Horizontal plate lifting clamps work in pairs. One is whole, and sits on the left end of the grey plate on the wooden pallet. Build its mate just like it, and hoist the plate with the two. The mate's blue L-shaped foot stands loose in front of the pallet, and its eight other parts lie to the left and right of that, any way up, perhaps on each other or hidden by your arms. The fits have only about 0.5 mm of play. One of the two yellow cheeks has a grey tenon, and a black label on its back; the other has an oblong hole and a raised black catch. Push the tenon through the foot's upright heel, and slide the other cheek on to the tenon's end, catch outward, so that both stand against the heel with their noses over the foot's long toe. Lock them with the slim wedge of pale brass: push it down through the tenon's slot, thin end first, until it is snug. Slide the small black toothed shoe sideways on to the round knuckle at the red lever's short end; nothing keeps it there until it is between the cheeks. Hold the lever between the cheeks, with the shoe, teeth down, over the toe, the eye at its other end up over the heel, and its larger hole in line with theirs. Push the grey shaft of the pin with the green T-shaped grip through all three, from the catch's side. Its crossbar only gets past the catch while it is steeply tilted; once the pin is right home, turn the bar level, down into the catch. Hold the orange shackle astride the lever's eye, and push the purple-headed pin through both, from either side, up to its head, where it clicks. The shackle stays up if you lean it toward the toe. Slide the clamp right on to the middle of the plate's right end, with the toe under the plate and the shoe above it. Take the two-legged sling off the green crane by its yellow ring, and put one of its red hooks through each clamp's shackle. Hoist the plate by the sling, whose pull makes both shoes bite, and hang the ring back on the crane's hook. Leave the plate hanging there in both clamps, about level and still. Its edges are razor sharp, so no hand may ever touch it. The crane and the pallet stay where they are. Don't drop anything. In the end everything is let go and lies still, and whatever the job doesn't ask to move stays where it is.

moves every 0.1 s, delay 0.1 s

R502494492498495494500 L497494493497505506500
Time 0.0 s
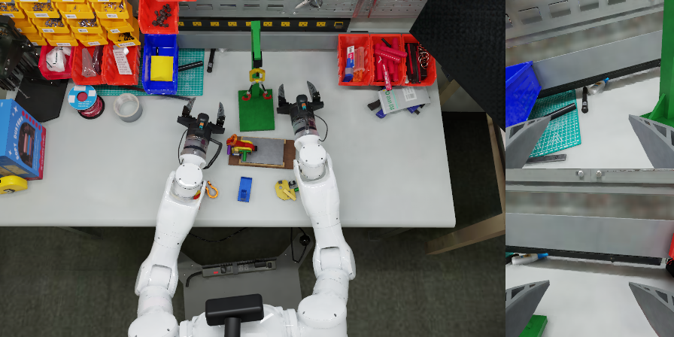C573 R531833423488523596599499512078e559839277 L460831407512523597596521483077e424840264

R503488484496490487500 L494487486495510512500
R505482482496489485500 L489478485496511515500
R502482482496489485500 L490479484495511515500
R503482482496489484500 L491481484495511515500
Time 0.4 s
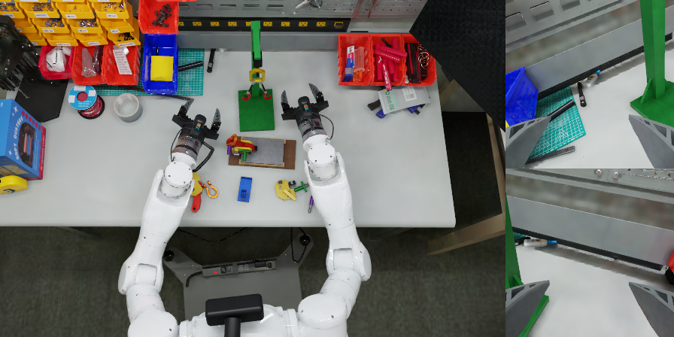C573 R533830416480533592595484526078e569834276 L458828401520534592588534468077e413834266

R503484482496488484500 L491481485495511515500
R502485482496488485500 L492485485495511515500
R502487482496489485500 L492485485495510515500
R501489482496488484500 L493488485495510516500
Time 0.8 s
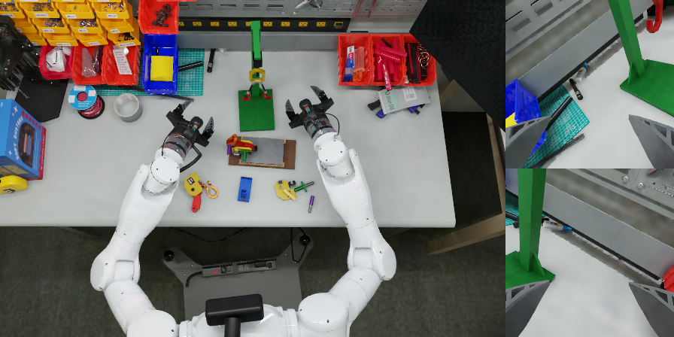C573 R534824409473544586584467543078e583823277 L456823394527547584573547450077e399820269

R501490482496488484500e526461501 L493487485495511516500
R502491482496489485500 L493489485495511515500e479454505
R500492481496489485500 L491489486495510515500
R500493482496488484500 L492491486495511516500
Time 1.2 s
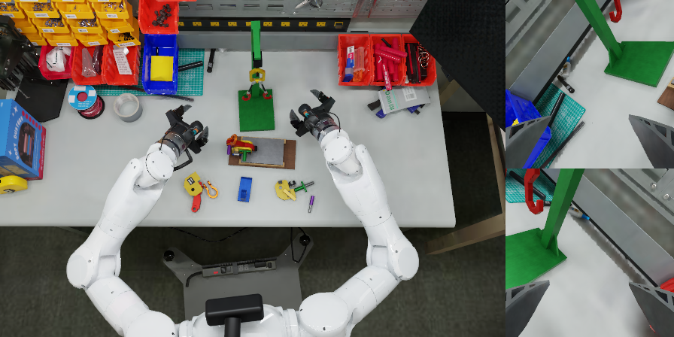C573 R535821400470556577566454559078e592808278 L454820386529560574552555435077e390804272

R500492482495488484500 L493490486495511515500
R501493482495489485500 L493492486495511514500
R501493483496489486500 L493493486495512514500
R502495483496488486500 L494495486496512514500
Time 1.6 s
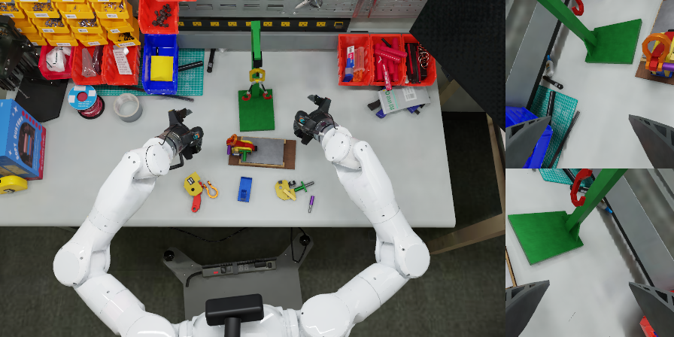C573 R534819392471568567543446573078e595797279 L453818379528572563527557423077e388790273

R502496483496487486500 L495496487496513513500
R501497483497487486500 L497498486496514512500
R500497483497487487500 L498498487496514512500
R499499482496486488500 L499500486496514511500
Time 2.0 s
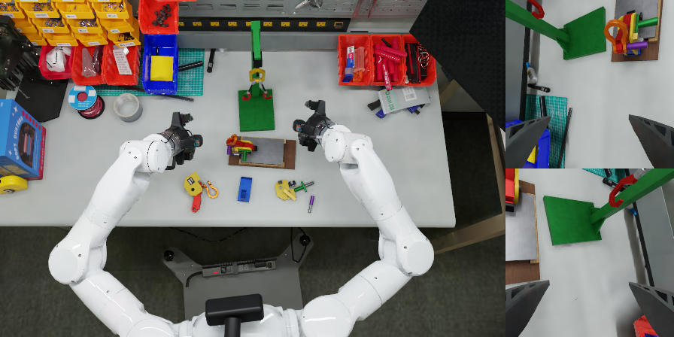C573 R534818384474577558516445582078e595790281 L451817373525581552500554416077e389782275

R499499483496486488500 L499501487497514511500
R499500483497486488500e499483503 L499503487497515511500e503479501
R498501483497485489500e499482502 L501503487496516510500e504477501
R499503482496484489500 L498502488497516510500
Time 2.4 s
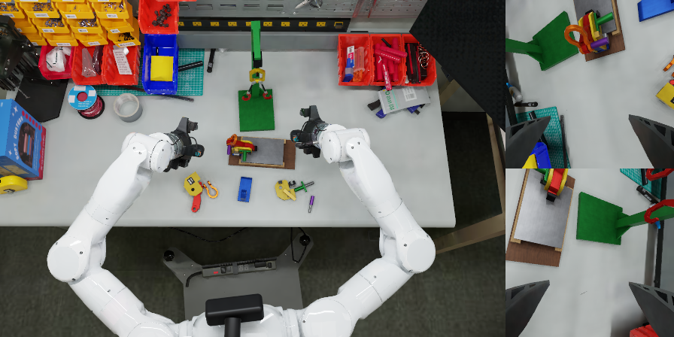C573 R533818376476585548488449585078e594785282 L451819366523588542472547416077e390776276

R498503483496484490500 L499504487497516509500
R497503483497484490500 L501506487496516509500
R497504483497484491500e498486501 L502506487496516509500e506482501
R495505483497484491500e498484501 L502506487497517508500e506479500
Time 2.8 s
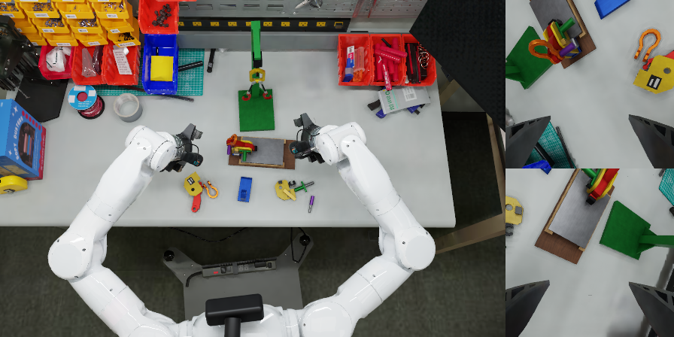C573 R532820369479590537461457581078e593781284 L451821361520593532447537424077e392772277

R498506484497484491500 L497505488497516509500
R496507482496483491500 L499506487497516509500
R496506482496483491500 L502506487497517509500
R497506483496483491500 L502506487496517509500e509482502
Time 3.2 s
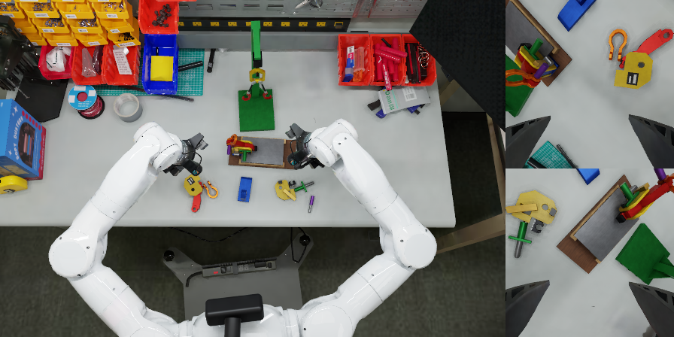C573 R530823361482594528437468570078e592776284 L451824355515596523425526439077e395766278

R498506483496483491500 L502506487496516509500e510479501
R498506483496484491500 L497504489498516510500
R498506483497484491500 L500505487497517509500
R498506484497484491500 L502506487496515508500
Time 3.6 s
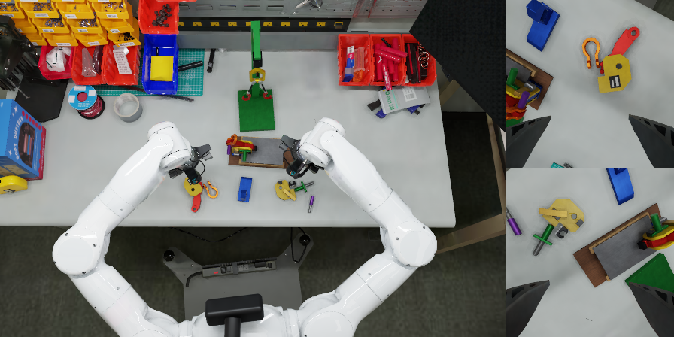C573 R529825354489598518418480554078e590768285 L452826350507599515410513458077e398761279

R498505486497487493500 L502505489497513507500e509482499
R499503489498490494500 L500503492498510506500e508481497
R500502493499494497500 L498501496500505504500
R499502494499495497500
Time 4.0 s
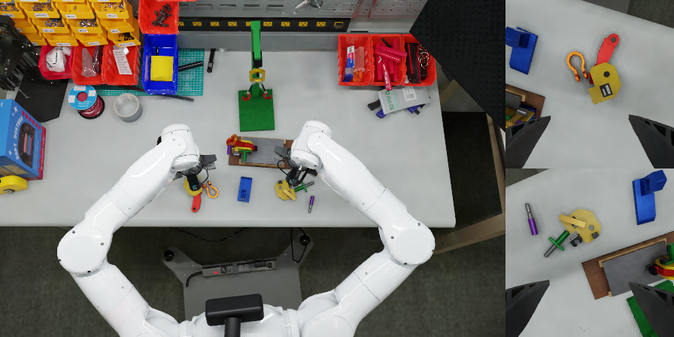C573 R528827349495599514408490539078e587762285 L452828345501599510404503474077e401756279

R499502494498494497500e494483498
R498502493498493497500e493481497 Le505483494
R502502494499495496500 Le507479493
R500503493499494496500 L496498501
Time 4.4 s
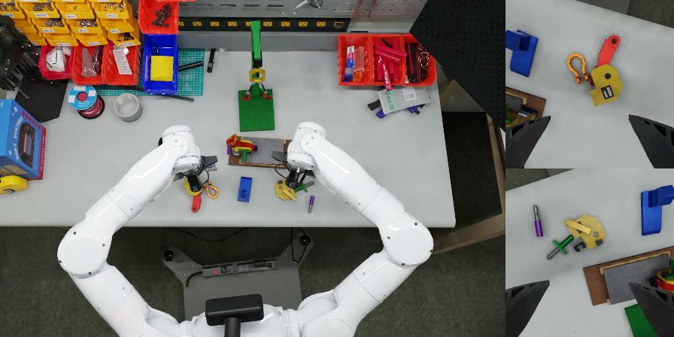C573 R527828346498599511405494531078e585757285 L452829345501599510403503475077e402753278

R499502495499495497500
R499500498e496488497 Le506487496
Re497489496 Le506486496
R503499500 L498498500
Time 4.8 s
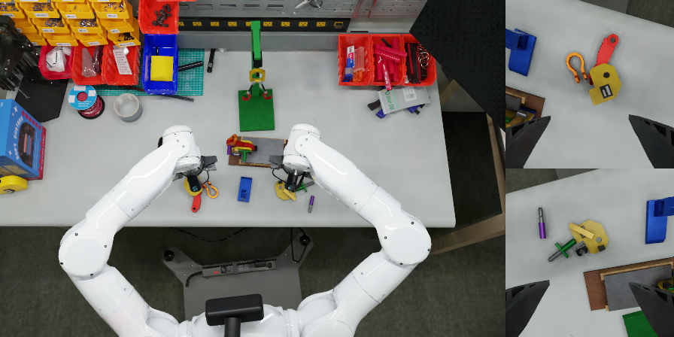C573 R527828345500600510404497526078e584755285 L452828345500599511403503475077e403750277

hold
hold
hold
hold
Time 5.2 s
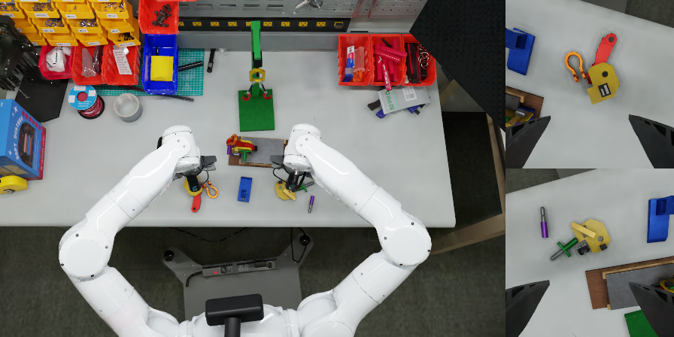C573 R527828345500599510404498527078e584754284 L452828345500599511403502475077e404749277

hold
hold
hold
hold
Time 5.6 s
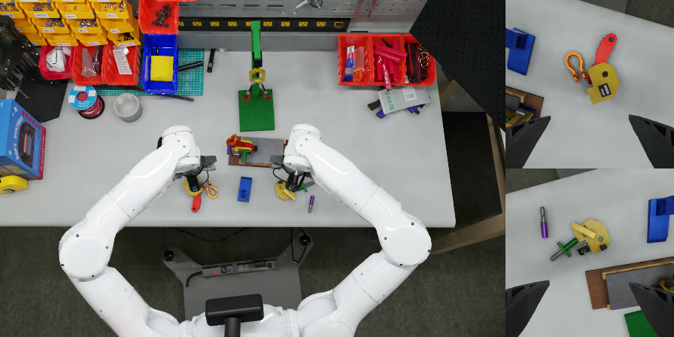C573 R527828345500599510404498526078e584754284 L452828345500599511403503475077e404748276

R494502498499507502460 L499503500503507501465
R488505496497515504460 L498506499507514503465
R486507495496517505471 L497507497508516503479
R487507495496517505489e492487499 L499506496508517503500e485497486
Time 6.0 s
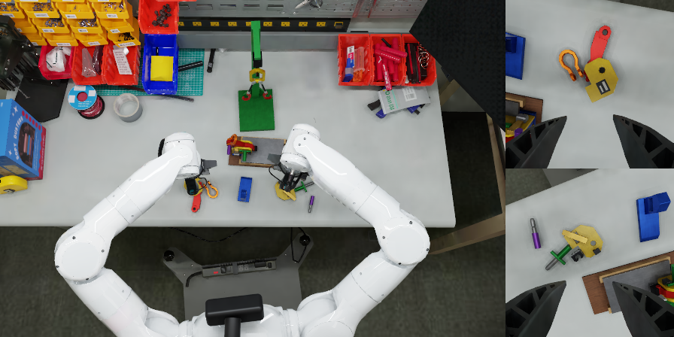C573 R524829343497600508408495540041e583753285 L451830345498598517401501488044e401749274

R487507495496517505500e491485497 L498506497508516503500e485499486
R491505497497518503500 L496507497508516503500
R489506496497518504500 L496508496508516503500
R487505495497517504500 L498508495508516503500
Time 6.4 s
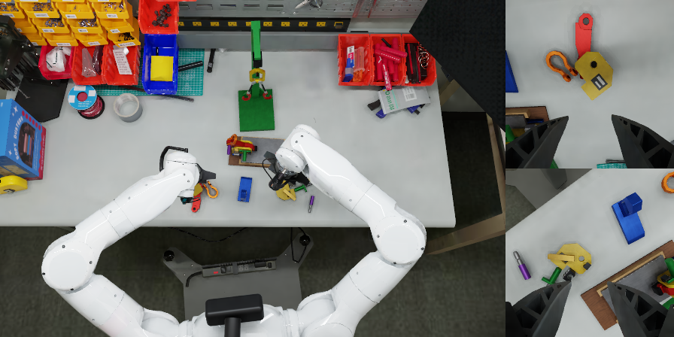C573 R518832341491600504422491562035e580750285 L450832345499595530401495512043e395750269

R487507494496517504500e496495500 L499508495508516502500
R486508494496517505500e496495499 L499508496508516502500
R489506495497517504500 L499508496508516503500
R488506495496517504500 L499509495507516503500
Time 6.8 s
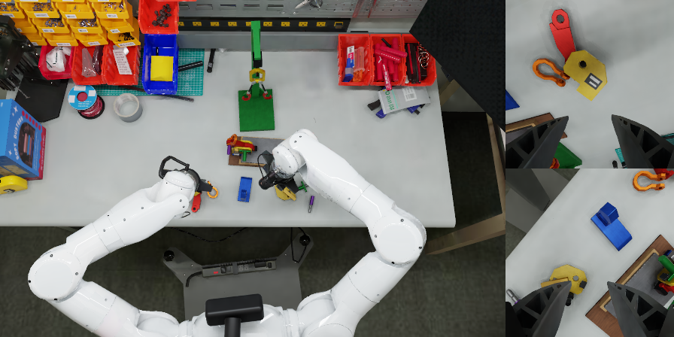C573 R511834339485599501441490580035e579749285 L450835344503591542407487535043e387756264

R487506495496517505500 L498509495507516502500
R486507494496516505500 L498509496508516502500
R485506493496516505500 L498509495507515502500e485511479
R485506494497517505500 L498509494507515503500e487507478
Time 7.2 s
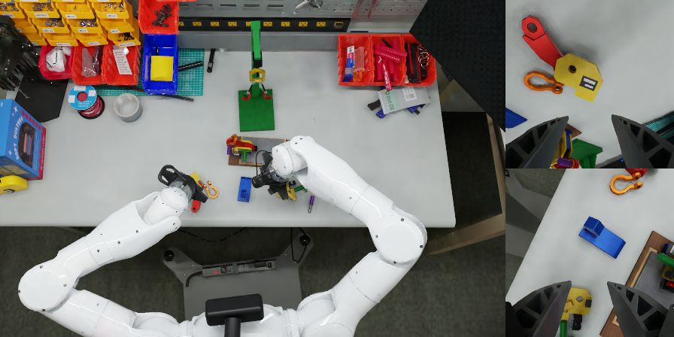C573 R506837337478598501464492593035e580750285 L450838344511585551420477555043e379764257

R486506494497517505500 L495507497508515504500
R486506493496516505500 L496509496508515503500
R487506494496515504500 L496510495507514502500
R488505495497512503500 L497509495505511501500
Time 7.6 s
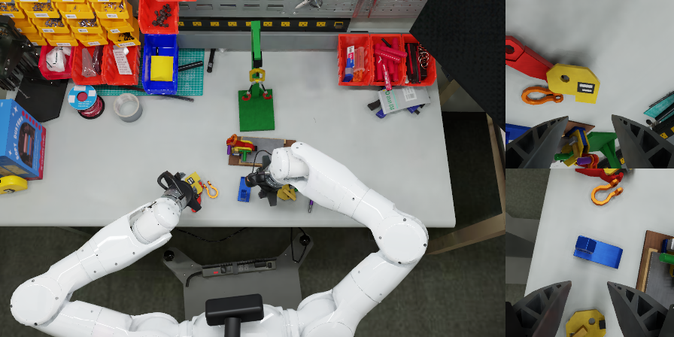C573 R500839335472596502490495599035e582753285 L449840343520579558436465569043e375768249

R490504495498509503500 L497507497504509501500e496500486
R495502497499505502500 L498504498502505501500e499495493
R496501497499505502500 L497500500
R494501498498507502500 L499498501
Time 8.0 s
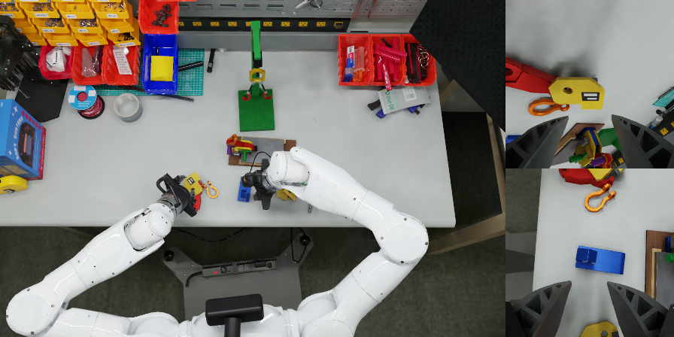C573 R497840333469595504502497600035e584755285 L448843341525577559445461574043e373769244

R493503497498507502500e499497499
R493503497498507502500e499495499
R497503498499506501500
R499502499500503501500
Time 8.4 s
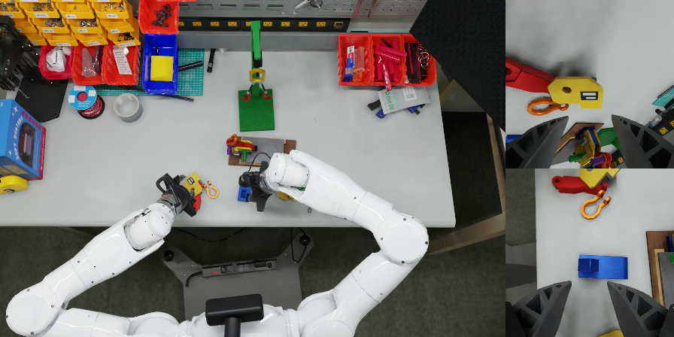C573 R494841332467594505513500599035e584755285 L448843341525576560445461573043e373768244

hold
Re498496500
Re497496500
hold
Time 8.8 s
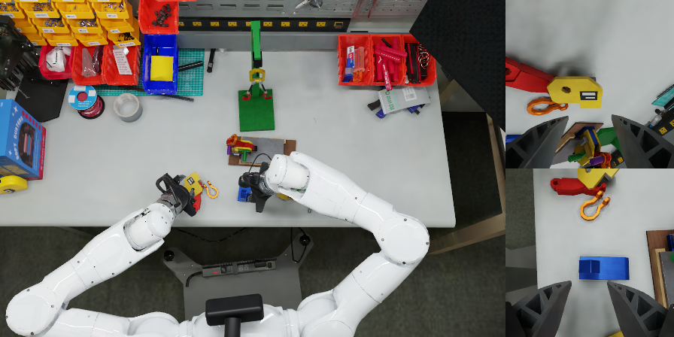C573 R494841332466594505514500599035e584755285 L448842342525576560445461573043e373768244

hold
hold
R497508500 L502507506499499501500
R494515500 L505513510498498503500
R495515498 L505513509498499503500
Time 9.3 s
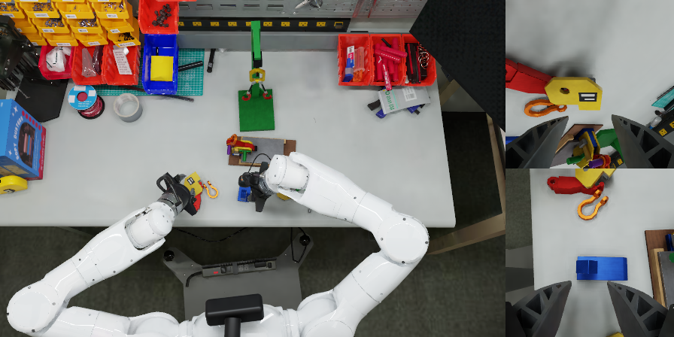C573 R493843333466594506514499599035e583755285 L448844343523577559444461573043e373768246

R495512498e491494504 L504510508498500502500
R495510499e490491503 L503509508
R500509501 L503507507499499501500
R499508501 L502507505e508490512
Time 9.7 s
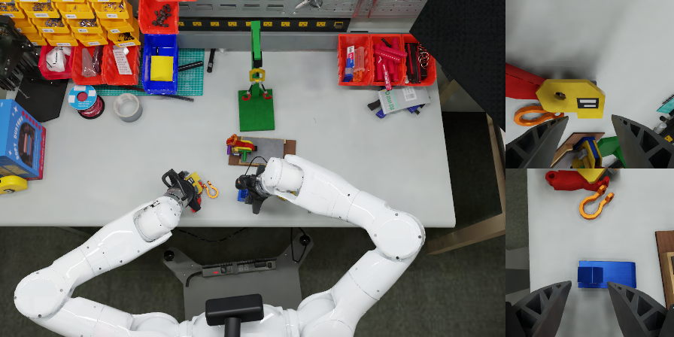C573 R491848332466594505514500599035e581754287 L450848346521579558444461573043e376766253

R499506500 L502504504e507489509
R499506500 L499503504
R498506501e492493502 L500504505
R498507500e491492502 L501506505
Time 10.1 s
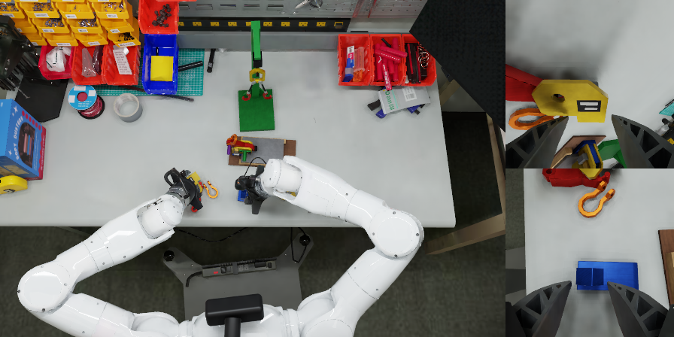C573 R490850332466594505514500599035e580755288 L451850348520579558444461573043e378764256

R501504502 L501506503
R501502502 L500504501
hold
R500500501500501500465 L499501500500500501460
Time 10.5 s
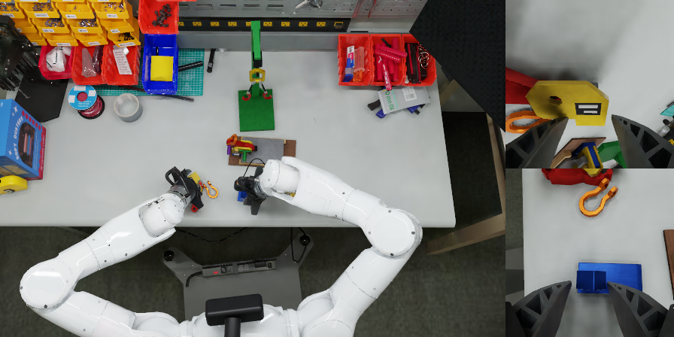C573 R490852332466594505514500599035e578753288 L451851348520579558444461573043e379764257

R500500501500501500465 L500501500500500501460
R501500500499500500473 L500501500499500501471
R501500500500500500473 L500501500499500500471
R501501501500500499473 L500501500500500500471
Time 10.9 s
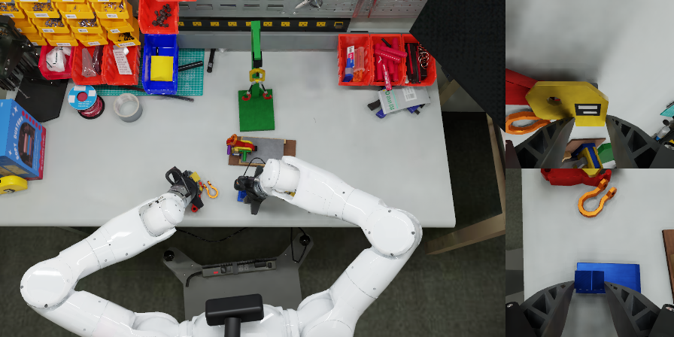C573 R490852332466594505514500599028e578753288 L451851349520580557445461573029e379763258

R500500500
hold
hold
hold
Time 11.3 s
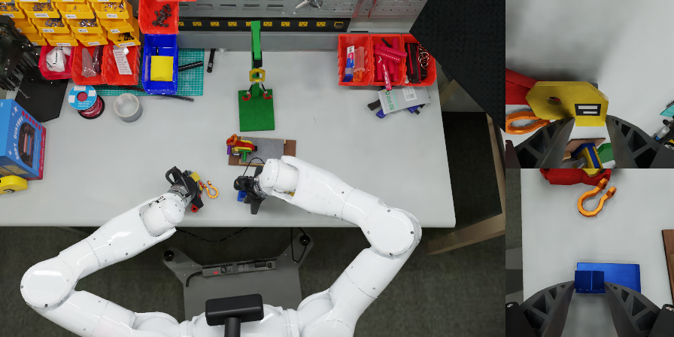C573 R490852332466594505514500599028e578753288 L451851349520579558445461573029e379763258

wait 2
L500490499498498500490
L501479499497497499490
L505475501495493496490
L505478503492488494490
L506482503490487495490e515479512
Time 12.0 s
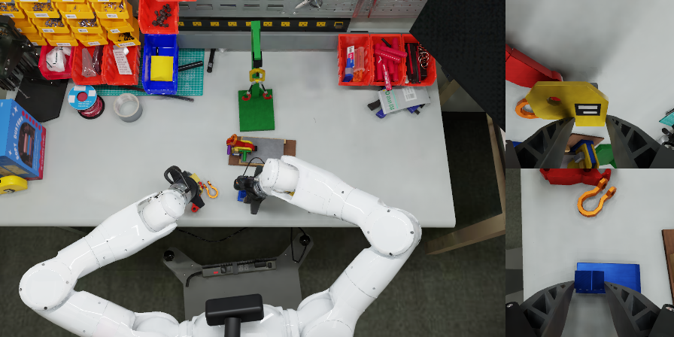C573 R490852332466594505514500599028e578753288 L451847346518584551437470571029e381761258

L506484504490487495490e518475512
L504484504490487495490
L503486503490487495490
L505487504490487495490
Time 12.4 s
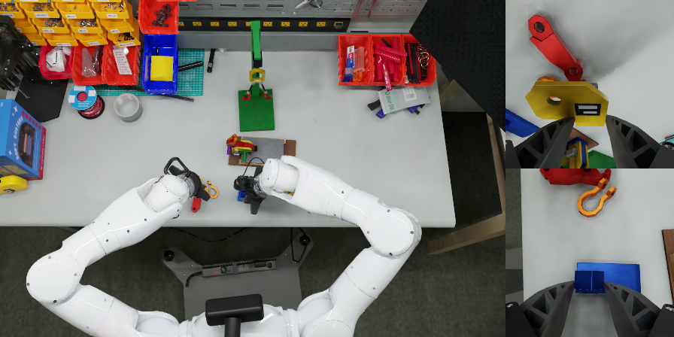C573 R490852332466594505514500599028e577753288 L454843345517591538421489561029e387753263

L506488503490487495490e521477508
L505490503490486495490e523475507
L502491503490486495490
L502493503490486495490
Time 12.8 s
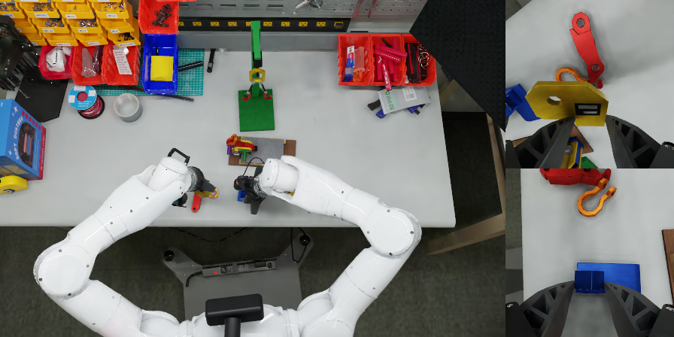C573 R490852332466594505514500599028e577753288 L457841343519595524411506544029e394746267

L504494502489486495490
L504495502489487495490e522487508
L503496503490487495490e522488508
L502497502489486496490
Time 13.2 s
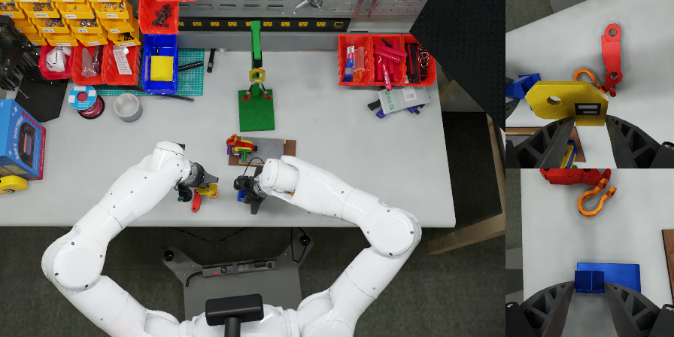C573 R490852332466594505514500599028e577753288 L459840342524596511405521523029e402743270

L502498501489486496490
L503499502489487495490
L503500501489487495490
L503502501489486495490
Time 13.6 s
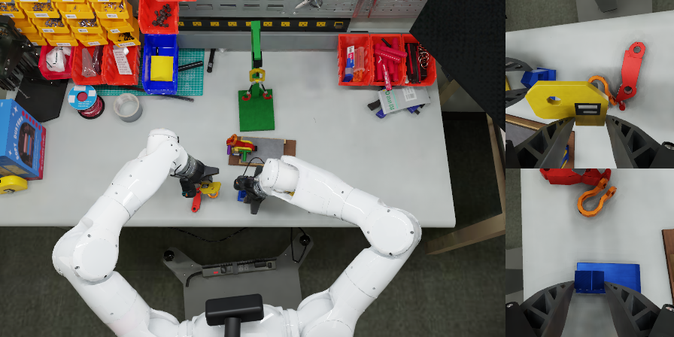C573 R490852332466594505514500599028e577753288 L461840341531595499405531499029e409741274

L503502500489486495490
L502502500488487495490e499515511
L503502500488487495490e496517511
L507501500489486493490
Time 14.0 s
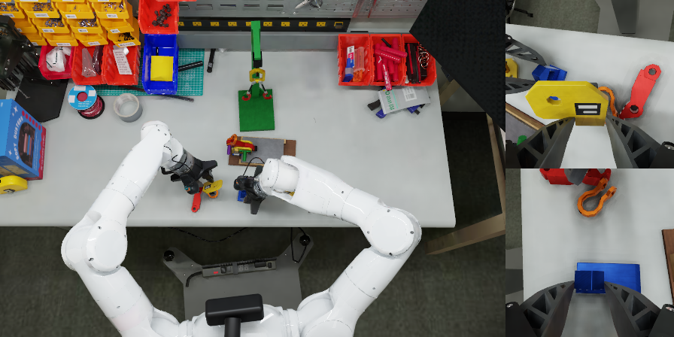C573 R490852332466594505514500599028e577753288 L463841339540591488410536474029e412743278

L505502500489486494490
L503503500488487495490
L504504500488487495490e487524507
L504505500488486495490e480528505
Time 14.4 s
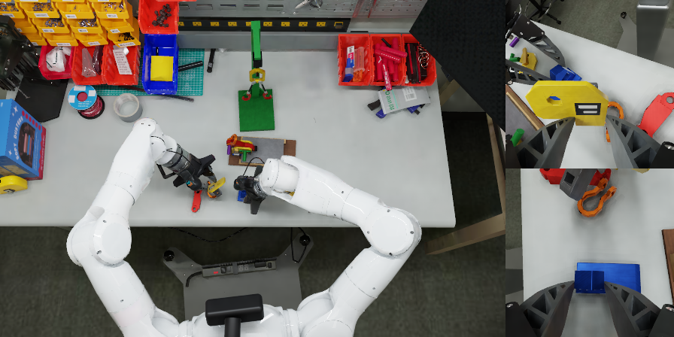C573 R490852332466594505514500599028e577753288 L465842338550584482421536450029e412749281

L509502499488486492490
L508504499488487493490
L506505499488486494490
L505507499488486494490e486520500
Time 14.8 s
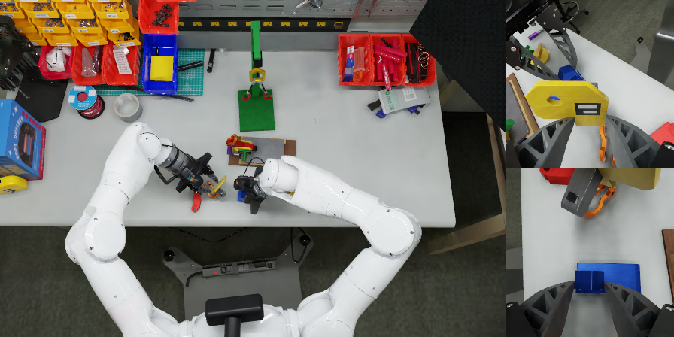C573 R490852332466594505514500599028e577753288 L468845337562575478437531429029e407758283

L505507499488486494490e485521499
L507508499488486492490
L507509498488486493490
L505511498488486494490
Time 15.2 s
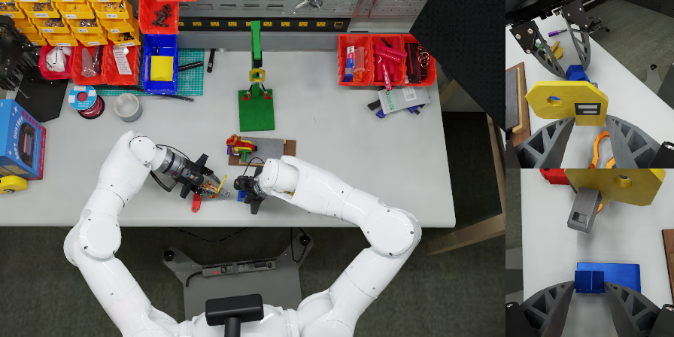C573 R490852332466594505514500599028e577753288 L470849336573565479456521413029e402765283

L505511498488486494490
L505512497487486494490
L505512497488488494490
L503508498493492496490
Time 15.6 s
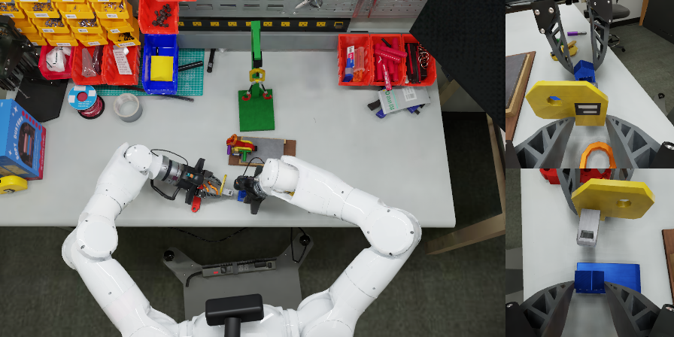C573 R490852332466594505514500599028e577753288 L472853335582555484476508403029e399771282

L504504499497496498490
L506501500498497498490
L507501500498498499490
L507502500498498499490
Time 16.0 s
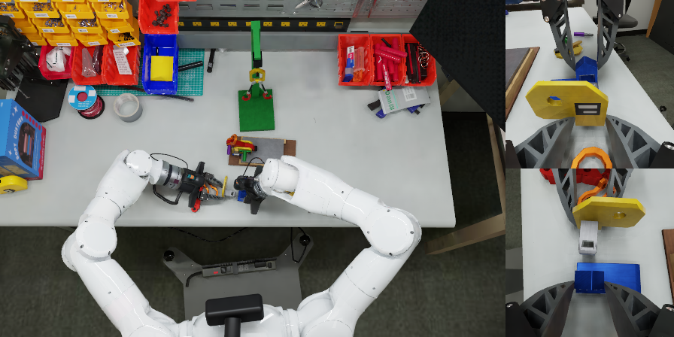C573 R490852332466594505514500599028e577753288 L474856334584552486482502402029e398773282

L508501500498498499490
L508502499498498499490
L505500500
L502499500
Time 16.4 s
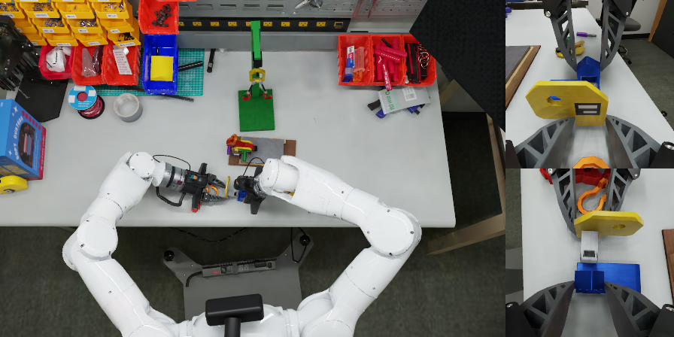C573 R490852332466594505514500599028e577753288 L476857334585551487485500401029e398774282

L501498502
L501498502
L501498502
L501498501
L501498501
L501498501
L501498501
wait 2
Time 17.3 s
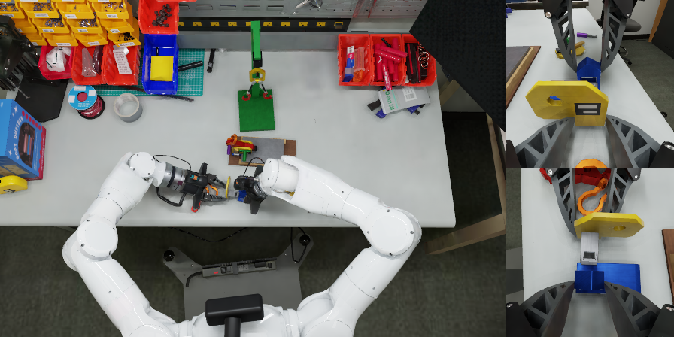C573 R490852332467594505514500599028e577753288 L477857334585550487485500401029e398774282

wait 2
L502500500
L504500500
L506500499
L506500499
L506500499
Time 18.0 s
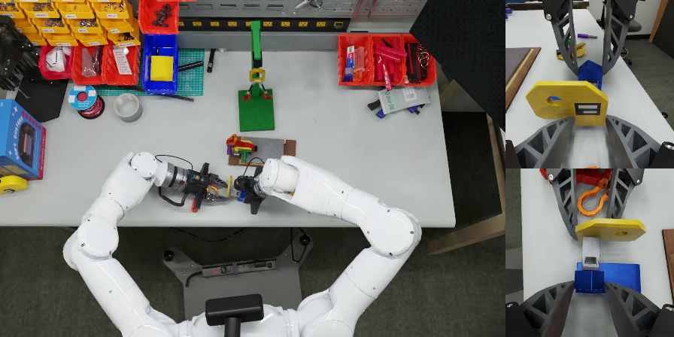C573 R490852332467594505514500599028e577753288 L478857334585550487485500401029e398774283

L505500499
L503500499
hold
hold
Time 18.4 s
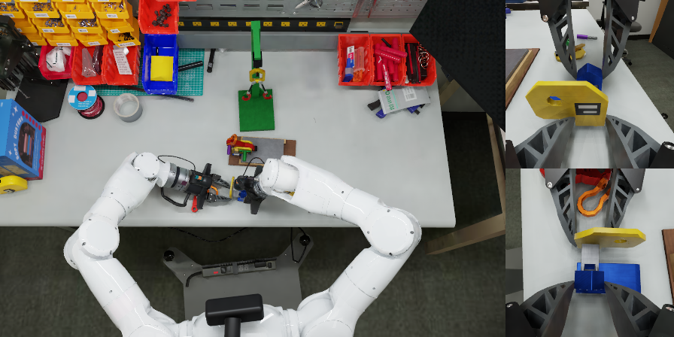C573 R490852332467594505514500599028e577753288 L480857334585550487485500401029e399774283

hold
L506499499
L510499498
L509499499
L507499499
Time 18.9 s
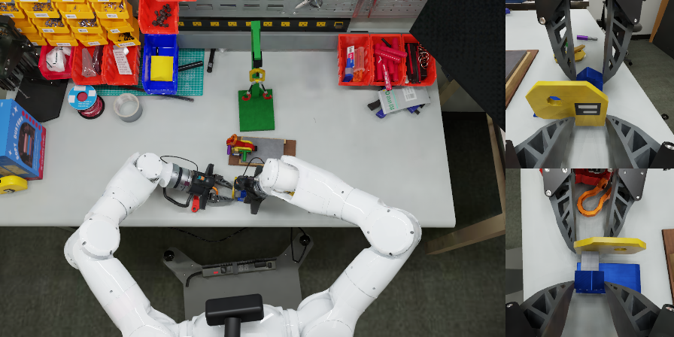C573 R490852332467594505514500599028e577753288 L482857333585551487485500401029e399773283

L508499499
L508499499
L506499499
L506499499
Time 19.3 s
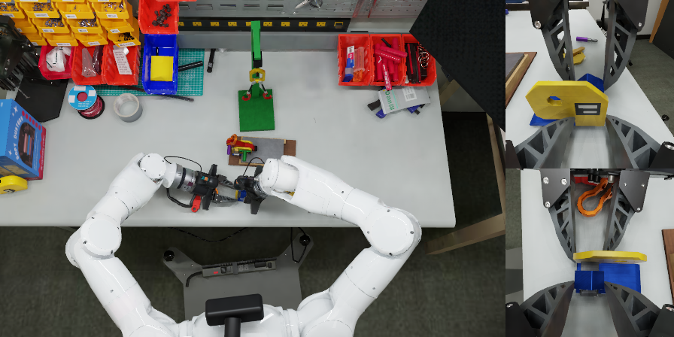C573 R490852332467594505514500599028e577753288 L485857333585551487485500401029e400773284

L507499499
L506499499
L504499499
L502499500
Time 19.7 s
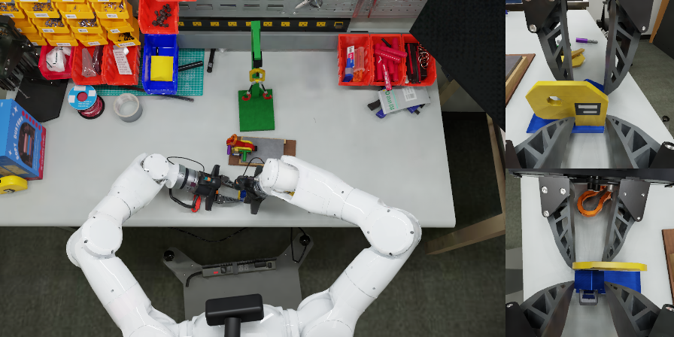C573 R490852332467594505514500599028e577753288 L487857333585551487485500401029e401773284

hold
hold
R500500500500500500514
R500500500500500500510
R500500500500500500507
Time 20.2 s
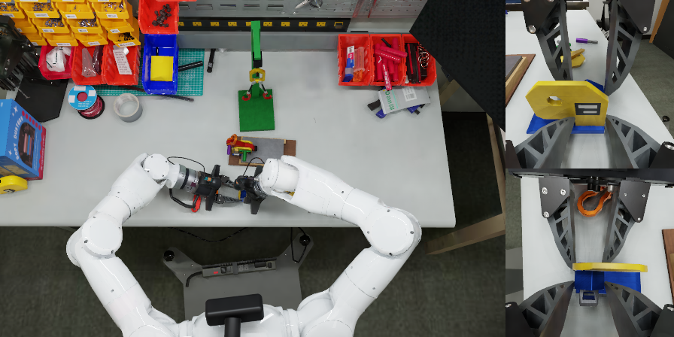C573 R490852332467594505514500599033e578752288 L487857333585551487485500401029e401773284

hold
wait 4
R505488499
R510476499
R518471504500506498480
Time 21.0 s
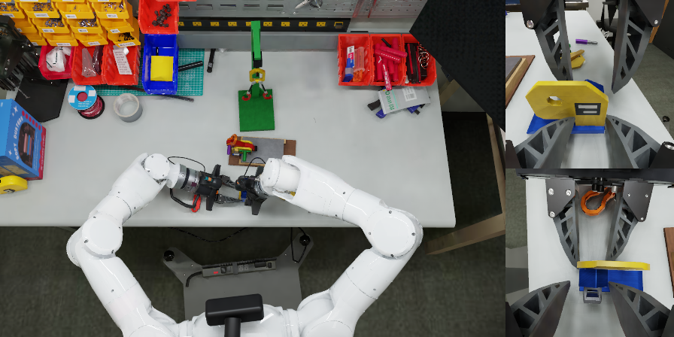C573 R492849331467594504514501599037e579752287 L487857333585550487485500401029e401773284

R525474505499511495480
R529483505498513494489
R530490505498515493500e497481487
R531497506497516492500e493480489
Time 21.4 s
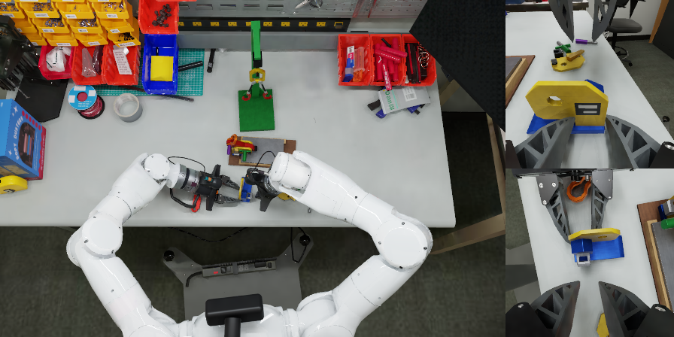C573 R502841332474597505530503595017e582748282 L487857333585550487485500401029e401773284

R534500507498515491500
R531504507498514493500
R525505505498512494500e493489496
R520504505498510495500e488484496
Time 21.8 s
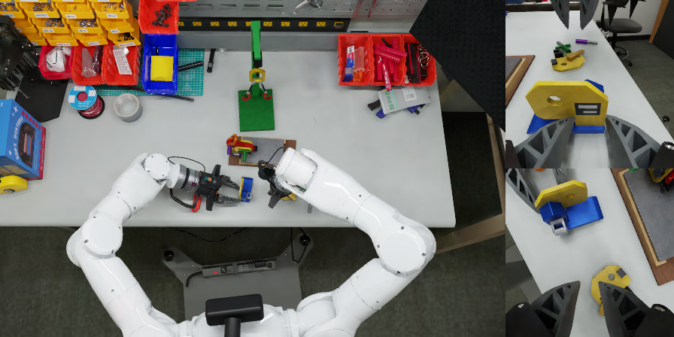C573 R514842334486599505549502587017e580743279 L487857333585550487485500401029e401773284

R517504506499508496500
R514505505500506497500
R511505503500505498500e488488498
R508505501499504498500e483484497
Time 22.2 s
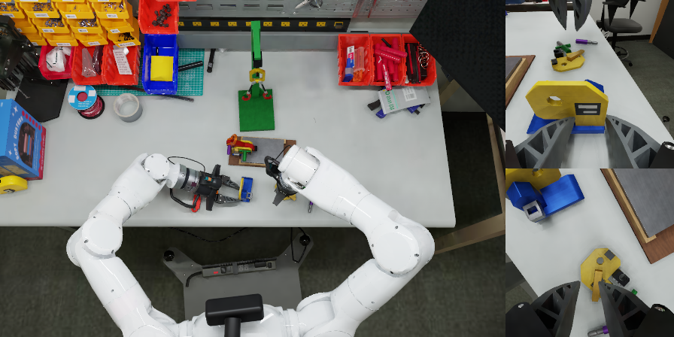C573 R520845335492600504558502581017e577739278 L487857333585550487485500401029e401773284

R510503503500503497500
R508503503500503498500
R506502503500503499500e485489498
R506503503500503499500e480485498
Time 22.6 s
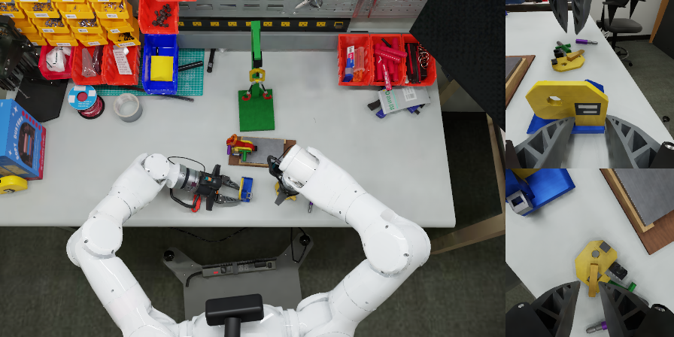C573 R523847335494600503562501579017e572736278 L487857333585550487485500401029e401773284

R508501504500503498500
R505500502
R501499502e495496499
Re495496499
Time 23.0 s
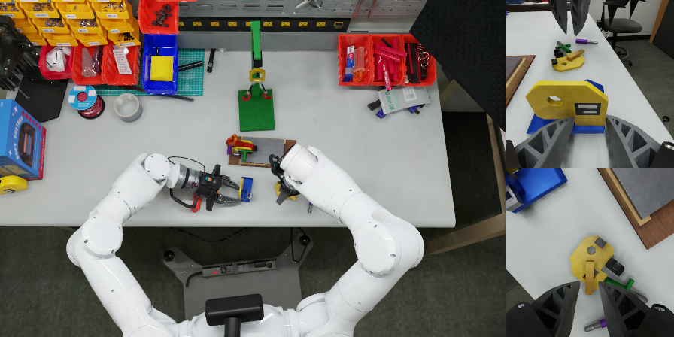C573 R525848335496600502564501577017e568732278 L487857333585550487485500401029e401773284

R500498502
R500498502
R499498502
R499499501
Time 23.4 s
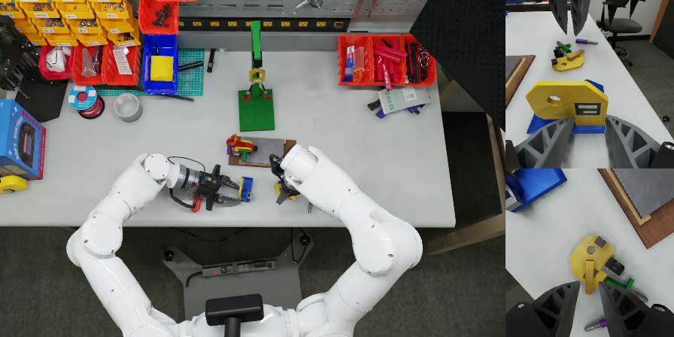C573 R525848336496600503564501577017e567732278 L487857333585550487485500401029e401773284

hold
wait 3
R500509500
R500517500499501499500
R500518498498501498500e478497509
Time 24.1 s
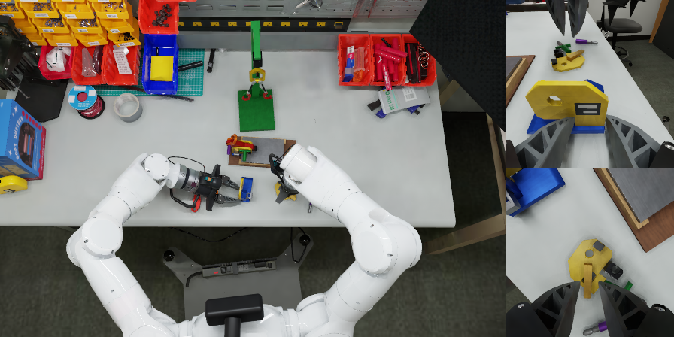C573 R524849336496600503564500577017e565732278 L487857333585550487485500401029e401773284

R500514499e475494507
R504511501499501498500
R503510500
R502510501
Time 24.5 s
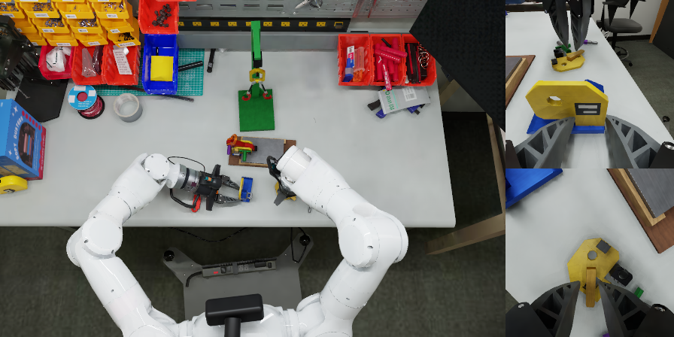C573 R524855336498600501565500576017e559731281 L487857333585550487485500401029e401773284

R501506501e485497502
R501506500e483496502
R504506501
R503508501
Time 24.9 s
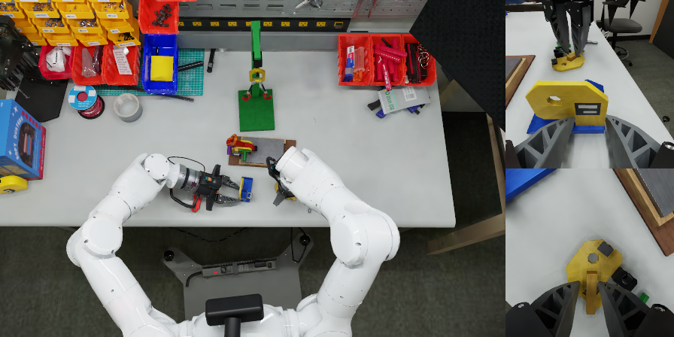C573 R524857336498600501565500576017e555731282 L487857333585550487485500401029e401773284

R501507499
R501503499
Re493499501
R501501500499500499483e493499501
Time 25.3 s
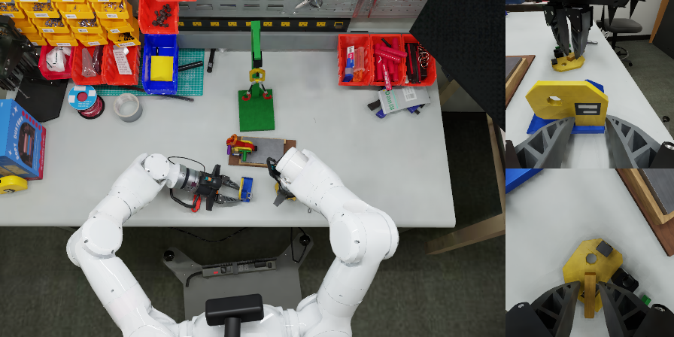C573 R524859336498600501565500576017e554731283 L487857333585550487485500401029e401773284

R501501500499500499483
R501501501500500500490
R500501500500500500490
R500501499500500500490
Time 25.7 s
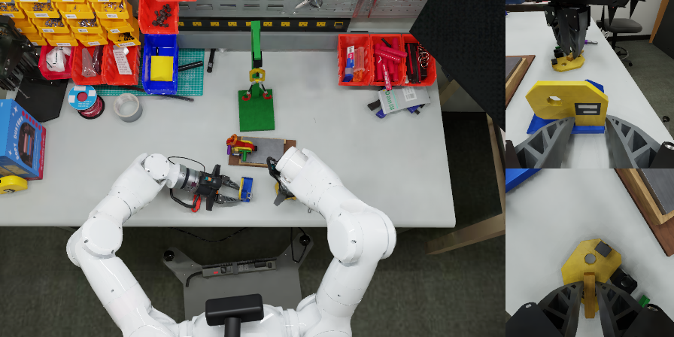C573 R524859336498600501565500576010e553731283 L487857333585550487485500401029e401773284

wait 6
R501491499
R502481499500499500490
R514476501501492500490
R525479500501485501490
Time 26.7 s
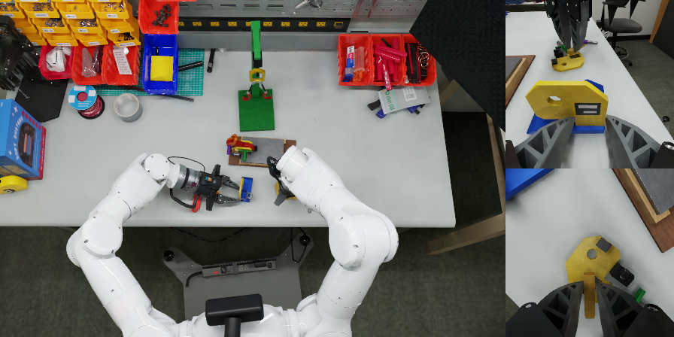C573 R525854336498600501562500578010e554729280 L487857333585550487485500401029e401773284

R529486499500484501490
R529492498500484501490
R529497498500483501490
R530499498500483501490
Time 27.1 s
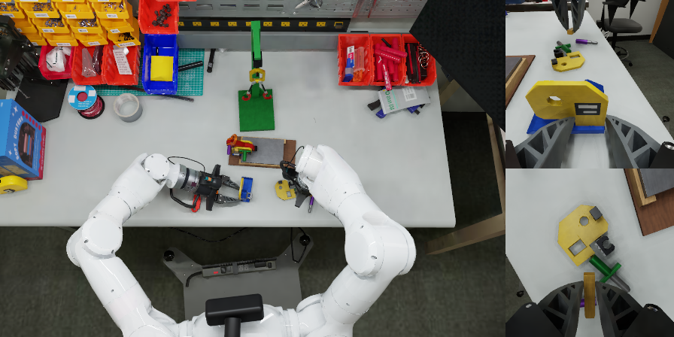C573 R537850335497600501540501592010e562728275 L487857333585550487485500401029e401773284

R530502498501484501490
R531503500501484501491
R527507498500486501490
R522509500500489501490
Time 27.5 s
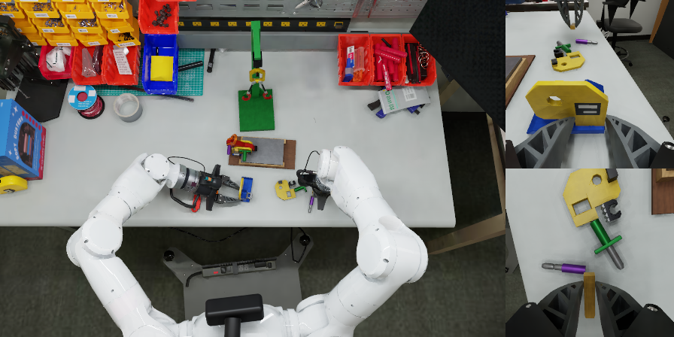C573 R548851334495600500515500599010e568729273 L487857333585550487485500401029e401773284

R518509499500491500490
R514507499500494500491
R509507500500497500490e509506501
R507508501500498500490
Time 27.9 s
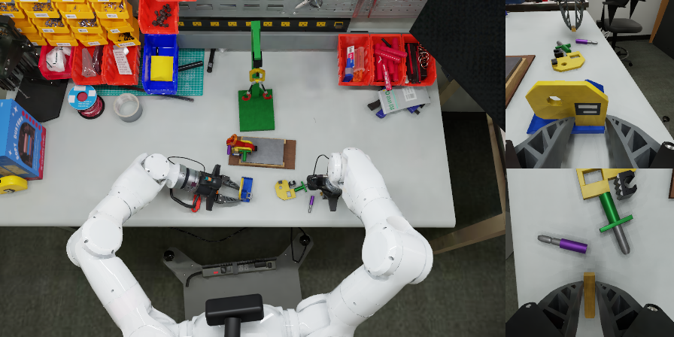C573 R555855334495600500502500600010e571731274 L487857333585550487485500401029e401773284

R504507501500498500491
R503504501
R502504501
R501506501
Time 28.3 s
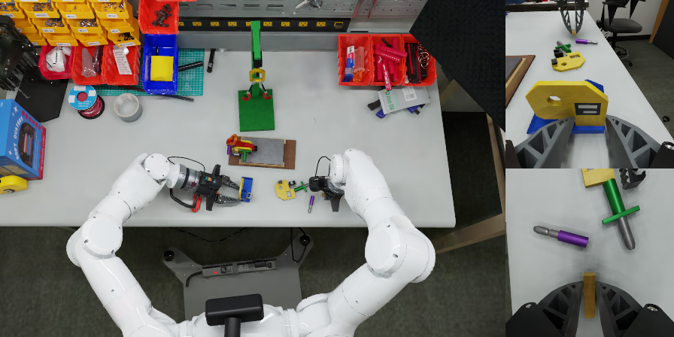C573 R556857334495600500500500600010e573733274 L487857333585550487485500401029e401773284

R501507500
R501505501
R501502501
hold
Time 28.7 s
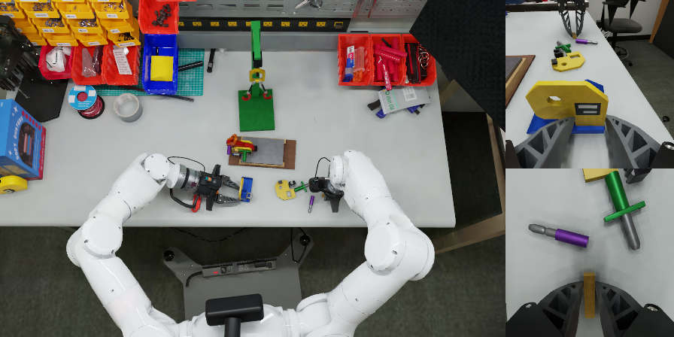C573 R556860334495600500500500600010e573734276 L487857333585550487485500401029e401773284

hold
hold
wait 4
R500500500500499500514
R500500500500499500507
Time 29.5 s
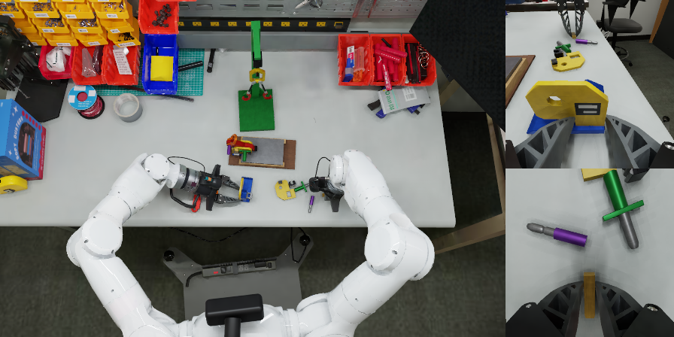C573 R557860334495600500500500600011e573734276 L487857333585550487485500401029e401773284

hold
hold
hold
hold
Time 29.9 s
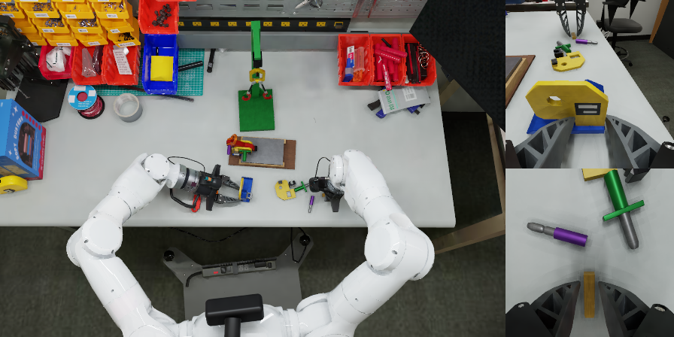C573 R557860334495600500500500600017e573734275 L487857333585550487485500401029e401773284

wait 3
R495487500500499499540
R491474501500498498540
R477478505502496497540
R467489505502494495527
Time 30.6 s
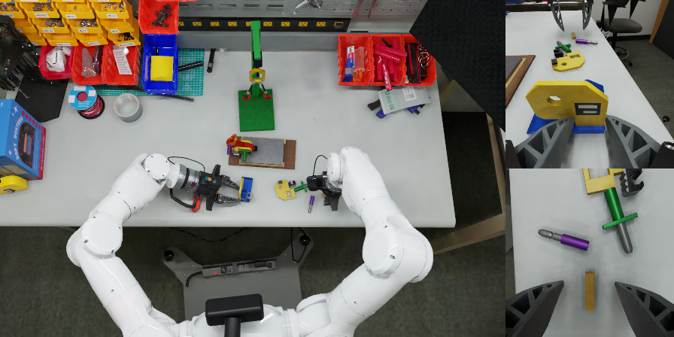C573 R554854334497600500497500600056e570731274 L487857333585550487485500401029e401773284

R462495502500493494515
R463496502500493494505
R463496503501493494500
R466496503501493494500e478500509
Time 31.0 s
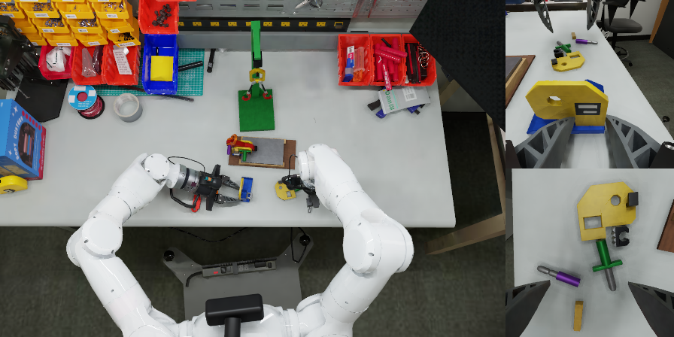C573 R540851336506600501488499599076e560728277 L487857333585550487485500401030e401773284

R478498502500495496500e488502507
R482499502500497498500
R483498503501497497500
R482498502501497497500
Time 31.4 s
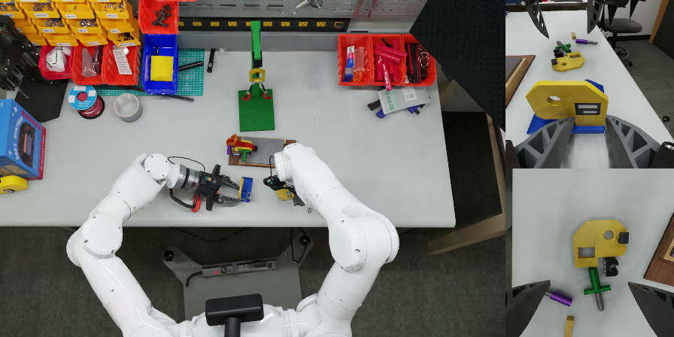C573 R530850337512599503482500598076e553728280 L487857333585550487485500401030e401773284

R486498501500498498500
R489499501500498498500
R491499501
R492499500500499499500
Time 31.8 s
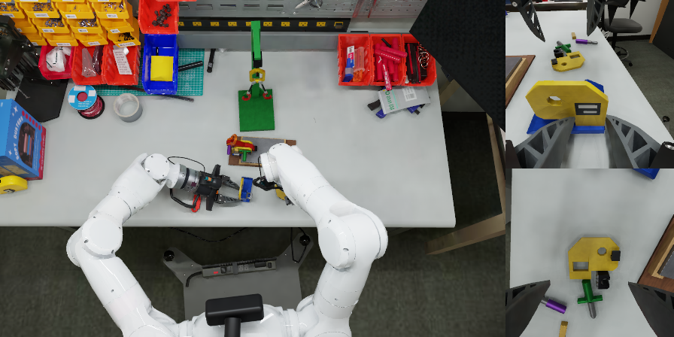C573 R525850337515599504478500598076e548728281 L487857333585550487485500401030e401773284

R493499501500499499500
R492499501500499499500
R492499500500499499500
R495500500
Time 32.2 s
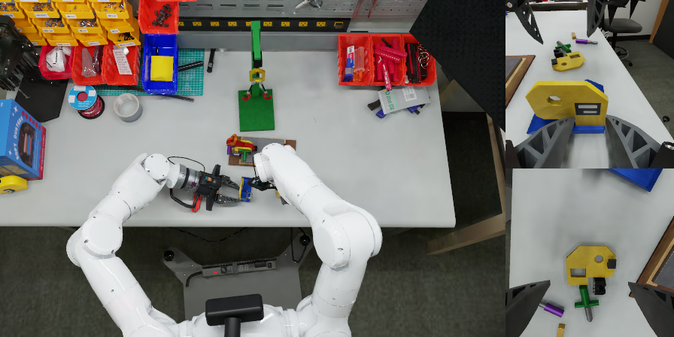C573 R522849338516599504476500597076e545728282 L487857333585550487485500401030e401773284

hold
hold
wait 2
R502508500
R503515500
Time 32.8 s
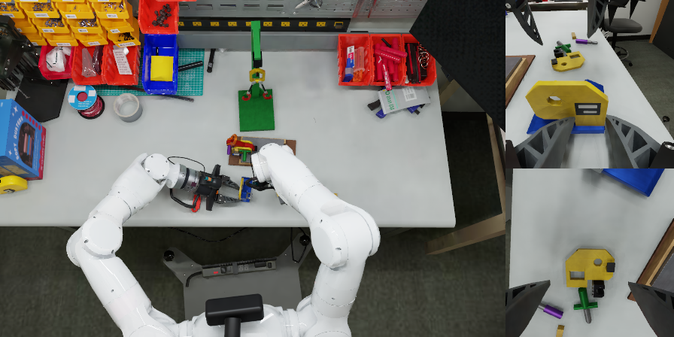C573 R521850338516599504476500597076e544729282 L487857333585550487485500401030e401773284

R504516499
R504514498
R504511499
R504510499
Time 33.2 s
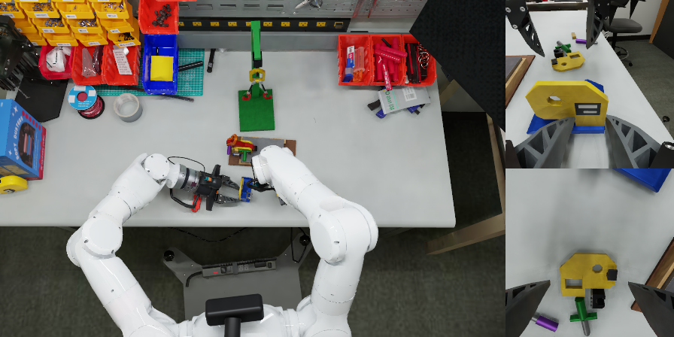C573 R522855338516599504476500597076e544731285 L487857333585550487485500401030e401773284

R504509499
R503505499
R503505499
R504507500
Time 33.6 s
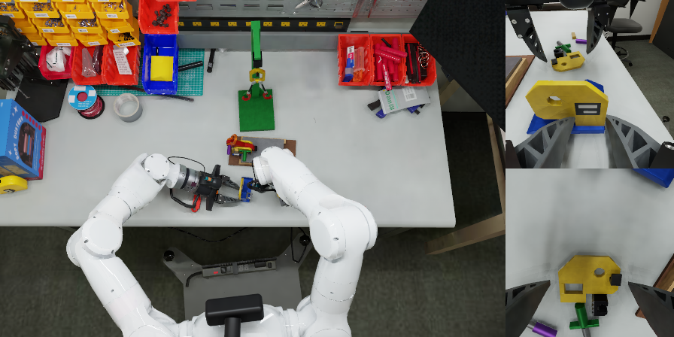C573 R522858338516599504476500597076e544732286 L487857333585550487485500401030e401773284

R504508500
R503505499
R502502500
R502501500
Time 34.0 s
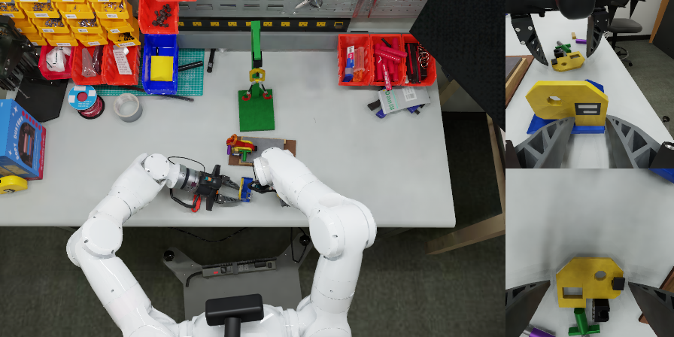C573 R523860338516599504476500597076e544733287 L487857333585550487485500401030e401773284

R502501500500500499460
R502501500500500499460
R502500500500500500460
R502500500500500500460
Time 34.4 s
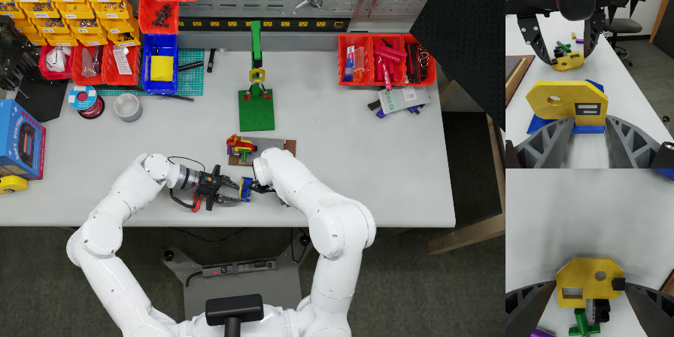C573 R523860338517599504476500597064e544733287 L487857333585550487485500401030e401773284

R502500500500500500460
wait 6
R499490500500500501490
R498480500500501503490
R494479501500502510490
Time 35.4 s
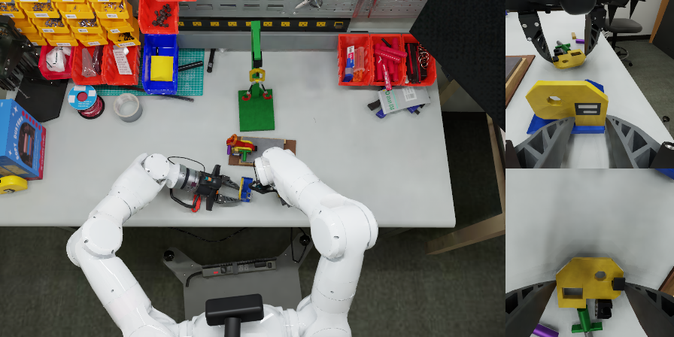C573 R523858338516599503476500597064e546732286 L487857333585550487485500401030e401773284

R491483500500503516490
R492488499499504518490
R491490499499504518490
R492492499500505518490
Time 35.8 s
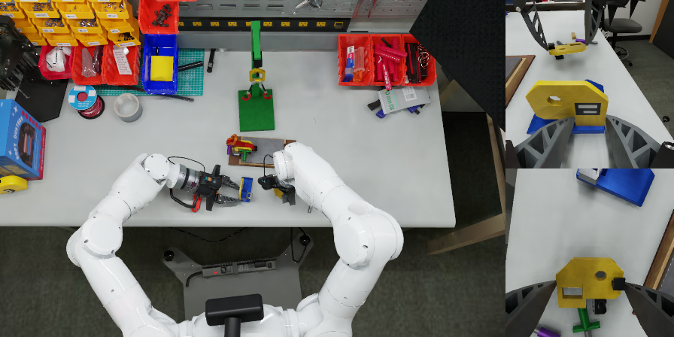C573 R520851337494600502480497598064e559731281 L487857333585550487485500401030e401773284

R491493499500504518490e541514491
R491494499499504518490e540518492
R489495499499504519490
R490496499499504519490
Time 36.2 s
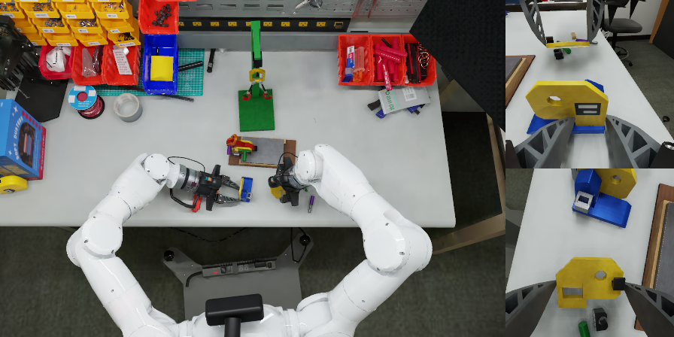C573 R516849337468595503488493599064e575737277 L487857333585550487485500401030e401773284

R492498498498504518490
R492498498499504518490
R492498500499504518490
R492499499498504518490
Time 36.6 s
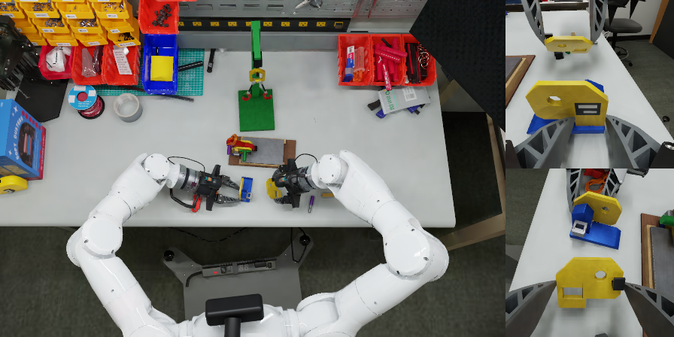C573 R512847336444583503494492600064e587746274 L487857333585550487485500401030e401773284

R493500500499505518490
R494500500499505518490e522531493
R493500499498504518490
R492500501499504518490
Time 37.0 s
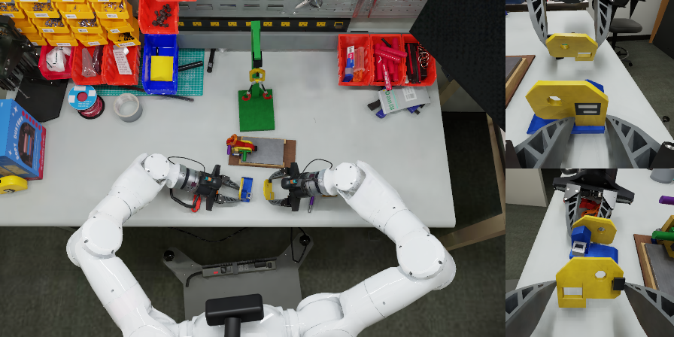C573 R509847335424565506502494600064e595757272 L487857333585550487485500401030e401773284

R492501501499504518490
R493503501499504518490
R494504501499505518490
R494506501498505518490
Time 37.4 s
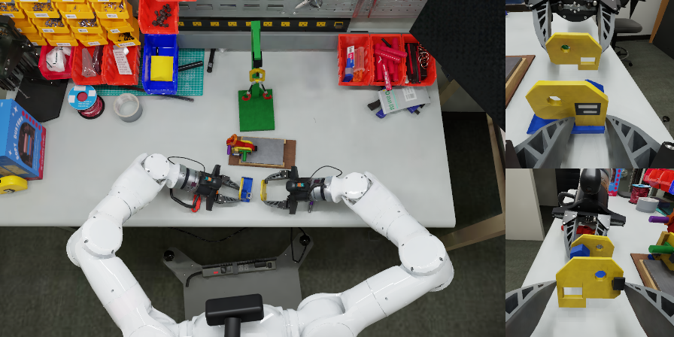C573 R505847335410542509508496600064e599767273 L487857333585550487485500401030e401773284

R494508501498504518490
R494508501499502511490
R494508501499501504490e499513505
R493502504500501503490e500510502
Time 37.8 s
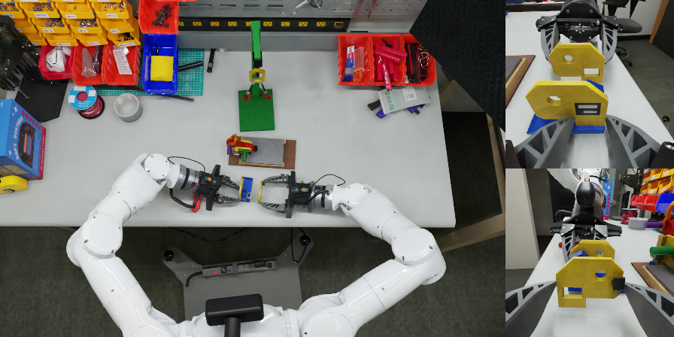C573 R502849334404523512513500599064e598775277 L487857333585550487485500401030e401773284

R494502503501501503490
R493502503501501503490
R493502503500501503490
R497501503
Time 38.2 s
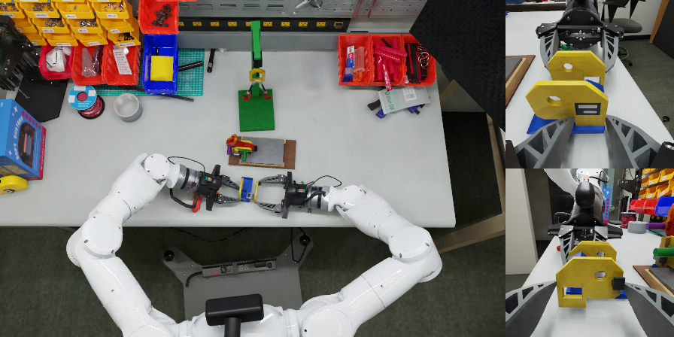C573 R500850334403519513514501599064e597778278 L487857333585550487485500401030e401773284

R500500503
R500498503
R500498503
R500499502
R500499502
R500499502
hold
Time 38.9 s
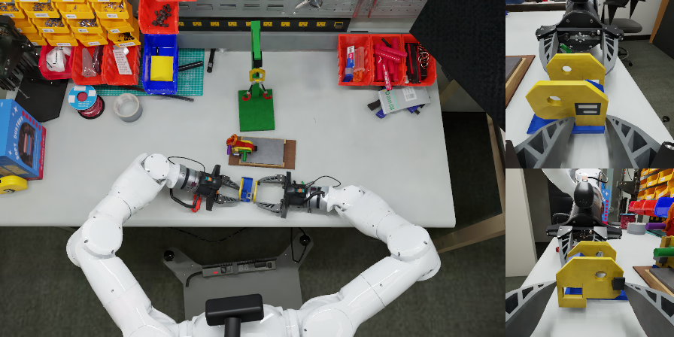C573 R499851335403518514514501599064e597779279 L487857333585550487485500401030e401773284

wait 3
R499499501
R498497501
R499497501
R499498500
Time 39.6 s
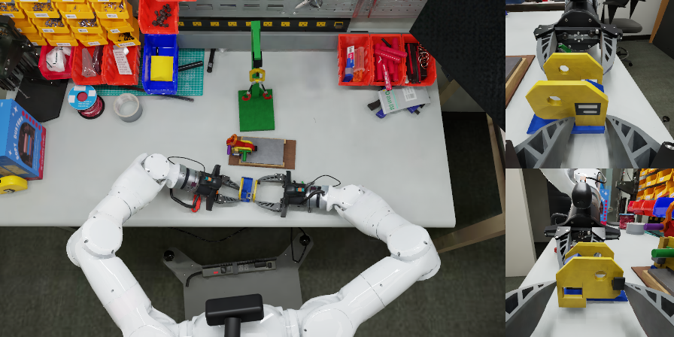C573 R499850336403518514515501599064e596779279 L487857333585550487485500401030e401773284

R498499499
R496499500
R494499499
R494499499e503506497
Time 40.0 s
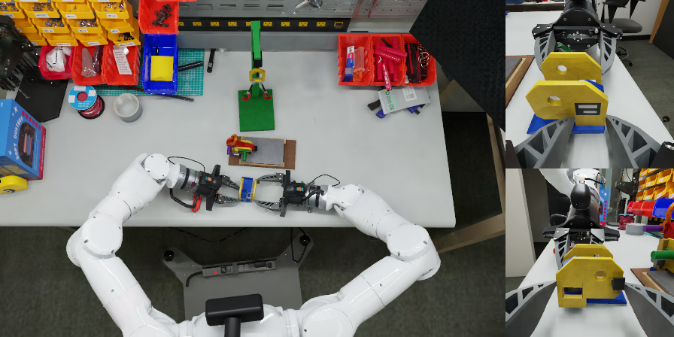C573 R498850336403518515515501599064e596779280 L487857333585550487485500401030e401773284

R495500499e503507496
R495499500
R497499500
hold
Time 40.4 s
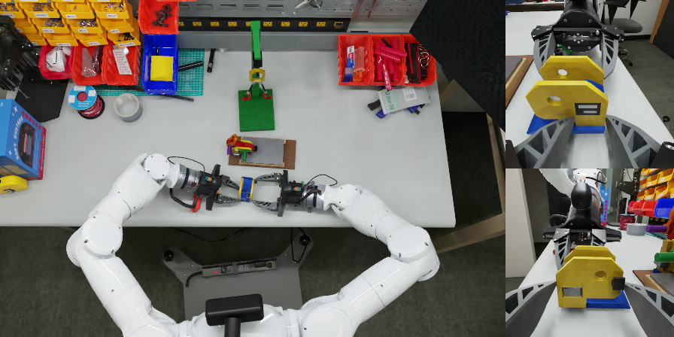C573 R496850336403518514515501599064e597780279 L487857333585550487485500401030e401773284

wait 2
R496499500
R494499500
R494499500
R494499500
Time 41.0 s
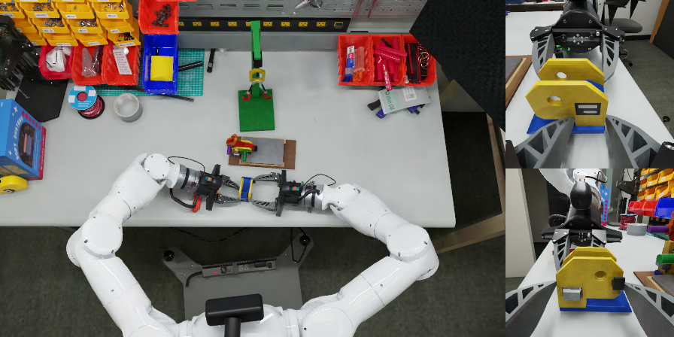C573 R495850336403518514515501599064e596780280 L487857333585550487485500401030e401773284

R493499500
R495500500
R498500500e502504498
Re502504497
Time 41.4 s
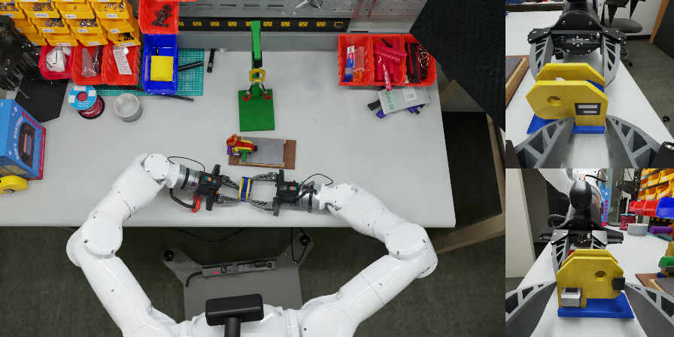C573 R493850336403518514515501599064e596780281 L487857333585550487485500401030e401773284

hold
hold
hold
R500499500500500501514
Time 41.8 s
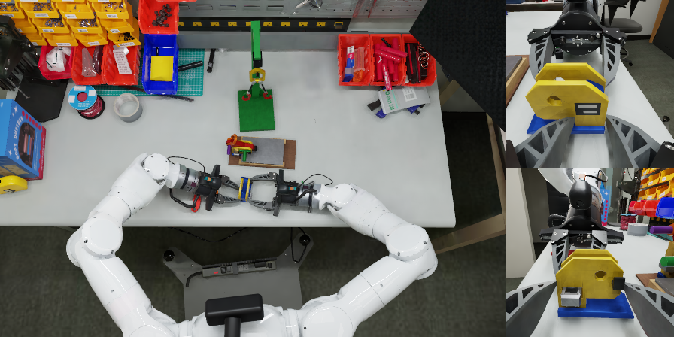C573 R493850336403518514515501599064e596781280 L487857333585551487485500401030e401773284

R500499500500500501509
R499500500500500500506
R500501499
hold
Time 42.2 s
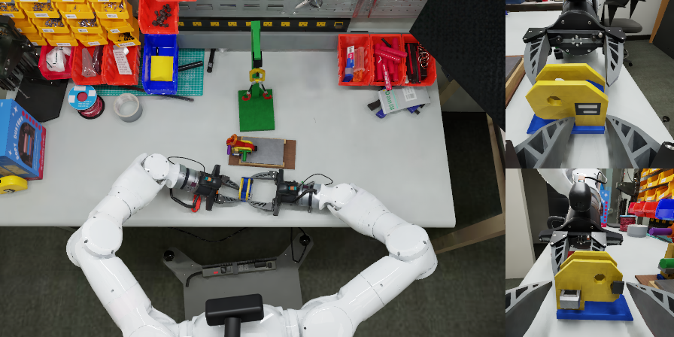C573 R493850337403518514515501599072e596781280 L487857333585550487485500401030e401773284

hold
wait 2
R514498498500500499500
R528496496500500498500
R532497498499500490460
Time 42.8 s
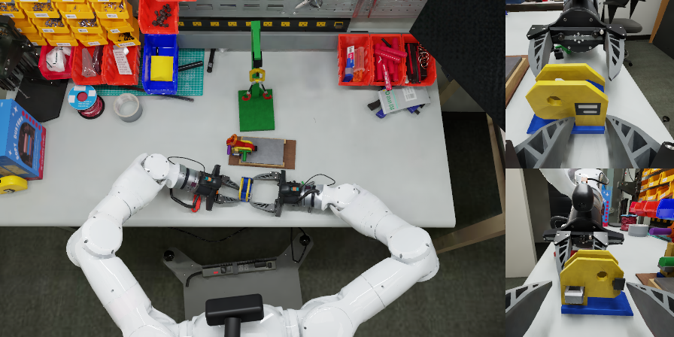C573 R497849335403518514514501599072e598781277 L487857333585550487485500401030e401773284

R529499500499499484460
R523494502500499484465
R522496501500499483484
R521495500500498483494e509499478
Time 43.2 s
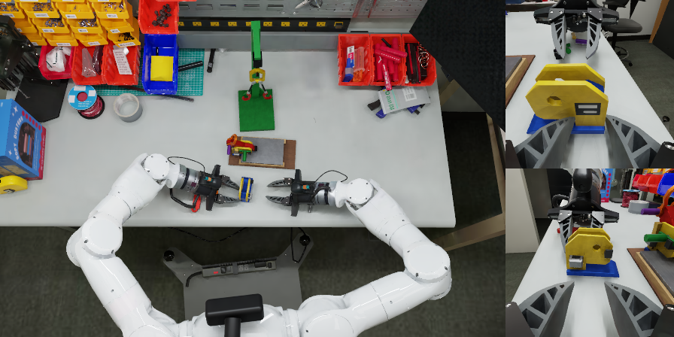C573 R509850335409541512513500599027e604777267 L487857333585550487485500401030e401773284

R521495501500498483500e507500483
R520493503500499483500
R520493502500499483500
R520494502500498483500
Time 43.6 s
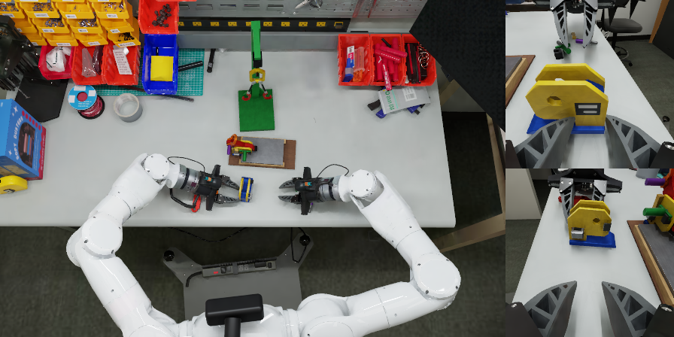C573 R519850334424564509510499599024e606776261 L487857333585550487485500401030e401773284

R520495502500498483500
R520496501500498482500
R521496500500498482500
R521496501499498483500
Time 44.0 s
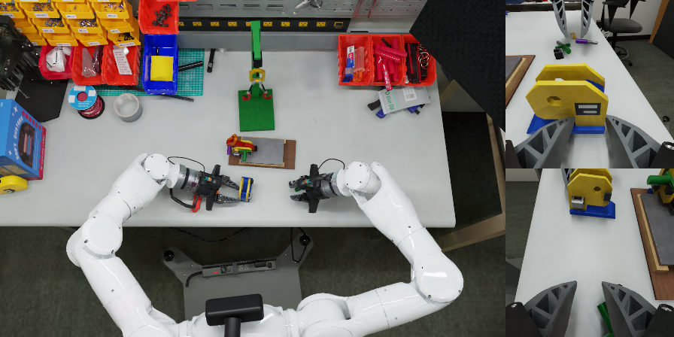C573 R528850334443582506508498600024e605771261 L487857333585550487485500401030e401773284

R521498501499498483500
R523499501499498482500e492486510
R523498500499498481500e491486510
R520497500499498482500
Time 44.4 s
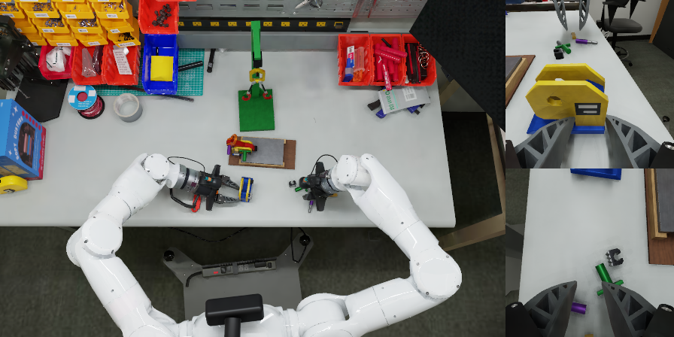C573 R538850334467594503504498600024e602765265 L487857333585550487485500401030e401773284

R520498500499498482500
R520499500499499484500
R517500499499499486500
R514500499499499489500
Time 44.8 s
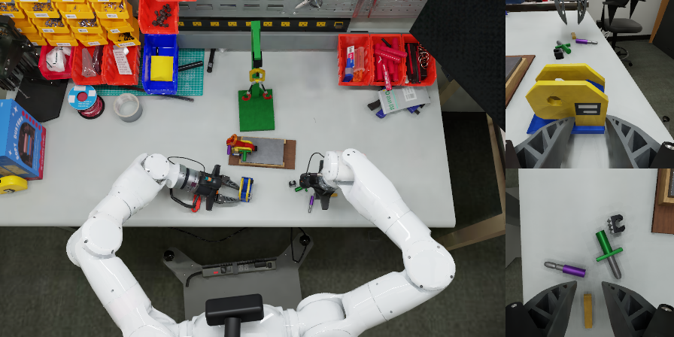C573 R547849334491600501502499600024e597758269 L487857333585550487485500401030e401773284

R507499499499499494500
R507500500500499495500
R509500501500500494500
R508500499499500494500e490487504
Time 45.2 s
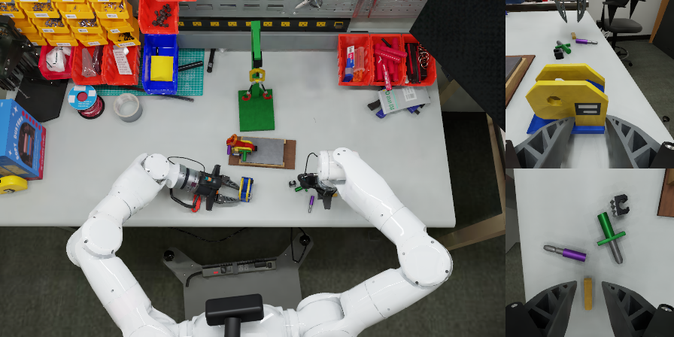C573 R551849334501600501501499600024e594754272 L487857333585550487485500401030e401773284

R508499499499499494500e489486504
R509499500500499493500
R508499501500500494500
R504500500500500497500
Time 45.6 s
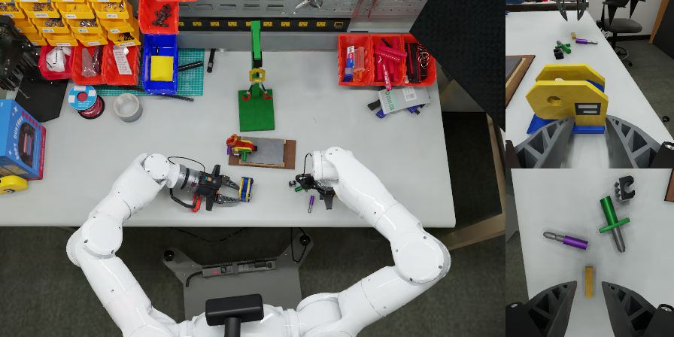C573 R554849334510599500500500600024e591750273 L487857333585550487485500401030e401773284

hold
hold
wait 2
R502509500500499499500
R503516500
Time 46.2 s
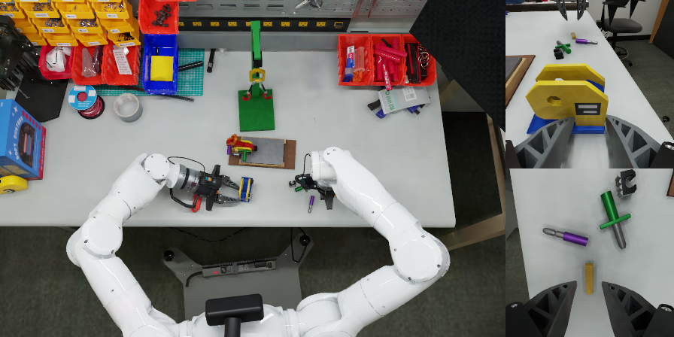C573 R555849334512599501500499600024e590749274 L487857333585550487485500401030e401773284

R502517497499499500500
R501514497
R501512498499499500500
R502510498
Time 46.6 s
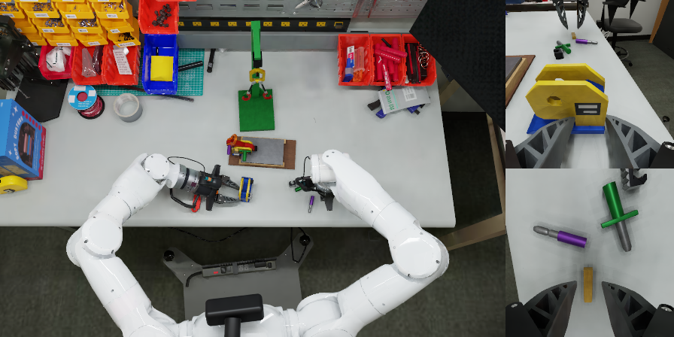C573 R555855334512599501498499600024e590751275 L487857333585550487485500401030e401773284

R502509499
R501506500
R501506499
R501507500
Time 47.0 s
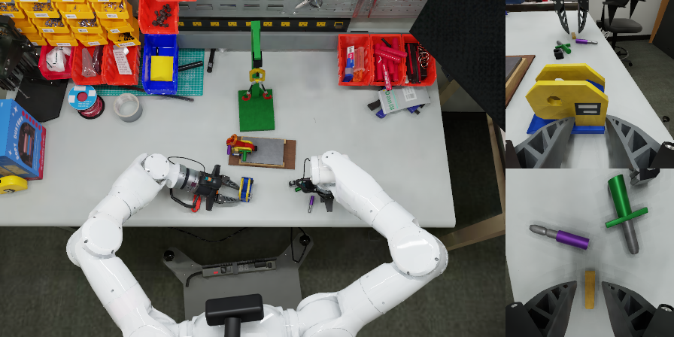C573 R556858334513599500498500600024e590752276 L487857333585550487485500401030e401773284

R501508500
R501506500
R501502500
hold
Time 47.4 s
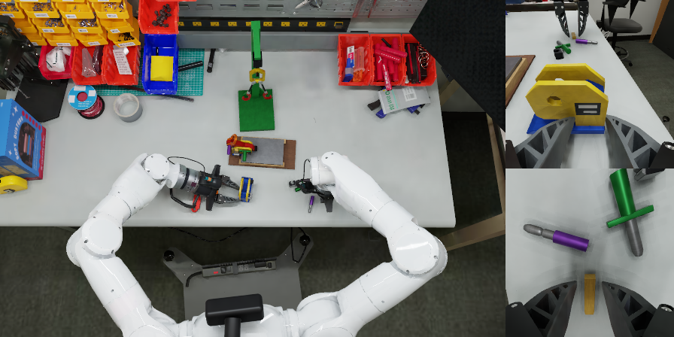C573 R556860334513599500498500600024e590753276 L487857333585550487485500401030e401773284

R500500500500499500476
R500500500500499500476
R500500500500500500490
R500500499500500500491
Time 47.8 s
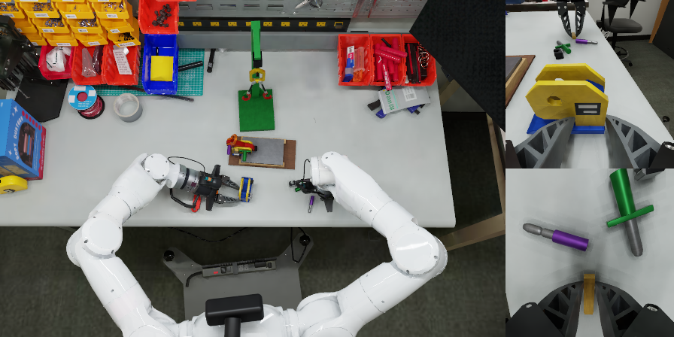C573 R556860334513599500497500600010e591753276 L487857333585550487485500401030e401773284

R500500499500500500491
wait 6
R499490500500500501491
R498480500500500502491
R488477502501501509491
R478479502502502516491
R475481502502502519491
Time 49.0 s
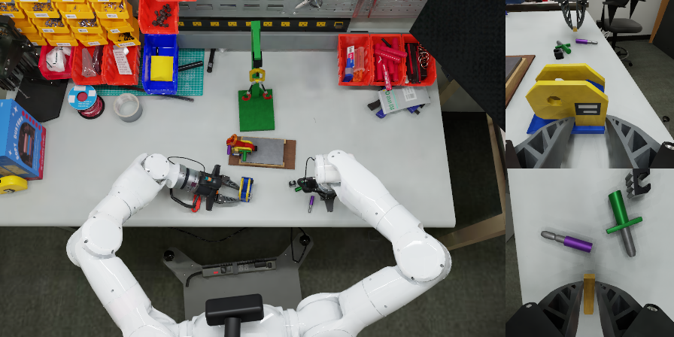C573 R553853333504600500498500600010e593753272 L487857333585550487485500401030e401773284

R474483502502502519491
R475485502502502519491
R475486502502502519491
R475487502502502519491
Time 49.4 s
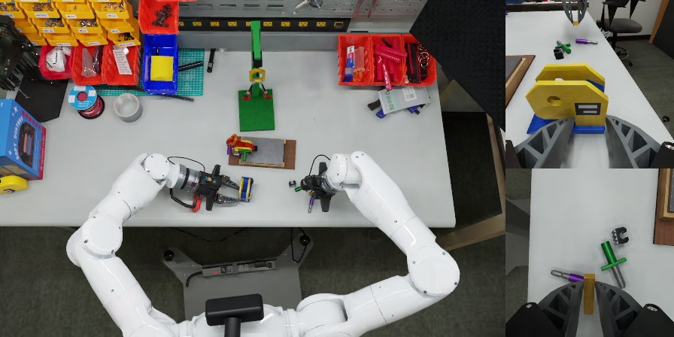C573 R542847332476597502501499600010e601760265 L487857333585550487485500401030e401773284

R475487502502502518491
R475489501502502518491
R475491500502502519491
R475492499501502519491
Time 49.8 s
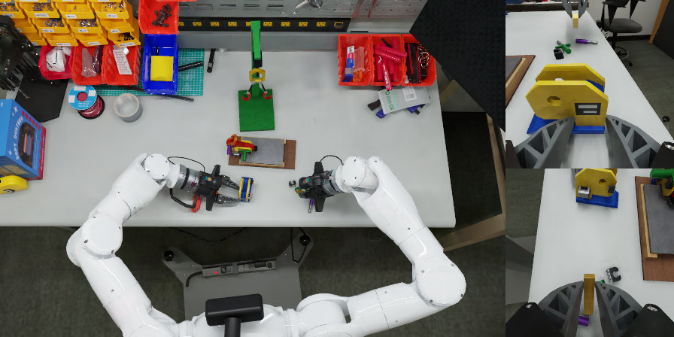C573 R532843333451587505505497600010e605769260 L487857333585550487485500401030e401773284

R475492499501502518491
R476493499501501518491
R476493499501501519491
R477494500501502518491
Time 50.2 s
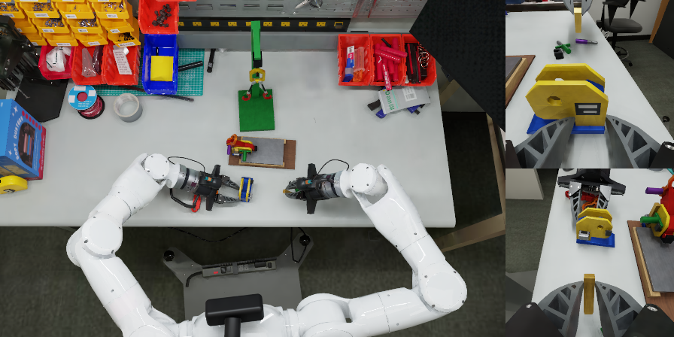C573 R521839332429570508507497600010e608775256 L487857333585550487485500401030e401773284

R478496499500503518491
R477497497500502518491
R477499497500502518491
R476501498500502518491
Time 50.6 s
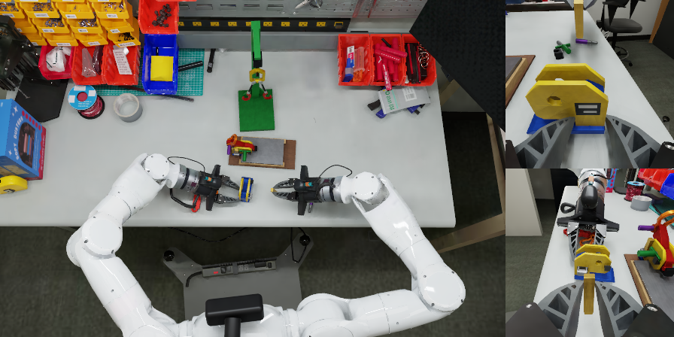C573 R511836332413548512512497599010e608779256 L487857333585550487485500401030e401773284

R477503497500501518491
R480505498500501516491
R484507499499502513491e494505518
R487506499499502510491e495507515
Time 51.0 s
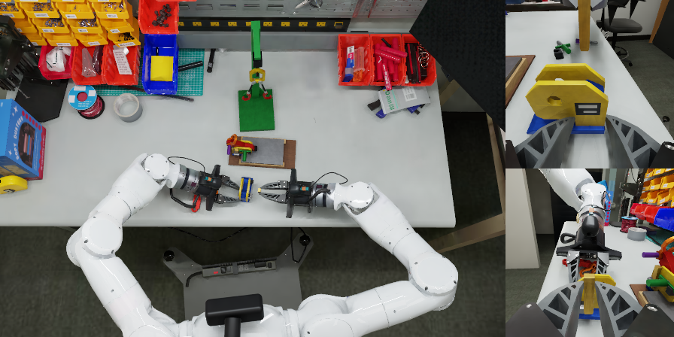C573 R501835332404524514514499599010e606778262 L487857333585550487485500401030e401773284

R489504501500501507491
R491505501500500503491
R494506502
R495504502500501502491
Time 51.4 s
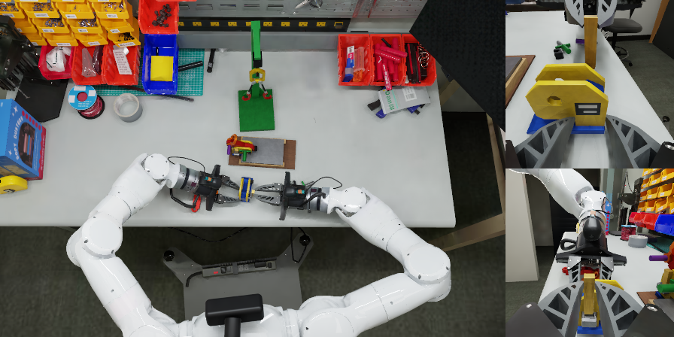C573 R497837331402516514515500599010e604780267 L487857333585550487485500401030e401773284

R494503503
R494504502500500502491
R495502502
R498502502
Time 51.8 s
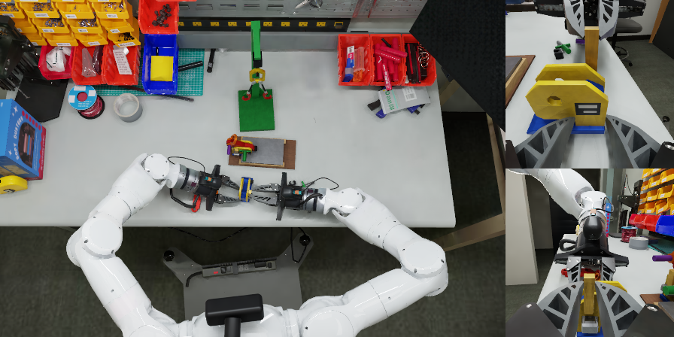C573 R494839331402514514515501599010e602780270 L487857333585550487485500401029e401773284

R500500502
R500499503
R500499502
R500499502
R500499502
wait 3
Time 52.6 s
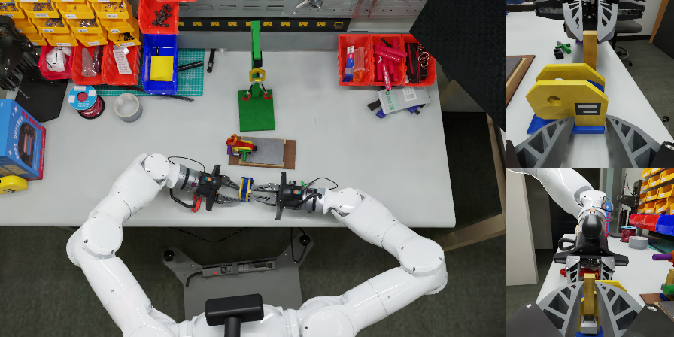C573 R494839332402513515515501599010e602780271 L487857333585550487485500401029e401773284

hold
R500502500500501501491
R501505500500502502491
R501507499
R500509499500501501491
R500509499
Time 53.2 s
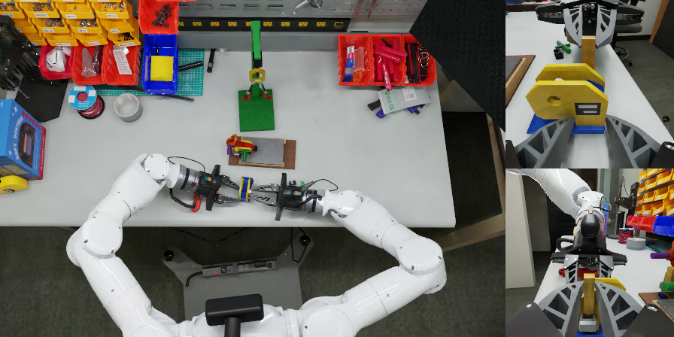C573 R494840332402511517517500599010e602781272 L487857333585550487485500401029e401773284

R500510498
R500507498
R501506498
R501506498
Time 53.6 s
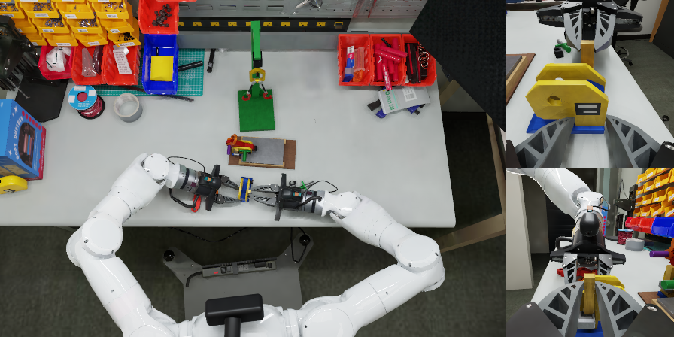C573 R494841332402509517517500598010e601781273 L487857333585551487485500401029e401773284

R501506498
R501506498
R501506498
R501506498
R501506498
R501506498
R501506498
R501506498
R501506498
R501506498
R501503499
R500500499
R500497500500500500491
R500495500
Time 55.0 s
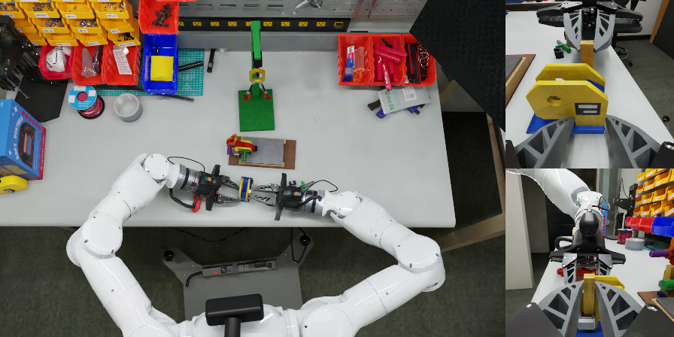C573 R494841332402510518518500598010e601781273 L487857333585550487485500401029e401773284

R500497500
R499498499 L498502499
R499498499 L498502499
L498502500
L498502500
L498502500
L499502500
L499502500
hold
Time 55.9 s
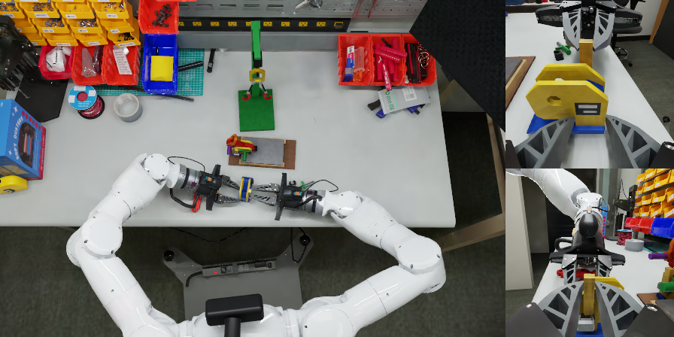C573 R494840332402510517518500598010e601781272 L487857333585550487485500401029e401773284

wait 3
R500501499500499502491
R500501497500499503491
R501503498
R501502499
R501503501
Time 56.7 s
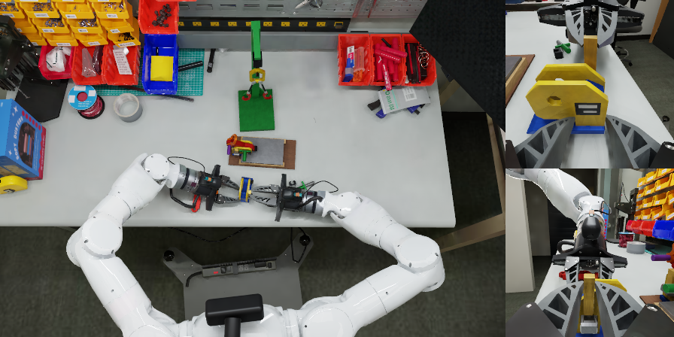C573 R494840331402507517517500599010e601782273 L487857333585551487485500401029e401773284

R500505502
R500505500
R500504498
R500505499
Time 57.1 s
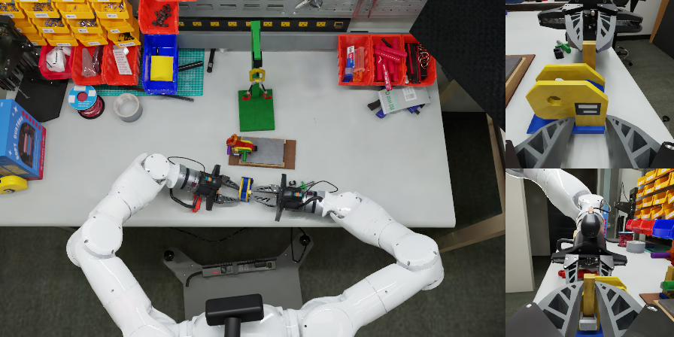C573 R494841332402507517517500599010e600782274 L487857333585551487485500401029e401773284

R500507500e500508500
R500506500e501508499
R500502500
hold
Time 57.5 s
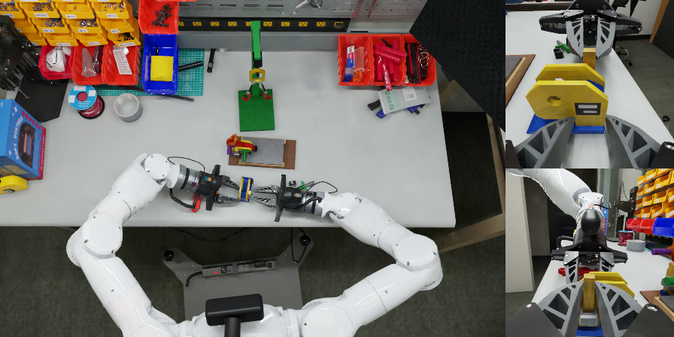C573 R494843332402507517517500599010e601784274 L487857333585551487485500401029e401773284

hold
hold
R501503500500500503491
R501506500500501507491
R500506500500501504491
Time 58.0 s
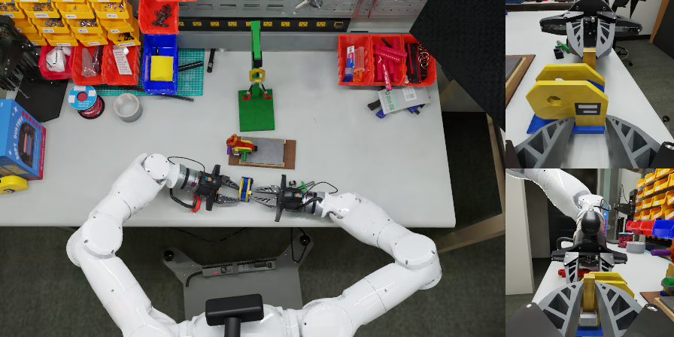C573 R494843332402503517517501599010e600785275 L487857333585551487485500401029e401773284

R499504500
R500503500
R500506500
R500506500e502509497
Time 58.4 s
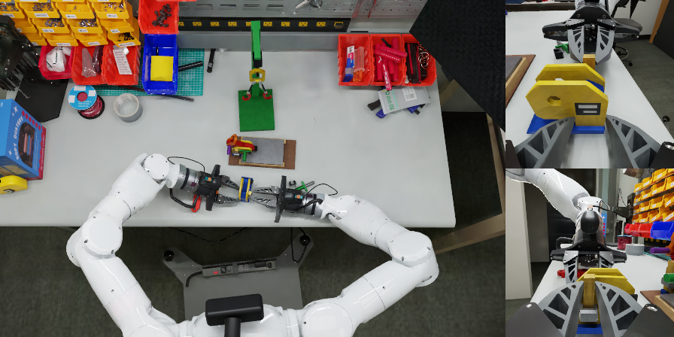C573 R494844332402501517517501598010e599787276 L487857333585551487485500401029e401773284

R500508500e502510495
R501509500
R501511500
R501511499
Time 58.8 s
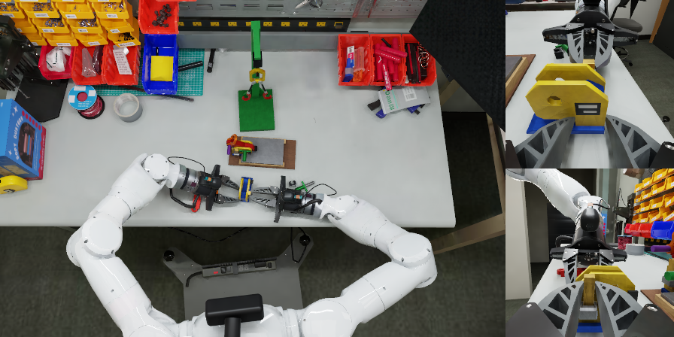C573 R494845332402501518518500598010e599789275 L487857333585550487485500401029e401773284

R500500500
R500500500500500500491
hold
hold
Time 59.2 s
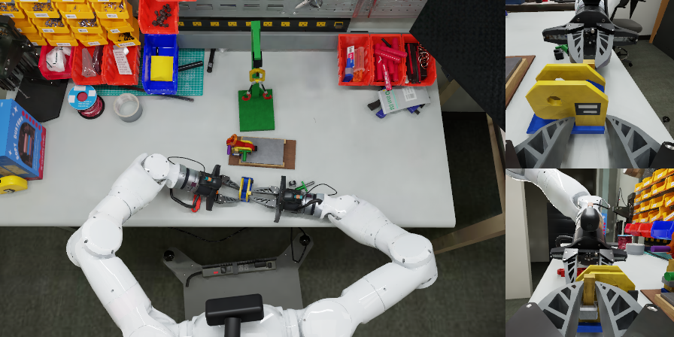C573 R494845332402501517517500598010e600789275 L487857333585550487485500401029e401773284

hold
hold
R500502500
R500504500500500499491
R500506500
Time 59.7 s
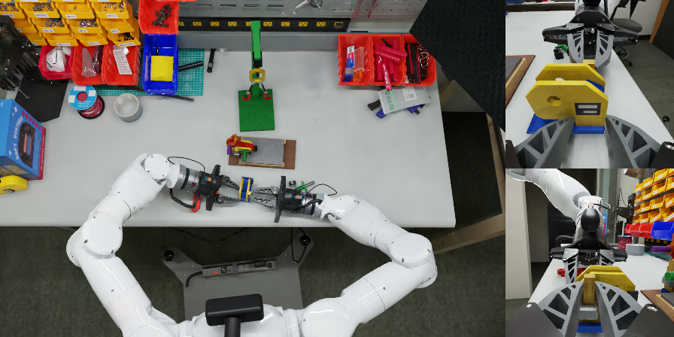C573 R494845332402501517517500598010e599789275 L487857333585550487485500401029e401773284

R500507500499501498491
R501508500e503505495
R501509499e503507494
R501508499
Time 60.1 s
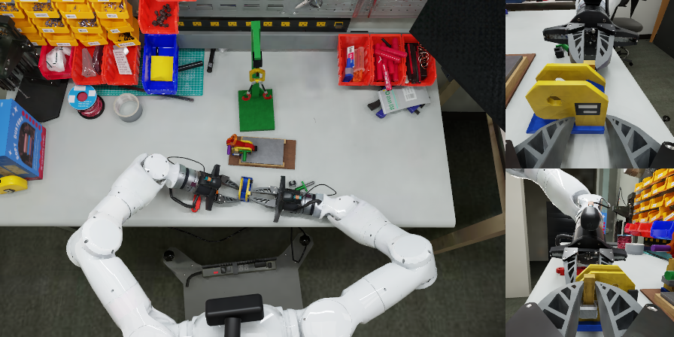C573 R494846332402502518518499598010e600790275 L487857333585551487485500401030e401773284

R501508499
R502508499
R502508498
R502508498
R502508499
R502508499
R502508498
R502508498
R502508499
R502508499
R502508498
R502508498
R501504499 L500500499
R500501500500500500491 L498500500
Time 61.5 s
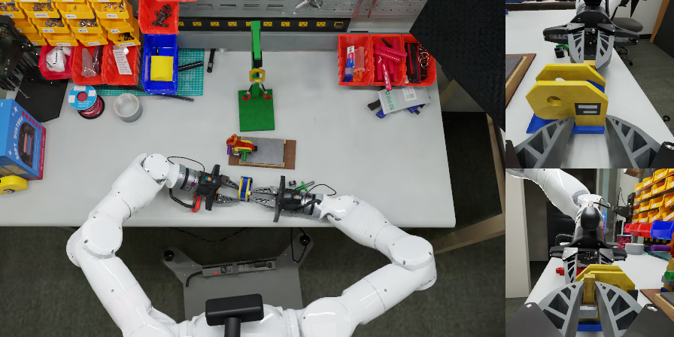C573 R494846332402502518518499598010e600791274 L487857333585551487485500401030e401773284

R500501500500500500514 L499500500500500500514
R500501501500500500508 L499500501500500500510
L498501501500500500507
L497503503
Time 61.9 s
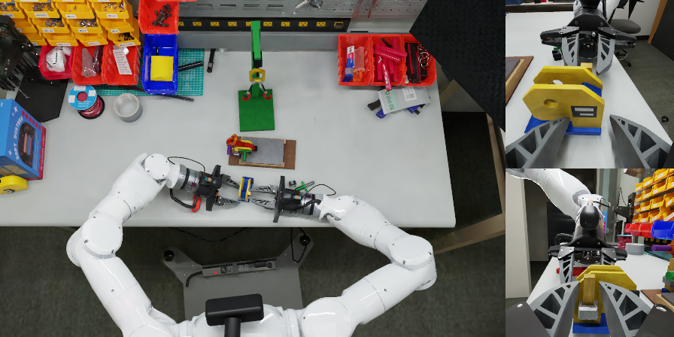C573 R493846332402501518518499598018e600791274 L487856332585550486484500401039e401773284

R501502500 L497503503
R501502500 L497503503
R501502500 L497502502
R501502500 L497502501
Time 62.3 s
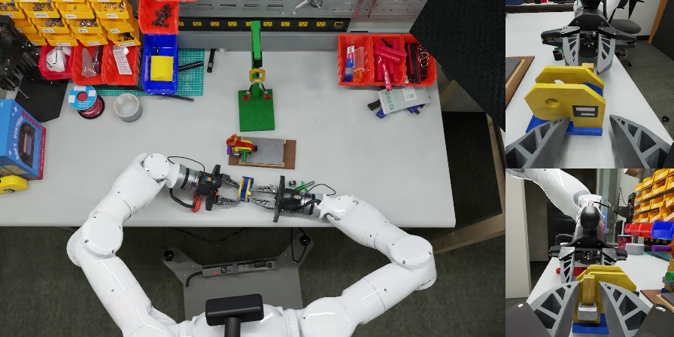C573 R493846332402501518518499598018e600791274 L487857333586550486484500401039e401773284

R515502497501499499516 L485495502501500501500
R529502495502498497516 L473487504
R528502501506495493509 L472484504506506505500
R517500504510491490500e502499497 L478485501510512507500
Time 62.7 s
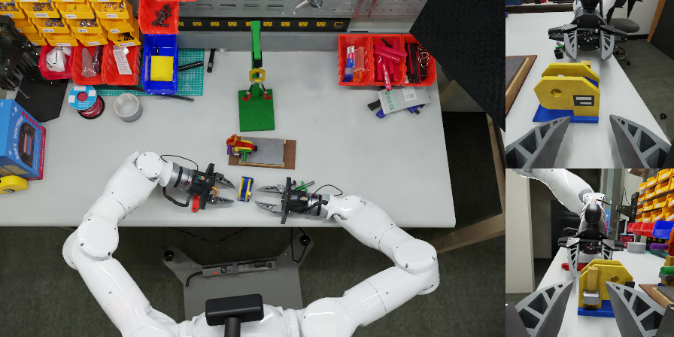C573 R500847330401504514514496599033e601790272 L481854333584552485482501402039e399771283

R511498506512490490500e500499501 L486486499512514508500
R510498507512491491500 L489490499512514508500
R509500506512490489500 L490491497511514508500
R508498507512489489500 L489493497511514509500
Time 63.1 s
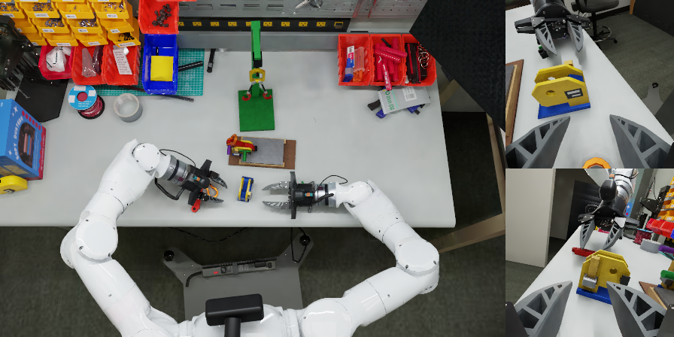C573 R504848331402518500497480598033e601789272 L474849332574564479462514408039e401764282

R508497507512489490500 L489493496511514508500
R508498506512490490500 L490494496511514508500e501487495
R509498506512490490500 L489496496512514508500e501487495
R508498506512489490500 L492493496512514507500
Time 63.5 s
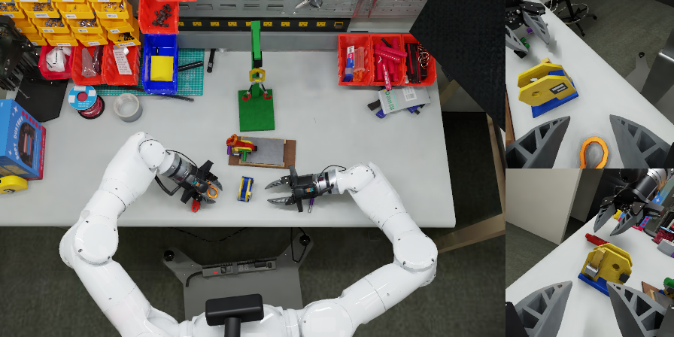C573 R508848332407534489477466591033e599786276 L469848331561576476442522421039e403758281

R508498506513489490500e496498505 L490494496511514508500
R508498506512490490500e497498504 L490496496511515508500
R507497506511490490500 L490497496511514508500
R508498505512489490500 L490497495511514508500
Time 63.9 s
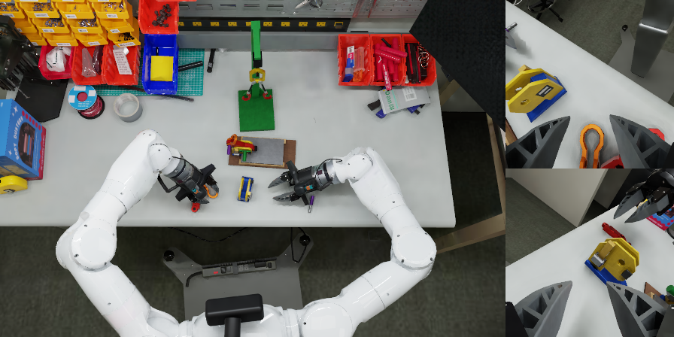C573 R511848333416550481457457579033e597784278 L465846329547586479425526439039e403752278

R508497506513489490500 L490497495511514508500e494493491
R508498505512490490500 L490497496511514508500e491495490
R506497504511489490500 L492497496511514507500
R507498503511489490500 L492497495511514507500
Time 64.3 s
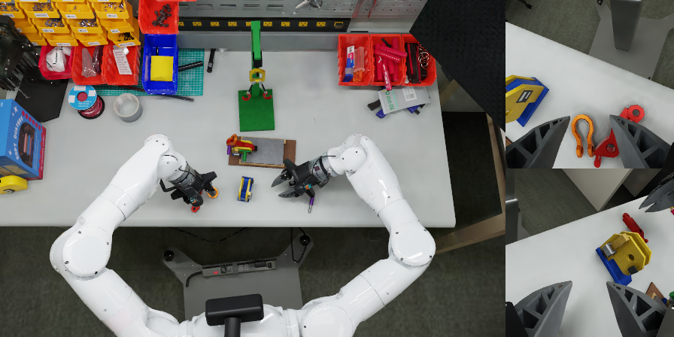C573 R515849335428566478438453563033e595781281 L460846328531594486411523461039e402748275

R507498504512489490500 L491498495511515508500
R507498504512489490500 L491498495511515508500
R506497503512488490500 L492499495511514507500e489499489
R506497503511488490500 L492500495511514507500e487502489
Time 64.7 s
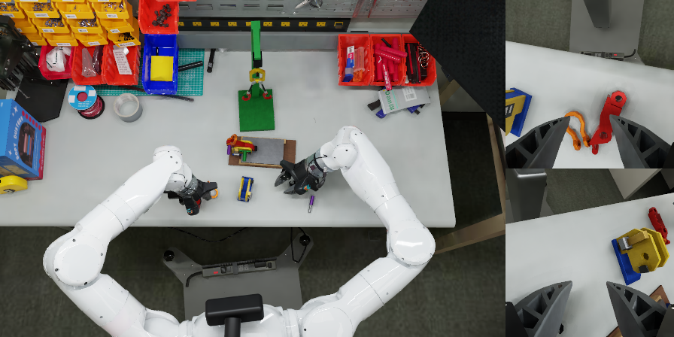C573 R518849336443580480422455544033e594777282 L456846327517598496403516484039e400745271

R506497503511489490500 L492502495510514507500
R507498503512489490500 L492504495511514507500
R506498503512488490500 L491504495511514507500
R506498503511488490500 L492504493510514507500
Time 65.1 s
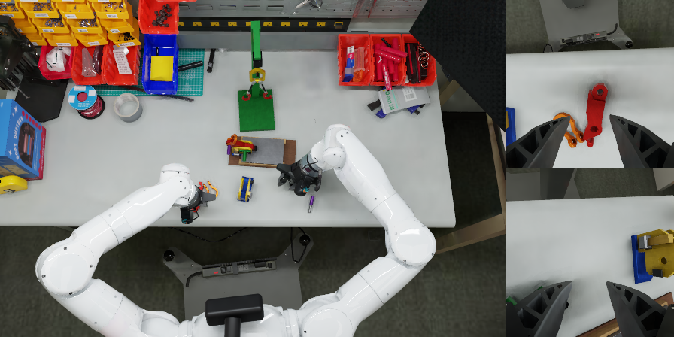C573 R522849338459590486410463523033e593774283 L451848326506599510400506507039e395746267

R506498503511489490500 L496502496506508504500
R507498503511489490500 L500500497
R506498502511488490500
R506498503512488489500
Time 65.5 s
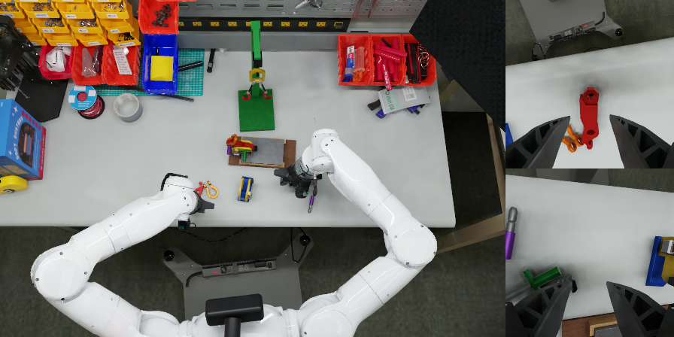C573 R525849339475597496403475502033e593773283 L450849324503599517401500516039e393746264

R506498502511489490500
R506498502510490491500
R504499501507493494500e500490497
R503499501507493494500e500489497
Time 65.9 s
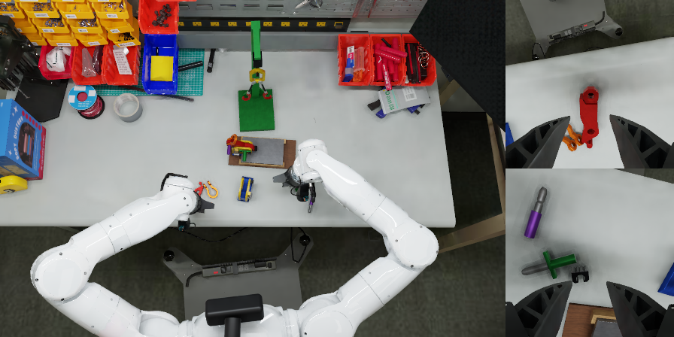C573 R528849341488599508402489485033e593771282 L450849325503599517401500516039e393746264

R509500503509491491500
R505500500506493494500
R501500498502497498500
hold
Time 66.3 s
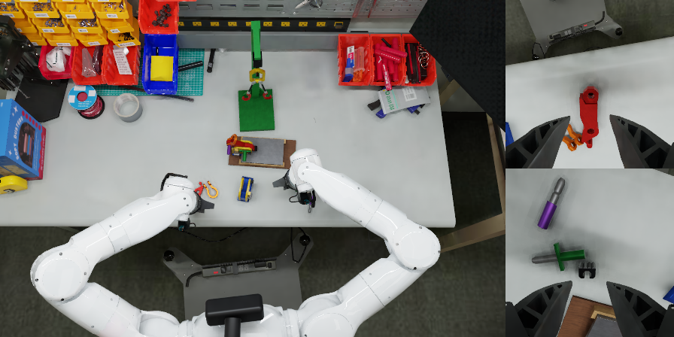C573 R529849341495599516403499475033e593769281 L450849325503599517401500516039e392746264

hold
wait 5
R501508502 L501509501
R501515504500501500500 L501516502
R500516502 L501517499
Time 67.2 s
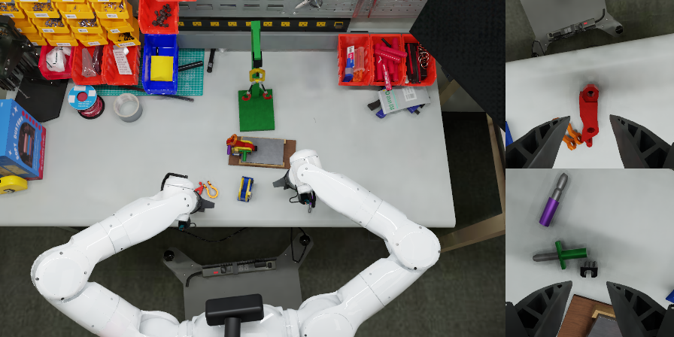C573 R530851342496598517403500475033e593770281 L450850326503598518401500516039e393747265

R500513501 L500515499
R500512501 L500513501
R500510501 L500512500
R500509501e497497503 L499511500
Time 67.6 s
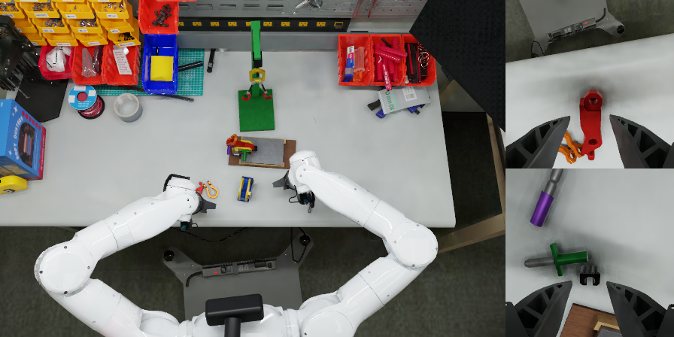C573 R530855343496598517403500475033e593772282 L451855326503598518401500517039e393749267

R500506500e497496502 L499507499
R501505501 L499507499
R500506502 L500508500
R500509501 L499510500
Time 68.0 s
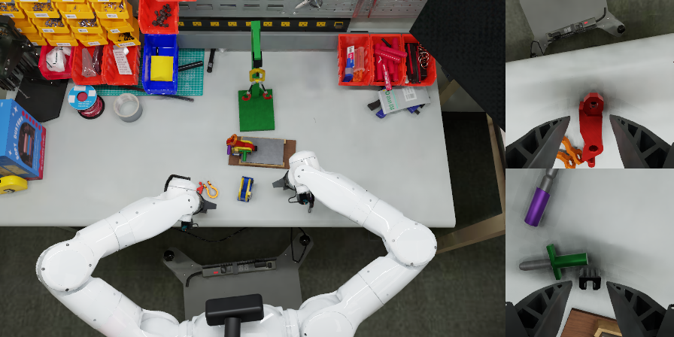C573 R530858343496598517403500475033e592771283 L451857326503598518401500517039e393750268

R500507500 L499507500
R500503499 L499504499
L499502500
R500501500499501500467 L499502500499500500461
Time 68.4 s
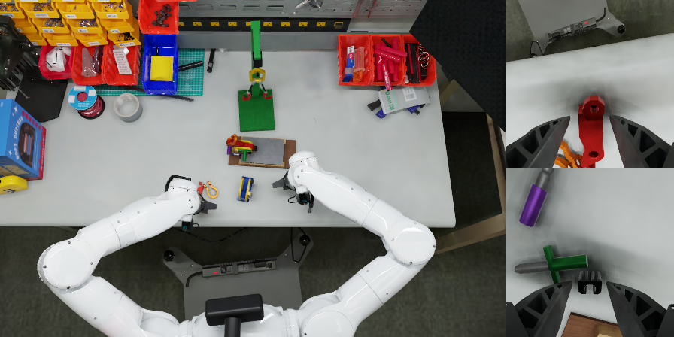C573 R530859344496598517403500475033e592772283 L451859326503598517401500516039e394751269

R500501500499501500467 L499502499499500500461
R500501500500501500479 L499502499500500501477
R500501500500500500479 L499502499500500501477
R500501499500500500479 L499501499499500500477
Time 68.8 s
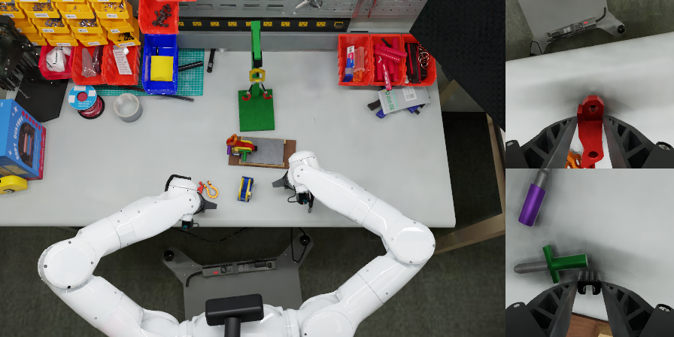C573 R530859344496598517403500476021e592772283 L451859327503598517401500517024e394751269

L499501499
L499502499
L499502499
hold
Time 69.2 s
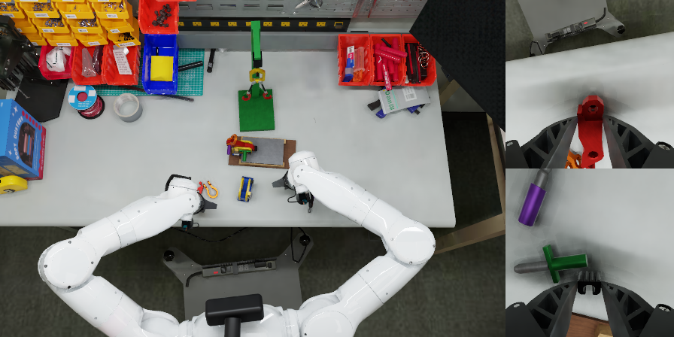C573 R530859344496598517403500476021e592771283 L451859327503598517401500517024e394751269

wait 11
R500491499500501500490 L500491499
R499480499500502500490 L501481499499499499490
R496476502501509500490 L507474504496496493490
R494479501501516500490 L513472507493493488490
R494485499501518500490 L514474510492491487490
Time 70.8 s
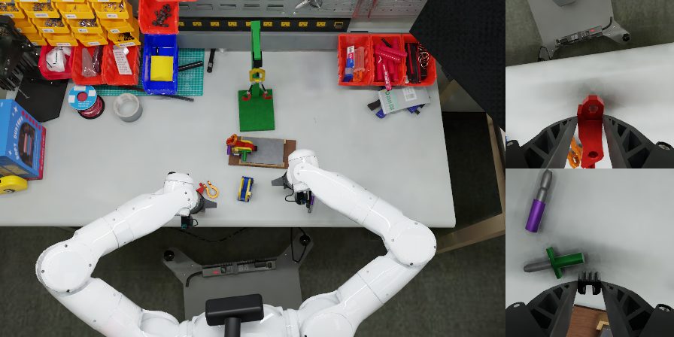C573 R529854342498599516401500487021e591768283 L453853325509599510401507512024e394749268

R493489499501517500490 L515476509492491487490
R493492498501517499490e489484505 L515479509492492487490
R493494499501518499490e488482505 L515480508491492486490
R495496499501517499490 L515482507491492486490
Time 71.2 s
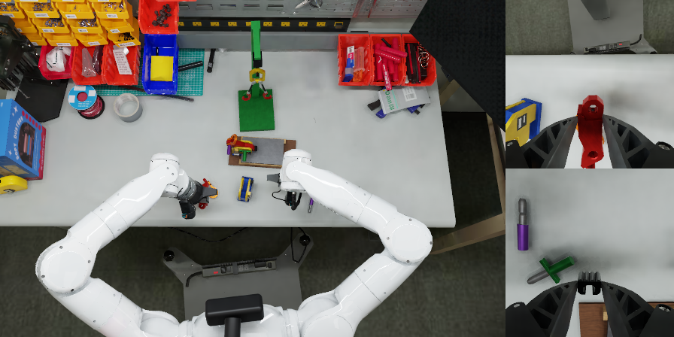C573 R526851341502599516401500514021e588764285 L459845327527596499404527498024e394749268

R495497499501517500490 L514484507491492487490
R494498499501518500490 L513486506491492487490e498512506
R493499499501518500490e487485504 L512486506491492487490e496515506
R493501498501518500490e486484504 L515485506491492486490
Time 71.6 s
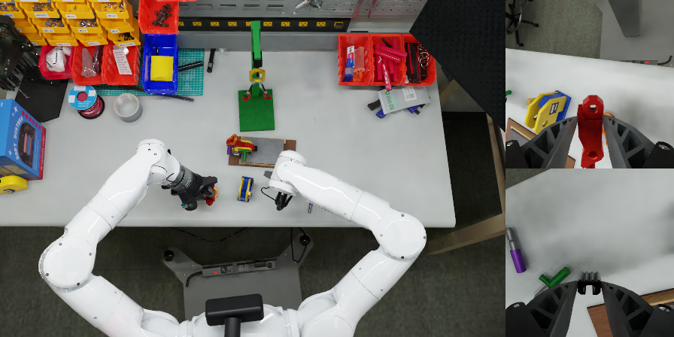C573 R524851339507599515408500540021e584761288 L465839328546588490412543481024e394752270

R496501500502518499490 L515486507491492487490
R495506500501518500490 L514487506490492487490
R494509499501517500490 L513489505490492487490e494520505
R495512499500513500490e487495506 L512489505491492487490e491525503
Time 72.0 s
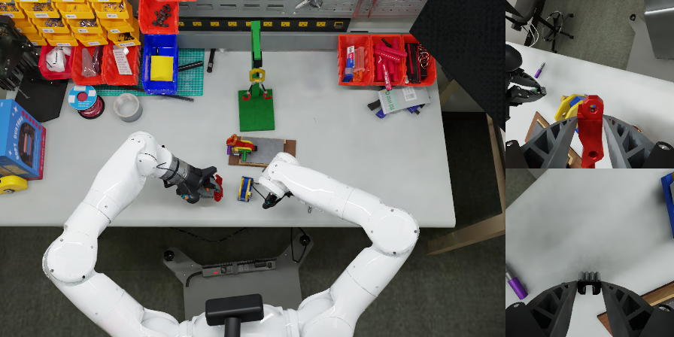C573 R522853337511598513423500563021e579757290 L471833330563576484425555464024e393756272

R495512499500509500490e488494505 L515486505491491485490
R500510503501505499490 L514487506491491486490
R500510503 L513488506490492487490
R500506503 L513489506490492486490e493525501
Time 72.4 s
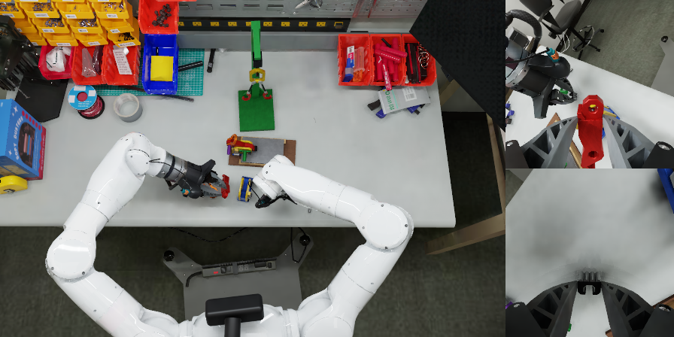C573 R520858336513599511430501571021e575757292 L477829331579559483442562447024e391764273

R500501503 L513491505491492487490e490529499
R500500503 L514489505491491485490
R500500503e496493499 L514489505491492486490
R500500503e496492499 L508494502494496492490
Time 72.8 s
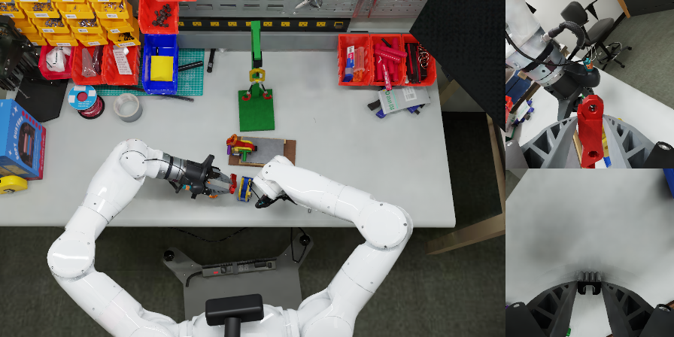C573 R520859336513599511430501572022e575757293 L483825333590540486462563432024e388773273

R500500502 L507495503495496493490e495517498
R500500502 L509493505495494491490e494521496
R500500502 L508495503495495490490
R500500502 L505496501497497494490
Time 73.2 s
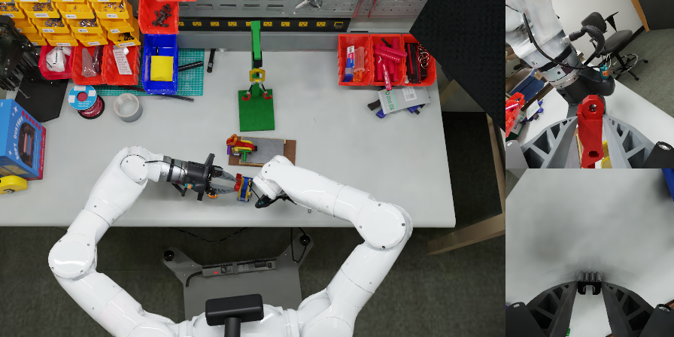C573 R520859337513599511430501572022e574755292 L487824334595529489474560425024e387779273

R500500502 L504495502497497495490
R500500502 L505493503496496494490
R500500502 L506494503496496493490e497516496
R500500502e497494499 L507495503496496493490e497518496
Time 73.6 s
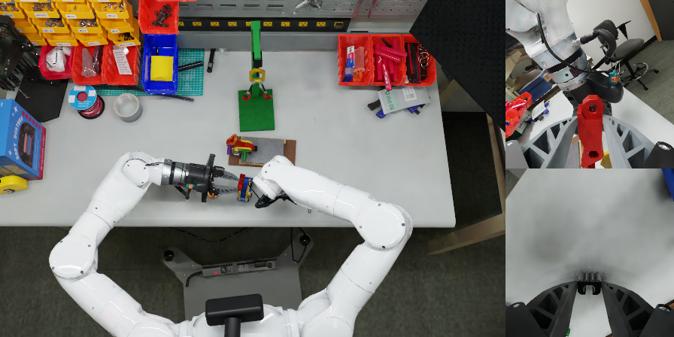C573 R520859337513599511430501572022e574755292 L489823334598521492482557420024e386782272

R500500502e497493498 L504495502497497495490
R500500502 L501496501
R500500502 L499495502
L499495502
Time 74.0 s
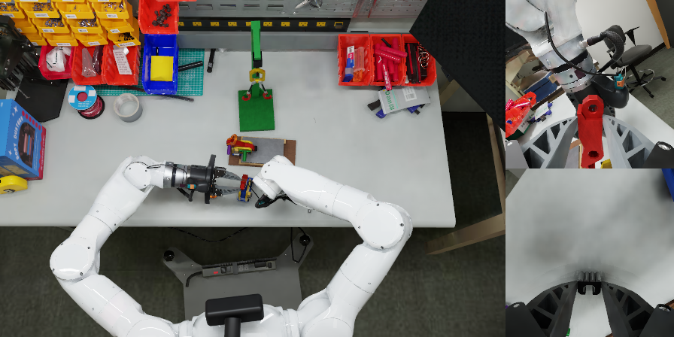C573 R520859337513598512430501572022e573754292 L490823334599516494486554417024e386786271

L500495502
L500496502
L500498501
hold
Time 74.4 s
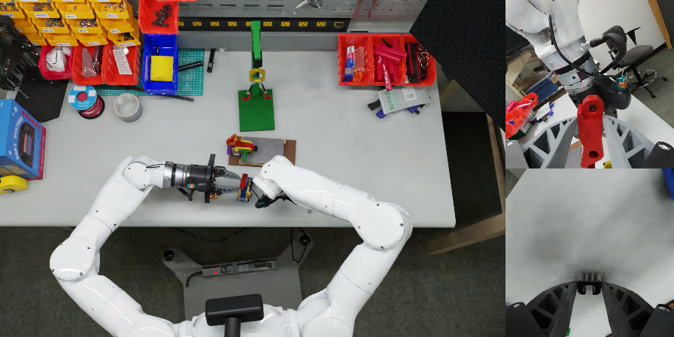C573 R520859337513598512430501572022e573754292 L490822335599515495487555417024e385786271

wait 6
R500500502501500500514
R500500502501500500507
hold
R499498502
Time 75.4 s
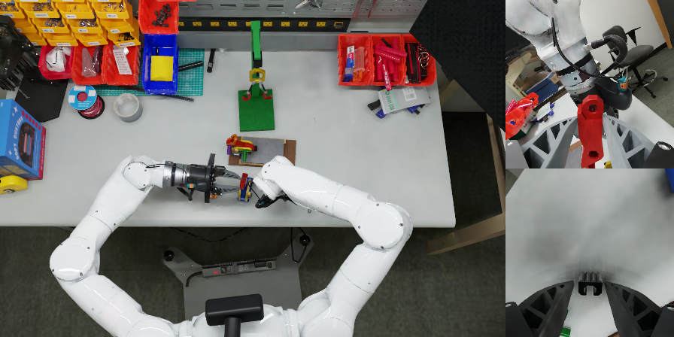C573 R521860337513598512430501572029e573754292 L490822335599515495487555417024e385786271

R499498502
R499499501
R499499501
hold
R499487500498500502506
R498476498497500504506
R499479503494501508500
R501489504490500511500
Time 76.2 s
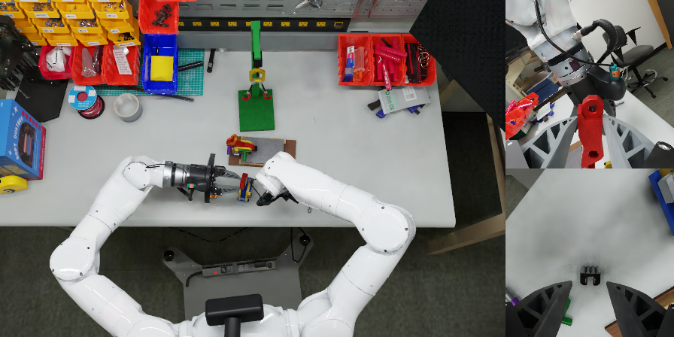C573 R520854336509599508430501571033e575753290 L490822335599515495487555417024e385786271

R504495506489501512500
R504497505489502512500
R504497505489502512500e503507501
R505497505488501512500e499505503
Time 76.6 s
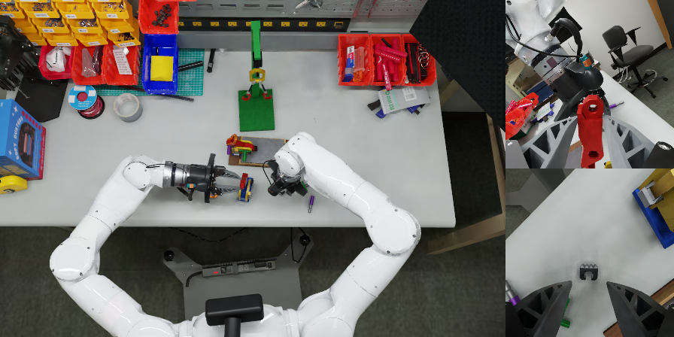C573 R520851337491599492429500571034e579757290 L490822335599515495487555417024e385786271

R508498506489501511500
R507499506489502511500
R504500503493502506500
R502501503
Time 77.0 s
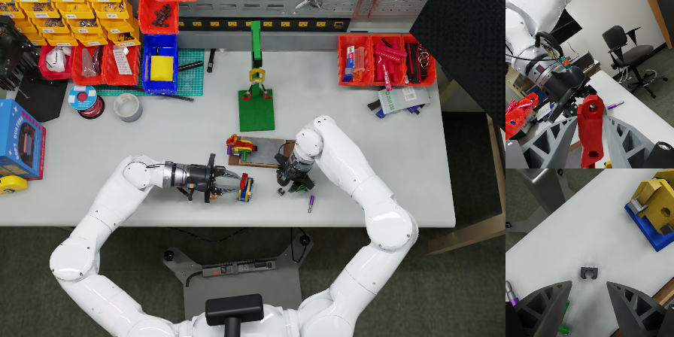C573 R522850339476594477430500571034e579761291 L490822335599515495487555417024e385786271

hold
hold
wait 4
R498509498
R496515496
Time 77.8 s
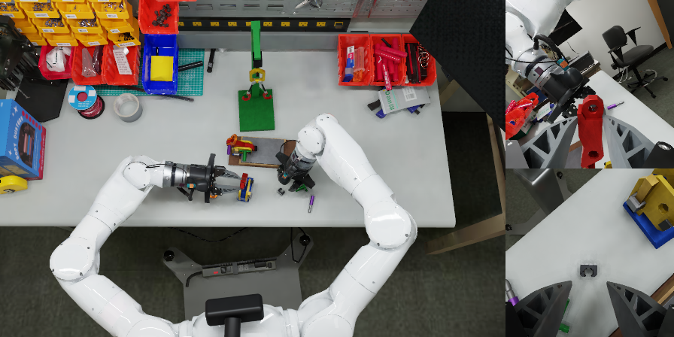C573 R522850339475594476430500572034e579761292 L490822335599515495487555418024e385786271

R498515493
R499513494
R499512496e496495501
R500510496e495493501
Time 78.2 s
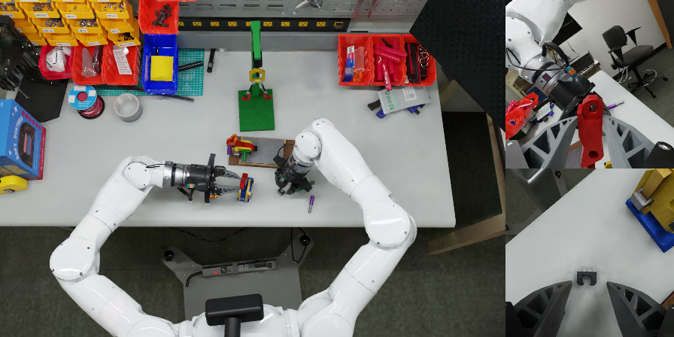C573 R520855338475594476430500572034e579762292 L490822335599515495487555418024e385786271

R501508497
R500505498
R500505497
R500507497
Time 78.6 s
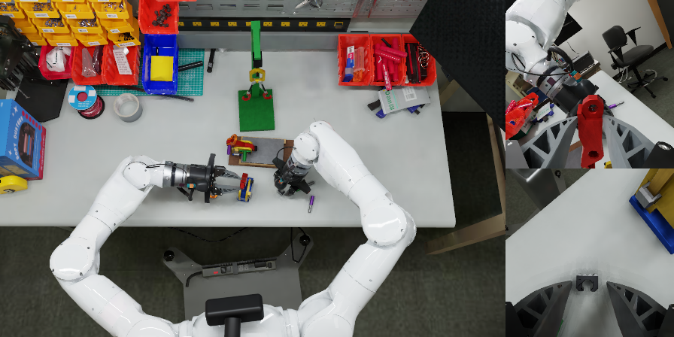C573 R520858337475594476430500572034e577761293 L490822335599515495487555418024e385786271

R500509497
R500506498
R501503498e497495500
R501502499e497494500
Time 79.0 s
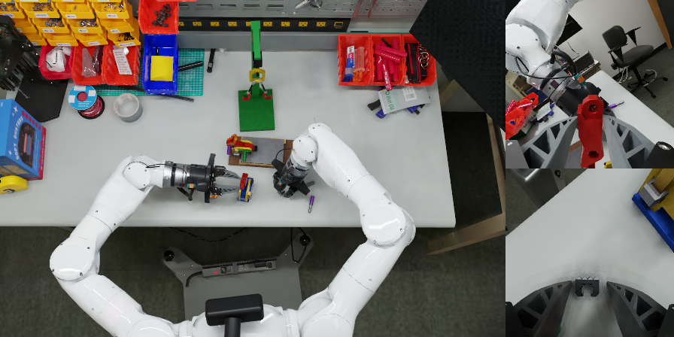C573 R519860336475594476430500572034e577762293 L490822335599515495487555418024e385786271

R502501499500501499466
R501500499500501500466
R501500499500500500479
R500500500500500500479
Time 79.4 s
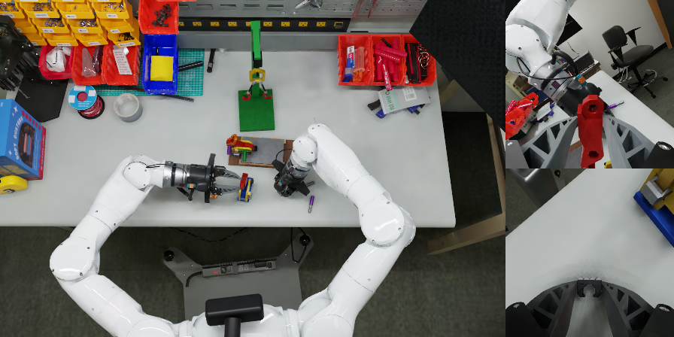C573 R519860336475594476431500572022e577760293 L490822335599515495487555418024e385786271

R500500500500500500479
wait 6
R500489501502499501490
R499479501503497501490
R497481502509492503490
R494489503513488504490
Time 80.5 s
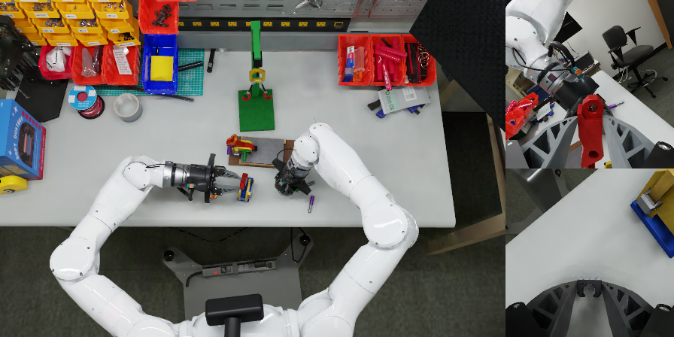C573 R519856336475594479428496570022e578759291 L490822335599515495487555418024e385786271

R493493500513487505490
R492494501514486505490
R493494501514487505490
R492494500513487505490
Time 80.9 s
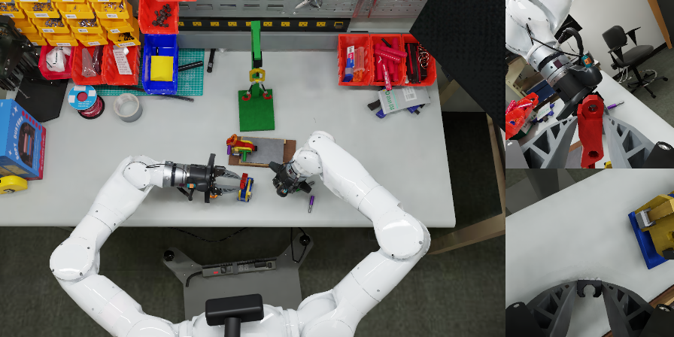C573 R517853338471596493417479552022e585757285 L490822335599515495487555418024e385786271

R492494501514487505490
R492494501514487505490
R492494500513486505490
R493494501513487505490
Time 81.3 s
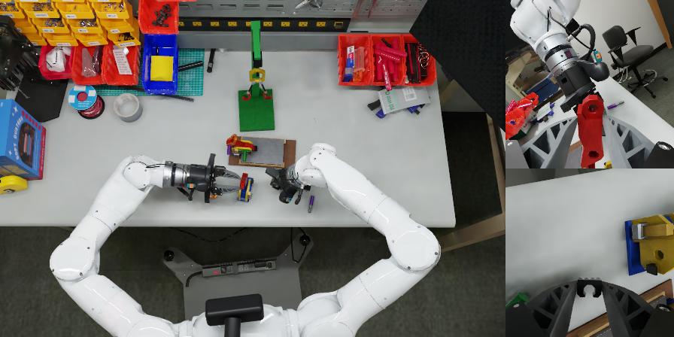C573 R515851339464593507411464530022e592760279 L490822335599515495487555418024e385786271

R493494501514487506490
R492494501514487506490
R492495500513487505490
R493496500513487505490
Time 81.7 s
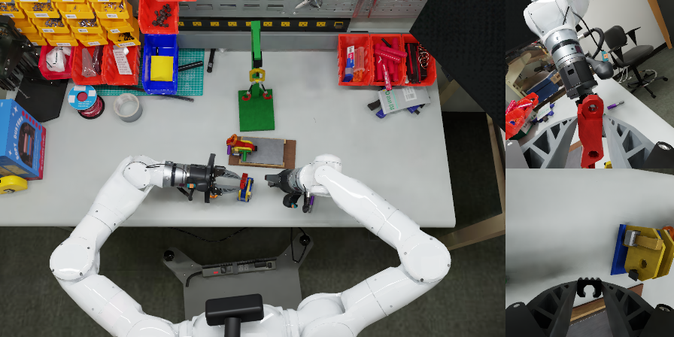C573 R512849340455588518411454503022e598765273 L490822335599515495487555418024e385786271

R493496500513487505490
R493495500513487505490
R493495500513488505490
R494496501513488505490
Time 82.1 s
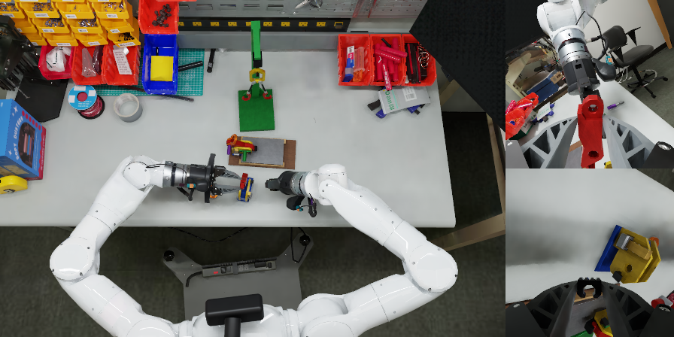C573 R509847341445580525417450476022e603771267 L490822335599515495487555418024e385786271

R493496500513487505490
R494496501513487505490
R494496501513488505490
R495496502513488505490
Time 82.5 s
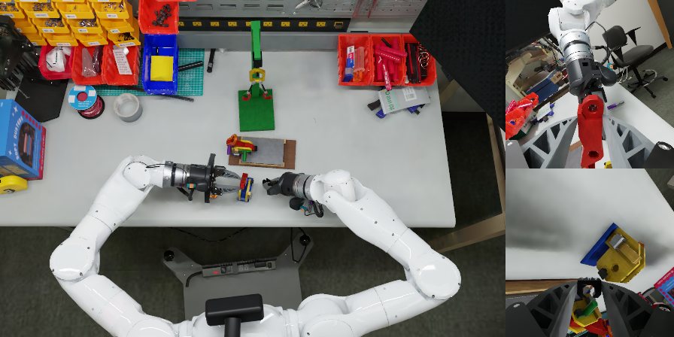C573 R506845341434570528428452450022e606776263 L490822335599515495487555418024e385786271

R495496502514488505490
R497497503513488505490
R497499502512488505490
R497499504513489505490
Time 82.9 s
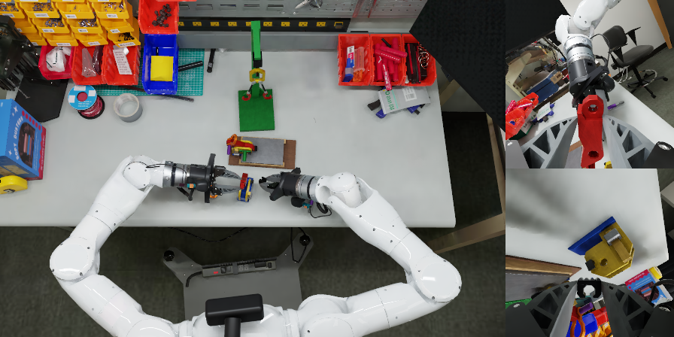C573 R503842342423558527443459428022e606778261 L490822335599515495487555418024e385786271

R496499502513488504490
R497499502513488504490
R497498503513488504490
R498500503513488504490
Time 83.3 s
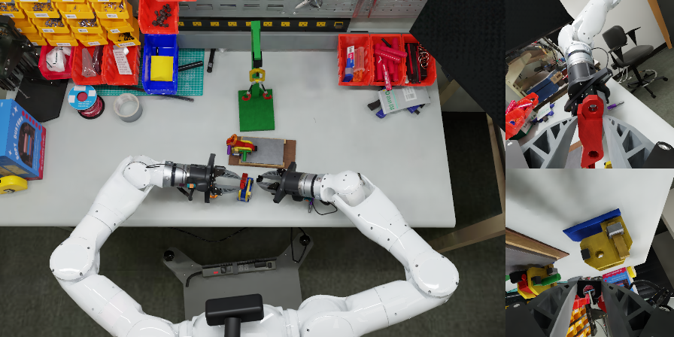C573 R501840342415547523461472412022e606778263 L490822335599515495487555418024e385786271

R497499504513488504490e495505512
R497500503513488504490e494505514
R495498504510492504490
R496501504505496501490
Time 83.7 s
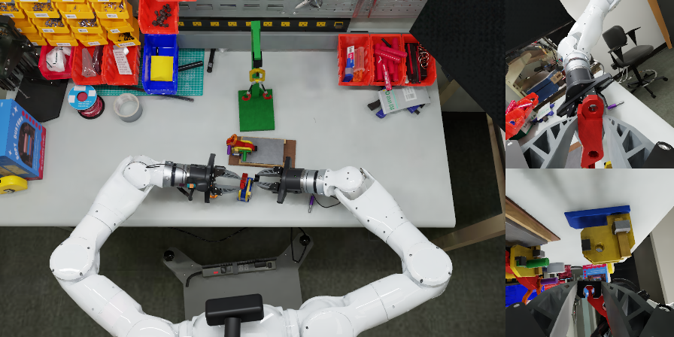C573 R499838343408537515479488403022e603779268 L490822335599515495487555418024e385786271

R495501503503497500490
R494499503504497501490
R494500502504497501490
R497501502
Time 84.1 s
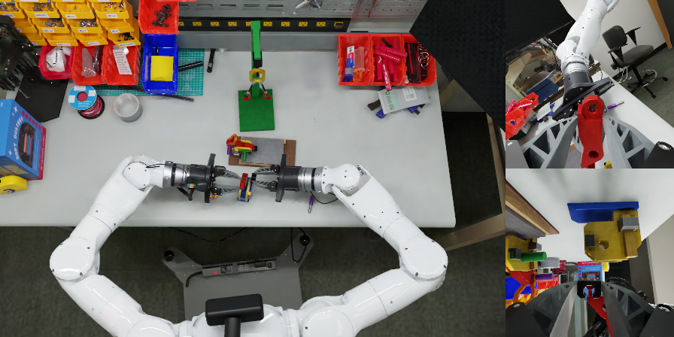C573 R496838343407535512484493401022e602779272 L490822335599515495487555418024e385786271

hold
hold
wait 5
R497500499498501499490
R495500499497502498490
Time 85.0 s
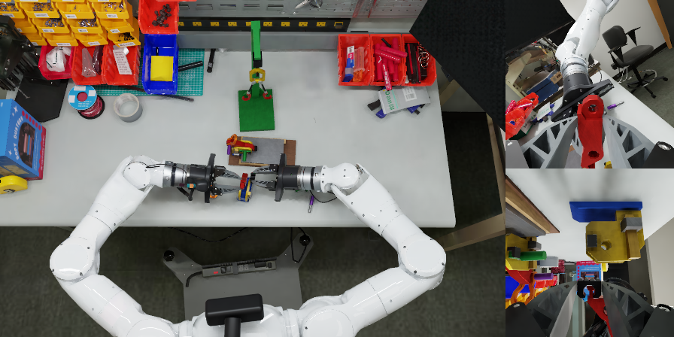C573 R496839344407535512485494401022e601779273 L490822335599515495487555418024e385786271

R495498498
R497497499
R499498500
R499498500
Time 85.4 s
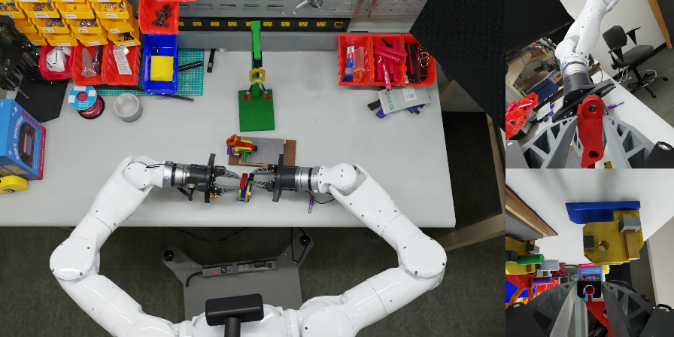C573 R494839343408537513483492402022e601778273 L490822335599515495487555418024e385786271

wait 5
R499500500
R498501501
R497501501
R498501500
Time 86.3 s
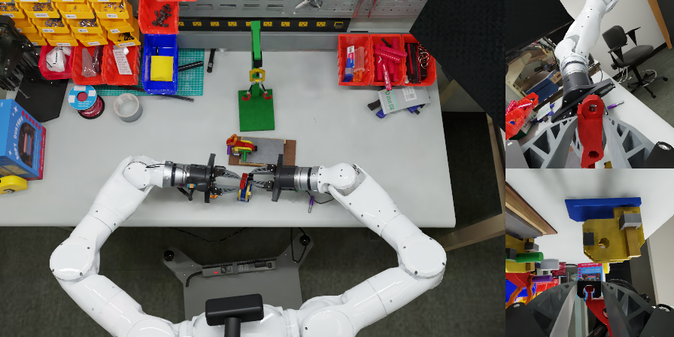C573 R494838344408536513483492402022e601778273 L490822335599515495487555418024e385786271

R497501501
R494501501
R492500501
R492500501
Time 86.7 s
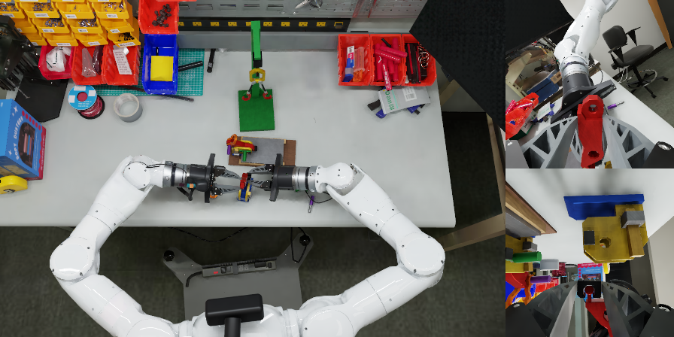C573 R492839344408536513483492402022e600778274 L490822335599515495487555418024e385786271

R493500501
R496500500
hold
hold
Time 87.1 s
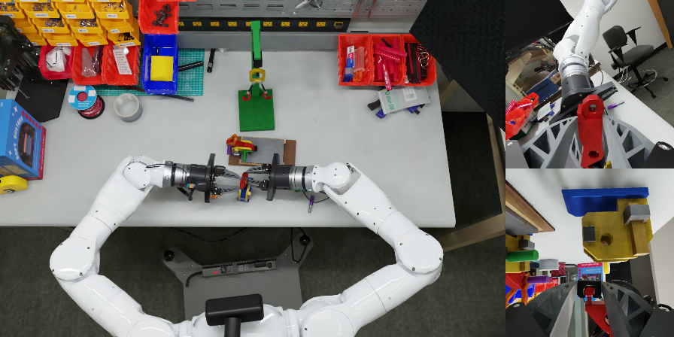C573 R490839344408537513483492402022e599778275 L490822335599515495487555418024e385786271

hold
R500500500500500500514
R500500500500500500508
R500501500500500500505
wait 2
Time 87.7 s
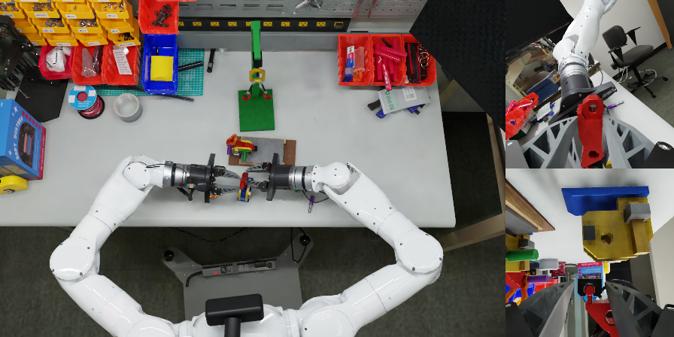C573 R490839344408536513483492402029e600778275 L490822335599515495487555418024e385786271

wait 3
R507498499
R512496499
R513495499
R507497500
R506498500
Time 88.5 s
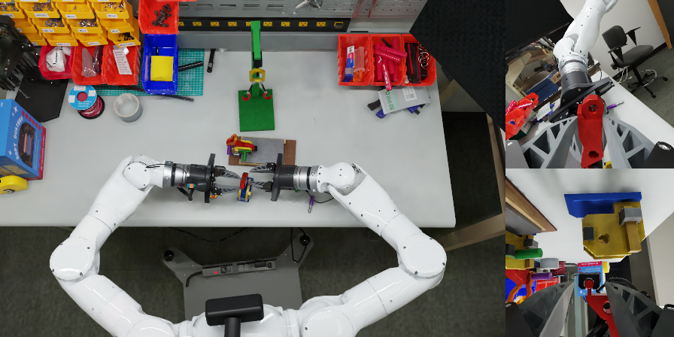C573 R493837344408536513483492402029e601778273 L490822335599515495487555418024e385786271

R507497499
R508497500
R508497500
R508498500
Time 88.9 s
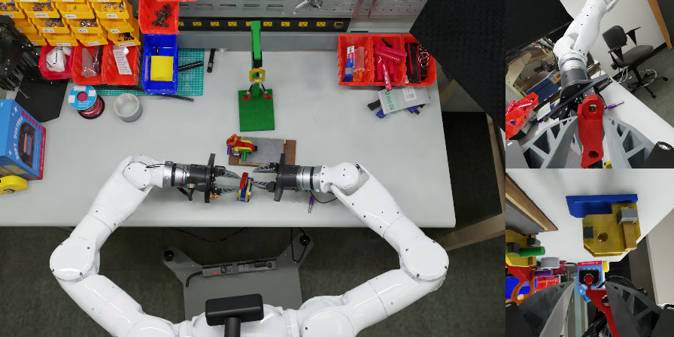C573 R496836343408536512484492402029e602778271 L490822335599515495487555418024e385786271

R507498500
R505499500
R502500500
R501500500
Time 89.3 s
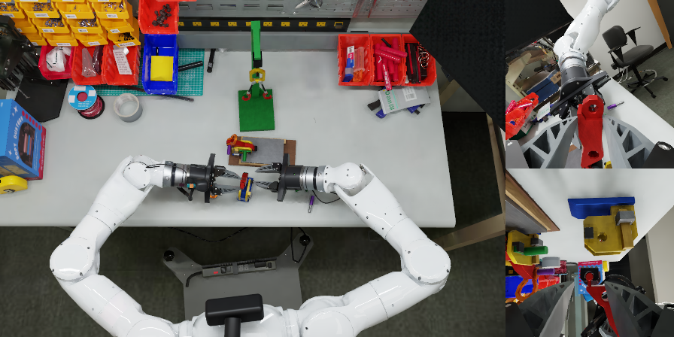C573 R498836343408536513483492402029e603778270 L490822335599515495487555418024e386786271

hold
R509503499501496493495 L500505500501502500490
R517506498502493487495 L501509500501503501490
R520504502504492486500 L501511501
R519504501504492485500 L500510500501501501490
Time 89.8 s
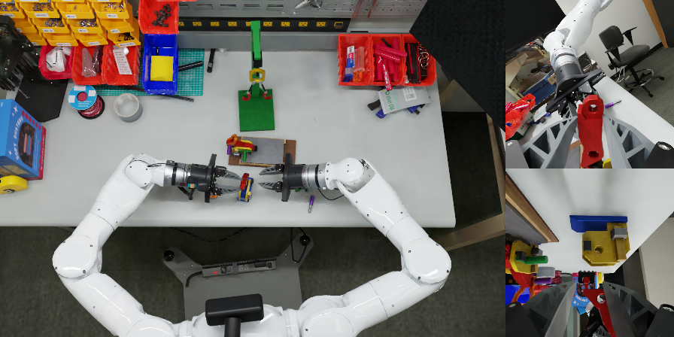C573 R502838342412547507490495401025e602776270 L491824335598516493485556418024e387787273

R519505502503493485500 L499510500e501513500
R519504501503492485500 L499509501e501515499
R520505501503492485500 L499507501
R520505501504492485500 L498508501
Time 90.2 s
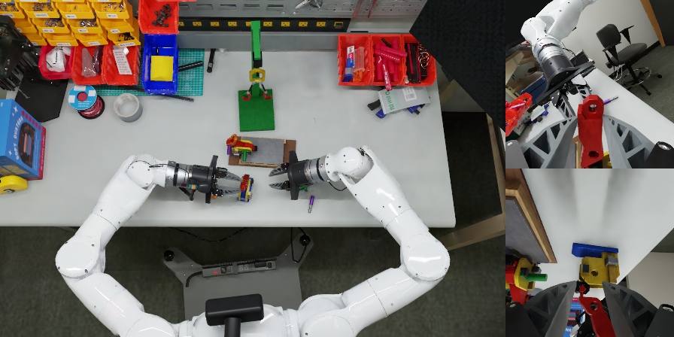C573 R510841341425566499502501400025e600772273 L491828335598517492483556419024e387790273

R520506500504492485500 L499504501
R519505499503492485500
R519505500503492485500 Le500508499
R519505500503492485500 Le500510498
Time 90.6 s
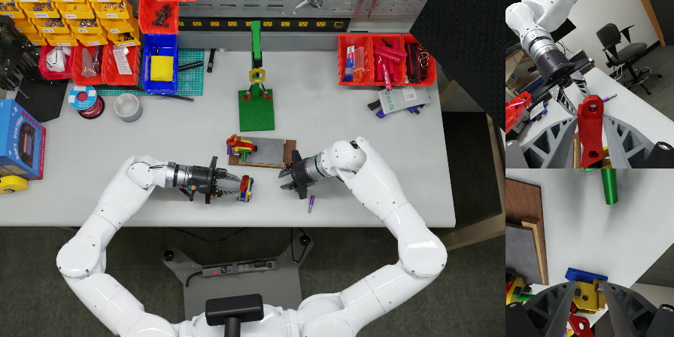C573 R519844341442581494515504401025e597767276 L491829335598517492483556419024e387792273

R520505500503492485500
R520505499503492485500 L498500501
R518505499503493486500 L499500501
R514504498502494488500
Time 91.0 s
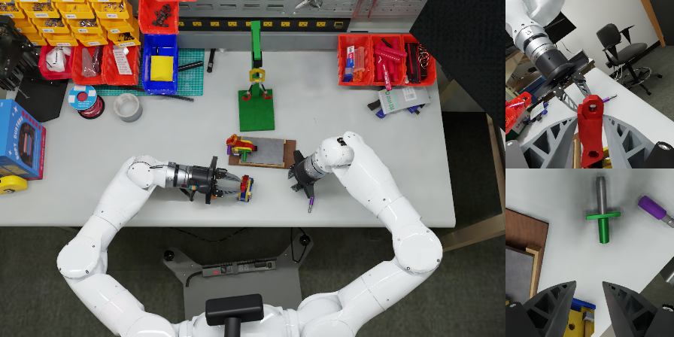C573 R527846340462592492528503404025e593762279 L491829335598517492484556419024e387793272

R511503498502495491500
R506502499501497495500 Le500509498
R505502499500498496500 Le500510498
R507502500501497494500
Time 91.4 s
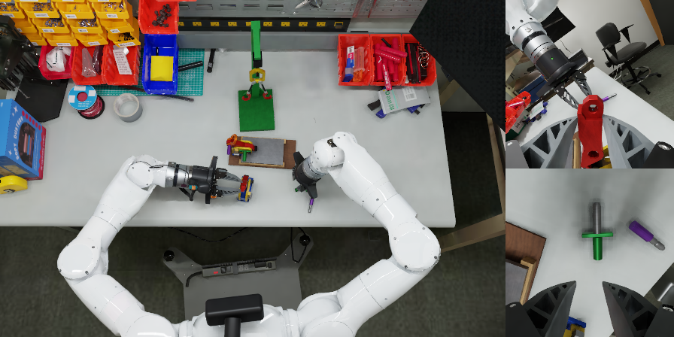C573 R531848340473596492534502406025e591760280 L491829335598517492483556419024e387795272

R508502500501497494500
R507502499501497494500
R508502499501497494500
R505501498501497496500
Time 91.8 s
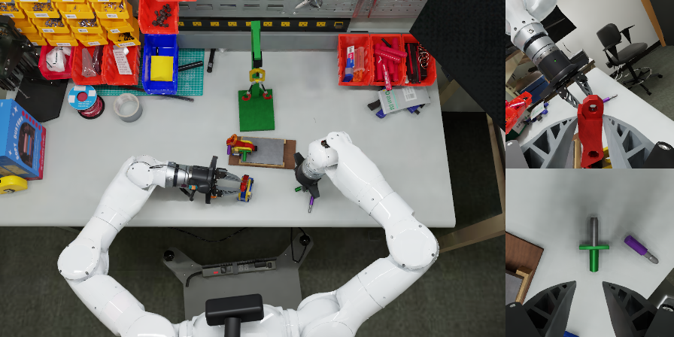C573 R534849340482598493538500407025e589758281 L491829335598517492484556419024e387796272

R502500499e496491499
Re496492500
hold
hold
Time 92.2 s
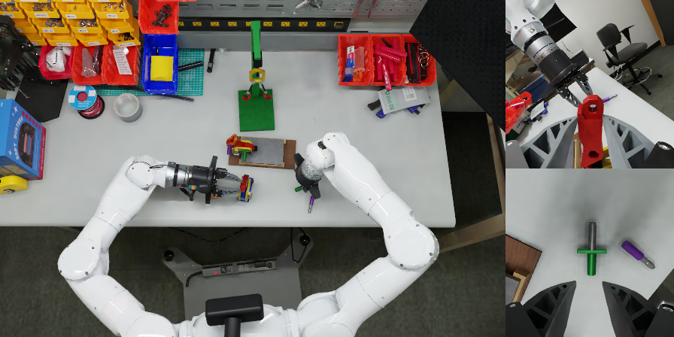C573 R535849340484599493540500408025e588756281 L491829335598517492484556419024e387796272

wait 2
R498510499 L500504500
R497520498 L500507501
R499524495499499500500 L500509501499501500490
R499520496 L501510500
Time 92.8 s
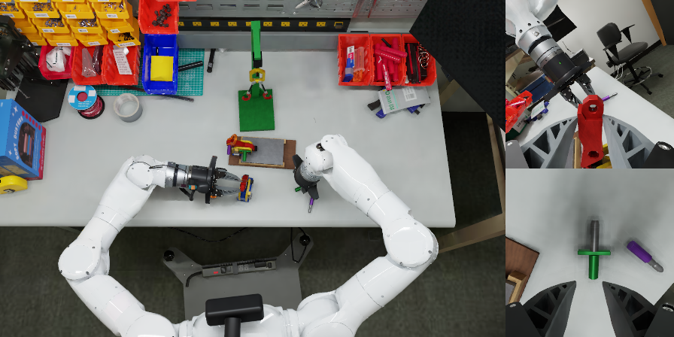C573 R534853340484598494540501408025e588757281 L490830335598517492484557419024e388797272

R500512498 L501508499
R500509498 L501510498e503511499
R500509499 L501511499e504513499
R500509498 L502510499
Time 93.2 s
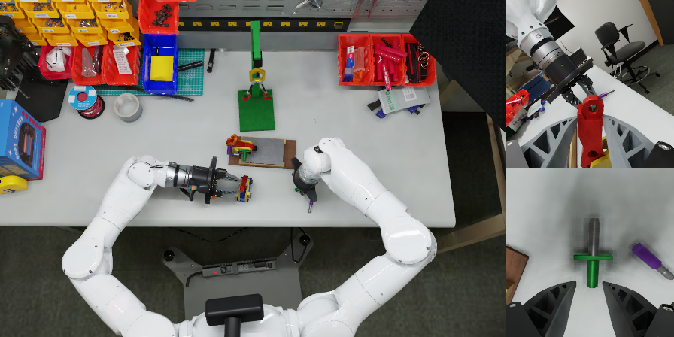C573 R533858339483598494540501408025e588758283 L490834335598517491483556419024e389799272

R501506498 L502508499
R501503499 L502507500
R501502500 L502507500
R501502500 L501508499
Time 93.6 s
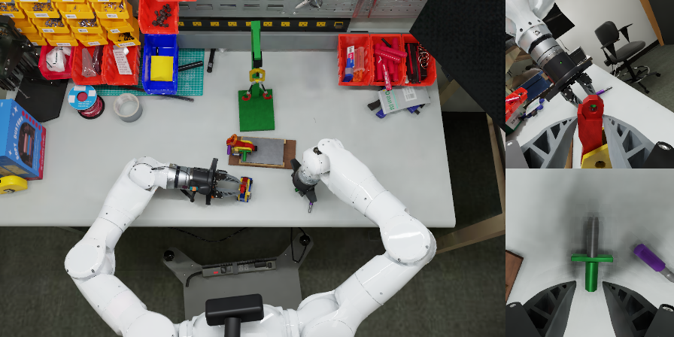C573 R533859339483598493540501409025e588759283 L490837335598517491483556419024e390802272

L501508499e503511499
R501501500500500499475 L502505499e503510499
R501501500500500499475 L502502499
R501501500500500500489
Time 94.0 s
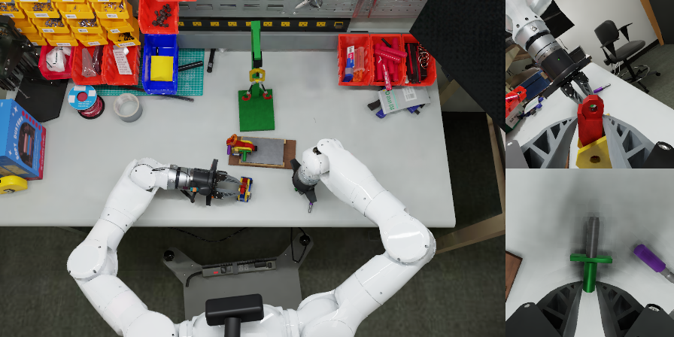C573 R533860339484598493541500409011e588759283 L490839335598517491483556419024e390804272

R501500500500500500489
R501500500500500500489
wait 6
R500490500499502500490
R500479500499504500490
R499481503500511501490
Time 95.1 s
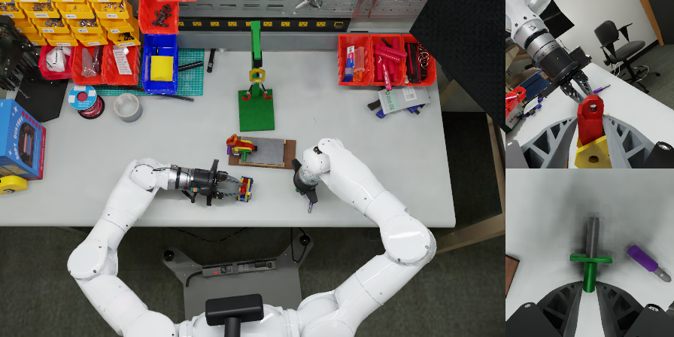C573 R534858338485598492539498408011e588758283 L490839335598517491483556419024e390804272

R498488504499517502490
R498494502498518502490
R499495503498519502490
R500495502498519502490
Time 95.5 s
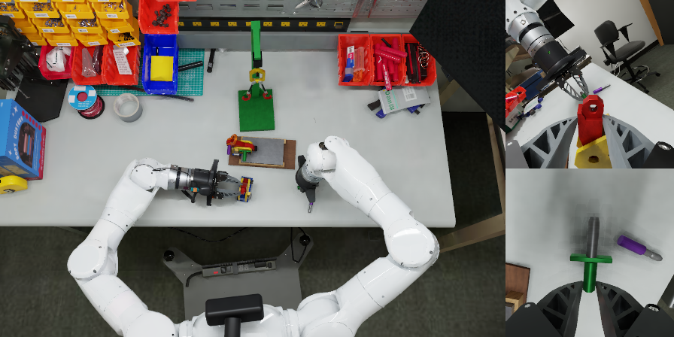C573 R535854339482598494515496401011e589758281 L490839335598517491483556419024e390804272

R500494503498518502490
R499494502498518502490
R499494503498519502490
R498494502498518502490
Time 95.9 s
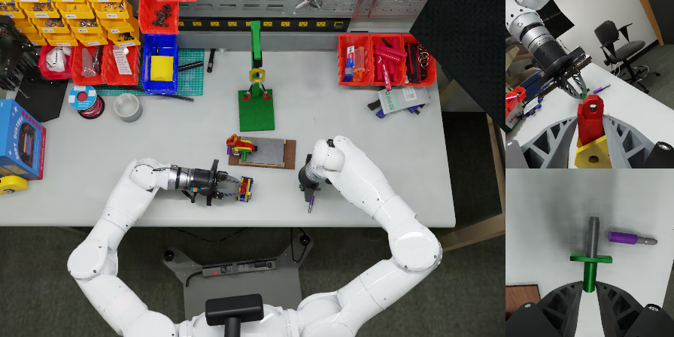C573 R536853339478598495486492401011e592759279 L490839335598517491483556419024e390804272

R498495502498518502490
R498495502498518502490
R498495501498518502490
R498496501498518502490e502498495
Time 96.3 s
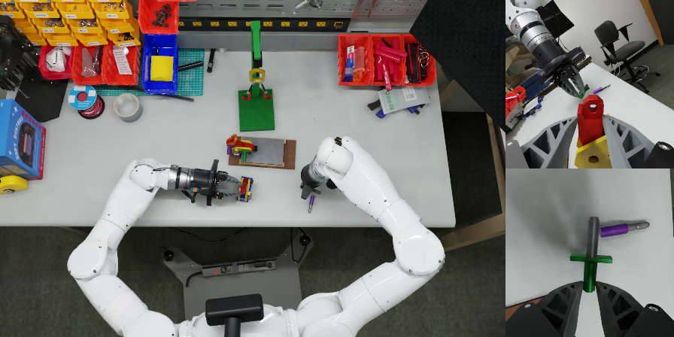C573 R537852340476597499459489409011e594760277 L490839335598517491483556419024e390804272

R498496501498518502490e501496495
R502496501497518501490
R501496501497518501490
R501497502498518501490
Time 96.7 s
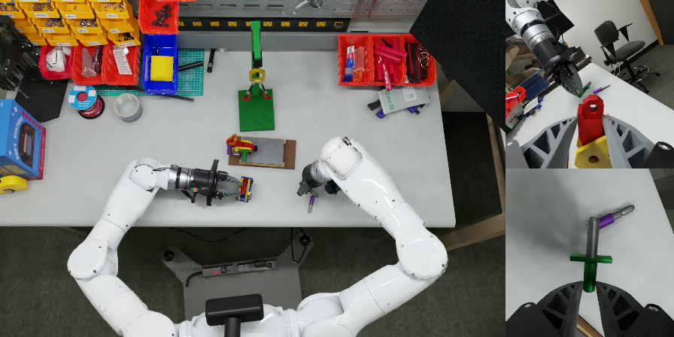C573 R537851341473596502436483425011e595759275 L490839335598517491483556419024e390804272

R505498501498518500490
R504498500497518500490
R503498501497518500490e492482496
R503498501498518501490
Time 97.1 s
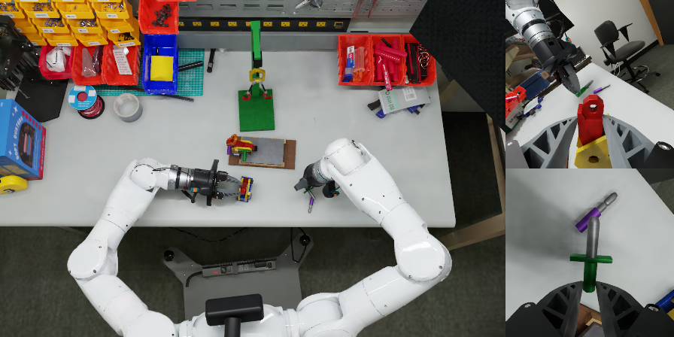C573 R538850342473596505418480446011e592752273 L490839335598517491483556419024e390804272

R504499501498518500490
R502499500497518501490e484475497
R502498501498518501490e479471498
R507499501498519499490
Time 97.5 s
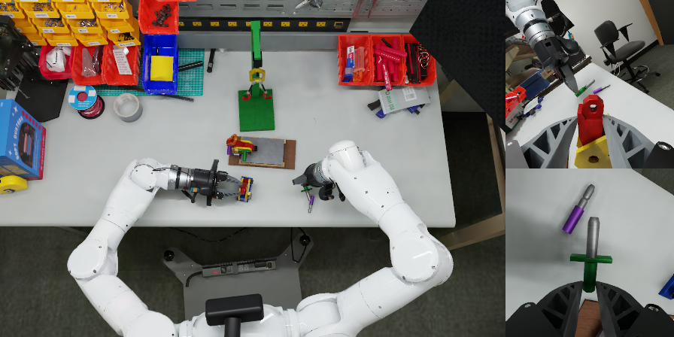C573 R538850342472596509407476472011e588745272 L490839335598517491483556419024e390804272

R504500500497519500490
R503500500497518501490
R503500500497518501490
R502499500497518500490
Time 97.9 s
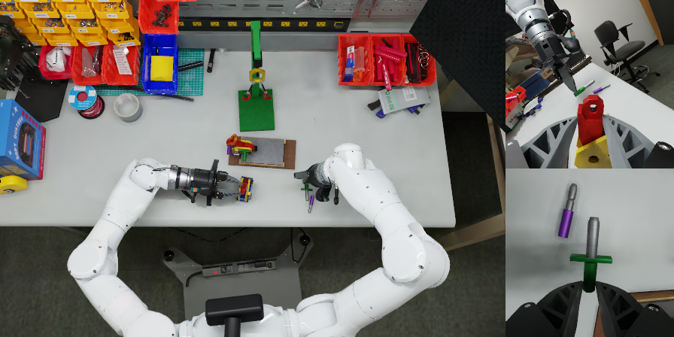C573 R540850343474596513403474501011e582737271 L490839335598517491483556419024e390804272

R502499500497518500490
R502499501498518501490
R503500500498518500490
R502500500497519500490
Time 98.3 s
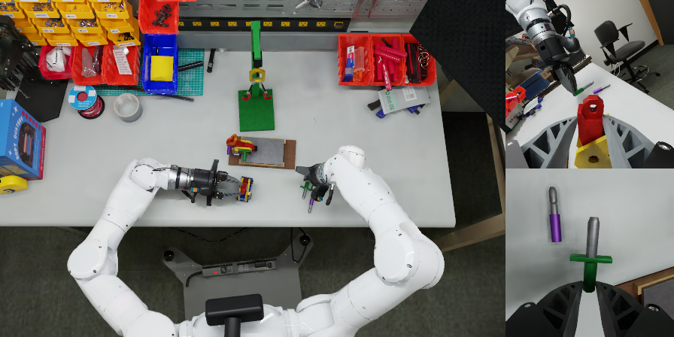C573 R541850344477596516408474528011e577733271 L490839335598517491483556419024e390804272

R502500500497518500490
R503499500497518500490
R502499500497518500490
R502499501497518499490
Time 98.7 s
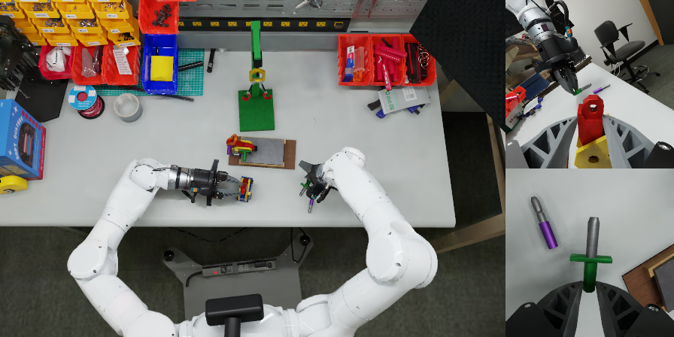C573 R543850344482597518420475554011e572730271 L490839335598517491483556419024e390804272

R502500501497518499490
R502501501497518498490
R503501501497518497490
R503500502497518497490
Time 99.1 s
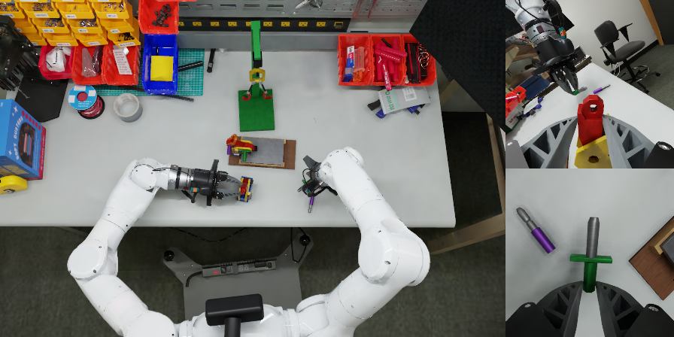C573 R545850345489598517438480576011e567728272 L490839335598517491483556419024e390804272

R502500502497518497490
R502500503497518497490
R501501503496517497490
R502502503496517497490
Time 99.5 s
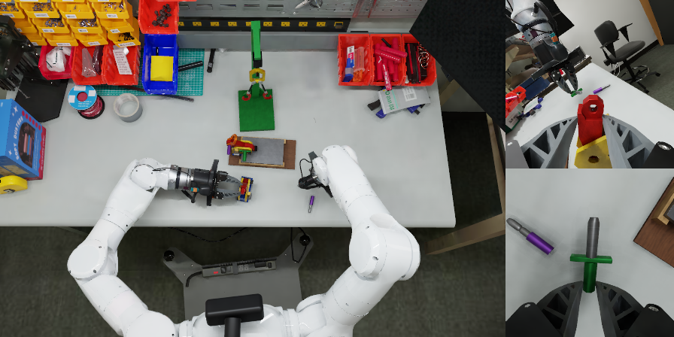C573 R548850345499599514461486591011e562728275 L490839335598517491483556419024e390804272

R501502503497517496490
R501503503497518496490
R501504503497518497490e494508513
R502505503496517497490e495509513
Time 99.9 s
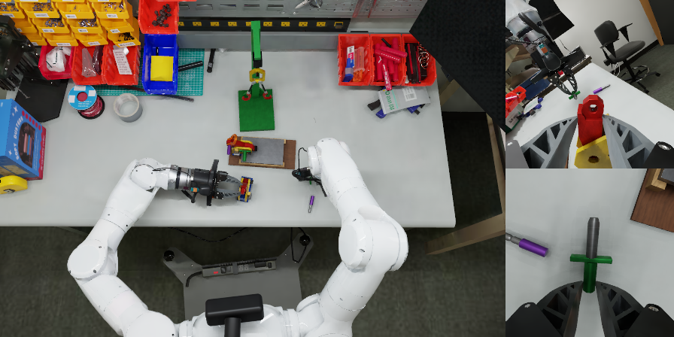C573 R550851346508599508487493599011e558729279 L490839335598517491483556419024e390804272

R500505503496517498490
R500506504497518497490
R501507503497518497490
R500509502497514497490
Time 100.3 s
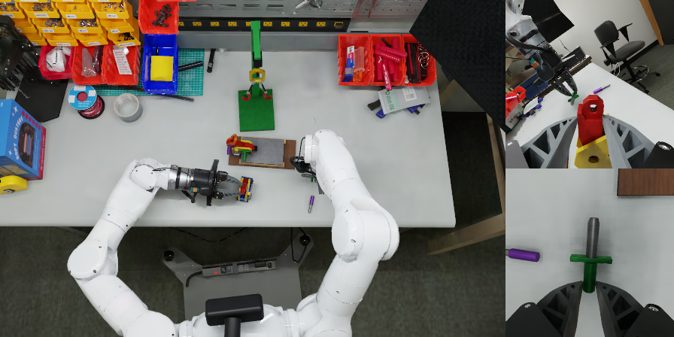C573 R552854347514599500514498599011e555733284 L490839335598517491483556419024e390804272

R499509502498510498490
R497508501498508499490
R496507501499504500490
R495507501
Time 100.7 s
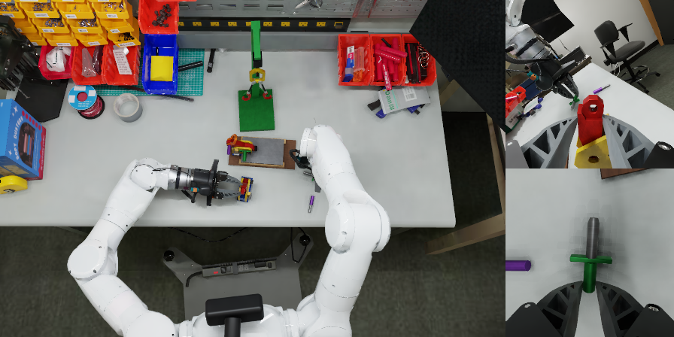C573 R554857348517598495529500596011e552736289 L490839335598517491483556419024e390804272

R495507500
R495507499
R495504499
R495501499
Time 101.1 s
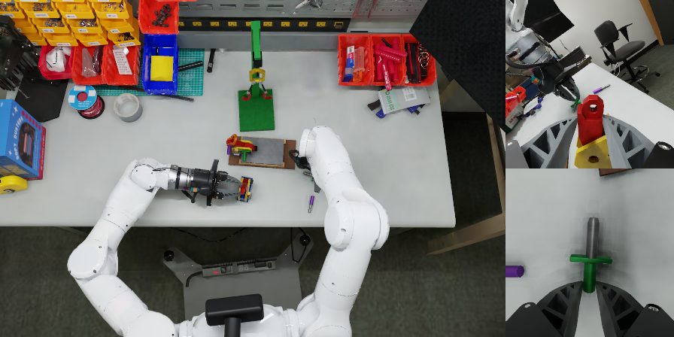C573 R554859348518598495529500596011e552738290 L490839335598517491483556419024e390804272

R495501499
R495501499
R495500499
R495500499
R497500499
R498500499
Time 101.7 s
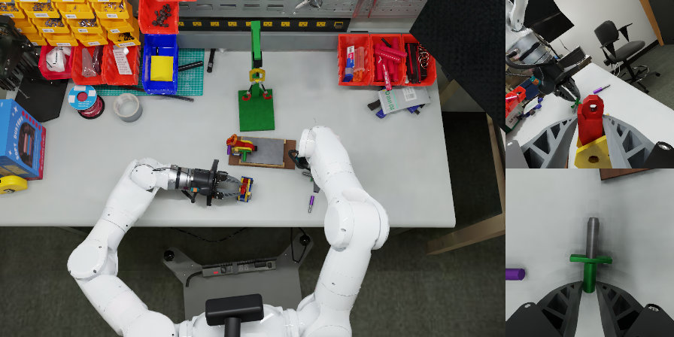C573 R553860348517598495529500596011e552738290 L490839335598517491483556419024e390804272

hold
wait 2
R500500500500500500514
R500500501500500500507
hold
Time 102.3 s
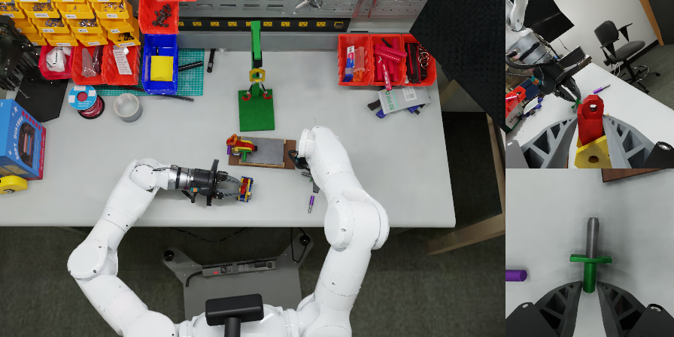C573 R553860348517598495529500596016e552738290 L490839335598517491483556419024e390804272

hold
hold
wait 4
R499489500501500503506
R497477500502500507506
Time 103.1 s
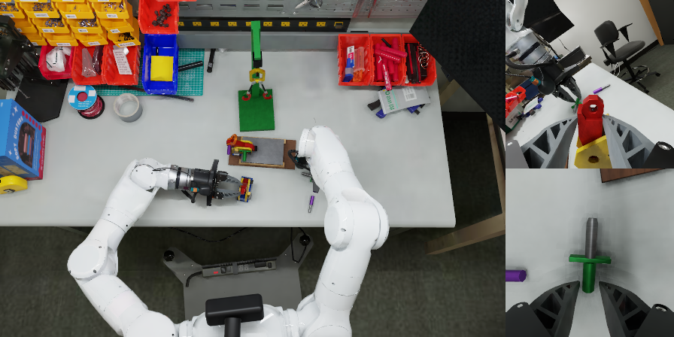C573 R552859348516599495529500596019e554737289 L490839335598517491483556419024e390804272

R502481501504500512500
R506492499506501516500
R509499496505501518500
R507499496505500518500
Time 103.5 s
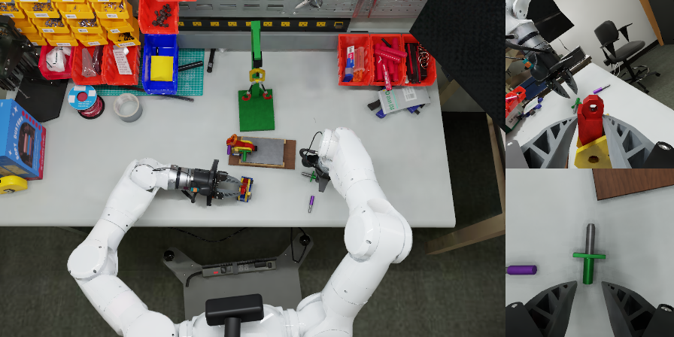C573 R552854348496600501528500596023e565735282 L490839335598517491483556419024e390804272

R508500497505501517500
R507500497505501518500e543517478
R507500497506501518500e543521478
R507499499506501518500
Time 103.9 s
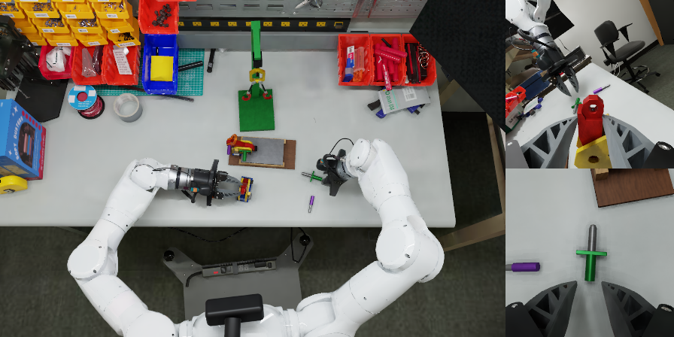C573 R554853347470595508528500596023e582741275 L490839335598517491483556419024e390804272

R507498499506501518500
R508499499505501518500
R508500498505501517500
R509500499505501517500
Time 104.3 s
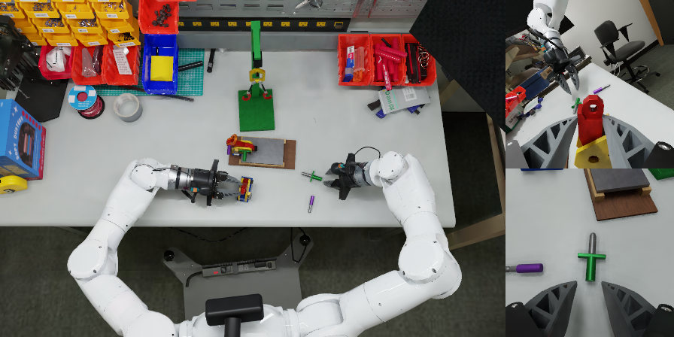C573 R556852347445582516528500596023e595751268 L490839335598517491483556419024e390804272

R508500498505501518500
R508500499506501518500
R505501500503501510500
R503502501
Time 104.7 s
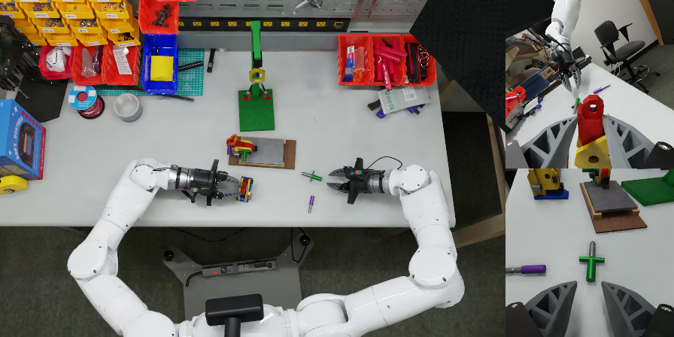C573 R558852346427565521528500596023e602763264 L490839335598517491483556419024e390804272

R499499502e502504498
Re502504497
hold
hold
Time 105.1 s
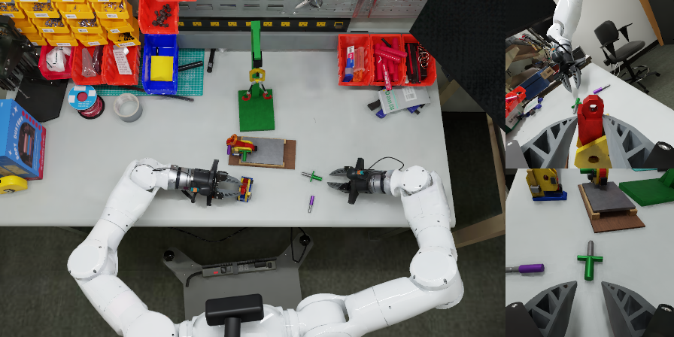C573 R558852346427564522529500596023e603765263 L490839335598517491483556419024e390804272

hold
R494506502500501500500
R489511503500502500500
R488511501
R490509501500501500500
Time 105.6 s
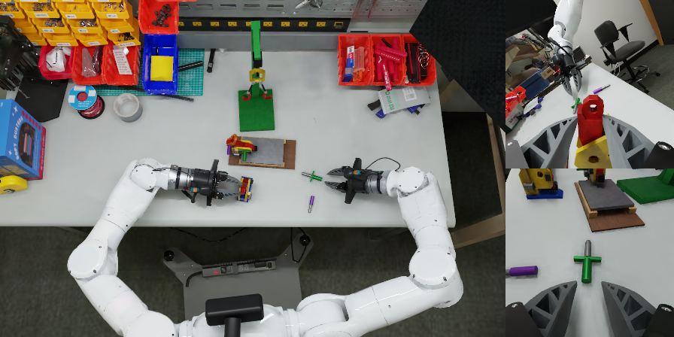C573 R556855347427564524531500595023e603765264 L490839335598517491483556419024e390804272

R490507502
R491506500
R493506500
R495503501
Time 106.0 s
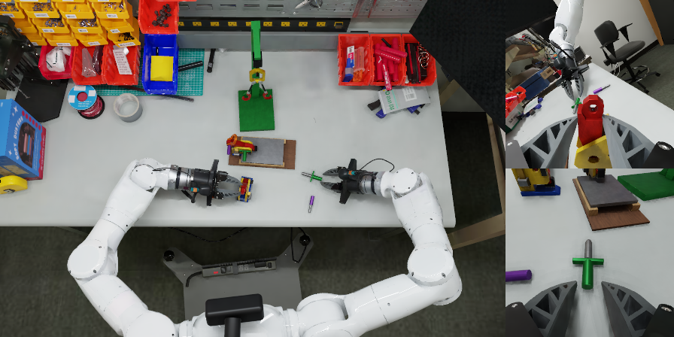C573 R553858348428565525532500595023e602766265 L490839335598517491483556419024e390804272

R494503501
R493503502
R493504501
R494502501
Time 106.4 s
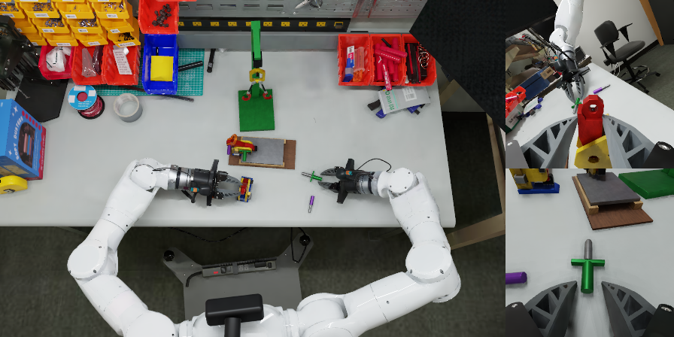C573 R552860348428565525532500595023e602766267 L490839335598517491483556419024e390804272

R496500500
R498499500
R499500500500501500476
R499499500500501500476
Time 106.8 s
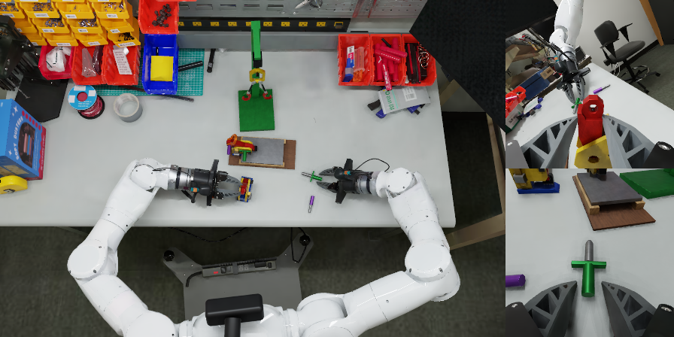C573 R551860349428565525532500595018e601766267 L490839335598517491483556419024e390804272

R499500499500500501489
R499500500500500500489
R500500501500500500489
hold
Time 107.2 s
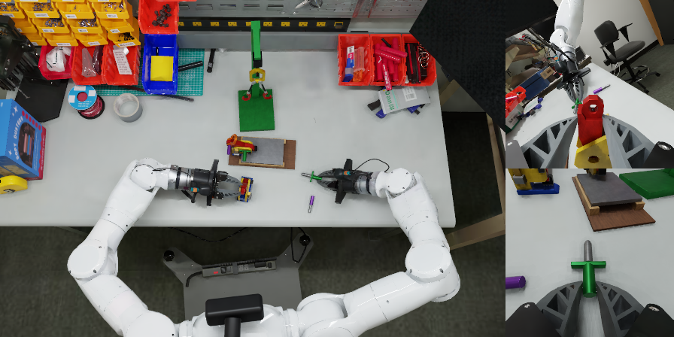C573 R550860348428564525532500595012e602766267 L490839335598517491483556419024e390804272

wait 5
R498490499
R497479499502500499490
R485481496510499498490
R475488492516497497490
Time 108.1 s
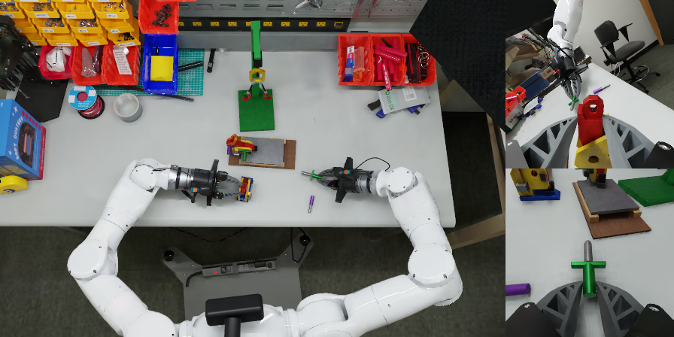C573 R550855349429565527532495595012e603764264 L490839335598517491483556419024e390804272

R468493486517496497490
R468493488517497496490
R468494486517496496490
R469494486517496496490
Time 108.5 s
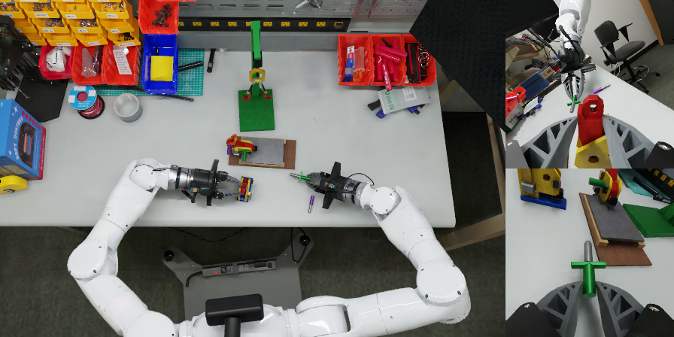C573 R539852346432560541527469591012e605760255 L490839335598517491483556419024e390804272

R470496485516497496490
R469496485516496497490
R469496486516496497490
R470495488517497496490
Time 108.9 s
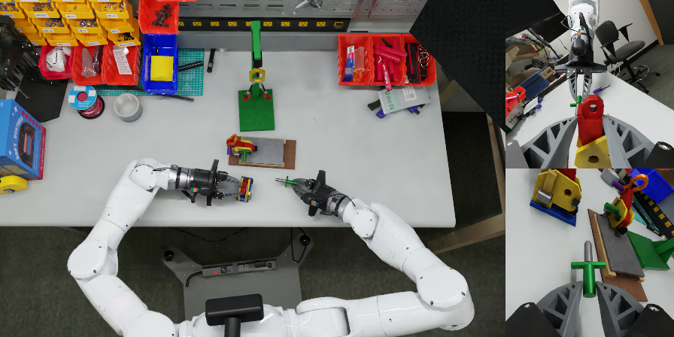C573 R527850342433552553520444581012e604757252 L490839335598517491483556419024e390804272

R480497491509498498490
R482498491507498499490
R483497494511498498490
R480498490509498499490
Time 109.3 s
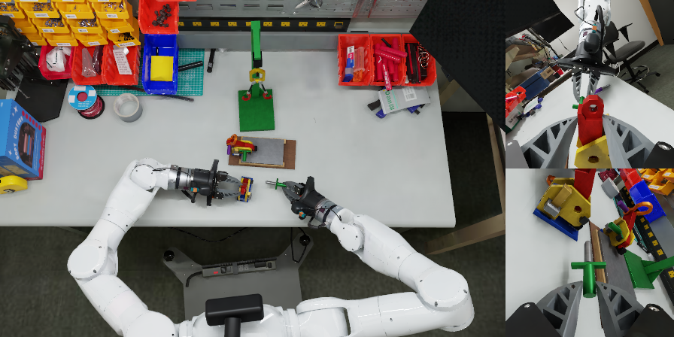C573 R519848340434545560515430569012e605759252 L490839335598517491483556419024e390804272

R488500493505499499490e500503504
R489501495503499500490e500504504
R490501498
R489500498502499500490
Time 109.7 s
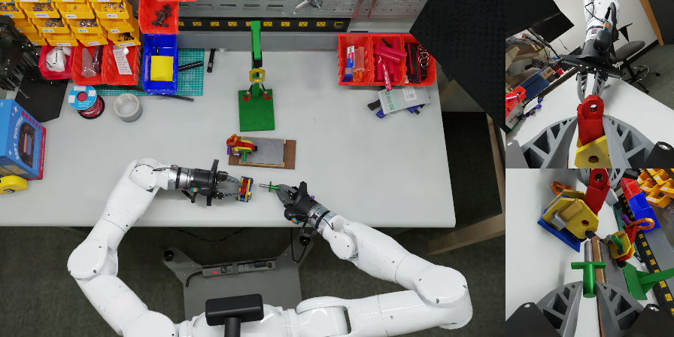C573 R515849338434542562513424564012e606762253 L490839335598517491483556419024e390804272

R490500499
R490500499502500500490
R491500499
R491500498502499500490
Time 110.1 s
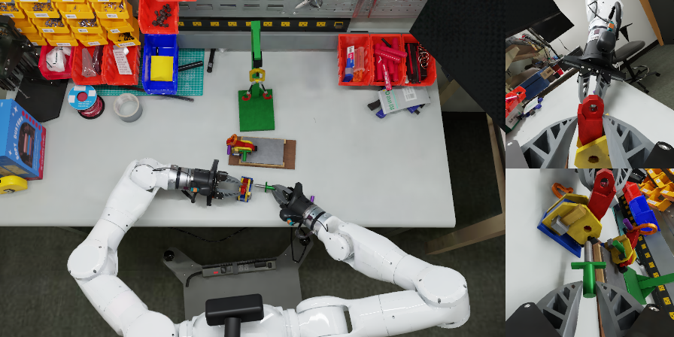C573 R512849338434541563512422562012e607767253 L490839335598517491483556419024e390804272

R494499498
R497499498
R498499499
hold
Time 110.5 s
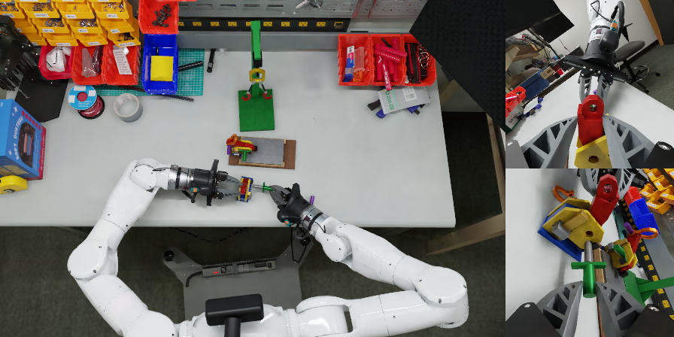C573 R510849338434540564511422561012e608769253 L490839335598517491483556419024e390804272

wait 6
R498500500500500502490 L500499499
R497500500500500503490 L499498499
R498501500501500504490 L499499499
R499500501501500504490
hold
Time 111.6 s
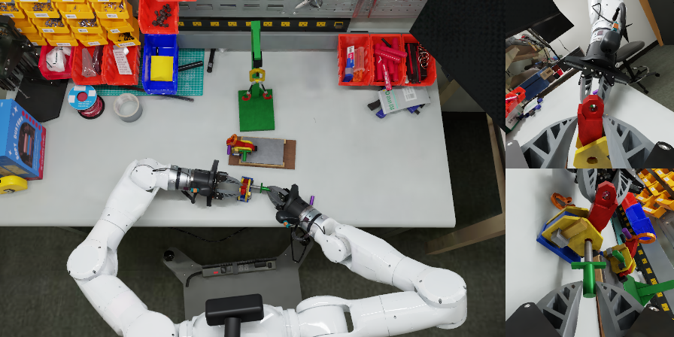C573 R508849337431536563515422560012e608772252 L491839335598517491483556419024e390804272

R502501501
R499501501
R496501501
R495500502 Le502508498
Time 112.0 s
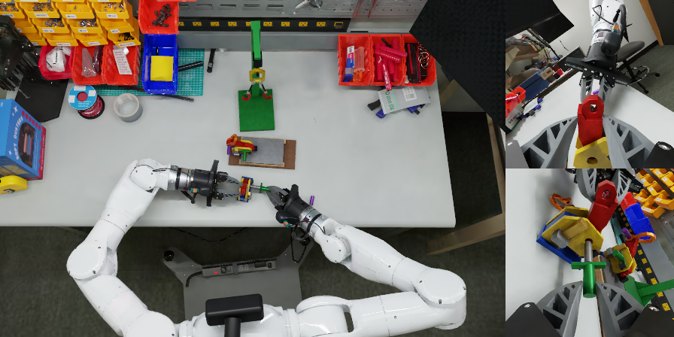C573 R508849337431535563516422560012e609774252 L490839335598517491483556419024e390805271

R494499502 Le502509498
R494499501
R494499501
R496499501
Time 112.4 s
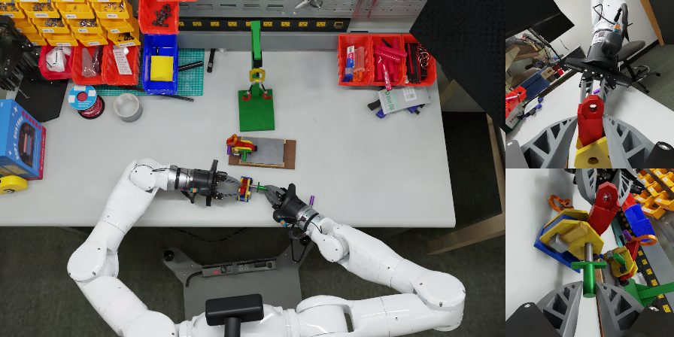C573 R505849338431535564516422560012e609779251 L490839335598517491483556419024e390806271

hold
hold
hold
hold
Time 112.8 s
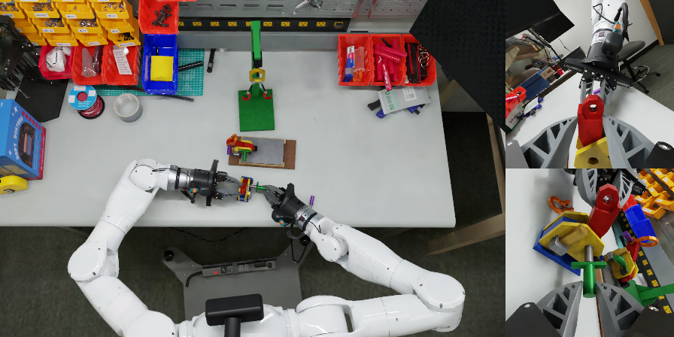C573 R505849338431535563516422560012e610781250 L490839335598517491483556419024e390806271

hold
hold
R496500501
R492500502500500499490
R494499502
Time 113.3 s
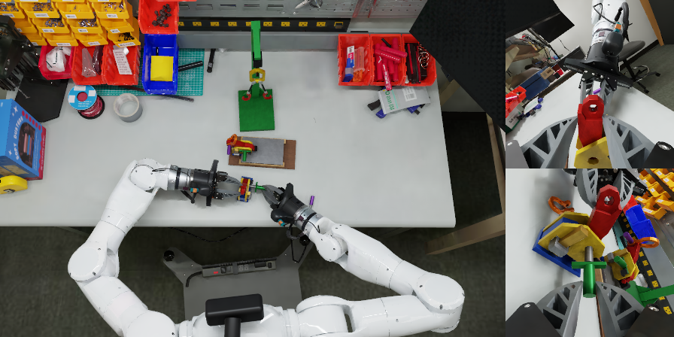C573 R504849338431536563515422560012e610783249 L490839335598517491483556419024e390806271

R495498502
R494499502
R493499503
R493499503
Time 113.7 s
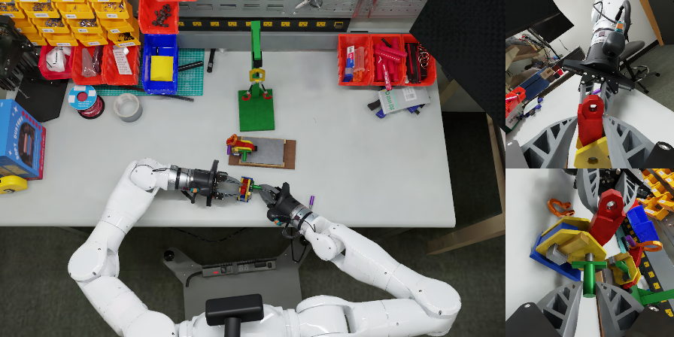C573 R501849339432536563515422561012e610791246 L490839335598517491483556419024e390806271

R494499503
R496499502
R498499501
hold
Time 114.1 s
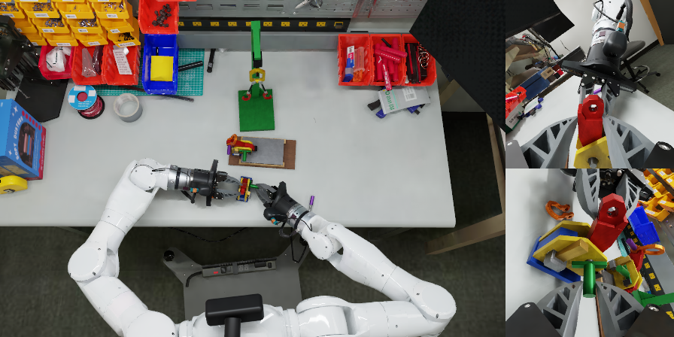C573 R499849339432536563515422561012e609798245 L490839335598517491483556419024e390806271

hold
hold
R500499500492500501490
R500500500485499502490
R500499501484499502490
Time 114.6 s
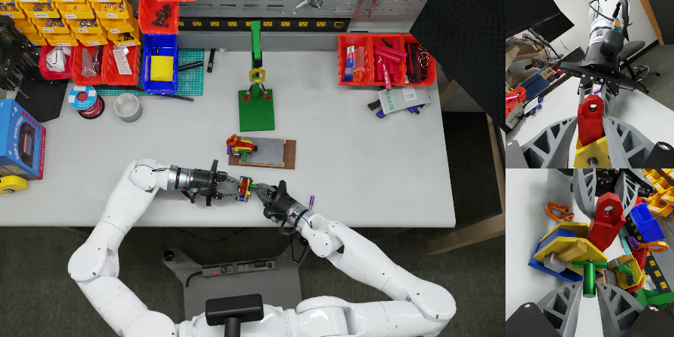C573 R499849339431540560516427567012e609798245 L490839335598517491483556419024e390806271

R500499501484500503490
R500499501483500504490
R500499501483499504490
R500499501483499503490
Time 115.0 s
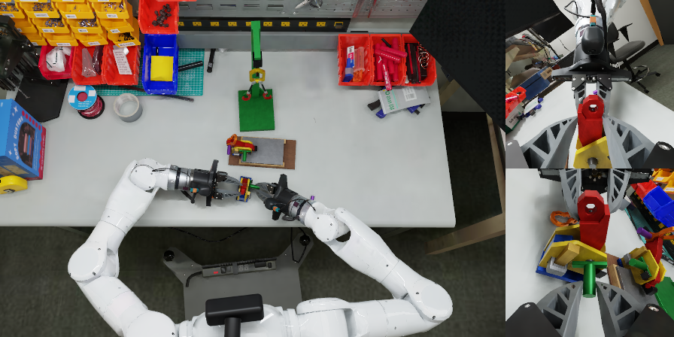C573 R499849339429551548518447583011e608802248 L490839335598517491483556419024e390806271

R500499502483500503490
R500499502484500504490e490521513
R500499502484500504490e489520514
R500499502483501504490
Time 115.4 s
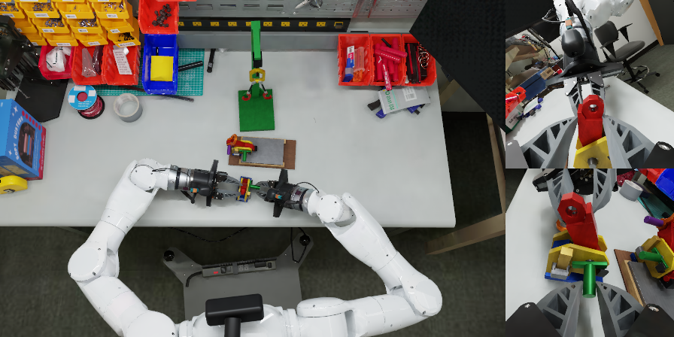C573 R499849338426559533519471594011e604810253 L490839335598517491483556419024e390806271

R500499502483500503490
R500499502483500503490
R500499502483500504490
R500499503490500503490
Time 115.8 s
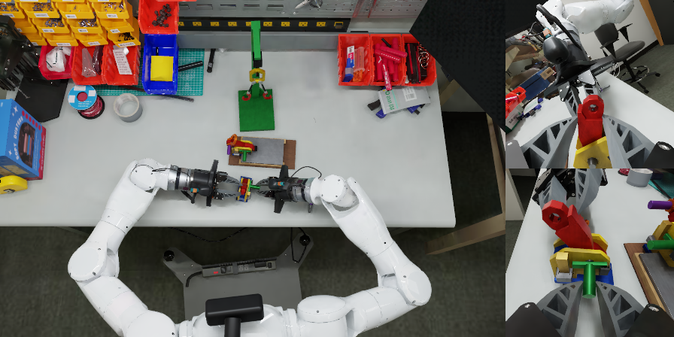C573 R499849338423562517519496598011e600815259 L490839335598517491483556419024e390806271

R500499503
R500499502
R500499502
R500499502
R500499502
R500499502
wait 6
R500499502500501500514 L500500500500501500514
R500499502501501500508 L500500500500501500509
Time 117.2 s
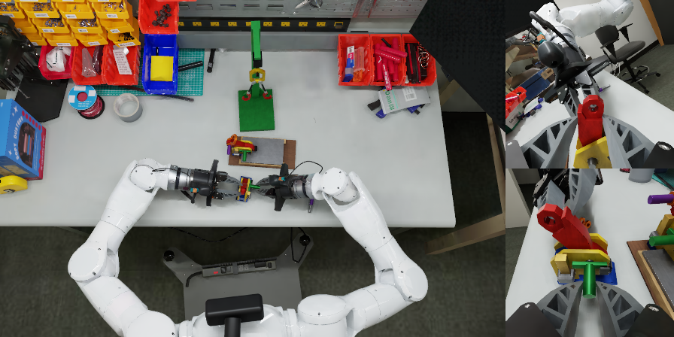C573 R499849338422562514519503598013e598816262 L490839335598517491483556419024e390806271

L500500501500500500506
R500501497 L497500503
R500501498 L497500503
L498500502
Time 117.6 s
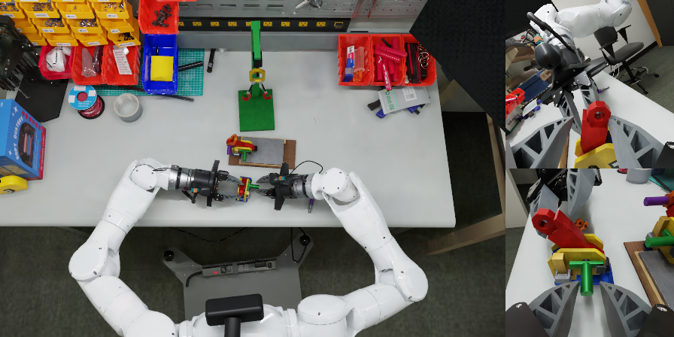C573 R499849339422561515520502598019e599815262 L491839334598517490482556419032e391807271

hold
hold
R512493497501499498500 L486498502
R524484495503498497500 L472496503
R525487498510497494500 L472498505503499508513
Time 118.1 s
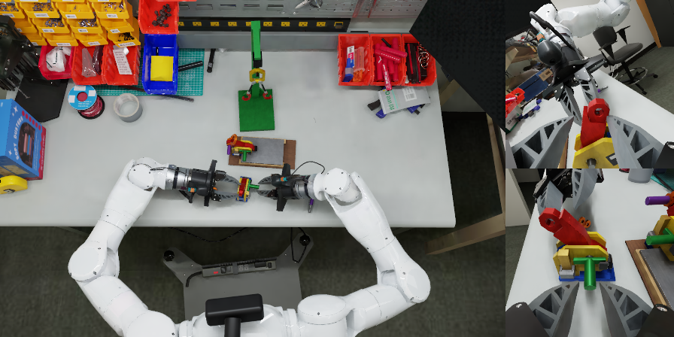C573 R502847338423562514519501598019e600813260 L487839334598517490482555419032e390806271

R519496498514495490500 L479500503505500515513
R515501496515494488500 L489498500506501516508
R514501498515494489500 L494502499507501517500
R514502497515494489500 L496502498506502517500
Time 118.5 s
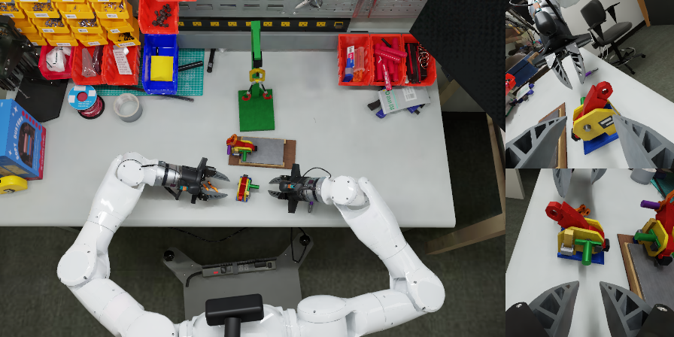C573 R510845337431569522510479597019e606803255 L479840336593537492471555422045e386799269

R514502497515495488500 L496501498506502517500
R513502496515495488500e509468486 L495502498506502517500
R513502496515494488500e507449487 L495502498506502517500
R513503496514493488500 L495502498506502517500
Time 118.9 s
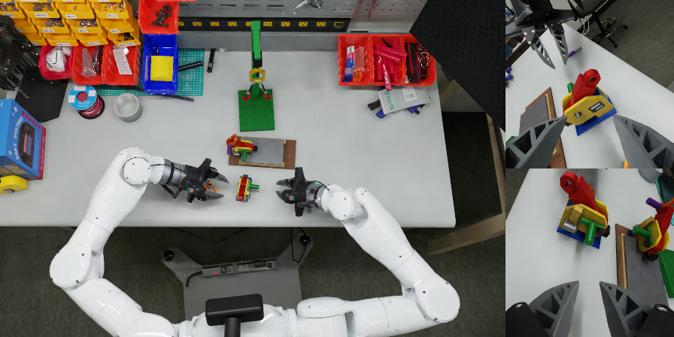C573 R516845337441573534498456590019e609790250 L476842335580560494456552427046e385792269

R516505495513494488500 L496502498506502517500
R515504495513493488500e491434493 L496502497506502517500
R515504494512491487500e488441495 L498502497506502517500
R514506493507489486500 L497503497506502518500
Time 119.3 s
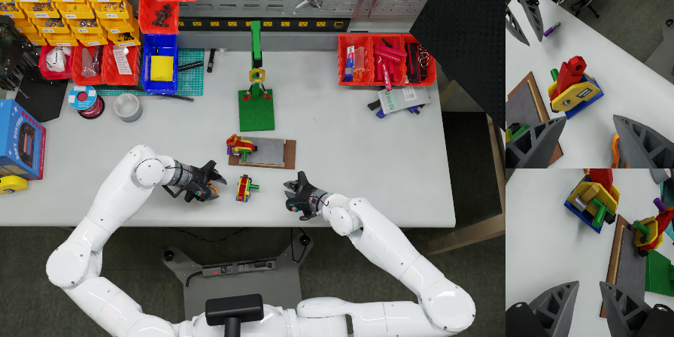C573 R522845336450574545481440578019e608767246 L473844335562579499443544431046e385786271

R515504495505488486500 L497503497506502518500
R515501498502487486500 L498502497506503517500
R515501499499486487500 L497502498506503517500
R514499502498486487500 L497503498506502517500e514475511
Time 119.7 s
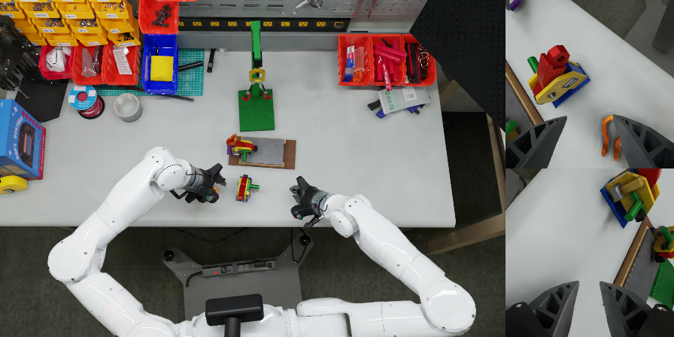C573 R528847333457582539454443569019e606758247 L470845335539592505432533435046e389780275

R514500502497487487500e490483517 L497503497506502517500e516472512
R513499502497486487500e486477519 L494503499506502519500
R514501500496486487500 L495503498505502519500
R513501501497487487500 L497503498505503518500
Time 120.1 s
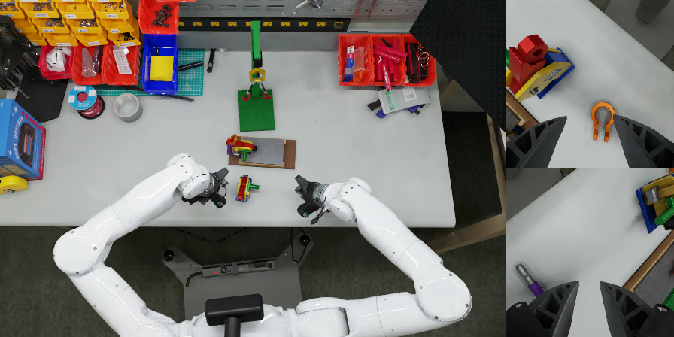C573 R533848332467591526431458559019e601752254 L467847335514598512424519437046e395771279

R514501501497487487500 L497503498506503517500e527470511
R514500500496486487500 L496504498506502517500e531466509
R514500501496486486500 L492502500506502519500
R512501501496487488500 L496501500503502512500
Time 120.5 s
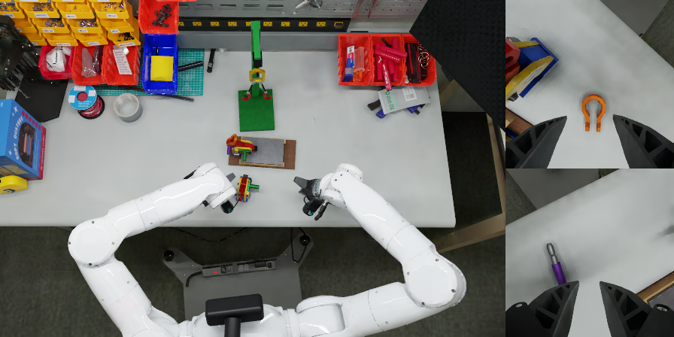C573 R539848331480597515414476545019e594745261 L465848334490597520420504440046e405761284

R510501501497490490500 L501501499501501503500
R510500502498492491500 Le507481496
R508500501498492492500 Le509477495
R509500501498492492500 L497497502
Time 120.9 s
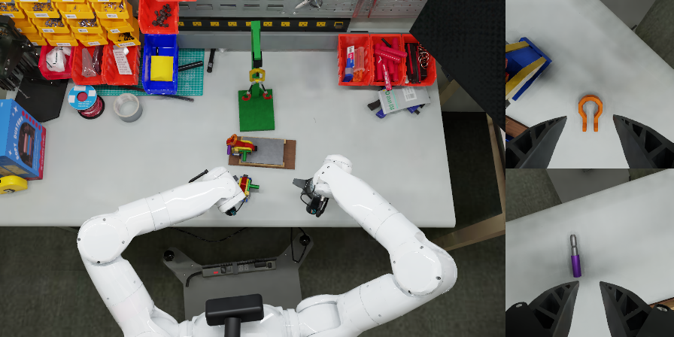C573 R543849331493599508406491532019e587740267 L465849334485597521420501440046e410756285

R509500500498492492500 L499499501
R506500501498494494500 L502501499
R503500502499497498500 Le508486496
R502500502 Le508486496
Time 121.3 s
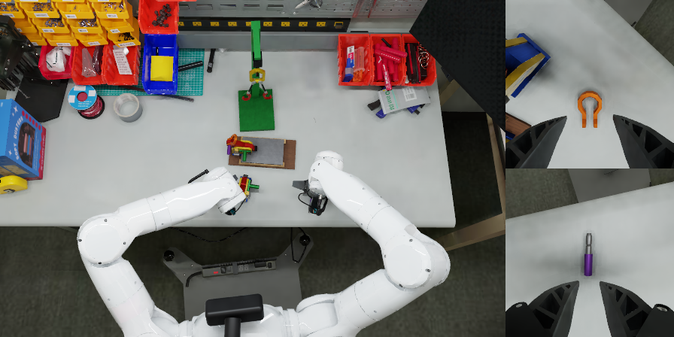C573 R545849331501600505403500523019e583738270 L465849334484596521420500441046e411754284

R501500502 L497498502
hold
hold
hold
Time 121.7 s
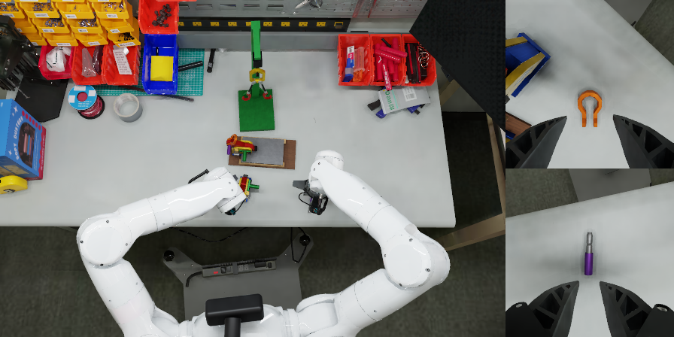C573 R545849331501600505403500522019e583738270 L465848334484596522420500441046e412752283

hold
hold
hold
hold
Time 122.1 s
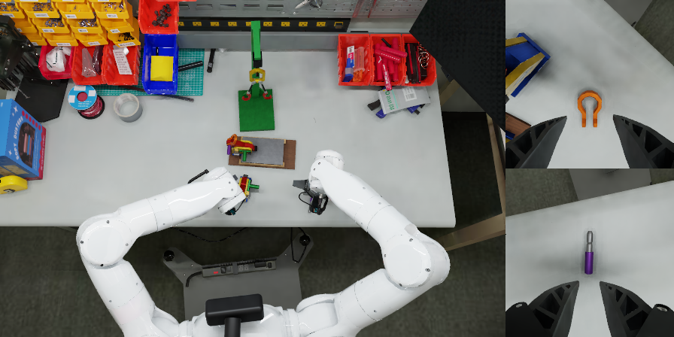C573 R545849331501600505403500522019e583738271 L465848334484596522420500441046e413751283

R501509500 L499509502
R501516500 L498516503
R501516498 L497517502
R500513498500501500500 L497514503e505500502
R500512498 L498511503e506498501
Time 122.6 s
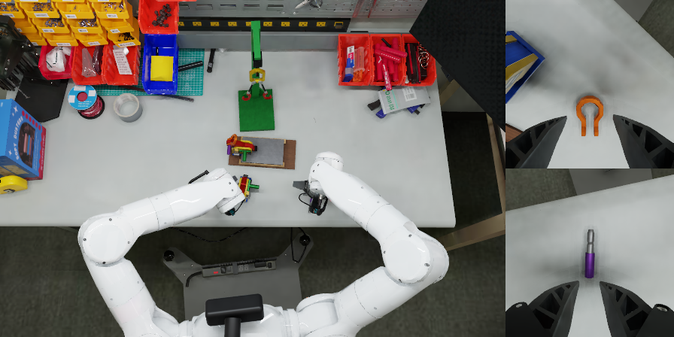C573 R546854332501600506403500523019e584740272 L465854335484596522419500441046e413753284

R501511497 L496508503
R501509498 L498507503
R500506498 L499505502
R500506499 L499506502
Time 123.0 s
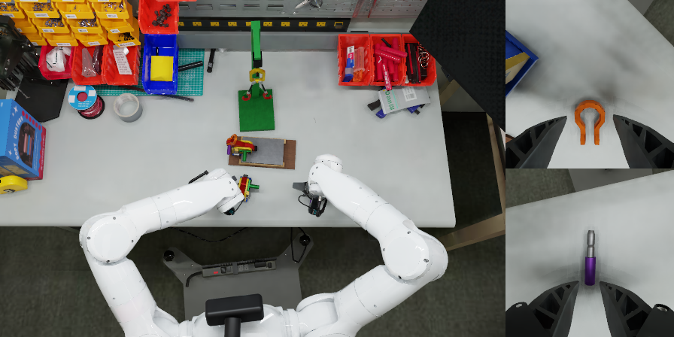C573 R546857332501600506403500523019e584742274 L464857335484596522419500441046e414753285

R500507499 L498507503
R500507499 L498508502
R500505499 L499505502
R500502499 L499503501
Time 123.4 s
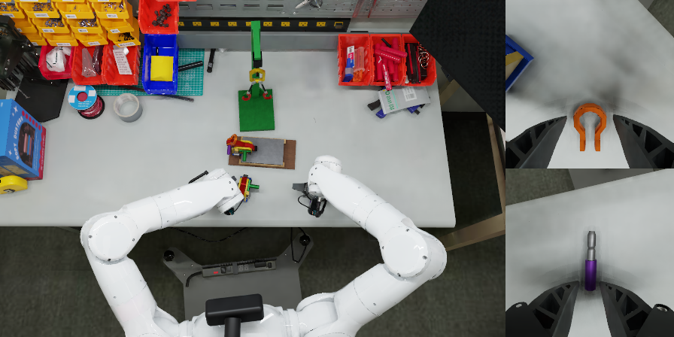C573 R546860331501600506403500523019e584742275 L463859336484596522419500441046e414754285

hold
R500500500500500500481 L499501501500501500460e502497499
R500500500500500500481 L499500501500501500460e502497499
R500500500500500500491 L499499501500500501468
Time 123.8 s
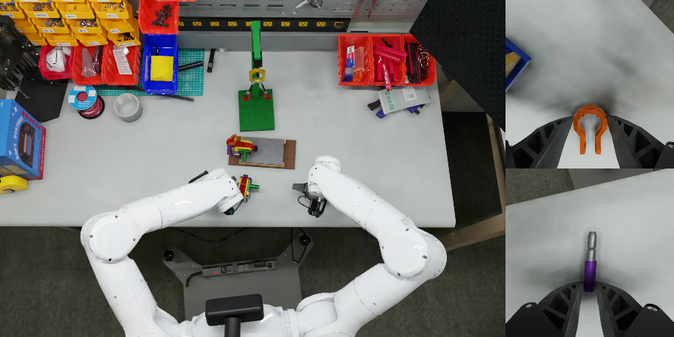C573 R546860331501600506403500523010e584742275 L463860336484596522419500441033e415754285

R500500500500500500491 L500500500500500500468
R500500500500500500491 L501500500500500500468
hold
hold
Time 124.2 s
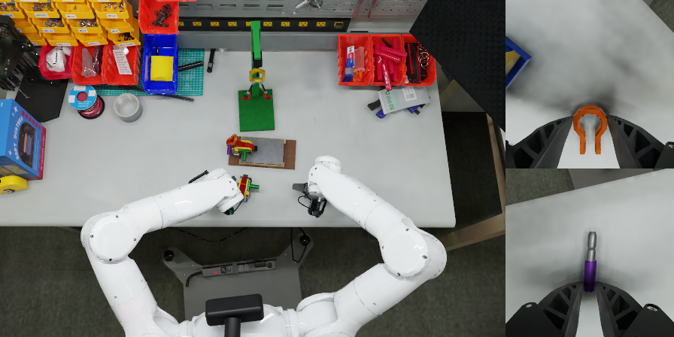C573 R546860331501600506403500523010e584742275 L463860336484596522419500441033e415753285

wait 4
R500490500500502500491 L499490500500501499490
R500480499500504500491 L499479500500502499490
R502484500500511499491 L499477502500509497490
R503493499500517499491 L499481502500516495490
R504498499500518499491 L496487501500517494490
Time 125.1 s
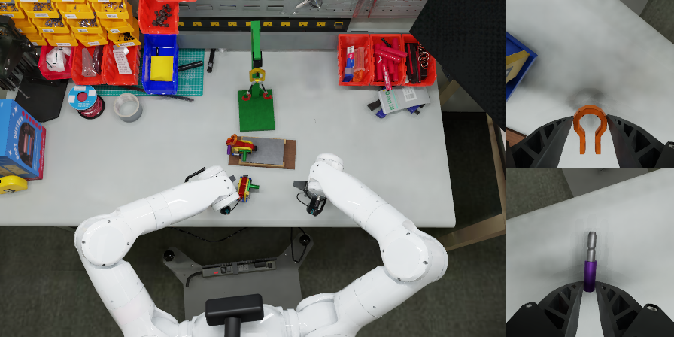C573 R546855331502600505406500535010e583740273 L463853336489597522413501450033e411751282

R504499499500518500491 L496490500500517494490
R504500498500518500491 L496494500500517494490
R504500498500518500491 L496496500500517495490
R503500498500518499491 L495499499500516496490
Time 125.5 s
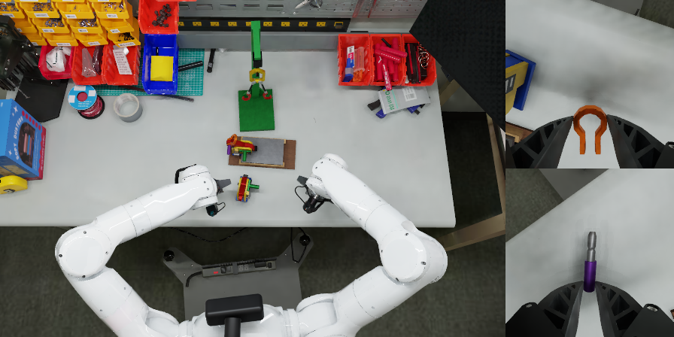C573 R547855330503600504419500559010e582739272 L462850337503597523404509475033e401751276

R503500497500518499491 L496500499500517497490
R502500497500518500491e505503498 L497501499501517499490
R503500497500518500491e506504498 L498502499501517500490
R500500497500518500491 L498502498501518500490
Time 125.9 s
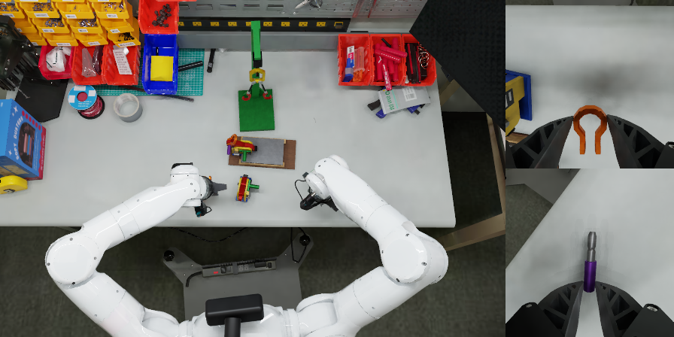C573 R549855330505600503439500579010e582739272 L460849337511597522401511501033e395753272

R501500496500518500491 L498501499501518500490
R501500497500517500491 L499501499501517500490
R502500497500518500491 L499501500502517500490
R502500497500518500491 L499502500502517500490
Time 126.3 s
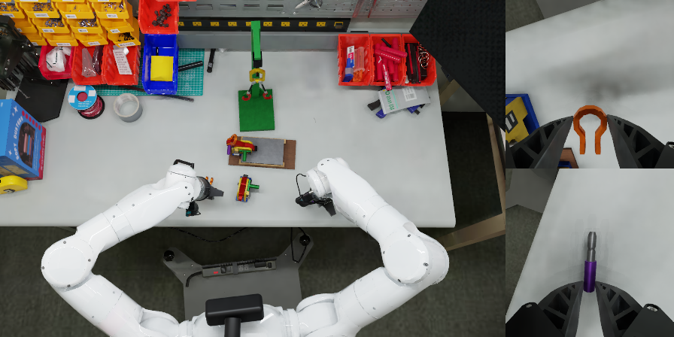C573 R549855329506600502462500593010e583739272 L459850337515597521404509528033e392756271

R502500497500518500491 L500502498502517501490
R502500498500518500491 L500503499502518501490
R502501498500518500491 L500503499501518500490
R502504498500517500491 L499505498501517500490
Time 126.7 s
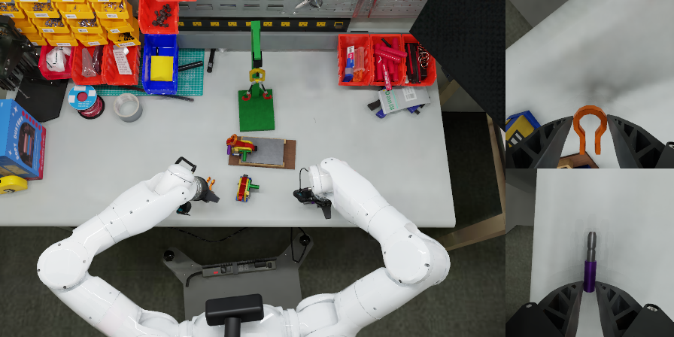C573 R550855328506600501489500599010e584740271 L459850337519596519416505554034e389760270

R502507498500515500491e508509501 L499505499501517500490e501491497
R500510498500508501491e507510503 L497505499501517501490e503489498
R498512499 L496504501502517502490
R498508498 L498506500502517501490
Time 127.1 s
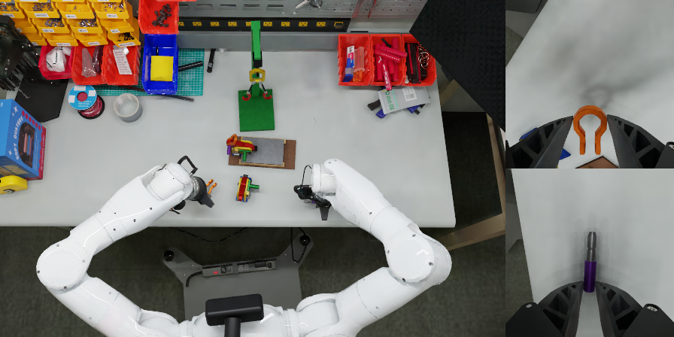C573 R551858327506600500505499600010e586743272 L458852336522596516433503574034e388760269

R499503498 L499508499502517501490
L497510499501514501490e509484501
L498509499500510501490e512480502
L495506502501507502490
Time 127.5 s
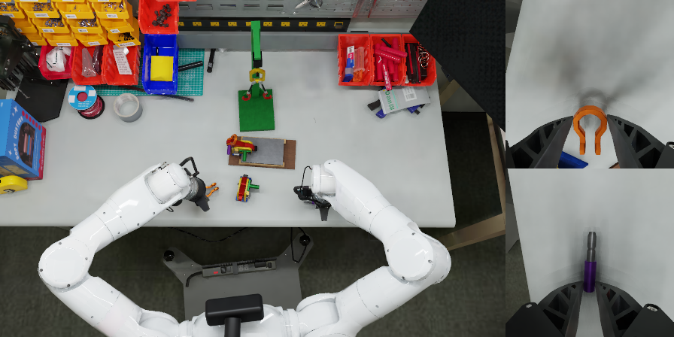C573 R551860327506600500505500600010e586743273 L459856336525596512451501587034e390758269

L497506501501504501490
L499507500
L500508499e506493502
L501508499e508491502
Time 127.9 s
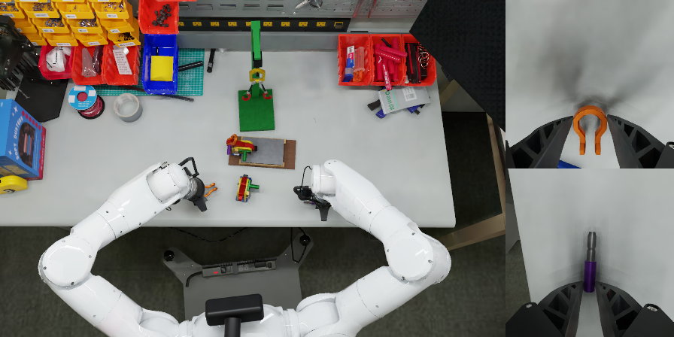C573 R551860327506600500505500600010e586743273 L458858336525596512456500590034e392755270

L498503500
hold
hold
hold
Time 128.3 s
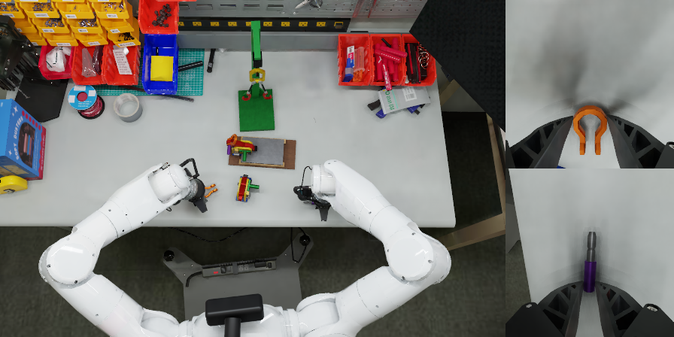C573 R551860327506600500505500600010e586743273 L457860336524596512456500590034e393753271

hold
R500500500500500500514 L501500500500500500514
R500500500500500500507 L500500500500500500507
L500500500500500500505
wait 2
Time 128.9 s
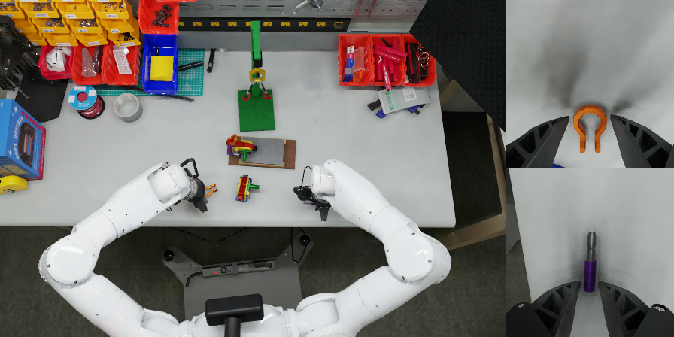C573 R551860327506600500505500600017e586743272 L458859336524596512456500590041e393753270

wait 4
R500486500500500502506 L497489498499497499505
R500472500500500505506 L494477497497494498505
R504473503502500511500 L496481499496488497500
R508481504502501516500 L498491502495483497500e504490497
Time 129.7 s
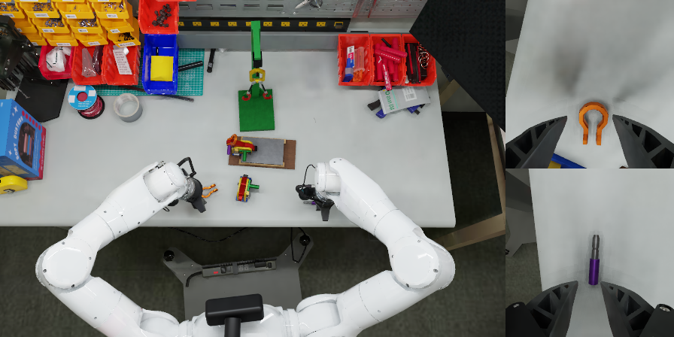C573 R550853326499600499504501600022e589743268 L456855335525596510450504586045e392752269

R510489502501502518500 L498498501494483497500e507489500
R510492503502502518500 L495499502495483498500
R510496502502502518500 L496500501494483497500
R510498502502501518500 L497500500493483497500e509489500
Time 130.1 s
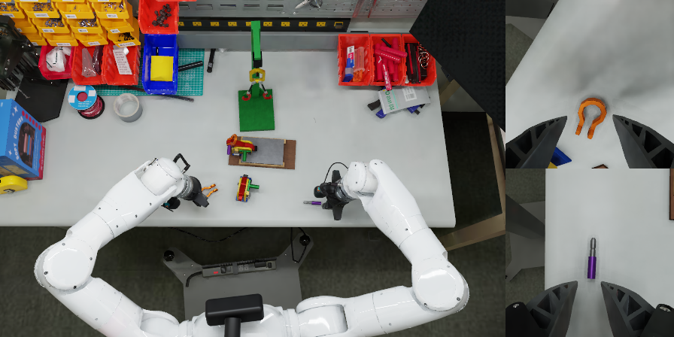C573 R552848326472596501504501600022e600752257 L456853335528596509430514570045e394749268

R510500502501501518500 L497500501493483497500e513485501
R510501502501502518500 L494499502495483498500
R510503502501502518500 L495500502495483498500
R510506501501501518500 L497501500493483497500e511488501
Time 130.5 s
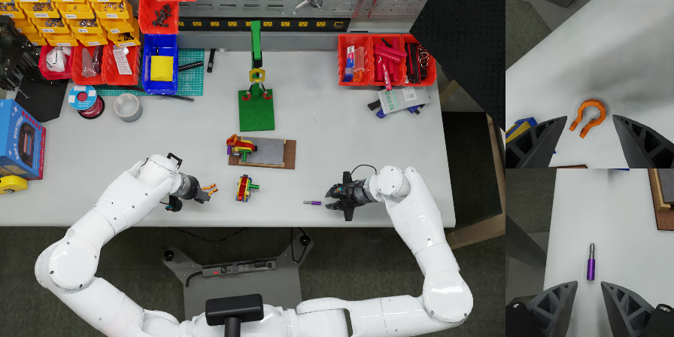C573 R554848326447585502504500600022e607766250 L456853334531595507416524548045e397745268

R511511501501502518500 L497500501493483497500e514486501
R510513501500502516500 L494500502495485499500
R508511501499502510500 L496500502497490499500
R505504502500501503500e500504502 L497500501496489498500
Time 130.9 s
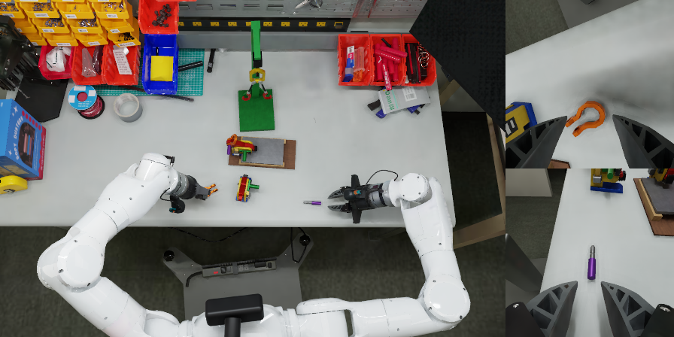C573 R557851326428570503504500600022e610777249 L455853334534594505409532525045e401742268

R503500502e499492502 L497500501495485498500
R502501501 L496500501494483498500e512490500
R502502500 L496500500494483497500e512490500
R502501501 L494500501494483498500
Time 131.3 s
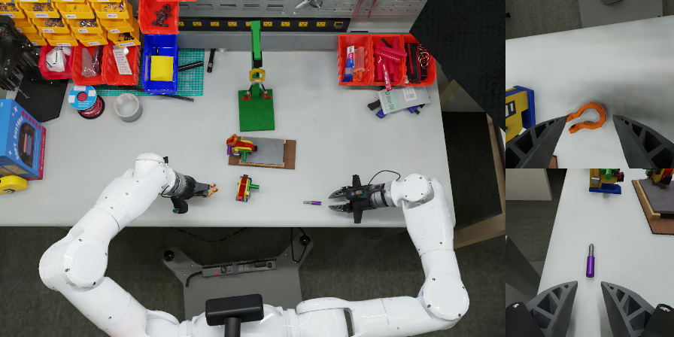C573 R558852326427568503505500600022e610778250 L455853334538592505407538502045e403739268

L495500500493483498500
Re499491502 L496500501493483498500
Re499490503 L496500501494483497500
L496500501494484497500e498500499
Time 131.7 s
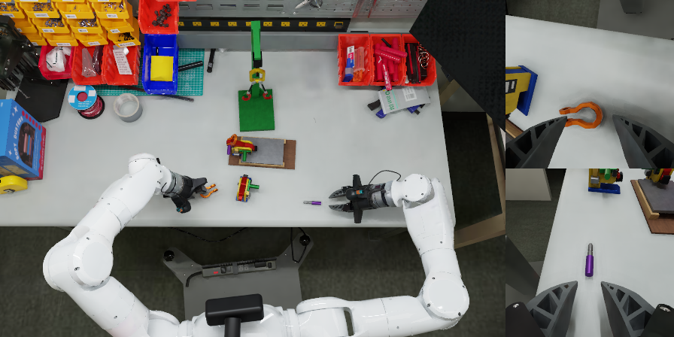C573 R558852327427569503505500600022e609777250 L455853334541591506413541474045e407737269

L496501499493484496500e496502499
L498500500493483495500
L496501500492483496500
Re498489503 L496501500492484496500
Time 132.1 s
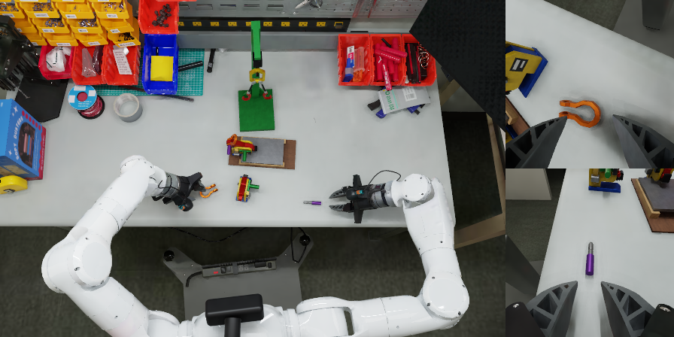C573 R558852327428569503505500600022e609776250 L454853334545589507425542449045e406737268

Re498488504 L496501500493484495500e491504498
L496501500493484495500e488506496
L499500498492484493500
L499500498492484493500
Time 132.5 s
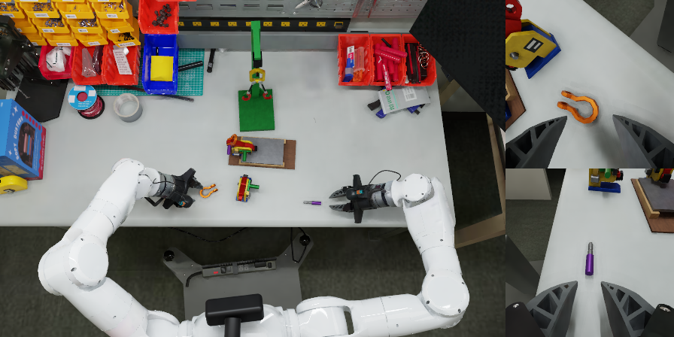C573 R558852327428569503505500600022e609774251 L453852334550586509443541429045e404738267

L497502498492484494500
Re498489503 L497502498492484494500
Re497489504 L497502498492484493500
R501502498 L497501498492484493500
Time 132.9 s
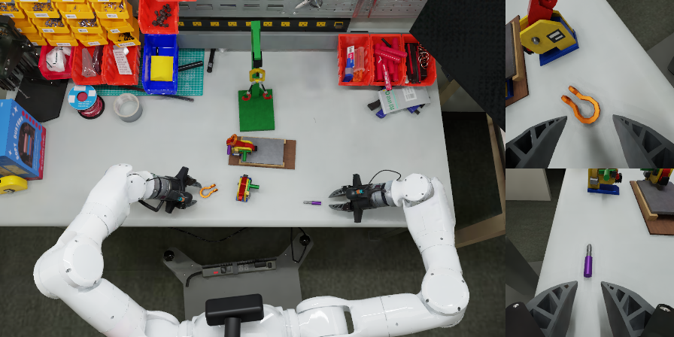C573 R558852327427569504505500600022e608772252 L453852334556582512466537413045e401739266

L498501498492484493500
L498501498492485494500
L498501498492485494500
L498500498492484493500e485507490
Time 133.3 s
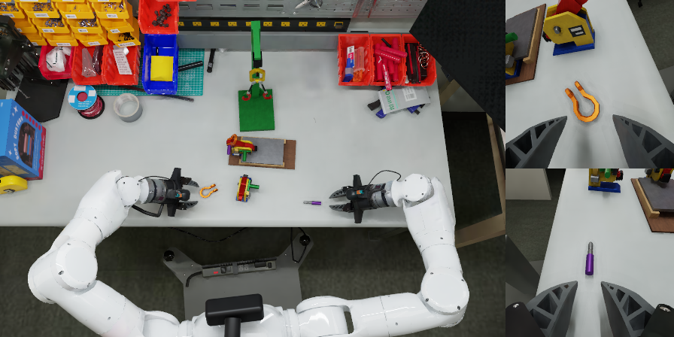C573 R558852327428569504505500600022e608771252 L452852334561578517490528405045e397741264

Re497491504 L498500498492484493500e484508489
Re497490504 L500498499492484493500
R501501499 L500498499493485493500
R499500500 L498500498493485493500
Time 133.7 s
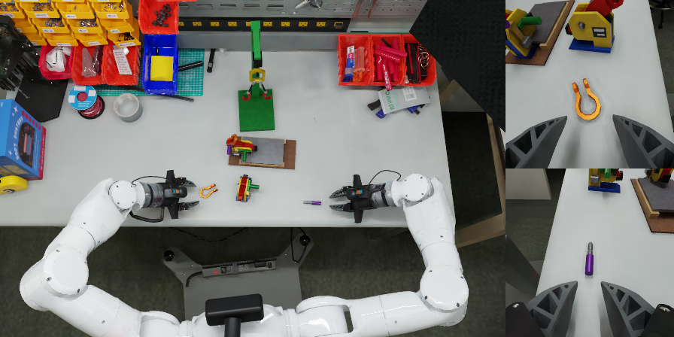C573 R558852327428569503505500600022e608769253 L452852333564574523516517403045e392743260

L498500498492484493500
L499500498492484493500
L499499499492484493500
L499500499495491496500
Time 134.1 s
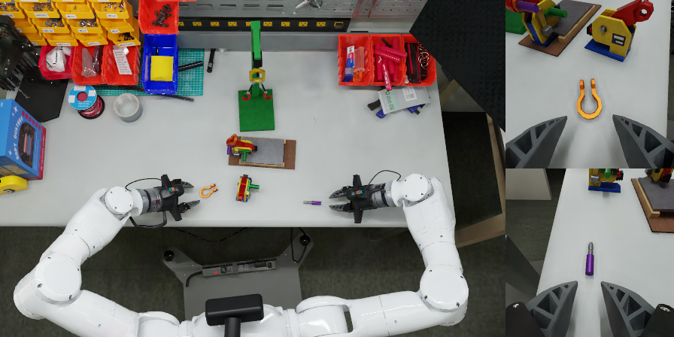C573 R558852327428569503505500600022e607769253 L451852333565570530539503408045e389744257

Re498494502 Le495503495
Re498494502 Le496503497
R501502498
hold
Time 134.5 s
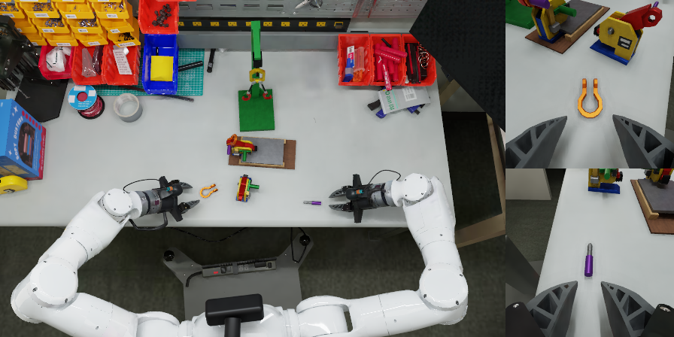C573 R558852327427569503505500600022e607768254 L451852333565570531544500410045e387745255

hold
hold
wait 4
R494506501500501500500 L505506503
R489511501500502500500 L510512505
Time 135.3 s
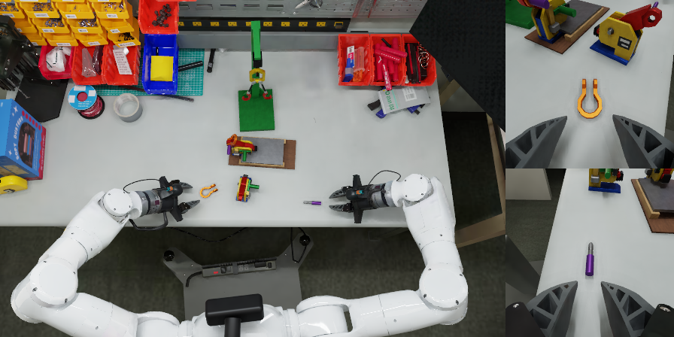C573 R558852327427569504505500600022e607767254 L451852333565570531544500410045e387746255

R489511499 L510511505
R491509499 L508509504
R492508500500501500500 L506508504
R493506500 L506507503
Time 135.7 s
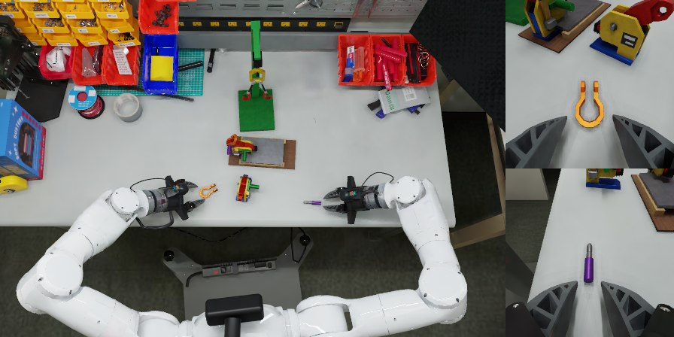C573 R554856327428569505507500600022e607769254 L455857335565570531544499410045e388747260

R495506499 L505506504
R497504500 L503503503
R496504501 L503503503
R496504501 L504504504
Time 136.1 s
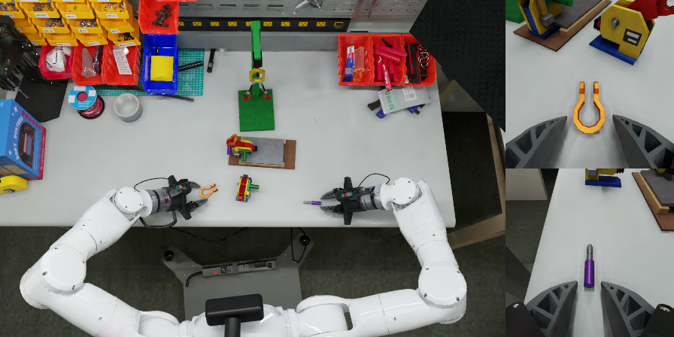C573 R552858327428569506508500600022e607769255 L457859335565570531544499410045e389749262

R495505500 L505505503
R496503500 L503503502
R498501500 L501501502
hold
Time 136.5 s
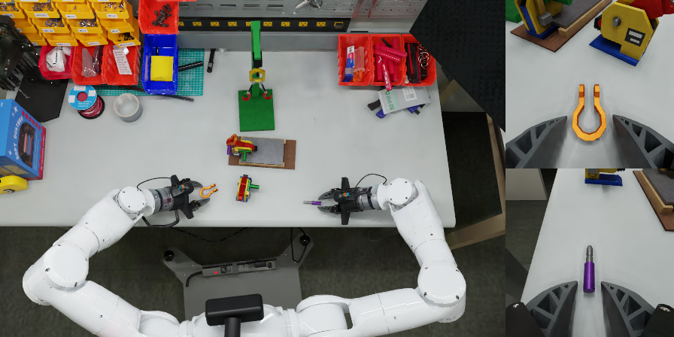C573 R550860327427569506508500600022e607770255 L458860336565569531544499410045e390749264

R501501501500500500478 L500501501500499500460
R501501501500500500478 L500501500500499500460
R501500501500500500490 L500501499500500500467
R501500500500500500491 L500501499500500500467
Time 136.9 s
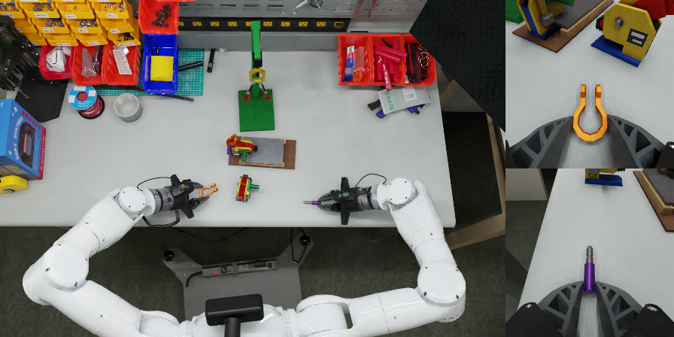C573 R550860327427568505508500600010e607770255 L458860337565569532544500410034e390749264

R501500500500500500491 L500500499500500500467
L499500499
L499501500
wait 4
R499491500 L500489500501501501490
R498481500 L501478499501502502490
R483479499498502501491 L505473501504506504490
R471483497495503502491 L507474501506510506490
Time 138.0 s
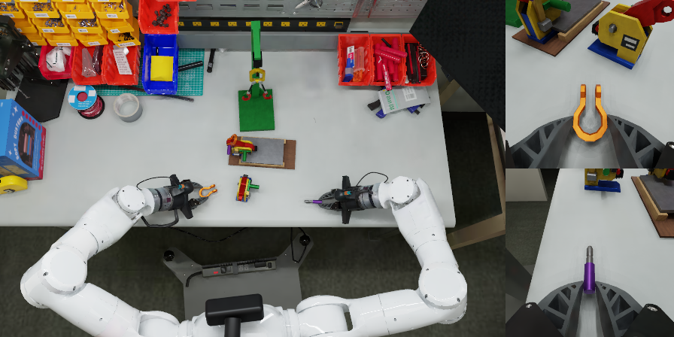C573 R549855328427569506509501600010e607768255 L458856336564571530542501409034e391746262

R470488495495501503491 L508479500506510506490
R470489497496501503491 L509480501506510506490
R466489497494502503491 L509481499506511507490
R467489496494502503491 L509481500506510506490e505490494
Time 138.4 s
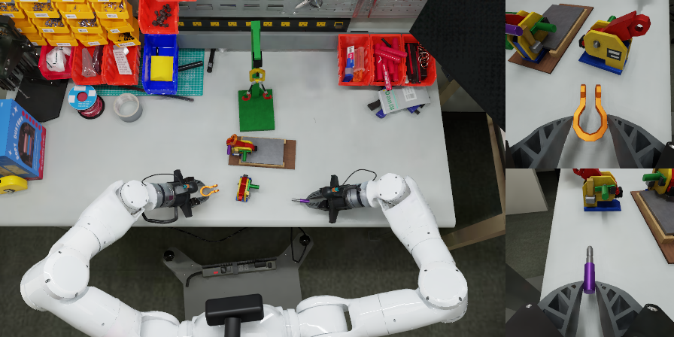C573 R537850327425566504512509599010e606765255 L460849335561575527528511405034e394741260

R467489496495502502491 L509482499506510506490e504491494
R465489495494502502491 L510481499507511506490
R466489495495501503491 L509482500506511506490
R467490495495501503491 L509484499506511506490
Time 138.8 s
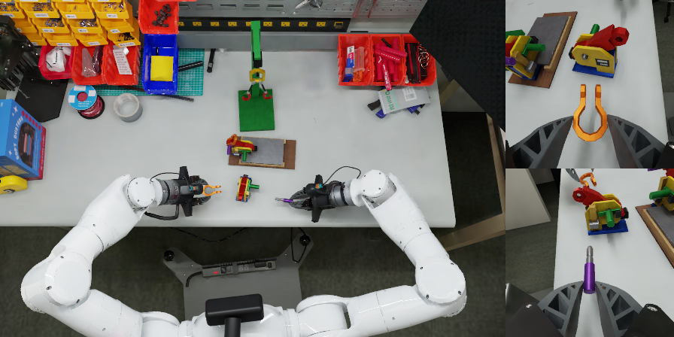C573 R524846326423564501516517597010e604763258 L462844334557579524512521403034e397736258

R465489495494502503491 L509485500507511507490
R467490495494501502491 L510485499506510506490
R470496497496500501491 L511484498507512507490
R471500500498501501491e493499514 L511484498508515509490
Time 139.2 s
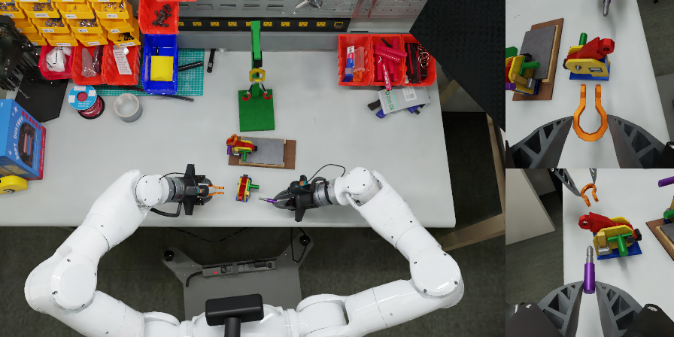C573 R511842325421561499518525595010e602760263 L465839334552583522495529404034e401732257

R483501498e497502508 L512483498508516510490
R493500497 L512484498508516510490
R498500499 L512484499509516510490e511491495
R499499499 L512485499509515509490e510492495
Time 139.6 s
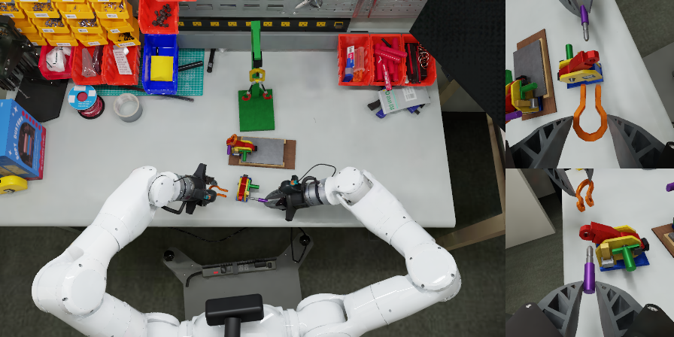C573 R506842325420561499519526595010e600760266 L468834332544588520469536412034e408727256

R499499499 L513486497508515509490
L513488496508516510490
L513488496508516510490
L512488496508516510490
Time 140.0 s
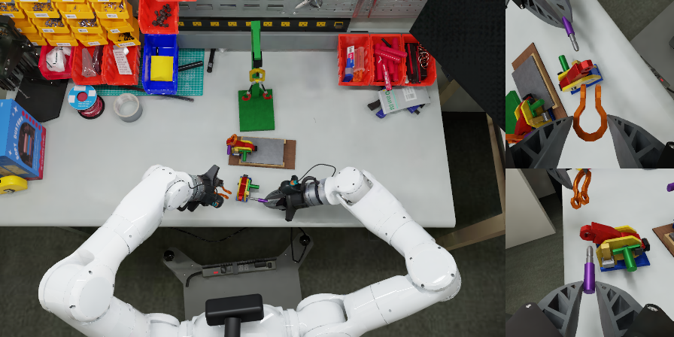C573 R505842325420560499519527595010e600760266 L471830332535591522445539426034e413723255

L512488496509516510490
L512489496508516510490
L513490496508516510490e510494495
L512491497508516510490e509495494
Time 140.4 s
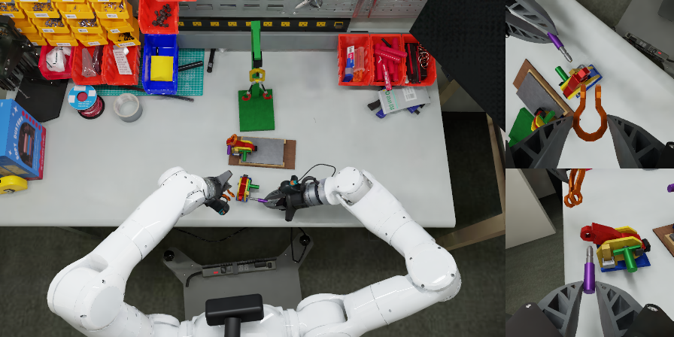C573 R505842325420560499519526595010e600760266 L475826331526593526425536445034e419720252

L513492495508516509490
L512492495508515510490
L512493495508515510490
L513495496508516510490
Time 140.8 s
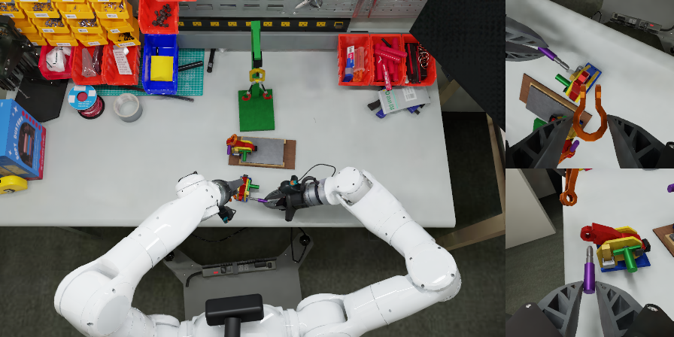C573 R505842325420560499519526595010e600760266 L478824330518593531410529467034e424718250

L512497495507516510490
L512498495507516510490
L512500495508516510490
L512502494508516510490e508498497
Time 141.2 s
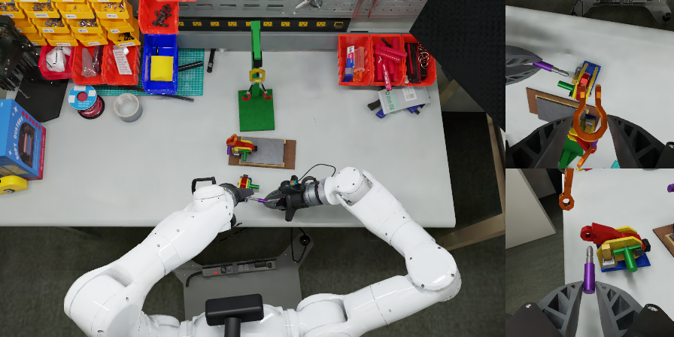C573 R505842325420560499519526595010e600760266 L482823329512592538402517491034e429716248

L511503494508515510490e508498498
L512504494507515510490
L508502495504510506490
L505503498502505502490
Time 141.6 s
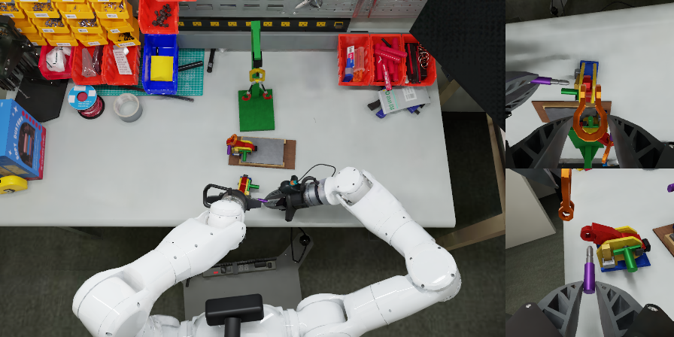C573 R505842325420560499519527595010e600760266 L486825328508589546401503512034e433715247

L503505500502503502490
L503507499501503502490
L504507498501503502490
L504507499501503502490
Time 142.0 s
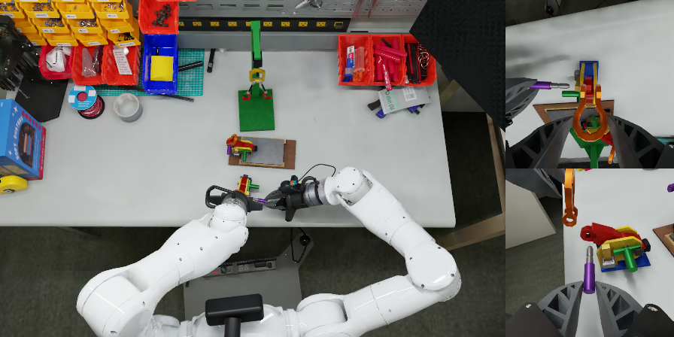C573 R505842325420560499519527595010e600760266 L486827328508588548401500517034e435715248

L504506499501503502490
L503503498
L502501498
L502500498
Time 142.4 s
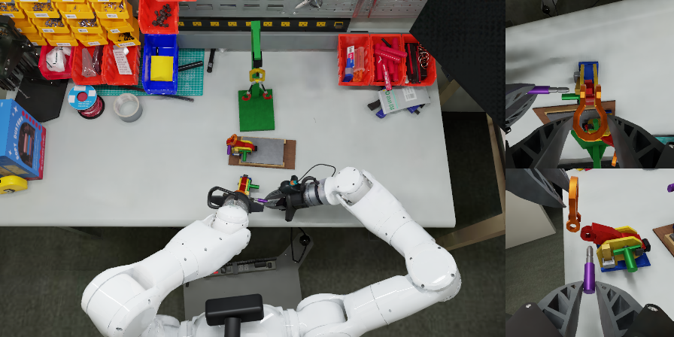C573 R505842325420560499519527595010e600760266 L487828328507587549402497519034e436715249

L502500498
L502500498
hold
hold
hold
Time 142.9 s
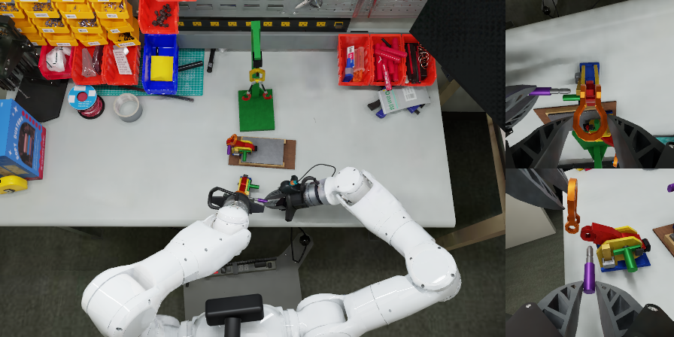C573 R505842325420560499519527595010e600760266 L487829328507587549402497519034e436715249

hold
R498500500500499500490 L499501502500497498490
R496501500499498500490 L497503504500494497490
R495500501499498501490 L496503503500496498490
R496500503500498501490 L497502502
R498500502 L499503501
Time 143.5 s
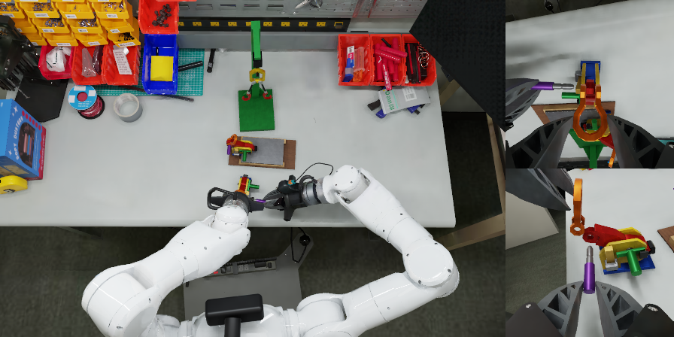C573 R504842324420560496516528595010e599759268 L487829329508587549401500515034e436715249

L500503502
L500503502
L500502502
L500503503
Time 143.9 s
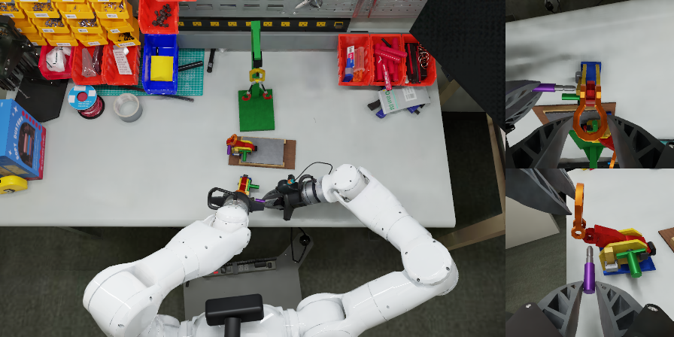C573 R503842325420560496515528595010e598759269 L487830329508587549401500515034e437716250

L500504504
L500503503
L500501502
L499500501
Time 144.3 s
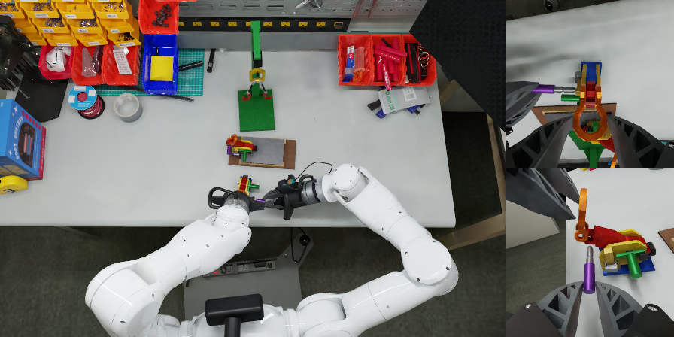C573 R503842325420560496515528595010e598759269 L488831329507587549401500515034e438716251

L499500501
R498500501 L499503503
R497500501 L499506504
R497500501 L499505503
L499505503
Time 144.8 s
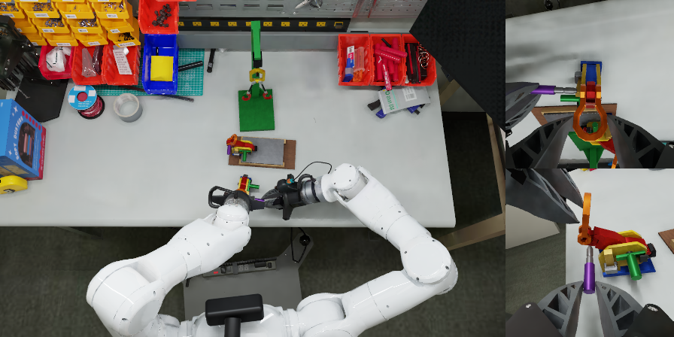C573 R503842325420560496515528595011e598759269 L488832330508587549401500515034e438716252

L500506504
L499505503499499500490
L499502502
hold
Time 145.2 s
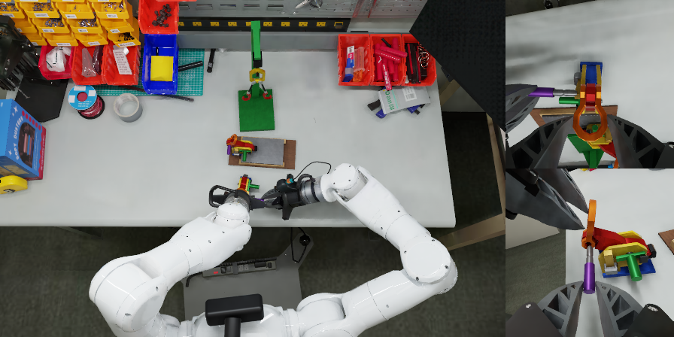C573 R503842325420560496515528595011e598759270 L488834331508587549401501514034e439717254

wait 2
R499500500
R498500500
R497500500
R495500500
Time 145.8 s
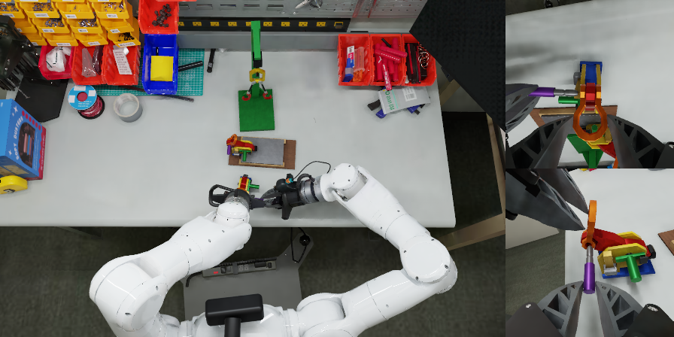C573 R502842325420560496516527595011e598759270 L488834331507587549401501514034e439717254

R495500499
R495500499
R494500499
R494500499
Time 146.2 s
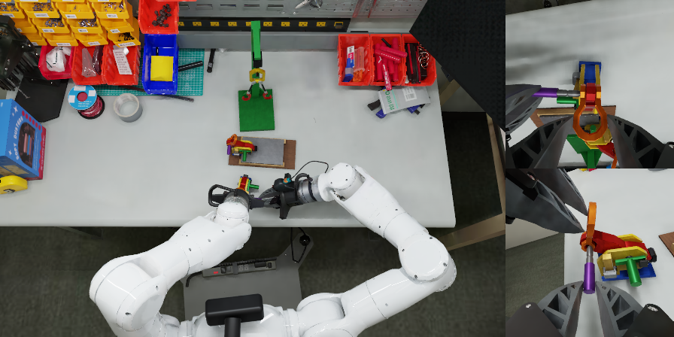C573 R501842326420560496516527595011e597758271 L487834332507587549401500513034e439717254

R496499499 L503500500
R497499499 L504500499
R497499499 L504499499
R497499499 L504499499
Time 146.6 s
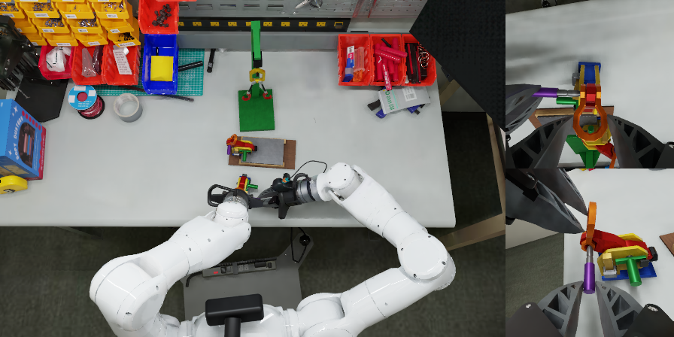C573 R500842326420560496516527595011e596758271 L486834332506587549401500513034e439717254

R498498499 L505499499
R498498499 L505499500
R498498499 L505499500
R498498499 L505499499
R498498499 L505499499
R498498499 L505499500
R498498499 L505499500
R498498499 L504499500
R498498499 L504499500
R501498498 L505499499
R504498498 L504499500
R504498498 L503499500
R504499498
R507500498 L498500500
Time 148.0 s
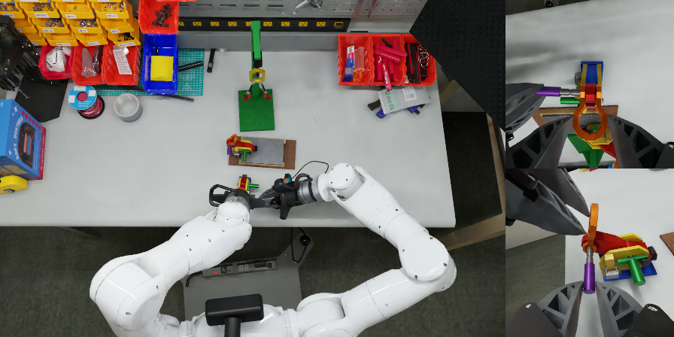C573 R501842325420560496515528595011e597758271 L488834331508587549401501514034e439717254

R506500498 L498500500
R503500499 L498500500
R502501499
R502501499
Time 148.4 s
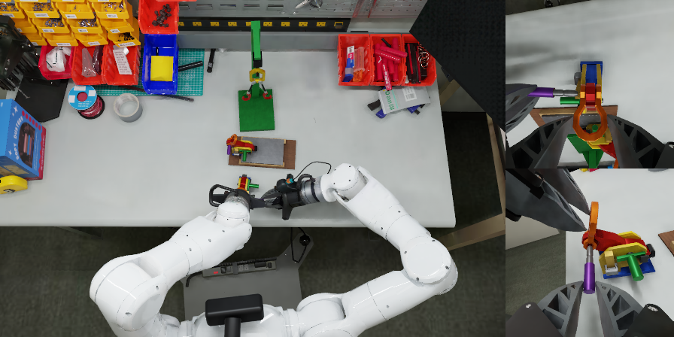C573 R502842325420559496515527595011e598759269 L488834331508587549401501514034e439717254

hold
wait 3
R499500500499499499490
R499500501499498499490
R498500504500497499490
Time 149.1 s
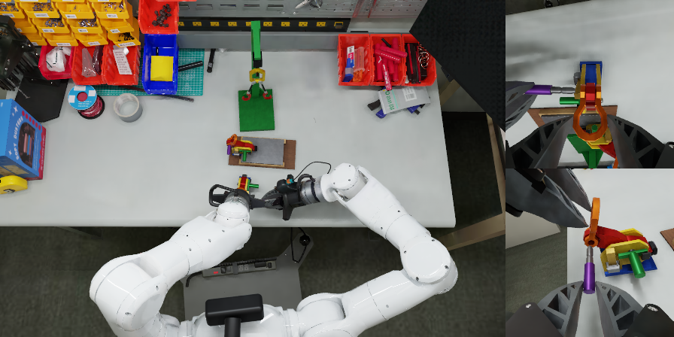C573 R503842325420560494515528595011e597758270 L488834331507587549401501514034e439717254

R498500504500497499490
R498500502
hold
R497499501
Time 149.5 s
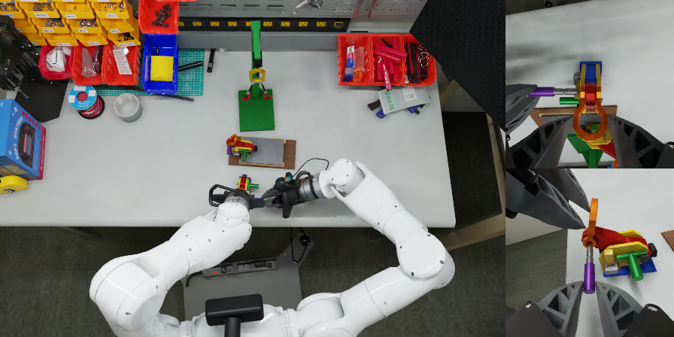C573 R502842325421561492512528595011e596757272 L488834331507587549401501514034e439717254

R495499501
R494500501
R494500501
R493499500
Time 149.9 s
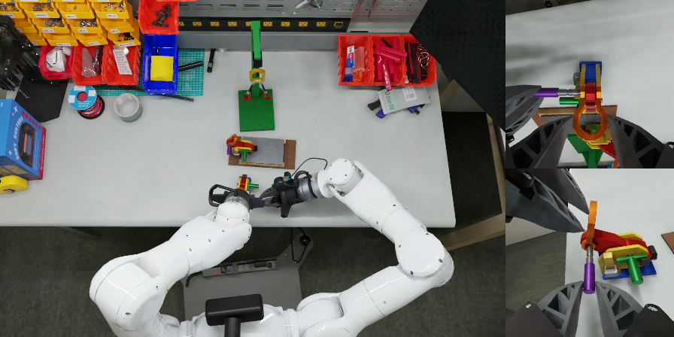C573 R501842326421561492512528595011e595757273 L488834331507587549401501514034e439717254

R493499501
R496500501
hold
hold
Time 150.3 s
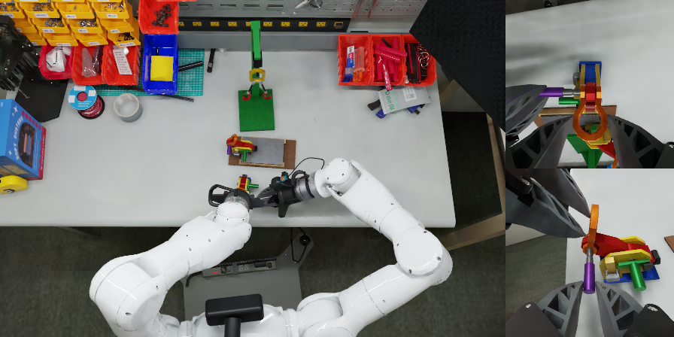C573 R499842326421561492512528595011e594757274 L487834332507587549401500514034e439717254

hold
R496500501
R493500502
R492500502499501500490
R492500502
R495500501
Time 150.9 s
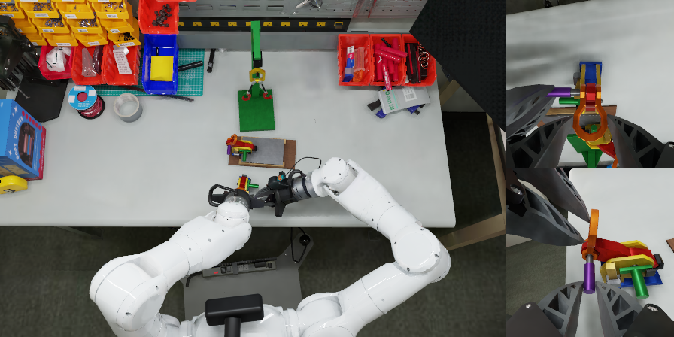C573 R497842326421561492512529595010e593756276 L487834332507587549401500514034e439717254

R495500501
R493500502
R494500502
R498500501
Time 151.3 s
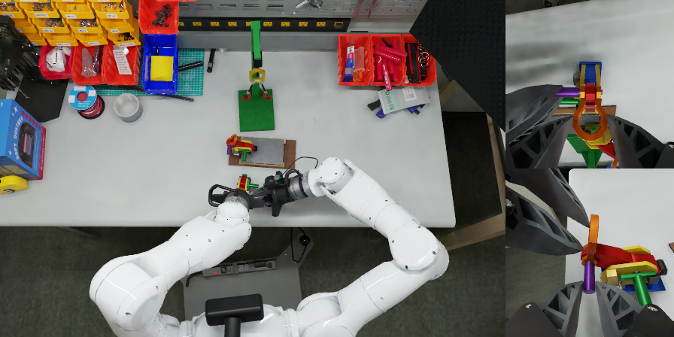C573 R495842326421561492512529595010e592756277 L487834332507587549401500514034e439717254

hold
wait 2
R499500501500500500514 L501500500500500500514
R499500501500500500508 L501500500500500500510
L500500500500500500508
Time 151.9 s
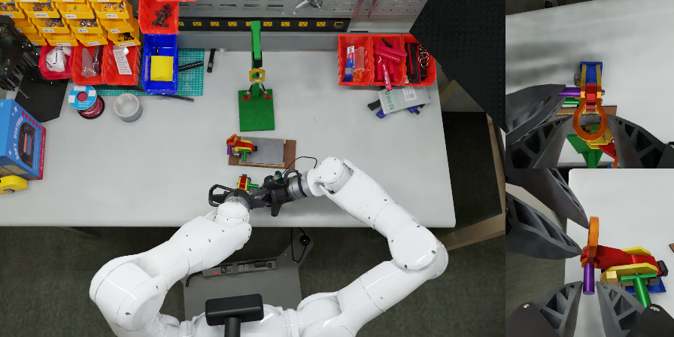C573 R494842327421561492513529595016e592756277 L488834331507587549401501514039e439717254

L497501501
L497501501
L498501500
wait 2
R511491501 L498488493
R522482502 L497476486
R523478507504494498524 L497472489499497495517
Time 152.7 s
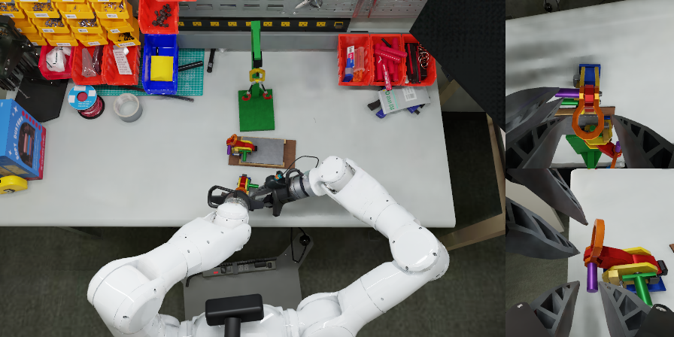C573 R497840326421561491512530595018e592755276 L487832329507588548401500513043e437717252

R517477507507487496524 L494477493496493491517
R511478509509485495513 L490487500494490489509
R508480509509485495500 L490494506494489487500
R505484508508484495500 L491500507492488486500
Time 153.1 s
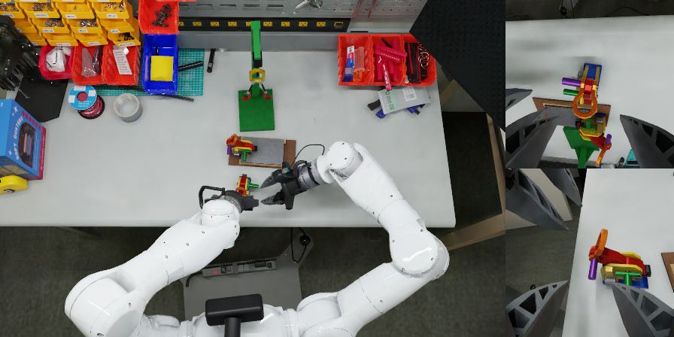C573 R503831328427566482495521598041e589752276 L484824327513589543401513503060e428716247

R503487507508484495500 L490502506492488486500
R501490507509484495500e485496513 L490503507492488487500
R500492507509484495500e485497513 L490504506492488487500e472513510
R498493507508484496500 L490504507492488486500e471515509
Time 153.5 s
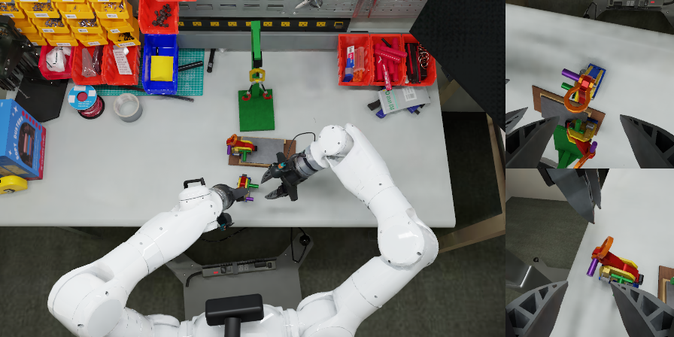C573 R504826330437573474473511596041e582748282 L480825329524590536406531483060e418719249

R498494506508484495500 L490505506492488486500
R498496506508484495500 L490506507492488487500
R496496506508484495500 L490506506492489486500
R496498507508485495500 L490507507492489486500
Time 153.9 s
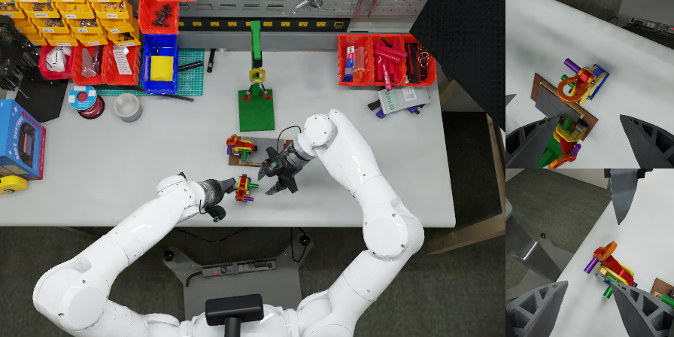C573 R503824332450581469451503587041e574746287 L476827332535588531418545464060e408725252

R496498507508484495500 L489507507492488487500
R496499506508484495500 L490507507492488487500
R494499506508484495500 L490507506492488486500
R494500506508484495500 L489509506492488486500
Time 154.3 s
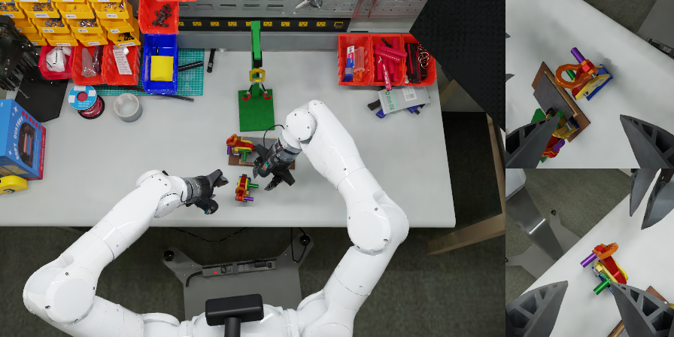C573 R502823334463587468431498573041e565744290 L472830334547584528436554446060e400731254

R493501506508484495500 L489509507492488487500
R493502506507484495500e474491503 L489509507492488487500
R492503506507484495500e472491502 L489510507492488487500e479523501
R493506507508485495500 L489512506492488487500e479525501
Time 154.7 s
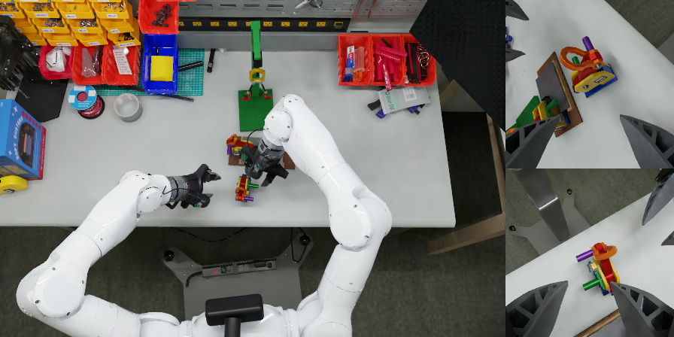C573 R498824336477593471416496553041e555742293 L468834336558577527457558431060e393738254

R492507507509484495500 L490511506492488486500
R489509505508485495500 L490511506493489487500
R488509503506488496500 L491512506494491490500
R490509502504490497500e479495498 L493510504495493492500
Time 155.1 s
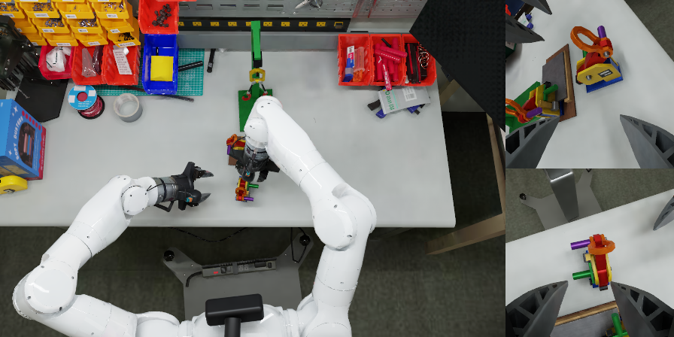C573 R494827339489597478406497533041e547740293 L465838339567568530479556420060e386746255

R495505501502494498500e485495497 L496505503497496495500
R500503503502496498500 L496504503498496496500
R499503504503496498500 L496504503498496496500
R496505503503495498500 L496505502497496495500
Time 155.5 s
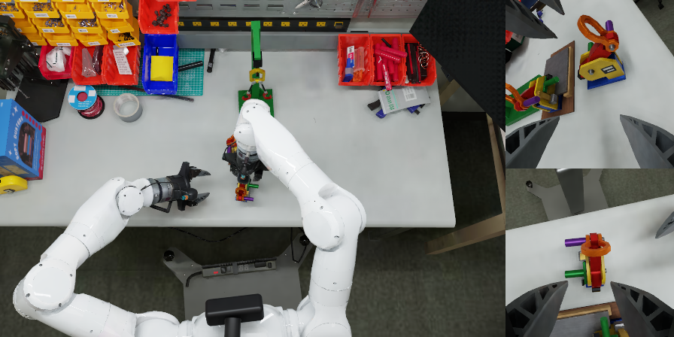C573 R492829339493598481403498524041e541739293 L463840340570564531488553416060e384749255

R496505501503494498500 L496505503497496495500
R495505501502494498500 L495505503497496496500
R495505501502495498500 L496505503498496496500
R498503502502497499500 L498503502499497497500
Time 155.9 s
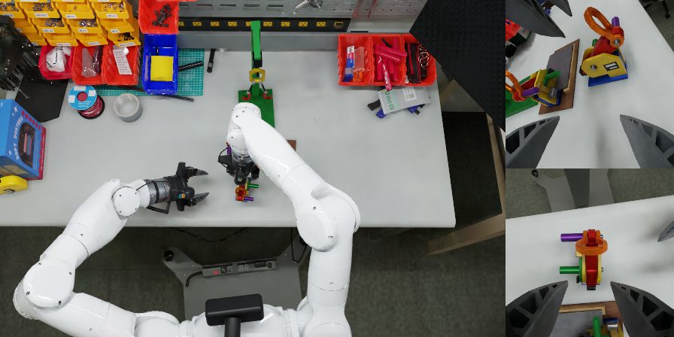C573 R490831340497599484401500516041e538739293 L462842340572561532496550414060e383752255

L499501501
L499499501
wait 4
R500512498
R499522496
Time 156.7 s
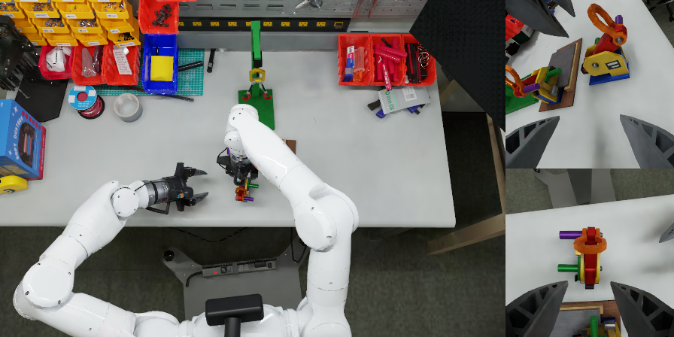C573 R489832341498599486401500514041e537740293 L461843341573560533499550413060e383753255

R501520495
R502517496
R501516498
R501515497
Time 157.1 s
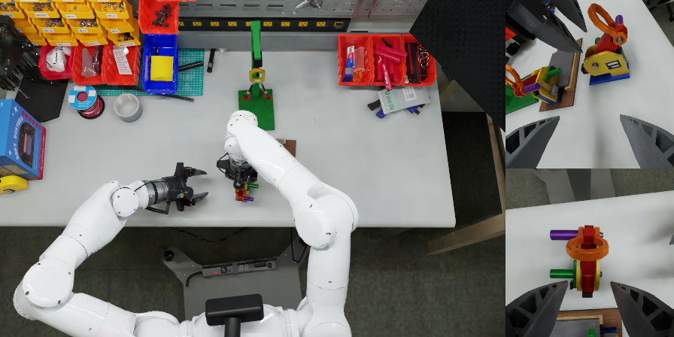C573 R488839340498599486401500514041e537741294 L461843341573560533499550413060e383753255

R501512497
R501510498
R502510498e505506505
R502510498e506507505
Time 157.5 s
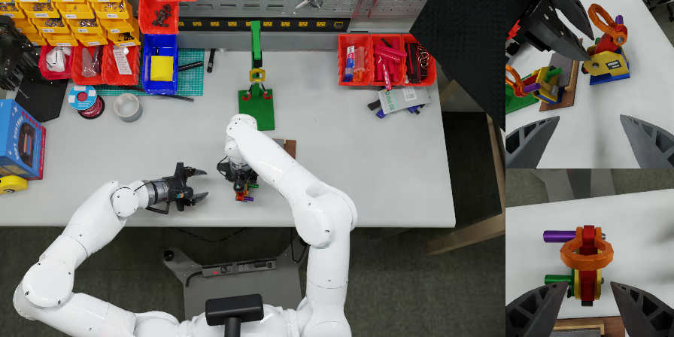C573 R489843339498599486401500514041e537742295 L461843341573560533499550413060e383753255

R499509497
R498508497
R500505498
R500502499
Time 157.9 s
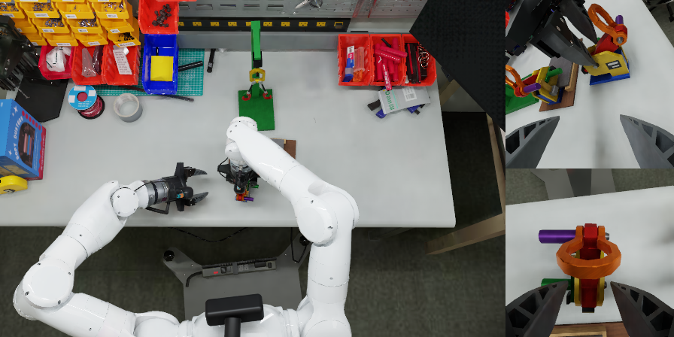C573 R489846338498599486401500514041e539744296 L461843341573560533499550413060e383753255

R500501500500500500460
R500501500500500500460
R501501500500500500473
R501501500500500500473
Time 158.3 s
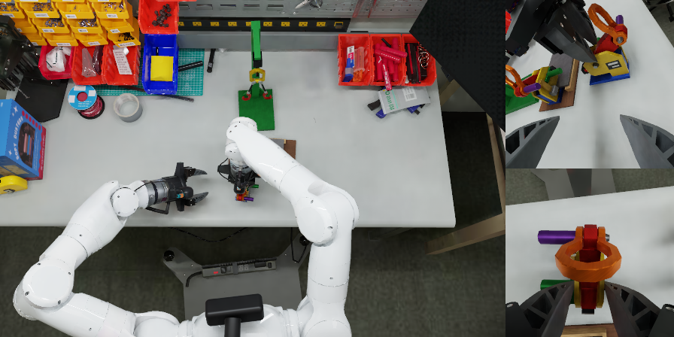C573 R489846338498599486401500514028e539743295 L461843341573560533499550413060e383753255

R500501500500500500473
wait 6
R505492498502499500490
R510484497503497500490
R517482494509493500490
R521486492515490500490
R525489487514487500490
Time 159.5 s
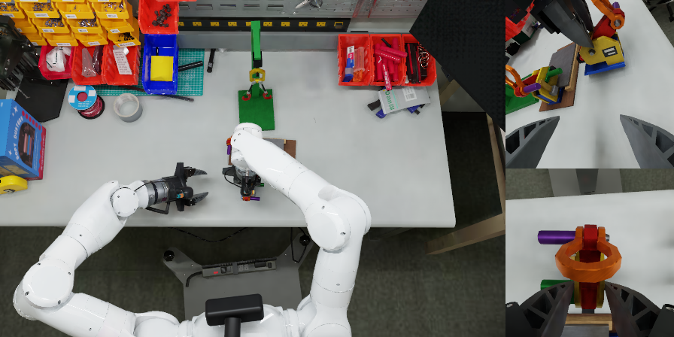C573 R494842337499600496400499507028e546738291 L461843341573560533499550413060e383753255

R529491488512485500490e544489477
R533493494508485500490e547500483
R531495496504484501490
R520496499503489501490
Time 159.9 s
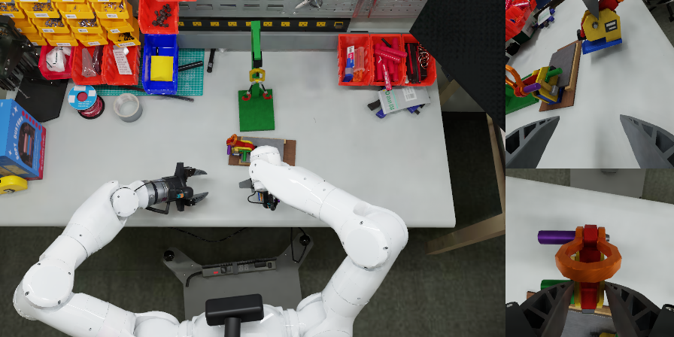C573 R507840335498599511401500484028e563734282 L461843341573560533499550413060e383753255

R522497501502490501490
R530496503501486501490
R525497504500489501490
R524498504500489501490
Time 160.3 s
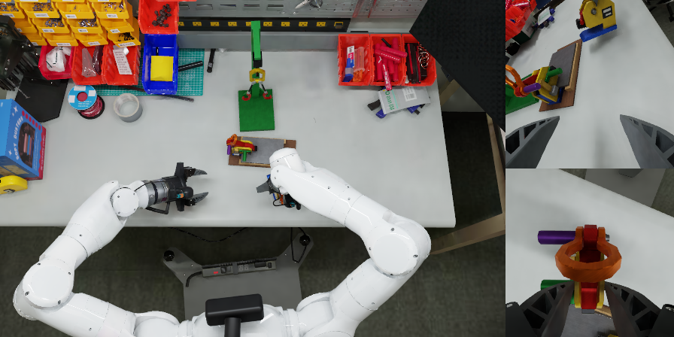C573 R518839336496599513406500466028e576738278 L461843341573560533499550413060e383753255

R529497505501485501490
R522497504501489501490
R522497506500489499490
R526498511500484498490
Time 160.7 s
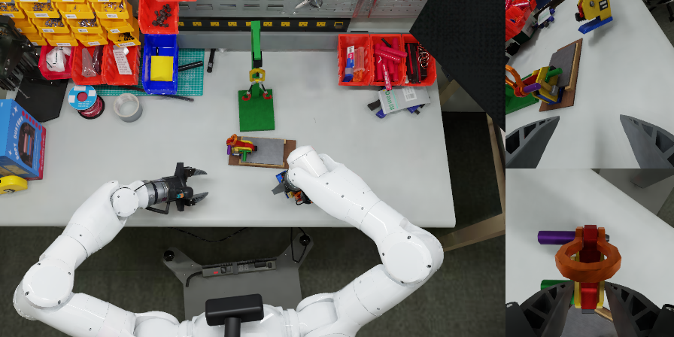C573 R527839337492599512414499449028e582739274 L461843341573560533499550413060e383753255

R529498517499482497490
R525498518498481496490e490498508
R517500520497482496490e484498514
R511501521497484496490
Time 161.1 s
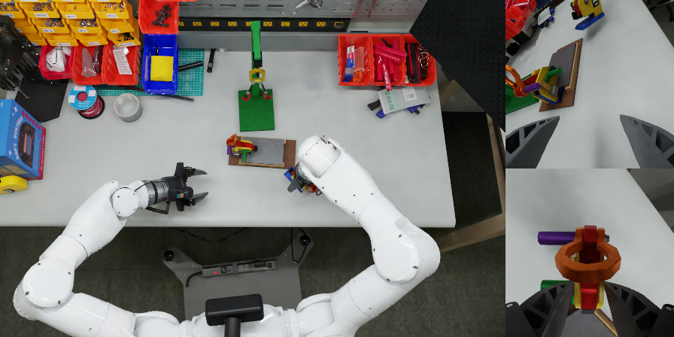C573 R536839343494600508432502427028e576735274 L461843341573560533499550413060e383753255

R508501523498483495490
R506500524498483495490e465495518
R504500524498484494490e462497519
R507500526498484493490
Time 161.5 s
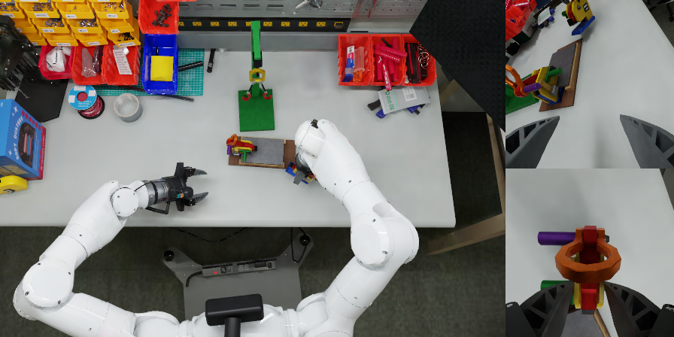C573 R538840350499600502454502411028e564735282 L461843341573560533499550413060e383753255

R504501525498483494490
R502501526498483494490
R501502524498485495490
R501502522499488496490
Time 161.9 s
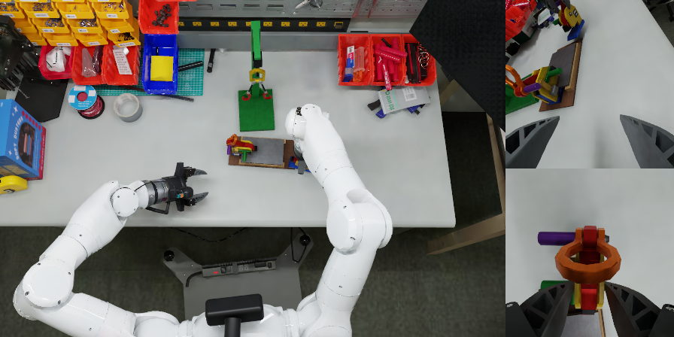C573 R539841359508600499479500402028e553738290 L461843341573560533499550413060e383753255

R501501519500491496490
R500499513501495498490
R499501509
R498502509500499500490
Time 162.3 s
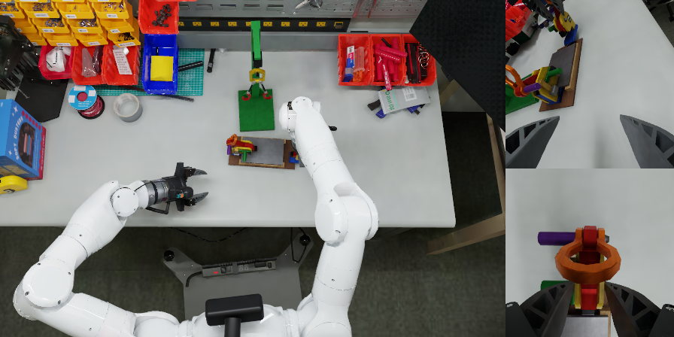C573 R540843365513599499491500400028e548742294 L461843341573560533499550413060e383753255

R497502509
R497501510
R497501509501499500490
R496501509
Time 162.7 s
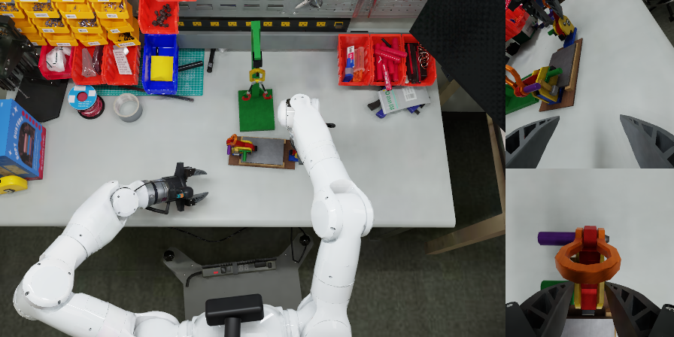C573 R539844367513599498492499400028e546745296 L461843341573560533499550413060e383753255

R497500507
R498498505
R499498503
R499498502
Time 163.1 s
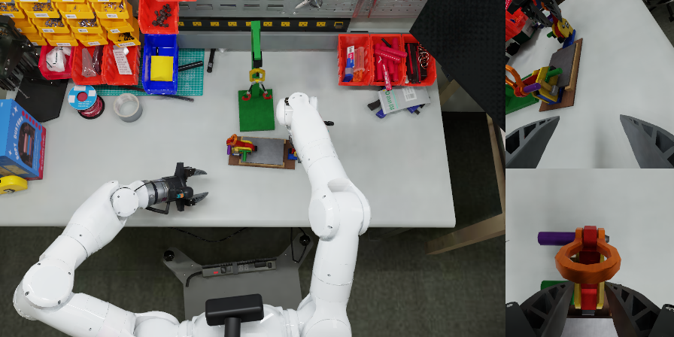C573 R538845368513599498492499400028e545746297 L461843341573560533499550413060e383753255

R499498502
R499498502
R499498501
R499498501
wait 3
R496500501
R493500500
R491500499
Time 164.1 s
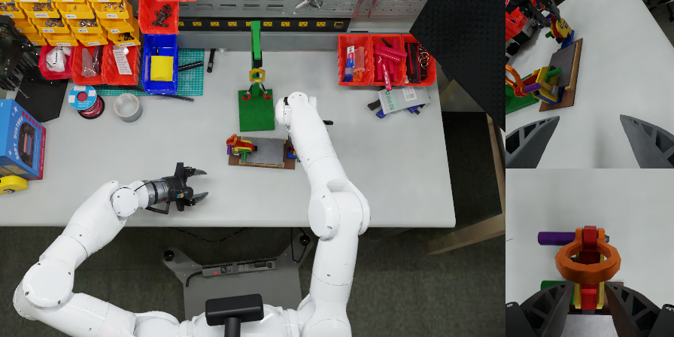C573 R537844369513599499493500400028e545746297 L461843341573560533499550413060e383753255

R491501499499501499490
R495502499
R498502500
R493502500
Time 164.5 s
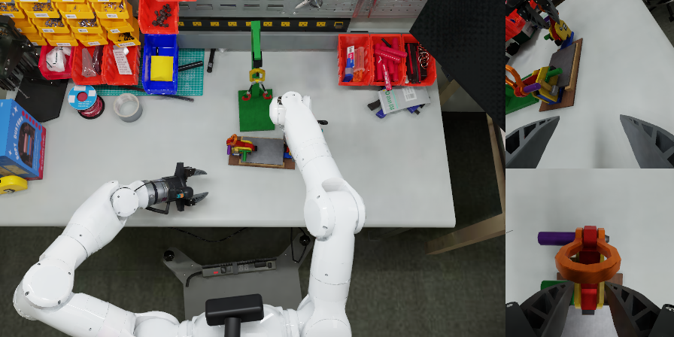C573 R534844369514599499492500400028e542747298 L461843341573560533499550413060e383753255

R485502501
R480502501
R482502501
R489501500
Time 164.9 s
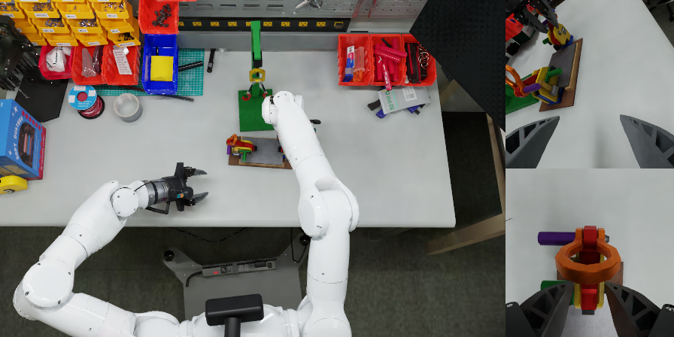C573 R529844370514599498492500400028e539748299 L461843341573560533499550413060e383753255

R491501500
R490501501
R489502501
R492502500
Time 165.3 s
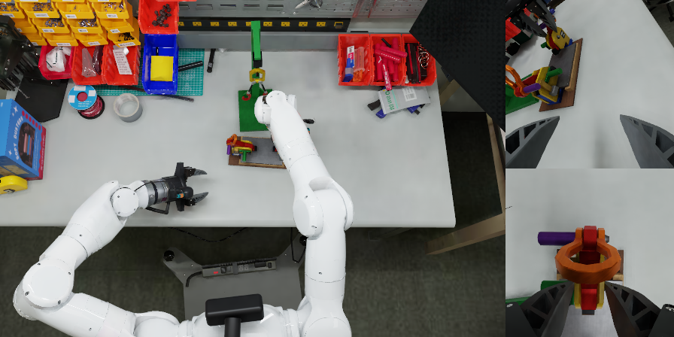C573 R524844370514599498492500400028e536749299 L461843341573560533499550413060e383753255

R493501500e490501500
R492501500e490501500
hold
R500502501
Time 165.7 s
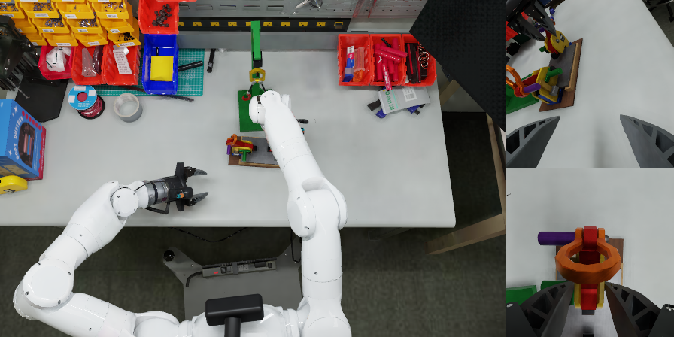C573 R521844370513599498492499400028e533750299 L461843341573560533499550413060e383753255

R498503500
R499502500
R499502500
hold
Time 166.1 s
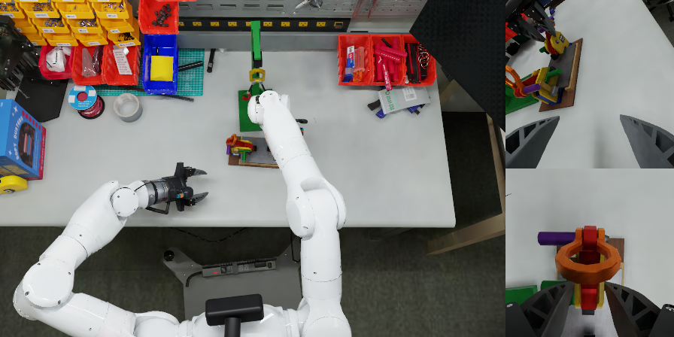C573 R520844370514599498492500400028e533750299 L461843341573560533499550413060e383753255

hold
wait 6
R500500500500500500514
R500500500500500500510
R501500500500500500507
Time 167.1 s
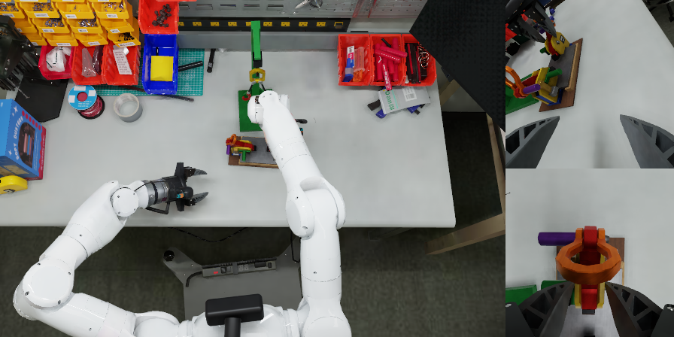C573 R520845370514599498492500400033e533750300 L461843341573560533499550413060e383753255

hold
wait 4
R498486500
R496472500
R496464504
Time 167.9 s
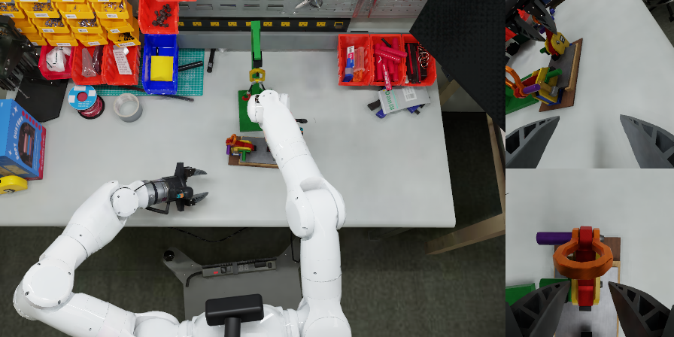C573 R519842369514599497492498400037e532750299 L461843341573560533499550413060e383753255

R496465504
R495466506503504502525
R494467508506507505525
R493472509508511507514
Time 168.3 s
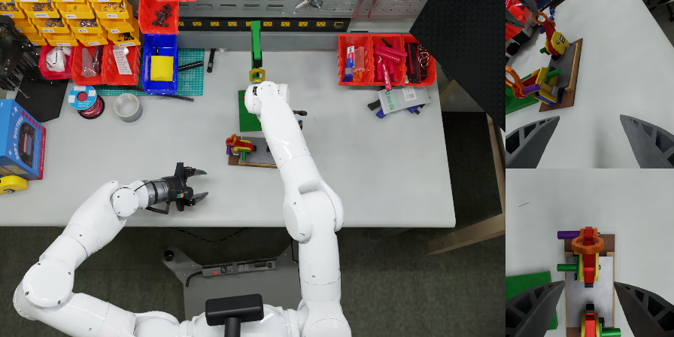C573 R517828371512599500488501401054e532746297 L461843341573560533499550413060e383753255

R492478508509513508500
R492481507509513508500
R492480506509513509500e511481485
R491480506509513509500e511482485
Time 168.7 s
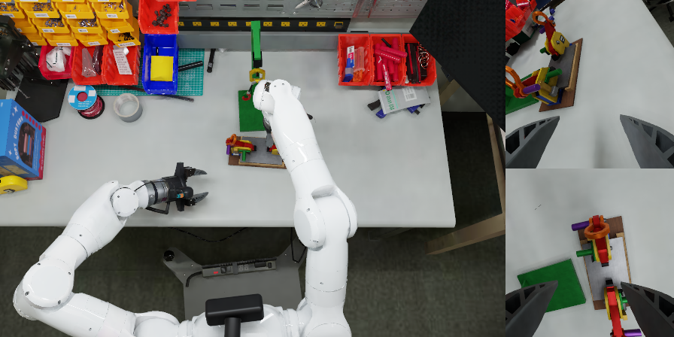C573 R514818375500599512468511406061e537738292 L461843341573560533499550413060e383753255

R497481507508513507500
R494481507508513508500
R491481507509513509500
R491481506509513509500
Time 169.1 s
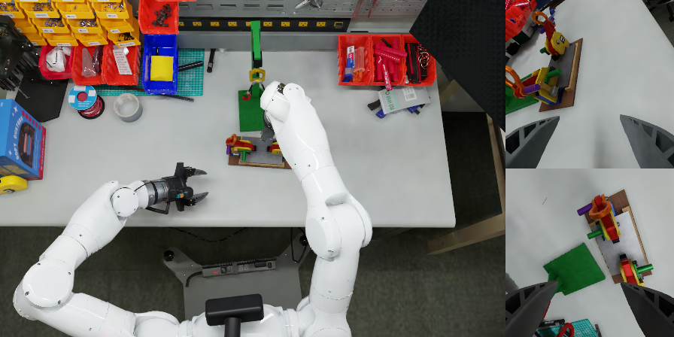C573 R512810379492596526448518417061e542732286 L461843341573560533499550413060e383753255

R491481505508512509500e505486483
R491481505508512508500e499485482
R499481508509514506500
R496482507509514508500
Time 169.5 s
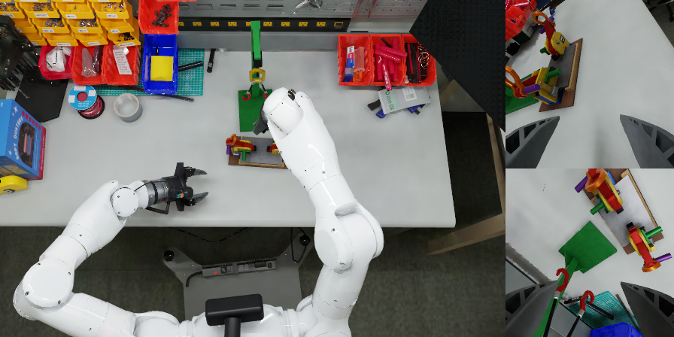C573 R508802383486590541430520431061e546727280 L461843341573560533499550413060e383753255

R493481506509513508500
R492481506508512508500e489487482
R493481507509512508500e485487481
R500481509509514506500
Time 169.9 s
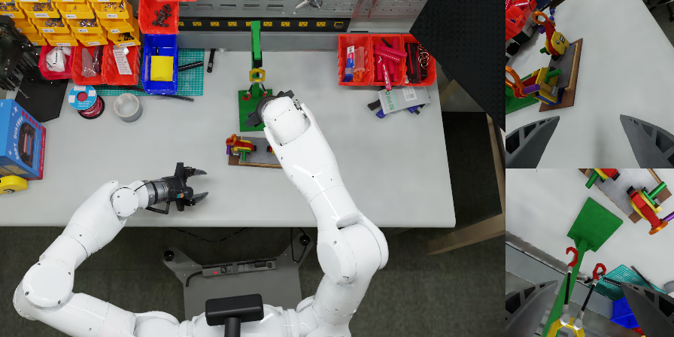C573 R505794386484582555416517449061e546723273 L461843341573560533499550413060e383753255

R498482507508514507500
R495482507509513507500
R496482507509513507500
R495482507509513507500
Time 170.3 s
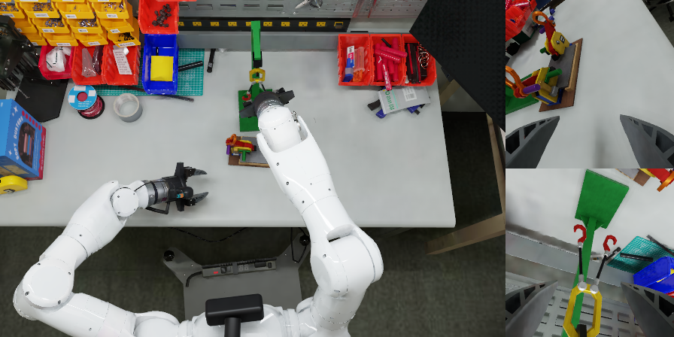C573 R503786390487572568405512470061e542719268 L461843341573560533499550413060e383753255

R495482507509513507500
R494482507508513508500
R492481507509513508500
R494489504505507504500
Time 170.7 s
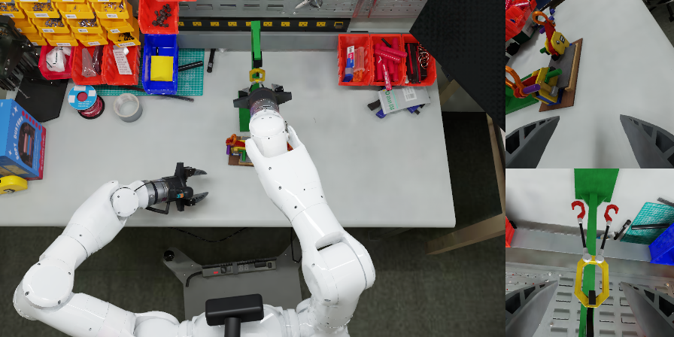C573 R502778393495561579400502492061e538718264 L461843341573560533499550413060e383753255

R496499499
hold
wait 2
R499506509
R498512516
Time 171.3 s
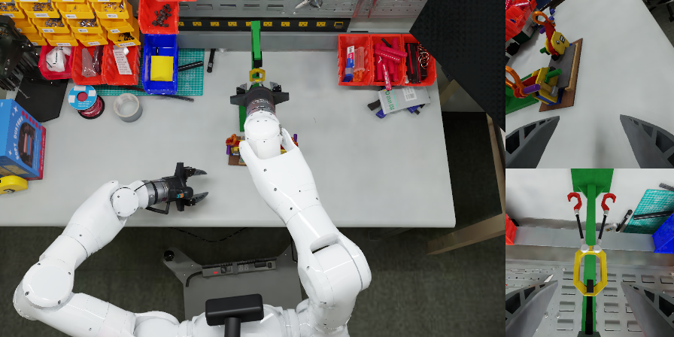C573 R500777394496559581400500495061e536718264 L461843341573560533499550413060e383753255

R500512514501500500500
R501509511
R501509510
R500509510
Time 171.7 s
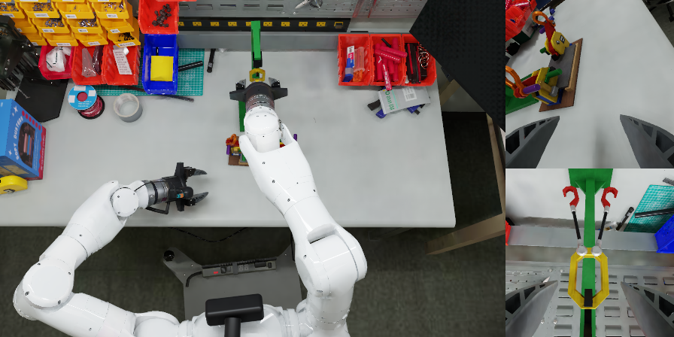C573 R500781399496558581400500495061e535720269 L461843341573560533499550413060e383753255

R500506509
R501504507
R501504506
R501504506
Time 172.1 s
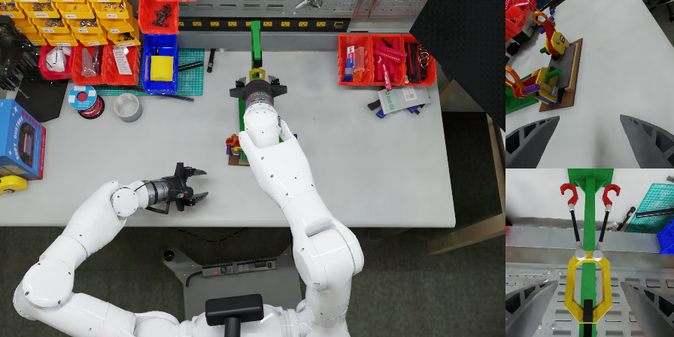C573 R500783402496558581400500495061e534721272 L461843341573560533499550413060e383753255

R500504507
R501504506
R501503504
R501501502
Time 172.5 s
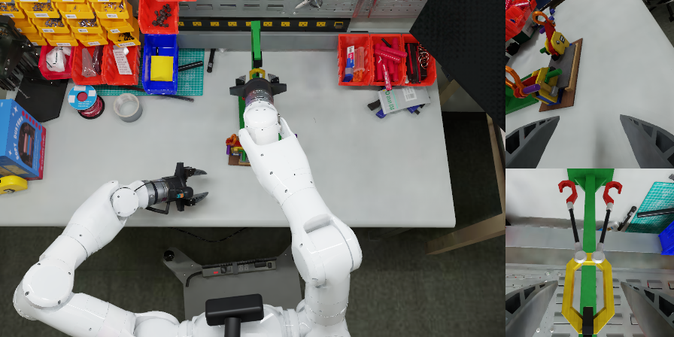C573 R500784404496558581400500495061e533723273 L461843341573560533499550413060e383753255

R501500501500499500460
R500500501500499500460
R502500500500500500460
R501500500500500500460
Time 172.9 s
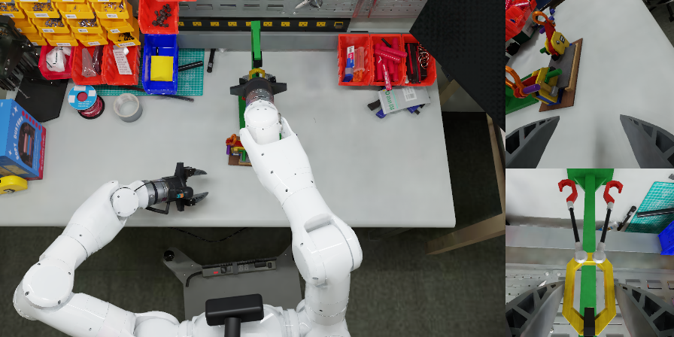C573 R500784404495558581400500494044e534723274 L461843341573560533499550413060e383753255

R501500500500500500460
R500500500500500500460
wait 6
R500496501
R500491501
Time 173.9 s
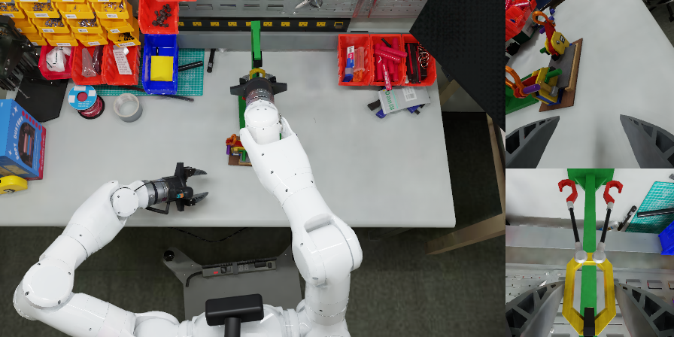C573 R500784404495559581400500494044e534723274 L461843341573560533499550413060e383753255

R500487502
R500486502
R500490490
R500495477
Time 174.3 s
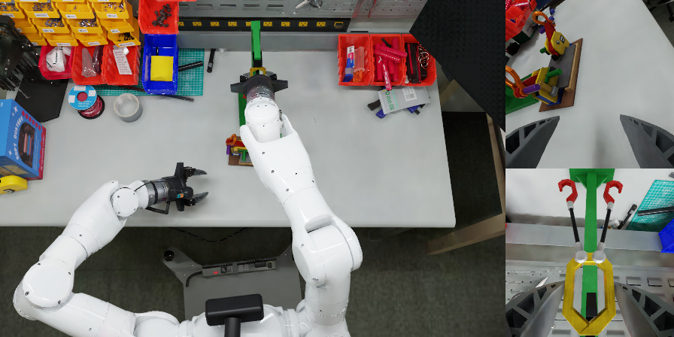C573 R500781404496559581400500495044e534722272 L461843341573560533499550413060e383753255

R501502468500500499490
R503506466500501498490
R506511467500502495490
R508515468500503493490
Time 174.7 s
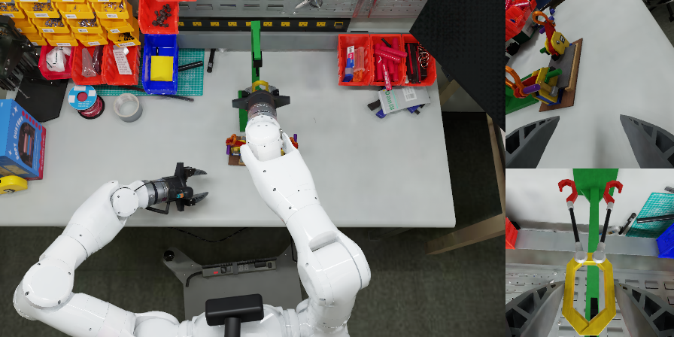C573 R503782392499558581400503496044e536717264 L461843341573560533499550413060e383753255

R508517469499504493490e499494483
R508518470499504493490e499496486
R506519473500503494490
R505518477500502494490
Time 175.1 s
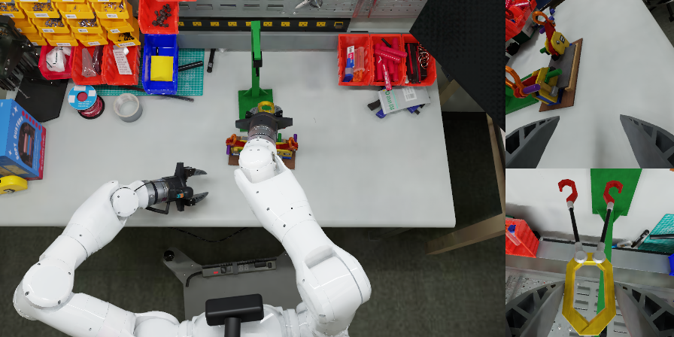C573 R507789380510558581401513503044e535715257 L461843341573560533499550413060e383753255

R503511486499501497490
R500510493
R500513496501501499490
R500516496
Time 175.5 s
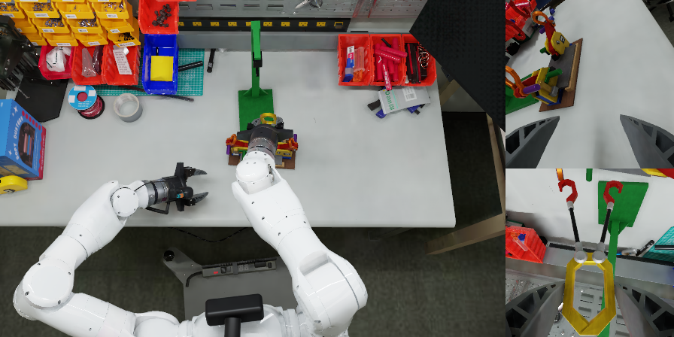C573 R509795376514558581402517505044e533715255 L461843341573560533499550413060e383753255

R499511497
R499510498
R499508500
R499509499
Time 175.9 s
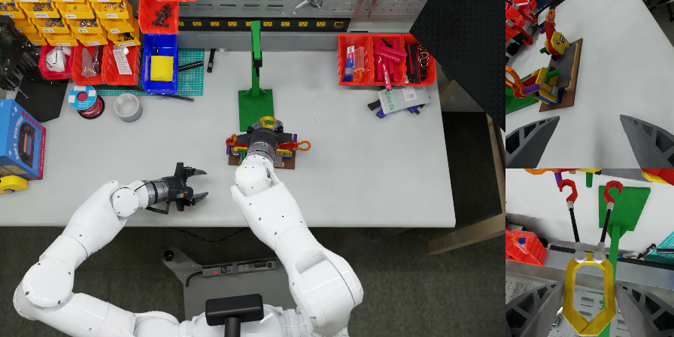C573 R509799375514557581402518505044e531715256 L461843341573560533499550413060e383753255

R499509499
R499508500
R500509500
R500506500
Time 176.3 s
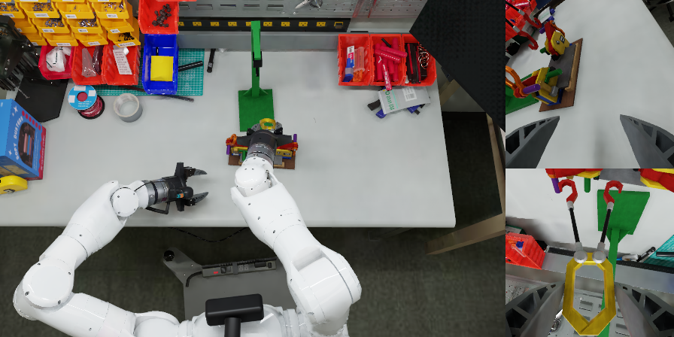C573 R508802375514557581402517505044e530716257 L461843341573560533499550413060e383753255

R500504500
hold
hold
hold
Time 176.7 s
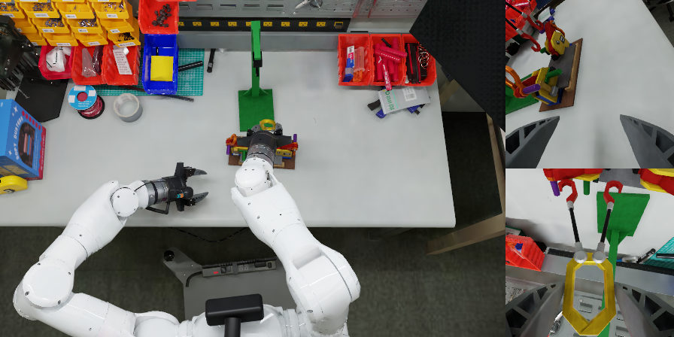C573 R509803375514558580402518505044e530716258 L461843341573560533499550413060e383753255

hold
R500492500 L515500504501495500460
R500485500 L529500509503489500460
R500480501 L534499504503491499460
R499480501 L534499503502491499474
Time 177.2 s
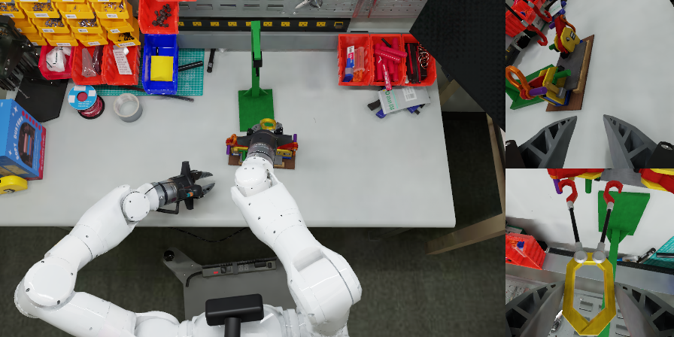C573 R509800374514558580402518505044e531715256 L467843344568559543509552415018e384752257

R498480501 L535500506502489499489
R498481501 L535500503502491499500
R498481500 L535502503502491500500e511505520
R498480500 L537502505503490500500e515508525
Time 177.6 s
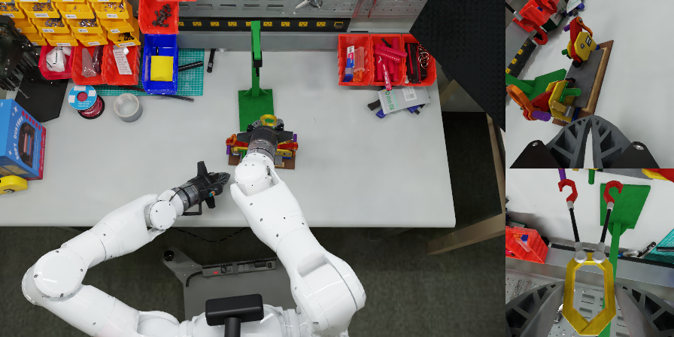C573 R509794374515558580402518505044e532714254 L479842349560556557524556420000e389751263

R498480501 L536501502502491498500
R498488501 L536502502502491499500
R498495500 L537502505503490500500
R498498500 L537502502502492499500
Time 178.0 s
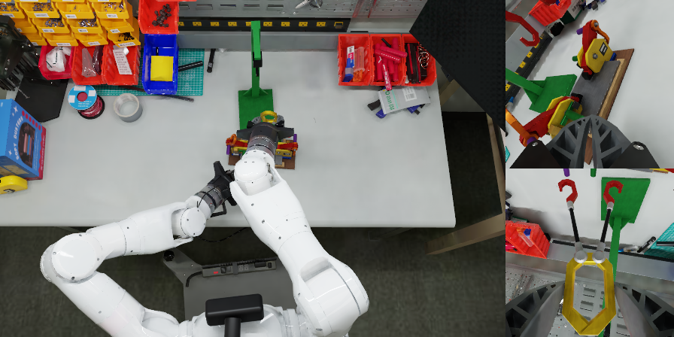C573 R509789375515558580402518505044e533714252 L492842353550552569538559429000e397754274

R498498500 L536502502502491499500
R498498500 L536501507503489499500
R499498499 L537501504502491499500e535523527
R499499500 L536502505502491499500e537526524
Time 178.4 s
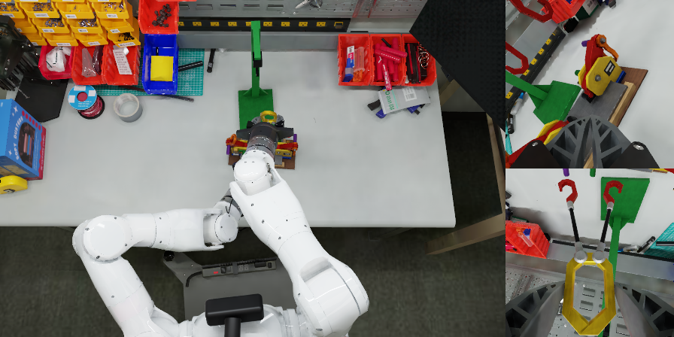C573 R509788375514558580402518505044e533714252 L504842356538549579549561438000e411759286

L536501506502490498500
L535501504502491499500
L522501502502495500500
L518501502501496499500
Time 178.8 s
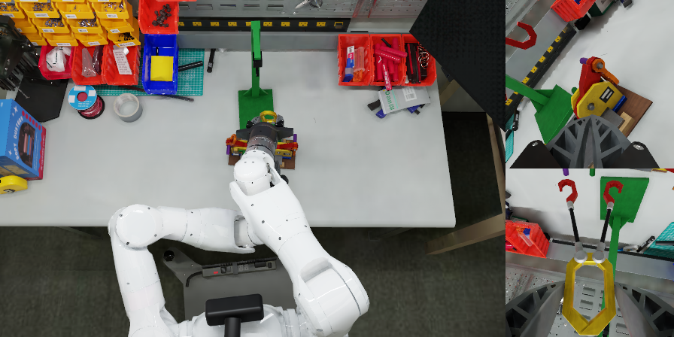C573 R509788375514558580402518505044e533714252 L516842359527546585558563448000e426767294

L515501504501495499500
L518500502501496500500
L514501502501496500500
L512500502501497499500e514511502
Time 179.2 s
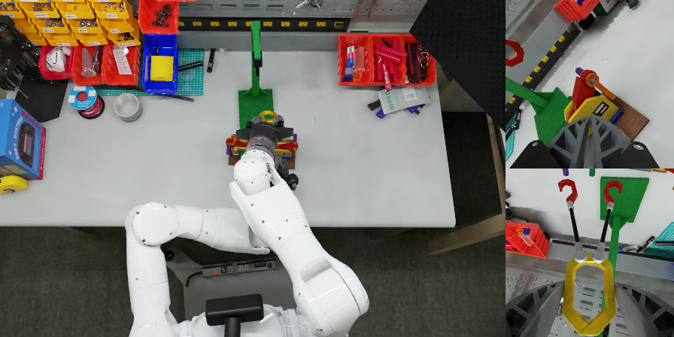C573 R509788375514558580402518505044e533714252 L522842361521544587561564453000e435771295

L509501501500497499500
L509501501500497500500
L509500500501498500500
L509500501501498500500
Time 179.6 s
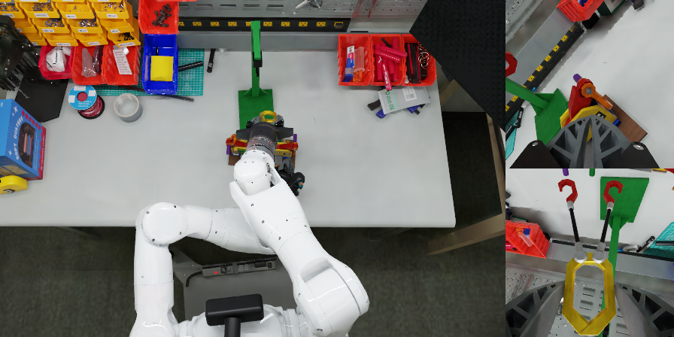C573 R509788375514558580402518505044e533714252 L525842362517543589563564457000e440774296

L507501501
L504500499
L501500499
hold
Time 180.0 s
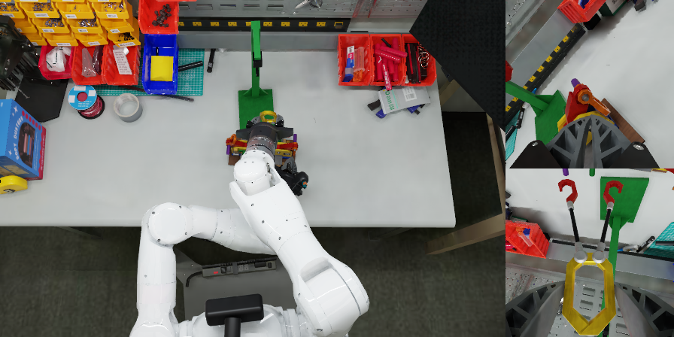C573 R509788375514558580402518505044e533714252 L527842362516542589564564458000e443775296

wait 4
L502502502
L502503505
L501503507
L500504507
L500504507
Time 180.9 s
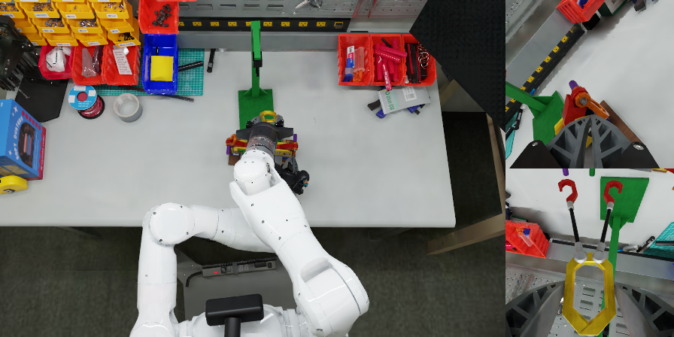C573 R508788375514558580402518505044e533714252 L528842364516543589564564458000e443776296

L500504507500499500500
L500503505
L500502502
hold
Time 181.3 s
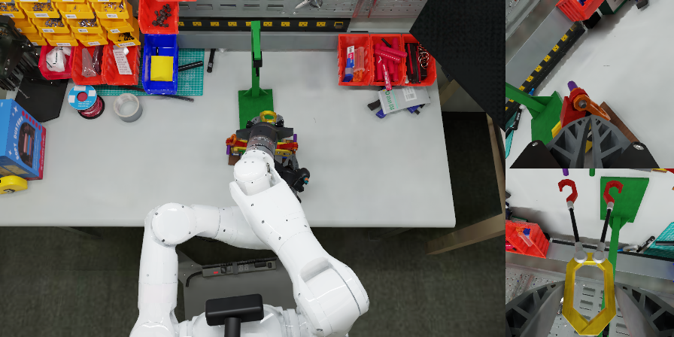C573 R508788375514558580402518505044e533714252 L528844365516543589565564458000e444776296

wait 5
L499501502
L498502504
L498502505
L498502506
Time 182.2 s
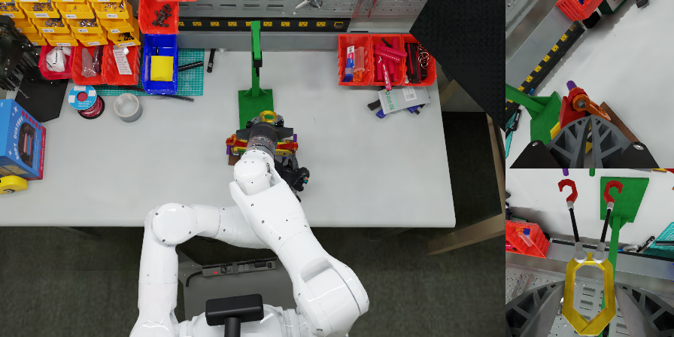C573 R508788375514558580402518505044e533714252 L528844366516543589564564458000e444777296

L501503504
L504504502
L507504500
L507502500
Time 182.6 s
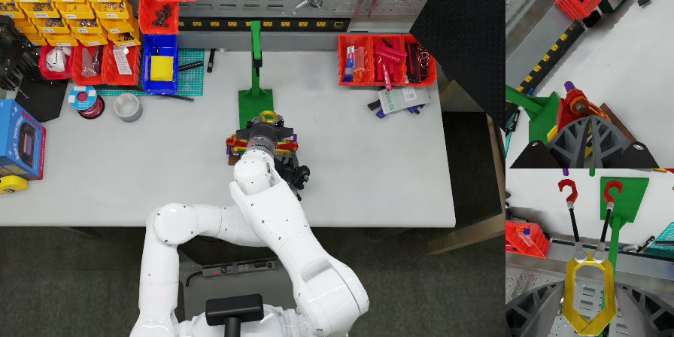C573 R508788375514558580402518505044e533714252 L529845368515542589565564458000e445778296

L505501500
L505501500500500499500
L507501500500499498500
L508500499499499497500
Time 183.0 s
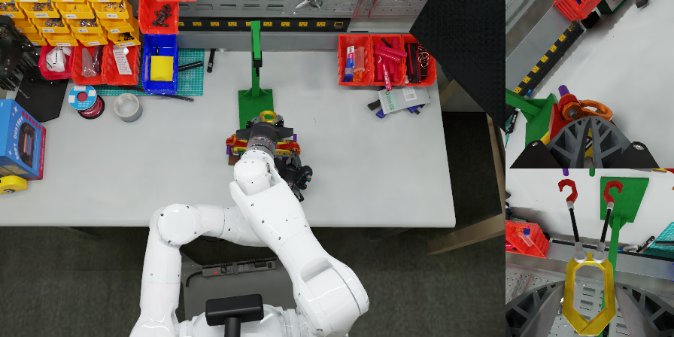C573 R508788375514558580402518505044e533714252 L531846368516542589565563459000e447779296

L507499499
L503499500
Le499506500
Le499506500
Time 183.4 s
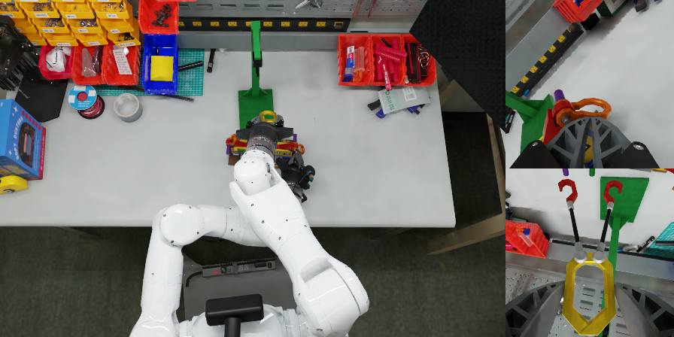C573 R508788375514558580402518505044e533714252 L533846368516542589567562459000e449780296

hold
hold
hold
hold
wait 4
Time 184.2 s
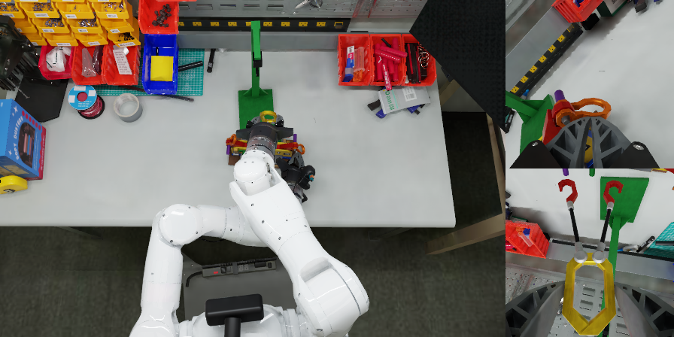C573 R508788375514558580402518505044e533714252 L533846368516543589567562459000e448781296

hold
L507496500500498498500
L514490501499496495500
L514485499498496491500
L508481499498495489500
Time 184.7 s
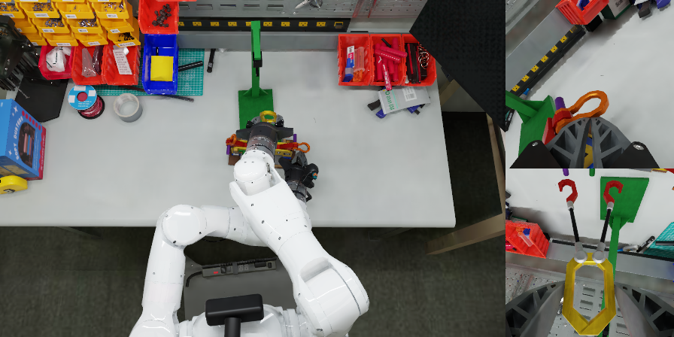C573 R508788375514558580402518505044e533714252 L536843368515543589571558461000e450781296

L500481500498494488500
L496482500498495488500
L492488500498496490500
L491491500498496492500
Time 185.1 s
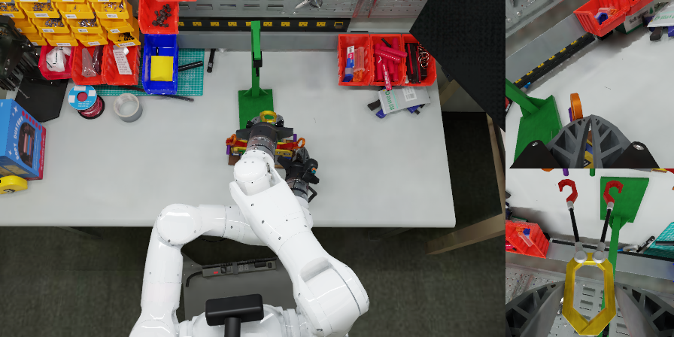C573 R508788375514558580402518505044e533714252 L535836368515542589583544465000e448781296

L492496499498497493500
L493497499499498494500
L493499500499498495500
L495499500499498497500
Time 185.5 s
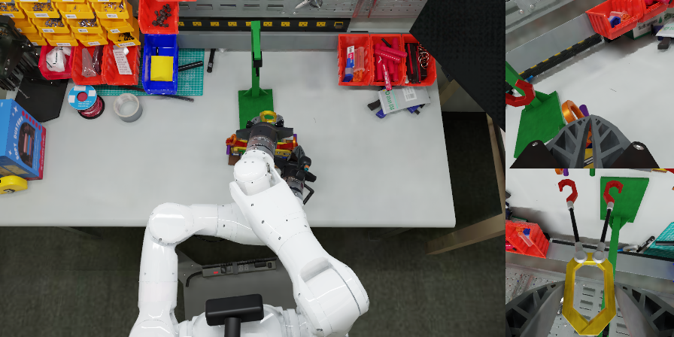C573 R508788375514558580402518505044e533714252 L532834369515542589588535468000e443782297

L498499499
hold
hold
hold
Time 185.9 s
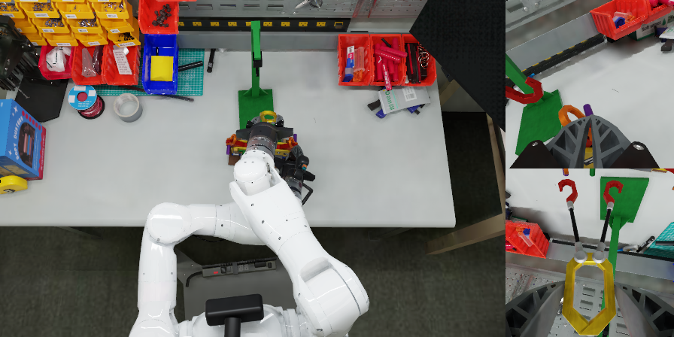C573 R508788375514558580402518505044e533714252 L531833369514543589589534469000e442782297

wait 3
L500494487
L499488475
L492489473501505501540
L482493476501509502540
L470500485500512504540
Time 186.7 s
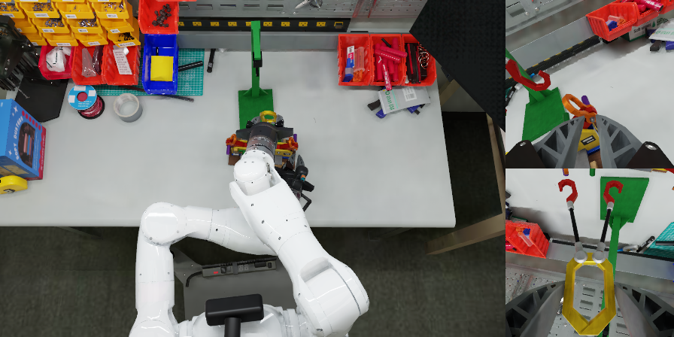C573 R508788375514558580402518505044e533714252 L529830359518543589587534466021e437780296

L465504490500515505529e442480489
L470504496500510504515e456484489
L470504496501510504505
L468505493500513505500
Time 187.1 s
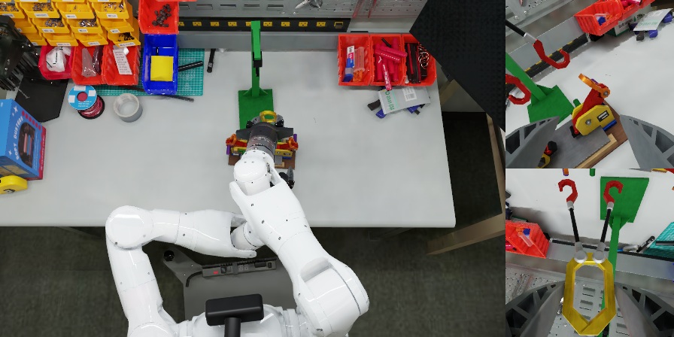C573 R508788375514558580402518505044e533714252 L518831355532544584578538450059e417774292

L468506497500509504500
R497508499 L471504497501510504500
R494517499 L467508493500513505500
R495519498 L469505497500508504500
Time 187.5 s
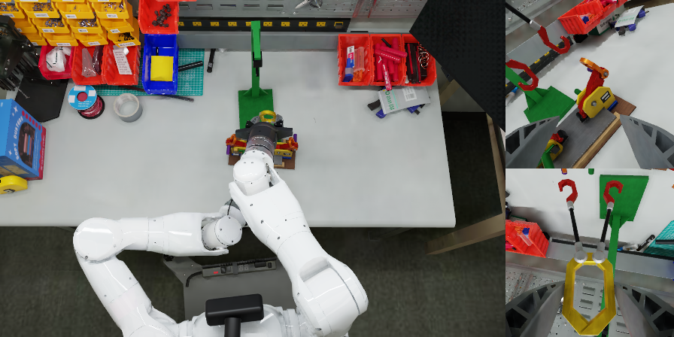C573 R508789375514557581402517505044e532714252 L508833351545546577564543437060e401770283

R495519498 L469505497500508504500e467499471
R494520499 L467506493500513505500e464500463
R495519498 L468507498499508503500
R500515498499501500490 L469505498499509503500
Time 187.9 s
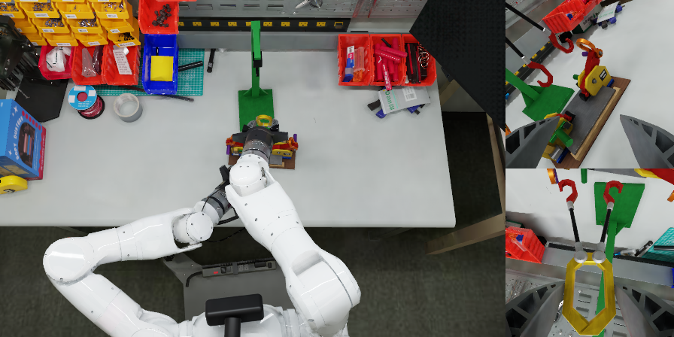C573 R506796375514557581402517505044e530715255 L496836348554549568551546427060e387769270

R503514498 L466506495500513505500
R503512498 L467504501501508504500
R505511499 L469504499500508503500
R508510500 L467506495500512504500
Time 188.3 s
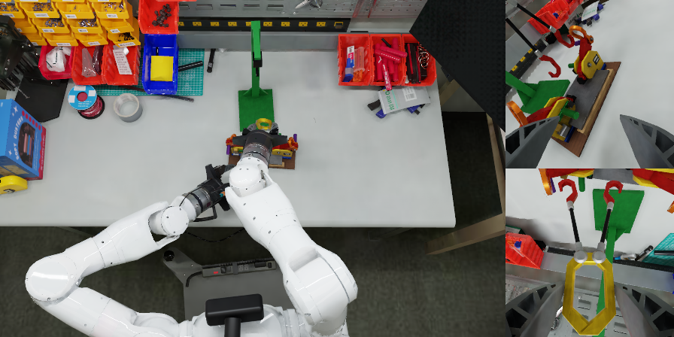C573 R506801374515557581402517506044e529716257 L486838345563552558535548419060e379768259

R508509499 L469505500500508504500
R505505499 L470505500500508504500
R502502500 L471505496500511504500
L470505499500508503500
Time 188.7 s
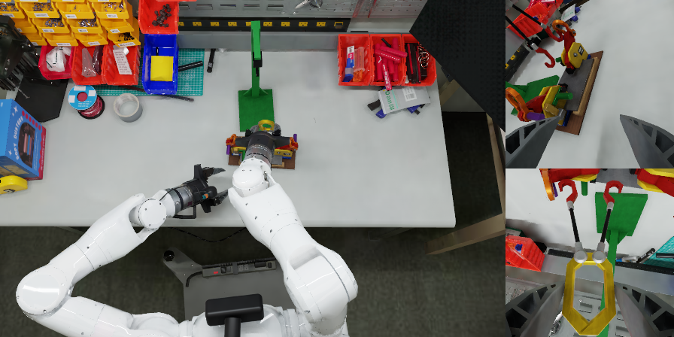C573 R508803374515558580402517506044e529716258 L475840342569556546518549415060e376768253

L482503501500504502500e496506493
L485503501500504502500e497506496
L486503499500505502500
L484503500500504502500
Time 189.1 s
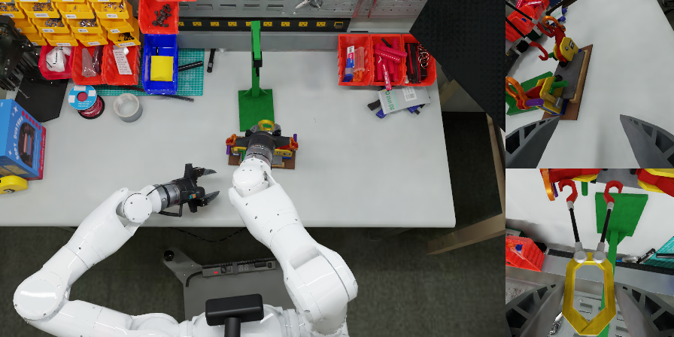C573 R508803374515558580402517506044e529716258 L468841341571558540508549413060e374770250

L487502499500503501500
L489503500500502501500
L490503500500503502500
L490503500500503502500
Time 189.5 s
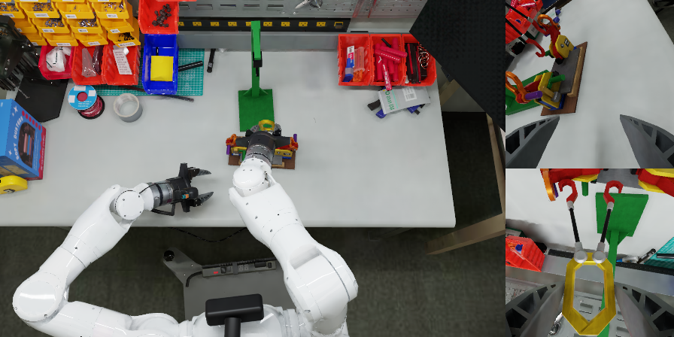C573 R508804374515558580402517506044e529716258 L464842341572559536503549413060e374770249

L491502500500502501500
L492503499500502501500
L494502500
L496502501
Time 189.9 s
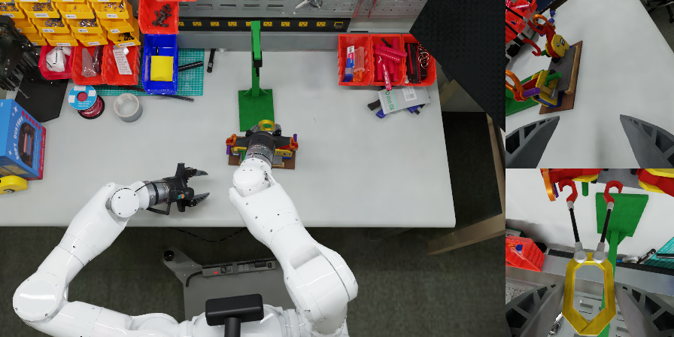C573 R508804374515558580402517506044e529716258 L462842340573560533499550413060e374770249

L497502500
L498502500
L498501500
L498501500
L498501500
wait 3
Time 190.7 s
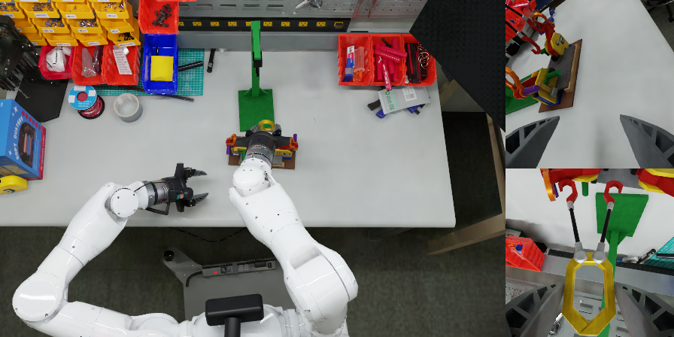C573 R508804374515558580402517506044e529716258 L461842340573560533499549413060e374770249

hold
R503499499
R507497499
R509495499
R510494499
R509495499
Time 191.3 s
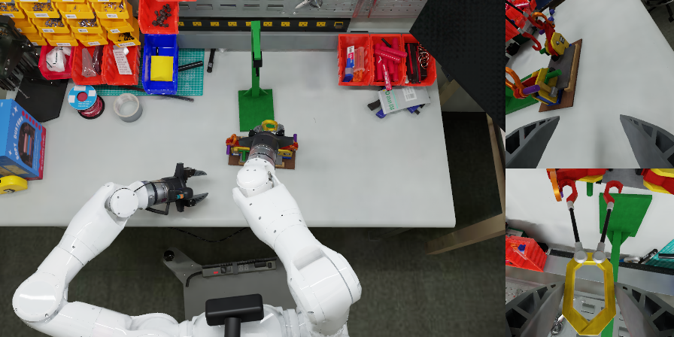C573 R510803374515558580402517506044e531716257 L461842340573560533499549413060e374770249

R509495500
R505496500
R502497500
R499496500
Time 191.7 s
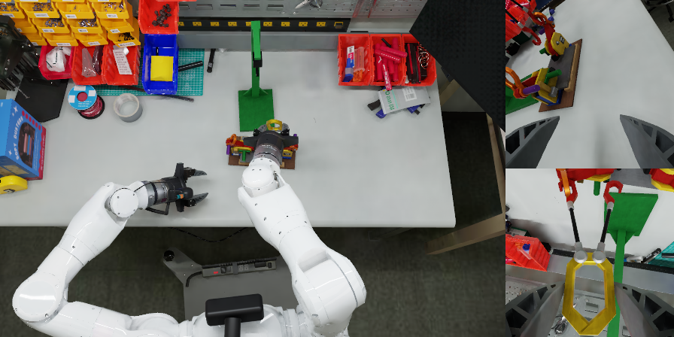C573 R513802374515558580402517506044e533715256 L461842340573560533499549413060e374770249

R498493500
R496490501
R495490501
R493490501
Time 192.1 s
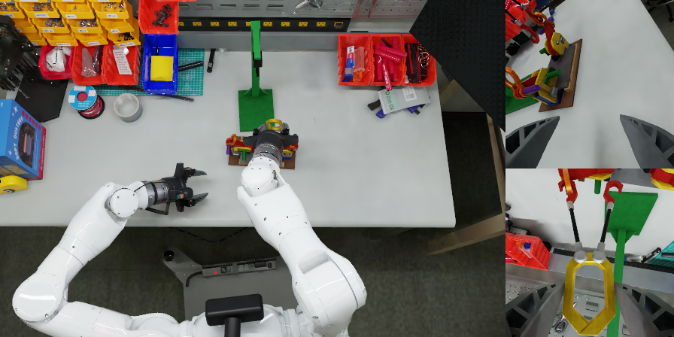C573 R513800374515558580402518506044e533715255 L461842340573560533499549413060e374770249

R491489501500499502490
R485493502501499509490
R482499502501500514490
R483506501501500514490
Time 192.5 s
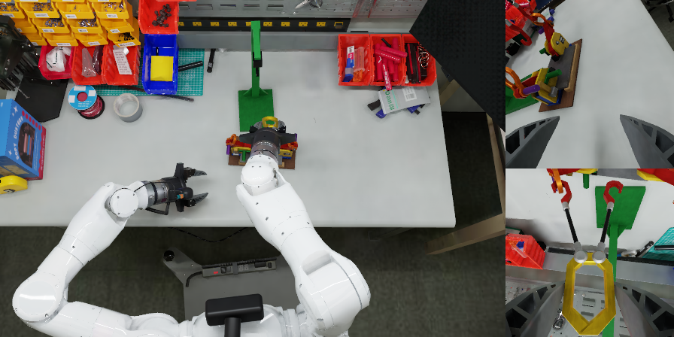C573 R509797375510559580401509506044e535715255 L461842340573560533499549413060e374770249

R486509500501500512490
R490509499500500510490
R493505499500499505490e510502505
R495504499500499504490
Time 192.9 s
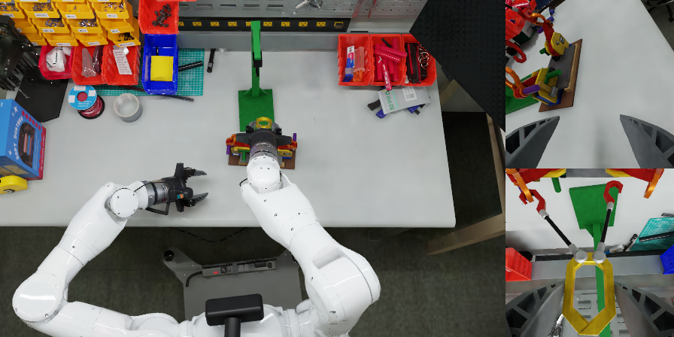C573 R505800375501558581400494506044e539715257 L461842340573560533499549413060e374770249

R493505499500500506490
R493506499500500507490
R493507499500499507490
R494507499500500506490
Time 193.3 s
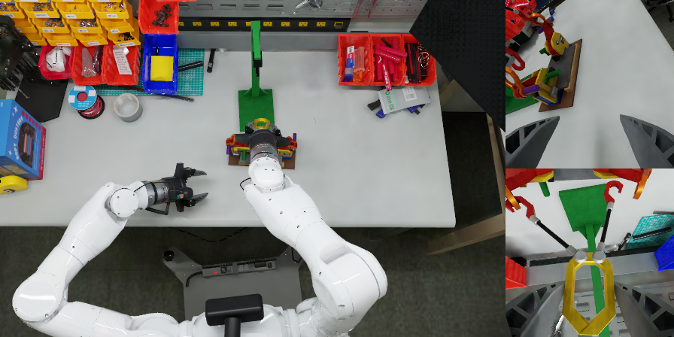C573 R503802375496558581401486505044e543716259 L461842340573560533499549413060e374770249

R497505499500500503490
R498502499
hold
hold
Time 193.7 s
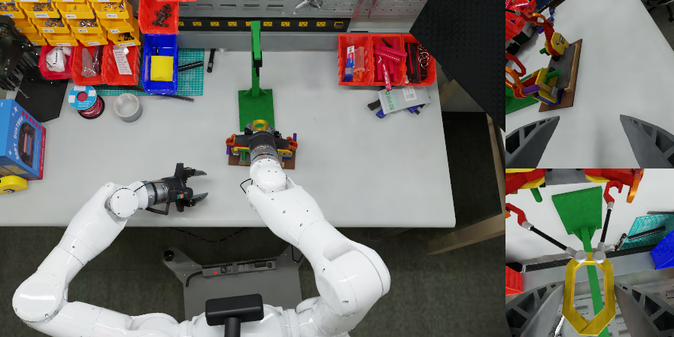C573 R502804375493558581402482505044e544716260 L461842340573560533499549413060e374770249

hold
R499500500500500505490
R499502500500500509490
R502504499500500510490
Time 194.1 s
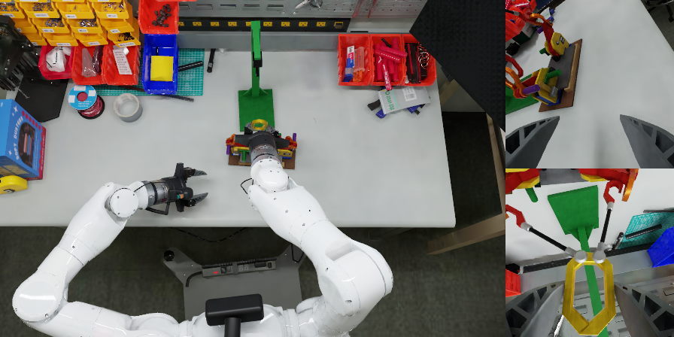C573 R501803375490557582403477505044e546717261 L461842340573560533499549413060e374770249

R502504499500500510490
R502504499500500510490
R502503499500500510490
R502503499500501506490
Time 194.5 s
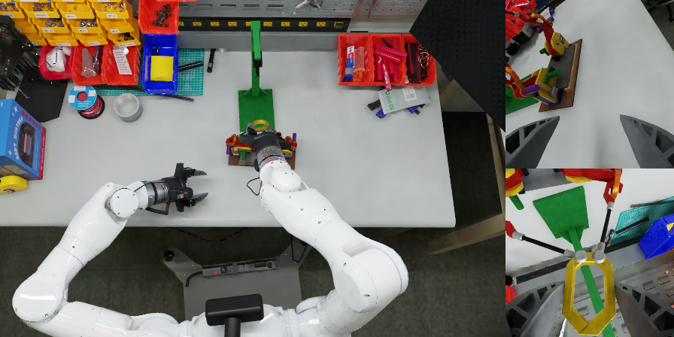C573 R501804375482554582407463504044e553718262 L461842340573560533499549413060e374770249

R502502499
R502499499
R503496499
R505493500
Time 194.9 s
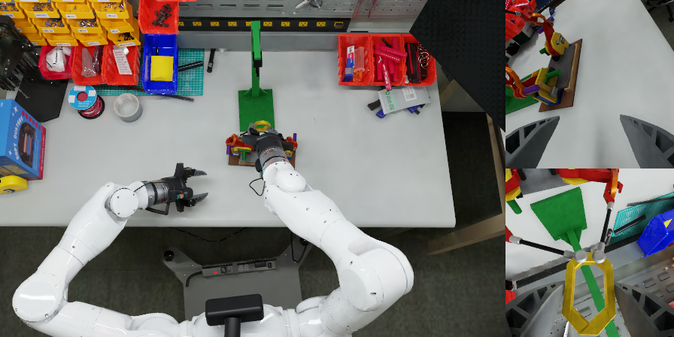C573 R502804375480554582409460505044e556719262 L461842340573560533499549413060e374770249

R505493500
R507492500500500499490
R508490500500500497490
R505491501500500492490
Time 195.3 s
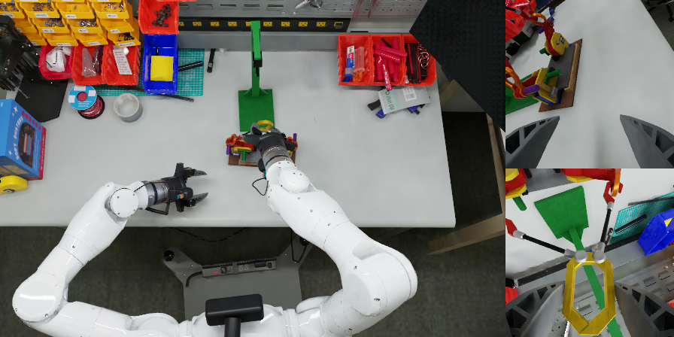C573 R504802374481555582408461505044e556718259 L461842340573560533499549413060e374770249

R501493502500500488490
R497493502500499487490
R496492502501499487490
R497493502501500487490
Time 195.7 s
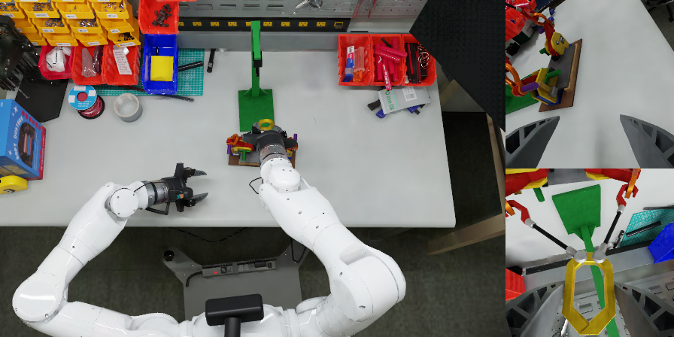C573 R506801374490558581403477505044e550716258 L461842340573560533499549413060e374770249

R497494501500500487490
R497493502500499487490e483499501
R497493502500499487490e483500501
R496496501500500493490
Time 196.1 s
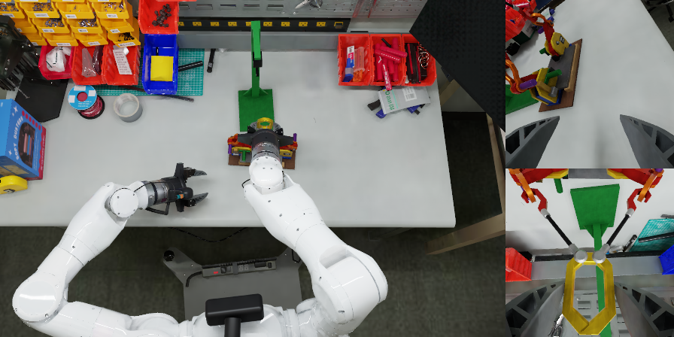C573 R506799374502559581400496505044e542715257 L461842340573560533499549413060e374770249

R496497501
hold
hold
hold
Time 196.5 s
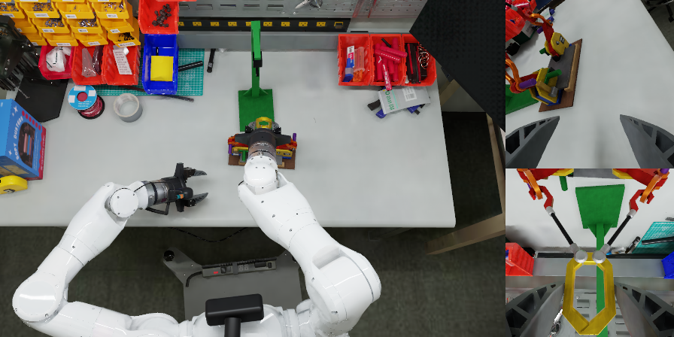C573 R505799375504559581400500505044e539715257 L461842340573560533499549413060e374770249

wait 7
R500499500
R500496500
R500495500
R500491500
R500490500
R500487501
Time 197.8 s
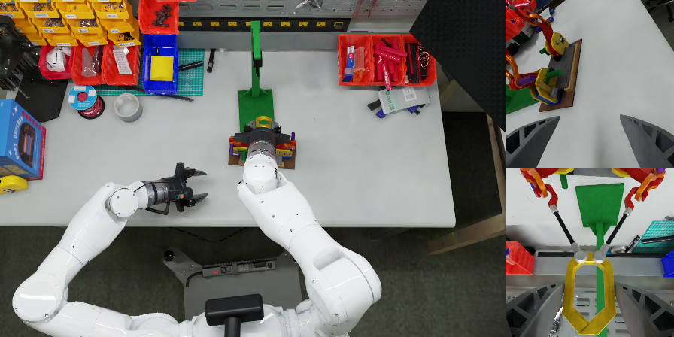C573 R505797374504559580400501505044e539715256 L461842340573560533499549413060e374770249

R500484501
R500480501501499501490
R499478502
R500474504
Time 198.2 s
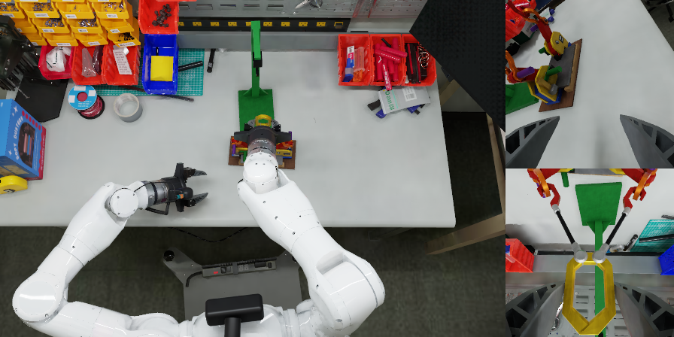C573 R504793374503561579400501504044e541714255 L461842340573560533499549413060e374770249

R500469506503499500490
R498468511504499501490
R497470516504499501490
R496477522503498501490
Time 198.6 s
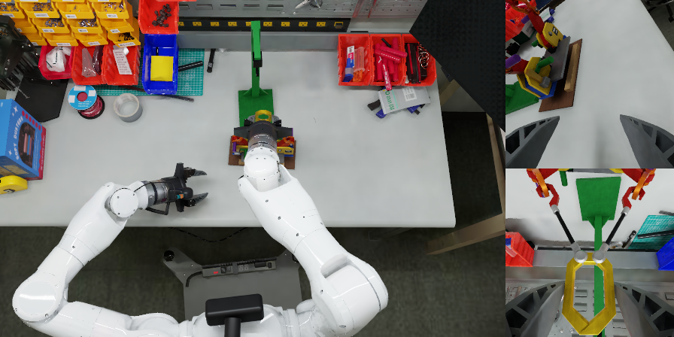C573 R504786375502561579400501502044e542714254 L461842340573560533499549413060e374770249

R497485525502498501490e503505516
R499490526502498500490
R497490525503498500490
R497490523503499501490
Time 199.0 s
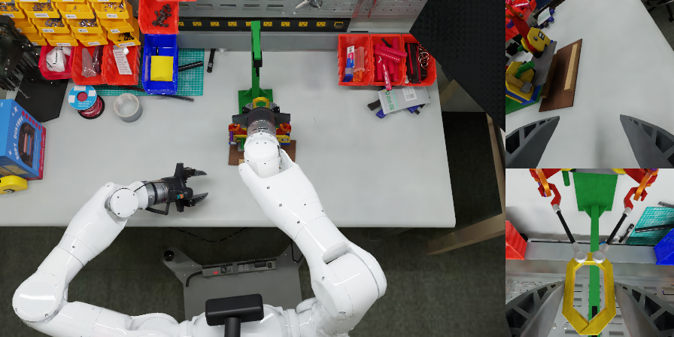C573 R502783383499560580400501499044e542716260 L461842340573560533499549413060e374770249

R499490521502499501490
R500490514
R501490513
R500491513503499500490
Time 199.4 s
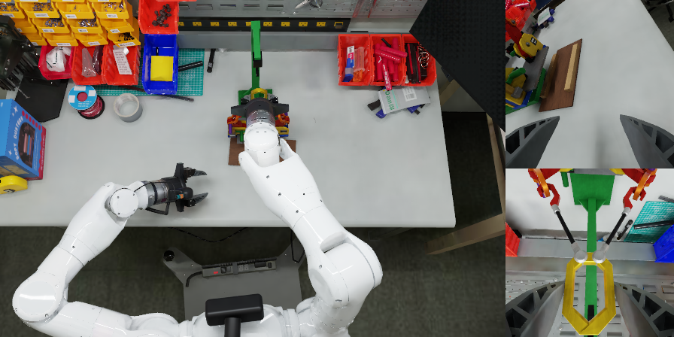C573 R501783389498561579400500497044e541718264 L461842340573560533499549413060e374770249

R500491512
R501490511
R500489512
R501489510
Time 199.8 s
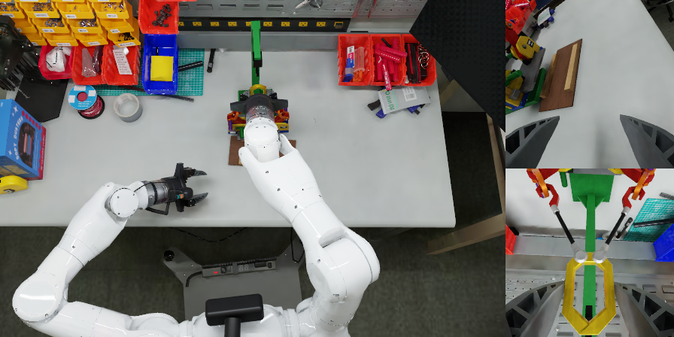C573 R500784392497560580400500496044e540719267 L461842340573560533499549413060e374770249

R501490509502499500490
R501490509
R502490508
R502489507
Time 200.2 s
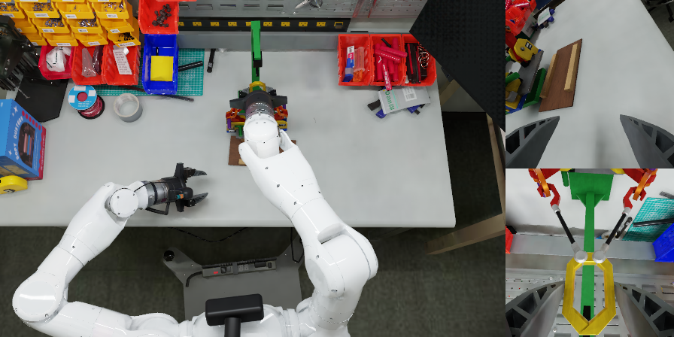C573 R500784394496561579400500495044e540719268 L461842340573560533499549413060e374770249

R502489506
R502489505
R502490504
R501490504
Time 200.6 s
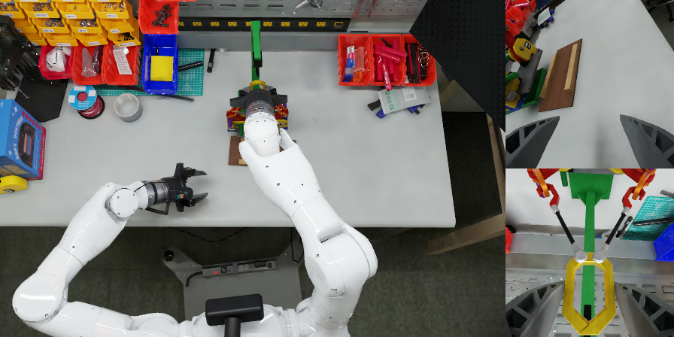C573 R500783395496561579400500495044e540720269 L461842340573560533499549413060e374770249

R501490504
R501491504
R501494502
R500496501
R500498500
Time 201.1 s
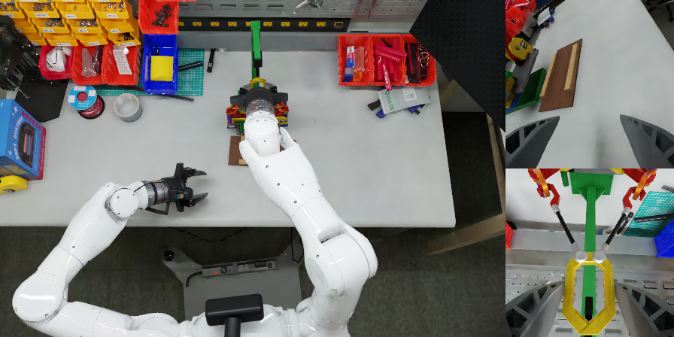C573 R500782396496559581400500495044e540720269 L461842340573560533499549413060e374770249

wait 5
R500500501
R500500502
R500500503
R500502505
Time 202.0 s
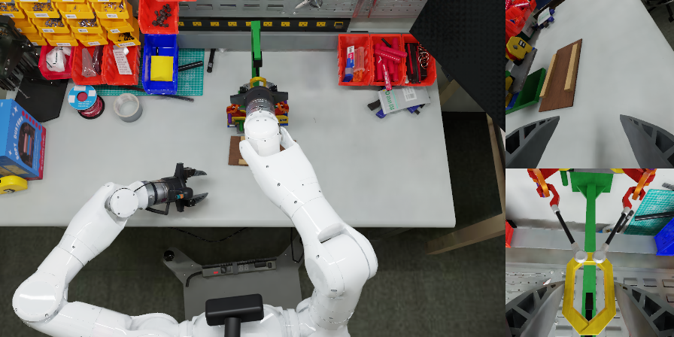C573 R500781396496559581400500495044e540720269 L461842340573560533499549413060e374770249

R500503507
R500502510
R500501511
R500501512
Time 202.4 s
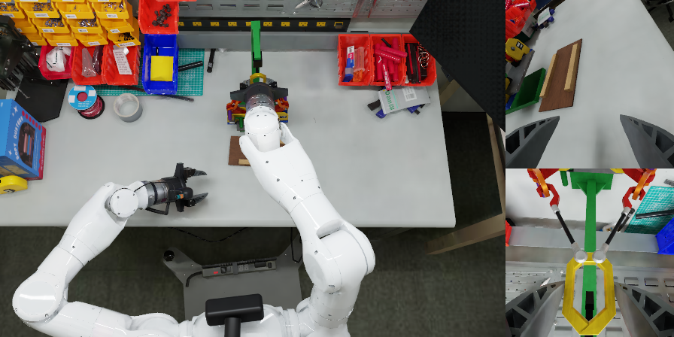C573 R500780399496559581400500495044e539721271 L461842340573560533499549413060e374770249

R499502512
R499503508
R500505506
R500507506499499500490
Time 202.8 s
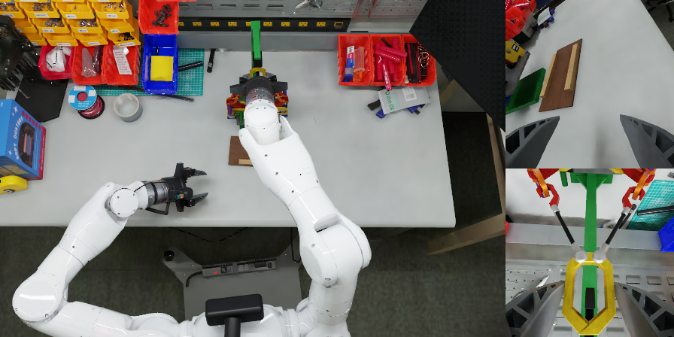C573 R500780403496558581400500495044e538723274 L461842340573560533499549413060e374770249

R500507505
R500507502
R500509501
R500508500
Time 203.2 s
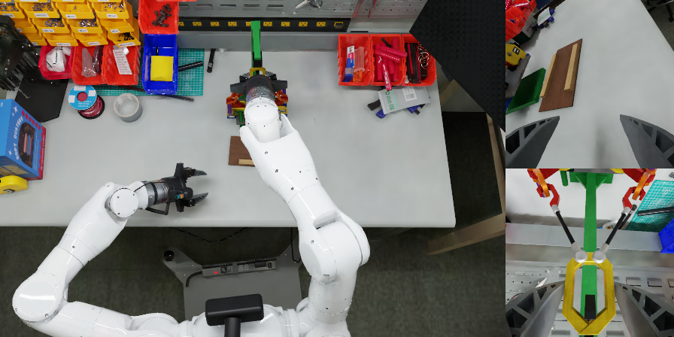C573 R500782405495559581400500494044e537724275 L461842340573560533499549413060e374770249

R501508499
R500507499
R500506499
R500505500
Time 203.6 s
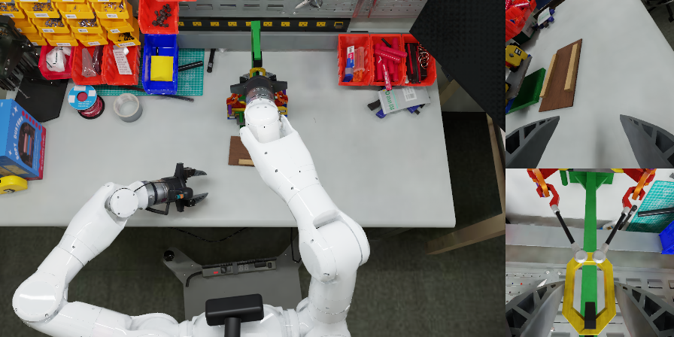C573 R500783405495559581400500494044e537724276 L461842340573560533499549413060e374770249

R500504500
R500504500
R500503500
R500503500
R500502500
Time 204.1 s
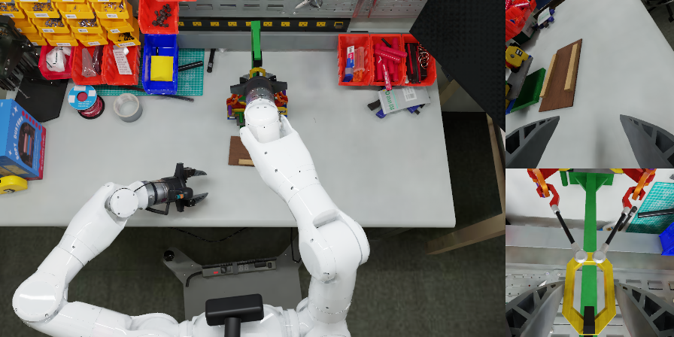C573 R500784405495559581400500494044e537724276 L461842340573560533499549413060e374770249

hold
hold
R500501500499500499518
R500501500499500499518
R500502499499500500515
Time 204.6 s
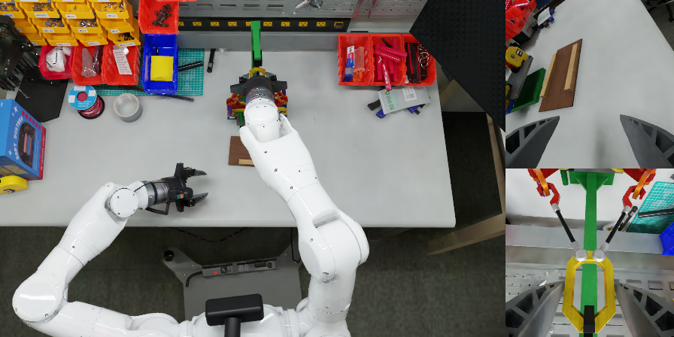C573 R500783406496558581400500494052e537724276 L461842340573560533499549413060e374770249

R500509496
R500508496
R500506498
R500504499
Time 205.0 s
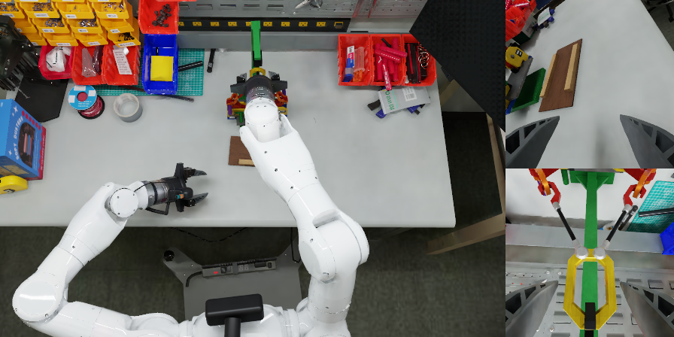C573 R500784405496559581400501494060e537724276 L461842340573560533499549413060e374770249

R500502499
hold
R500494490
R501487481
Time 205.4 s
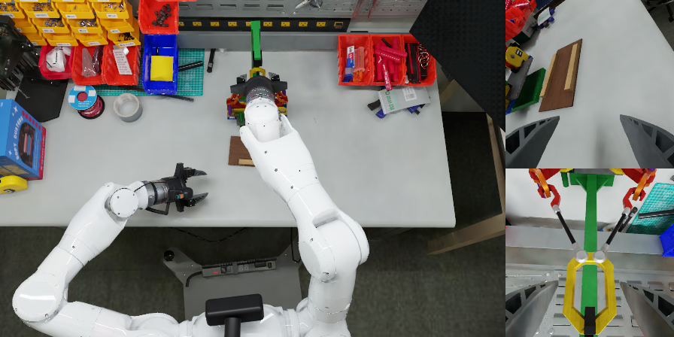C573 R500784404496560580400500494060e538724275 L461842340573560533499549413060e374770249

R500480477
R499481477
R499482477
R500482476
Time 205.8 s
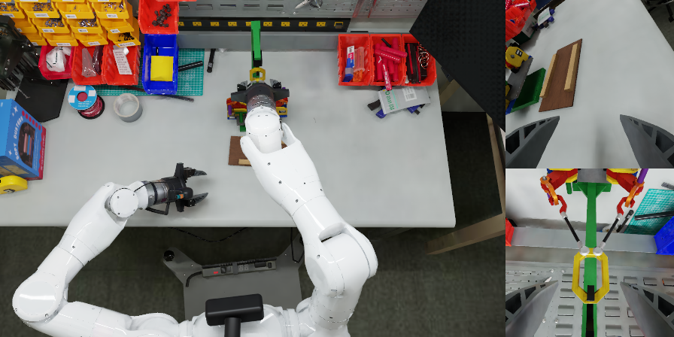C573 R501778396496560580400500495060e540719268 L461842340573560533499549413060e374770249

R499488486
R498495495
hold
hold
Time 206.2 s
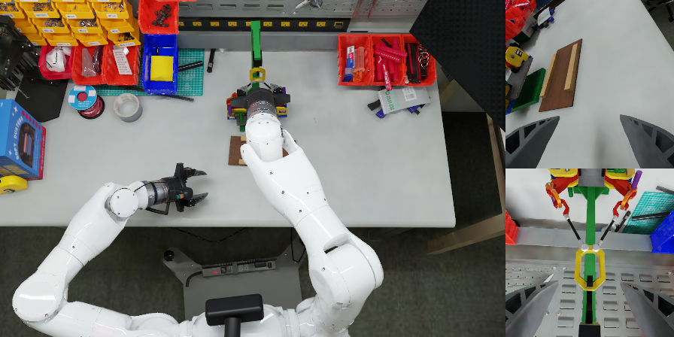C573 R501774391496560580400500495060e541717263 L461842340573560533499549413060e374770249

hold
hold
hold
hold
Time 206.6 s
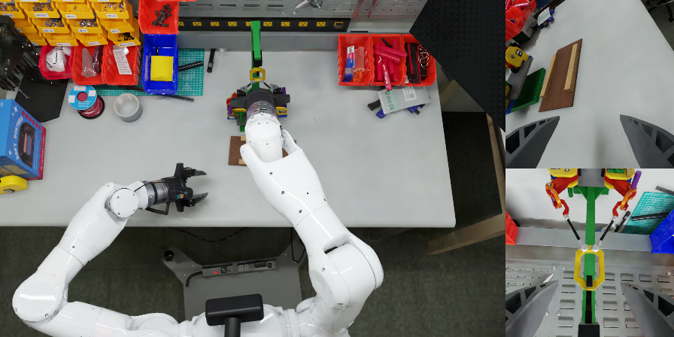C573 R501774391496560580400500494060e541717263 L461842340573560533499549413060e374770249

hold
hold
hold
hold
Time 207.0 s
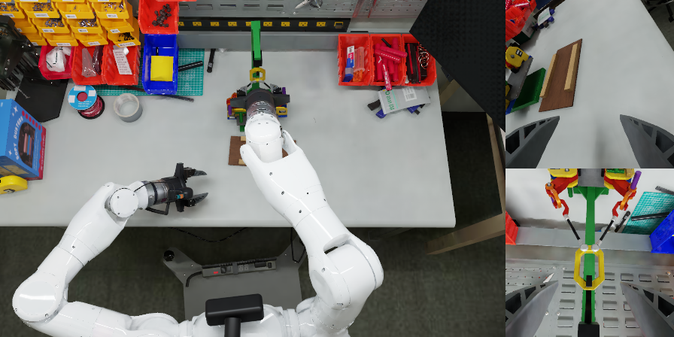C573 R501774391496560580400500494060e541717263 L461842340573560533499549413060e374770249

hold
hold
hold
hold
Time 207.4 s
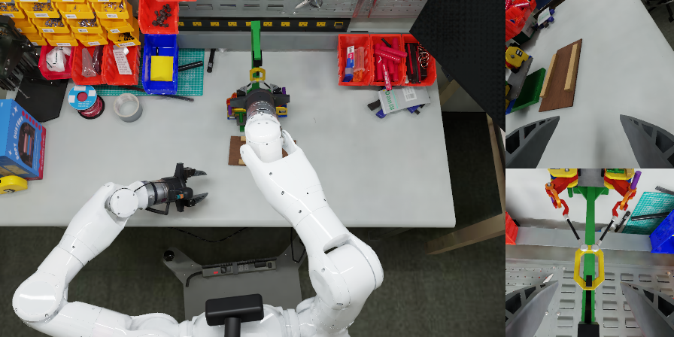C573 R501774391496560580400500494060e541717263 L461842340573560533499549413060e374770249

done
